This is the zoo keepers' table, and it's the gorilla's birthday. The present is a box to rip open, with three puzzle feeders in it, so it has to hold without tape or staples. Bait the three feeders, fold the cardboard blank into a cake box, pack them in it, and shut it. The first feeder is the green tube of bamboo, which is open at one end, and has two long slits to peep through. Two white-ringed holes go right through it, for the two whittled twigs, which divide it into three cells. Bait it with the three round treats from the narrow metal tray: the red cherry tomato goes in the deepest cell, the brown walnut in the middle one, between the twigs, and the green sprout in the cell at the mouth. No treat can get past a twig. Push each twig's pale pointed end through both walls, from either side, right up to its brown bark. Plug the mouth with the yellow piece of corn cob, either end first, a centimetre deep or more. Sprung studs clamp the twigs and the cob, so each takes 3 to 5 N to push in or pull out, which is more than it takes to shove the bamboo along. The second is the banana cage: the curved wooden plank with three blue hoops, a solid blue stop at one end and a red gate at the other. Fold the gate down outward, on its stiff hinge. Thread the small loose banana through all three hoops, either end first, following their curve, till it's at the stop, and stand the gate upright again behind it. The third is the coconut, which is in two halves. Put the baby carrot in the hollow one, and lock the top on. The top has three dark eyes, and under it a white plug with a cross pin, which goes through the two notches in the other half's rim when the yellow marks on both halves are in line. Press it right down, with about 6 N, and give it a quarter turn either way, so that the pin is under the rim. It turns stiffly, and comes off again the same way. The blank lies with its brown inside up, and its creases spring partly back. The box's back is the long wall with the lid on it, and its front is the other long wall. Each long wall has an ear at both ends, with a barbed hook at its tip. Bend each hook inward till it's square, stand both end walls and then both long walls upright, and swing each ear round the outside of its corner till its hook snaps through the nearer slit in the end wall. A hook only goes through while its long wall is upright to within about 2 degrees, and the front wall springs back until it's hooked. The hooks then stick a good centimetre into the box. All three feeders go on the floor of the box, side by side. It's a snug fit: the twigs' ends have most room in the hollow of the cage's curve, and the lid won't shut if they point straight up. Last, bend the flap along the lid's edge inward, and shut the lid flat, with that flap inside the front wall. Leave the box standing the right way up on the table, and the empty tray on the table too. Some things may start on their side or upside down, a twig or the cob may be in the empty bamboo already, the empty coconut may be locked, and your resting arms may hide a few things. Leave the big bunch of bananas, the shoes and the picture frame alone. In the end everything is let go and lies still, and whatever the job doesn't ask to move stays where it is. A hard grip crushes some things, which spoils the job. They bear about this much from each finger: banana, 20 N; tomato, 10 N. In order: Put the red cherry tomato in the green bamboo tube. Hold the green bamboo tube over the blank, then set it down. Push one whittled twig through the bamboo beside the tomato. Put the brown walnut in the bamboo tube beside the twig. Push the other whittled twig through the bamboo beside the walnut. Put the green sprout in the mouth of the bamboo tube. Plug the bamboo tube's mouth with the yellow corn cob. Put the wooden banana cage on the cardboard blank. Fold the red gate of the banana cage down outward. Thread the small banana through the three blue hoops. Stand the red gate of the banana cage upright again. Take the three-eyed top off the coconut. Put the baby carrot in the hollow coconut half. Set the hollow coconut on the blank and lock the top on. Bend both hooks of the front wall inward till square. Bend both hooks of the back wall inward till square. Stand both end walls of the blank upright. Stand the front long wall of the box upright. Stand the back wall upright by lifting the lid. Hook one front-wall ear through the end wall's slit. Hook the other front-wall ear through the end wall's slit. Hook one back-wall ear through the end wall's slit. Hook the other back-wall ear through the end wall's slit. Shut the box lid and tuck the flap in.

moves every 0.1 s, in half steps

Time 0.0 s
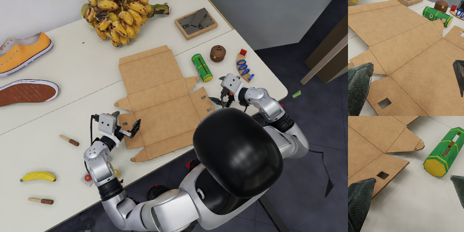C567 R539685355433552553552481584082e594665295 L463674325544528585590484459082e465667247

R513472501500508504500 L485504479496492502500
R527446502498514511500 L471510459493484503500
R532426501498518515500 L462508447491480506500
R532426513497522517490 L458504442493478508493
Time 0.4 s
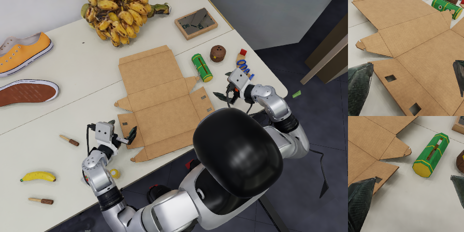C567 R542678356435549558558483580082e594665294 L459677319536533587593484467082e466668242

R529426525495528516490 L456502438493478508493
R526442527494526513494 L461500446494480506500
R518464536489526510494 L460498447494480506495
R513480552489528507494 L456502441493478508500
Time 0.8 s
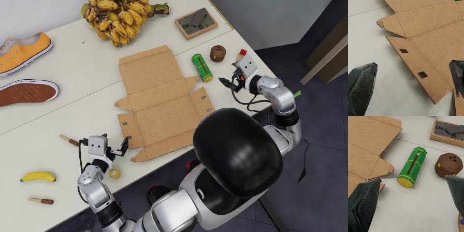C567 R546665363441543569573490568069e590666303 L451680307522540589597487482073e469666232

R508488552488526504500e476486555 L461504446494480506500
R500514554484526500489e472486551 L459502445493480508492
R486530557479524499489 L455502440493478508493
R481532554482522499494 L459502445493480508500
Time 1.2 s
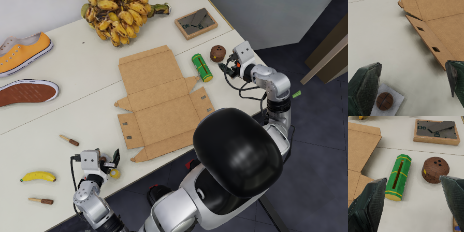C567 R545665373452547574583496556057e583664313 L445682297510545589599488495066e472665225

R481548542478520494500 L455502442492478509500
R482556538477522488500 L453506439490478508500
R480552530478520489500 L455506442490480508500
R481556512476518485500 L454508441490478508500
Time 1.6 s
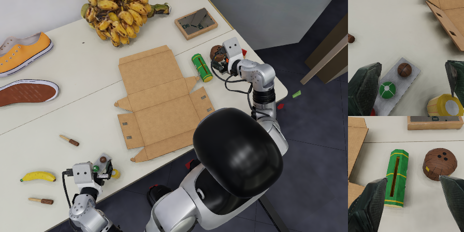C567 R542673380464558573590499544057e574665319 L438683288498550587599491507066e474663220

R483556497476514485500e473498514 L456510438490478508500
R473550486476506490500 L458508439490478508500
R475530487484502495500 L468504460494486506500
R480520483489500495500 L476504467494488506500
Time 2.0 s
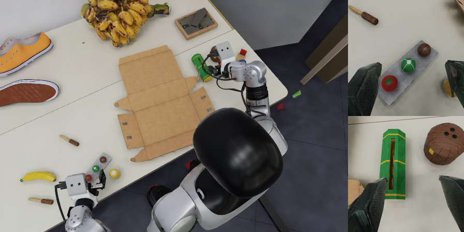C567 R541682379474569568593498537057e570665320 L433685280488553584598495518066e476662218

R481516477489500495500 L477506465493488503500
R481514474489498498500 L477506465493488503500
R480512476491498499500 L479506469493490503500
R482508480493498500500 L483506473495492504500
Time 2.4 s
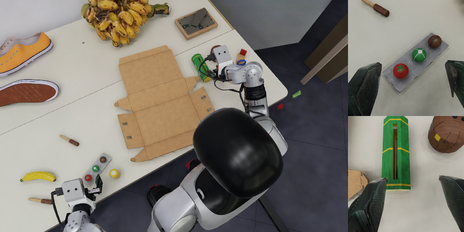C567 R540684376478573565594497535057e569666320 L430685276483555582597497522066e477662217

R484508483493496500500 L485504475495492504500
R486506484494496499500e511494502 L486504477496492502500
R486506484494496499500e515492502 L486504477495492501500
R483506485493498500500 L486506477495492501500
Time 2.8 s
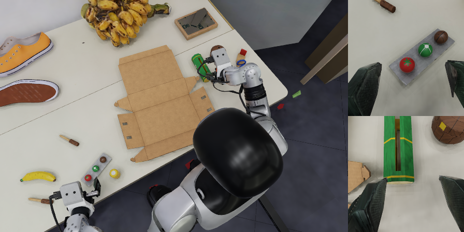C567 R539687373480576562594497535057e570666320 L428686273480555581597498526066e478662216

R482502487495498501500 L489504479495494501500
R488498493 L492502483
R488496497e511492502 L494502487
R489496498e512492503 L495502490
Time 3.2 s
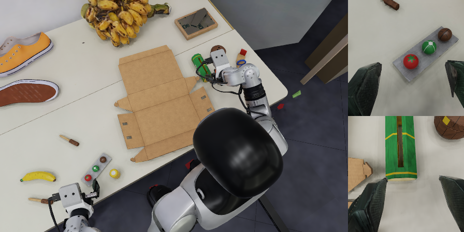C567 R539687372482577561594496533057e571666320 L427686272478556580596499527066e478661216

R489494498 L496502491
R486494496500494504500 L496502491
R491492499 L497500493
R496494502 L498498496
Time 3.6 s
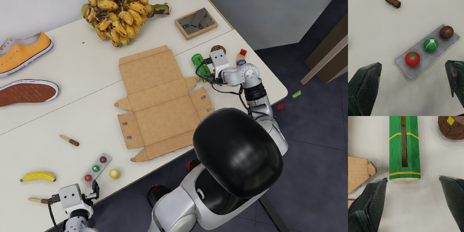C567 R538687372479577560594498535057e572665320 L427686271478557579596499528066e478661215

R497496501
hold
hold
hold
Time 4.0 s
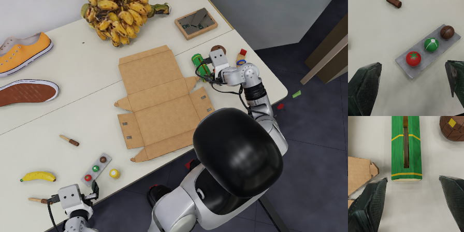C567 R538687371479577560593498536057e572665320 L427686271477557579596499528066e478661216

hold
R497524510 L501522514500502500471
R490546517 L500542531500504500471
R497552524 L499550537500504500482
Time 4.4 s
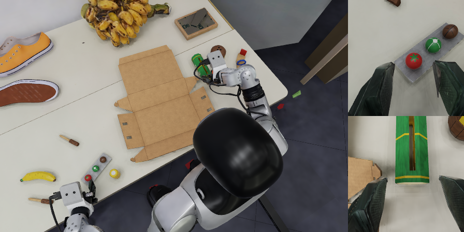C567 R536690372476577559593500537057e571666320 L427689273478557579596500527040e477662217

R500548523e515496498 L499548532
R502534515e514492499 L500536519
R504522512 L501522514
R500514504 L504512509
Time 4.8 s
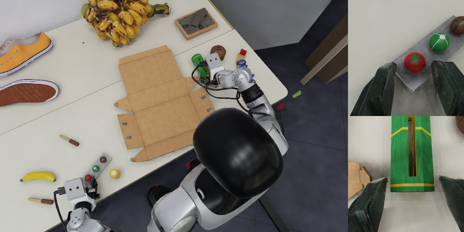C567 R535696375477577560593499537057e573665320 L426696276478558579596500527037e476665220

R504508505 L503508511
R505506503 L504504509
R507504504 L502502508
R505502503 L503502507
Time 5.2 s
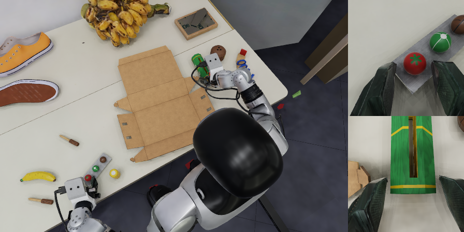C567 R535697375477577560593499537057e573665320 L426696277478558579596500527037e476665220

R507502504 L503502507
R507502504 L505500508
R505502503 L503500507
R502500501500502500470 L502500504502500501483
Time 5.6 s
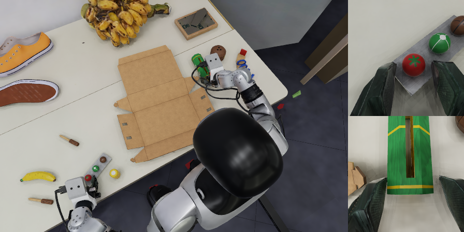C567 R535697375478577560593498536057e573665320 L426696277479558579596499526037e476665221

R502500501499502502470 L501500503502500501483
R500500500499500502482 L502500501500500500490
R498500499499500502485
R500500500500500500485
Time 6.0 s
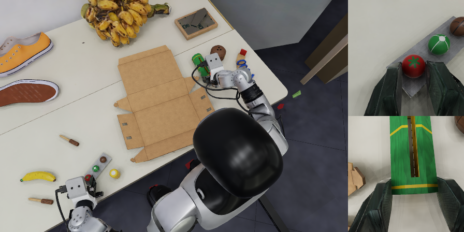C567 R536697375478577560593498536042e573665320 L426696278478557579596500527023e477665221

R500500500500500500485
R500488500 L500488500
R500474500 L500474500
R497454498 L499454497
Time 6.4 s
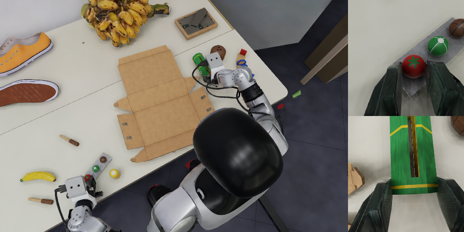C567 R536695376480578560594498535042e572664320 L426694277478558578596500527023e476665220

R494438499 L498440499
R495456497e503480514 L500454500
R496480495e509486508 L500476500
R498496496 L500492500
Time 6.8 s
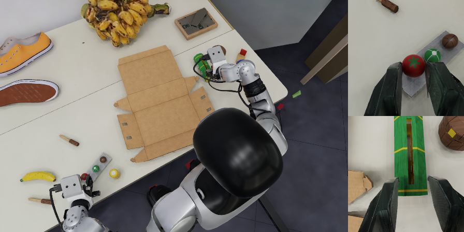C567 R536688376479577561594498535029e572662322 L426688277478558578596500527023e475663219

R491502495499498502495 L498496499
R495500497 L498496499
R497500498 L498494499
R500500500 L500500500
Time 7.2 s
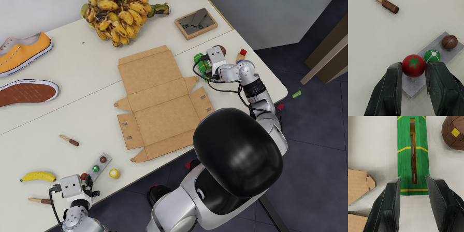C567 R536688376479577560594498535027e572662322 L426688277478558579596500527023e475662219

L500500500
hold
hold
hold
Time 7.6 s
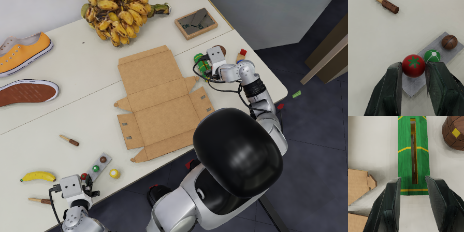C567 R536688376478577560593499536027e573662322 L426688277478558579596500527023e475662219

R502500501501502498531
R502500501501502498531
R500500500500500500519
hold
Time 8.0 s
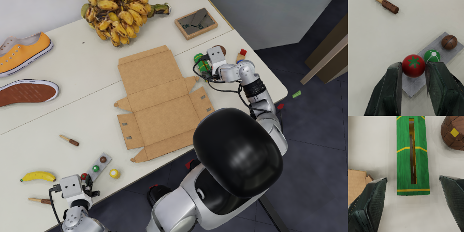C567 R536688376479577560594498535057e573662322 L426688277478558579596500527023e475662219

hold
hold
hold
R504516500498502499500
R506528501497502498500
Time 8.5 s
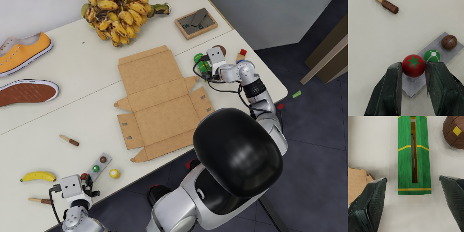C567 R536689375479577560593499535057e573662322 L426688277478558579596500527023e475662219

R507530504
R505526503
R503522502
R501518503
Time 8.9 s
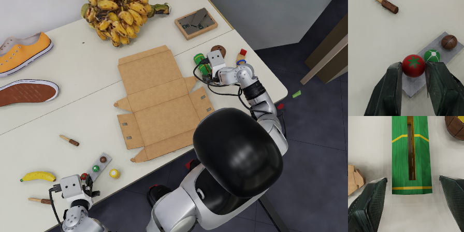C567 R537694376479578559594498535057e574663321 L426688277478558579596500527023e475662219

R499516502
R499512502
R500512500e506496501
R499512502
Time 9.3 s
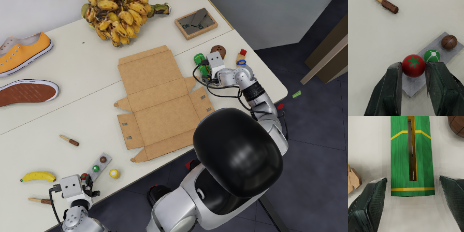C567 R537696376480578559594497535057e574663321 L426688277478558579596500527023e475662219

R500512500
R496510500
R500506500
hold
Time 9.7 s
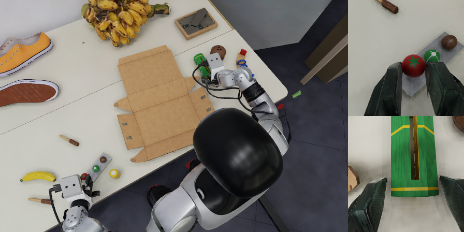C567 R537698376479578559594498535057e575663320 L426688277478558579596500527023e475662219

R503500502499500497469
R502500501498500499469
R502500501500500500481
R502498501500500500486
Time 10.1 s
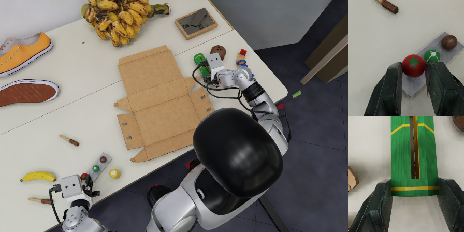C567 R537698376480579558594498535042e575663321 L426688277478558579596500527023e475662219

R502498501500500500486
R502498501501500498486
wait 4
R500470500 L517480515504510498500
R498442499 L533462530509518496500
R484436492509490508490 L546448544513524494500
R472450485517478510490 L548444548513526494500
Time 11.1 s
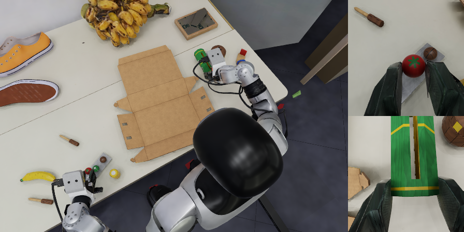C567 R536690375478577560593497538042e575661322 L432682282488554583598496517023e474662219

R467466482526472511490 L548444552514526492500
R461472483530468512490 L548448552514526492500
R460474485534468514490 L551452555514526492500
R457474486536468515490 L553456556511528493500
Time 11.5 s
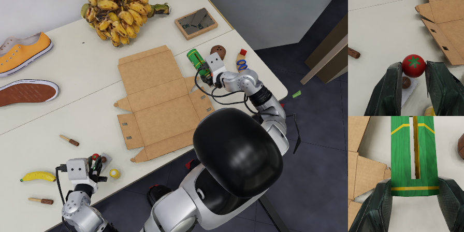C567 R531687372462565566584495554042e580662317 L440673292503546589600491501023e470661223

R454474484536468515490 L553458558511528493500
R454474484535468512490 L552460557512526491500
R454472484537468513490 L553464558512526491500
R454476484535468512490 L551464559511526493500
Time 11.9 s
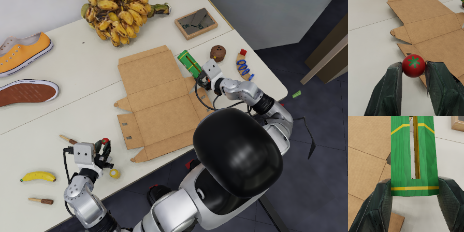C567 R524683369445549568573488567042e585663313 L449666302519537591598488484023e466661229

R453478481534468514490 L552466560511526493500
R453478481534468514490 L551470559511526493500
R454480479535468512490 L550472561511526490500
R456480480537468513490 L549474562511526490500
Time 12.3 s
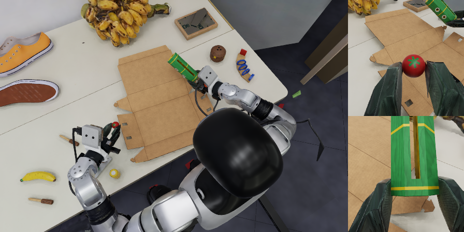C567 R517681366431534564562480576042e586664311 L456660312533530589594486470023e462661237

R455484477535468512490 L550476563511526490500
R456486476534468514490 L549476562512526491500
R456486476534468514490 L551478562512526491500
R456486476534468514490 L549476562513526494500
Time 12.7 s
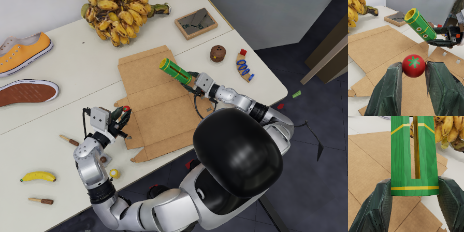C567 R508678363417514554547467582042e584666310 L466655324550519584586484452023e461661249

R457486474535468512490 L546478563512524496500
R459490471533468511490 L544480562512524496500
R471494478521478508490 L529488541508516498500
R476494478519480507490 L523490535507514500500
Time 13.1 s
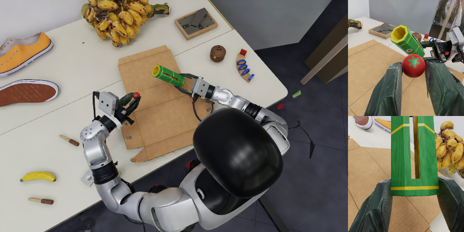C567 R503677360409502542537456582042e581668311 L473652333561512579579484441023e461661258

R477494479518480509490 L526486534507514500500
R476492478520478510490 L530482539510516499500
R484496483513486506490 L519490526506510501500
R486498484511488505490 L517490522506510501500
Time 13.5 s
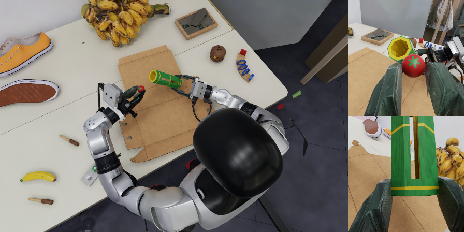C567 R499676357406495533530448580042e577669312 L477651338567507574574484435023e462660264

R488496486510488506490 L515488521506510501500
R487496487510488506490 L517486522506510501500
R488496488509490505490 L515488518506508501500
R489498487507490504490 L516488517506508501500
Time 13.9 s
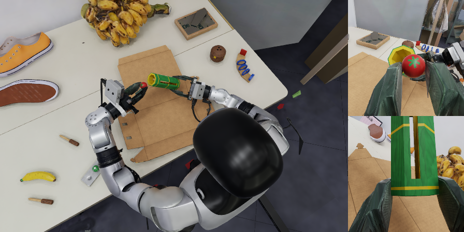C567 R497675356404492528527445579042e575669313 L478650341570505572571485432023e463659267

R489496487506490506490 L516486517506508501500
R489496487506490506490 L516486517505508503500
R490496489504492505490 L514486516505506503500
R494498491502494504490 L510488511504504505500
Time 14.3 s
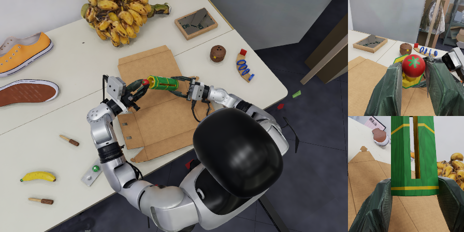C567 R496675355403490523524442578042e573670314 L480650343572503569569485429023e464658270

R495498492 L509488505504504505500
R497496493 L507488504504504505500
R497496493 L507488504
R497496493 L507488504
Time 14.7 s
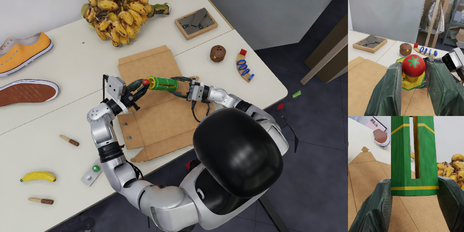C567 R496675355403489522524442578042e573670314 L480650343572503569569485429023e464658271

R498496496 L507488504
L505490503
L503494502
hold
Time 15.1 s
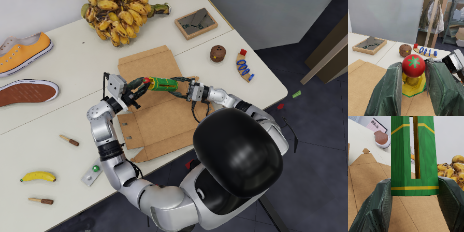C567 R496675354403489521524442578042e573670314 L481648343573503568568488428023e464657271

hold
hold
hold
hold
L503506502
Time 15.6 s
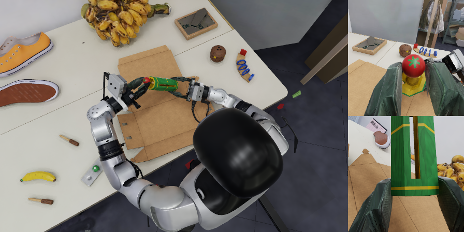C567 R496675354403488521524442578042e573670314 L481648344573503568568488428023e464657271

L504512505
L506516506501498498500
L503518507
L503520507
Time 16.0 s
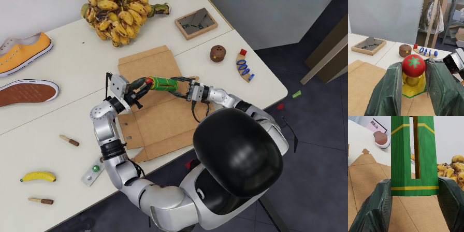C567 R496675354403488521524442578042e573670314 L482650345573502568568488427023e465658272

L503520507
L501518503
L499512502498498499510
L498508499498498499510
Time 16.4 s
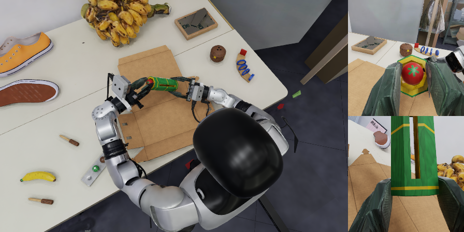C567 R496675354403488521524442578042e573670314 L483652345573502568568488428028e466659272

L498506499498498499507
L498506499
L498504499
hold
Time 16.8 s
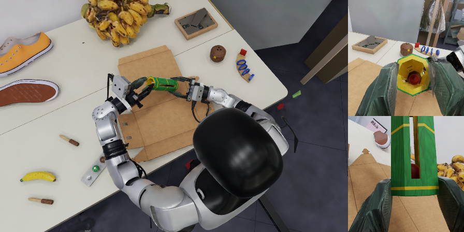C567 R496675354403488521524442578042e573670314 L483652345572502569569488428032e466659272

hold
hold
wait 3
L473498486496492500500
L447492472493484500500
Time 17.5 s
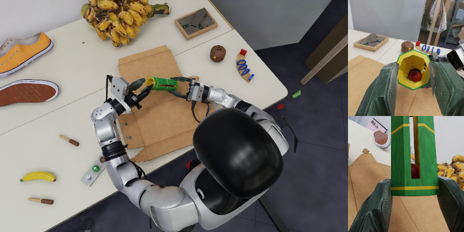C567 R496675354403488521524442578042e573670314 L480653344570504571571487431032e465660270

L447488472496486500500
L449494472497480498500
L445512471494472499500
L451514473494474499500
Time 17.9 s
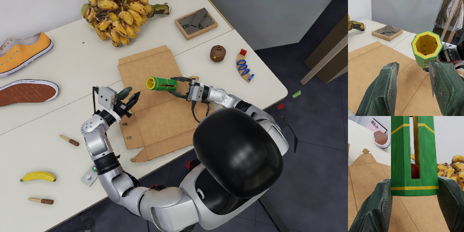C567 R496675354403488521524442578042e573670314 L470656339559509580580483443032e462661263

L450510474496472500506
L442516472493468500505
L452512475496474500500
L449512476496472500505
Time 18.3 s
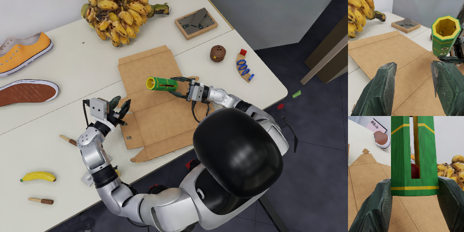C567 R496675354403488521524442578042e573670314 L461660334545514588589481458037e462663256

L441518474493466500505
L455514477495472501500
L454510479495470501506
L447518475492466502505
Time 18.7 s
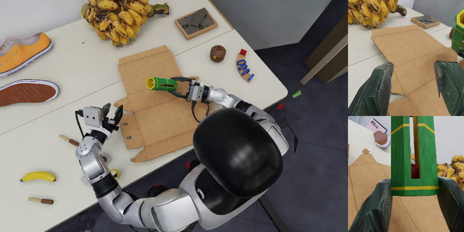C567 R496675354403488521524442578042e573670314 L454663331530518594594480474042e463665251

L437528469488458500500
L435528468489456503500
L437526469490456501506
L441528471488456500506
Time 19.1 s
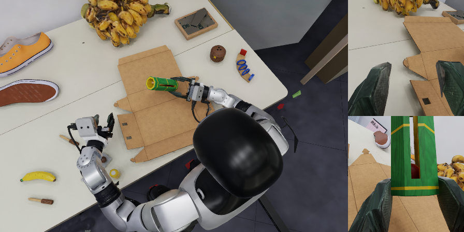C567 R496675354403488521524442578042e573670314 L442671324502528596598479504048e466668246

L442528472487456502500
L443530470487456502500
L444532468485454502505
L447532468485454502505
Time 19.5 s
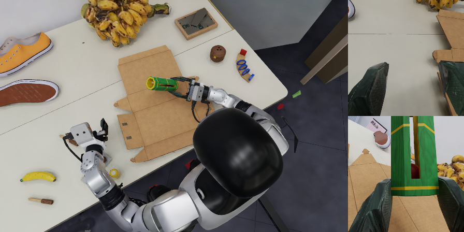C567 R496675354403488521524442578042e573670314 L433676320477535591593481531053e469671246

L450532467485454502500
L450534467485454502500
L453532466483454501500
L454530467482456503500
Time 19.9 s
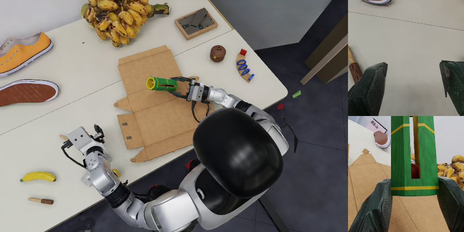C567 R496675354403488521524442578042e573670314 L425682315454544577581485556054e472673248

L458524470484456504500
L459526471484456504500
L473514479489470503500
L476516481489474503500
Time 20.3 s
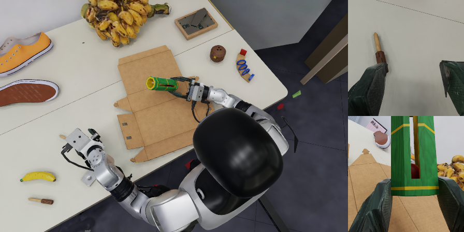C567 R496675354403488521524442578042e573670314 L420685311439548563568490573054e475675253

L478514482489474503500
L481516486490474501500
L486510489492482502500
L488508488493486503500
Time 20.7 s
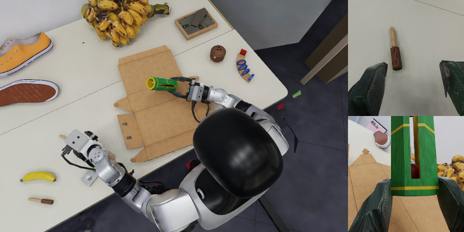C567 R496675354403488521524442578042e573670314 L416688308430551550556495583054e476676256

L489508491493486503500
L490506494495486501500
L488504493493484503500
L488506493493484503500
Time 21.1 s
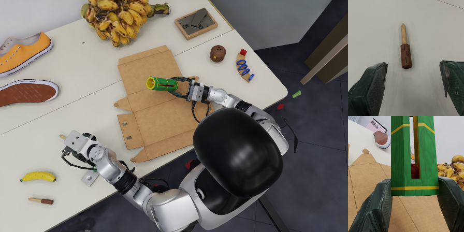C567 R496675354403488521524442578042e573670314 L415690306426553542548498588054e477676258

L493506496495488501500
L496500500496494502500
L498496503
L501496505
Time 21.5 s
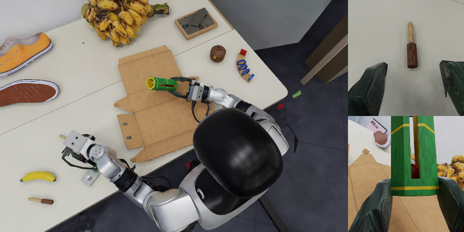C567 R496675354403488521524442578042e573670314 L414690305424554537544500590054e478676260

L501496505
L501496505
L502498508
L501498505
L501498503
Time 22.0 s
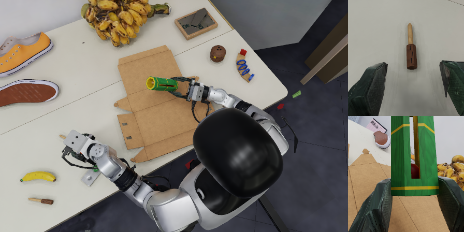C567 R496675354403488521524442578042e573670314 L413690305424553537544501590054e478675260

hold
hold
L486518508502500501478
L473536514502500501478
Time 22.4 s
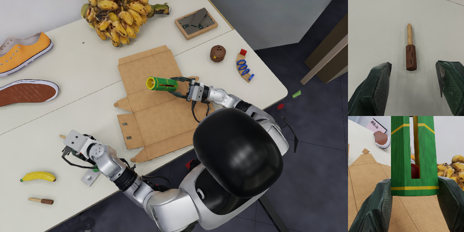C567 R496675354403488521524442578042e573670314 L413692306424553537544500590041e477675260

L470544515502500501487
L470536510
L480524506
L485514502
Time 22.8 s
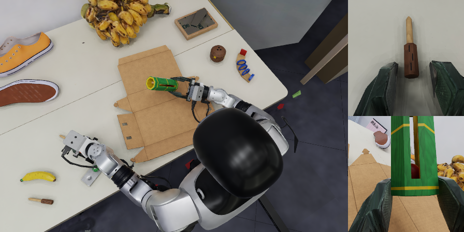C567 R496675354403488521524442578042e573670314 L409698308424553538544499590034e476674261

L491504499
L492500498
L495500497
L497500498
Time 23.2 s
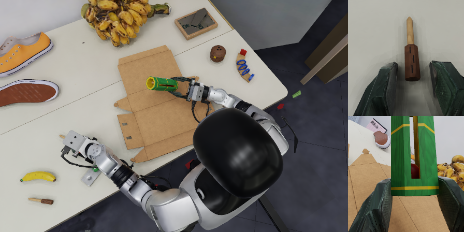C567 R496675354403488521524442578042e573670314 L408698308424552538544499590034e476674261

L497500498
L497500498
hold
hold
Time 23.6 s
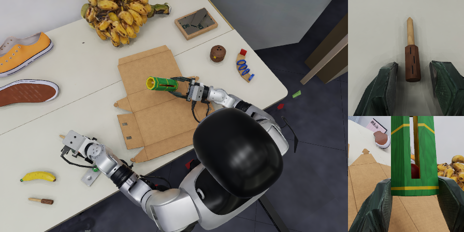C567 R496675354403488521524442578042e573670314 L408698308423552538544500590034e476674261

L498500499498500499466
L500500500498500499466
L500500500500500500480
L500500500500500500487
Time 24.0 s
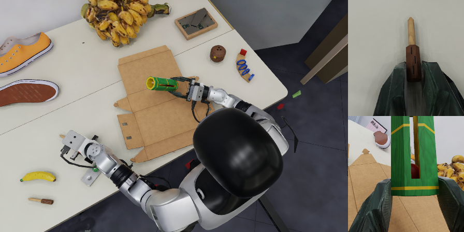C567 R496675354403488521524442578042e573670314 L408698308424553538544500590013e475674261

L500500500500500500487
L500500500500500500487
L500488500
L500474500
L502454501
L500438500
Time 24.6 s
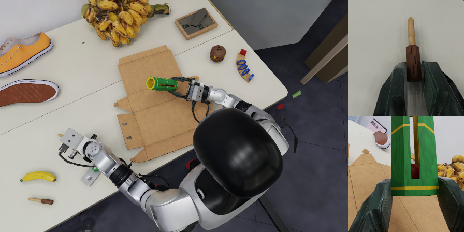C567 R496675354403488521524442578042e573670314 L408694308423552537544502590014e475673261

L500456500
L502480501
hold
hold
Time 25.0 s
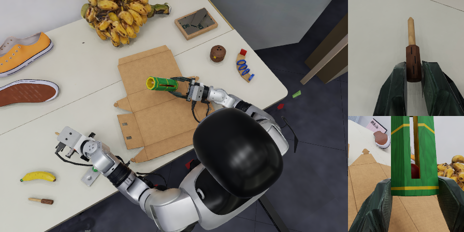C567 R496675354403488521524442578042e573670314 L408690308423553537544502590014e474672262

L501496503
L501496503
hold
hold
hold
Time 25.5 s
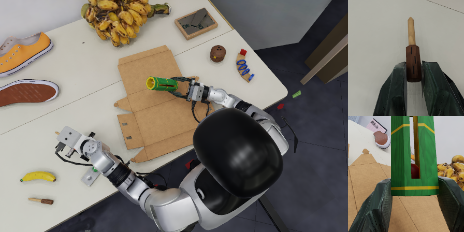C567 R496675354403488521524442578042e573670314 L408690308424552537544501590014e474673262

hold
R479494492500496493490 L527490505503510507490
R460488485498490485490 L558482509506518513490
R452488483497488482490 L569478514508522517490
R451492484495488481490 L577478519510524515490
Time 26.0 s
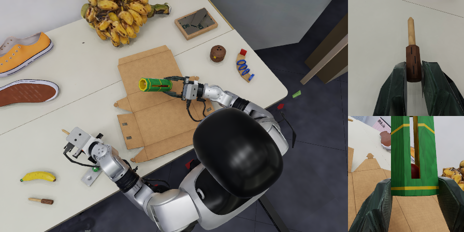C567 R490672352402494517517441579042e572668316 L415688308423547544550501586014e478676258

R449492483495488481490 L578476517510524515490
R446490481494488480490 L584474516510526515490
R444490480494488480490 L587476515508526517490
R441492481494488480490 L587476515510526518490
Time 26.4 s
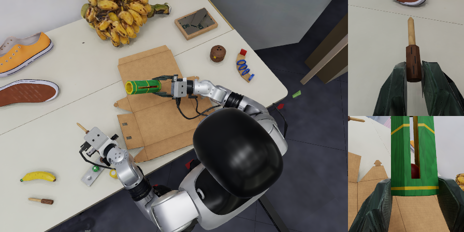C567 R480669349401505509504441581042e566665321 L430683311428537559564502577014e485680250

R441494481494488480490 L588476514510526518490
R440498480495488478490 L584476512510524518490
R439500481495488478490 L585478510510526518490
R447504484495490478490 L575480508510522515490
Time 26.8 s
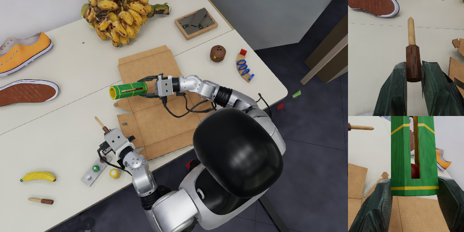C567 R468667345401516500491443582042e556661325 L444680313435526571575505566014e491681242

R449508483495488478490 L568484508508522517490
R452512483494488480490 L559486508508522517490
R457512486495490481490 L552490503507522516490
R473510491497494486490 L534492502505514510490
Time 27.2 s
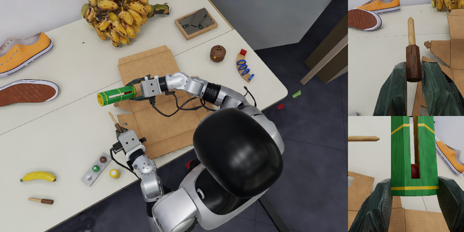C567 R460668342404526492479447582042e548657327 L454677314443517581582509556014e492680236

R479510492498496487490 L523498500504510509490
R480512490497496489490 L517502499504510509490
R481510489499494490490 L514506497502510508490
R485510493498496492490 L511506497501508505490
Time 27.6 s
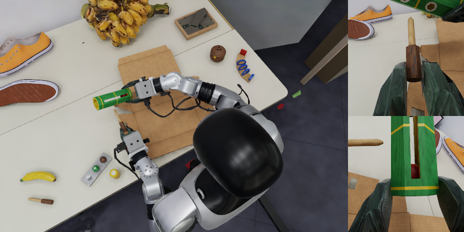C567 R457670340406532489474449582042e543656327 L457676315448511585586512550014e492679233

R487508494500496493490 L509506496501506505490
R485504491500496493490 L508508495501506505490
R486504492500496493490 L508510495500506504490
R487504494499496495490 L508508495500504504490
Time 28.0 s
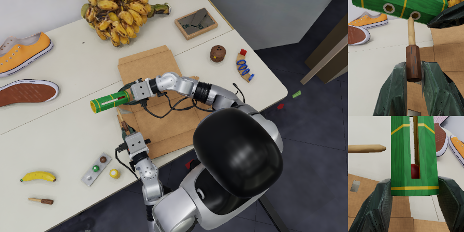C567 R455671338407535487470451582042e541654326 L459675316452508588588513547014e492678231

R492504498 L503508495
L500510493
R498496499 L500510493
R498496499 L498510492
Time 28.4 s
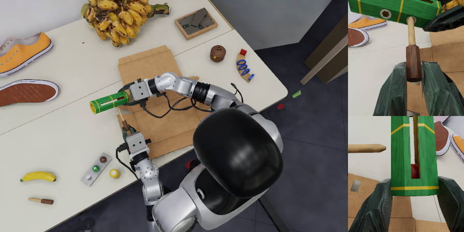C567 R454672338408536486469452582042e540654326 L459675316453507588588514546014e492678231

R498496499 L498510492
R498496499 L499508495
L499504497
hold
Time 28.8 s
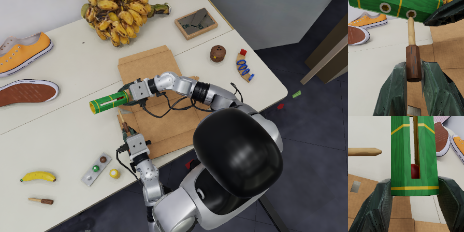C567 R454671338408536486469452582042e539654326 L459676315452508588587515546014e492678230

hold
hold
L495502509504502505490
L492504516511506509490
L490498524509506508490
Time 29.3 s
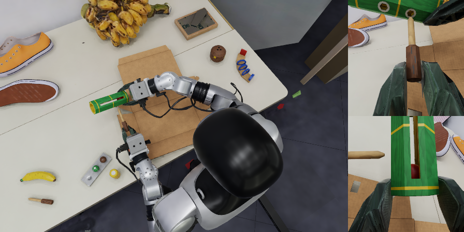C567 R454671338408536486468452582042e539654326 L459677317454504589588515545014e492678231

L490488524506504506490
L487478529
L485478533
L485474540
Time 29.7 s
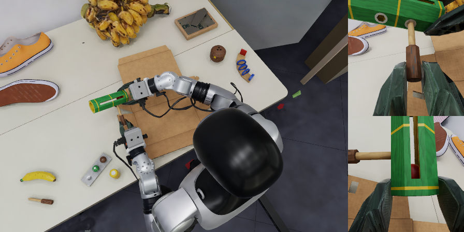C567 R454671338408536487469451582042e539654326 L456674322454502589588518545014e489679236

L486470543
L488472539
L488474535
L494482522
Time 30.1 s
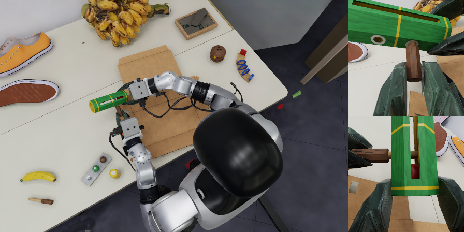C567 R454671338408536487469451582042e539654326 L454671328454503589588518545014e486680243

L497488512
L501492505
L501492505
L501490505
L501490505
L500492504
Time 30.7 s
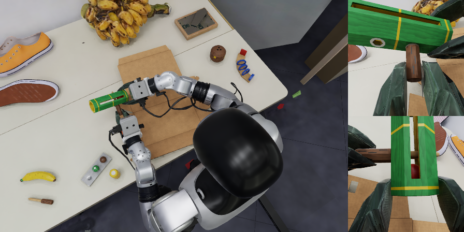C567 R454671339407536487470451582042e539654326 L454670328454503589588517545014e485680244

L500492504
L501492503
L499494502
L500494500
L500494500
L500494500
L500496500
L500496500
L500496500
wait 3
L500498500500500500515
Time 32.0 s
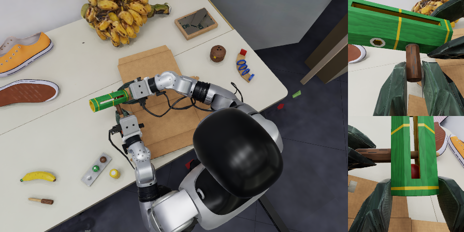C567 R454670339407536487470451582042e540654326 L454670329455503589588517544014e485680245

L500498500500500500515
L500498500500500500512
R499496509 L500512500
R499496509 L498512499
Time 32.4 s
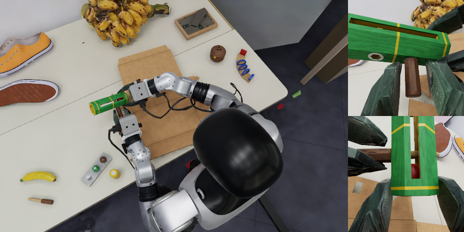C567 R454671337408536485467452581042e539654326 L454668329455501589588517544026e485680244

R499496509 L498510499
R500496507 L498510499
R500496507 L510516471
R500496507 L522520445
R500496504 L533516426500502500500
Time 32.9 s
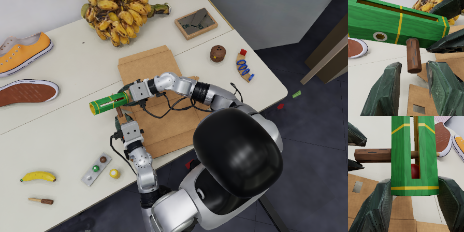C567 R454671337408537485467452581042e539654326 L456672323454504589588516545027e487679239

R500496504 L525502455
R500496504 L509506454496514502509
L501520444488522500509
L494530433486524496505
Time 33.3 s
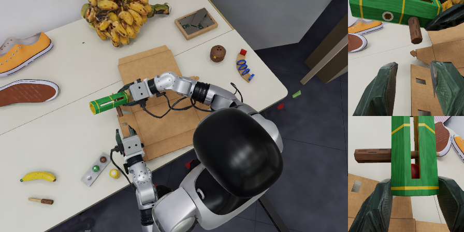C567 R454671338408536485468452582042e539654326 L457674315460507591590519539034e489676229

L486522435485526493508
L472520434484530492508
L471518445484522495505
L460514447485522493509
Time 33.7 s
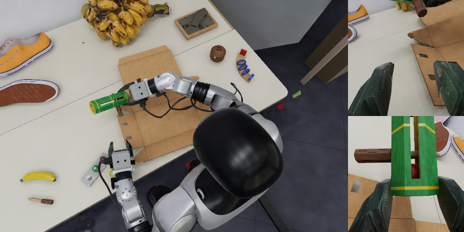C567 R454671338408536486468452582042e539654326 L454678304478517596596518519043e485668218

L452516445481526493508
L458514453483518494505
L451510454482518491509
L445510455479522492508
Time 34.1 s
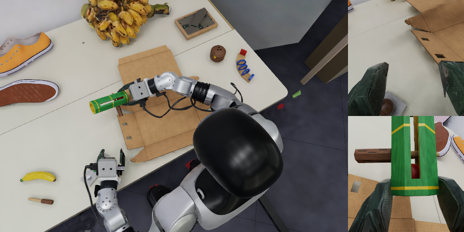C567 R454671338408536486468452582042e539654326 L448681297494529596599515502054e479663216

L450506463483516494505
L453506466484514492508
L456504468481518493508
L450502470480516495505
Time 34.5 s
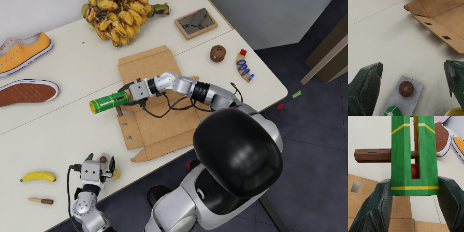C567 R454671338408536486468452582042e539654326 L442682293506537593599512489063e472659219

L460508469481514493500
L470512472481514493500
L473512474481514493500
L479510478484510495500
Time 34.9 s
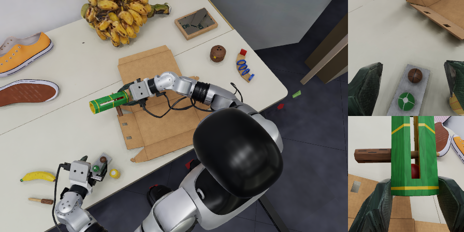C567 R454671338408536486468452582042e539654326 L437683290518546587597506476064e466655223

L485514479483508497500
L492514479482508499500
L494516480482510499500
L494514480482510499500
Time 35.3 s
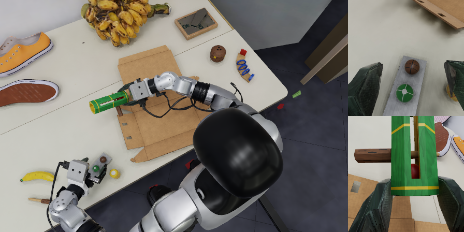C567 R454671338408536486468452582042e539654326 L437685289526553581595501469064e463654226

L493512481485508498500
L492506483490502501500
L491502488
L491498492
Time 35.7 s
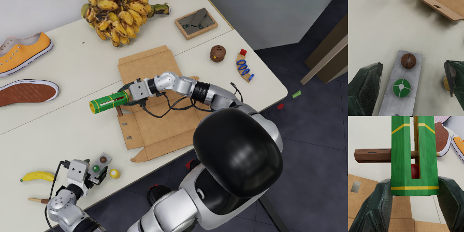C567 R454671338408536486468452582042e539654326 L437687288529556578594499465064e462653227

L491496492
L489496491
L490496494
L493498496
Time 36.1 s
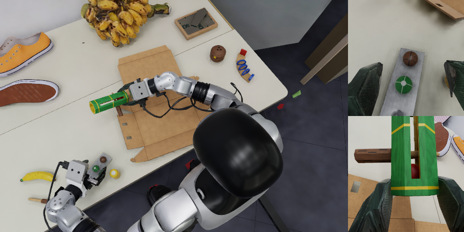C567 R454671338408536486468452582042e539654326 L436687287528557577594500466064e462653227

L497500498
hold
hold
hold
L506520513500500500473
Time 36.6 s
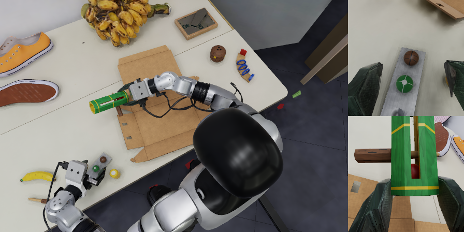C567 R454671338408536486468452582042e539654326 L436687287528557578594500467059e462653227

L514540527500500500473
L515548533500502500483
L516548528
L507534519
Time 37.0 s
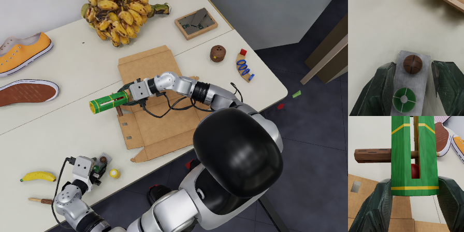C567 R454671338408536486468452582042e539654326 L438693291528557578594500466038e462657230

L507522511
L506512506
L506508509
L505506508
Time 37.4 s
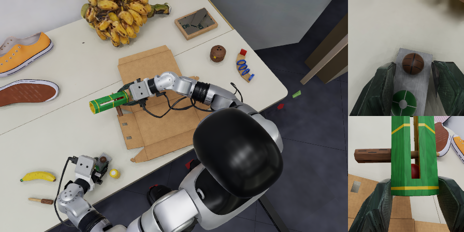C567 R454671338408536486468452582042e539654326 L438696292528557577594500466038e463658231

L506504506
L506502506
L506502506
L506502506
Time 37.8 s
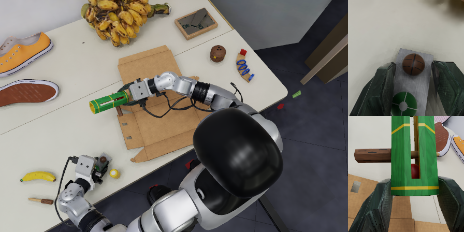C567 R454671338408536486468452582042e539654326 L438696292528557577594500466038e463658232

L505500503
L503500502500500500481
L503500502500500500481
L503502499498500499488
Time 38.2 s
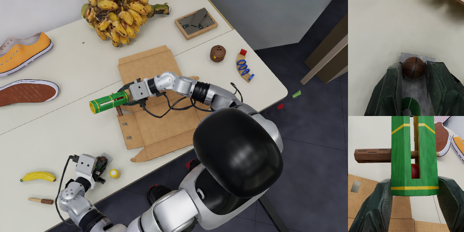C567 R454671338408536486468452582042e539654326 L439696293528557577594501466023e463658232

L499504497
hold
hold
L501490498498500499506
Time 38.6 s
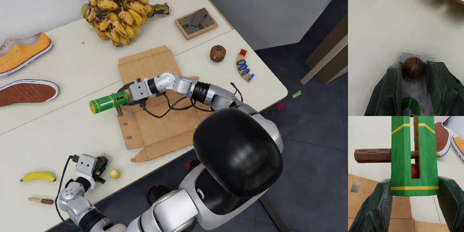C567 R454671338408536486468452582042e539654326 L439696293528557577594500466023e462658232

L501476498
L501456498
L498436503
L499448506506498501500
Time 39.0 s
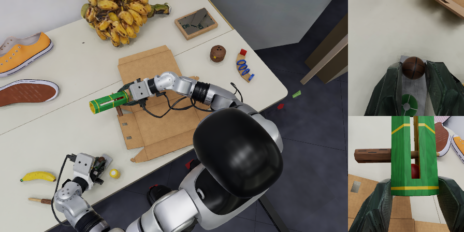C567 R454671338408536486468452582042e539654326 L439691292528559575594499466023e462655230

L500470507507498500500
L499484506
L496486507
L497488505
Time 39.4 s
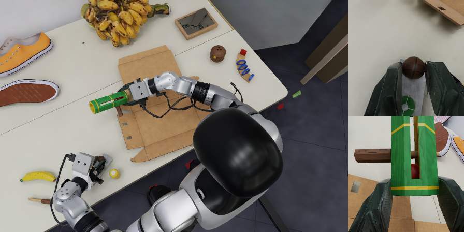C567 R454671338408536486468452582042e539654326 L439689292528559576594499466023e462654229

L497488505
L497490505
L498494503
L499496502
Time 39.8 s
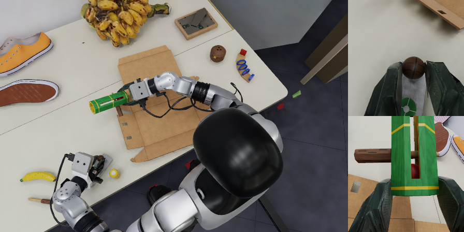C567 R454671338408536486468452582042e539654326 L439688293528557577594499466023e462654229

hold
hold
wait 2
R511506505500504504490 L507482523506502494500
R520512510497506510490 L514464546512504488500
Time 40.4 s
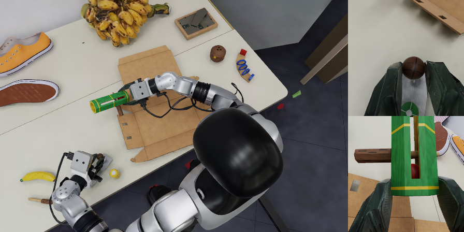C567 R455672339407535487470452582042e541655326 L439685295528555579594500466023e461654230

R523512509494506513490 L517462553514504485500
R525514508493506515490 L522464553513502482500
R531518510493506515490 L525462555514502481500
R532520513494506513490 L523464551513502482500
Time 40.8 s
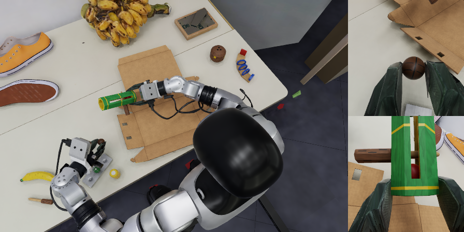C567 R460675341405529490476453585042e546659325 L441678304533546583593496464023e459655235

R530520509495506516490 L523464554513504482500
R533524508494506517490 L523460558513504482500
R530526509493506515490 L521464555512504484500
R524524507494506513490 L519466554512502484500
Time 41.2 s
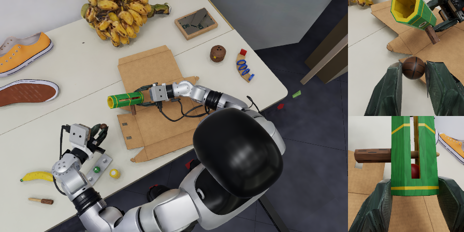C567 R466680343402520493484454587042e551664323 L445669315539533586592492462023e458655242

R520522503494506513490 L519466554512502484500
R515522498493506515490 L520466552512502484500
R509516496495502509490 L512480533507502488500
R501510491496502507490 L513486529506502490500
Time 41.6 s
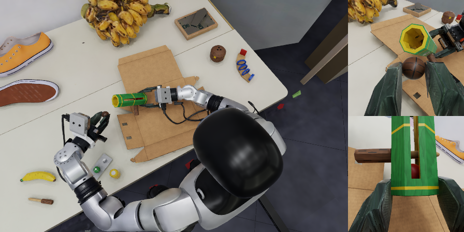C567 R468682343401513496490456589042e552666321 L446663323541524588591488461023e457656248

R497508489497502505490 L511486528505502491500
R495508485496502507490 L515482530505504491500
R494508487 L513486524504504493500
R497510489498500503490 L511490521504502493500
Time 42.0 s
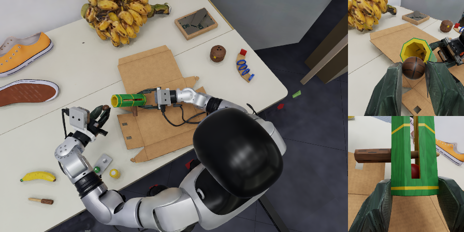C567 R467682342400508497494457590042e551667320 L448660327543519588590486460023e457655252

R497510489 L510492518503502495500
R497510489499500502490 L510490518503502495500
R497512489499502502490 L512490519505504496500
R497512489 L512490519503504495500
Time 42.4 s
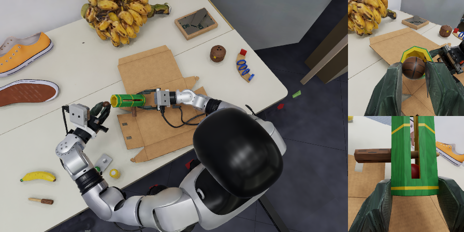C567 R466682341400506498496458590042e551668319 L448658329543516589590485459023e457655254

R497510489497500501490 L510492515
R499510490 L508496510
R501510491 L510502506
R502510492 L511502505
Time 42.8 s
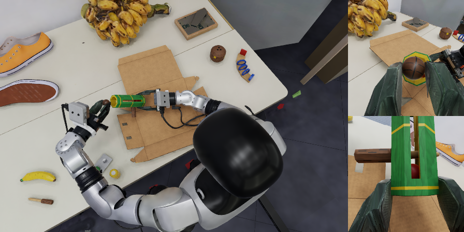C567 R466683341400506498496458591042e550668319 L448657330543516589590484459023e457655255

R501508491 L511500505
R500506493 L511500505
R499504495 L507500504
R500504496 L505498503
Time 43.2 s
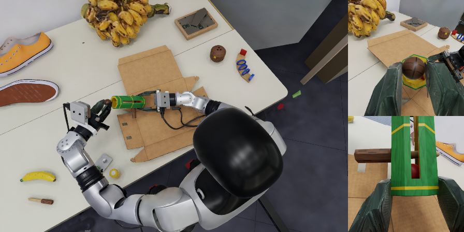C567 R466683340400506498496459591042e551669318 L449657331544516588589484458023e457655255

R499504497
R501502498
hold
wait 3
L505506503
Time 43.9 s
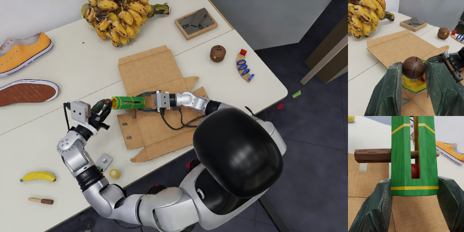C567 R466684340400506498496459591042e551669318 L449657331544515588589484458023e457655255

L508510507
L508512507
L507514504
L507516504
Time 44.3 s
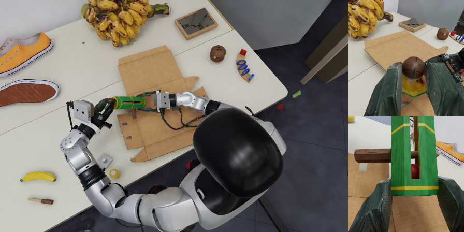C567 R466684340400506498496459591042e551669318 L451658332545515588589483457023e458656256

L509516505
L503514502498500503514
L500510500498500503511
L497508498498500503506
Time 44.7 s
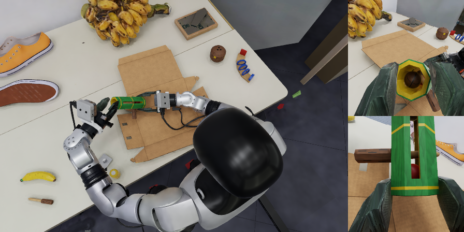C567 R466684340400506498495459591042e551669318 L453659333546514588589484457033e458657256

L497508498
L496508500
L496506500
L497506498
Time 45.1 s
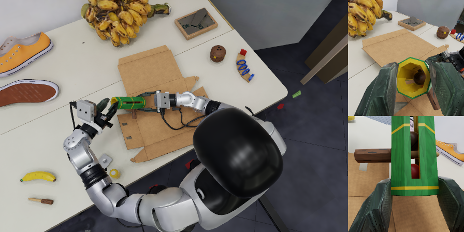C567 R466684340400506498495459591042e551669318 L452660333545515588589484457033e458657256

hold
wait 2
L479494478498492499500
L458486458496486500500
L453480455496484500500
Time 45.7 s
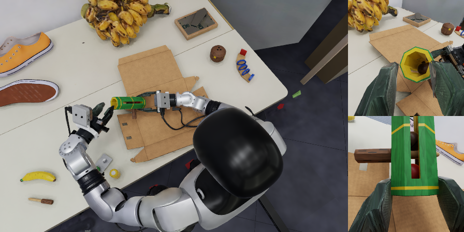C567 R466684340400506498495459591042e551669318 L448660328540519590591484462033e458657252

L457486451497478498500
L460500443496472495500
L465504446497474498500
L464494448498472499505
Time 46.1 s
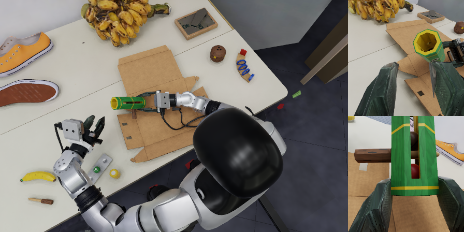C567 R466684340400506498495459591042e551669318 L441662319527522594596482477033e459657242

L458500442496466500505
L465498453497472498500
L467496454497470501505
L461502448496464500505
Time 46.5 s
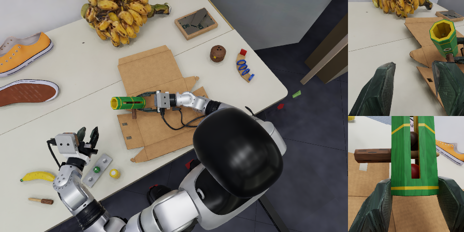C567 R466684340400506498495459591042e551669318 L435664311512525596598481493038e461658235

L459512437491458499507
L459510440494456499505
L461514441492456498500
L462514444491456499500
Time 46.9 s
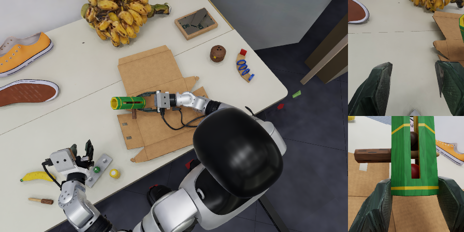C567 R466684340400506498495459591042e551669318 L428668299484532593595481523045e467660227

L463516445491456499505
L465522446489456498505
L468524445489456498500
L469526446488456497500
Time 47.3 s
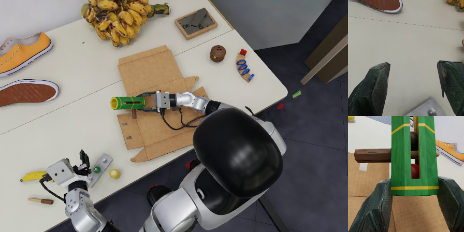C567 R466684340400506498495459591042e551669318 L422671290460538584586483548049e471664224

L469530446488456497506
L469532446486456496506
L471534445486456496500
L472534443486456496500
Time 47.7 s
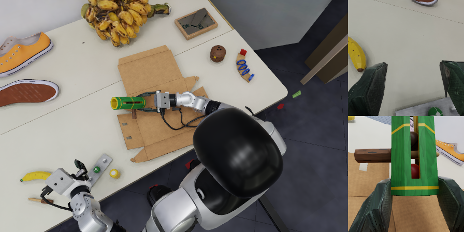C567 R466684340400506498495459591042e551669318 L416676281440544567570486571054e475667225

L469534444488456497500
L467534443487456499500
L462534439485456498500
L461534434484456500500
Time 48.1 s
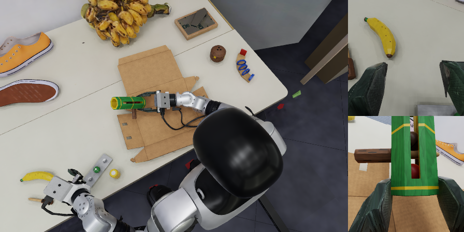C567 R466684340400506498495459591042e551669318 L411681273426548548550490586054e477671227

L459536433485458498500
L463536438485462498500
L468528448489470498500
L475524457489476498500
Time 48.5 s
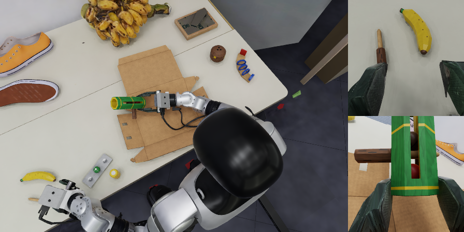C567 R466684340400506498495459591042e551669318 L405686264419551529531495595054e477672230

L480520464492480498500
L484516469491484499500
L488516474494488499500
L488514477494490499500
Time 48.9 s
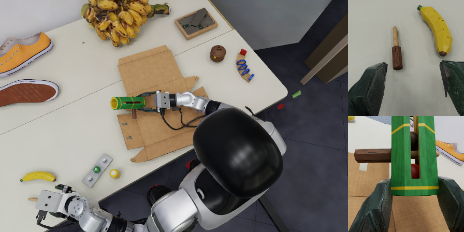C567 R466684340400506498495459591042e551669318 L402688260417552521522497597054e477672231

L491512480494490499500
L491512480494490499500
L491508480495492501500
L493510481496494500500
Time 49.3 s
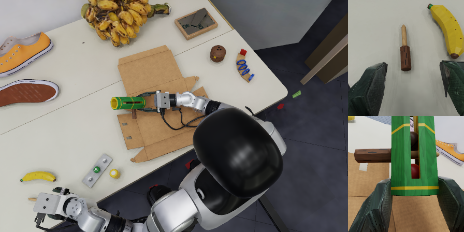C567 R466684340400506498495459591042e551669318 L400689258416552516517498598054e476672232

L496506488496496500500
L500506493
L500502496
L501502494
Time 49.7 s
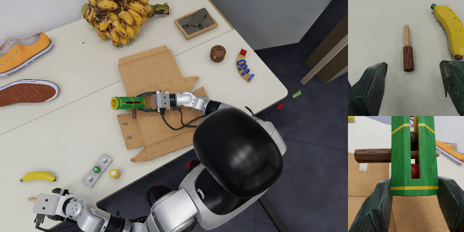C567 R466684340400506498495459591042e551669318 L399690257416553514516498599054e476672232

L501502494
L500502496
L500502496
hold
hold
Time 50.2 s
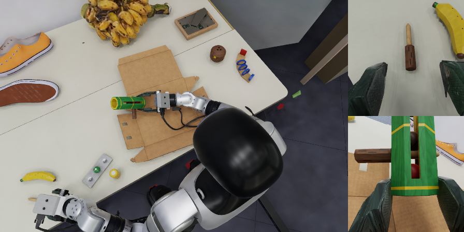C567 R466684340400506498495459591042e551669318 L400690257416553514516499599054e476672232

hold
hold
L486518501499498502478
L470536503499496502478
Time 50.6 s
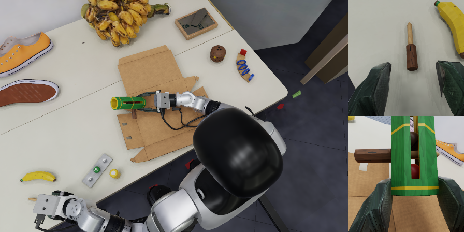C567 R466684340400506498495459591042e551669318 L398692256416553513515500599041e476672232

L466540505501496503487
L471534506
L481522505
L488512504
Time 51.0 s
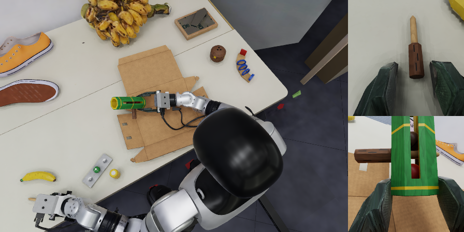C567 R466684340400506498495459591042e551669318 L394698256416553511513501599034e474672235

L492504505
L494502506
L497500505
L499502506
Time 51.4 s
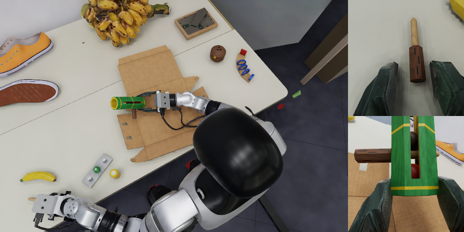C567 R466684340400506498495459591042e551669318 L393698256415552511513501599034e474672235

L500502504
L500502504
L500500504
hold
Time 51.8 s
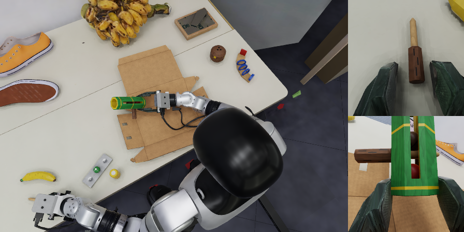C567 R466684340400506498495459591042e551669318 L393698257415552511513500599034e474672235

L501500503500502500466
L502500501500500500466
L502500501500500500480
L501500498500500500487
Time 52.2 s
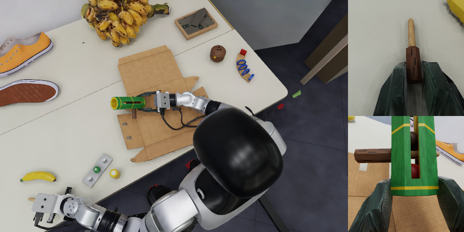C567 R466684340400506498495459591042e551669318 L393698257415552512514500599014e473672235

L500500500500500500487
L500502500500500500487
L501488498
L500476500
L500454500
L498436499
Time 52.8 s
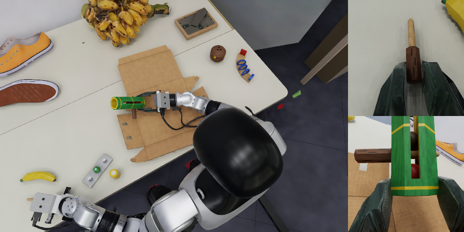C567 R466684340400506498495459591042e551669318 L394696257416553511514502599014e473672235

L499452502
L498474503
L496490502
L496490502
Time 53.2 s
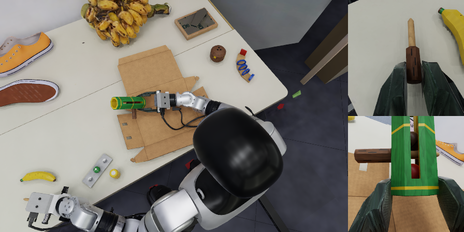C567 R466684340400506498495459591042e551669318 L394691257416553511514502599014e472671235

L496490502
L496490502
L496492502
L497496501
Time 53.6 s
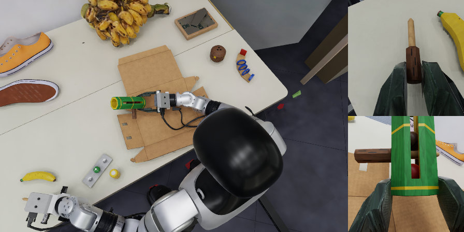C567 R466684340400506498495459591042e551669318 L394690257416552511514501599014e472670235

hold
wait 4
R496498500502498497490 L520498524502510504490
R493496500504496493490 L539496547504520509490
R491494499503494490490 L549494562504526512490
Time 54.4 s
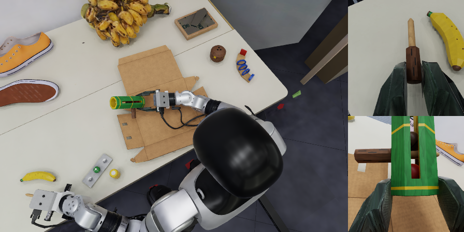C567 R466683340400507498495458591042e550668319 L396689260415550515518500598014e474672234

R490496497503494490490 L555490564504528512490
R489496498503494490490 L560482560504528512490
R490496501503494490490 L566484557504528512490
R492496502502494489490 L569480556504528512490
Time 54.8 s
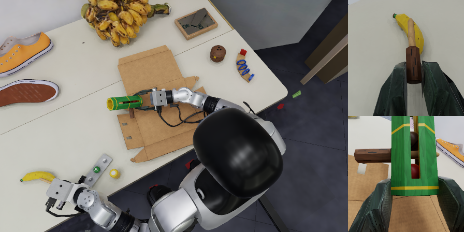C567 R464682340401513494489456589042e549666320 L407687270415542532535500594014e481674231

R493498503502496489490 L572480555504528512490
R492498505502496489490 L574480552504526512490
R495498501502496492490 L549486535505518508490
R496498502502496492490 L550486530502516508490
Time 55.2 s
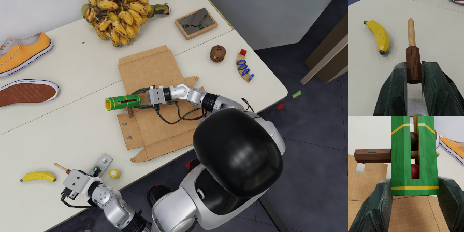C567 R463681341402518491484455588042e548664322 L417683278418536545548499588014e486676228

R496500502501496491490 L557484533502518508490
R493494503501496491490 L572480539503524511490
R495498504501498494490 L551486528502516508490
R496500502502498492490 L552488527502516508490
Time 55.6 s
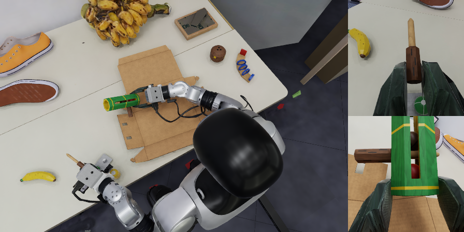C567 R462681341403522490481455587042e547662323 L427680284422531555558500582014e490675226

R496498502502496492490 L560488532502518508490
R495496501503496490490 L573486538503524511490
R496498502502498492490 L552488529502516508490
R496500502501498491490 L552490529502516508490
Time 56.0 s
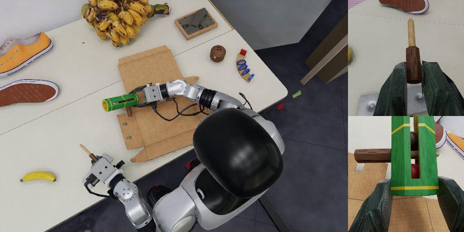C567 R461680341404526488477454586042e546661324 L436677290428526564567503574014e493675224

R496496500502496492490 L560492536504520509490
R496496500503496490490 L573492542503524511490e509490482
R498498496502496489490 L573496549504526512490e501492487
R498498496503496488490 L569502552504526512490
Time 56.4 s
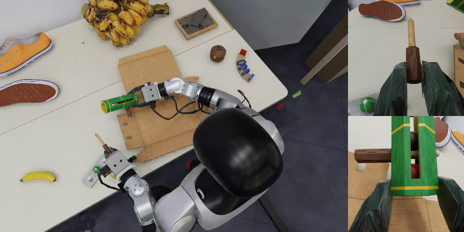C567 R460680340406531486472454585042e545659325 L447676297436520575577507564014e493674222

R497496493503496490490 L560506548504524509490
R499498497501498494490 L540510531500516507490
R500498496501498494490 L530510528500514507490
R499498497501498494490 L524514526501512505490
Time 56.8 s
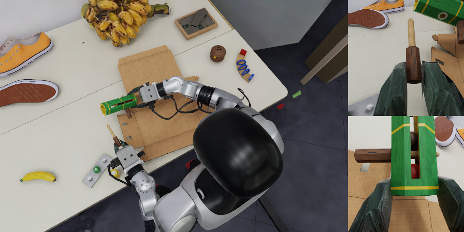C567 R460680339408535485469455584042e544658325 L453677303444516581583510556014e493674223

R499498495503498495490 L523516528501512505490
L520514524500510504490
R499496497502498497490 L516512519500508504490
L514510516501508503490
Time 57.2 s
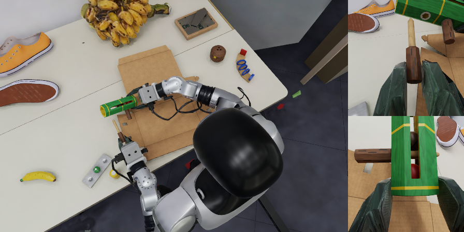C567 R460680338409537484467455583042e544658325 L456679308448514584586512550014e492675224

R500498500 L512510514501506503490
R500498500502500497490 L514508516501506503490
R500498500 L514508516501506503490
L512508512
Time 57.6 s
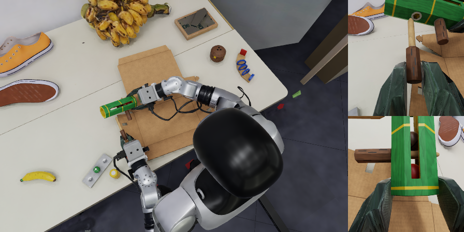C567 R460680337409538484466455583042e544658326 L457680310451513586587513547014e491675225

R499496502 L510506506
R500496504 L508502502
R500498504 L506500501
R500498504 L506500501
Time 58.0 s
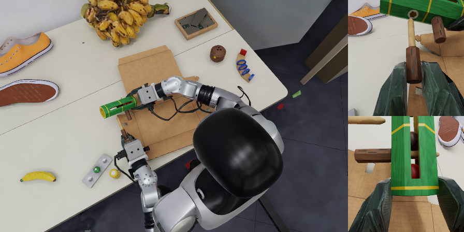C567 R460679337409539484466455583042e544657326 L458680310452512587587514547014e491675226

L506500501
L504500500
hold
hold
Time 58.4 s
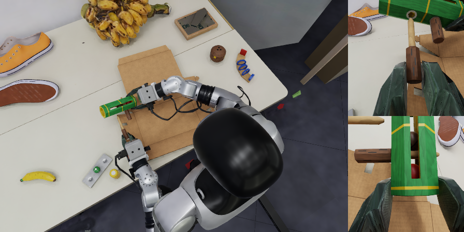C567 R460679338409539484466455583042e544657326 L458680311452512587587514547014e491676226

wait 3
L498504508502502504490
L493504515505504508490
L491498523504504505490
L490490524
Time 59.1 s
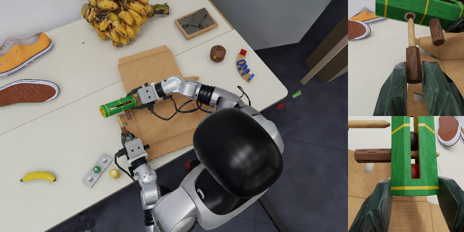C567 R460679338409539484466455583042e544657326 L458680313453509588588515546014e490676228

L487484529
L485484533
L488490523
R500504493 L489488522
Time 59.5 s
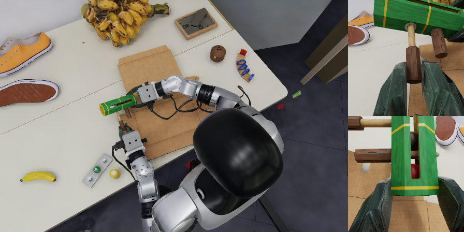C567 R460679339409538486468454583042e544657326 L456678318453509588588516545014e487678233

R500504493 L489488522
R500502493 L487486525
R500502496 L490488520
L494492513
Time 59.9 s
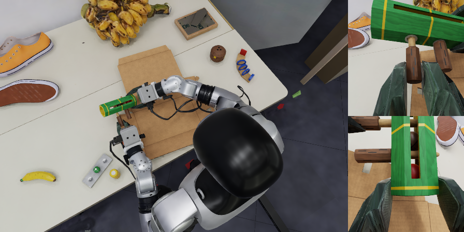C567 R460679338409539485467454583042e544657326 L454676321453509588588516545014e486678236

L494494513
L493490515
L491488518
L492488516
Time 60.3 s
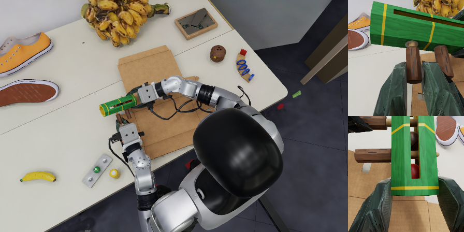C567 R460679339409538485467454583042e544657326 L454675322453510588588516545014e485678238

L494492513
R500502496 L495492509
R500502493 L494492506
R500502496 L494492506
R500500496 L494492506
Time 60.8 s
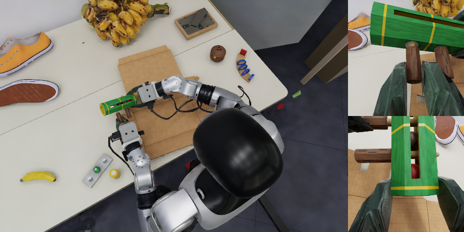C567 R460679340409539487468454583042e544657326 L454675324454511588588516545014e484679239

R500500496 L494492506
R499500495 L495492504
R500500493 L495492501
R499500495 L495492501
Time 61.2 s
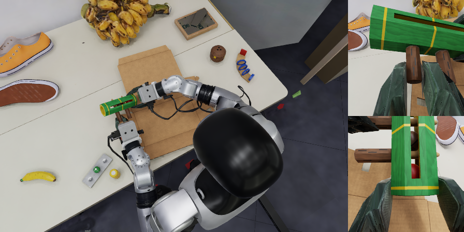C567 R460679339409539485467454583042e544657326 L453675324453510588588515545014e484679240

L497496501
hold
hold
hold
hold
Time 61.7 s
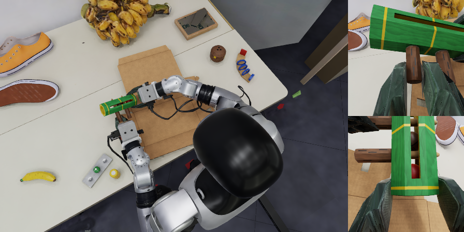C567 R460679339409539486468454583042e544657326 L453674324454510588588515545014e484679240

L500498500502498501515
L500498500500498500515
L500498500500500500512
R502496513 L504502500
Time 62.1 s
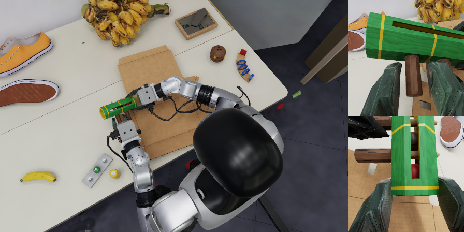C567 R460680337410539483465455582042e544657326 L452674324452509587588515546027e484679240

R502498513 L504502500
R501498510 L504502500
R501500510 L503504499
R500498507 L515508472
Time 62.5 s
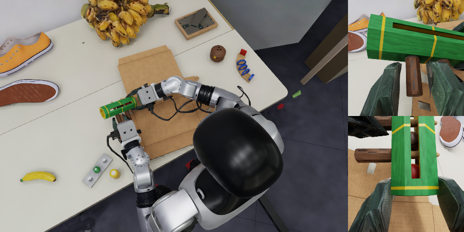C567 R460679337410539483465455582042e544657326 L453674324453509588588515546027e484678239

R500498507 L524512445
R500498504 L531512425498502499500
L521498454
L494494456495504497515
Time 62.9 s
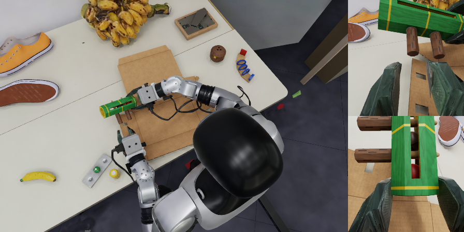C567 R460679338409539484466455582042e544657326 L457676314454511588588514544030e488676228

L467500447486506492515
L454512430479506485509
L449512429478506482517
L446508432479504480516
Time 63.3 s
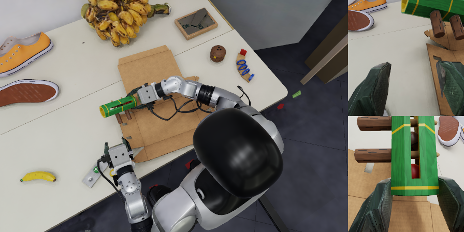C567 R460679338409539484466455582042e544657326 L449677303459524588591513539051e485670221

L442506430479504480510
L455506447484502483500
L454512444483500485508
L451518438480500483508
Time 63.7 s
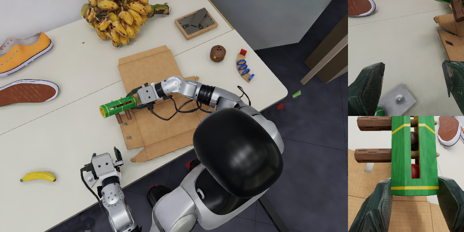C567 R460679338409539484466455582042e544657326 L443678294466536587594508534061e481664216

L447520430476500481505
L458512449483498485500
L469518455488496488500
L478524459487496490500
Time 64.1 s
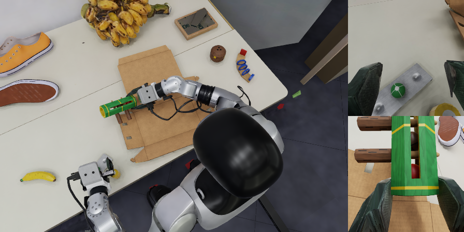C567 R460679338409539484466455582042e544657326 L437681287470547583595503532064e479659214

L479526457486496492500
L481520462489496495500
L483518466491496495500
L483514471492496498500
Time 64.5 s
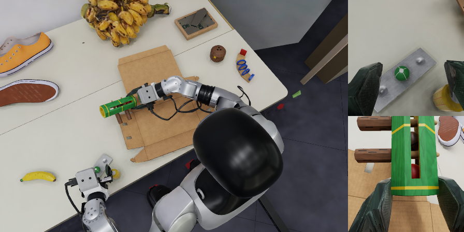C567 R460679338409539484466455582042e544657326 L436684283474552581595500531064e479658212

L482512472491496499500
L483512473491496499500
L483512473492496498500
L483512473492496498500
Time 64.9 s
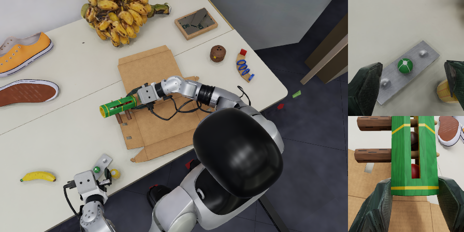C567 R460679338409539484466455582042e544657326 L436686280475555580595499531064e478657212

L483508478493494500500
L485504482495494501500
L486502484496496502500
L488502486
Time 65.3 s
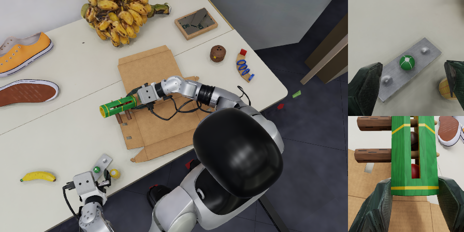C567 R460679338409539484466455582042e544657326 L435686280475556579595499531064e478656212

L488502486496496502500
L489502487496496502500
L490500489
L492500493
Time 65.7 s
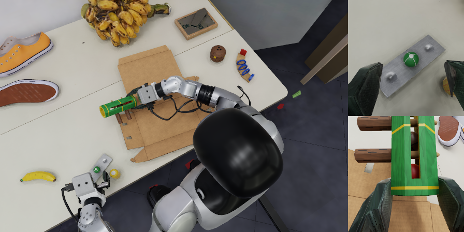C567 R460679338409539484466455582042e544657326 L434687278474557578595500532064e478656212

L496500495
hold
hold
hold
hold
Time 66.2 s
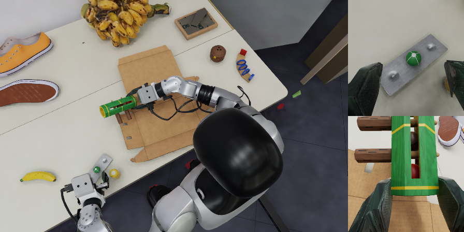C567 R460679338409539484466455582042e544657326 L434687278473557578595500533064e478656212

L500520516501498498472
L497540531501498498472
L498550534499498497483
L498548527
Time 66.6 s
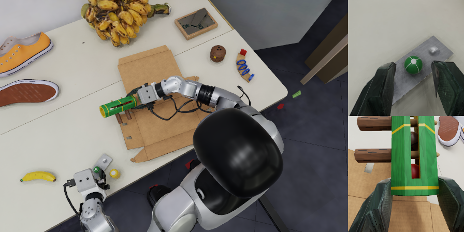C567 R460679338409539484466455582042e544657326 L433692282473557578594500533037e477659215

L501536514
L503524511
L502512508
L502508508
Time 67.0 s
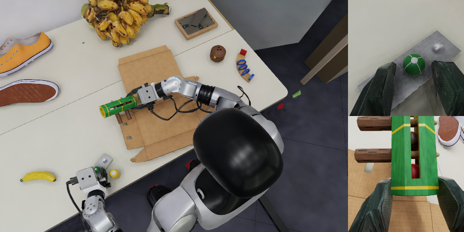C567 R460679338409539484466455582042e544657326 L433696284473558577594500533037e476661216

L503504507
L503502507
L503500507
L503500507
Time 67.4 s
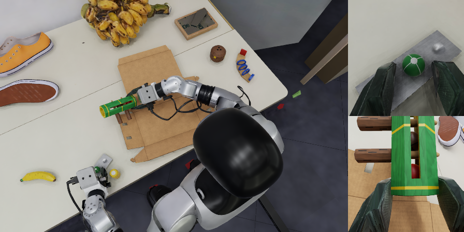C567 R460679338409539484466455582042e544657326 L433696284473558577594500533037e476661217

L502500504
hold
L502500501502500501481
L502500501502500501481
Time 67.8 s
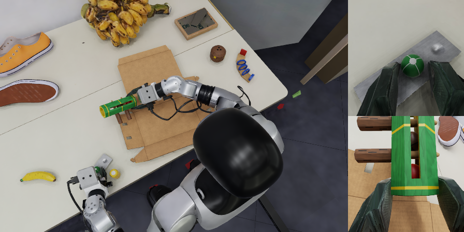C567 R460679338409539484466455582042e544657326 L433696284473557577594499534026e476661217

L501498503502500501488
hold
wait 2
L500488500500500500506
L501476498
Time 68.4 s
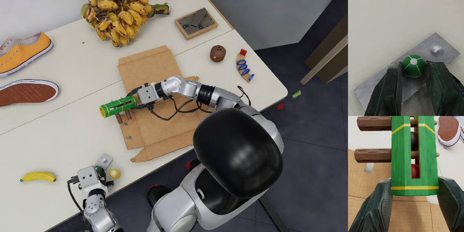C567 R460679338409539484466455582042e544657326 L433696285473557578594500533023e477661217

L499456497
L499442497
L500456500
L500478500
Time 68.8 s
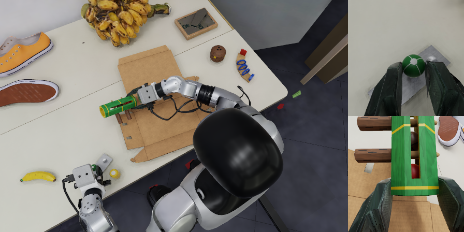C567 R460679338409539484466455582042e544657326 L433688284472557577594501533023e475658216

L499494497
L498498499
hold
hold
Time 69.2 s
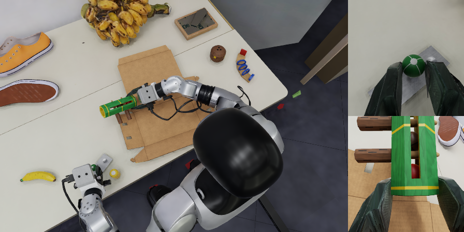C567 R460679338409539484466455582042e544657326 L433687284472557577594500533023e475658216

hold
hold
R512504496498498503490 L516482517504508498500
R524506491493496508490 L533464534508518495500
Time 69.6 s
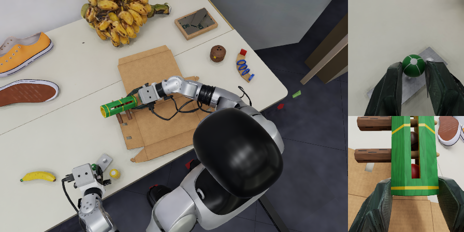C567 R461680338409538484466455583042e545658326 L434686286474557578595499531023e474658216

R529506487491496511490 L545454546510524495500
R527506483492494514490 L550452549513526494500
R528508482493494515490 L551452550511526493500
R529512487494494513490 L550452549511524493500
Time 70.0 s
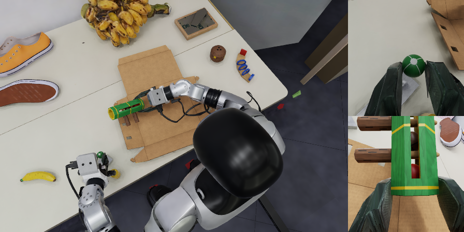C567 R467683336407531480467457584042e551662324 L442677294488551585598495517023e471657218

R529510487492494514490 L551454547511524493500
R529512487492494514490 L553454548511526493500
R531516488491494511490 L551458547511526493500
R530510485493494512490 L552460546510526492500
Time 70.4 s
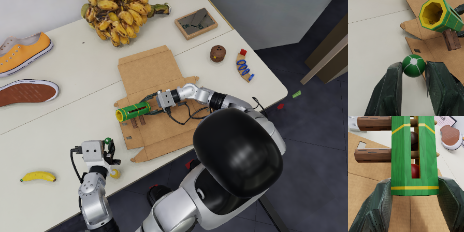C567 R472685334406523476468459585042e555665322 L449668303502545590600491502023e466655223

R528506484491494511490 L552460546510524492500
R527502483491496511490 L549462542507524492500
R517500487495496509490 L533478527504516493500
R513496487496496507490 L526484523503512495500
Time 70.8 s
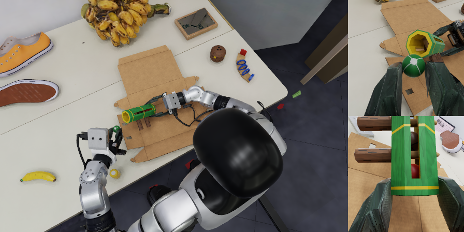C567 R475685332405517474469460586042e558667321 L457662309515540591599489489023e462654228

R511490486496496507490 L523484521503510495500
R512494484494496506490 L523480523505512496500
R509492485495496504490 L519484519503510495500
R507494488495498504490 L514488516502508497500
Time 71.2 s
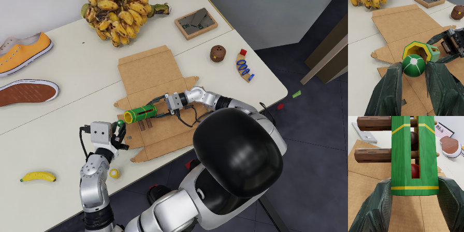C567 R477683330405513472469460586042e560667320 L460659313521537590598487482023e460654232

R507496488 L512490512502506497500
R508500491495498501490 L510490511504506498500
R507498492 L510490511504506498500
R505498491 L511488513504506498500
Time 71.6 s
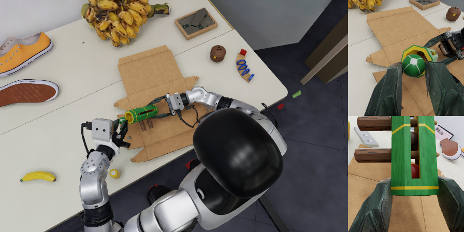C567 R478682330405512472469461587042e561668320 L462658314524536590597487479023e459653233

R506500490497498501490 L509488512504504498500
R504502493 L506492509
R503504495 L502498504
R503504495 L501498503
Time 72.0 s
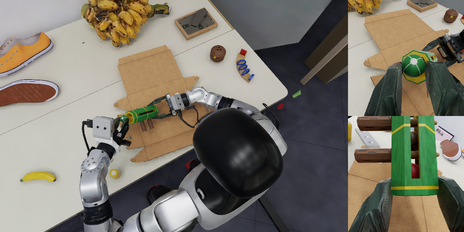C567 R478682329405511471469462587042e561668320 L463656315526535590597487478023e459653234

R503504495 L501496503
R503504495 L501496503
R502502497 L501498503
hold
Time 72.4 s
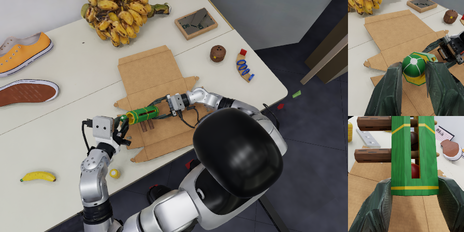C567 R478682329405511471469462587042e562668320 L463656316526535590596486477023e459653235

hold
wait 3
L504506505
L509510508
L509512508
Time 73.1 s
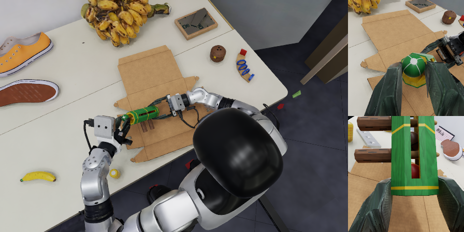C567 R478682329405511471469462587042e562668320 L464657317527534590596485477023e459654235

L509512508
L509512508
L508512510
L506510509
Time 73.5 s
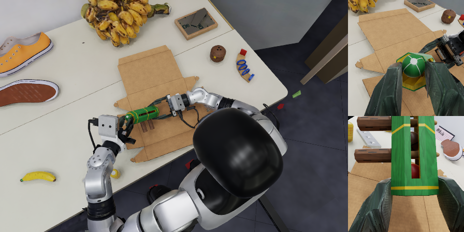C567 R479682329405511471469462587042e562668320 L466659318527534590596484477023e459656236

L502506504499500502514
L502504501499500502511
R497498498 L500504500499500502506
hold
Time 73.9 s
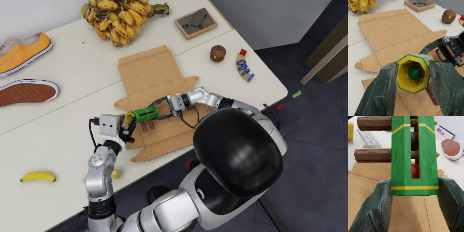C567 R479683329405511471469463587042e562668320 L466659318527534590596485477033e459656236

hold
hold
hold
hold
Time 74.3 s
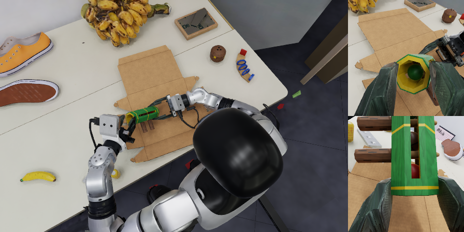C567 R478683328405511471468463587042e562668320 L466660318527534590596485477033e460656236

hold
hold
L486498473497500501500
L471494447493500503500
L465488441495500504500
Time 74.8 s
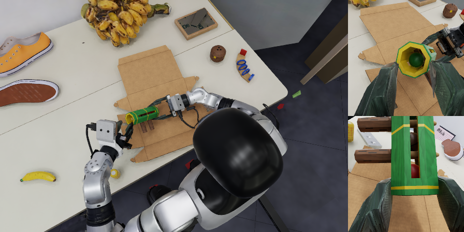C567 R478683328405511470468463587042e562668320 L464661314527537589596485477033e460655233

L470496442496500507515
L471510436495500509515
L470520430493500512509
L480506455497502510500
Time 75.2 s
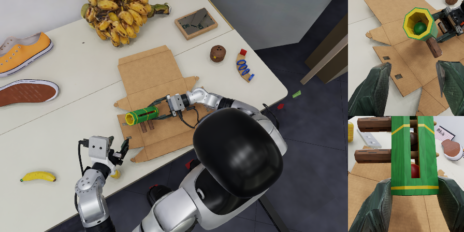C567 R478682328405511470468463587042e562668320 L459664301526543586597486478047e464652223

L481510458497502510515
L479524450492502509515
L471538436487500513509
L477522458492500509500
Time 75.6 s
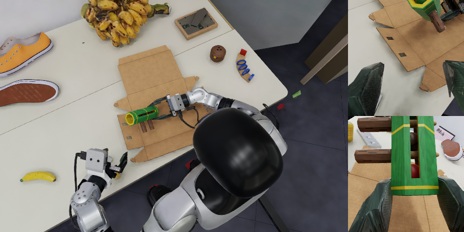C567 R478682328405511471469462587042e562668320 L456669292524549583597490478061e468651217

L478526459491500511508
L477536453488500512508
L474546447484500514505
L481526465489500510500
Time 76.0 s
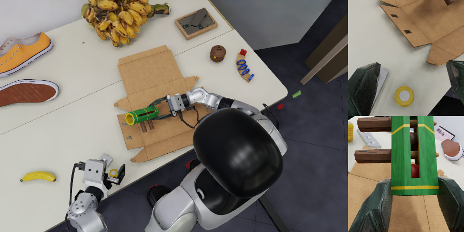C567 R478682329405511471469462587042e562668320 L453675285521557580597494478068e472650214

L484520469492502509500
L485520467491502506500
L483522466491500506500
L485518470491500506500
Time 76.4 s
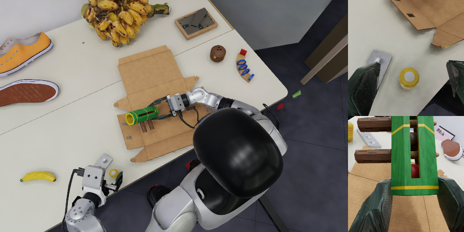C567 R478682329405511471469462587042e562668320 L450679280520561577597497477068e473650212

L488514474494500506500
L490510478495500504500
L491510480496500502500
L493510481496500502500
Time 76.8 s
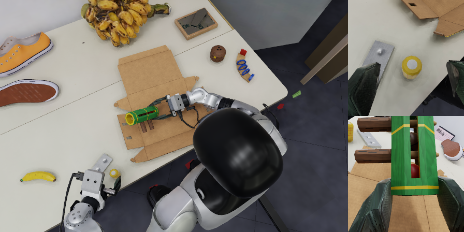C567 R478682329405511471469462587042e562668320 L449681277518563575597499477068e474649212

L493510481495500504500
L494510482495498501500
L497506486
L496504491
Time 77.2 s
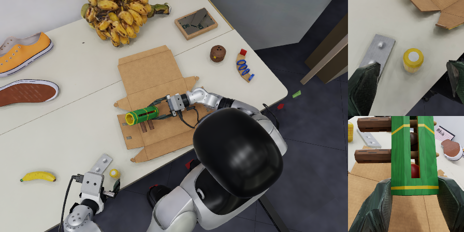C567 R478682329405511471469462587042e562668320 L448682275517565574597500477068e474649211

L497502493
L499502495
L500502496
L500500496
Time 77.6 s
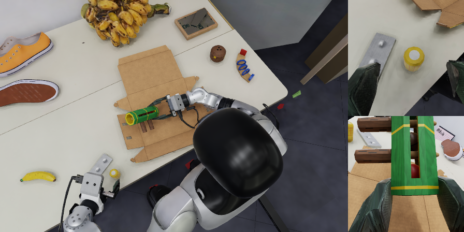C567 R478682329405511471469462587042e562668320 L448682275517565574597500478068e474649211

L500500496
hold
hold
hold
hold
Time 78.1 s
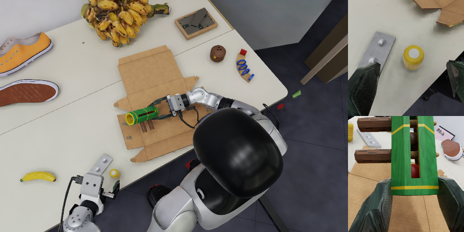C567 R478682329405511471469462587042e562668320 L448682275517566574597500478068e475649211

L506522513500494500479
L515544525500488500479
L519554530500490500487
L514550527
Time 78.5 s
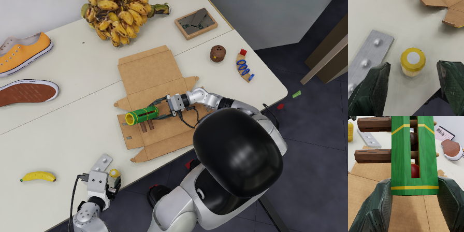C567 R478682329405511471469462587042e562668320 L449687278513565575599500483048e476652211

L507534519
L505524510
L504514505
L503508507
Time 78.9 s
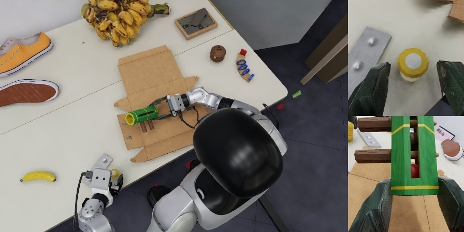C567 R478682329405511471469462587042e562668320 L450692280513566574599500483048e475654213

L503504507
L502502504
L502500504500500500463
L502500504500500500463
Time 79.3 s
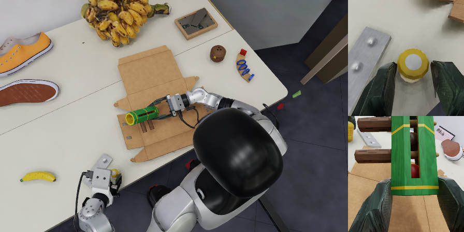C567 R478682329405511471469462587042e562668320 L450692280513566574599500483032e475654213

L502500504500500500476
L503500502500500500483
L502500501500500500483
L502500501500500500483
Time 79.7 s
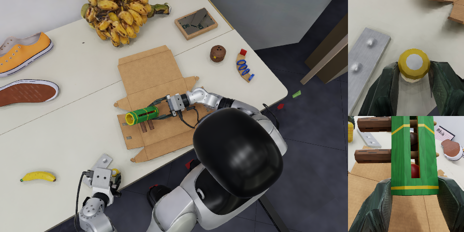C567 R478682329405511471469462587042e562668320 L451692280512566574599500483029e475654213

L500488500
L500476500
L500454500
L502440501
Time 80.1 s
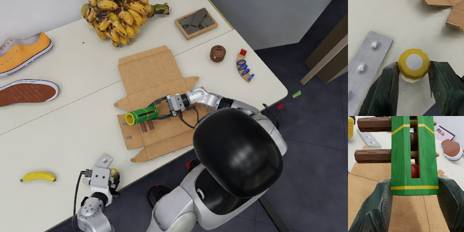C567 R478682329405511471469462587042e562668320 L450688280511567574599501484029e475653212

L502454501
L502476501
L500492500
hold
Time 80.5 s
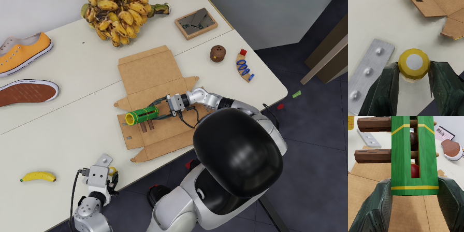C567 R478682329405511471469462587042e562668320 L450684280511566574599501484029e474651212

hold
hold
hold
hold
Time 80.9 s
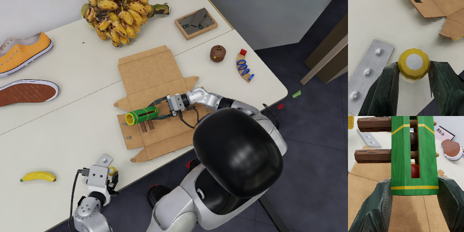C567 R478682329405511471469462587042e562668320 L450684280512566574599501484029e474651212

hold
R500496500493498496490 L506474513509502494490
R499494497486496492490 L514446527517502487490
R499490497480494490490 L518426536523502481490
R498488496485494493490 L517444527517502484490
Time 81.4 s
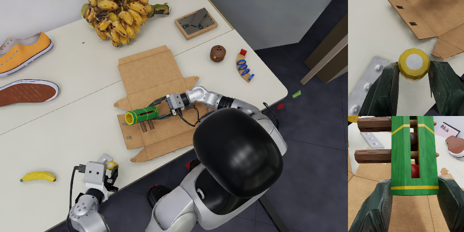C567 R478682328406513468465470589042e561667320 L452675284517558580598495483029e472651213

R497488486485492502490 L516446528517502484490
R497488475485490510490 L517438534519504484490
R495486466482488515490 L517424541523504481490
R497490477487492511490 L514446527516502486490
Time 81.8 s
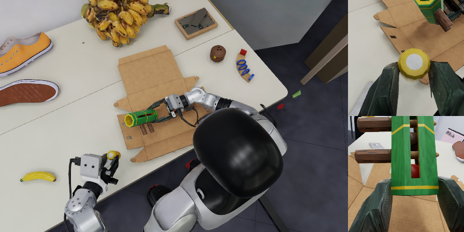C567 R478681324408507462461476589042e560668319 L455665290524547585597488479029e469651216

R492488474487492511490 L512446526517500484490
R488486469486492515490 L514440532518502483490
R484484460485490517490 L517428538520502482490
R488488469489492514490 L514448527515502483490
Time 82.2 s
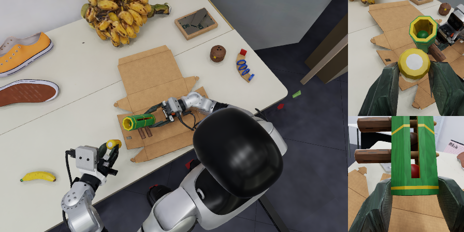C567 R475678318410496457459479589042e557670317 L457654296528535589596482477029e466650220

R490492475491494511490 L514456520514500485490
R488492477491494511490 L512460519512500488490
R487492476492494509490 L513460517511502490490
R489494479493494508490 L511466516510502492490
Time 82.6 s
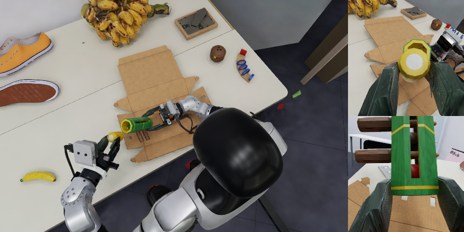C567 R473677315411489456458480589042e554672315 L459647299531527591594477475029e464650222

R492496483496496507490 L509474512509500494490
R493494484496496507490 L507478511507500492490
R493494484496496507490 L506482509506502494490
R495496485497496505490 L506484509506502494490
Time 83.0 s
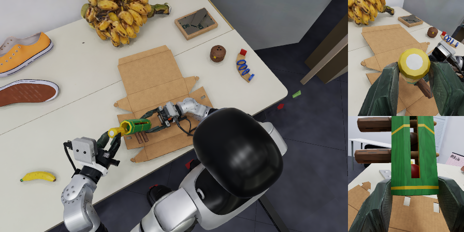C567 R472676313412485455458480589042e553672314 L460644300532522592593475473029e463650224

R494496487495496504490 L505484508505500496490
R494494487495496504490 L506484509505500496490
R496496488496496502490 L505488508
R496496491 L502492504
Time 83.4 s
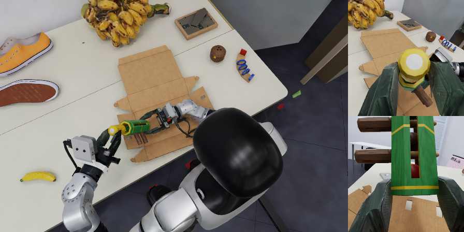C567 R472676312412483455458480589042e551673313 L461642301532520593593474473029e462650224

R498498492 L501496503
R498498492
R498496492
R498496492
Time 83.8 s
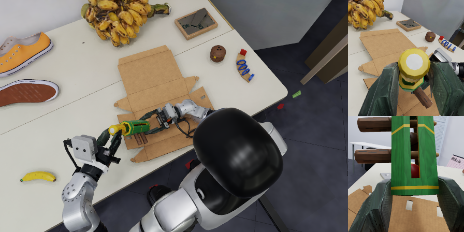C567 R471676312413482455458481589042e551673313 L461641301533519592593474473029e462650224

R499496495
R499498497
hold
hold
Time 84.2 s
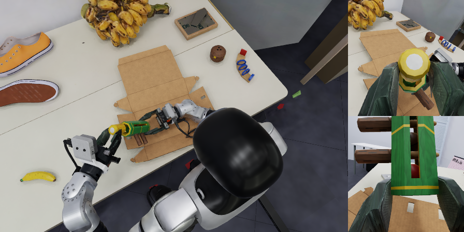C567 R471675311413482454457481588042e551673313 L461641301533519592593474473029e462650225

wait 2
L502504501497502501490
L504510500493504503490
L505514503495504504490
L504518505
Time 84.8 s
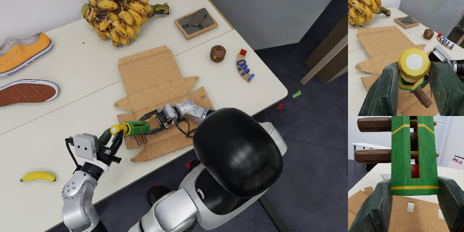C567 R471675311413482454457481588042e551673313 L462642302535522591592473471029e462649225

L505520508
L505518508
L505516508
L503516507
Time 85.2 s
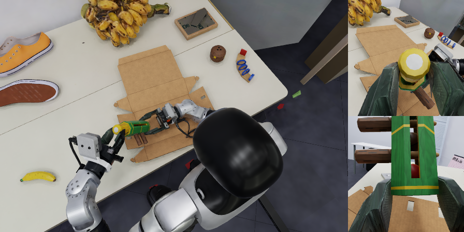C567 R471676312413483454457481588042e551673313 L463645303535521591592474471029e462651225

L506518506
R499496497 L508522507
R499494495 L509520505
R498492492 L509518501496502500490
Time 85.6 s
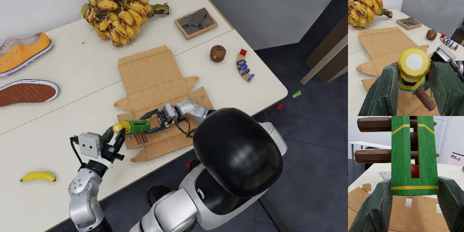C567 R472677313412484456458482589042e552673313 L463646304533519592593476472029e463652225

R498492492 L508516498494504499490
R498492492 L508516498494504499490
R498492492 L508518498494504499490
R498492492 L508518498493502500490
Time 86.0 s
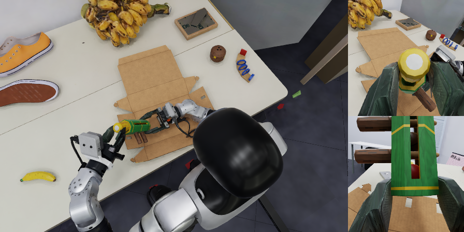C567 R471677313412483456459483589042e552673313 L463645304534519592593476471029e463652226

R498492492 L507518497491502499490
R500492493 L507518497491502499490
R500494493 L507518497492502498490
R500494493 L505518496492502498490
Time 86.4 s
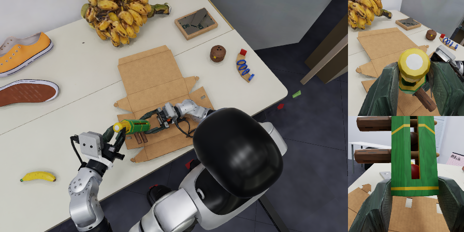C567 R471677313412483456459483589042e552673313 L463645305534519592593477471029e463652226

R500494493 L505518496492502498490
R499494495 L505518496491500499490
R499494495 L505520496491500499490
R499494495 L505520496491500499490
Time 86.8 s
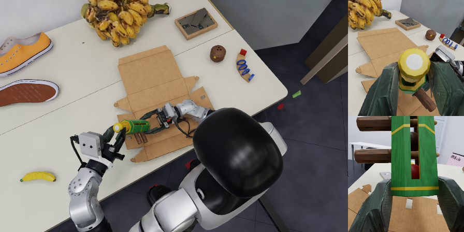C567 R471677312412483456458483589042e551673313 L463645304534519592593477471029e463652226

R500496496 L507520497492502498490
R500496496 L507520497492502498490
R500496496 L505520496492502498490
R500496496 L504520498492500498490
R500496496 L504520498491500499490
R499496497 L504522498491500499490
R500496496 L504522498491500499490
R500496496 L504522498491500499490
R500496496 L505522496492500498490
R499496497 L505522496492500498490
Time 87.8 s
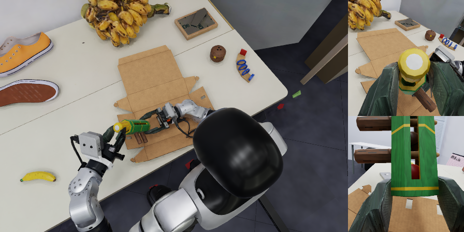C567 R471676312412483456458482589042e551673313 L463645304534519592593477470029e462652226

R499496497 L500510493490502497490
R500498496 L493500489489502498490
R499496497 L487490487490500497490
L482482487492498498490
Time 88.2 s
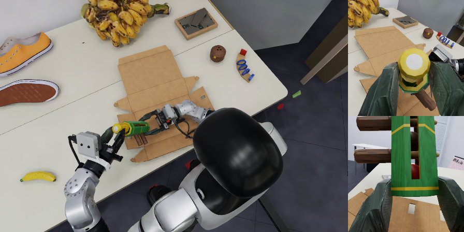C567 R471675311414481453457481588042e551673313 L463643303537522591592475469029e462650226

R500506507 L485488491
R502510508 L489496495
R503514511499504495490 L494500499
R501514510499504495490
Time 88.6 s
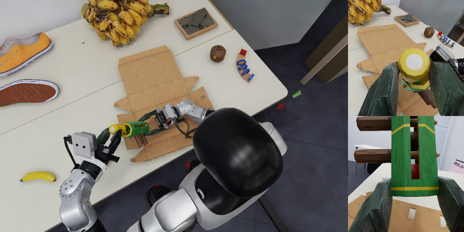C567 R471674310415480452456479587042e551672313 L461642302535523591592473471029e461648226

R501514510499504495490
R500510507
R501506505
R501504503
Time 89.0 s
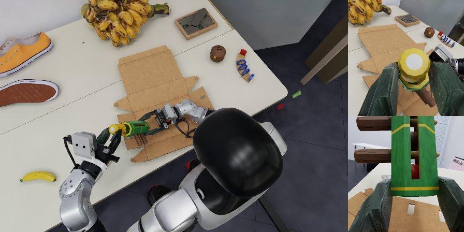C567 R471675311414482453457480588042e551673313 L461642302535523591592474471029e461648225

hold
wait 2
L501500498501498503490
L507500497500498507490
L510504499500498507490
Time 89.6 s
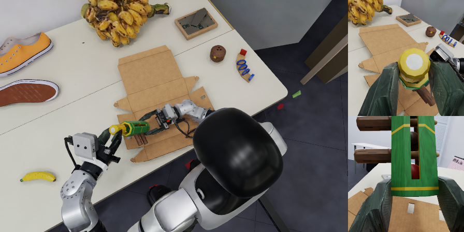C567 R471675311413482453457480588042e551673313 L461642302534524591593475472029e461648225

L511510502
L510514506
L509516508
L508516507
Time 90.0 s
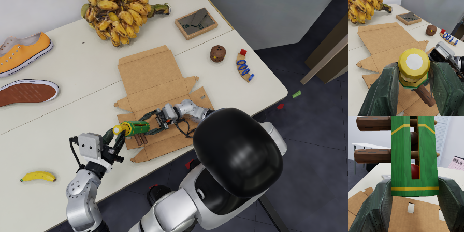C567 R471675311413482453457480588042e551673313 L463644302533524591593476472029e462650225

L505514508
L506514509
L509518508
L509514505
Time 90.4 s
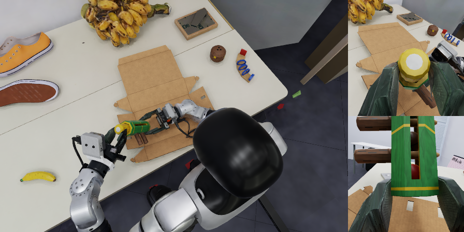C567 R471676312413482454457480588042e551673313 L464647304532524591593477473029e463652225

R499496497 L508508502
L503504502
L503504502
L503502502
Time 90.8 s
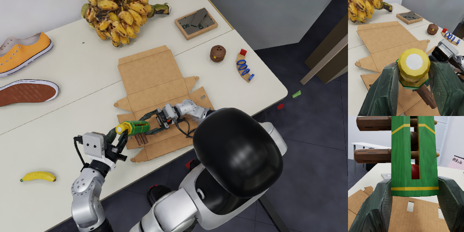C567 R471676311413482454457480588042e551673313 L464647304533524591593477473029e463652225

hold
hold
hold
L500500500499500502516
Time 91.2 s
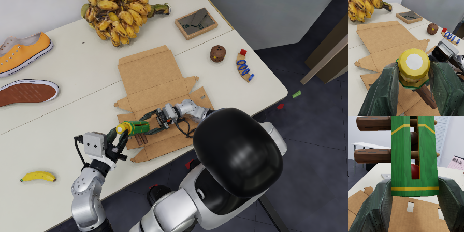C567 R471675311413482454457480588042e551673313 L464648304533525591593477473029e463652225

L500500500499500502516
L500500500500500500513
hold
hold
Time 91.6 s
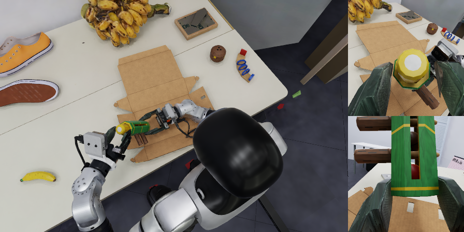C567 R471675311413482454457480588042e551673313 L465647304533525591593477472044e463652225

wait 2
L488484477
L478468456
L468456441
R515508514502504485490 L477464460
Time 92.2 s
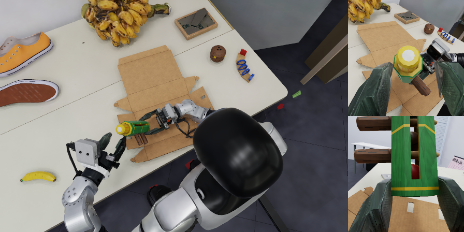C567 R472675311413483454457480588042e552672314 L462643297534524591593476471044e463649222

R532516529504508470490 L485480482
R543522540507514462490 L496494495
R540520531505512461490 L497500498
R541520537505514461490
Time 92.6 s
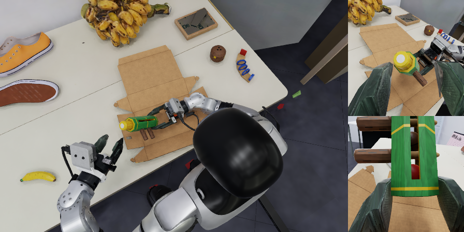C567 R478679317409502458459484590042e562669318 L461641296534524591593477471044e464649222

R541520537503514460490
R543520540503516460490
R546520544503516460490
R544516548507516462490
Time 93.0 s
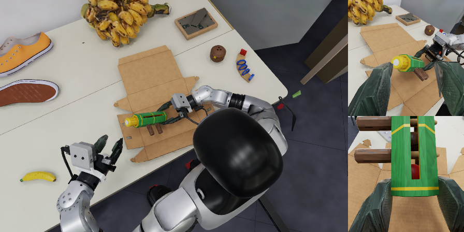C567 R487684324411530466462492592042e571662322 L461641296534524591593477472044e464649222

R544516550507516462490
R544516548508516460490
R546518551508518460490
R549518551508518460490
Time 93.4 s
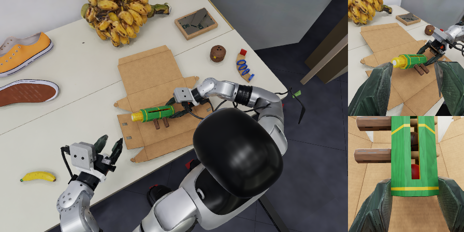C567 R495687331419552475468496595042e574656326 L461641296534524591593477472044e464648222

R550520552508518460490
R548520548508516460490
R546520547507516462490
R535514535504512474490
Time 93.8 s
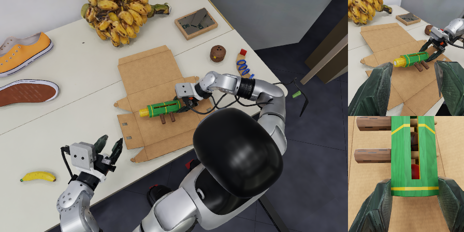C567 R502690337429569482474498596042e574650328 L461641296534524591593477472044e464648222

R530514532504510479490
R529512534507512481490
R522506532507510485490
R517512527507508492490
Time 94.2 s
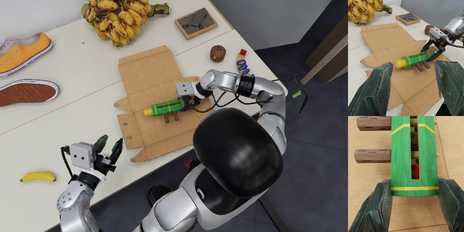C567 R506693340438577485477501597042e573649329 L461641296534524591593477472044e464648222

R508516521507506497490
R505518522505506499490
R505516522505506499490
R505510522505506499490
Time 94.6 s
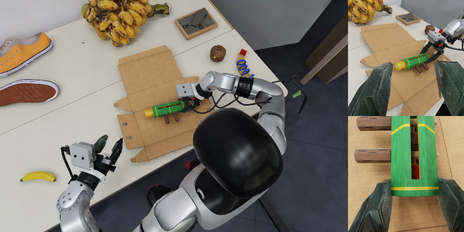C567 R506696340439577485477501597042e573650329 L461641296534524591593477472044e464648222

R505510519505504499490
R506512518504504500490
R505514519504504500490
R505510519504504500490
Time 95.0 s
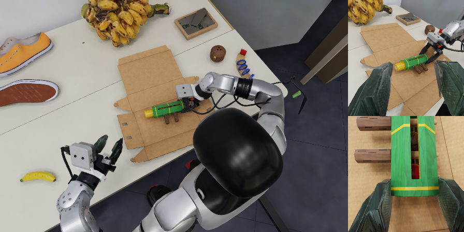C567 R506697340438577485476500597042e573650328 L461641296534524591593477472044e464648222

R508510517504506498490
R511510516505506496490
R511510516505506496490
R511510516503506495490
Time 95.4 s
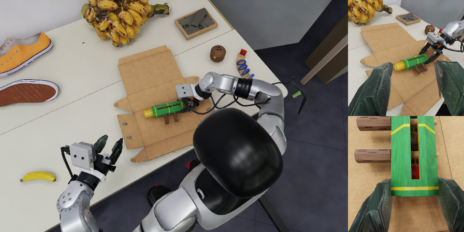C567 R506697340437576485476499597042e573651328 L461641296534524591593477472044e464648222

R511510516502508497490
R511510516502508497490e503510495
R511508513502506497490
R510508515503506495490
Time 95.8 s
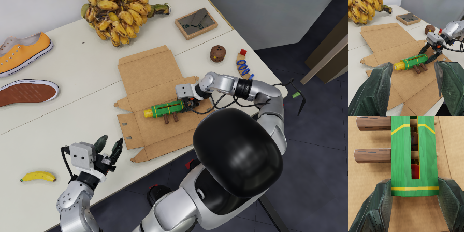C567 R505697340437576485476499597042e573651328 L461641296534524591593477472044e464648222

R512508514503506495490
R512510514503506495490
R512510514502506497490
R512510514503506495490
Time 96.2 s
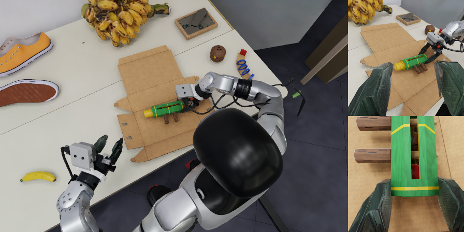C567 R505697340437576485476499597042e573652328 L461641296534524591593477472044e464648222

R511508513502506497490
R512508512503506495490
R509508512502506497490
R509508512502506497490
R506500509501504498490
R502492501501502498490
R505492508
R509492512501504494490
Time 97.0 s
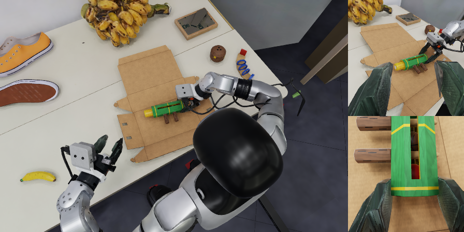C567 R506697341438577486477499597042e573651328 L461641296534524591593477472044e464648222

R508496514501504494490
R506502513502504497490
R503500511
R502500508
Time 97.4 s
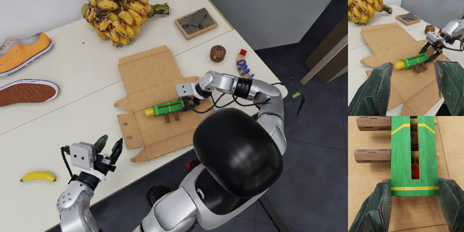C567 R507697342439578486478500597042e572651328 L461641296534524591593477472044e464648222

R502500508
R502500508
R503500507
R503500507
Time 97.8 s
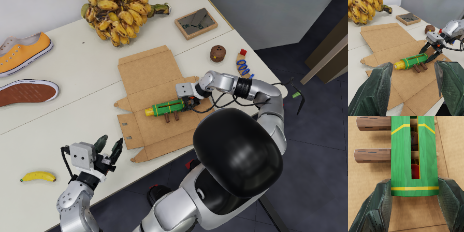C567 R507697342439578486478500597042e572651328 L461641296534524591593477472044e464648222

R503500507
R503500507
R501500505
R502500504
hold
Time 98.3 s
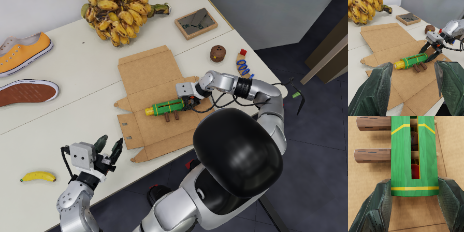C567 R507697342439578487478499598042e572651328 L461641296534524591593477472044e464648222

hold
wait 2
R500500500500500500514
R500500500500500500514
R499498497500500500510
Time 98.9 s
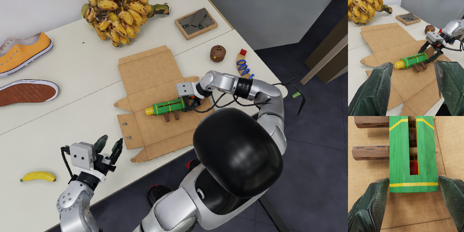C567 R507698343440579488480499598054e573651328 L461641296534524591593477472044e464648222

R495496497
R495496497
R495496497
R495496497
R504454498
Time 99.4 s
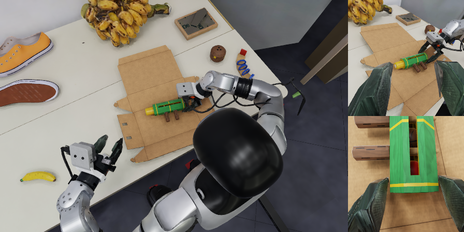C567 R507697343440579489479498598054e573650328 L461641296534524591593477472044e464648222

R513410501
R538418511498512503500
R555454517499524506500
R567486524499534509505
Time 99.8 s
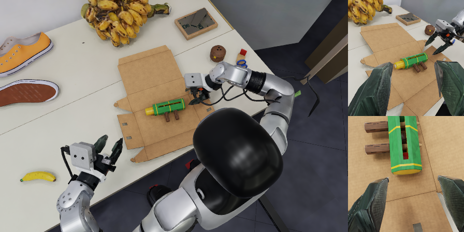C567 R514686345439579493486498599054e579644328 L461641296534524591593477472044e464648222

R566492531504538512505
R539490521504524512500
R538486526506526513506
R550490530506532513506
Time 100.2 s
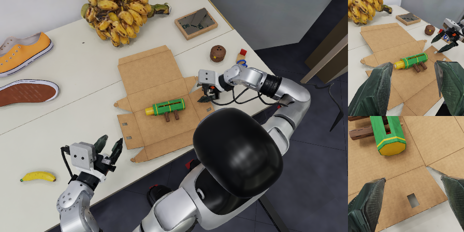C567 R525687350435576508507495600062e589642321 L461641296534524591593477472044e464648222

R545494525504526509500
R537484527506526513506
R549488535506532513505
R546492528505526508500e525496471
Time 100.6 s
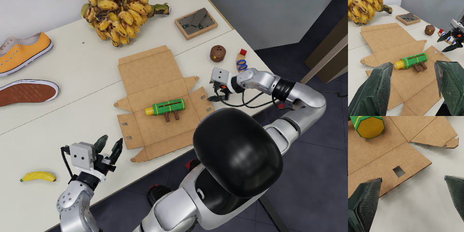C567 R534688353435574519523495597069e595639316 L461641296533524591593477472044e464648222

R542484535507528511506e522500471
R555488540508532510506
R552496529506526506500
R546486535508528510505
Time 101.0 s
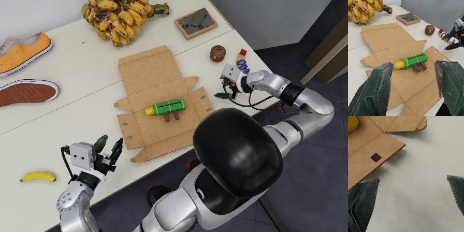C567 R543687358436570533540494591075e599639310 L461641296533524591593477472044e464648222

R557490537507534511505
R551496528503528507500
R552492534506530509500
R561496535506532509500
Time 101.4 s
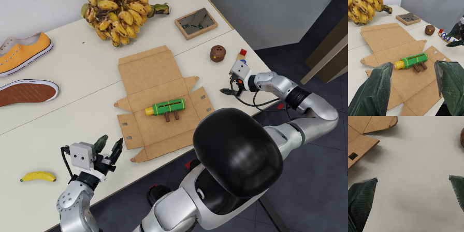C567 R551687363439565546555494583079e601640306 L461641296533524591593477472044e464648222

R554500526503528507500
R558498531503530507500
R566500533503534507500
R558506524501528505500
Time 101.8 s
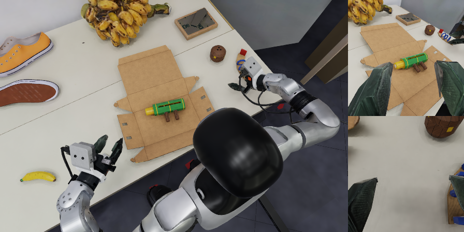C567 R561687368446562557570494571079e602643302 L461641296533524591593477472044e464648222

R556506523501528505500
R556506523501528505500
R563506524501530505500
R543504514501518503500
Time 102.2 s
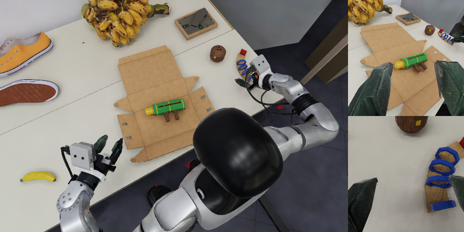C567 R569687372452559565579496561079e603645301 L461641296533524591593477472044e464648222

R535506512501516503500
R533506511501514503500
R533508511498516503500
R530506509499514502500
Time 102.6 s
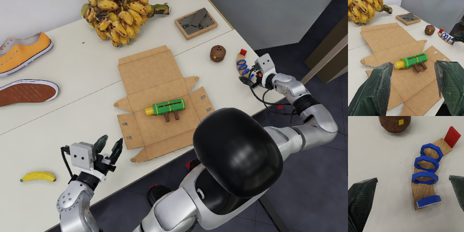C567 R574687375457557570584497554079e602646300 L461641296533524591593477472044e464648222

R526506507499512502500
R526508504499510502500
R525504506499510502500
R522504506499510502500
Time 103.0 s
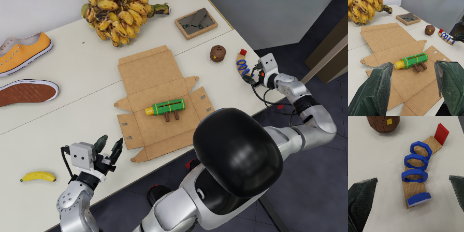C567 R577688376460556573587498550079e602647300 L461641296533524591593477472044e464648222

R518504504499508502500
R515504502
R511504497
R508504498
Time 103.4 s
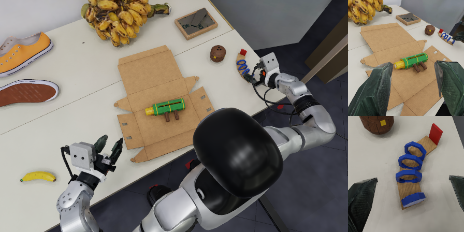C567 R578688377462556574588498547079e602647300 L461641296533524591593477472044e464648222

R507504497
R507504497
R505504496
R504502498
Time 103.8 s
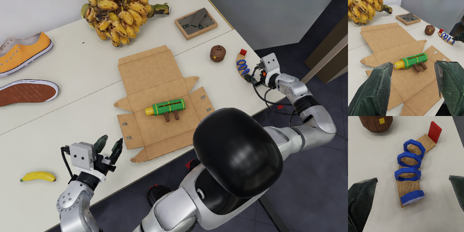C567 R579689377462556574588498547079e602647300 L461641296533524591593477472044e464648222

hold
hold
hold
R490518513498500499478
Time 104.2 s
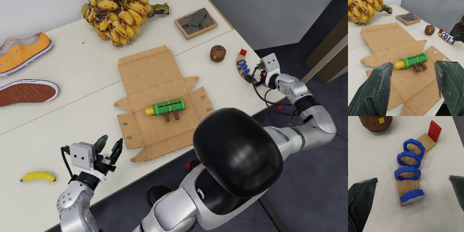C567 R579689377462556574588499547074e602647301 L461641296533524591593477472044e464648222

R479538523497500501478
R481550524496500500488
R492554514494500494500
R499538506497498493500
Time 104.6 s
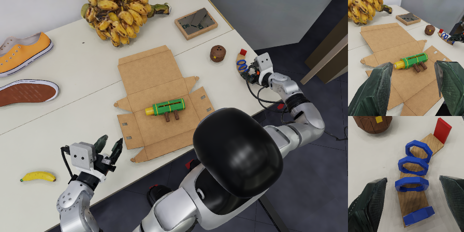C567 R575694382462556574589501546058e598652305 L461641296533524591593477472044e464648222

R499528502498498496500
R500516500
R497510501
R496506500
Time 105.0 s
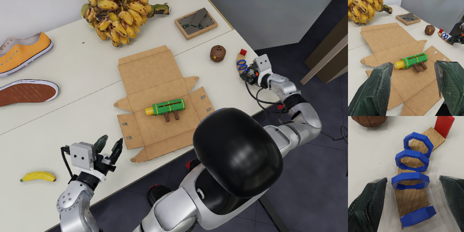C567 R576697382462556573589500546058e598653306 L461641296533524591593477472044e464648222

R496504500
R496504500499496497464
R496504500499498497464
R497502501499498497477
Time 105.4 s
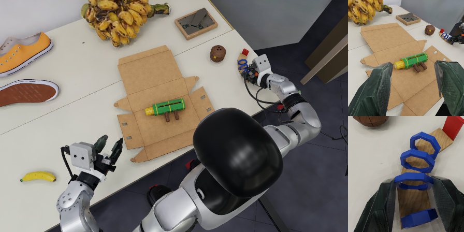C567 R575697382461557573588500547036e597653306 L461641296533524591593477472044e464648222

R498502499499500497486
R498502499498498499486
R498502499500500500486
R501490498
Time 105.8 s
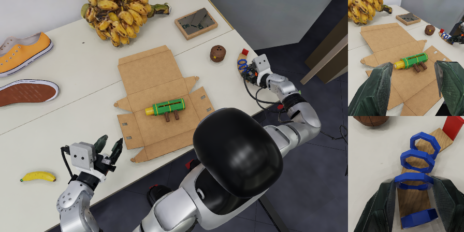C567 R575697382462557573588499547036e597653306 L461641296533524591593477472044e464648222

R501476498
R500454500
R498436503
R496446507
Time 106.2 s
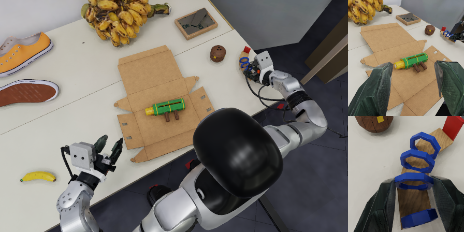C567 R575691381462558572588498548036e599649305 L461641296533524591593477472044e464648222

R494470506
R497488505
R500490504
R500490504
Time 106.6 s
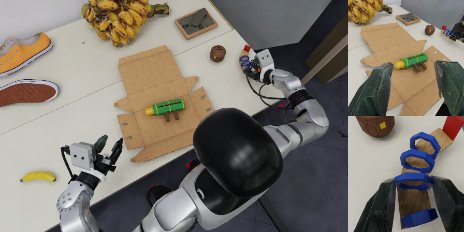C567 R575689381462558572588499547036e600648305 L461641296533524591593477472044e464648222

R500490504
R500494504
R499496502
hold
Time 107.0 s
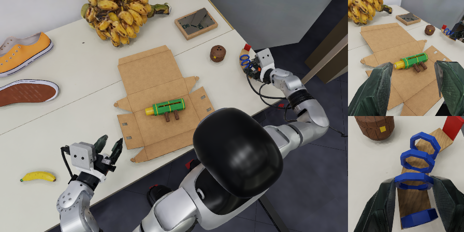C567 R575689382462557573588499547036e600648305 L461641296533524591593477472044e464648222

hold
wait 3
R483482482503490499490 L509508520498502508491
R465466462504480500490 L518514539497504517491
R452452456508476502490 L526518549497506520494
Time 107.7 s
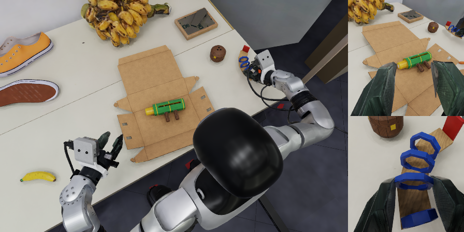C567 R573686377458557570585498552036e601646303 L462643300532528591594482472036e462647223

R438452460513474506490 L528520550496506518490
R433460457511472505490 L528518550497506517491
R434466458511474505490 L529516545497508517495
R434476458509474505490 L529518548497506517490
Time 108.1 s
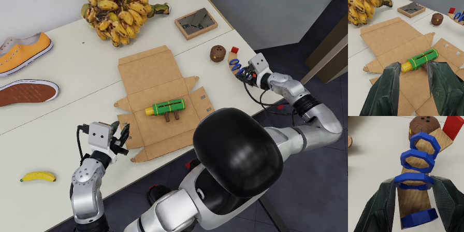C567 R561680370445552565576497565036e603643299 L466645308531534589595493469026e459645228

R431478460509472505490 L530522551497506517490
R435486460507474504490 L530522551497506517494
R433492459506474501490 L531526549495506516490
R430498457506472501490 L528528550496506518491
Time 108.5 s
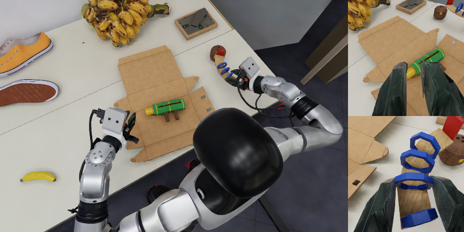C567 R549677363434548558564496577036e603644299 L471648317531538587594504465012e455642236

R431502460504474500490 L526526549496506518495
R430504462504472500490 L524532550493504519490
R428506461504472500490 L523532551492504521490
R431508460503474502490 L522534549492504521500
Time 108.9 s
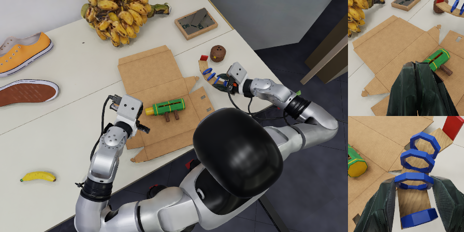C567 R536676357424544547550494586036e602645302 L477651326530543585591514460000e453642247

R429508459502474501490 L519530549494502522500
R428508461502472501490 L518526551495502523500
R431510460501474498490 L518522551495502523500
R431512460499474497490 L517520553495504523500
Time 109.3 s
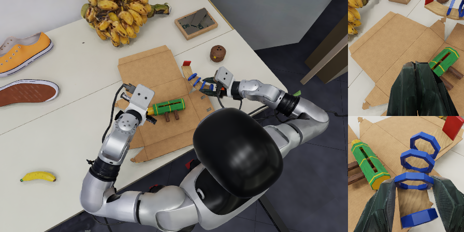C567 R525674352417541537538493592036e599647307 L481655334528549583588522457000e453643258

R431510460499474497490e468528534 L519518554497504524500
R436510463499474497490e467530531 L516516550498504522500
R459514471498482496490 L511508535500502516500
R468514476499486495490 L506504529501500514500
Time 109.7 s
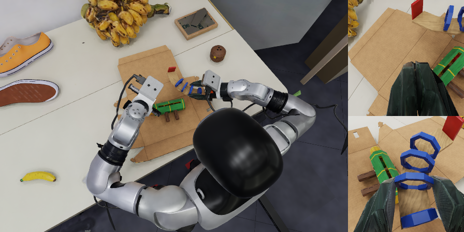C567 R514674347412540526525492597036e594650313 L484659341524554581584530455000e456643267

R469506479499486497490 L513498529503502514500
R466500479500486500490 L515494530504504512500
R472504481499488497490 L509494527504504512500
R476504485499490497490 L509492524504502509500
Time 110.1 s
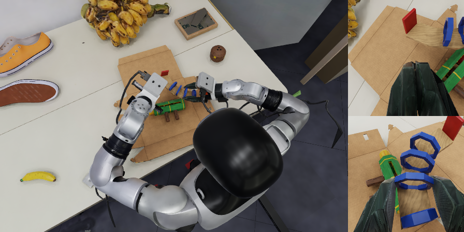C567 R508673343411541519517492598036e590652316 L485662345521557579581535453000e458642272

R480504488501492498490 L513488522505504508500
R483504490500492500490 L512486519505504508500
R483504490500494500490 L508488517505502508500
R482502491500494500490 L512488519505504508500
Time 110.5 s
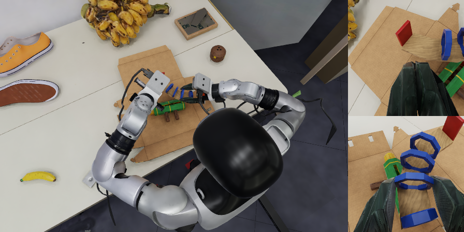C567 R505673342410541515513492599036e588653318 L487662347520558579580536452000e459642274

R484500492501494498490 L511486516506504506500
R489502495 L508482514506502506500
R495504497 L508482510507502504500
R497504498 L508480510507502504500
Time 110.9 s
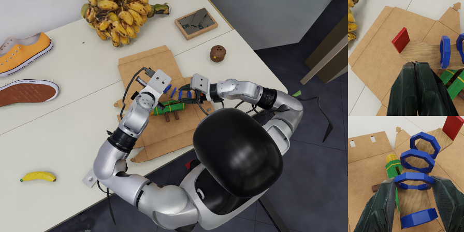C567 R504673341410541514512492599036e587653319 L487663348520559579580537452000e459642275

R497502498 L506482509507502504500
R497502498 L506482509507502504500
L506486506506502501500
L503490502
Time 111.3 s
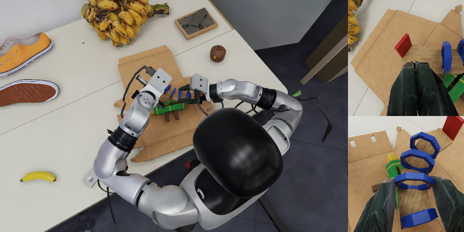C567 R504673341410541514511491599036e587653319 L487662349519557580579539453000e460641276

L503492502
L502494501
hold
hold
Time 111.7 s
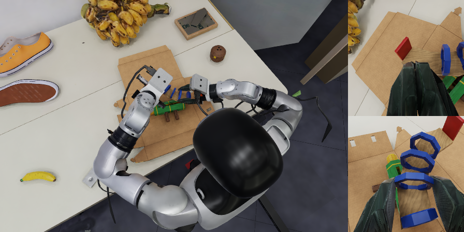C567 R504673341410541514511491599036e587653319 L488661349520556580579540453000e460641276

hold
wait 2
L502512515
L505524531499502502500
L504528540
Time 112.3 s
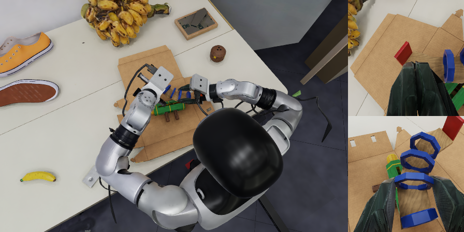C567 R504673341410541514511491599036e587653319 L488662352520556580578540452000e461642277

L500522538
L495510535
L487504532
L488504530
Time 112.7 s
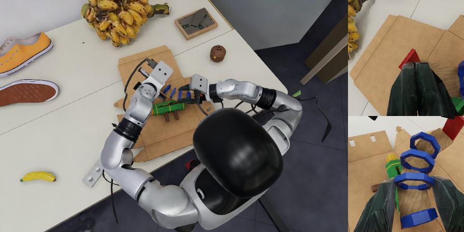C567 R504673341410542514512491599036e587653319 L488664358521556580578540452000e464641281

L484508530
L487512525
L489514522
L490516517
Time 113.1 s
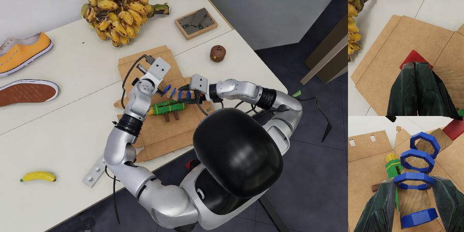C567 R504674341410542514512491599036e587653319 L486666362521556580578540452000e465641283

L494510510
L494510506
L495514504
L496518507
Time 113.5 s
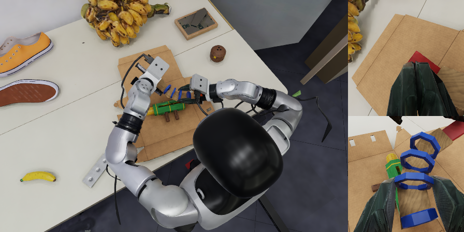C567 R504674341410542514511491599036e587653319 L485666364520556581578541452000e466642283

L496522507
L498520503
L498516499
L499512497
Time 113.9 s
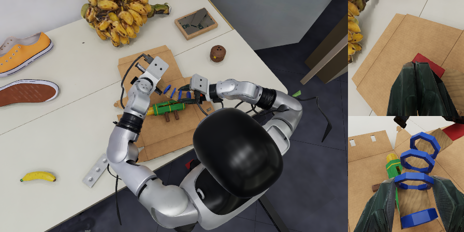C567 R504674341410542514511491599036e587653319 L485668365520555581578541453000e467642284

L500512496
L500512496
L500512496
L501510498
L501508498
L499506497
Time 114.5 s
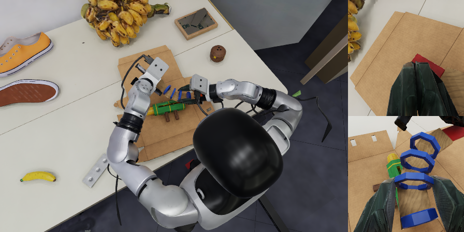C567 R504674341410542513511492599036e587653319 L485669365520556580578541452000e466642283

hold
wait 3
L491472469500502504500
L481444439497504510500
L469446425493508515500
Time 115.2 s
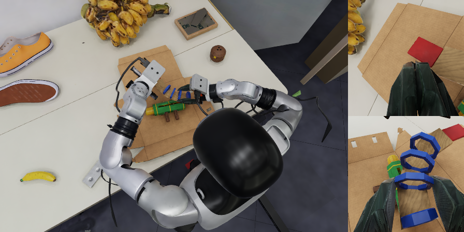C567 R503673341410541513511491599036e587653319 L480665358516559579576544451000e462640279

L473462430492514516500
L468474434491516518500
L479482454493512515500
L473486456494512517514
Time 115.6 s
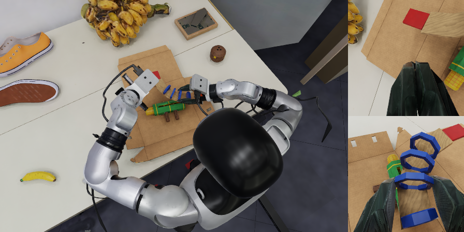C567 R504673341410541513511491599036e587653319 L475663346517567573568546442001e456635270

L466488451493514519513
L453486443492516525510
L471486466497512517500
L471492466496514518515
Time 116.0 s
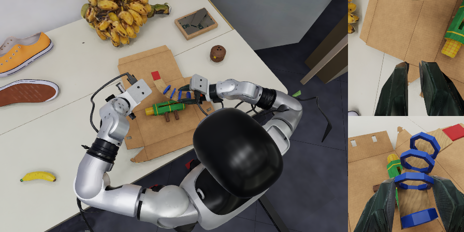C567 R504673341410541513511491599036e587653319 L468662337514573567558549435015e454631263

L462496458494516522514
L447498449492514525509
L451504449492518525515
L447510449489518526514
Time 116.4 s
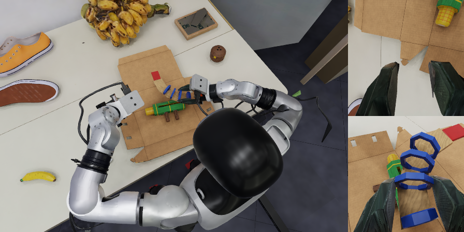C567 R504673341410541513511491599036e587653319 L461663329510578562548551428032e453628256

L447510452489516526508
L446514453489516526500
L440518452488516528500
L447518456489516526500
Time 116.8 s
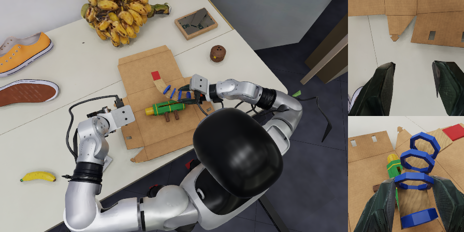C567 R504673341410541513511491599036e587653319 L451667319502584554531550419039e453627248

L443518458488516528514
L438522455486516527514
L441522459487514525509
L440524456487514525516
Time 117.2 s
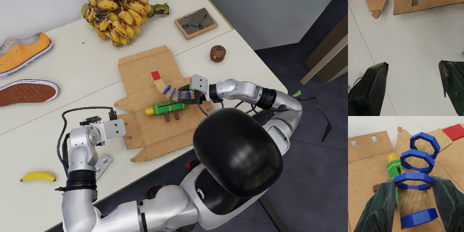C567 R504673341410541513511491599036e587653319 L442671312495588547518547414053e453627245

L438526455486514527514
L441524459487514525508
L438524460488514528500
L434526458487514529500
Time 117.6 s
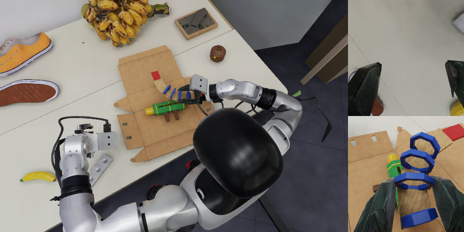C567 R504673341410541513511491599037e587653319 L432677304484590540501541409066e453628243

L439526458486512527500
L439524458486512527500
L434524455486514527500
L438522455485512524500
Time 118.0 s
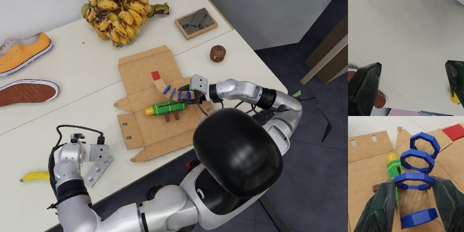C567 R504673341410541513511491599037e587653319 L422682297473590534488532406066e453629242

L436522452484512526500
L436524452483512527500
L441522455484512526500
L442516453484512526500
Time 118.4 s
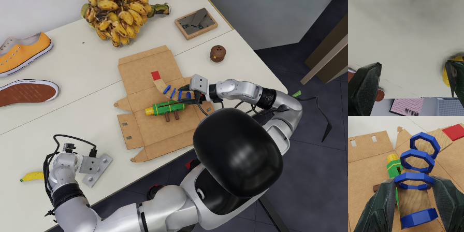C567 R504673341410541513511491599037e587653319 L412686290462588529476521405066e453630242

L441514450484512526500
L442514449485510524500
L461506464491506515500
L469504470491506511500
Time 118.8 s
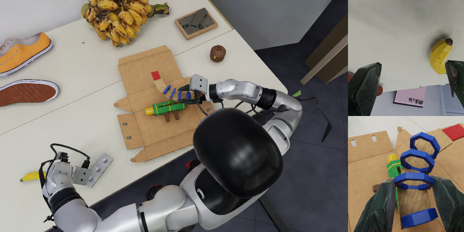C567 R504673341410541513511491599037e587653319 L404688284453584526468511406066e453630241

L472502469491504511500
L470502465491504511500
L474502470494502510500
L475498471495500509500
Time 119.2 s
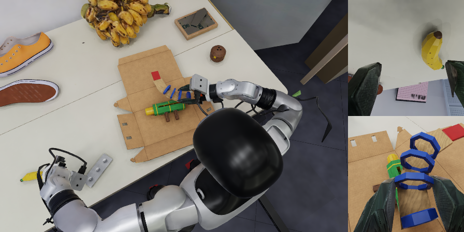C567 R504673341410541513511491599037e587653319 L400688281449582525464506407066e453631241

L477498472495500509500
L479498473495500509500
L477498472495500509500
L479496473496498507500
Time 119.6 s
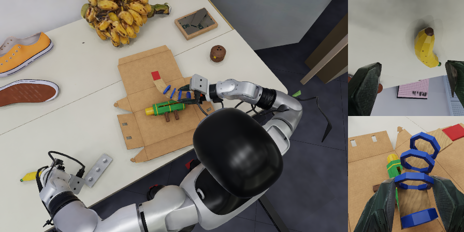C567 R504673341410541513511491599037e587653319 L398688279447581525461503408066e453631241

L480496476494498506500
L486498480
L490498482
L496500488
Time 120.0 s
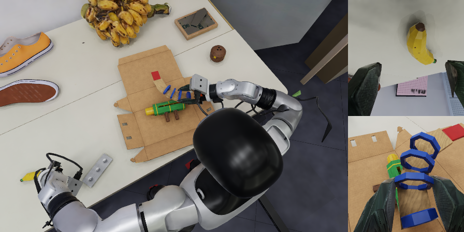C567 R504673341410541513511491599037e587653319 L397688277445580524461501408066e453631241

L497500489
L496500491
L495498490
L496498488
L498500492
hold
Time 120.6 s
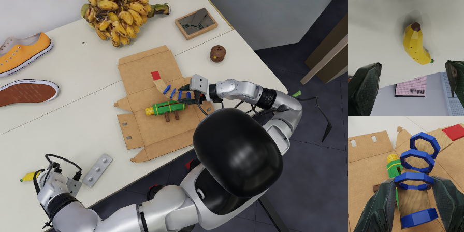C567 R504673341410541513511491599037e587653319 L396688276445580523462500407066e454631241

hold
hold
L490524501500498500479
L482550503502496501479
L476556504502496501487
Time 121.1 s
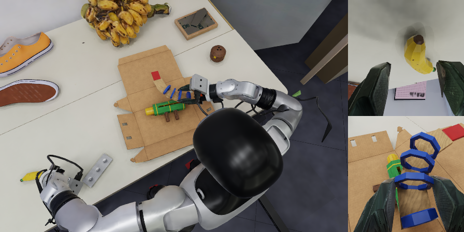C567 R504673341410541513511491599037e587653319 L396692277446581523462501407048e453634243

L476544504
L478522498
L484512492
L490508497
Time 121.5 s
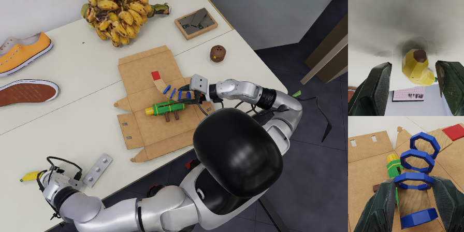C567 R504673341410541513511491599037e587653319 L392698278445580523464501407046e453639248

L496508500
L497506498
hold
L502502501498500499475
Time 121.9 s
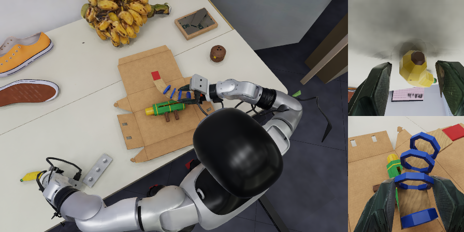C567 R504673341410541513511491599037e587653319 L391699277444580522464501407041e453640249

L502502501498500499475
L502502501498500499485
hold
hold
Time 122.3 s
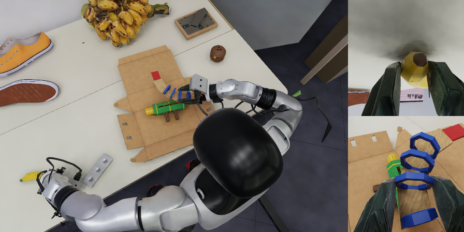C567 R504673341410541513511491599037e587653319 L392699277444580522464501407025e453640249

hold
L501488503500500500506
L501476503
L501454503
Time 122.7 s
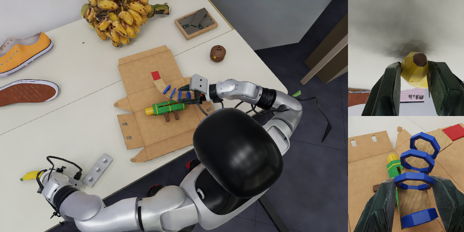C567 R504673341410541513511491599037e587653319 L392698278445581522464500407025e453639249

L499440502
L498454499
L500480500
L501494503
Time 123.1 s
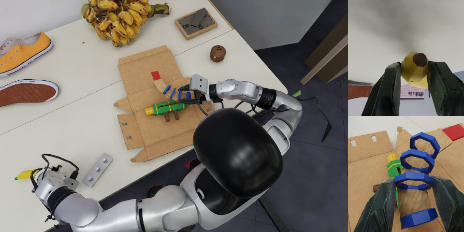C567 R504673341410541513511491599037e587653319 L392691277445581521464500407025e452635246

L497492501
L497494501
L496492502
L497494501
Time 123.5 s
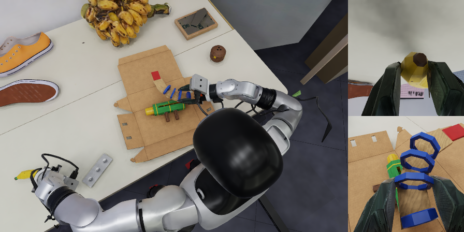C567 R504673341410541513511491599037e587653319 L392691277445581521464500407025e452635246

L497496501
hold
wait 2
R489502498510498499490 L516488517508490491500
R482504496520496498490 L532478531516478482500
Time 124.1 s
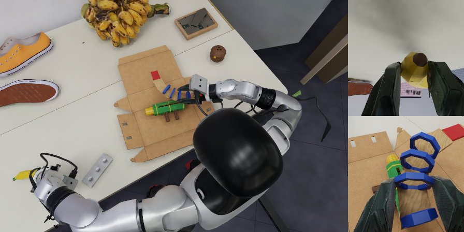C567 R503673341410541514511489599037e586653319 L392689278445581520468502405025e452634246

R475506494529494494490 L548474548522472471500
R476508493529494494490 L548472548523470470500
R476510493530494493490 L548472548524470468500
R476512493530494493490 L549476551525472466500
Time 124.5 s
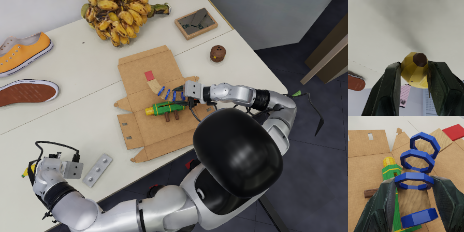C567 R498674340410540518507472596037e583655321 L399684285454586520489517402025e452632246

R476510493530494493490 L547476550524472468500
R476508493530494493490 L545476549524470468500
R476510493530494493490 L543476549526470469500
R476510493532494494490 L542476551528470470500
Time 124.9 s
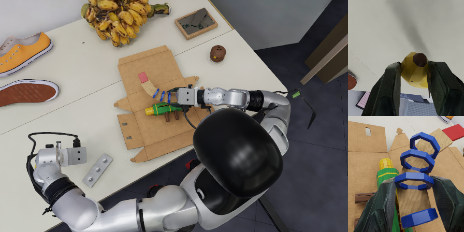C567 R494675340411540521503457590037e580655323 L405681290463590523509528404025e452632247

R476510493532494494490 L541478548526470469500
R475508494532494494490 L539478547526470469500
R474508493532494494490 L539478547526472469500
R475510494532494494490 L538478544526472469500
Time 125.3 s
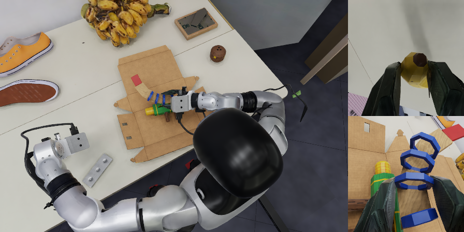C567 R489676339411538525497440580037e575656325 L410677297475592529536537414025e452632248

R477510495532494494490 L538480544526472469500
R477510495532494494490 L538478544526470469500
R475508494532494494490 L537480543526470469500
R475506494531494495490 L535480542526470469500
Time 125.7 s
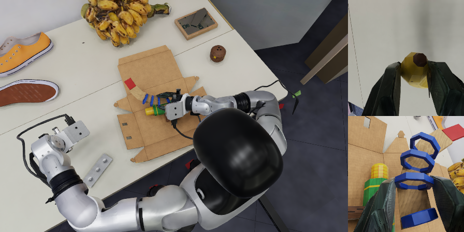C567 R485677338411536528492427568037e570657326 L415674302483591537559539429025e452632249

R476506497532496494490 L533480541525472471500
R474506496532496494490 L534480540525472471500
R474506496534494495490 L534480540525472471500
R476506497534494495490 L533480541528472470500
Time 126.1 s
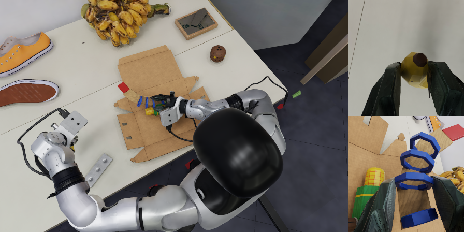C567 R481677337411534531488418556037e565657328 L419671307489588545575537445025e452633250

R477506495534494495490 L533484539526472469500
R475504494533494496490 L534484537525472471500
R476504497533494496490 L534484537525472471500
R474502496533494496490 L534484537523472470500
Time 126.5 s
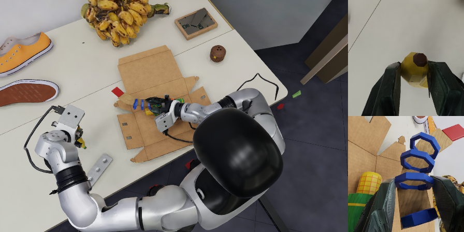C567 R476679337411531534483409538037e559656328 L423669312494582556591528469025e452634250

R474502496534494495490 L534482537525472471500
R473500495533494496490 L534482537525472471500
R476502497534496495490 L535480535525472471500
R476502497534496497490 L534478537525472471500
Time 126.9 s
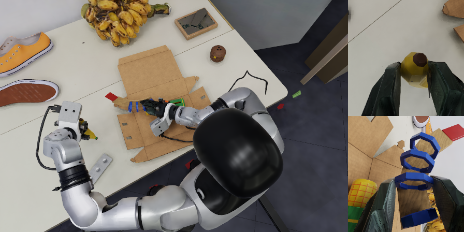C567 R472680336411528536479405521037e553656329 L427667317495576565599514491025e452636251

R475500499535496496490 L533476534525472471500
R475500499535494496490 L535476535525472471500
R474498496533494496490 L535476535524474472500
R479500496527494498490 L531476533522478476500
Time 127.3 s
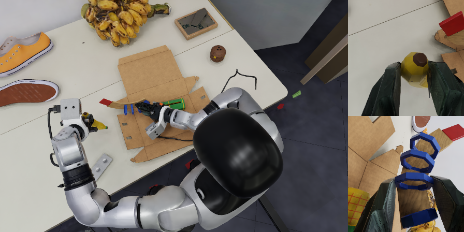C567 R467680335410524537475403504037e548655328 L431665322494568573599497511025e452640252

R482496499524496498490 L525476525519482481500
R487494499522496499490 L523480521516488486500
R486494496519496500490 L521480520514490488500
R488494497516496500490 L519480519513490489500
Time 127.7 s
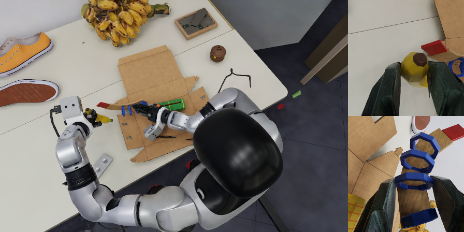C567 R465681335410523537474404495037e545655327 L433664324492564576597488520025e453643254

R487494499516496500490 L519480519513490489500
R487492499518496501490 L519482519513492489500
R489492495513496501490 L517486515510496495500
R492492498510498503490 L511486509508500498500
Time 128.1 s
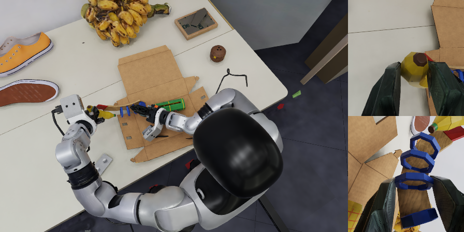C567 R464681334410521537473404488037e543655327 L435663326490561578595481526025e454646256

R496490500505498503490 L510490506e498494492
R497490498505498503490 L510492506e497494493
R497492498 L511494509
R497492498 L509494508
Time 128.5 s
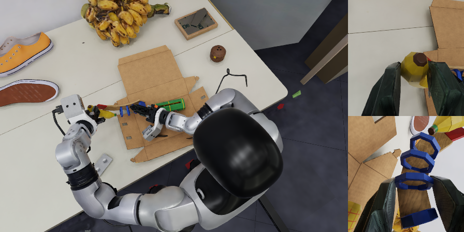C567 R463681335410520537473404487037e543655327 L436662326491560579595481526025e454646255

R497492498 L506492506
R498494499 L502494504
R498496499 L502496501
hold
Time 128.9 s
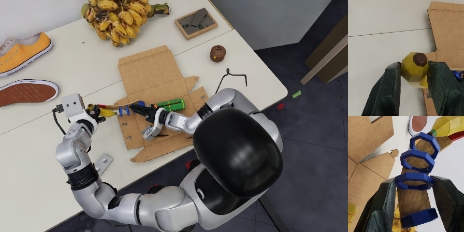C567 R463680334409519537474404486037e543655327 L436661327491559580595481525025e454646255

hold
hold
hold
L501508503506498490500
L501516505514496478500
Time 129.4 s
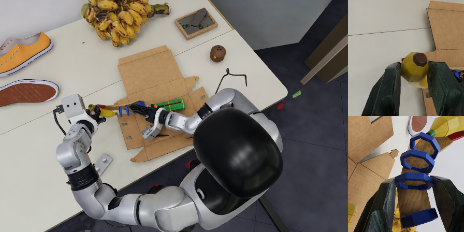C567 R463680334409519537474404486037e543655327 L436662327492559580595480525025e454646255

L505520510516498465500
L510522511517500461500
L514526511513502459500
L518528509512502458500
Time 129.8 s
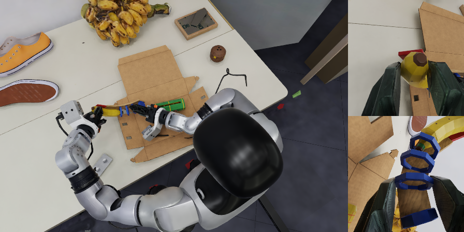C567 R463680334409519537474404486037e543655327 L438668328505552585587455523025e455650254

L522526511513504456500
L523526509513504456500
L525526508513504456500
L527526509513504456500
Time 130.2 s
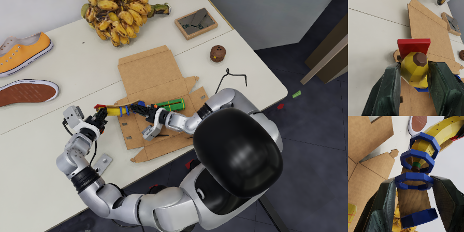C567 R463680334409519537474404486037e543655327 L441672329517545588575436518025e456653255

L531524510511504455500
L531522510509504459500
L524514507506504471500
L520510505507504476500
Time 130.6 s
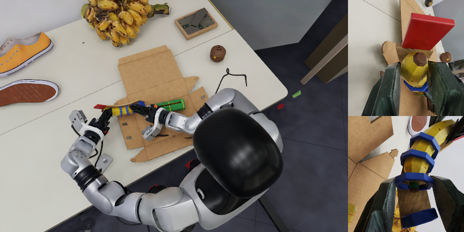C567 R463680334409519537474404486037e543655327 L445676331527534590557419513025e458656257

L520508505506502478500
L523506509507504476500
L519506507505502480500
L517504506505502480500
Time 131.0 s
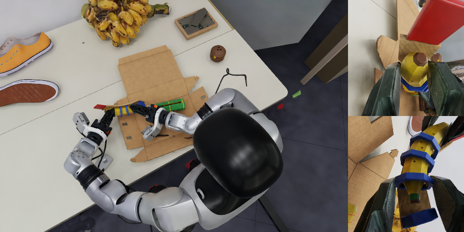C567 R463680334409519537474404486037e543655327 L448677331531528591548413511025e458657258

L522502506507504481500
L520502505507504481500
L516500505505504489500
L511500505501502494500
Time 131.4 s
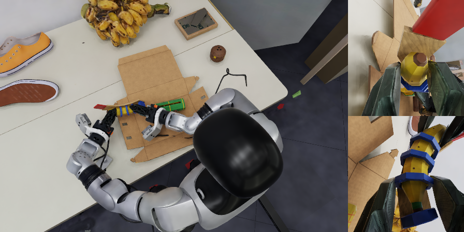C567 R463680334409519537474404486037e543655327 L449678332533524591541409509025e459658259

L511498505
L511496505
L512496503
L512496503
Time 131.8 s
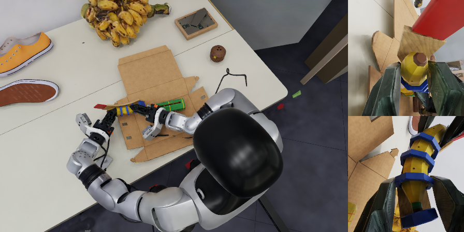C567 R463680335409519538474405486037e543655327 L449678332533524591541409510025e459658259

L511496502
L509498501
L509498501
L509498501
L506498501
L506498501
L504500500
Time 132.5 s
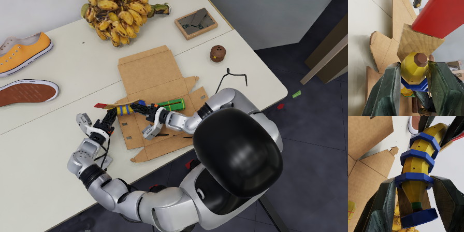C567 R463680335410519538474405485037e543655327 L449678332533523592540409509025e459658259

L504500500
L504500500
L503500499500502500514
L502500501500502500513
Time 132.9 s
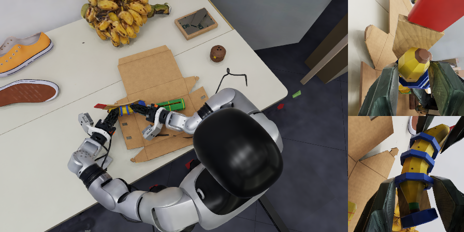C567 R463680335409519537474405486037e543655327 L452678332537522590538408507033e459658259

L492502502500496504508
L484504500500494504500
L484504500500494504500
L488504497
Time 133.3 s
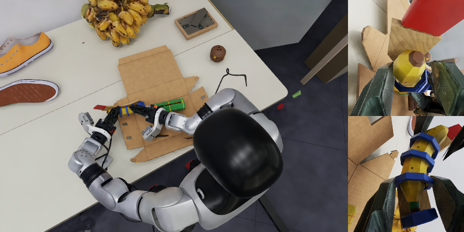C567 R463680334409519537474404486037e543655327 L452677332536521591538408506037e459658260

L488500469
L488496439
L495488420
R497486520497494486490 L497474456503506511493
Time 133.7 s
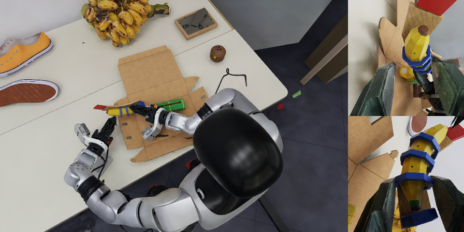C567 R463680335409520536473405485037e543653327 L449678323534524591541409509036e459659251

R493474538492488471490 L494468491503510523493
R499474539488482462490 L492470509500512531480
R502484515482476461490 L491486506495510535484
R514490508483474462490 L491490504496510537475
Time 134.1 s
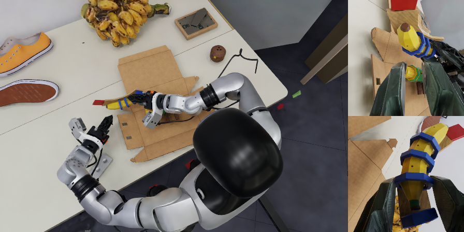C567 R463675340411537527458410485037e546642332 L448673323535528589554416505017e457655251

R518488504482472464490 L490486505498510538483
R529480506483470466490 L484482507497510540494
R532474505485470467490 L479482508497510540500
R536462503484468469490 L464480509497510540500
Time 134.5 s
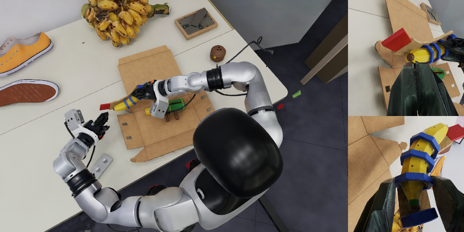C567 R468671342419559506441422480037e550631334 L445668326534537587574433500000e455650253

R538456500483468471490 L455480508498508538500
R525466501484480483490 L464494501496504526500
R512480503490492494490 L480504495495500511500
R502490501493500500490 L490508494
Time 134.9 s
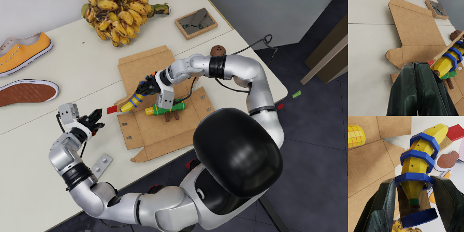C567 R472668342427568494435428476037e550627334 L441665327532542585582444497000e454646256

R499490502 L493502496
R498488503495504504490 L492502498
R498488503495504504490 L492500498
R498490503 L494500499
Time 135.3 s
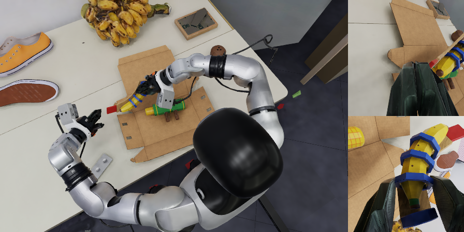C567 R472667341426567493436427478037e550627334 L441666327531542585583444498000e454645256

R498494503
R500496504
hold
hold
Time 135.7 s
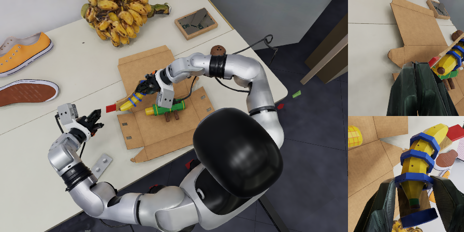C567 R472667342426566493436426479037e550627334 L440666327531542585583444498000e454645256

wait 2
L506512513502498501500
L512522526503494502500
L518518520503494502500
L523506512
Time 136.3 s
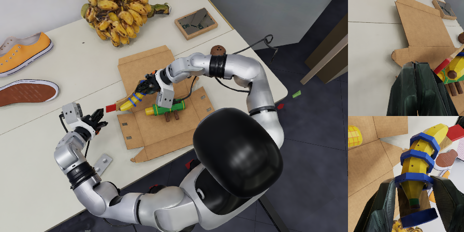C567 R472667342426566493436426479037e550627334 L441669329526543586584446501000e455648256

L522492495
L524490484
L527488479505502496500
L527486479505502496500
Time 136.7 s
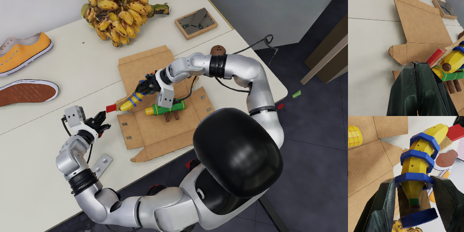C567 R472667342426566493436426478037e550627334 L443669326525544587584446503000e455651252

L533482485505504496500
L536484487505506496500
L538488491505506496500
R499502497 L536492494505504496500
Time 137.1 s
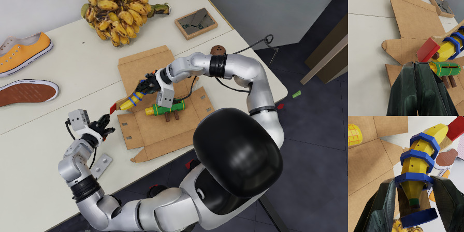C567 R472666342425566493436426479037e550627334 L447668323525543587585447503000e456652248

R499502497 L532492498505504496500
R499502497 L531494503505504496500
L530496504503504495500
R499502497 L530498504503504495500
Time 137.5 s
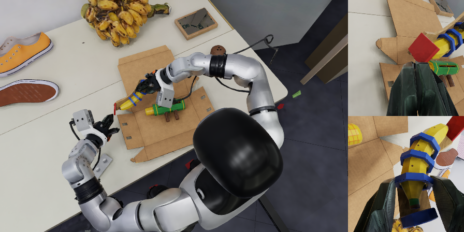C567 R472666342425566494436426479037e550627334 L450668323524543587585447503000e457654247

R499502497 L527498502503504495500
L522498502504504493500
L518496501504504493500
L515496502504504493500
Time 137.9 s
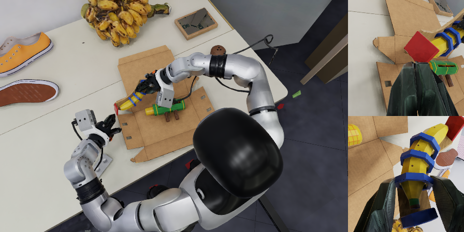C567 R472666342425566493436426479037e550627334 L451668323524543587585447503000e457655247

L515496502503504495500
L515496502503504495500
L513496501503504495500
L511496502503504495500
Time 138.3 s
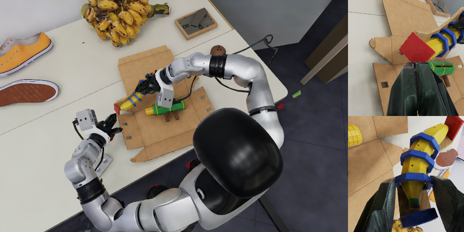C567 R472667342426566493436426479037e550627334 L453668324526542587584446501000e457655247

L507500500
L504504500
L503504499
hold
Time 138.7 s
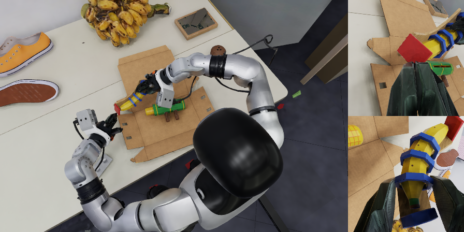C567 R472667342426567493436426479037e550627334 L453668324527541587583445500000e457656247

hold
hold
L484490476
L469478455
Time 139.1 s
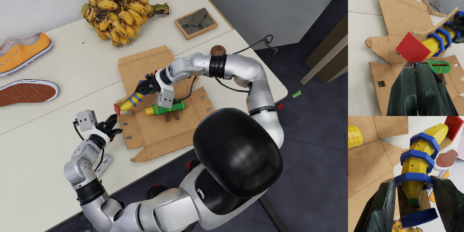C567 R472667342425566493436426478037e551627334 L453667322529541587583444499000e457655246

L465476458
R521504489487496502490 L473482479
R540506477474490505490 L485492493
R550506465460486508490 L484496495500496504500
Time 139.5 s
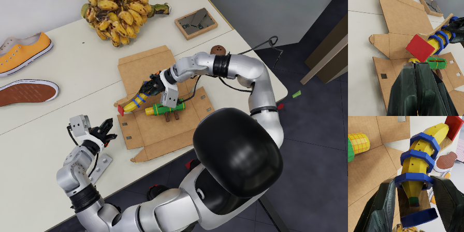C567 R475668341425565488437424482037e553628334 L451665318530540587582443498000e456652243

R547500461456484511490 L484498495499494506500
R544496462455486512490 L483500497499494506500
R545496464457488513490 L483500497499494506500
R545494464456490515490 L489498498
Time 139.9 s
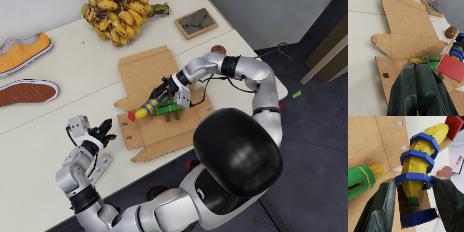C567 R484669334423553465443418500037e560632334 L450665318529540587582443499000e456652243

R542492465454492514490 L493498500
R540490468455494512490 L495498501
R539488470453496511490
R540490473454500510490
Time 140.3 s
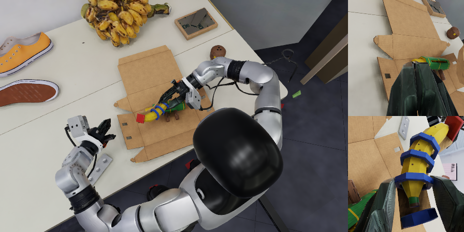C567 R491669329421537451449417521037e564637334 L449664318528541587583444499000e456652243

R540492473453502509490
R538496476453504504490
R534496474452506501490
R533500480455510494490
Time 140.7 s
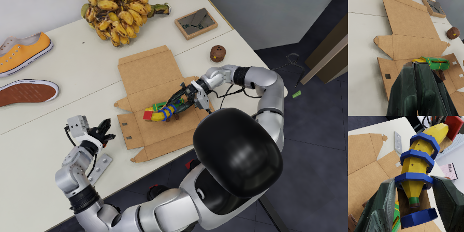C567 R497668325418522447452424544037e569640332 L449664318528540587583444499000e456652243

R532504482455512489490
R525512485459512482490
R526518488461514476490
R524526491467512470490
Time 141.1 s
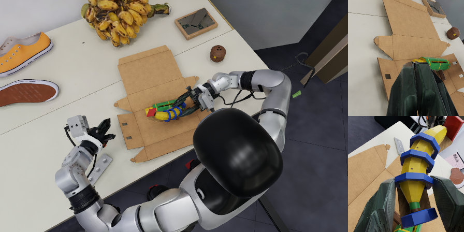C567 R501670323416519449449440562037e574639331 L449664318528540587583444499000e456652243

R523534493468512464490
R522542495473508460490
R524544496477506458490
R525548497480502455490
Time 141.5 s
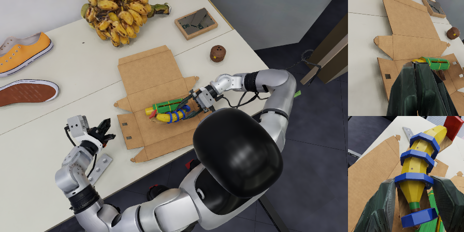C567 R505676323419531450441461571037e575636331 L449664318528540587583444499000e456652243

R525552497483500455490
R524552498485498456490
R525550497486496461490
R523542497489496468490
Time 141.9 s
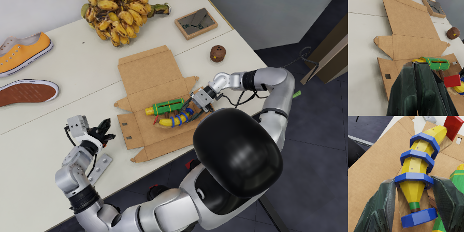C567 R509684323429546447433481572037e574635331 L449664318528540587583444499000e456652243

R520534498492496474490
R515528498494496480490
R514524497493496484490
R514522497493498484490
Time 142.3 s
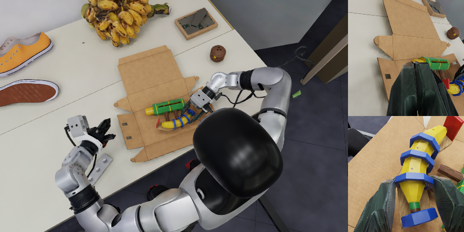C567 R510688323436552444430490571037e572636332 L449664318528540587583444499000e456652243

R514520497495498485490
R514520497495496485490
R512518496494496487490
R511512497495498492490
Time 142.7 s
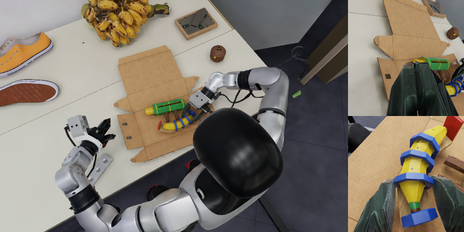C567 R511691323440556443429495570037e571637332 L449664318528540587583444499000e456652243

R509506496496500495490
R508502495
R506502494
R507502497
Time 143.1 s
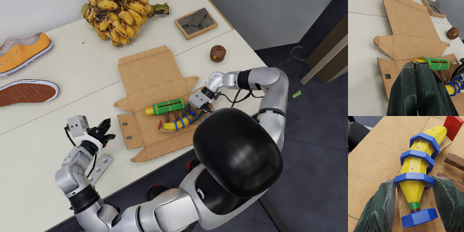C567 R512691324440556443429496570037e571637332 L449664318528540587583444499000e456652243

R507502497
R505502496
R504502498
hold
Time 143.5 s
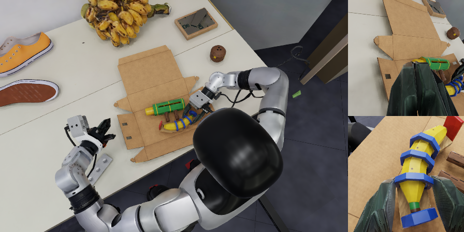C567 R512691323441556442429498570037e571637332 L449664318528540587583444499000e456652243

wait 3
R500510500
R499516502
R498518503
R498518503504500500490
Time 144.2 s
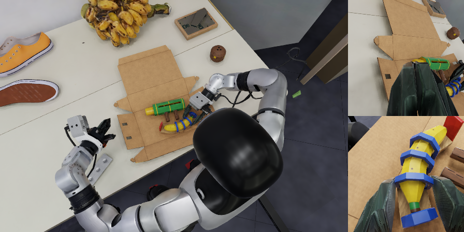C567 R513693323441556442429499570037e570638332 L449664318528540587583444499000e456652243

R499514502
R499514502
R499516502
R497514501
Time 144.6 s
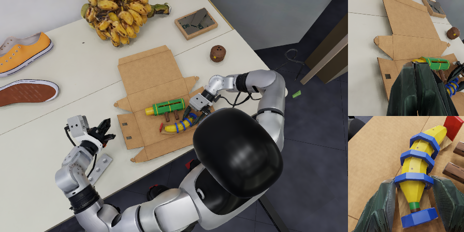C567 R513696323441556442429498570037e570640332 L449664318528540587583444500000e456652243

R497506501
hold
hold
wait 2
R499502502503500499514
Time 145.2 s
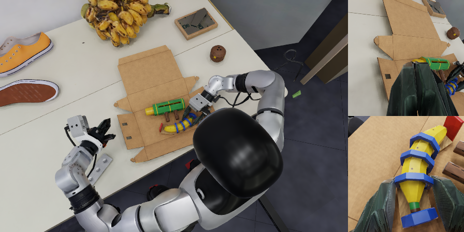C567 R512696323441556442429497570038e569640332 L449664318528540587583444500000e456652243

R500502500501500498512
R500502500501500498508
hold
hold
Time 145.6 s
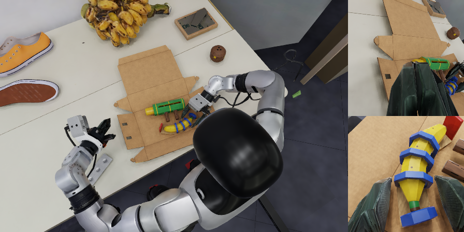C567 R512696323441557443429497570047e570639332 L449664318528540587583444500000e456652243

hold
R509458508
R517416518499502502500
R523424531492514505500
R524458541484528507500
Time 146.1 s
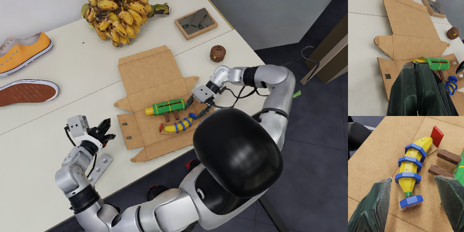C567 R515687327439557445431496572047e574634331 L449664318528540587583444500000e456652243

R526488553483538508500
R530496565486542512500
R531496568489544514507
R533496569491544515507
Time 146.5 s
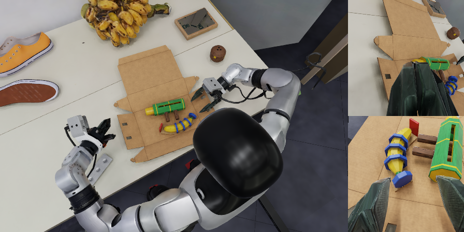C567 R521687337424549457451501587052e579636329 L449664318528540587583444500000e456652243

R535494570493546515511
R536494568493546515508
R540492569493546515505
R541492567495546516500
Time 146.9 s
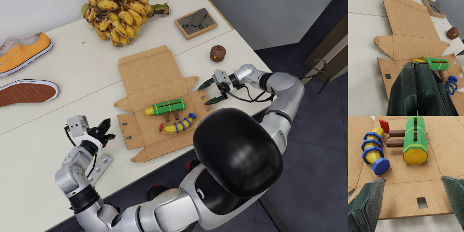C567 R527687347412541476475503597061e582639327 L449664318528540587583444500000e456652243

R543492568497548517507
R544492566498548515507
R544490566499548513500
R547490566502548513500
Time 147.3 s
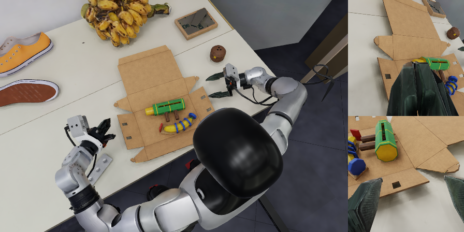C567 R533687357406533499501505600068e585641325 L449664318528540587583444500000e456652243

R549492562502548513508
R549492562503548511508
R547490561504550509500
R548492560505550508500
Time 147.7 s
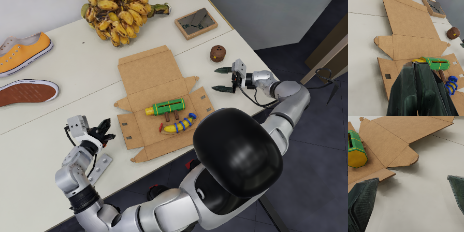C567 R539686365406528522524505597075e587642323 L449664318528540587583444500000e456652243

R546494556503550507507e521508480
R544496555503548507507e520510479
R537490555507546504500
R531488554507546504500
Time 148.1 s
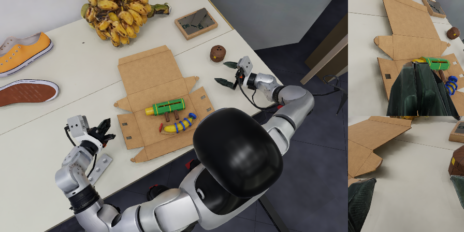C567 R545686375416523549551506586082e590644320 L449664318528540587583444500000e456652243

R530498544503546502500
R534500544503548499500
R531502545504548498500
R528506543502546497500e504510493
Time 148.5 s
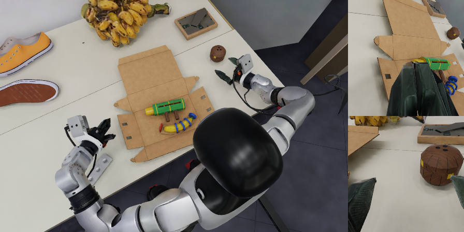C567 R548685383432521570573506568082e590643320 L449664318528540587583444500000e456652243

R520508540501546494500e500514496
R513506541501546494500
R505504538500542493500
R503510530498536492500
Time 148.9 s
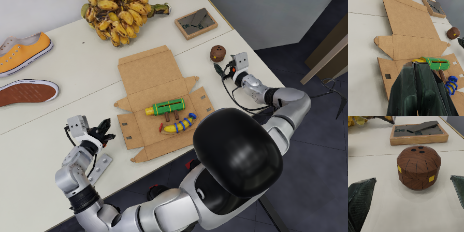C567 R550687390454522586589503546082e589646320 L449664318528541587583444500000e456652243

R507510523498530492500
R504514516497524493500
R503512514497520493500
R500510512497518493500
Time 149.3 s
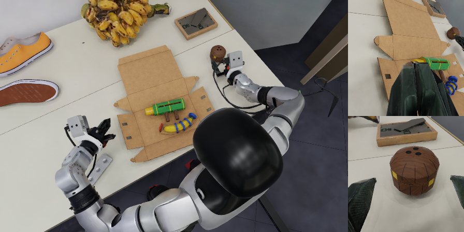C567 R549688394469525592595503531082e586648322 L449664318528541587583444500000e456652243

R502510513498518492500
R502510513498518492500
R505506510500512493500
R507504504499506495500
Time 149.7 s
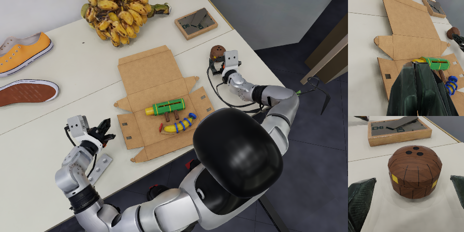C567 R548690396479527594598501522082e583649324 L449664318528541587583444500000e456652243

R509502501
R506500501
R506498501
R506498501
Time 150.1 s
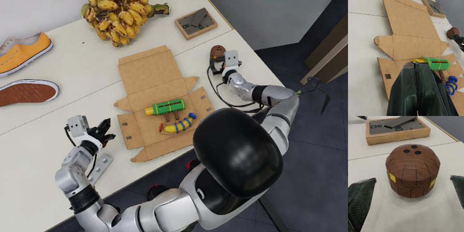C567 R549690396480527594598500521082e583649324 L449664318528541587583444500000e456652243

R504498500
R504500500
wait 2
R498516515
R493530531
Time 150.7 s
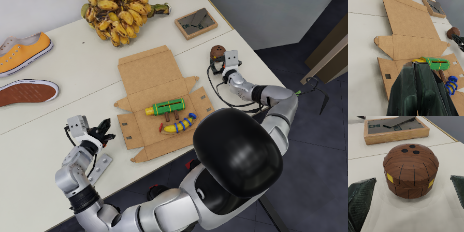C567 R548691398480527594598499521082e582651324 L449664318528541587583444500000e456652243

R493534535
R500526531
R504516521
R503512514
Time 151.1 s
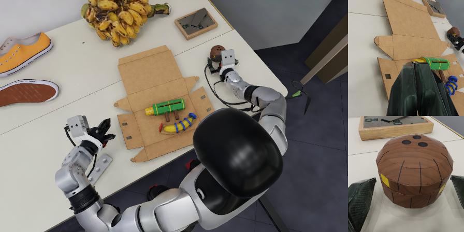C567 R548696402480527594598497522082e576655325 L449664318528541587583444500000e456652243

R500506507
R498502503
hold
R495500501
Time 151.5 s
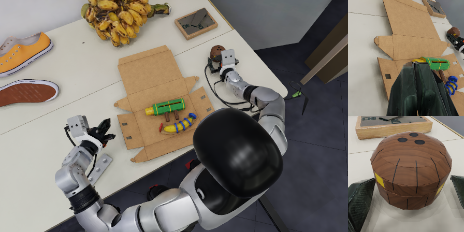C567 R548696403480527594598497521082e575656325 L449664318528541587583444500000e456652243

R496500502499500506465
R495500501499500506465
R497500501498500503478
R500500500499502502485
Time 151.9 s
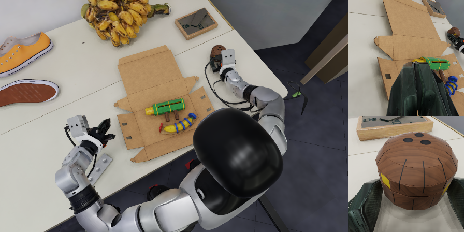C567 R548696403480527594598499521063e575656325 L449664318528541587583444500000e456652243

R498500499500500500485
R500500500500500500485
R500488500
R500474500
R497458498
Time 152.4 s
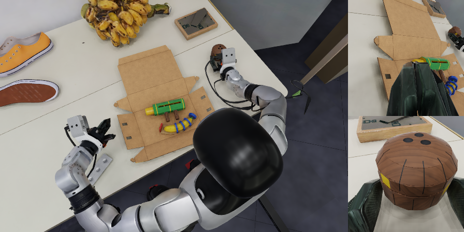C567 R548694403480528594598499521063e576654325 L449664318528541587583444500000e456652243

R497440501
R496456500
R490482497
R496496500
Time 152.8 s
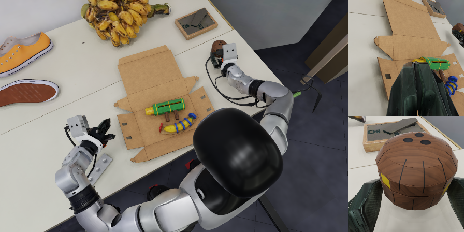C567 R548688402479528594598499522063e579649326 L449664318528541587583444500000e456652243

R502494504
R504492505
R501494503
R501494503
R502494501
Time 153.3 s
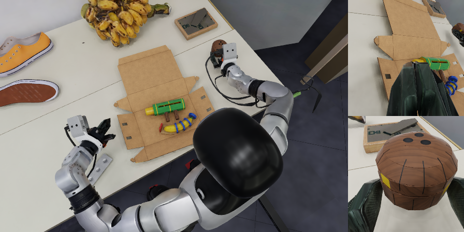C567 R547688403479528594598499522063e579649326 L449664318528541587583444500000e456652243

R502496501
hold
hold
hold
R476494481505492496490 L510500503502506508500
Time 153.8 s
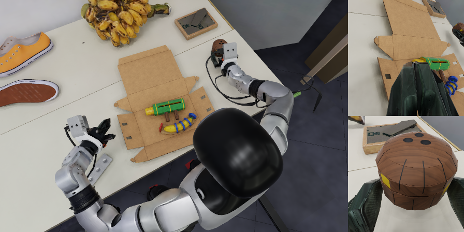C567 R548687403480527594598499521063e580649326 L449664318528541587583445499000e456652243

R454490460510482492490 L521500508504512516500
R441488447512476488490 L529500510508518521500
R433494441510474487490 L531500510508518521516
R436492440510474487490 L530502509506516520516
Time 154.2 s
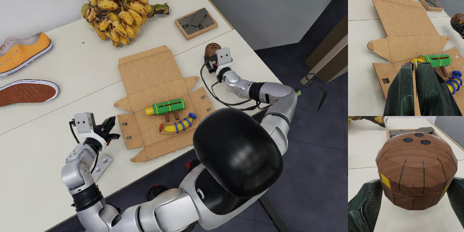C567 R538685395470523593594493532063e581648325 L453664320531540586589455490008e456652243

R435492437511472486490 L530502509505516519513
R436490435513472487490 L533502508506516520519
R435490434513472487490 L533502508506518520517
R436490435512474488490 L534498509508518521510
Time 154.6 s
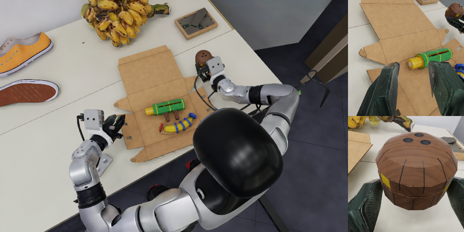C567 R529683386459520589589485544063e582647325 L458663321533541585592465481030e456652243

R436492433512474488490 L535502507506518520519
R438494432513472487490e499510497 L537498508507518523517
R438494432513472487490e498512496 L537496508508518521510
R438494432513472487490 L537496508510518522518
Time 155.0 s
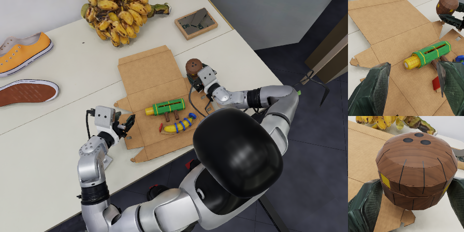C567 R519681374446517583579474556063e582648325 L464663322537542583593480469051e456652243

R435488430513472489490 L538498507509520524517
R440492433512474488490 L536496506509518524510
R441496427512472488490 L535498505509520524519
R443496428513472487490 L535498505509520524518
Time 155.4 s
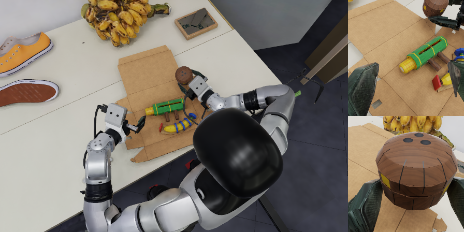C567 R509679364436514575568466565063e579648326 L471663323540544580590494458075e456652244

R448496431512474488490 L531498503508518521510
R447496430513472487490 L532498501509518524500
R446496427514470485490 L532500501509520527500
R455498435513474487490 L528498503507518523500
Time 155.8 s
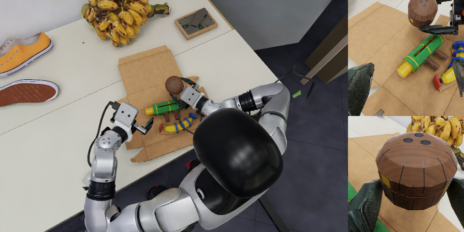C567 R500678353426514566555456571063e576649328 L476662323543545578585509448081e455651245

R456498434513472487490e482512503 L527500502509520524500
R457498432513472487490e482514503 L526502499509520524500
R461494441511474490490 L522502499508518521500
R466494449511476490490 L517502499508516521500
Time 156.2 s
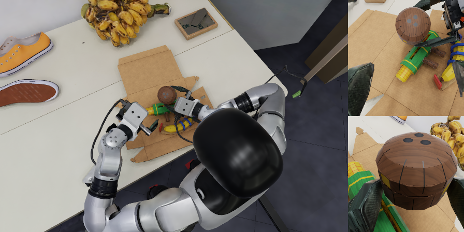C567 R494677345419516556541448575063e573650329 L480662323546548575576522439081e455650246

R470494453511476490490 L515502498506516520500
R471496452511476490490 L514502497507516519500
R478500459509482494490 L512500500505512515500
R481500462506482494490 L507502500506510513500
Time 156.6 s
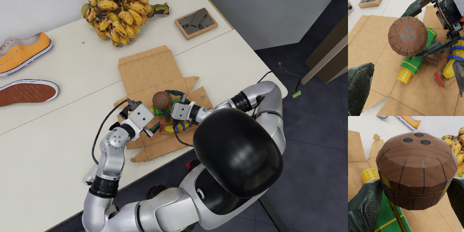C567 R490676340414517549531442575063e570649330 L482662323547550573569531435081e455649246

R485498467506484494490 L505504499504510512500
R485498470506484494490 L504504498504510512500
R487500471506486494490 L504504498503508511500
R486498473505486496490 L504502498504508509500
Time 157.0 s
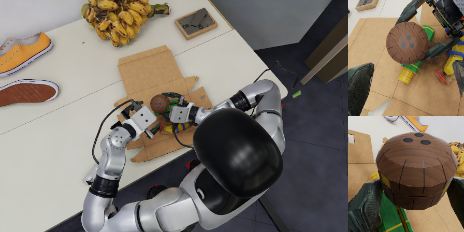C567 R488676336411519543523438575063e569648330 L483663322548551571562538431081e454648246

R487498471505484496490 L504502498504508509500
R490498475505486496490 L503502499504506509500
R492498479504490498490 L502502501501504505500
R495500485
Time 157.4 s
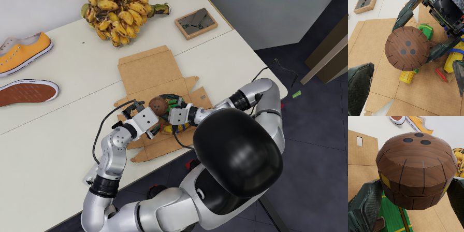C567 R487676334410520539518436575063e568647331 L484663322548552570558541430081e454648246

R496500488
R496500488
R496500488
R496498488
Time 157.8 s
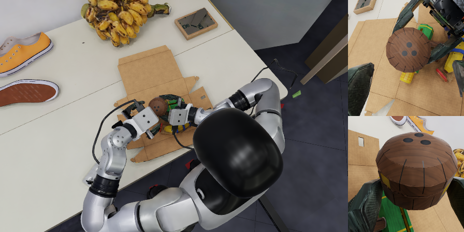C567 R486676334410520538517436575063e568648331 L484663322548553570558541430081e454648246

R496500491
R498500492
hold
hold
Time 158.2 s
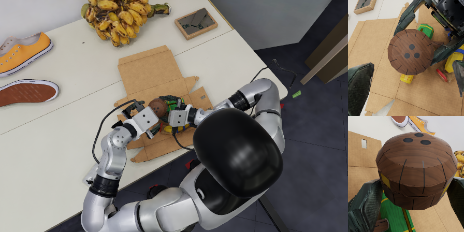C567 R486676333409520537516436575063e568648331 L484663322548552570558541430081e454648246

hold
hold
L505510510501500498495
L512518519501498498495
L511520521
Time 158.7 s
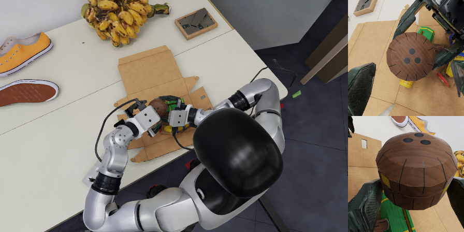C567 R486676332409520537516436575063e568648331 L485664324549551571558541430077e455649248

L507520519
L504520516
L505516515
L504512509
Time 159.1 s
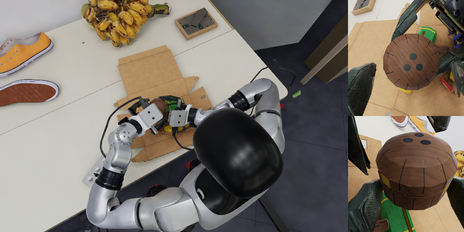C567 R486676332409520537517436575063e568648331 L487667327548551571559541430077e455651251

L504510509
L504508509
L504508509
L501506505
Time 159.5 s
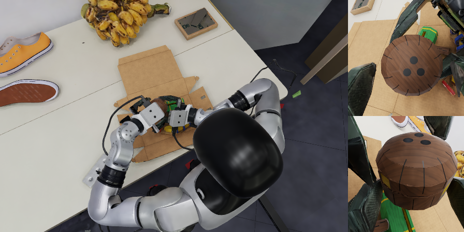C567 R486676332409520537517436575063e568648331 L488668328548552571559541430077e456652252

L501504503
hold
L501500503502498501469
L501500503502498501469
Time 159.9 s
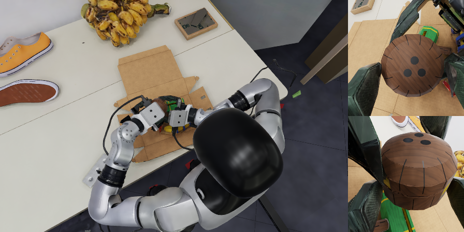C567 R486676332409520537517436575063e568648331 L488669329548552571559541430065e456652253

L500500500500500500481
L501500498500500500484
L501500498500500500484
L500500500500500500484
R500500500498488492490 L500500500502512508490
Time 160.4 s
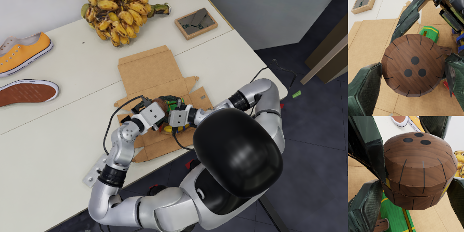C567 R486676332409520536516436575063e568647331 L488669329548552571558542430063e456652253

R500500500496476484490 L503502499505524519490
R500500500494468475490 L500502500508534526490
R499504497491466473490 L499504497507536527490
R500504493491466473490 L500504496505536526490
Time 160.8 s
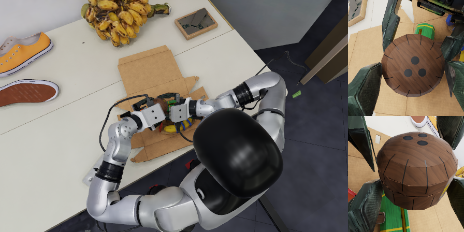C567 R486676333408532521496436577063e570641332 L488669329552555565541550424063e455651254

R500502496490466475490 L499504497505534526490
R501502498490466475490 L499504497505534526490
R499500497490466475490 L498502499507534527490
R501500498491466473490 L498502499507536527490
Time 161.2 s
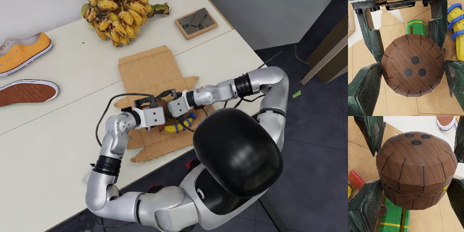C567 R487677332412548498467443575063e570635333 L488669328556563554513558419063e455648258

R501500498491466473490 L500500500507536527490
R501500498490466475490 L500500500508536526490
R502498501490468475490 L497500501508534526490
R502496501492480483490 L500498500507524516490
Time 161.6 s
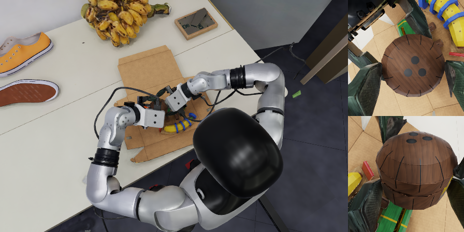C567 R487677332423561480444452568063e566633334 L488670328556570545487561422063e455647262

R501494503495492492490 L499496502503510507490
R500494500
R499494502 L498496503
R499494502 L498496503
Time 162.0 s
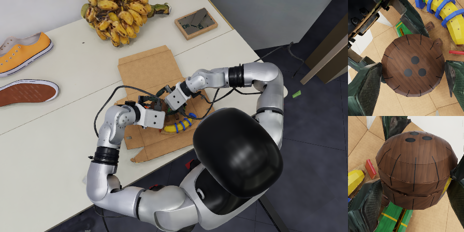C567 R487677331425562477442454567063e565633334 L489670328556570544484561423063e455646263

R499494502 L498496503
R499494502 L499496502
R498496499
R498496499
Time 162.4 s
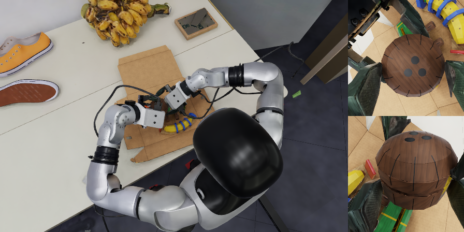C567 R487677332425562477442455568063e565633334 L489670328556570544483561423063e455646263

hold
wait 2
L498494496
L495490492
L496486488
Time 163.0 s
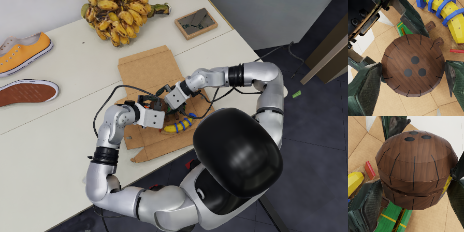C567 R487676331425561476442455568063e565633334 L488669327556570544483562423063e455646262

L496486488
R502504504 L497482486
R505508508 L498480485
R505510508 L496474479
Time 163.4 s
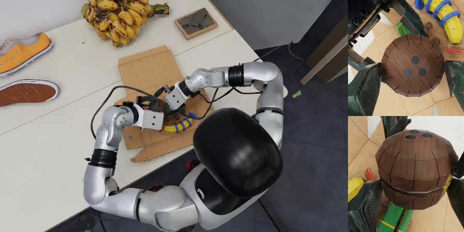C567 R486675330424559474441453566063e565632334 L488667326555571544483561423063e454645261

R505512510500504496490 L496468476
R506510509 L498476485
R497494498 L508490491
R496494495 L508496498
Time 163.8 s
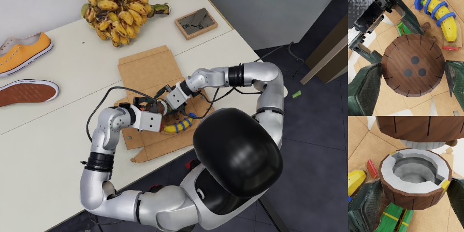C567 R488677331426562476441456568063e565633334 L486663323554571545484561423063e454643259

R497494498 L507496497
R497496498 L507496497
L507496497
L505498499
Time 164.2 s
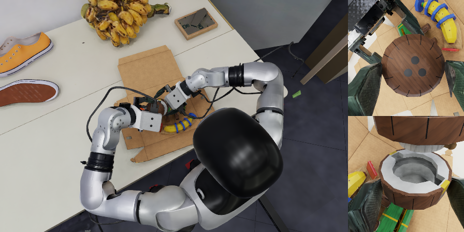C567 R487677331425562476441456568063e565633334 L486663323555571545484561423063e454643259

hold
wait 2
R509508527495510504490
R518518555491518506490
R522520575488524509490
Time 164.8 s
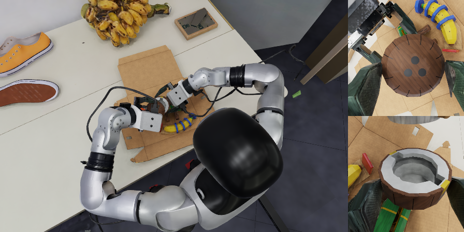C567 R489679336423559479447457573063e567635333 L487663323556570544484561423063e454643259

R522514579487526511490
R524508580484528514490
R521502569486526512490
R522496572486528515490
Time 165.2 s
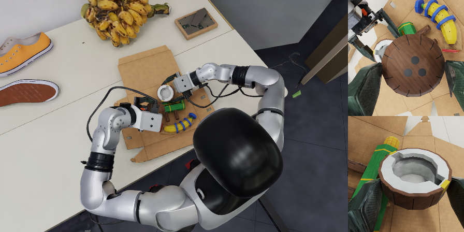C567 R493682349416553487462460583063e569639333 L487663323556570544484561423063e454643259

R524496573484530514490
R520496559487524513490
R523492558487526513490
R530488565485532517490
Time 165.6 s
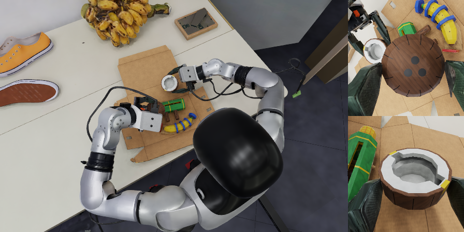C567 R497682360412547497478464591063e569642332 L487663323556570544484561423063e454643259

R524490550487524513490
R528488550489526514490
R533488553486530515490
R547492561484538518490
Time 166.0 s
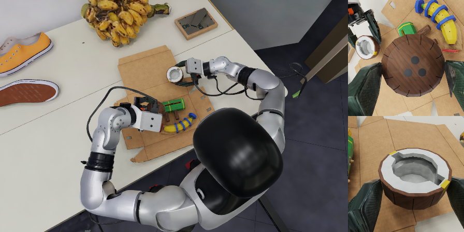C567 R502682368409540509496470595063e571644331 L487663323556570544484561423063e454643259

R552490564484542518490
R559490561486542519490
R560492555486542519490
R569500549487542518490
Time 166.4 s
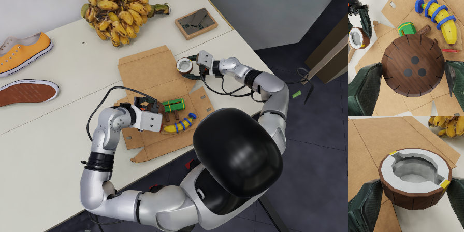C567 R512682378410533529523479595063e575646329 L487663323556570544484561423063e454643259

R572504544487544518490
R576510537488542516490e536518475
R576514530490540517490e534520474
R551500524497528512490
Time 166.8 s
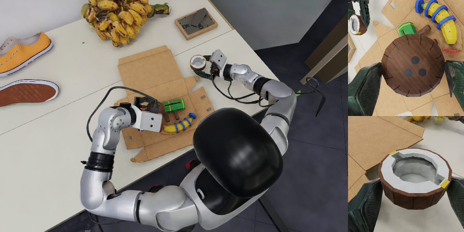C567 R524685383416529547545488588063e581649325 L487663323556570544484561423063e454643259

R548504517497522510490
R558512516494526510490
R551514512493522508490
R540510511497518505490
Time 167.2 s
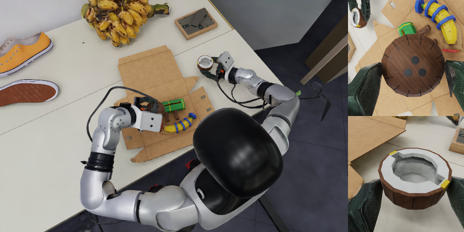C567 R532688385422526557557494582063e584650323 L487663323556570544484561423063e454643259

R537508508497514505490
R540516508497514505490
R536518506497514505490
R526520504499510502490
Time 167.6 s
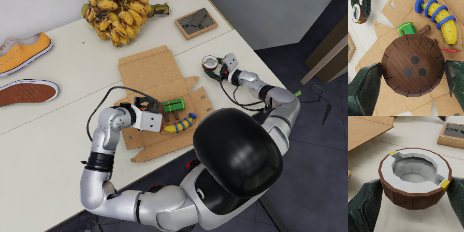C567 R537690386426525562563496577063e584652322 L487663323556570544484561423063e454643259

R517522503
R512522503
R513522501
R510514499
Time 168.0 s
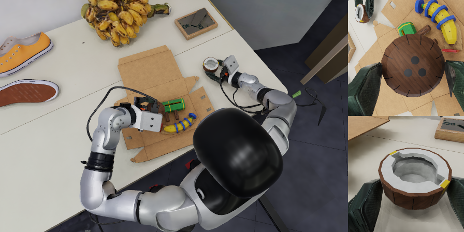C567 R538693386427524564565497576063e583655321 L487663323556570544484561423063e454643259

R507514500
R505516499
R505522499
R505514499
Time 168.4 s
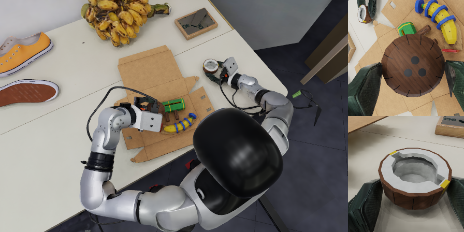C567 R538696386427524564565497576063e581657321 L487663323556570544484561423063e454643259

R505508499
R505506499
R504506498
R504506498
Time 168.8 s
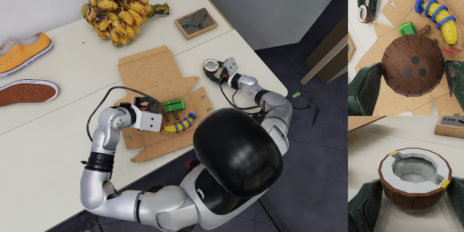C567 R538696386427524564565497576063e581657321 L487663323556570544484561423063e454643259

R504506498
R504504498
R504504498
R504504498
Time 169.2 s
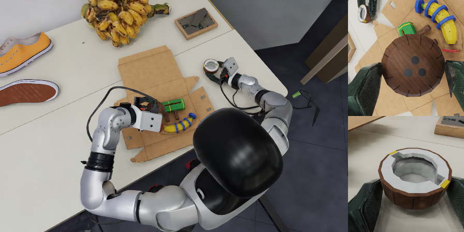C567 R538696386427524564565496576063e581657321 L487663323556570544484561423063e454643259

R503504499
R503504499
R503504499
R503504499
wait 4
R501502498497500501520
R501502498497500501520
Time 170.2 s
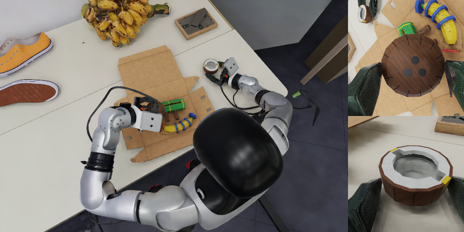C567 R539697386427526563565497576073e581657321 L487663323556570544484561423063e454643259

R500498500500500500515
R497488505
R497488505
R495492504
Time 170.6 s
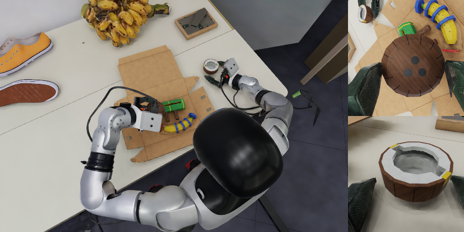C567 R539697386427526563565497576082e582656321 L487663323556570544484561423063e454643259

R498494503
R522474479
R546454455
R549456434498488499495
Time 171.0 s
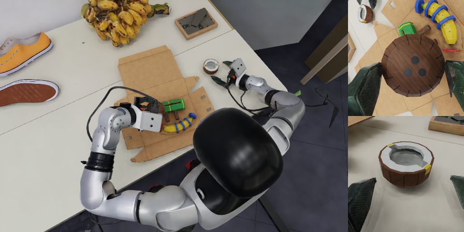C567 R546693382428528563565494576081e588651318 L487663323556570544484561423063e454643259

R526472427495480501495
R518486432496478500500
R518488429496476495489
R516492423496474495490
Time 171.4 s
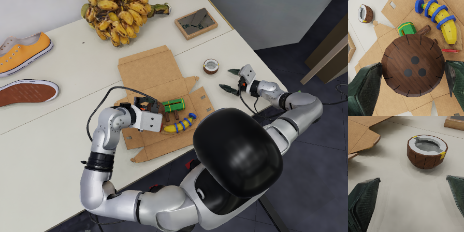C567 R551691369421532552554496584070e595643314 L487663323556570544484561423063e454643259

R516498423495476492494
R512504418492474493489
R510506415494474491489
R507508415494474491494
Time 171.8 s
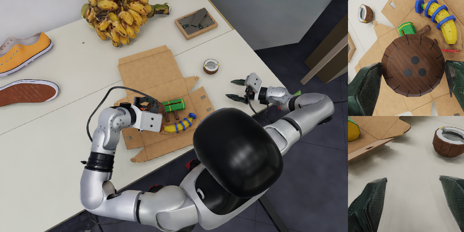C567 R554690356416537540542496591057e597637312 L487663323556570544484561423063e454643259

R508508414495472490500
R511510413493474489500
R512510416493476489500
R508508441494484494500
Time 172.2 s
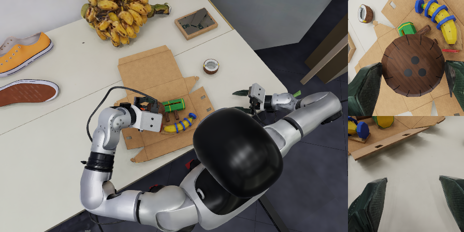C567 R555690343413542527528496596057e598632311 L487663323556570544484561423063e454643259

R508508449494486494500
R512510453494488494500
R513510452495488492500
R513510459494490494500
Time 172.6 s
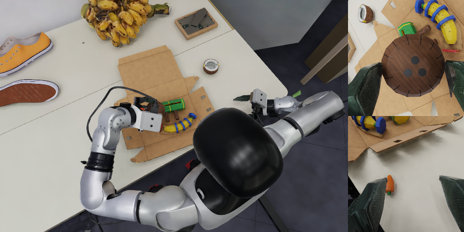C567 R556690337413544521521497598057e598630310 L487663323556570544484561423063e454643259

R511508462494490494500
R511510467494492494500
R511510467494494494500
R512510470494494494500
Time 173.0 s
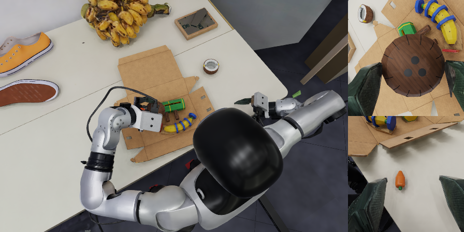C567 R557690333413546517517497598057e598629310 L487663323556570544484561423063e454643259

R512508470494494494500
R511508474494494494500
R511510478495496497500
R509510485495498497500
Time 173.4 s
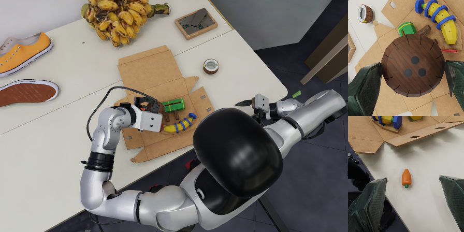C567 R557690331412546515515497599057e598629310 L487663323556570544484561423063e454643259

R508510486495500497500
R508510486493500496500
R508510486493500496500
R506508490
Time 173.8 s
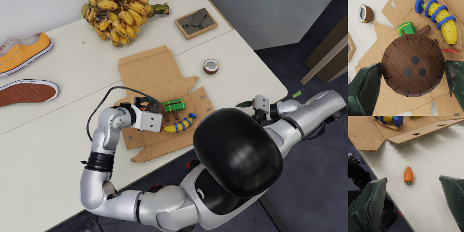C567 R557691330413547514515498599057e598629310 L487663323556570544484561423063e454643259

R504504493
R503502495
hold
hold
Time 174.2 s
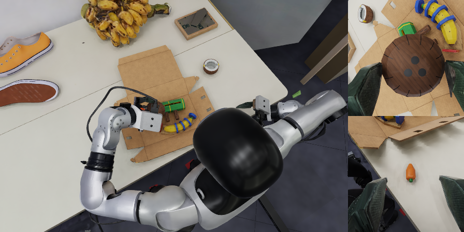C567 R558691329413548514515499599057e598629310 L487663323556570544484561423063e454643259

hold
hold
R485518502500502500477
R468536506502504501477
R463544508503502499488
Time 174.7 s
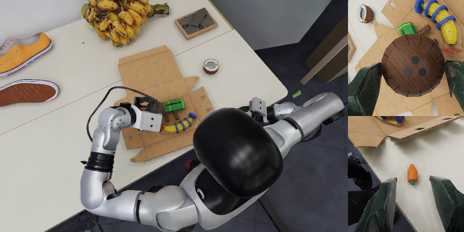C567 R555695329413547514516500599035e599632310 L487663323556570544484561423063e454643259

R470538507
R482526506
R490516505
R494506506
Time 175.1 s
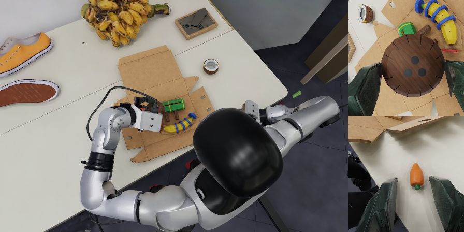C567 R552699329414548514515500599035e599636310 L487663323556570544484561423063e454643259

R493502508
R493500508
R494500506
R497500505
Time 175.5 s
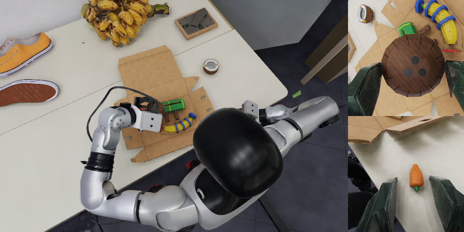C567 R551700329414548514515499599035e599636310 L487663323556570544484561423063e454643259

R497500505
R497500505
R498500503
R499500502500502500474
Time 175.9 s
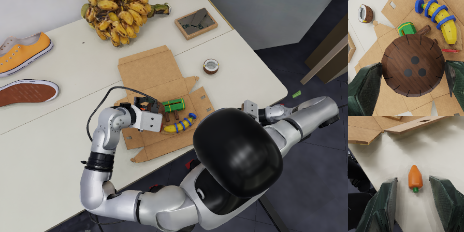C567 R551700330413548515516499599029e599636310 L487663323556570544484561423063e454643259

R499500502500502500474
R500500500499500502486
hold
hold
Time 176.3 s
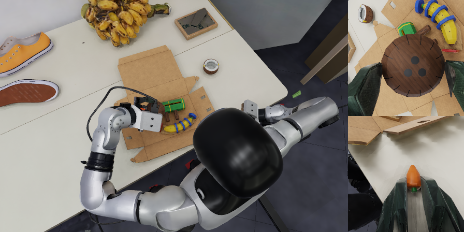C567 R551700330413547515516498599013e599637310 L487663323556570544484561423063e454643259

hold
R500488500500502500505
R500474500
R498454499
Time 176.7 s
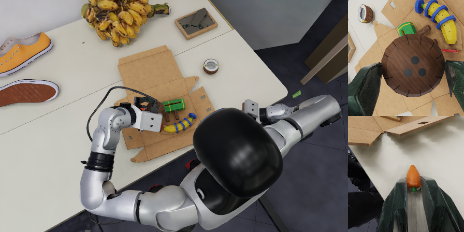C567 R552699330414549514516499599013e599635310 L487663323556570544484561423063e454643259

R496440500
R496456502
R496478500
R496494502
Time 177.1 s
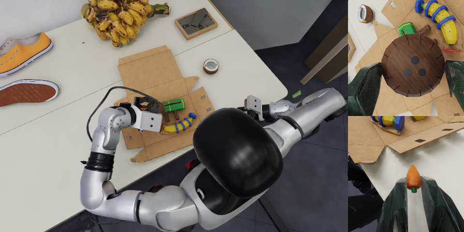C567 R551692330414549515516498599013e597628311 L487663323556570544484561423063e454643259

R497496501
hold
hold
hold
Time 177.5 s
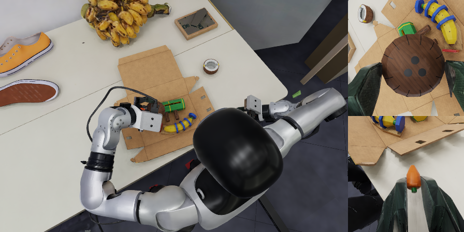C567 R551691330414548515516499599013e597628311 L487663323556570544484561423063e454643259

hold
hold
hold
R496500530496508495500
R490500559493514489500
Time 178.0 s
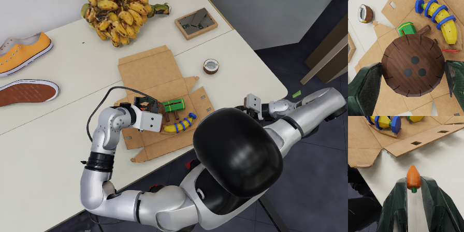C567 R551691333415549517519499598013e597627311 L487663323556570544484561423063e454643259

R486502581490520485500
R491504558490516489500
R493496557490516489500
R490486566491518488500
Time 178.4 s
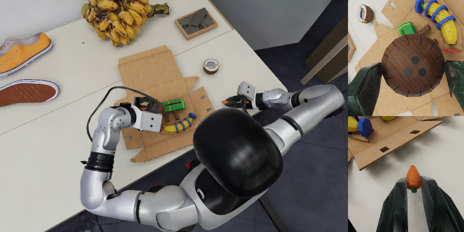C567 R549691342420555522528502596013e596626312 L487663323556570544484561423063e454643259

R488480582492520486500
R491486558493514489500
R492482559493514489500
R492476568493516489500
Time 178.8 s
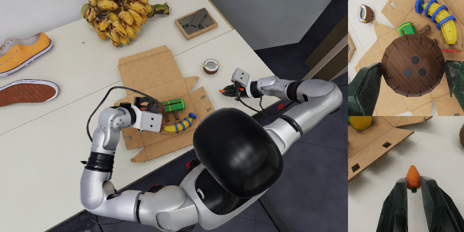C567 R547688355427563527538504592013e595625314 L487663323556570544484561423063e454643259

R487468583492520486500
R494478560493516489500
R494482560491516488500
R492478570492516486500
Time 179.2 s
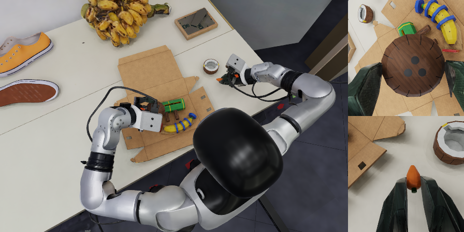C567 R544685365434569530547507588013e593629317 L487663323556570544484561423063e454643259

R485476578493516484500
R503484560494516482500
R507494554496516484500
R500500547496512488500
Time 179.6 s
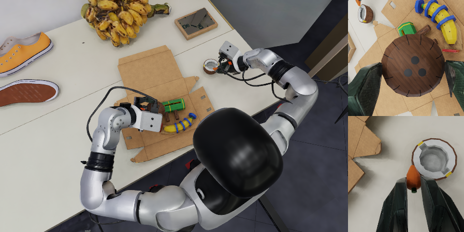C567 R542684375442576531554507584013e587634323 L487663323556570544484561423063e454643259

R496506542496510488500
R501504536497510489500
R500500531498508492500
R498498527499506495500
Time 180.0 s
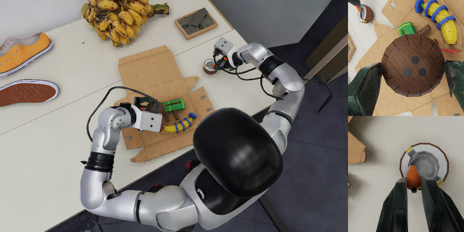C567 R541686380448580531558506581013e581636327 L487663323556570544484561423063e454643259

R496494526500506496500
R497492524502506497500
R493492524502504497500
R491492523501504498500
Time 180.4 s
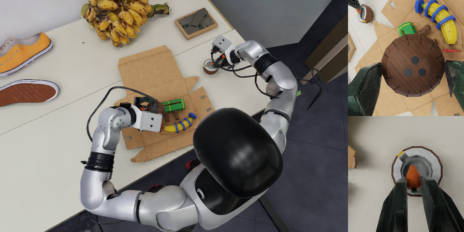C567 R541687383452582531561506579014e577637330 L487663323556570544484561423063e454643259

R494490517
R500488512
R496486507
R493484508
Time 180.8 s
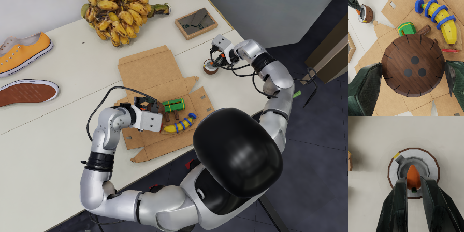C567 R541688384453582531562506578014e575638330 L487663323556570544484561423063e454643259

R493484508
R493484508
R494488506
R495490504
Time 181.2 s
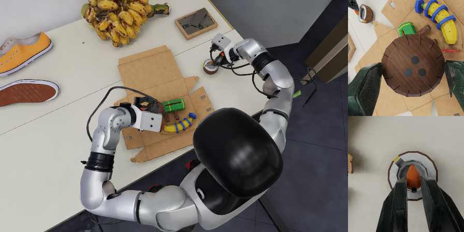C567 R541687385452582532562505579014e575637331 L487663323556570544484561423063e454643259

R496494502
hold
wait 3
R500506500
R497512501
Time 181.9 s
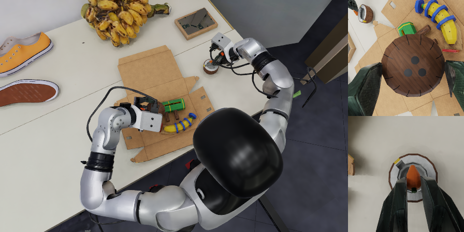C567 R540686385452582532561505579014e575637331 L487663323556570544484561423063e454643259

R497518501
R500522500
R502522501
R502514501
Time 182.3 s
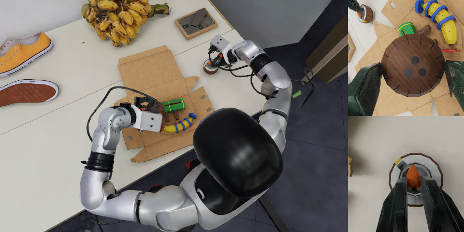C567 R539689385451581532561506579014e574639331 L487663323556570544484561423063e454643259

R503508502501500498514
R504506500499500497512
R505506499499500497508
R504506498
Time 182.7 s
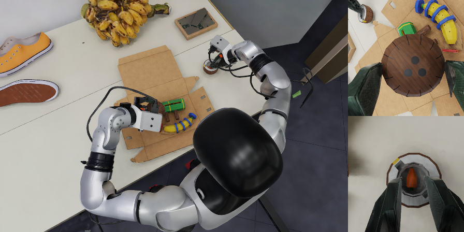C567 R540689385452581532561505579025e574639331 L487663323556570544484561423063e454643259

hold
R503504499
R503502499
hold
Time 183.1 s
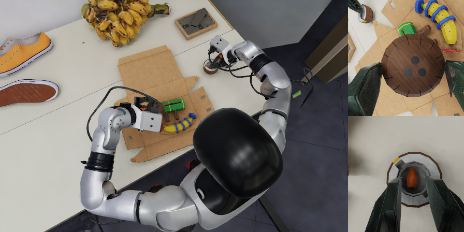C567 R540690385452582532561505579025e574639331 L487663323556570544484561423063e454643259

hold
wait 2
R500472500502500504500
R501446498508502507500
R496454495512502514512
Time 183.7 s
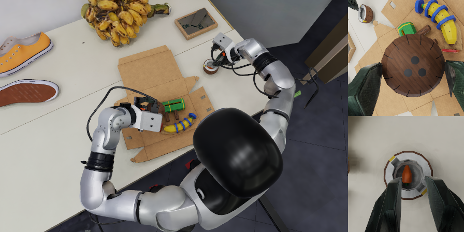C567 R542686385453581534562503578025e576637330 L487663323556570544484561423063e454643259

R487474494517500522512
R486490496519498526529
R484486500523498528524
R489486503526500527524
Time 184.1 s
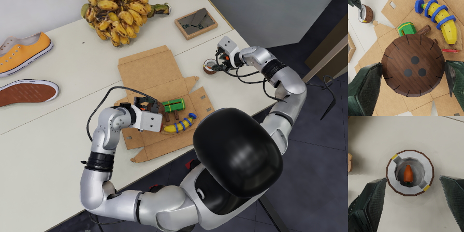C567 R543686384445572543563502578061e584639325 L487663323556570544484561423063e454643259

R489484503526502530513
R493486500526502530518
R493482503528502531512
R499488502529502529507
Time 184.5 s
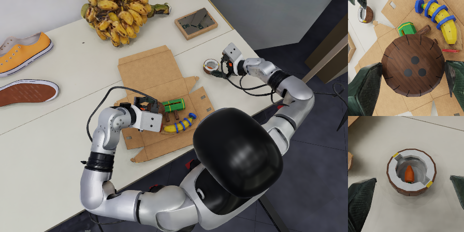C567 R543688383436557552564501577081e589641321 L487663323556570544484561423063e454643259

R498490503527504528500
R493486503522502525500
R496490502518502520500
R499496502517502518500
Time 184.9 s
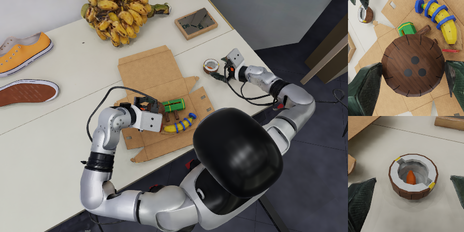C567 R543688382430543558564500577082e591646318 L487663323556570544484561423063e454643259

R503502499517502518500
R504504498517502518500
R504498500514502511500
R502496501509500505500
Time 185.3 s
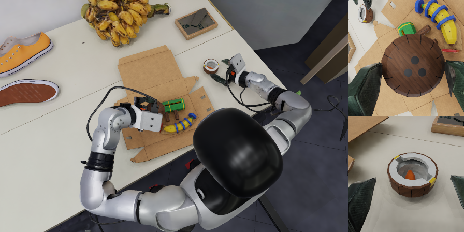C567 R543689382429532562566500575082e591650316 L487663323556570544484561423063e454643259

R502494501
hold
hold
hold
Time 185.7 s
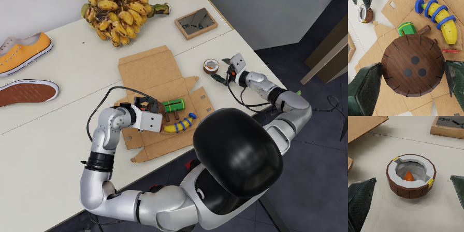C567 R543689382429531563566499575082e591650316 L487663323556570544484561423063e454643259

hold
hold
hold
R487518511
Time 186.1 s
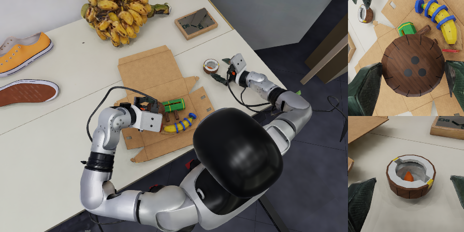C567 R543689383428531563565499576082e590651316 L487663323556570544484561423063e454643259

R476534520498502499500
R477544523
R489540519497502493500
R494528510
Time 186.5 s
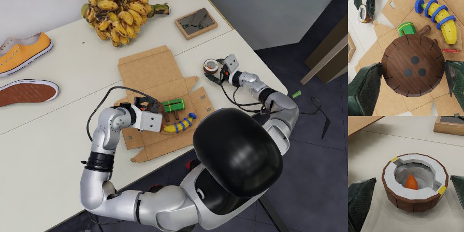C567 R539694386429530563566499575082e585656319 L487663323556570544484561423063e454643259

R499518509
R500510504
R498504503
hold
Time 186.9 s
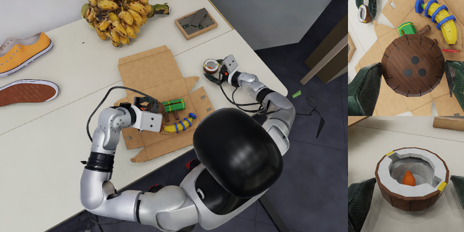C567 R539696387429532563566499575082e583657319 L487663323556570544484561423063e454643259

hold
R496500500500498500465
R496500500500498500465
R498500499500498500478
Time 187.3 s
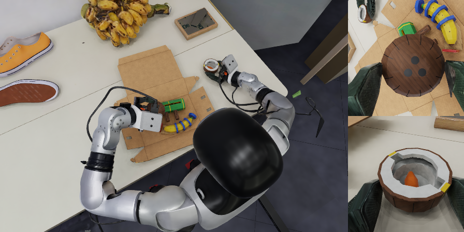C567 R538696387429531563566499575063e583657320 L487663323556570544484561423063e454643259

R500500500500500500485
R500500500500500500485
R500500500500500500485
R500488500
R500476500
R498458499
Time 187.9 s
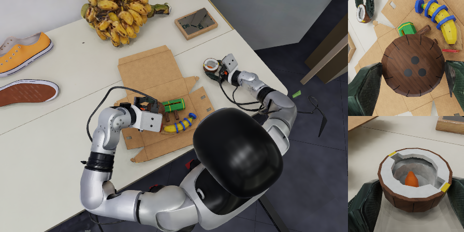C567 R538694386428532562565498576063e584655320 L487663323556570544484561423063e454643259

R500444500
R501454503
R496478500
R499492502
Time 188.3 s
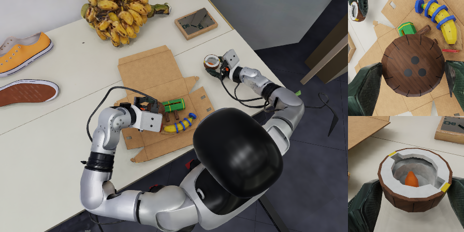C567 R538689386428533561564498577063e587651320 L487663323556570544484561423063e454643259

R502492504
R504492505
R504494505
R503498502
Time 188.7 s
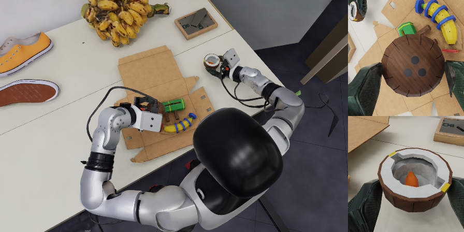C567 R538688386428532562565499576063e587651320 L487663323556570544484561423063e454643259

hold
hold
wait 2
R478488482508492495490 L501500503502504504490
R456478464513482489490 L503498507503508507490
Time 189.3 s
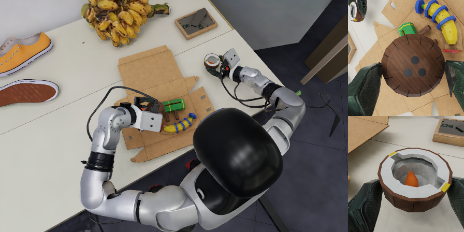C567 R537686386428531562564497576063e588650319 L487663323556570544483562424063e454643259

R449478457514478488490 L505500508502510508490
R444484450516476486490 L505502508501510510490
R439486446519474484490 L504502509503512511490
R452490456517478487490 L502502508502508508490
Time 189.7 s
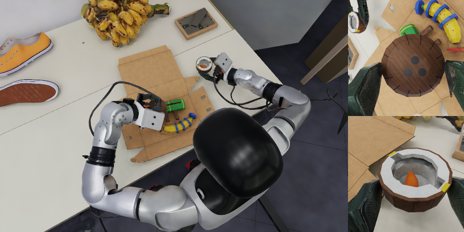C567 R528682378422531555553484583063e589647319 L489662325556572542475562426063e454642262

R448492454518476485490 L502502508502510508490
R443490451519472484490 L502502508504510509490
R456490461516478486490 L503500507503510507490
R455498459516478486490 L501502505502508508490
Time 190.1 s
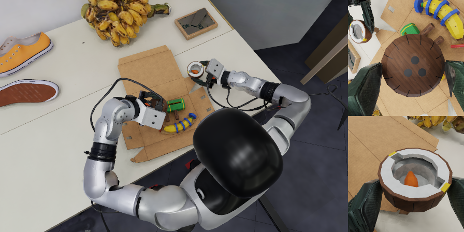C567 R520680372418532548541474587063e589646320 L489662326555573540469563429063e455642265

R451496454519474484490 L504500509503512511490e502484515
R436492444526468481490 L506500513504514512490e505480519
R436498440527466479490e485508510 L507502511503514511490
R438502436527468479490e482512510 L508504510501514510490
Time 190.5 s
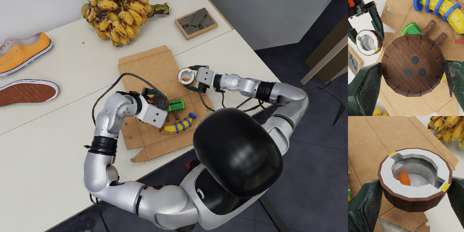C567 R510680363414535537521458588063e587645322 L490661328553576537458562433063e456639268

R438498436526468481490 L507502511504514512490
R435490437528468482490 L503502511504514512490
R439496435526468481490 L503500511504514512490
R457500451518478485490 L502500508502510508490
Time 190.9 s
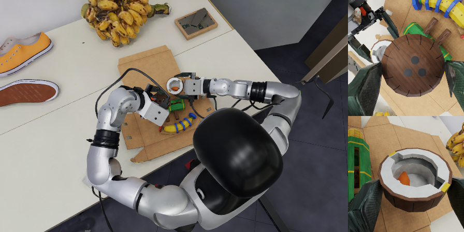C567 R500677353412539527501445583063e583646325 L492661330552578535449561439063e457638272

R466502456514482488490 L500500507502508508490
R467500459513482489490 L501502505502506508490e503480507
R463498457513482489490 L501500505503506507490e503478507
R471500463512486491490 L501504503500506504490
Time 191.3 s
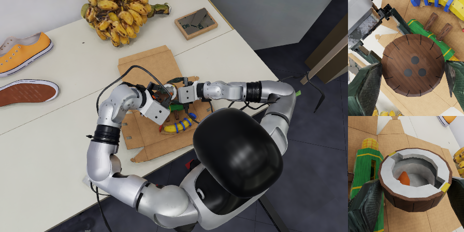C567 R495677348412542522491440579063e580646327 L492661331549580535444559442063e458636273

R477500472509488494490 L503502502
R486498484507492497490 L505504508
R492498490505496499490 L505508510
R494498494 L504510512
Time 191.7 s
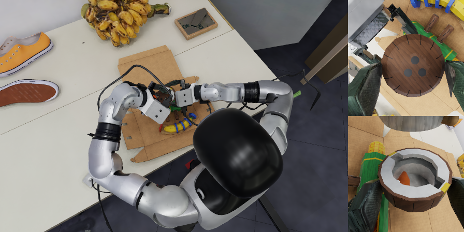C567 R493677345413544520487438577063e578646328 L493662332550580533443559443063e459636275

R494496494 L502512513
R493496496 L500512512
R493496496 L502514513
R495496497 L501512510
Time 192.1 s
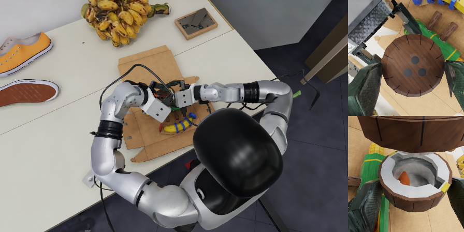C567 R493677345413544520486437577063e578647328 L493664334550580533443559443063e460637276

R497498498 L500508504
L499504502
hold
hold
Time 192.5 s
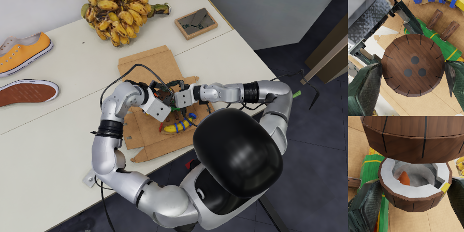C567 R493677344412544520486437576063e578647328 L493665334550580533443559443063e460637277

L501510505
L503518511
L505520515
L502522515499502502490
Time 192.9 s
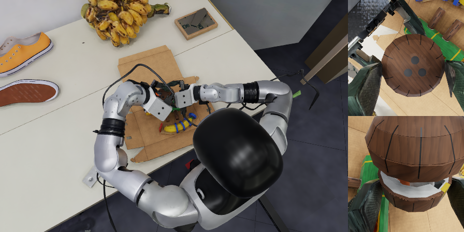C567 R493677344412544520486437576063e578647328 L494667336550580533443559443063e461638279

L502520515
L502518513
L500512512
R499496497 L500512512
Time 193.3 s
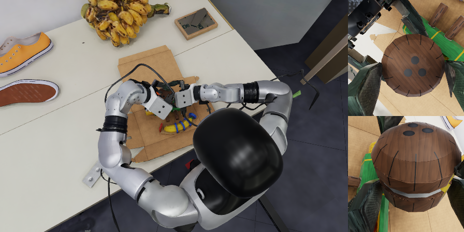C567 R493678345413545521486437576063e578647328 L494670338550580532443559443063e463639281

R499496497 L504510509
R498496496 L504510509
R494494494 L501512510
R495494492 L502512508
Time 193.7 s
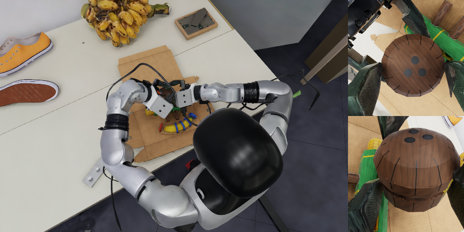C567 R493678345413545522486437576063e578647328 L495671340551580532443559444063e464639282

R495494492 L500510504
R496496495 L501504503
R496496495 L502504501
R496496495 L502504501
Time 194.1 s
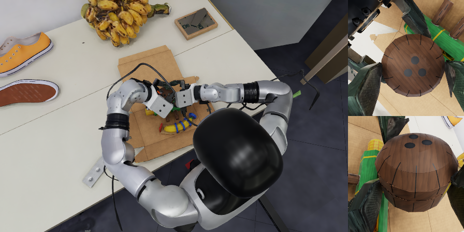C567 R493678345413545522486437576063e578647328 L495672340551580532443560444063e465640283

R496496495 L502504501
R496496495
R496496495
R498496496
R498496496
R498496496
R498496496
R498496496
R498496496
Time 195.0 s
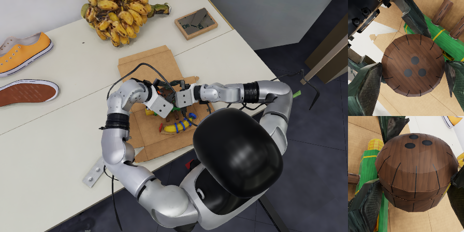C567 R494678345414545522486437576063e578647328 L495672340551580532442559444063e465639283

R497498498
R497498498
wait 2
L501506503498500499490
L501508503499502497490
R500498500503510511490 L499504502498490487490
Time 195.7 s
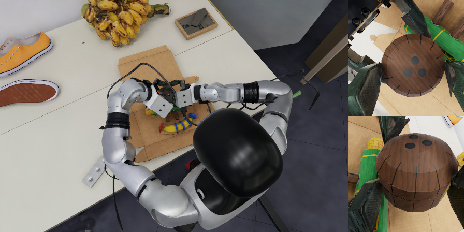C567 R494678345414545522486437576063e578647328 L495672341551580532442560444063e465639283

R498496499505520522490 L501502498495478478490
R499494502508530529490 L500500500492466471490
R499490506510532530490 L500496504489462468490
R500490507513534529490 L503496507490464466490
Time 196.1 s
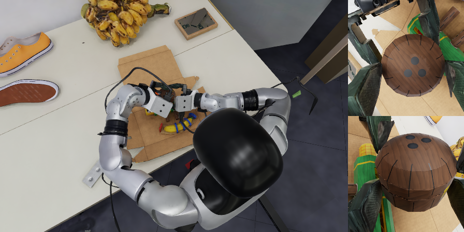C567 R493679345412533535505435575063e578652325 L495673340555575536457563435063e463642279

R500490507513534529490 L503496507490464466490
R503492507513536529490 L505498503492464467490
R504492505513534529490 L506498501492466467490
R503492502514534527490 L505498503492466467490
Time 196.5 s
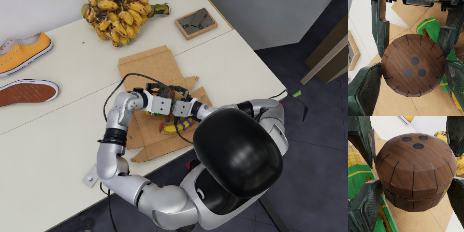C567 R493678346418515556534435567063e575662321 L494672341559566546486565425063e460646274

R502490504516534528490 L505498503490466466490
R505494503515534525490 L506500501490466466490
R506494501515534525490 L507500500490466466490
R507496500511522516490 L507502500493478477490
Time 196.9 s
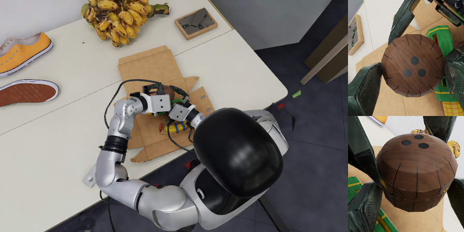C567 R493677347430499571557439555063e571669316 L494671342560557556513562423063e459649270

R502496497509510508490 L507504497494490487490
R503498495507502500490 L507506497496498495490
R501500494507500497490 L506508494495500497490
R502502492507500497490 L506510494495500497490
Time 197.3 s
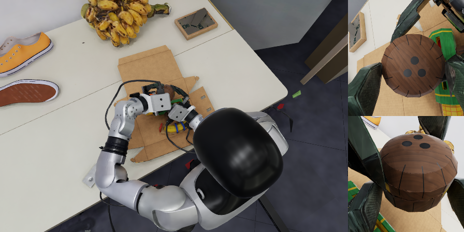C567 R493676347432496573560440553063e570670315 L494670342559556558516562423063e459649270

R502502492507500497490 L504510493495500497490
R500502493 L503510495495500497490
R500502493 L503510495495500497490
R500504493 L503510495495500497490
R500504493 L503510495495500497490
R500504493 L503510495495500497490
R500504493 L503510495495500497490
R500504493 L503510495495500497490
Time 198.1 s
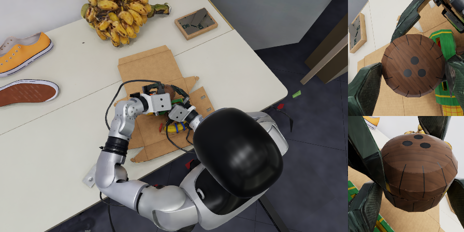C567 R493676347432494573560439551063e570670315 L495670342560556558516562423063e459649270

R500504493502498497520 L503510495495500497490
R500504493502498497520 L503512495493500496490
R504514500501502491515 L501508494
R505516503501502491500 L502502497
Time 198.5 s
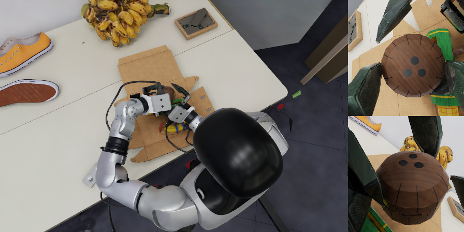C567 R492674345430492571561440553082e569670315 L495672341560557556517560422063e459649270

R507514504500504493500
R507512504500504493500
R507512504501504494500 L502496501
R530512485499502497500 L502496501
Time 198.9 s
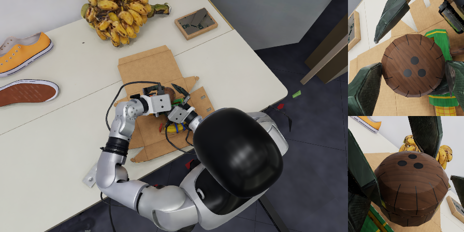C567 R492675345431493572560439552082e569670315 L495672341561557556517559421063e459650270

R551514466497502501500 L501496503
R550510460 L499494502
R538504472488490497500 L488488493493494500490
R534508486480480488500 L477482484483488501490
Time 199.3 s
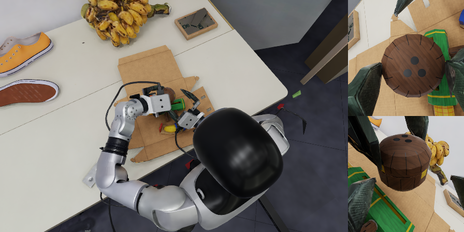C567 R501676341430496571558439554082e578668313 L494672340560558555518557420063e459649269

R534514490468474480500 L472480476476486502490
R531516488463474480500 L472482476473486502490
R531516491463476480484 L471490475471484501490
R531514491463476480484 L470494477471482501490
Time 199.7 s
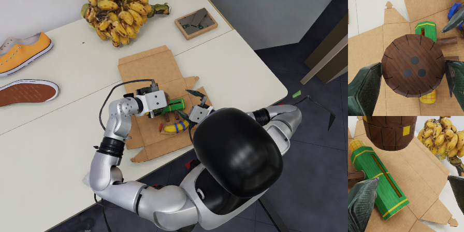C567 R508679340421518559540443572071e588656315 L489670336555567549525543413063e457644268

R529514492462476482491 L468500476473482502490
R525510490461476483500 L468502476473482502490
R525512490460478481483 L471508475472484504490
R526510492461480479483 L471512475470482503490
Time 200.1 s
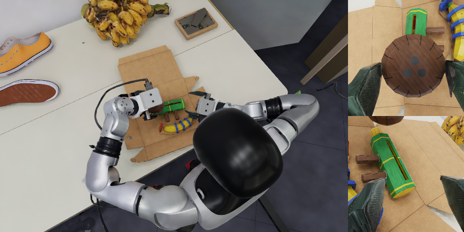C567 R512680339417536543524453585060e593644316 L485670333550574544532531411063e456641268

R526512495461482479490 L473518474470482503490
R525510497461484479500 L471520475472480504490
R525508497461484479483 L473524474472482504490
R525508497461484479483 L475524475472482504490
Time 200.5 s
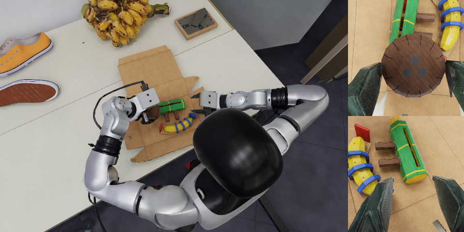C567 R516682336419556520505472596038e594634317 L481674328545582534541515410063e456639268

R529510499462486477475 L480528476472482504490
R529508499463488475483 L483528478471480506490
R532508498463490473490 L489528479474482505490
R533508496463490473500 L493526484478484505490
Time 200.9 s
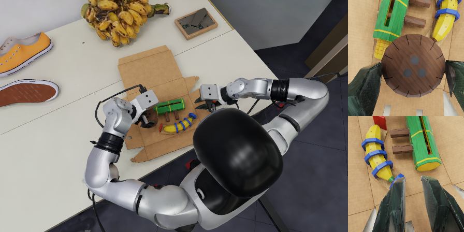C567 R520682335427569500491491599017e592632319 L480678324541588525549502413063e456639269

R535510493462492470483 L493526489486490503490
R538512488462492470484 L494528494492494502490
R542512486463492468495 L494528499
R547514484465494465500 L496530500
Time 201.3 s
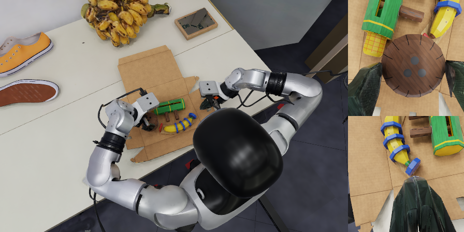C567 R526683332441578479483513598000e589633321 L480683323540589521552497415063e457640270

R554514484469494462500 L493522500
R560514478472494462500 L493518500
R571516475477494460500 L493514500
R572514474481494462500 L493514500
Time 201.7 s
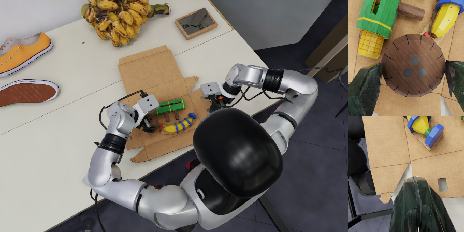C567 R536685327461585464482531593000e588632323 L480685323541589521552496415063e457642270

R557512479486496473500 L492510502
R548508482491498480500 L492510502
R542506486495498485500 L492508502
R539506486495498485500 L491508499
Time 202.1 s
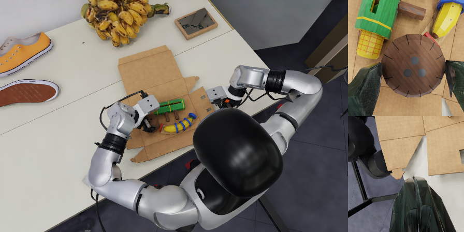C567 R544687324473587459482537591000e589630322 L480686323541589521552496415063e457642270

R531506488496498488500 L491506499
R527504491496500491500 L491506499
R526504492497502493500 L491506499
R520502494497502493500 L491506499
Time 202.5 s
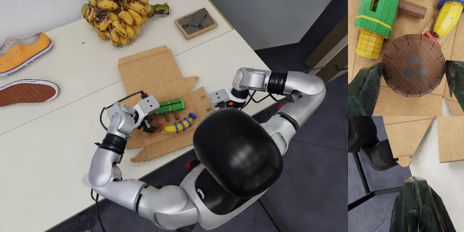C567 R548688322478588458482538590000e590629321 L480687323541589521552497415063e457642270

R518502494497502493500 L493504500
R519502495497502493500 L495502501
R519502495497502493500 L497502501
R514500497498504496500
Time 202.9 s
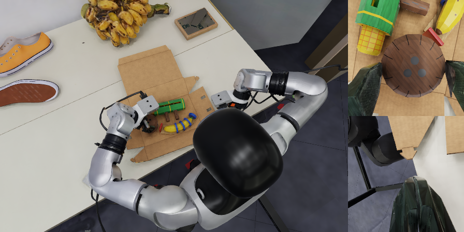C567 R550688321482589457481539590000e590628320 L479687323539589521553497415063e457643270

R507500500
R504498500497506498500
hold
hold
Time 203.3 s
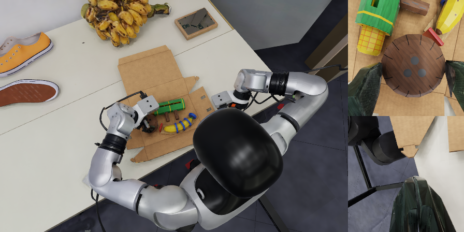C567 R551688321482589457482540590000e590628320 L479687323539589521553497415063e457643270

L500500500500500500514
L500500500500500500512
L500500500500500500509
hold
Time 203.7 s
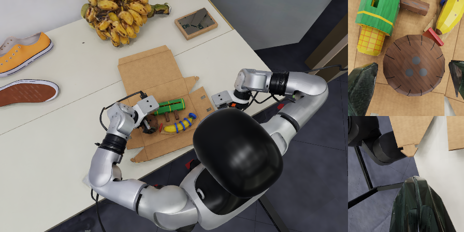C567 R551688321482588457483541590000e590628320 L479687323539589521553497415073e457642270

hold
hold
R502504501503502499500 L497472498
R501508503504502498500 L493442496
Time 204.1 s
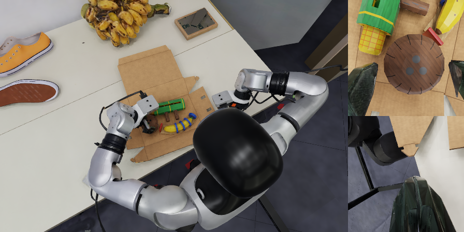C567 R551688321482588457484541590000e590628320 L479685323539590522552498415073e457641270

R501512503505504496500 L492418493
R497510501 L496440495
R497514501506504494500 L490476470500498507486
R500520500507506492500 L481500451500496516486
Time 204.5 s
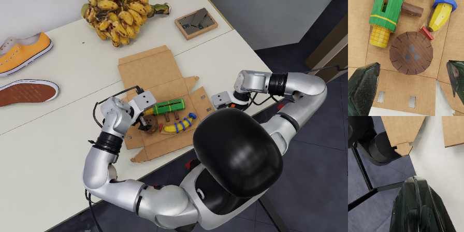C567 R551690322483590460488538592000e590629320 L476677320535591522553501415065e455636268

R500526500508510491500 L479510445500498519476
R502528501508510491500 L485516456500500516483
R500518500501508494500 L477520460498500515476
R500504500494504499500 L473520463498502515484
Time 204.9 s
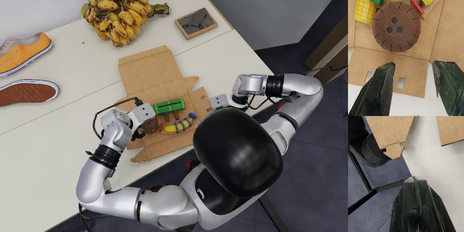C567 R552694322485592463495536593000e589631321 L473679312526594522553505415036e453635260

R498492499488500504500 L467522461495502516476
R498482499488496509500 L467524461494504517483
R498480503492494509500 L466522460492504516476
R500480504493494508500 L467522459492504516483
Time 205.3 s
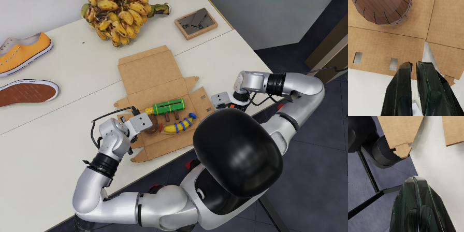C567 R551691321482588456493544590000e590630321 L467683306517597518551507414003e452634255

R498484503494494506500 L463520445485506517494
R501486503497494505500 L461520434481506519500
R501492503 L471516447484506514500
R499500502 L482512449485506510500
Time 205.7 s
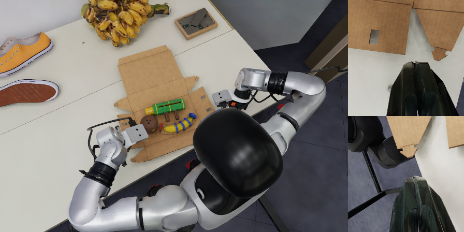C567 R551689321480586452490547588000e590630321 L461685297508599510547505412000e452632249

R496504500499498502500 L484508450484504507500
R496506500 L486506454487502506500
R496512495 L491508462488502504500
R494518491 L493508465489502503500
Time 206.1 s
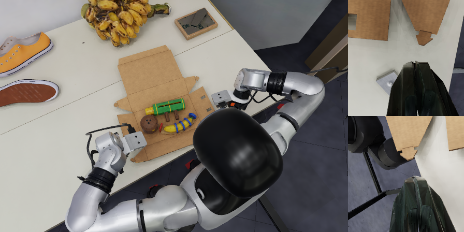C567 R551690320480585452490547588000e590630321 L459686290505600504544501410000e453631246

R495514492 L495508474492500502500
R495510492 L497514482
R497508493 L499520490
R497510493 L500522493
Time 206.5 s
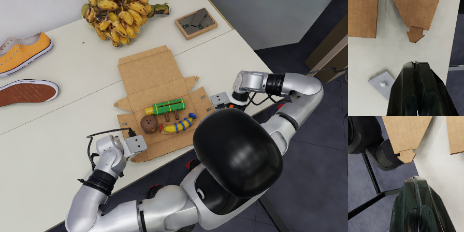C567 R550691320480586453490546588000e589631321 L459688288504600501544499410000e453631245

R495508492 L500520496
R495508492 L500520493
R495508492 L500520493
R497508493 L499518495
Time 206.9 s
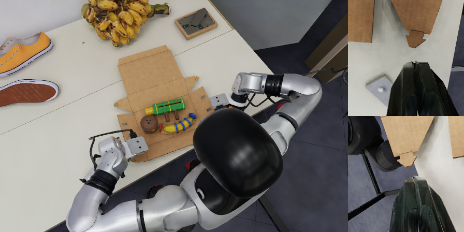C567 R549692319480586453490546588000e589632322 L460691288504600501544499410000e453632246

R499504495 L500512496
R500502496 L499506495
R499502497 L497504493
L497504493
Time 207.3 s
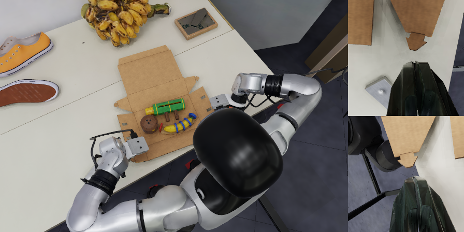C567 R549693319480585452490547588000e589632322 L460691288504600501544499410000e453632246

L497504493
L498504496
L498502496
hold
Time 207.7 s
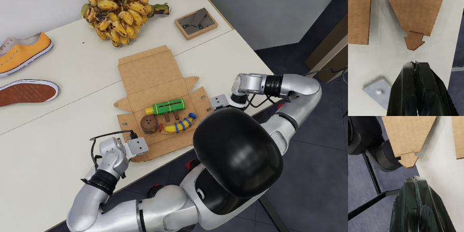C567 R549693318480585452490547588000e589633322 L460692287504600500544499410000e453632246

hold
hold
R489498498 L508500502
R482494496 L516502508
R479490496 L522496514
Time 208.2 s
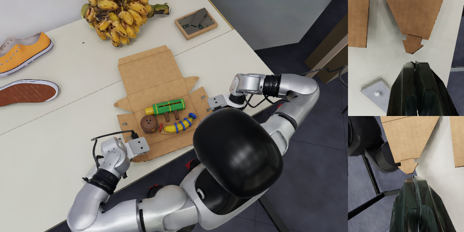C567 R547693318480586452489546588000e588633323 L461692288504600500545498411000e452633247

R482484499 L520486517
R482486499 L517484515
R483488497 L518488513
R484490495 L519492511
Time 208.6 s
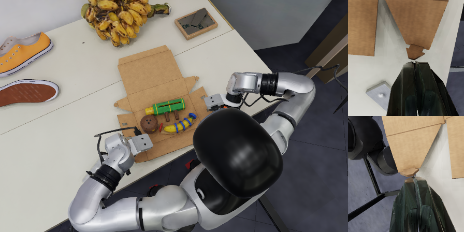C567 R544691318480586453489546588000e586634324 L464690290504600500546498411000e452633250

R486492496 L519494511
R484494495 L518496509
R484496495 L520496510
R489496495 L515496507
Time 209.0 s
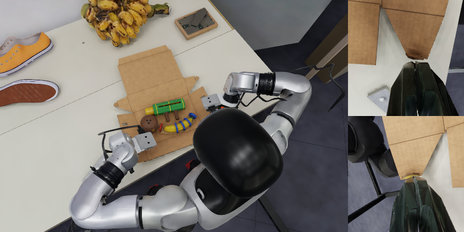C567 R542690318480586452489546588000e585635325 L466690291504600500546498411000e452634252

R494496499 L510496506
R497496498 L505498503
R497496498 L505498503
R497498498 L505498503
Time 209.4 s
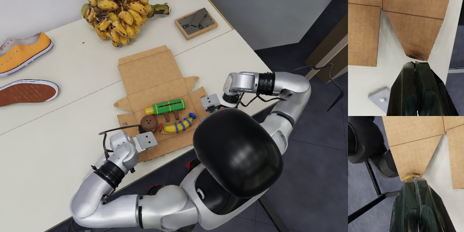C567 R542690318480586453489546588000e585635325 L467690291504600500546499411000e452634252

L505498503
L503498502
hold
hold
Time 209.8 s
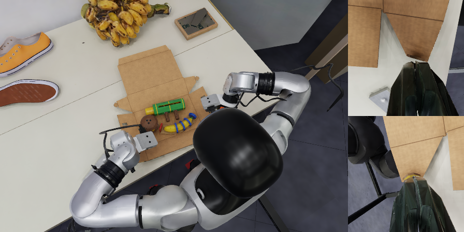C567 R542690317480586452489547588000e584635325 L467690291503600501545499411000e452634253

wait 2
R504488528509500501500 L481488519505500503500
R508476556515502502500 L461476537510500506500
R511478558516502500500 L457476537510500506500
R503490565519504500500 L456484548515498509500
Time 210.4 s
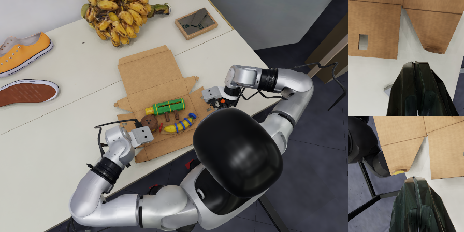C567 R542686324478588458489541591000e584633325 L463687296502600505544503410000e452633254

R491496572524504498500 L457490563520498512500
R487498579528506501500 L458492573524498515500
R490500583529506499500 L458492577527498517500
R491500588531508500500 L457492579530496516500
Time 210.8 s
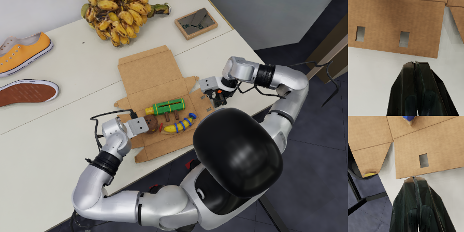C567 R539686337476593472491527596000e582633327 L457687308496598517543517412000e453634257

R490500585531506500500 L457490574528496515500
R492504586531506500500 L455490573528498515500
R492504591532506501500 L456494572527498517500
R493504589531506503500 L457496570526498516500
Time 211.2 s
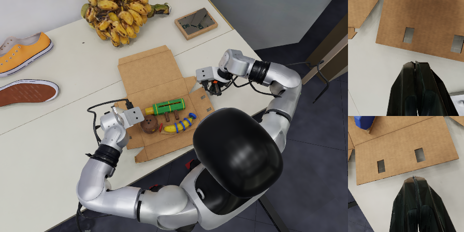C567 R536687350474596487493511599000e578634329 L452686320488594532542534416000e454637262

R496502591532506501500 L454496568526496516500
R492502591532504501500 L453498570527496514500
R496500575528504501500 L458496554522496514500
R497500566523504500500 L465498546519498511500
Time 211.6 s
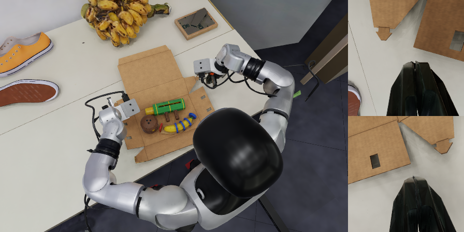C567 R534688363472596502495497600000e574636331 L446687331482588544540547421000e455640266

R497498559522504499500 L466496540519498511500
R496498545517502499500 L474496531514500508500
R499500539514502499500 L475498525512498507500
R497502536514500499500 L480500525510498506500
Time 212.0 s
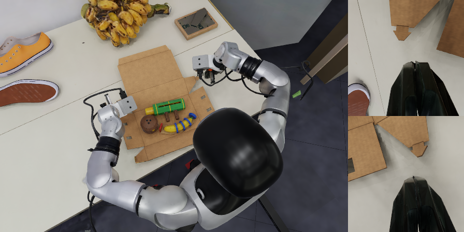C567 R532689369471595509497489599000e572637332 L443688336479584550538554425000e456642268

R497502528512500500500 L485500521507498504500
R497504520508500498500 L486504515
R497508512 L488506512
R497512510 L492506514
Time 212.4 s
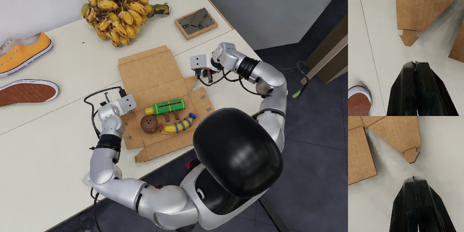C567 R531691371471595512497487599000e570638332 L442690338478583551538555426000e457643271

R498512511 L491508511
R498514511 L491510511
R498514511 L489510510
R501510510 L489506507
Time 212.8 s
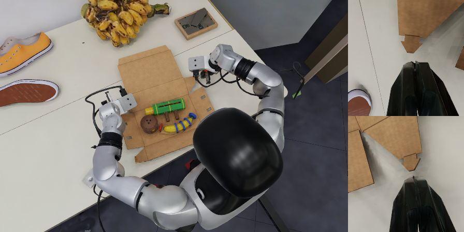C567 R529693372470595512497487599000e569640333 L442692340478583551538556426000e459644272

R505504508 L491502504
R506500509 L492498502
R506498509 L495498501
R506498509 L495498501
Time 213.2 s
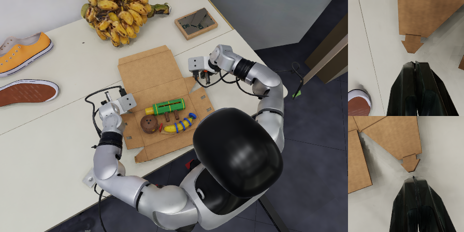C567 R529694372471595512497486599000e568640333 L441692341478583551538556426000e459644273

R506498506 L495496501
R504498505 L497498501
R502498504
R502498504
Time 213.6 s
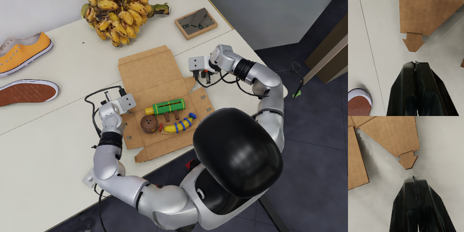C567 R530694372472595513497485599000e568640333 L441692341477583551538556426000e459645273

hold
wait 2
R490498501 L510496503
R479496499 L519494507
R478492494 L525488506
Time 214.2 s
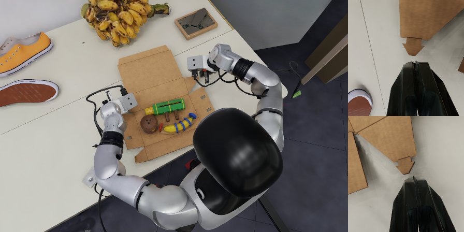C567 R528693373472595514497484599000e567640333 L442692341477583551538556427000e459644273

R486488489 L524484503
R486490484 L522486502
R484490483 L521490504
R483492485 L518492504
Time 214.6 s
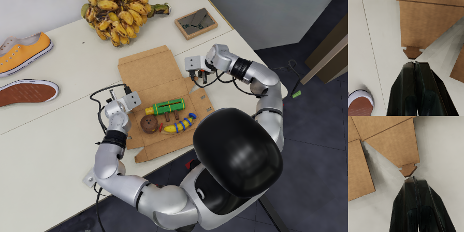C567 R527691371473595515497484599000e566639333 L446690341477583551538556427000e459644274

R482494487 L517494506
R478498489 L519496507
R477498488 L519496507
R481500489 L513498506
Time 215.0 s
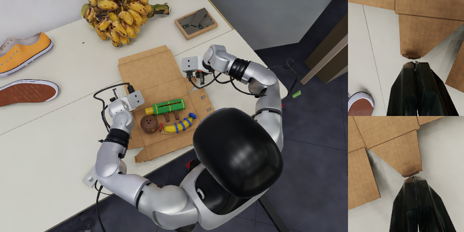C567 R524690370473595515497484599000e565639333 L448690342477583551538556427000e460644274

R491500492 L507496504
R491500495 L503496502
R491500495 L503498502
R492500493 L503498502
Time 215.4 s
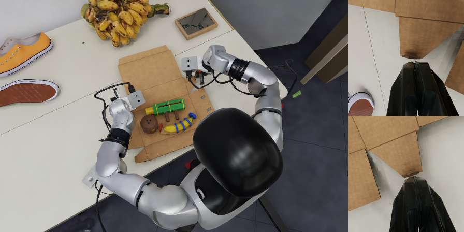C567 R524690370473595515497484599000e565639333 L449690342477583551538556427000e460644275

R492500493 L503498502
R494500494 L503498502
R497500498
hold
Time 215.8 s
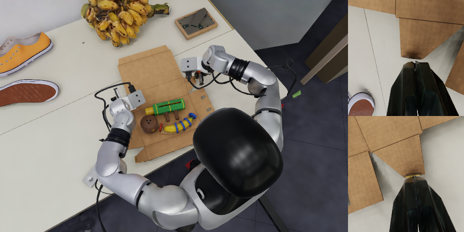C567 R523690370472595514497485599000e566639333 L449689342477583551538556426000e459644274

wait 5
R523490497499500509500 L489486479504502493500
R544478497497498517500 L480474460506504487500
R547480489497494528500 L485476448509506473500
R530492478496490537500 L502492450511508462500
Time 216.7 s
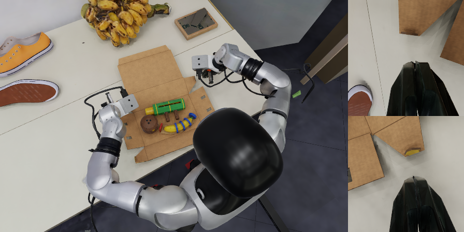C567 R531689369463592512498487599000e575638330 L445686335484583554541556428000e456642266

R518498471495488544500 L506500455513510459500
R518496471496490545500 L504502455515508460500
R513494468497490547500 L507504462516510458500
R511492467499490548500 L501502461516506458500
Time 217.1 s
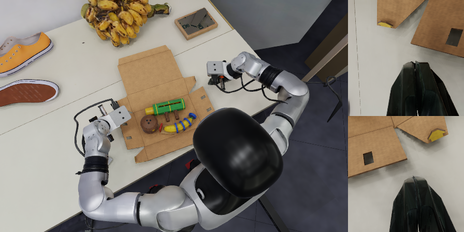C567 R536691362441581505496491600000e586640324 L445688327505580559549550428000e453643255

R509494466497490547500 L502504462516506458500
R511496467498492546500 L502506459516506458500
R516500465498494546500 L502510462516506458500
R517502464498494546500 L502510462516504458500
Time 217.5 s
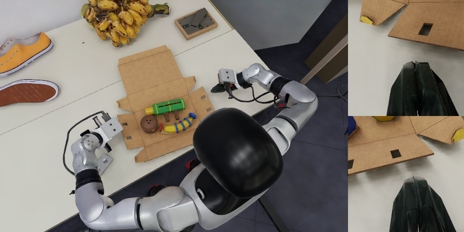C567 R538693355424565499493493600000e591642319 L446691321524574563556543429000e454646250

R515506464496494545500 L505510465515504460500
R515510464496494542500 L509514466515504460500
R512508480498496527500 L504506479512500472500
R512508484499498521500 L503506483511498478500
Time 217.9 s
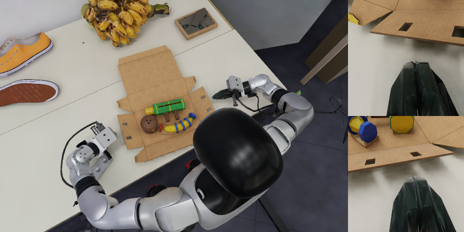C567 R538694349410544495491494599000e592650315 L448694316541562567561535429000e455651250

R511512481497498520500 L507508485508500479500
R508512484496500514500 L507510488506498483500
R502512489 L503508495503496490500
R497508493 L502506501502496497500
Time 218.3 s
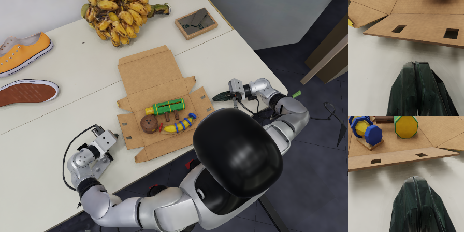C567 R538695348407535494491493599000e591654314 L450695315546557568563533430000e456654252

R491510492 L505506508
R490514489e499510495 L508510507
R490514489e499510495 L506510506
R491512492 L508510507
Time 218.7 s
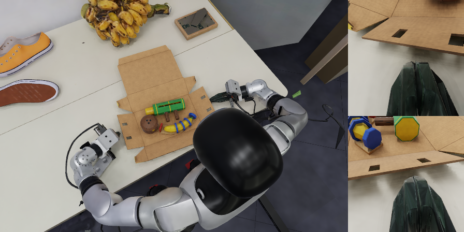C567 R535696347407535494491494599000e590656314 L451696317546556569564533430000e457655253

R494512494 L506508506
R497510493 L502506501
R502510492 L499504497
R505510491 L498502496
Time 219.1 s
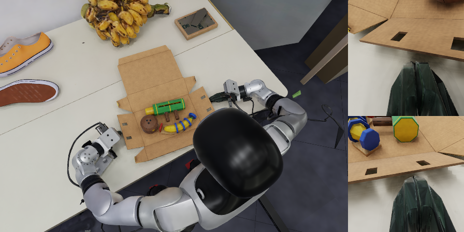C567 R534696347407535494491493599000e590656314 L452696318546556569564533430000e457655253

R507510492 L498502496
R507510492 L499502495
R507510492 L498502496
R506508494 L498502496
R505506496 L497500498
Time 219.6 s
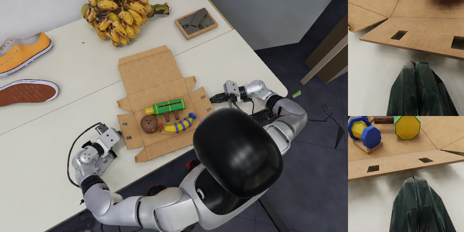C567 R534697347407536494491494599000e590656314 L452697318546556569564533431000e457655253

R504502498
hold
hold
hold
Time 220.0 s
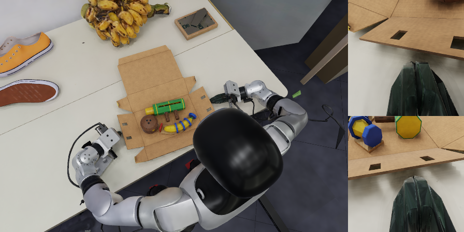C567 R534697346407536494491495599000e591656313 L452697317546556569565533431000e457655252

hold
R493492500 L507492500
R485484498 L515482502
R478474494 L524472507
R475470492 L528466512
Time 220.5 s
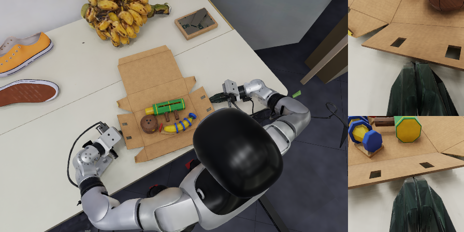C567 R533695346408538494491495599000e592653314 L453694317545557569565532431000e456652249

R469464490 L533464515
R462462489500500507500 L541462518
R462464489499500509500 L544466520
R464470490500500507500 L542472519503504495500
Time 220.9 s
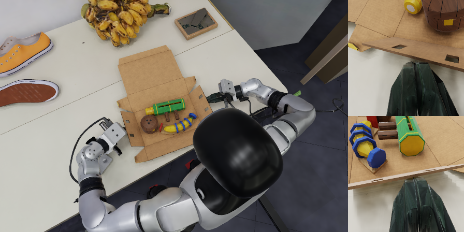C567 R529691344408539494491495599000e593650314 L457689319544557569566532432000e455649247

R469476493500500507500 L536480515
R471476494500498507500 L528482515
R473480495500498507500 L527482514
R473480495500498507500 L526484516
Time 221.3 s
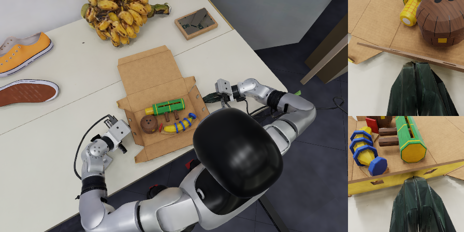C567 R525690343408539494491495600000e593649314 L462688320545557569566530431000e454648246

R477482495500500507500 L520484512
R478484494501500505500 L520486512
R478484494501498505500 L522486514504504500500
R475486494501498505500 L527484514505504499500
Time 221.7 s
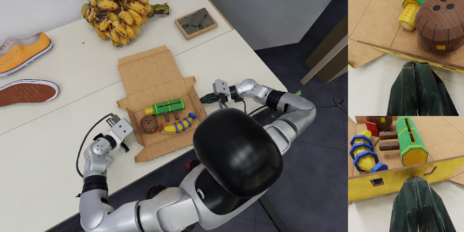C567 R523689343408539494492496600000e593649315 L464687321544558569566530432000e454647246

R480486495503498507500 L523486512505504499500
R484488495502498508500 L517486510507504500500
R488488497502498508500 L515486509507504500500
R488488497501498505500 L514488508505506499500
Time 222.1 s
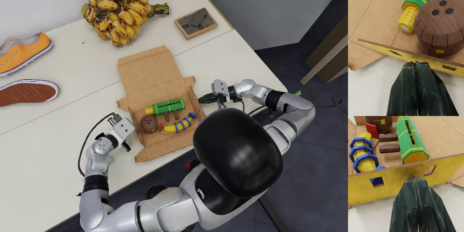C567 R522689343408538495492496600000e593649315 L464687321543558569567531432000e454647246

R489488498501498505500 L514488508505506499500
R489488498501498505500 L514488508505506499500
R492488498501498505500 L509488508505504499500
R494490499 L508488507505504499500
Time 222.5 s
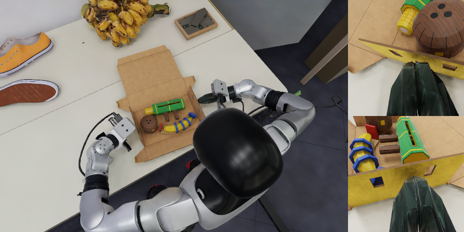C567 R522689342408538495493496600000e593649315 L465687321544557569566531432000e454647246

R494490499 L506490506
R497494501 L502494504
hold
hold
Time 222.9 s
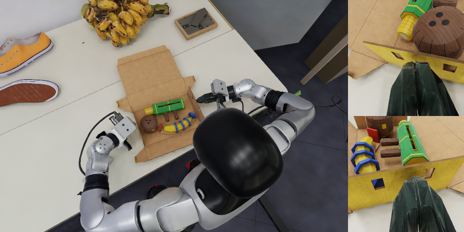C567 R521687342407536494492494599000e593649315 L466686322546556569565532431000e454647246

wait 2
R516492517493506503500 L480496490
R530484535486510503500 L463492480
R526480553476520504500 L464482466502506504514
R514482562468528502500 L469482455500508507508
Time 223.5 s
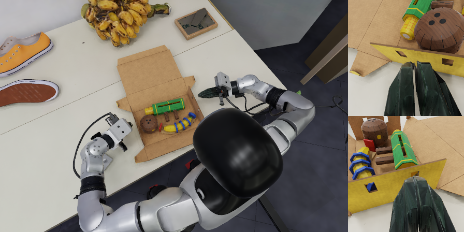C567 R523683347405531496497502600000e592648316 L464682319549554569562534429006e454646245

R499482560463532503514 L491480453500510507509
R496484556460532504514 L506480455501508505500
R497488555458532503511 L524480456501508503509
R499488556458532503500 L531480460501508503507
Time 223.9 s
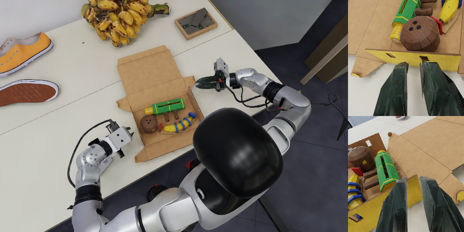C567 R520677356404526506512524596014e590648319 L466677312553553566555538426015e454641239

R497490555458530503514 L539484463501508503510
R498490553458530503514 L540488466500508504507
R499492548458530503508 L541494467500506504500
R500492547458530503500 L543498468500506504500
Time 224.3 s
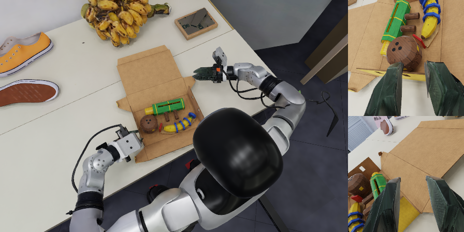C567 R518673364404524516525545586028e587648321 L475674307556553564549541423023e455635234

R499492544460530504515 L545504469500506504507
R498494541460530504515 L547508470500506504507
R498494538459528506522 L545516471499506506500
R496494537459528506515 L547522470496506507500
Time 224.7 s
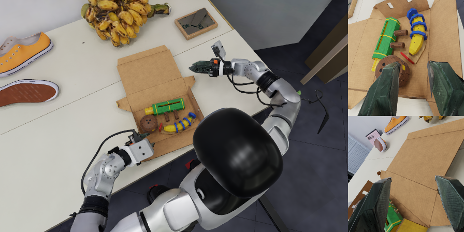C567 R516671370406523525534562571048e584648323 L483672304559550563545544422029e456631232

R498498534458528507508e477522507 L544532470496506507500
R497500531458526507500e476528504 L541540471495506509500
R497502528460526508514 L539548475495506509500
R499504528463526508514 L538552476496506507500
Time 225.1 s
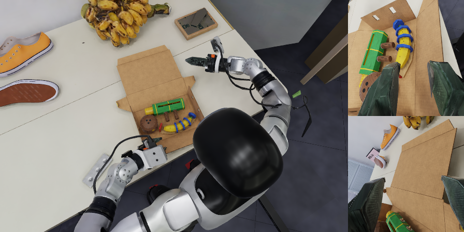C567 R513669376410524535539580545065e579653324 L494675300562550560538547421029e456632232

R492510521463524510508 L531560479494506506500
R490516517466522510500 L525560482493504508500
R496512514477516507500 L512554484493502508500
R498514511484512507500 L504548486493500508500
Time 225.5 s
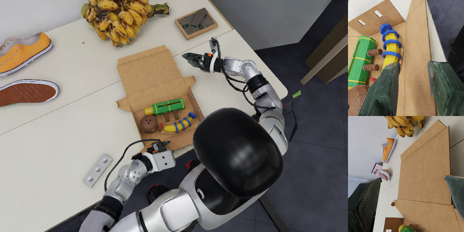C567 R511671379413524542537589527069e575658324 L500681299564550558534549420029e456638233

R499524506488508504500 L500542488491500506500
R493528503488508504500e477528491 L497540489491498506500
R495524504491508504500e476528490 L496538488491498506500
R496526502494504499500 L496536488492498505500
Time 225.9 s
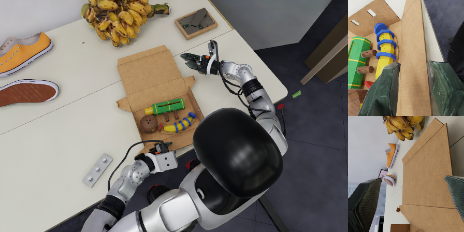C567 R509673380413521546532593519069e572662322 L501684299564551557532550419029e456641233

R502528504495504497500 L496534488492498505500
R498530499495504497500 L497534486492498505500
R492526498496502500500 L497534486492498505500e506518494
R497520498e483514494 L496530488492498502500
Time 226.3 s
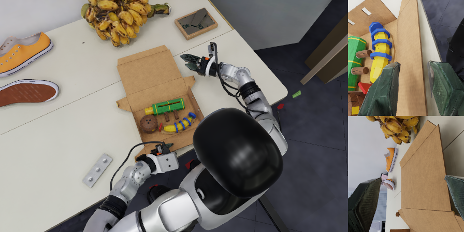C567 R509676381415520548531594515069e570664321 L502686299565551557532549419029e456643233

R498516496499498495500e486510496 L492522490493498503500
R499512495500496493500 L491518492494498506500
R502510497501498491500 L495518490493498503500
R499510495500496493500 L493518489492498505500
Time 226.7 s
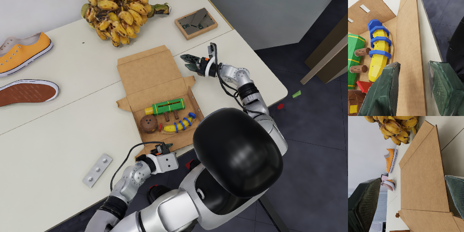C567 R509676381415520549531594514069e569665321 L501687299564552557532549419029e457644233

R499508495500496493500 L495516490493498503500
R497508493499496495500 L497512493
R498506496 L499506495
R499504497
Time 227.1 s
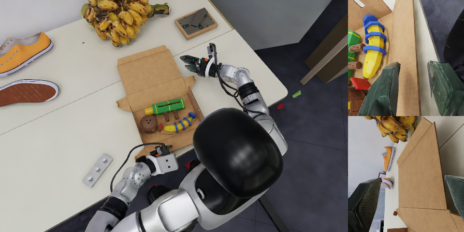C567 R509677381415522548533593515069e569665321 L501689298563554556532548418029e457644233

hold
hold
hold
L499512509
L497526520
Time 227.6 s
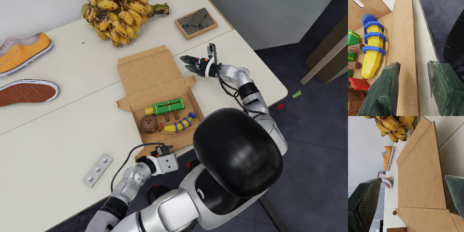C567 R509678381415523547533593515069e569665321 L501690298563554556532548418029e457645233

L494528525
L488522523
L486502522
L488488523
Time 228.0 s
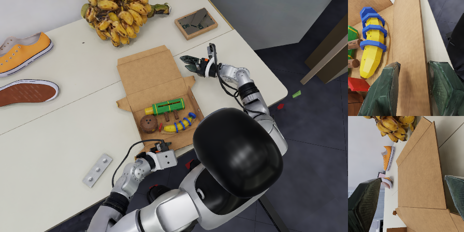C567 R509678381415523547533593515069e569665321 L500693302563555555531548418029e457649236

L489474526
L489464533
L493468526502496497470
L497480517502498497470
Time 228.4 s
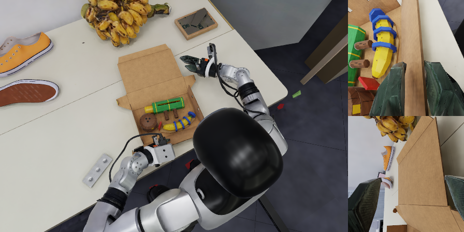C567 R509678381415523547533593515069e569665321 L498689305562555555531548418011e456648238

L499488509502498497483
L498496503
hold
hold
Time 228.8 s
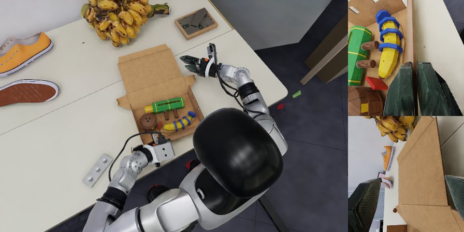C567 R509678381415523547533593515069e569665321 L498688306562554557532549419004e456648238

hold
L504496493485502493497
L508494486471504490497
L509492485462504486497
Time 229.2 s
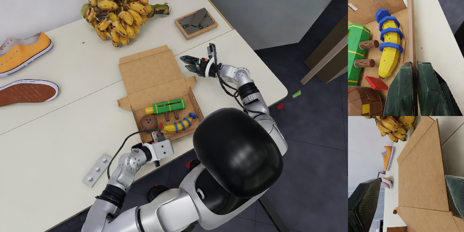C567 R509678381415523547533593515069e569665321 L498687306565557550532539414003e455648240

L509494485458504484497
L506496494457502483498
L502498501456502485498
L496500507462500486498
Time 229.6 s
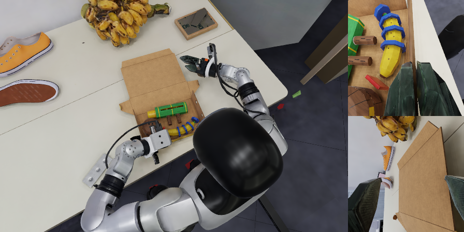C567 R509678381415523547533593515069e569665321 L499686305571561534533515407003e454648246

L495502509465500488498
L494502510470498488498
L496502507478498494498
L498502503490498497498
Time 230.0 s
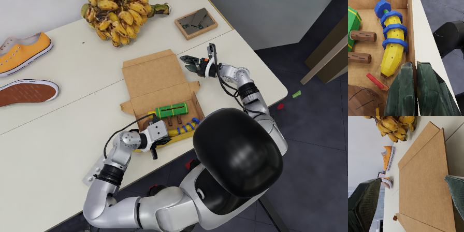C567 R509678381415523547533593515069e569665321 L499685307575562525532499405003e454649251

hold
hold
hold
R501522503
R500546504497502501500
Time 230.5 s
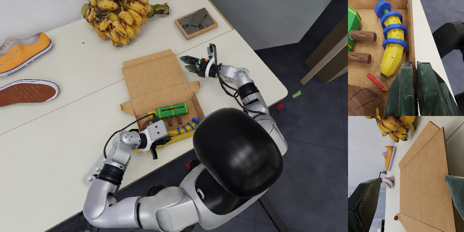C567 R509678380414521547531594514069e569665321 L499685307575562524532498405003e454649252

R501546505
R498528503
R489510503
R481506505
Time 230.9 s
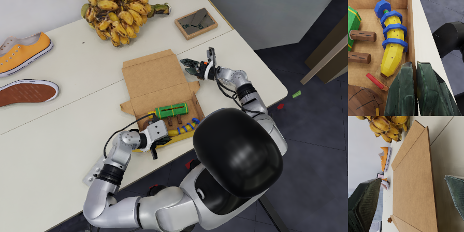C567 R508683381415523548532594513069e567665322 L499685307575562524532498405003e454649252

R468506506
R463510508
R457512509
R459514510
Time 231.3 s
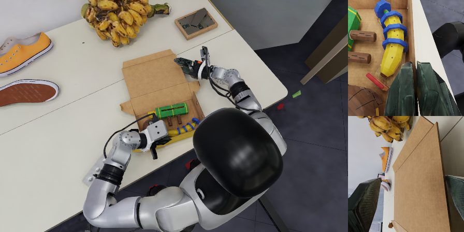C567 R502684383415522548531594513069e562664324 L499685307575562524533498405003e454649252

R468506506502500497500
R479502499
R489478484516492500500
R495460474527484505500
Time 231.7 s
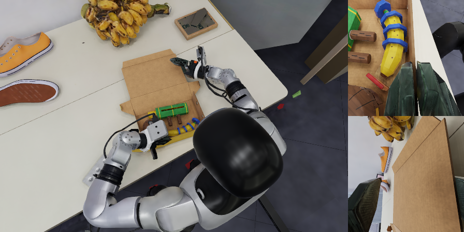C567 R500683383415521548532593517070e561663324 L499685307575562524533498405003e454649252

R499448464537478508500
R499442460540476508500
R499442455541474506500
R498444450542472504500
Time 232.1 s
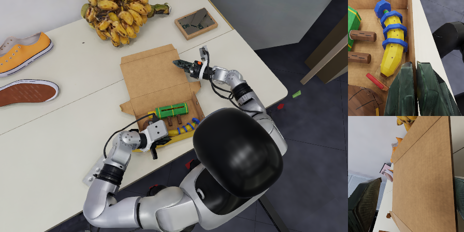C567 R501676377409509540526588540070e567665322 L499685307575562524533498405003e454649252

R500450446543472503500e523506488
R499454441541472502500e522506487
R501456440541472502500
R504458437543472503500
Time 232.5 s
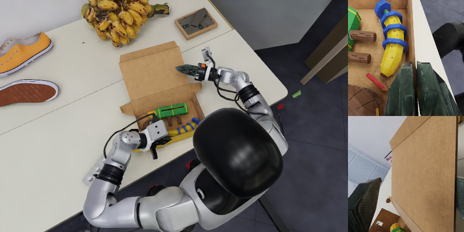C567 R503670368404502527519576562070e572665319 L499685307575562524533498405003e454649252

R508462437544472505500
R507464434544472505500
R510470434544474508500
R511474432544474508500
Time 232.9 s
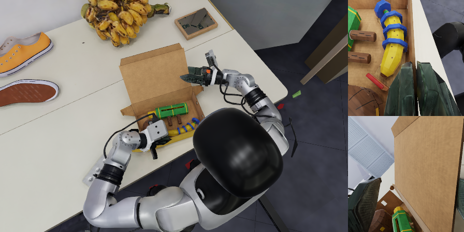C567 R506666358401496513508559580070e578665316 L499685307575562524533498406003e454649252

R512478435546478509500
R511482439546480509500
R510486445547486508500
R509490454548490506500
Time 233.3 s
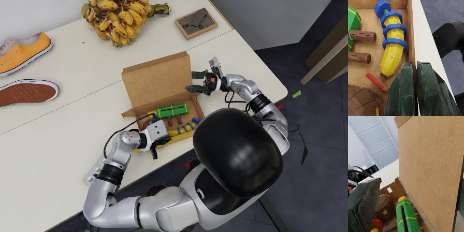C567 R509665349400491502499538593070e582667312 L499685307575562524533498406003e454649252

R506494459551496505500
R506498464551500505500
R505500465551502505500
R504502467551502505500
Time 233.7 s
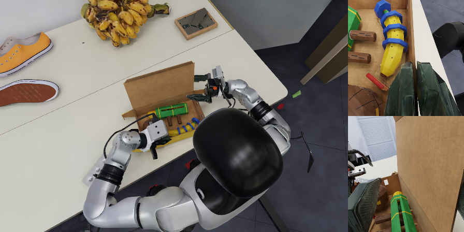C567 R510666344401490501499511599070e584669307 L499685307575562524533498406003e454649252

R503504469552502503500
R504506467552502503500
R504510467552502503500
R504514467552500503500
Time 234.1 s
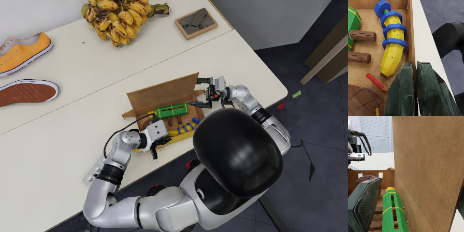C567 R511667341401487501503484599070e584671303 L499685307575562524533498405003e454649252

R504516467551500501500
R505520468549502500500
R506514478533500499500
R508506491519498500500 L500502500499498502498
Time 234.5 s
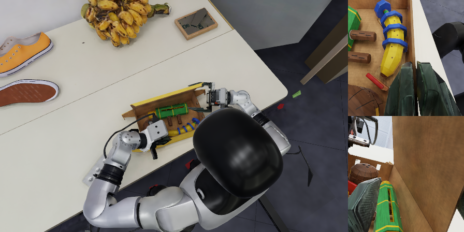C567 R512669338401487499504461592070e583673300 L499685307575562524532498405003e454649251

R525504497508498498500 L500502500499492502498
R539506501 L499500502500488500498
R545506504 L497500501500488500498
R538504507 L493500503500488500498
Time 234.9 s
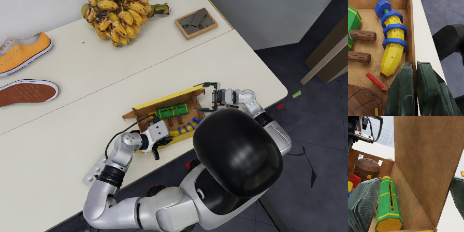C567 R517670338401488497502458591070e585672299 L500685307574561527536497407003e454649251

R532504505 L492500502499488502498
R528504503 L492500502499490502498
R524504503 L493500500499490502498
R522504502 L492502502501490503498
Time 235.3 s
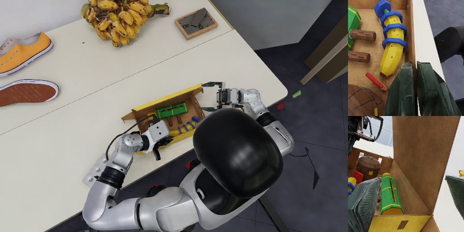C567 R521670338401488497502458591070e586671299 L500685307573561529539497408003e454649250

R521504504 L490502501501492503498
R521504504 L490502501501492503498
R518504504 L490500501499492502498
R512504503 L493500500
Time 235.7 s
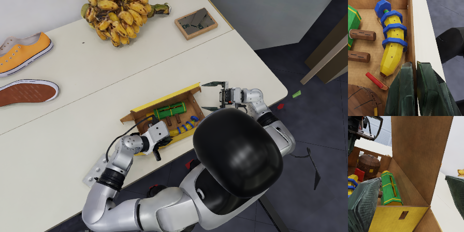C567 R524670339401488497502458591070e587671299 L499685307572561532543497410003e454648249

R509504501 L495500501
R506504501 L496500502
R504504500
R504502500
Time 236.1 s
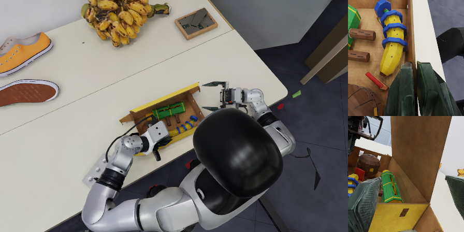C567 R524670339401488497502458591070e587671299 L499685307572562532543497410003e454648249

R504502500
hold
hold
hold
hold
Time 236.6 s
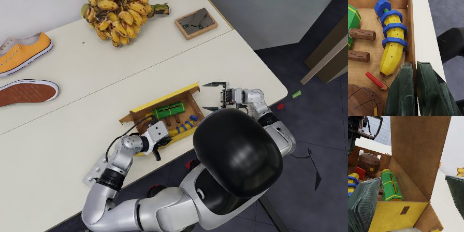C567 R525671339401488497503458591070e588670298 L499685307572562533544497410003e454648249

R524496487499504495486
R548494475496506488486
R547494470497506486478
R533490473499506490485
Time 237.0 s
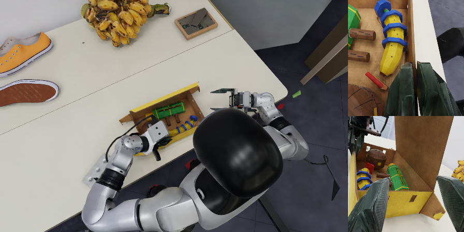C567 R532671334400495501503461592047e594666292 L499685307572562533544497410003e454648249

R522500471499506490478
R519506469499506490485
R515516467498506487478
R515524464498504485485
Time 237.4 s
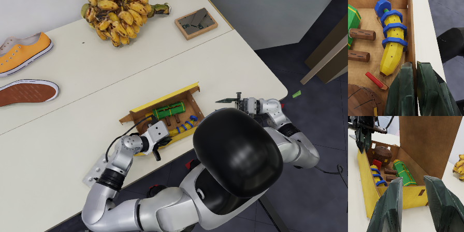C567 R535671330400500505504462592023e597663286 L499685307572562533544497410003e454648249

R512528465498504485478
R511532467497504486485
R515544467496506484500
R521556469493506481500
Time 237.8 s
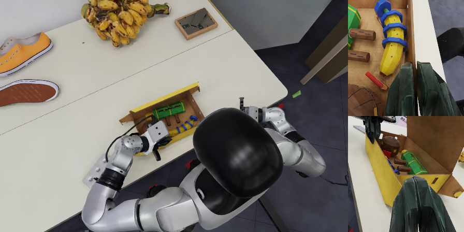C567 R538677323401509508505465593000e598661279 L499685307572562533544497410003e454648249

R517542480495504485500
R520540491494502487500
R524542496494502487500
R522538495493502489500
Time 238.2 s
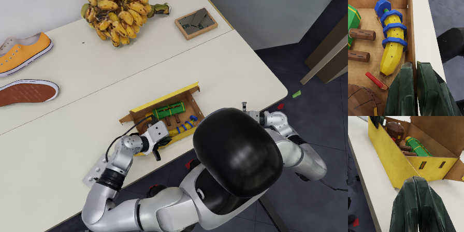C567 R541683322402515510505466594000e598660277 L499685307572562533544497410003e454648249

R514532497494500491500
R509528501495500492500
R499524502497500493500
R491518499496500495500
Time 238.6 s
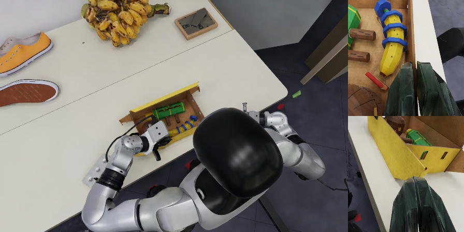C567 R543686323402518511504468595000e598661278 L499685307572562533544497410003e454648249

R485514498
R483514497
R483512497
R483512497
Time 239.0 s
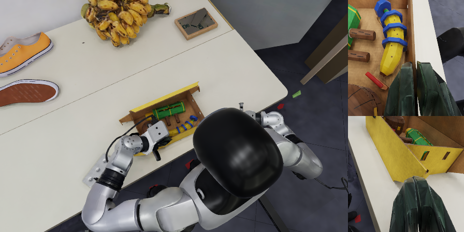C567 R540687324402518511505468595000e597663278 L499685307572562533544497410003e454648249

R488510497
R492510498
R498510496
R499508495
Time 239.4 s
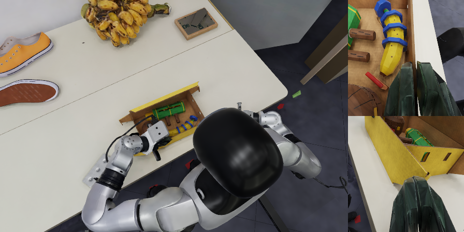C567 R538688324402518511504468595000e596663279 L499685307572562533544497410003e454648249

R499508495
R499508495
R500506496
R502504497
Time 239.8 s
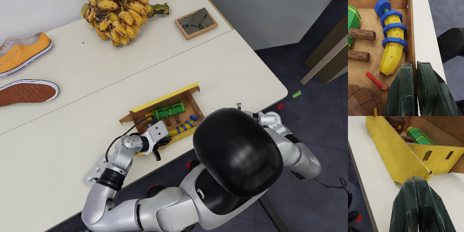C567 R538688324402519511504469595000e596663279 L499685307572562533544497410003e454648249

hold
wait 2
R493500512
R487498525
R477500530
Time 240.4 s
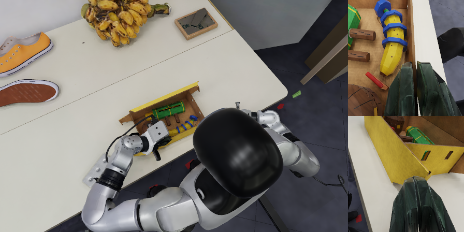C567 R537688326402520510504469595000e596664280 L499685307571562533544497410003e454648249

R472500530
R478502521
R477502512
R477500507
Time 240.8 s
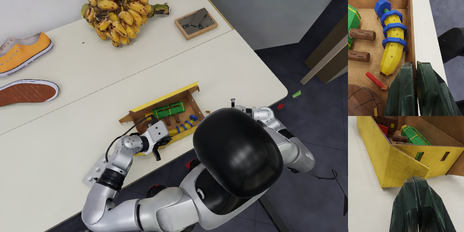C567 R533689329403520511504470595000e595666284 L499686307571562533544497410003e454648249

R475498506
R476498504
R485498502
R486498501
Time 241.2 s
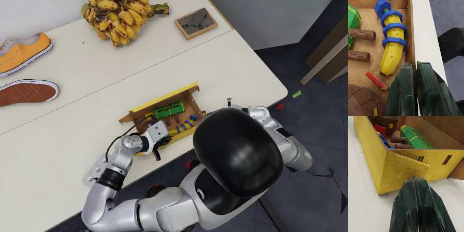C567 R530689329403520511504470595000e594667285 L499686307571562533544497410003e454648249

R484496500
R480496497
R482496499
R487496499
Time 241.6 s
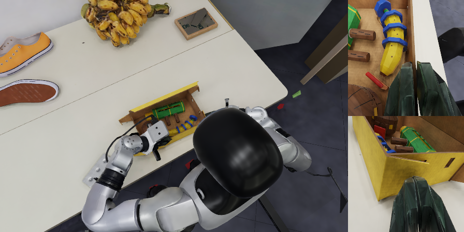C567 R528689329403521511505470595000e593667285 L499686307571562533544497410003e454648249

R493494500
R494494499
R496494500
R496496500
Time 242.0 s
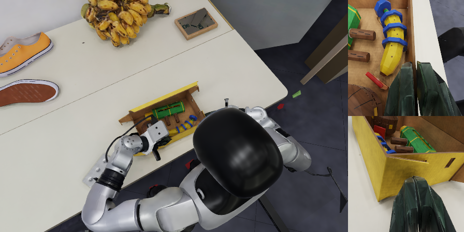C567 R527689329403521511505470595000e593667285 L499686307571562533544497410003e454648249

R496496500
R496496500
R496496500
R497496498
R498496499
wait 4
R495498497
R490498497
R492498498
R495500497
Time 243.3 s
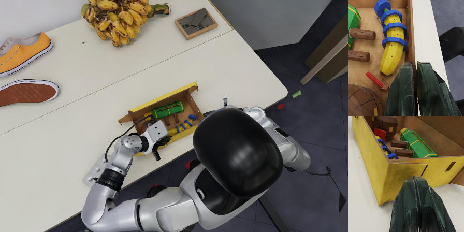C567 R526689329403520511505470595000e593668285 L498686307571562534545497411003e454648249

hold
hold
R527488502497496493500
R552474506496492488500
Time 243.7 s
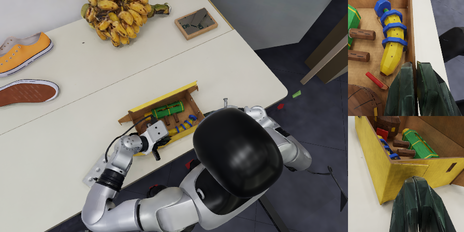C567 R528687328403522508501469595000e594666286 L498686307571562534545497411003e454648249

R543452498491486480514
R517442492486486473511
R482442480484482469519
R465450476482482468511
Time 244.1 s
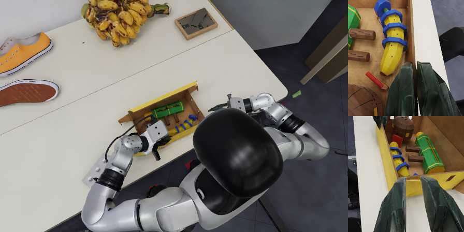C567 R529678325407537493483476595019e601655293 L498686307571562534545497411003e454648249

R450468474482484468512
R442482472483484466507
R462500482485492475500
R465518476483494473500
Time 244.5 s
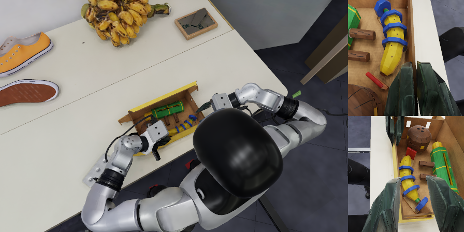C567 R519673319416550479468485593028e598649308 L498686307571562534545497411003e454648249

R457526474483494473500
R462526477487494476500
R474538477485496475500
R475540480488498477500
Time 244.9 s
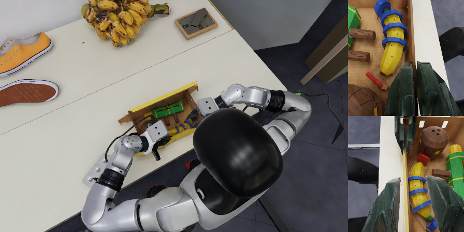C567 R513675314422556471460492592028e591649317 L498686307571562534545497411003e454648249

R473532483493498481500
R482534487493500481500
R494526499496502488500
R498518508498504492500
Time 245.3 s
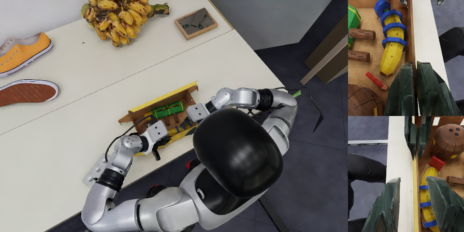C567 R508679309429560464455500589028e583652322 L498686307571562534545497411003e454648249

R498522515500508496500
R494526517502508497500
R493528519504508498500
R495520520504506498500
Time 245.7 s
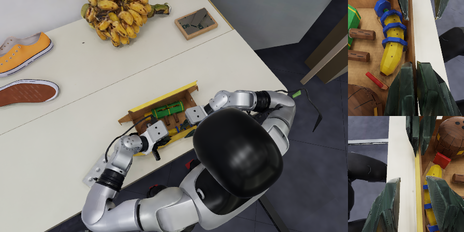C567 R508682308430561463455501589028e583654322 L498686307571562534545497411003e454648249

R497518520504506498500
R497518520504508498500
R497518517503508499500
R497520517503508499500
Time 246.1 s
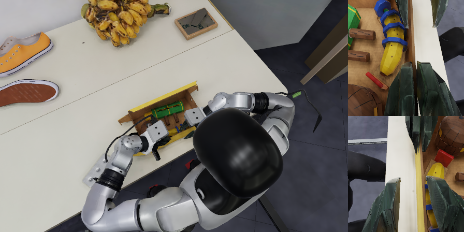C567 R507685308430561463455502589028e582655321 L498686307571562534545497411003e454648249

R496520518504506498500
R497514520504506498472
R497508520504506498472
R500504516504506498486
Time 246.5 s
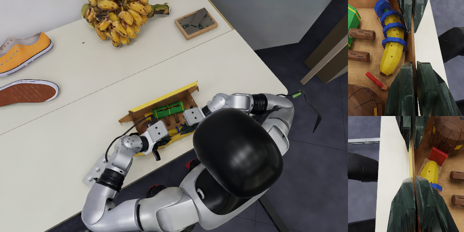C567 R506686310428561467457499590002e582656321 L498686307571562533544497410003e454648249

R505504508
R505504508
R505504508
R503504507
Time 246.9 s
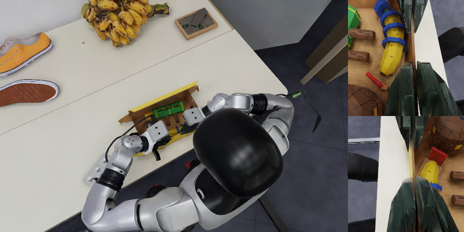C567 R506686310428561467458499591003e582656321 L499686307571562533544497410003e454648249

R503504507
R503504507
R501504505
R501504505
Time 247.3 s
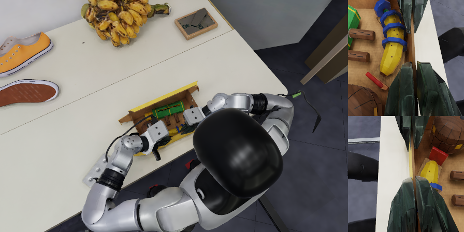C567 R506686310428561467457500591002e582656321 L499686307571562533544497410003e454648249

R501502505
R502502504
R501502503
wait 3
L498500499500500500520
L498500499500500500520
L500498500503502499515
L501494505
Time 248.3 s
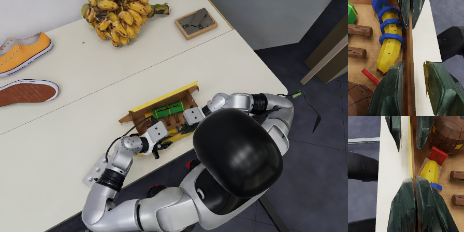C567 R506686310429561467457500590002e582656321 L498686307571562532545495411021e454648249

L500494504
L501496503
L501496503
L496472500
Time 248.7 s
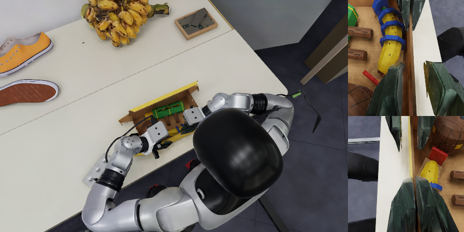C567 R506686310429561467457500590002e582656321 L498686307571562533544496410021e454647248

L490448497
L477444484503490495500
L468454471503482488500
L470472468507472481496
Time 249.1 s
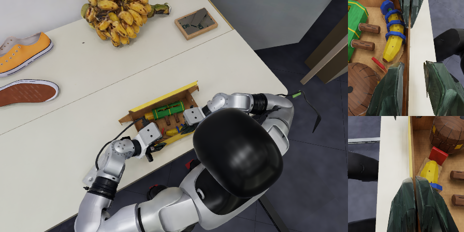C567 R506686310429561467457500591002e582656321 L492679303569561538551496414021e454641241

L482476475514466478500
L489482479515464476493
L489482487516462477495
L491482492519462476493
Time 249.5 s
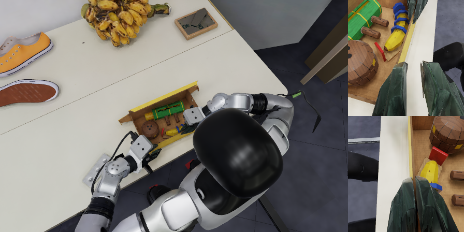C567 R506686310429561467457500591002e582656321 L489678298566552554566494426015e456634231

L489486491518460478495
L488490493516460477500
L487494490515458476500
L485498491515458476500
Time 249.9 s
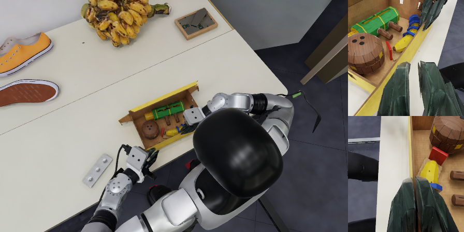C567 R506686310429561467457500591002e582656321 L487677296554537575583490445010e459629228

L482502487512458477500
L482508484511458478490
L481512481508458479490
L479516480508460479500
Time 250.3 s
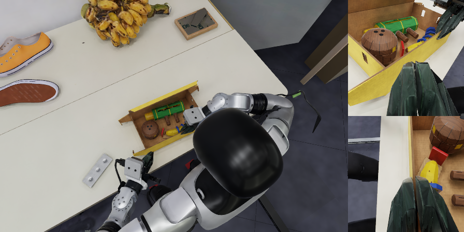C567 R506686310429561467457500591002e582656321 L483678294536525590593482467000e460632225

L477518479508460479500
L475522475508460479500
L474524473508462479500
L471526471507462481500
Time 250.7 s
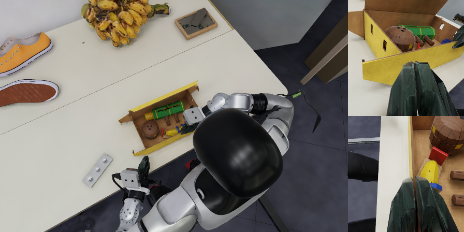C567 R506686310429561467457500591002e582656321 L477681291516515598595472489000e463640221

L469528470505462480500
L466530468504462479500
L466532468504464479500e534536471
L476528474500476484500e527524479
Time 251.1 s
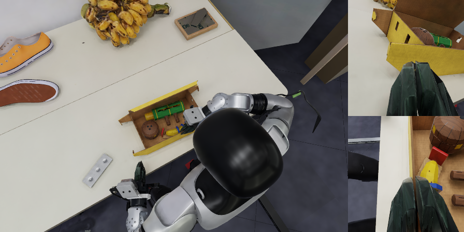C567 R506686310429561467457500591002e582656321 L472684287496509600592462507000e467647217

L480522483499482490500
L483518490499486490500
L489518498499490490500
L494514506497494493500
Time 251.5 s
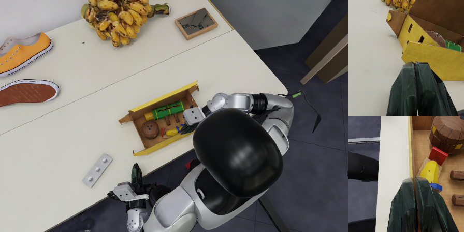C567 R506686310429561467457500591002e582656321 L468686287489507599590459513000e469650216

L501514510496498495500
L504516509494498494500
L505514510496500495500
L506512509496500495500
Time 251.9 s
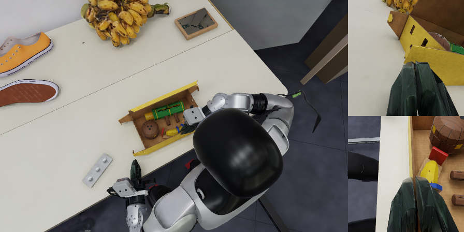C567 R506686310429561467457500591002e582656321 L467686290488507599590459514000e469651217

L506512506496500495500
L507512500494500494500
L507510497496500495500
L508510495496500495500
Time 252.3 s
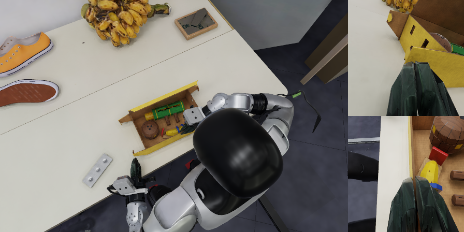C567 R506686310429561467457500591002e582656321 L467686291488507599590459514000e469652217

L508510495
L508510495496500495500
L508510495496500495500
L508508495
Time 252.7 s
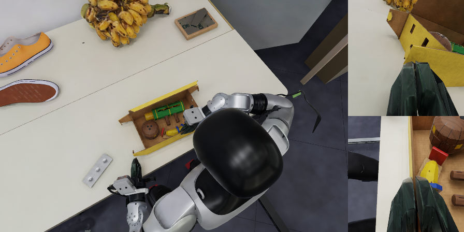C567 R506686310429561467457500591002e582656321 L468687291488508599590458514000e469652217

L505506496
L502504497
L502502497
hold
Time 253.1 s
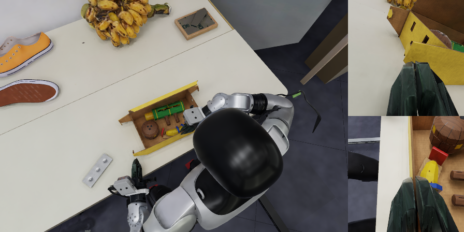C567 R506686310429561467457500591002e582656321 L468688291488509599589457515000e469652217

hold
hold
hold
L500500512
L501500522
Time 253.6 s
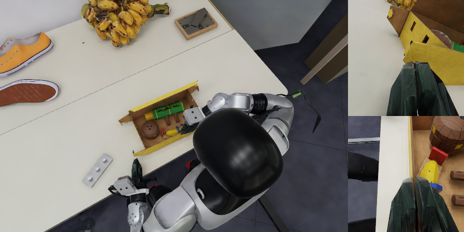C567 R506686310429561467457500591002e582656321 L468688291488509599589457515000e469652217

L498502534
L499500539
L501500529
L506498525
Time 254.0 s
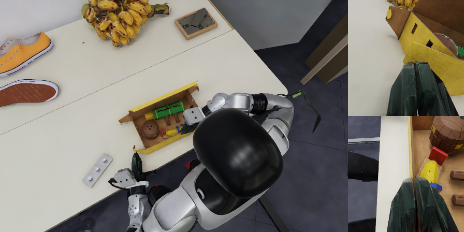C567 R506686310429561467457500591002e582656321 L467688297487510599589456516000e468654220

L509498524
L512496526
L511496521
L513496517
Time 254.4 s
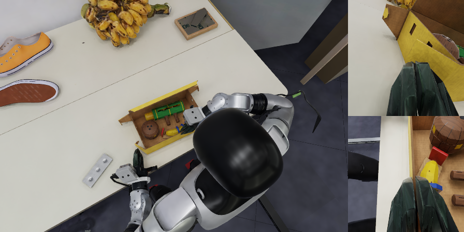C567 R506686310429561467458500591002e582656321 L468688300487510599588456516000e468656221

L513494517
L515494518
L515494518
L514494516
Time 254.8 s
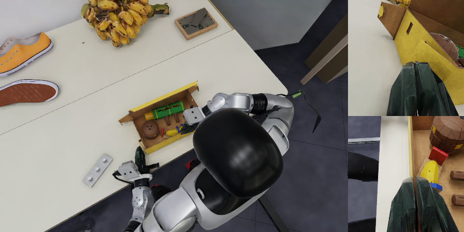C567 R506686310429561467458500591002e582656321 L470689302486510599588456517000e468658222

L510494511
L508494507
L506494506
L506492506
L506494506
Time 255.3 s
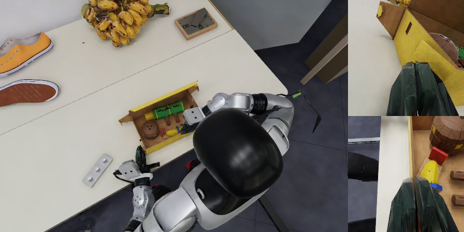C567 R506686310429562467458500591002e582656321 L470689302486511598588456517000e469658222

L506494506
L505494503
L505494503
L503494502
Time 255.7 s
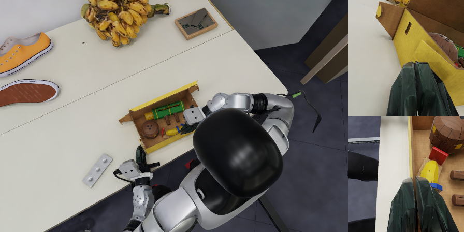C567 R506686310429562467458500591002e582656321 L470689303487510599589457516000e468658222

L503496502
L503496502
L503496502
L503496502
L503496502
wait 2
L502494501500516500500
L502490501500530500500
L499492502499536497500
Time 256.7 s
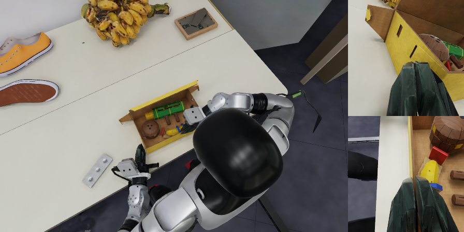C567 R506686310429562467458499591002e582656321 L472687303500509600591458504000e466655223

L497496501498534496500
L501500503498520496500
L504500505499508497500
L504502505
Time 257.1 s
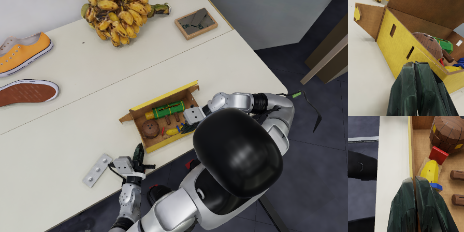C567 R507686311429562467458499591002e582656321 L472686304511509599590458494000e464653225

L502502504
R498500496
R498500496
R498500496
R499500495
R499500495
R499500495
R499500495
R499500495
R499500495
R499500495
R499500495
R499500495
R499500495497498501521
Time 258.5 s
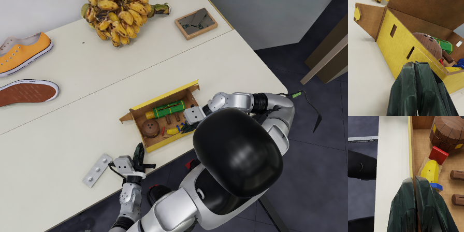C567 R507687311429563468459500591005e582656321 L473686304513508599590457492000e464653225

R499500495497498501521
R492494493499496506515 L488506500496494500500
R491490495500496507500 L482510499495492501500
R495492497 L485508498495494501500
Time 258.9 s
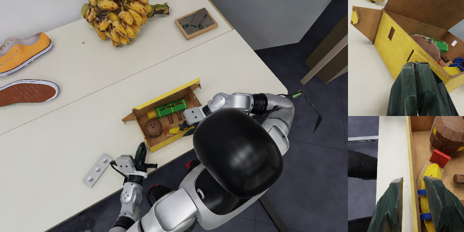C567 R507687311429563467458501591022e582656321 L474685305514508599590457491000e464653225

R497496498 L489506498
R498496499 L492504498
R498488499 L471504494498502508500
R498476499 L448502489500508516500
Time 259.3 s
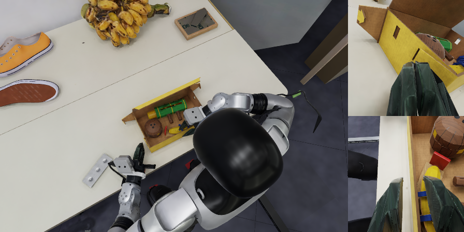C567 R507686311429562467458499591022e582656321 L471686304514510598591459491000e463652225

R502470501 L445502502498514529500
R503470499 L453500516497518536500
R517466506 L463500522497520540500
R529462513 L467500520496522545500
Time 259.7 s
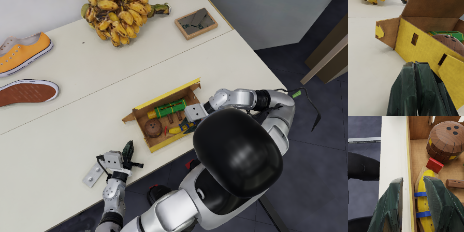C567 R508681312429563468458499591022e583653322 L463686307522514597596478482000e460650229

R539460517496508500500 L469498516496520545500
R536458517493512500500 L469494516498520546500
R534458521492516502496 L471492513498520546500
R532462529492518502500 L469488512500520547500
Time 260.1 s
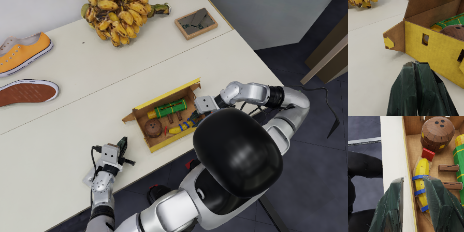C567 R515675315428563471465502594020e590647319 L459685310529521593595502470000e458649232

R530470535492520502500 L470486510500518547500
R530472544493520503500 L469484512500518547500
R528478550495518501495 L472480511501518548500
R528482554495518501495 L471478508502518546500
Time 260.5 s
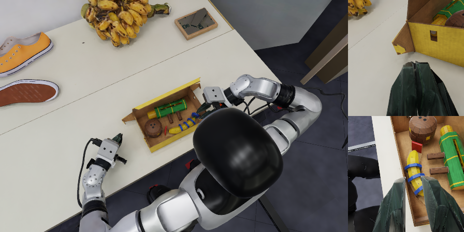C567 R521672322425562476475507597016e594643315 L455682312534530589587526458000e456647235

R526490558495518501493 L473478507504518547500
R525496560494518499495 L474474508507518546500
R523502563497518498500 L474472508509518547500
R523504563495518497500 L477472507507518546500
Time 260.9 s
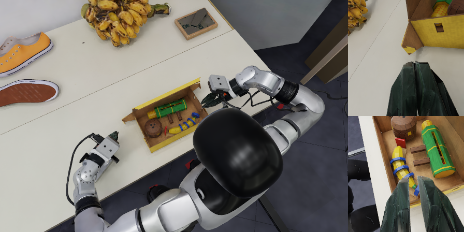C567 R525671331423561481484510598010e595642315 L452680313536536586572548450000e455645237

R521510562493516496500 L477472507509518547500
R521512562493516496500 L478472505510520546500
R519518561493516496500 L480474506510520546500
R519520561493516496500 L481472507511520544500
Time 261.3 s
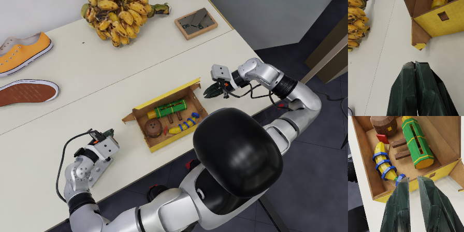C567 R527673341423562485493514599009e593642317 L450676313536542583550567445000e455644239

R515520560493516496491 L485476510511520544500
R516524562492516493491 L485476510511520544500
R514524558491516495500 L487480511512522542500
R514526558490516494500 L488480512512522542500
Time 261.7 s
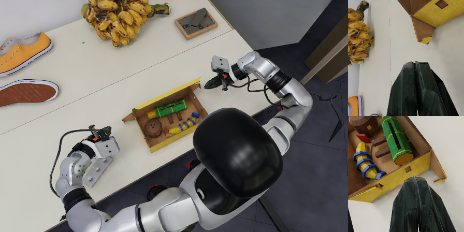C567 R529677351423563489501518598000e589644320 L448674315536547580524579443000e454643242

R511526551490514494500 L490484513513522541500
R508524549492512493500 L490486513512522542500
R507524542492512493500 L493490515511524540500
R507522539492512493500 L493494515508526540500
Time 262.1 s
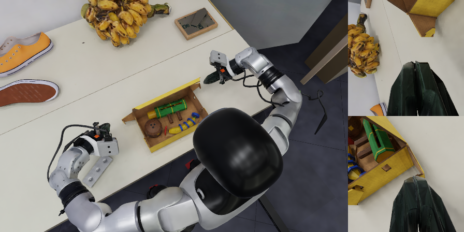C567 R529680358424564490507523597000e584646324 L448673317536551578495584446000e453643247

R503518534491512495500 L494498517508526540500
R499516532491512495500 L493504519508526540500
R498516527491512495500 L493512519507526539500
R498514522490512494500 L495516520505526538500
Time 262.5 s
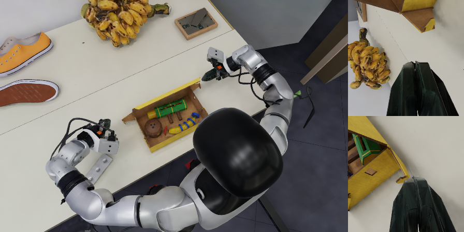C567 R528683362425566492513527596000e579647327 L448674320536555575471583453000e453643253

R493510515491510495500 L497520524505526538500
R493508512491510495500 L496526526502526539500
R490506505492508498500 L499528528503524534500
R488506504493508496500 L494534525501520533500
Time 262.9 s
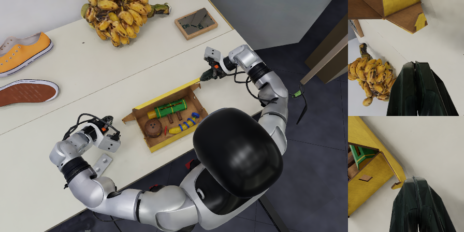C567 R526685364426567491518532593000e576647328 L448680324536562569444574462000e454642260

R486508501497504498500 L498528527502518527500
R484510500 L501524526500516523500
R490506501 L497512517500510516500
R493506500 L501508514501504510500
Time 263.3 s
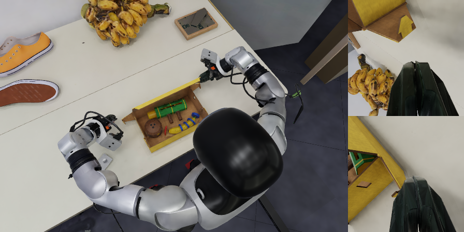C567 R523687363427567491519533592000e574648329 L448685327534567566433567467000e455643265

R495504501 L502504515
R493502500 L506504520
R495502501 L509502520
R493502500 L507504519
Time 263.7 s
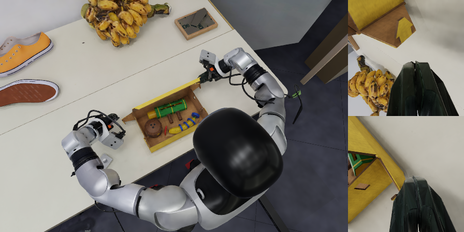C567 R522688363427568491519533592000e574649329 L449687329533567566432566468000e456644266

R494502499 L505506515502502501500
R496502500 L505504515
L501500510
R497498501 L499492509
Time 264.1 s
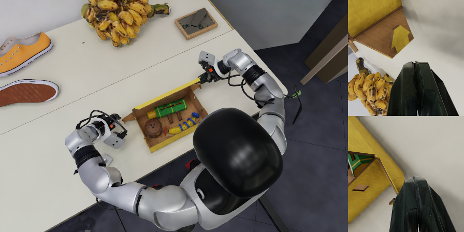C567 R522689362427568491519533593000e574649329 L450689330534568565432566467000e456645267

L499488509
R499498502 L501488510
R499496502 L501488510
R499496502 L501488510
L500490507
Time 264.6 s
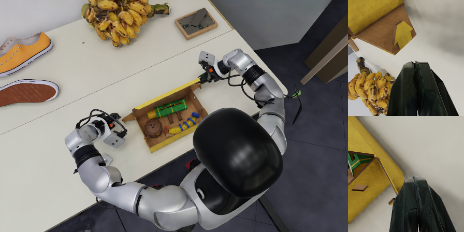C567 R522689362427568491519533592000e574650329 L450688331534567566431565468000e456644267

R497496501 L500494504
R497496501
hold
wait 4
R507498497500496500500 L510500495500496500500
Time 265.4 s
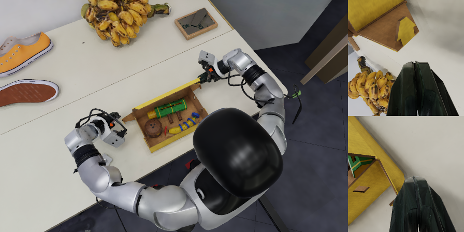C567 R522689363427568491519533592000e574649328 L450688331533568566431565468000e456644266

R516494493500494500500 L521500489500492500500
R519494481500494500500 L531488484505494499500
R516500470 L529484480505498499500
R507500462 L529482475505500499500
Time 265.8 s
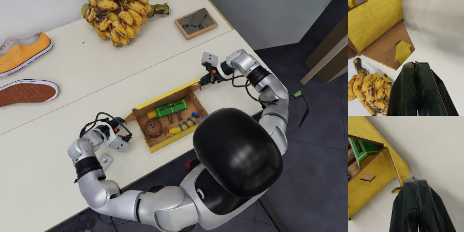C567 R525688359427568490517533593000e577649327 L454690326530569566432564464000e455648258

R500498462 L536486472507500497500
R492498463 L543486475507500497500
R489496465 L544482482507502497500
R490496475 L532482494507502497500
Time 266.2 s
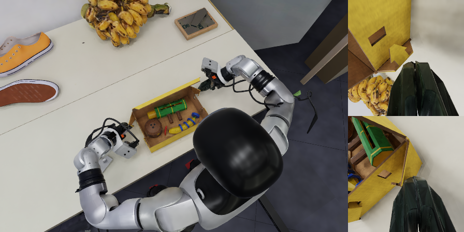C567 R524688354427568490517532593000e581650325 L460689322531568567432565465000e455650250

R491498480 L529486499
R492500483 L524492498
R492500483 L524492498
R489500484 L522492499
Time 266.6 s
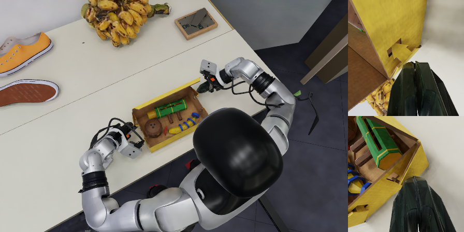C567 R522687352427568490517532593000e582650324 L464688322531567568432565466000e455651248

R493502489 L513494498
R493502489 L514496499
R492502490 L516496500
R488502488 L520496503
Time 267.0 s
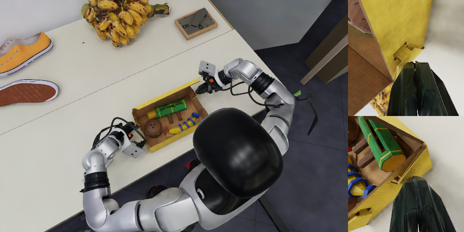C567 R521687351428568491518532593000e582651324 L465688322529568568431564466000e455652248

R490502489 L520496503
R491502488 L518496501
R493500489 L519496500501502494500
R493500489496496502500 L519496500501504494500
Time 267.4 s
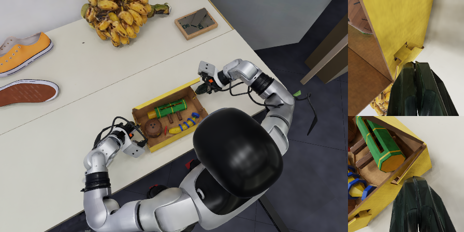C567 R521688351428569492519531593000e581651324 L465688322527568568431563464000e456652248

R493500489495496504500 L519496500502504492500
R493500489495496504500 L519496500502504492500
R494500491496496502500 L519496500502504492500
R495502492 L514496499501504494500
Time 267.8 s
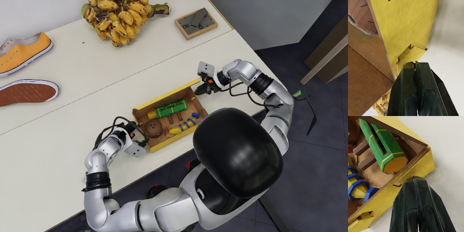C567 R520688350428568490518532593000e581651324 L466688322529567568432565465000e456652248

R499502497 L507498500
L507498500
L507498500
L506498501
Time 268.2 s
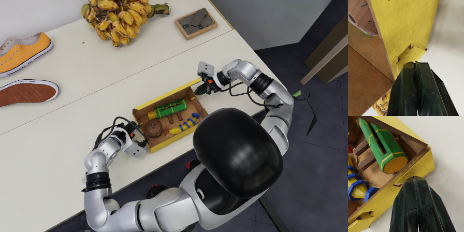C567 R520688350428568490517532593000e581651324 L466688322529567568432565465000e456652248

L504498500
L504498500
L504498500
L504498500
L504498500
L504498500
L504498500
L504498500
L504498500
R520488505506498501500 L486492484501496491500
R544474513514494504500 L469484467499490486500
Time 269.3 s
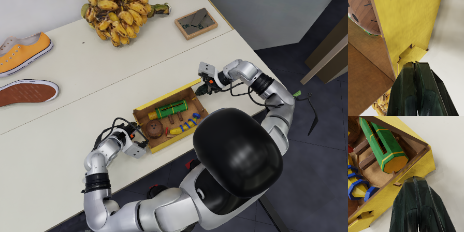C567 R522687349427568488515533593000e583651323 L467687320534565568435569466000e456652246

R542458516526492507514 L464474464499480478514
R529446522538492507508 L455472470495470478507
R515446514540490508507 L463464475492468471506
R511446513540488511500 L467454477490468470500
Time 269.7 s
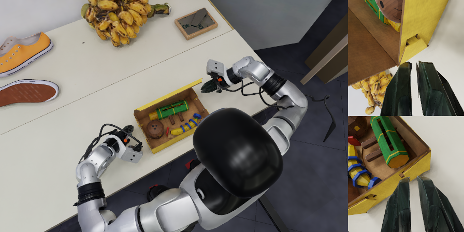C567 R526680349424565493506517598009e589647320 L465680316538559571454579459007e455648241

R505452510539486512507 L470448477488470469507
R502452513539486512506 L476442478489472468506
R500454512539484512509 L478434482488474467508
R502458513538484511506 L481430481484476465505
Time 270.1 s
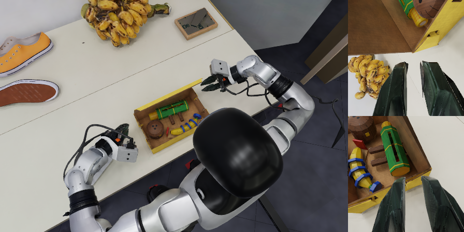C567 R525672348419558494493499600019e592646318 L464669312542553574478585451015e455641237

R500460512538482511509 L488428486484480465508
R499462513536480510506 L494428487483482462506
R500464512534478509500 L499432490486486461500
R501470514528480508500 L500442493486488466500
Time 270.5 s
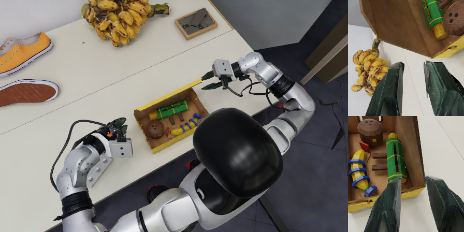C567 R523667347415552491479483596026e592646317 L465656311549547574500585447021e455635235

R504478516523488505500 L496462495488492477500
R505478515521486504500 L500470500490494475500
R506476513521482504500 L505468503491496469500
R507476516520484505500 L507478504492496471500
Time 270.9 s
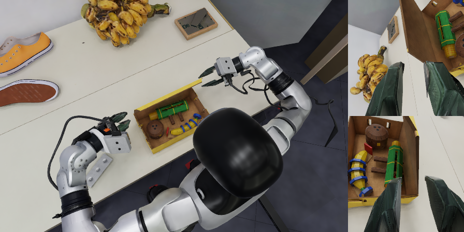C567 R523661347414548483466470589026e590646319 L469646312558535573519582446021e455634236

R510486515515490502500 L503494502491498480500
R510492515512494500500 L501506503491498488500
R507490516512494500500 L500508504493498489500
R507490516510496499500 L500508504494498491500
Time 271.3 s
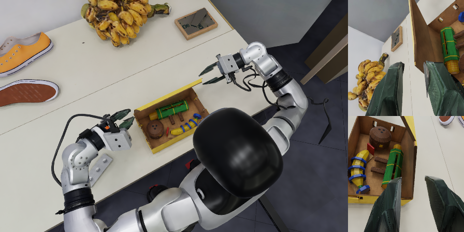C567 R523658347414547479459464584026e588646321 L472644313563527572528579445021e454635237

R508494514508498498500 L496508502494496494500
R508498514507502497500 L490510501493496500500
R505500515504506498500e504486500 L487512499492496505500
R505502515504508498500e505486499 L485516498490496505500
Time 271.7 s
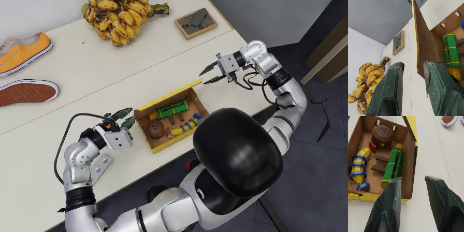C567 R523658348416548477456462582026e588646321 L473643314565524572531578446021e454636237

R503500514503508499500 L485516498491496506500
R503498514503506499500 L485516498491494506500
R504498512 L487512499494496506500
R504498509 L491510499495498504500
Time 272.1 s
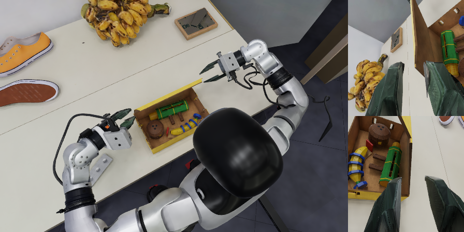C567 R524658349415549479458462582026e588645321 L472644313564527572531577444021e454636237

R502500504 L494508499
hold
hold
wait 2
L514504508498500499500
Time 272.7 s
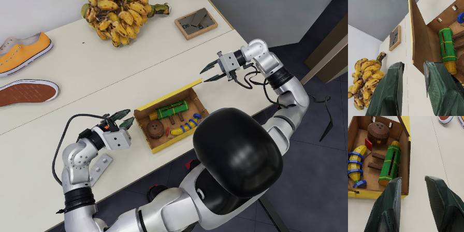C567 R524658349415549480459461582026e588644321 L472645314563528572530577443022e454636238

L525508517497500498500
L535510524495500497500
L537512525493500496500
L526510516495498497478
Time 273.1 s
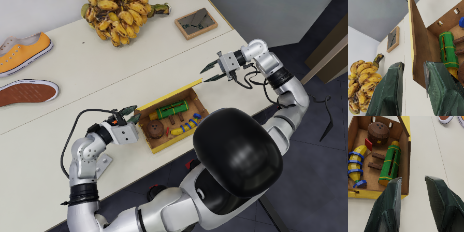C567 R524658349415549480458461582026e588644321 L477646317563529572532575442016e454637239

L512506507498498499478
L503502502500500500490
hold
hold
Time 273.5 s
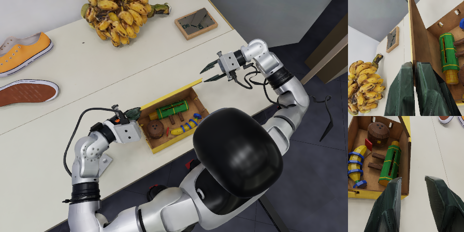C567 R524658349415549480458461582026e588644321 L477646318563529572532575442003e454637240

hold
L501502498514500508498
L501504498528500515498
L504502498539500521498
L502504497540500522498
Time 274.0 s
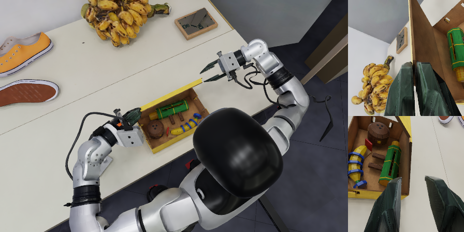C567 R524658349415549480458461582026e588644321 L478647318561522576526585455003e454639238

L501504498542500523498
L502504497542502523498
L501504498542500523498
L502506497542500523498
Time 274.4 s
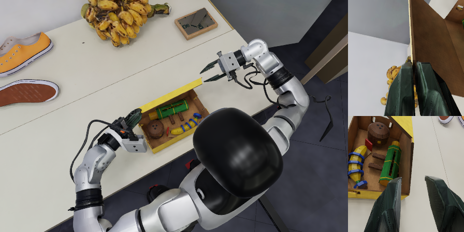C567 R524658349415549480458461582026e588644321 L478648317558510581514597479003e455644237

L501506498542500523498
L502506497541500525498
L501506498539500524498
L500506496539500524498e518556509
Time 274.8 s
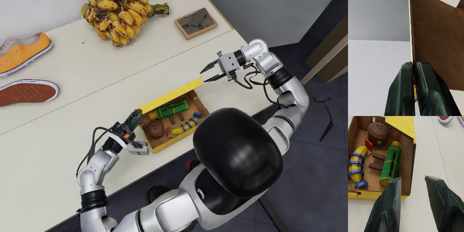C567 R524658349415549480458461582026e588644321 L478648318557497582500600504003e457651237

L499506497541500525498e522558514
L499506497541500525498
L500506496541502525498
L500508496539502524498
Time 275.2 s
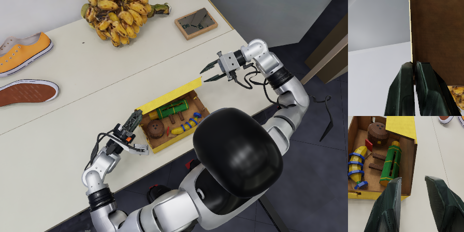C567 R524658349415549480458461582026e588644321 L478649318558484580487595529003e461661240

L502506497539502524498
L504506498539502524498
L503508499539500524498
L503508499541500525498
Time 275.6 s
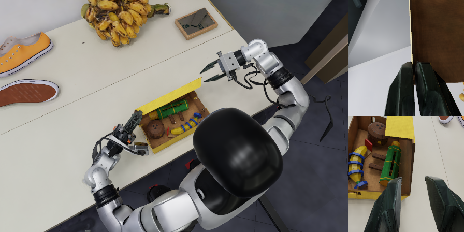C567 R524658349415549480458461582026e588644321 L478650318561473574475583551003e464665243

L503506499527500517514
L503504499514502508510
L505502499503502502507
L507498500
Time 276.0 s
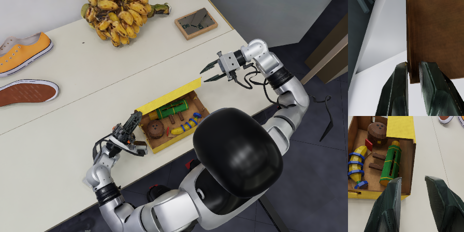C567 R524658349415549480458461582026e588644321 L477651318562470572470577557012e464666244

L508496498
L508498498
L499500490
L490504482
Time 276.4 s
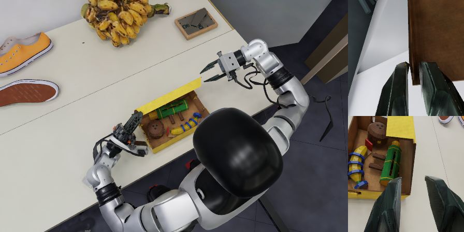C567 R524658349415549480458461582026e588644321 L478651317563469571471576558012e464666244

L485508479
L487508487
L487504490
L487506490
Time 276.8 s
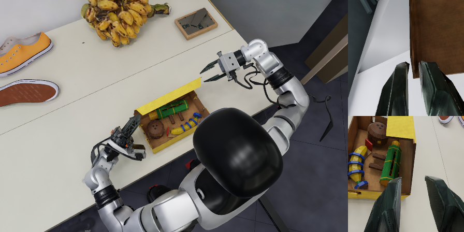C567 R524658349415549480458461582026e588644321 L476652315563469571472576559012e464665242

L485506486
L485508486
L485506486
L489506491
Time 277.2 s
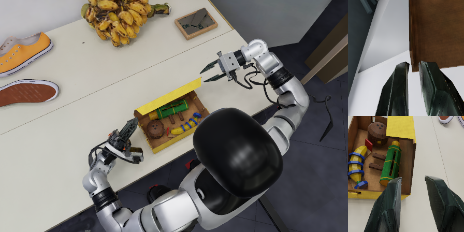C567 R524658349415549480458461582026e588644321 L474653313563469571472576559012e464665241

L491504495
L494502499
L496502500
L497502498
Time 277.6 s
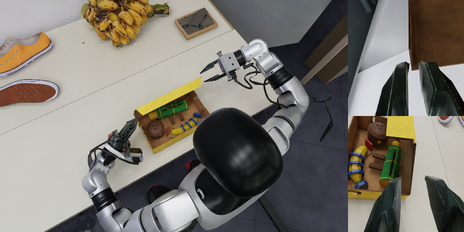C567 R524658349415549480458461582026e588644321 L474653312563469571472576559012e464665241

hold
hold
hold
hold
hold
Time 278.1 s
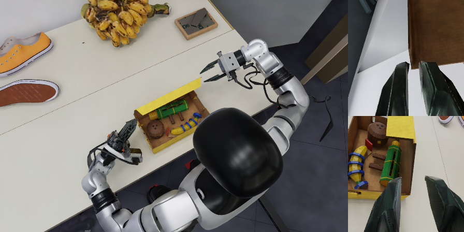C567 R524658349415549480458461582026e588644321 L474653312563469571471576558012e464664240

R492502498 L490500494500500500528
R483504494 L478500489500500500528
R476506493499498502500 L472500485497500501517
R473506491 L472500485
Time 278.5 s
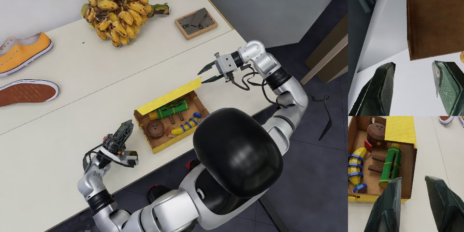C567 R521659348415549480458462582026e588645322 L470653310563470572471576557039e463663240

R473506491501496503500 L472498485
R473506491 L472498485
R483504494502498501475e495496504 L482500491
R490500497500498500474e499492502 L494500499e491486499
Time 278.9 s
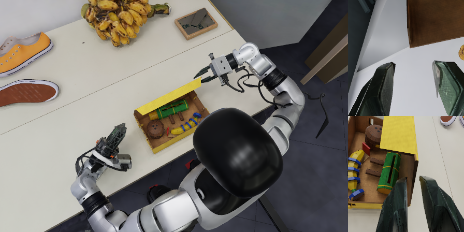C567 R518660348416550480457461582008e586646323 L466653308563471572470577557039e461660239

R497498498500498500487 L500500500e494490499
R493494496 L500496500
R496494495 L502494501
R496494495 L501494503
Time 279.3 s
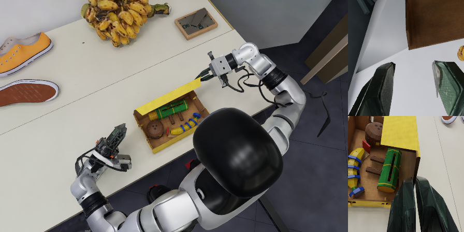C567 R518660348416550480457461582002e586645323 L466654308563471572470577557039e460659239

R501500487512498512499 L499494502
R507506476525498517499 L500498500
R512512472534500521499
R512514472540498519499
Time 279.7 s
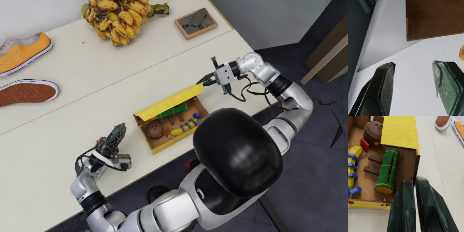C567 R520662344411544486462448576003e592647317 L466653308563470572471577557039e460659239

R511516474542498519499
R510518476544498520499
R510522476542498519499
R511526478542498519499
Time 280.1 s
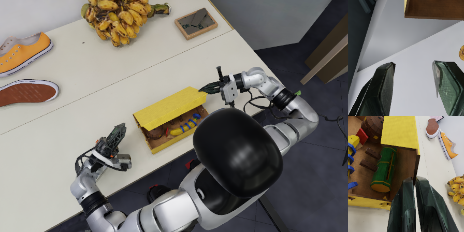C567 R522666340406534494470428562003e596652309 L466653308563470572471577557039e460659239

R510528480543500517499
R509530482543500517499 Le495490497
R508526486534500514499 Le495488497
R506520490527498509499
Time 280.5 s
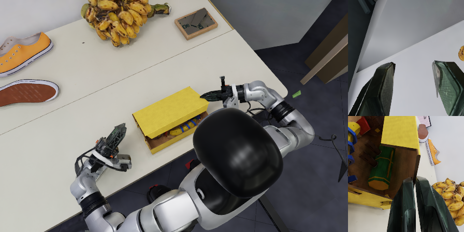C567 R523670337403525500478413545003e595659302 L466653308563470572471577557039e460658239

R506512494517500503514
R504508498507500500513
R502506497501500498509
R502508497
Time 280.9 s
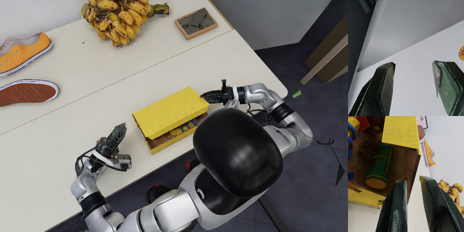C567 R523670337403522502480410540014e595661301 L466653308563470572471577557039e460658239

R502508497
R501508498
R521504504
R543500510
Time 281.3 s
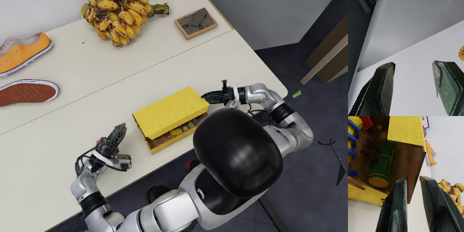C567 R525671337403524501479411540014e596659301 L466653308563470572471577557039e460658239

R546488514497496489486
R536478515496492484486
R517474510493488473500
R505474508489486468500
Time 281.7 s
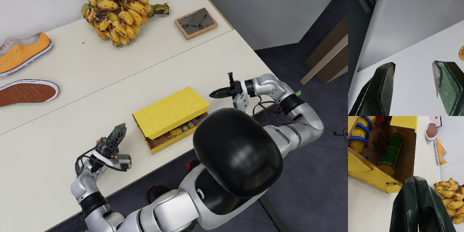C567 R531669339407537495464416539000e598651305 L466653308563470572471577557039e460658239

R497472505487486464500
R496474502485486463500
R484480495488490469500
R472486488488492477500
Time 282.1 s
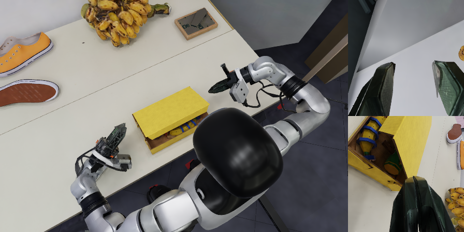C567 R529664339418556485444427539000e597639313 L466653308563470572471577557039e460658239

R455496475489496487500
R441500466494500491500
R455518466495502497500
R477534472
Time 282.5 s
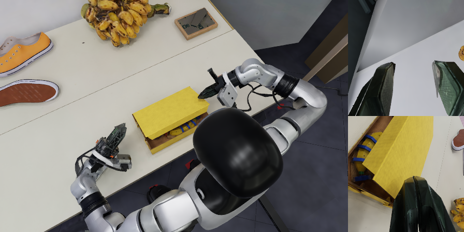C567 R520665333421558481440431540000e595639315 L466653308563470572471577557039e460658239

R499550478499504509500
R506552483502506520500
R506536490503504518500
R506532494508500514500
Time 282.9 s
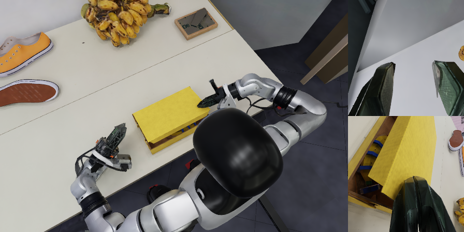C567 R520672330414549484449426543000e597645311 L466653308563470572471577557039e460658239

R507534497506498513500
R508540495502500513500
R509534496
R508532498501500503500
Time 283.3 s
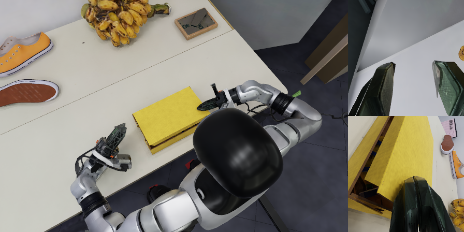C567 R520675329410540484457420542000e597650309 L466653308563470572471577557039e460658239

R508530498
R508534498500498500500
R507528500
R507530500
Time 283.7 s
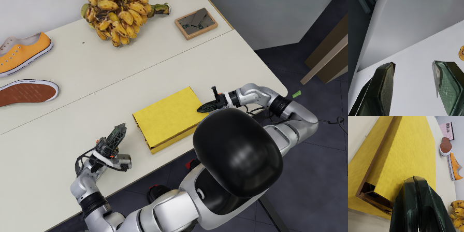C567 R520678329409537483459419541000e596654308 L466653308563470572471577557039e460658239

R506528501
R506528501
R506522501
R506516501
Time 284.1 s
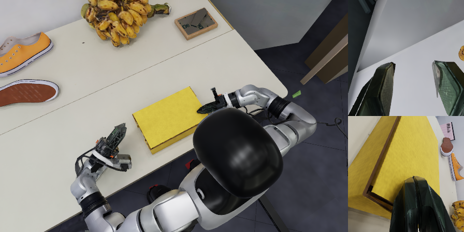C567 R520680329409537483459418541000e595655308 L466653308563470572471577557039e460658239

R506514501
R506514501
R505512503
R503508502
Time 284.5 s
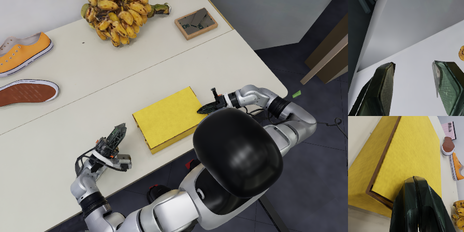C567 R521681329409538483458419541000e595655308 L466653308563470572471577557039e460658239

R503506499
R501504498
R503506499
R503506499
R503504499
R503504499
R502504501
R502504501
R503504499
R501504498
R510486503500500500540
R520468510500500500540
R534466514498500499530
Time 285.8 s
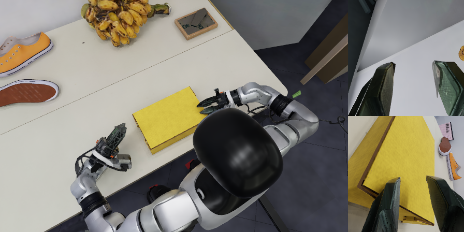C567 R522678330409538483458418540033e596652308 L466653308563470572471577557039e460658239

R537474513497500498512
R531476514
R523476516
R515470514501502510500
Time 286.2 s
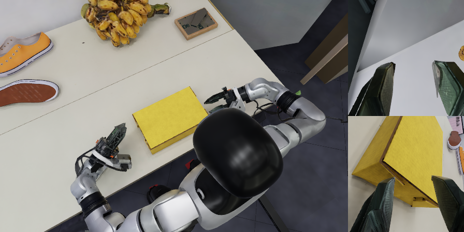C567 R530679332412544483453423543040e598648308 L466653308563470572471577557039e460658239

R507464511502500513500
R507466511503500511500
R505466510503500511500
R505466510504500512500
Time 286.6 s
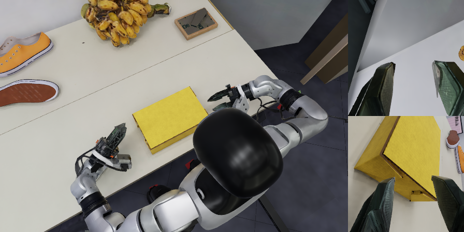C567 R532677334412544483453423543040e598646308 L466653308563470572471577557039e460658239

R504468509502500513500
R499470509502500513500
R494474506503500511500
R492476502503498511500
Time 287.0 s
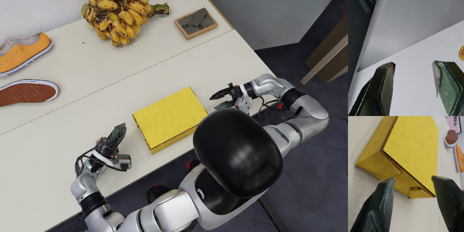C567 R534676334412544483454422543040e599646308 L466653308563470572471577557039e460658239

R492476502503498511500
R492476502503498511500
R492476502503500511500
R492480502502500508500
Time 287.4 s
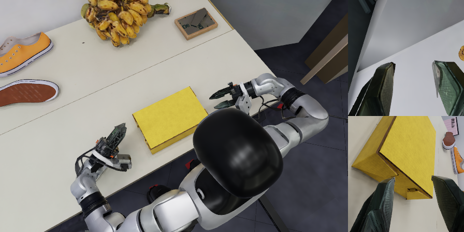C567 R533675335411541483455421542040e598646308 L466653308563470572471577557039e460658239

R495486501501500505500
R497494501
hold
hold
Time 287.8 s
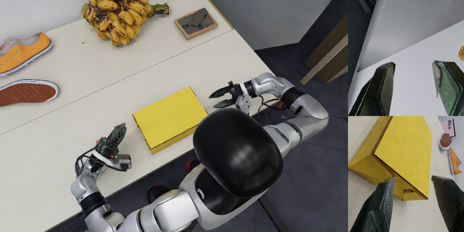C567 R533673335410540483457420542040e598645309 L466653308563470572471577557039e460658239

hold
hold
hold
hold
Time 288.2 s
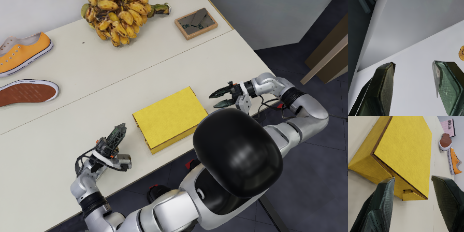C567 R533673335410540483457420542040e598645309 L466653308563470572471577557039e460658239

hold
hold
hold
hold
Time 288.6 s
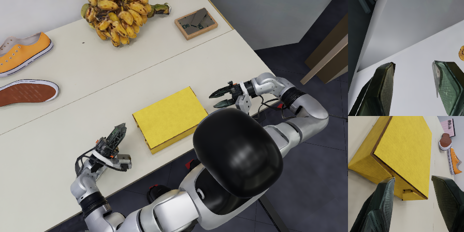C567 R533673335410540483457420542040e598645309 L466653308563470572471577557039e460658239

hold
hold
hold
hold
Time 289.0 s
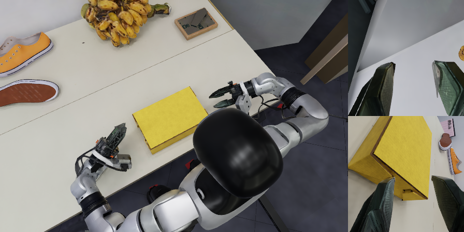C567 R533673335410540483457420542040e598645309 L466653308563470572471577557039e460658239

done
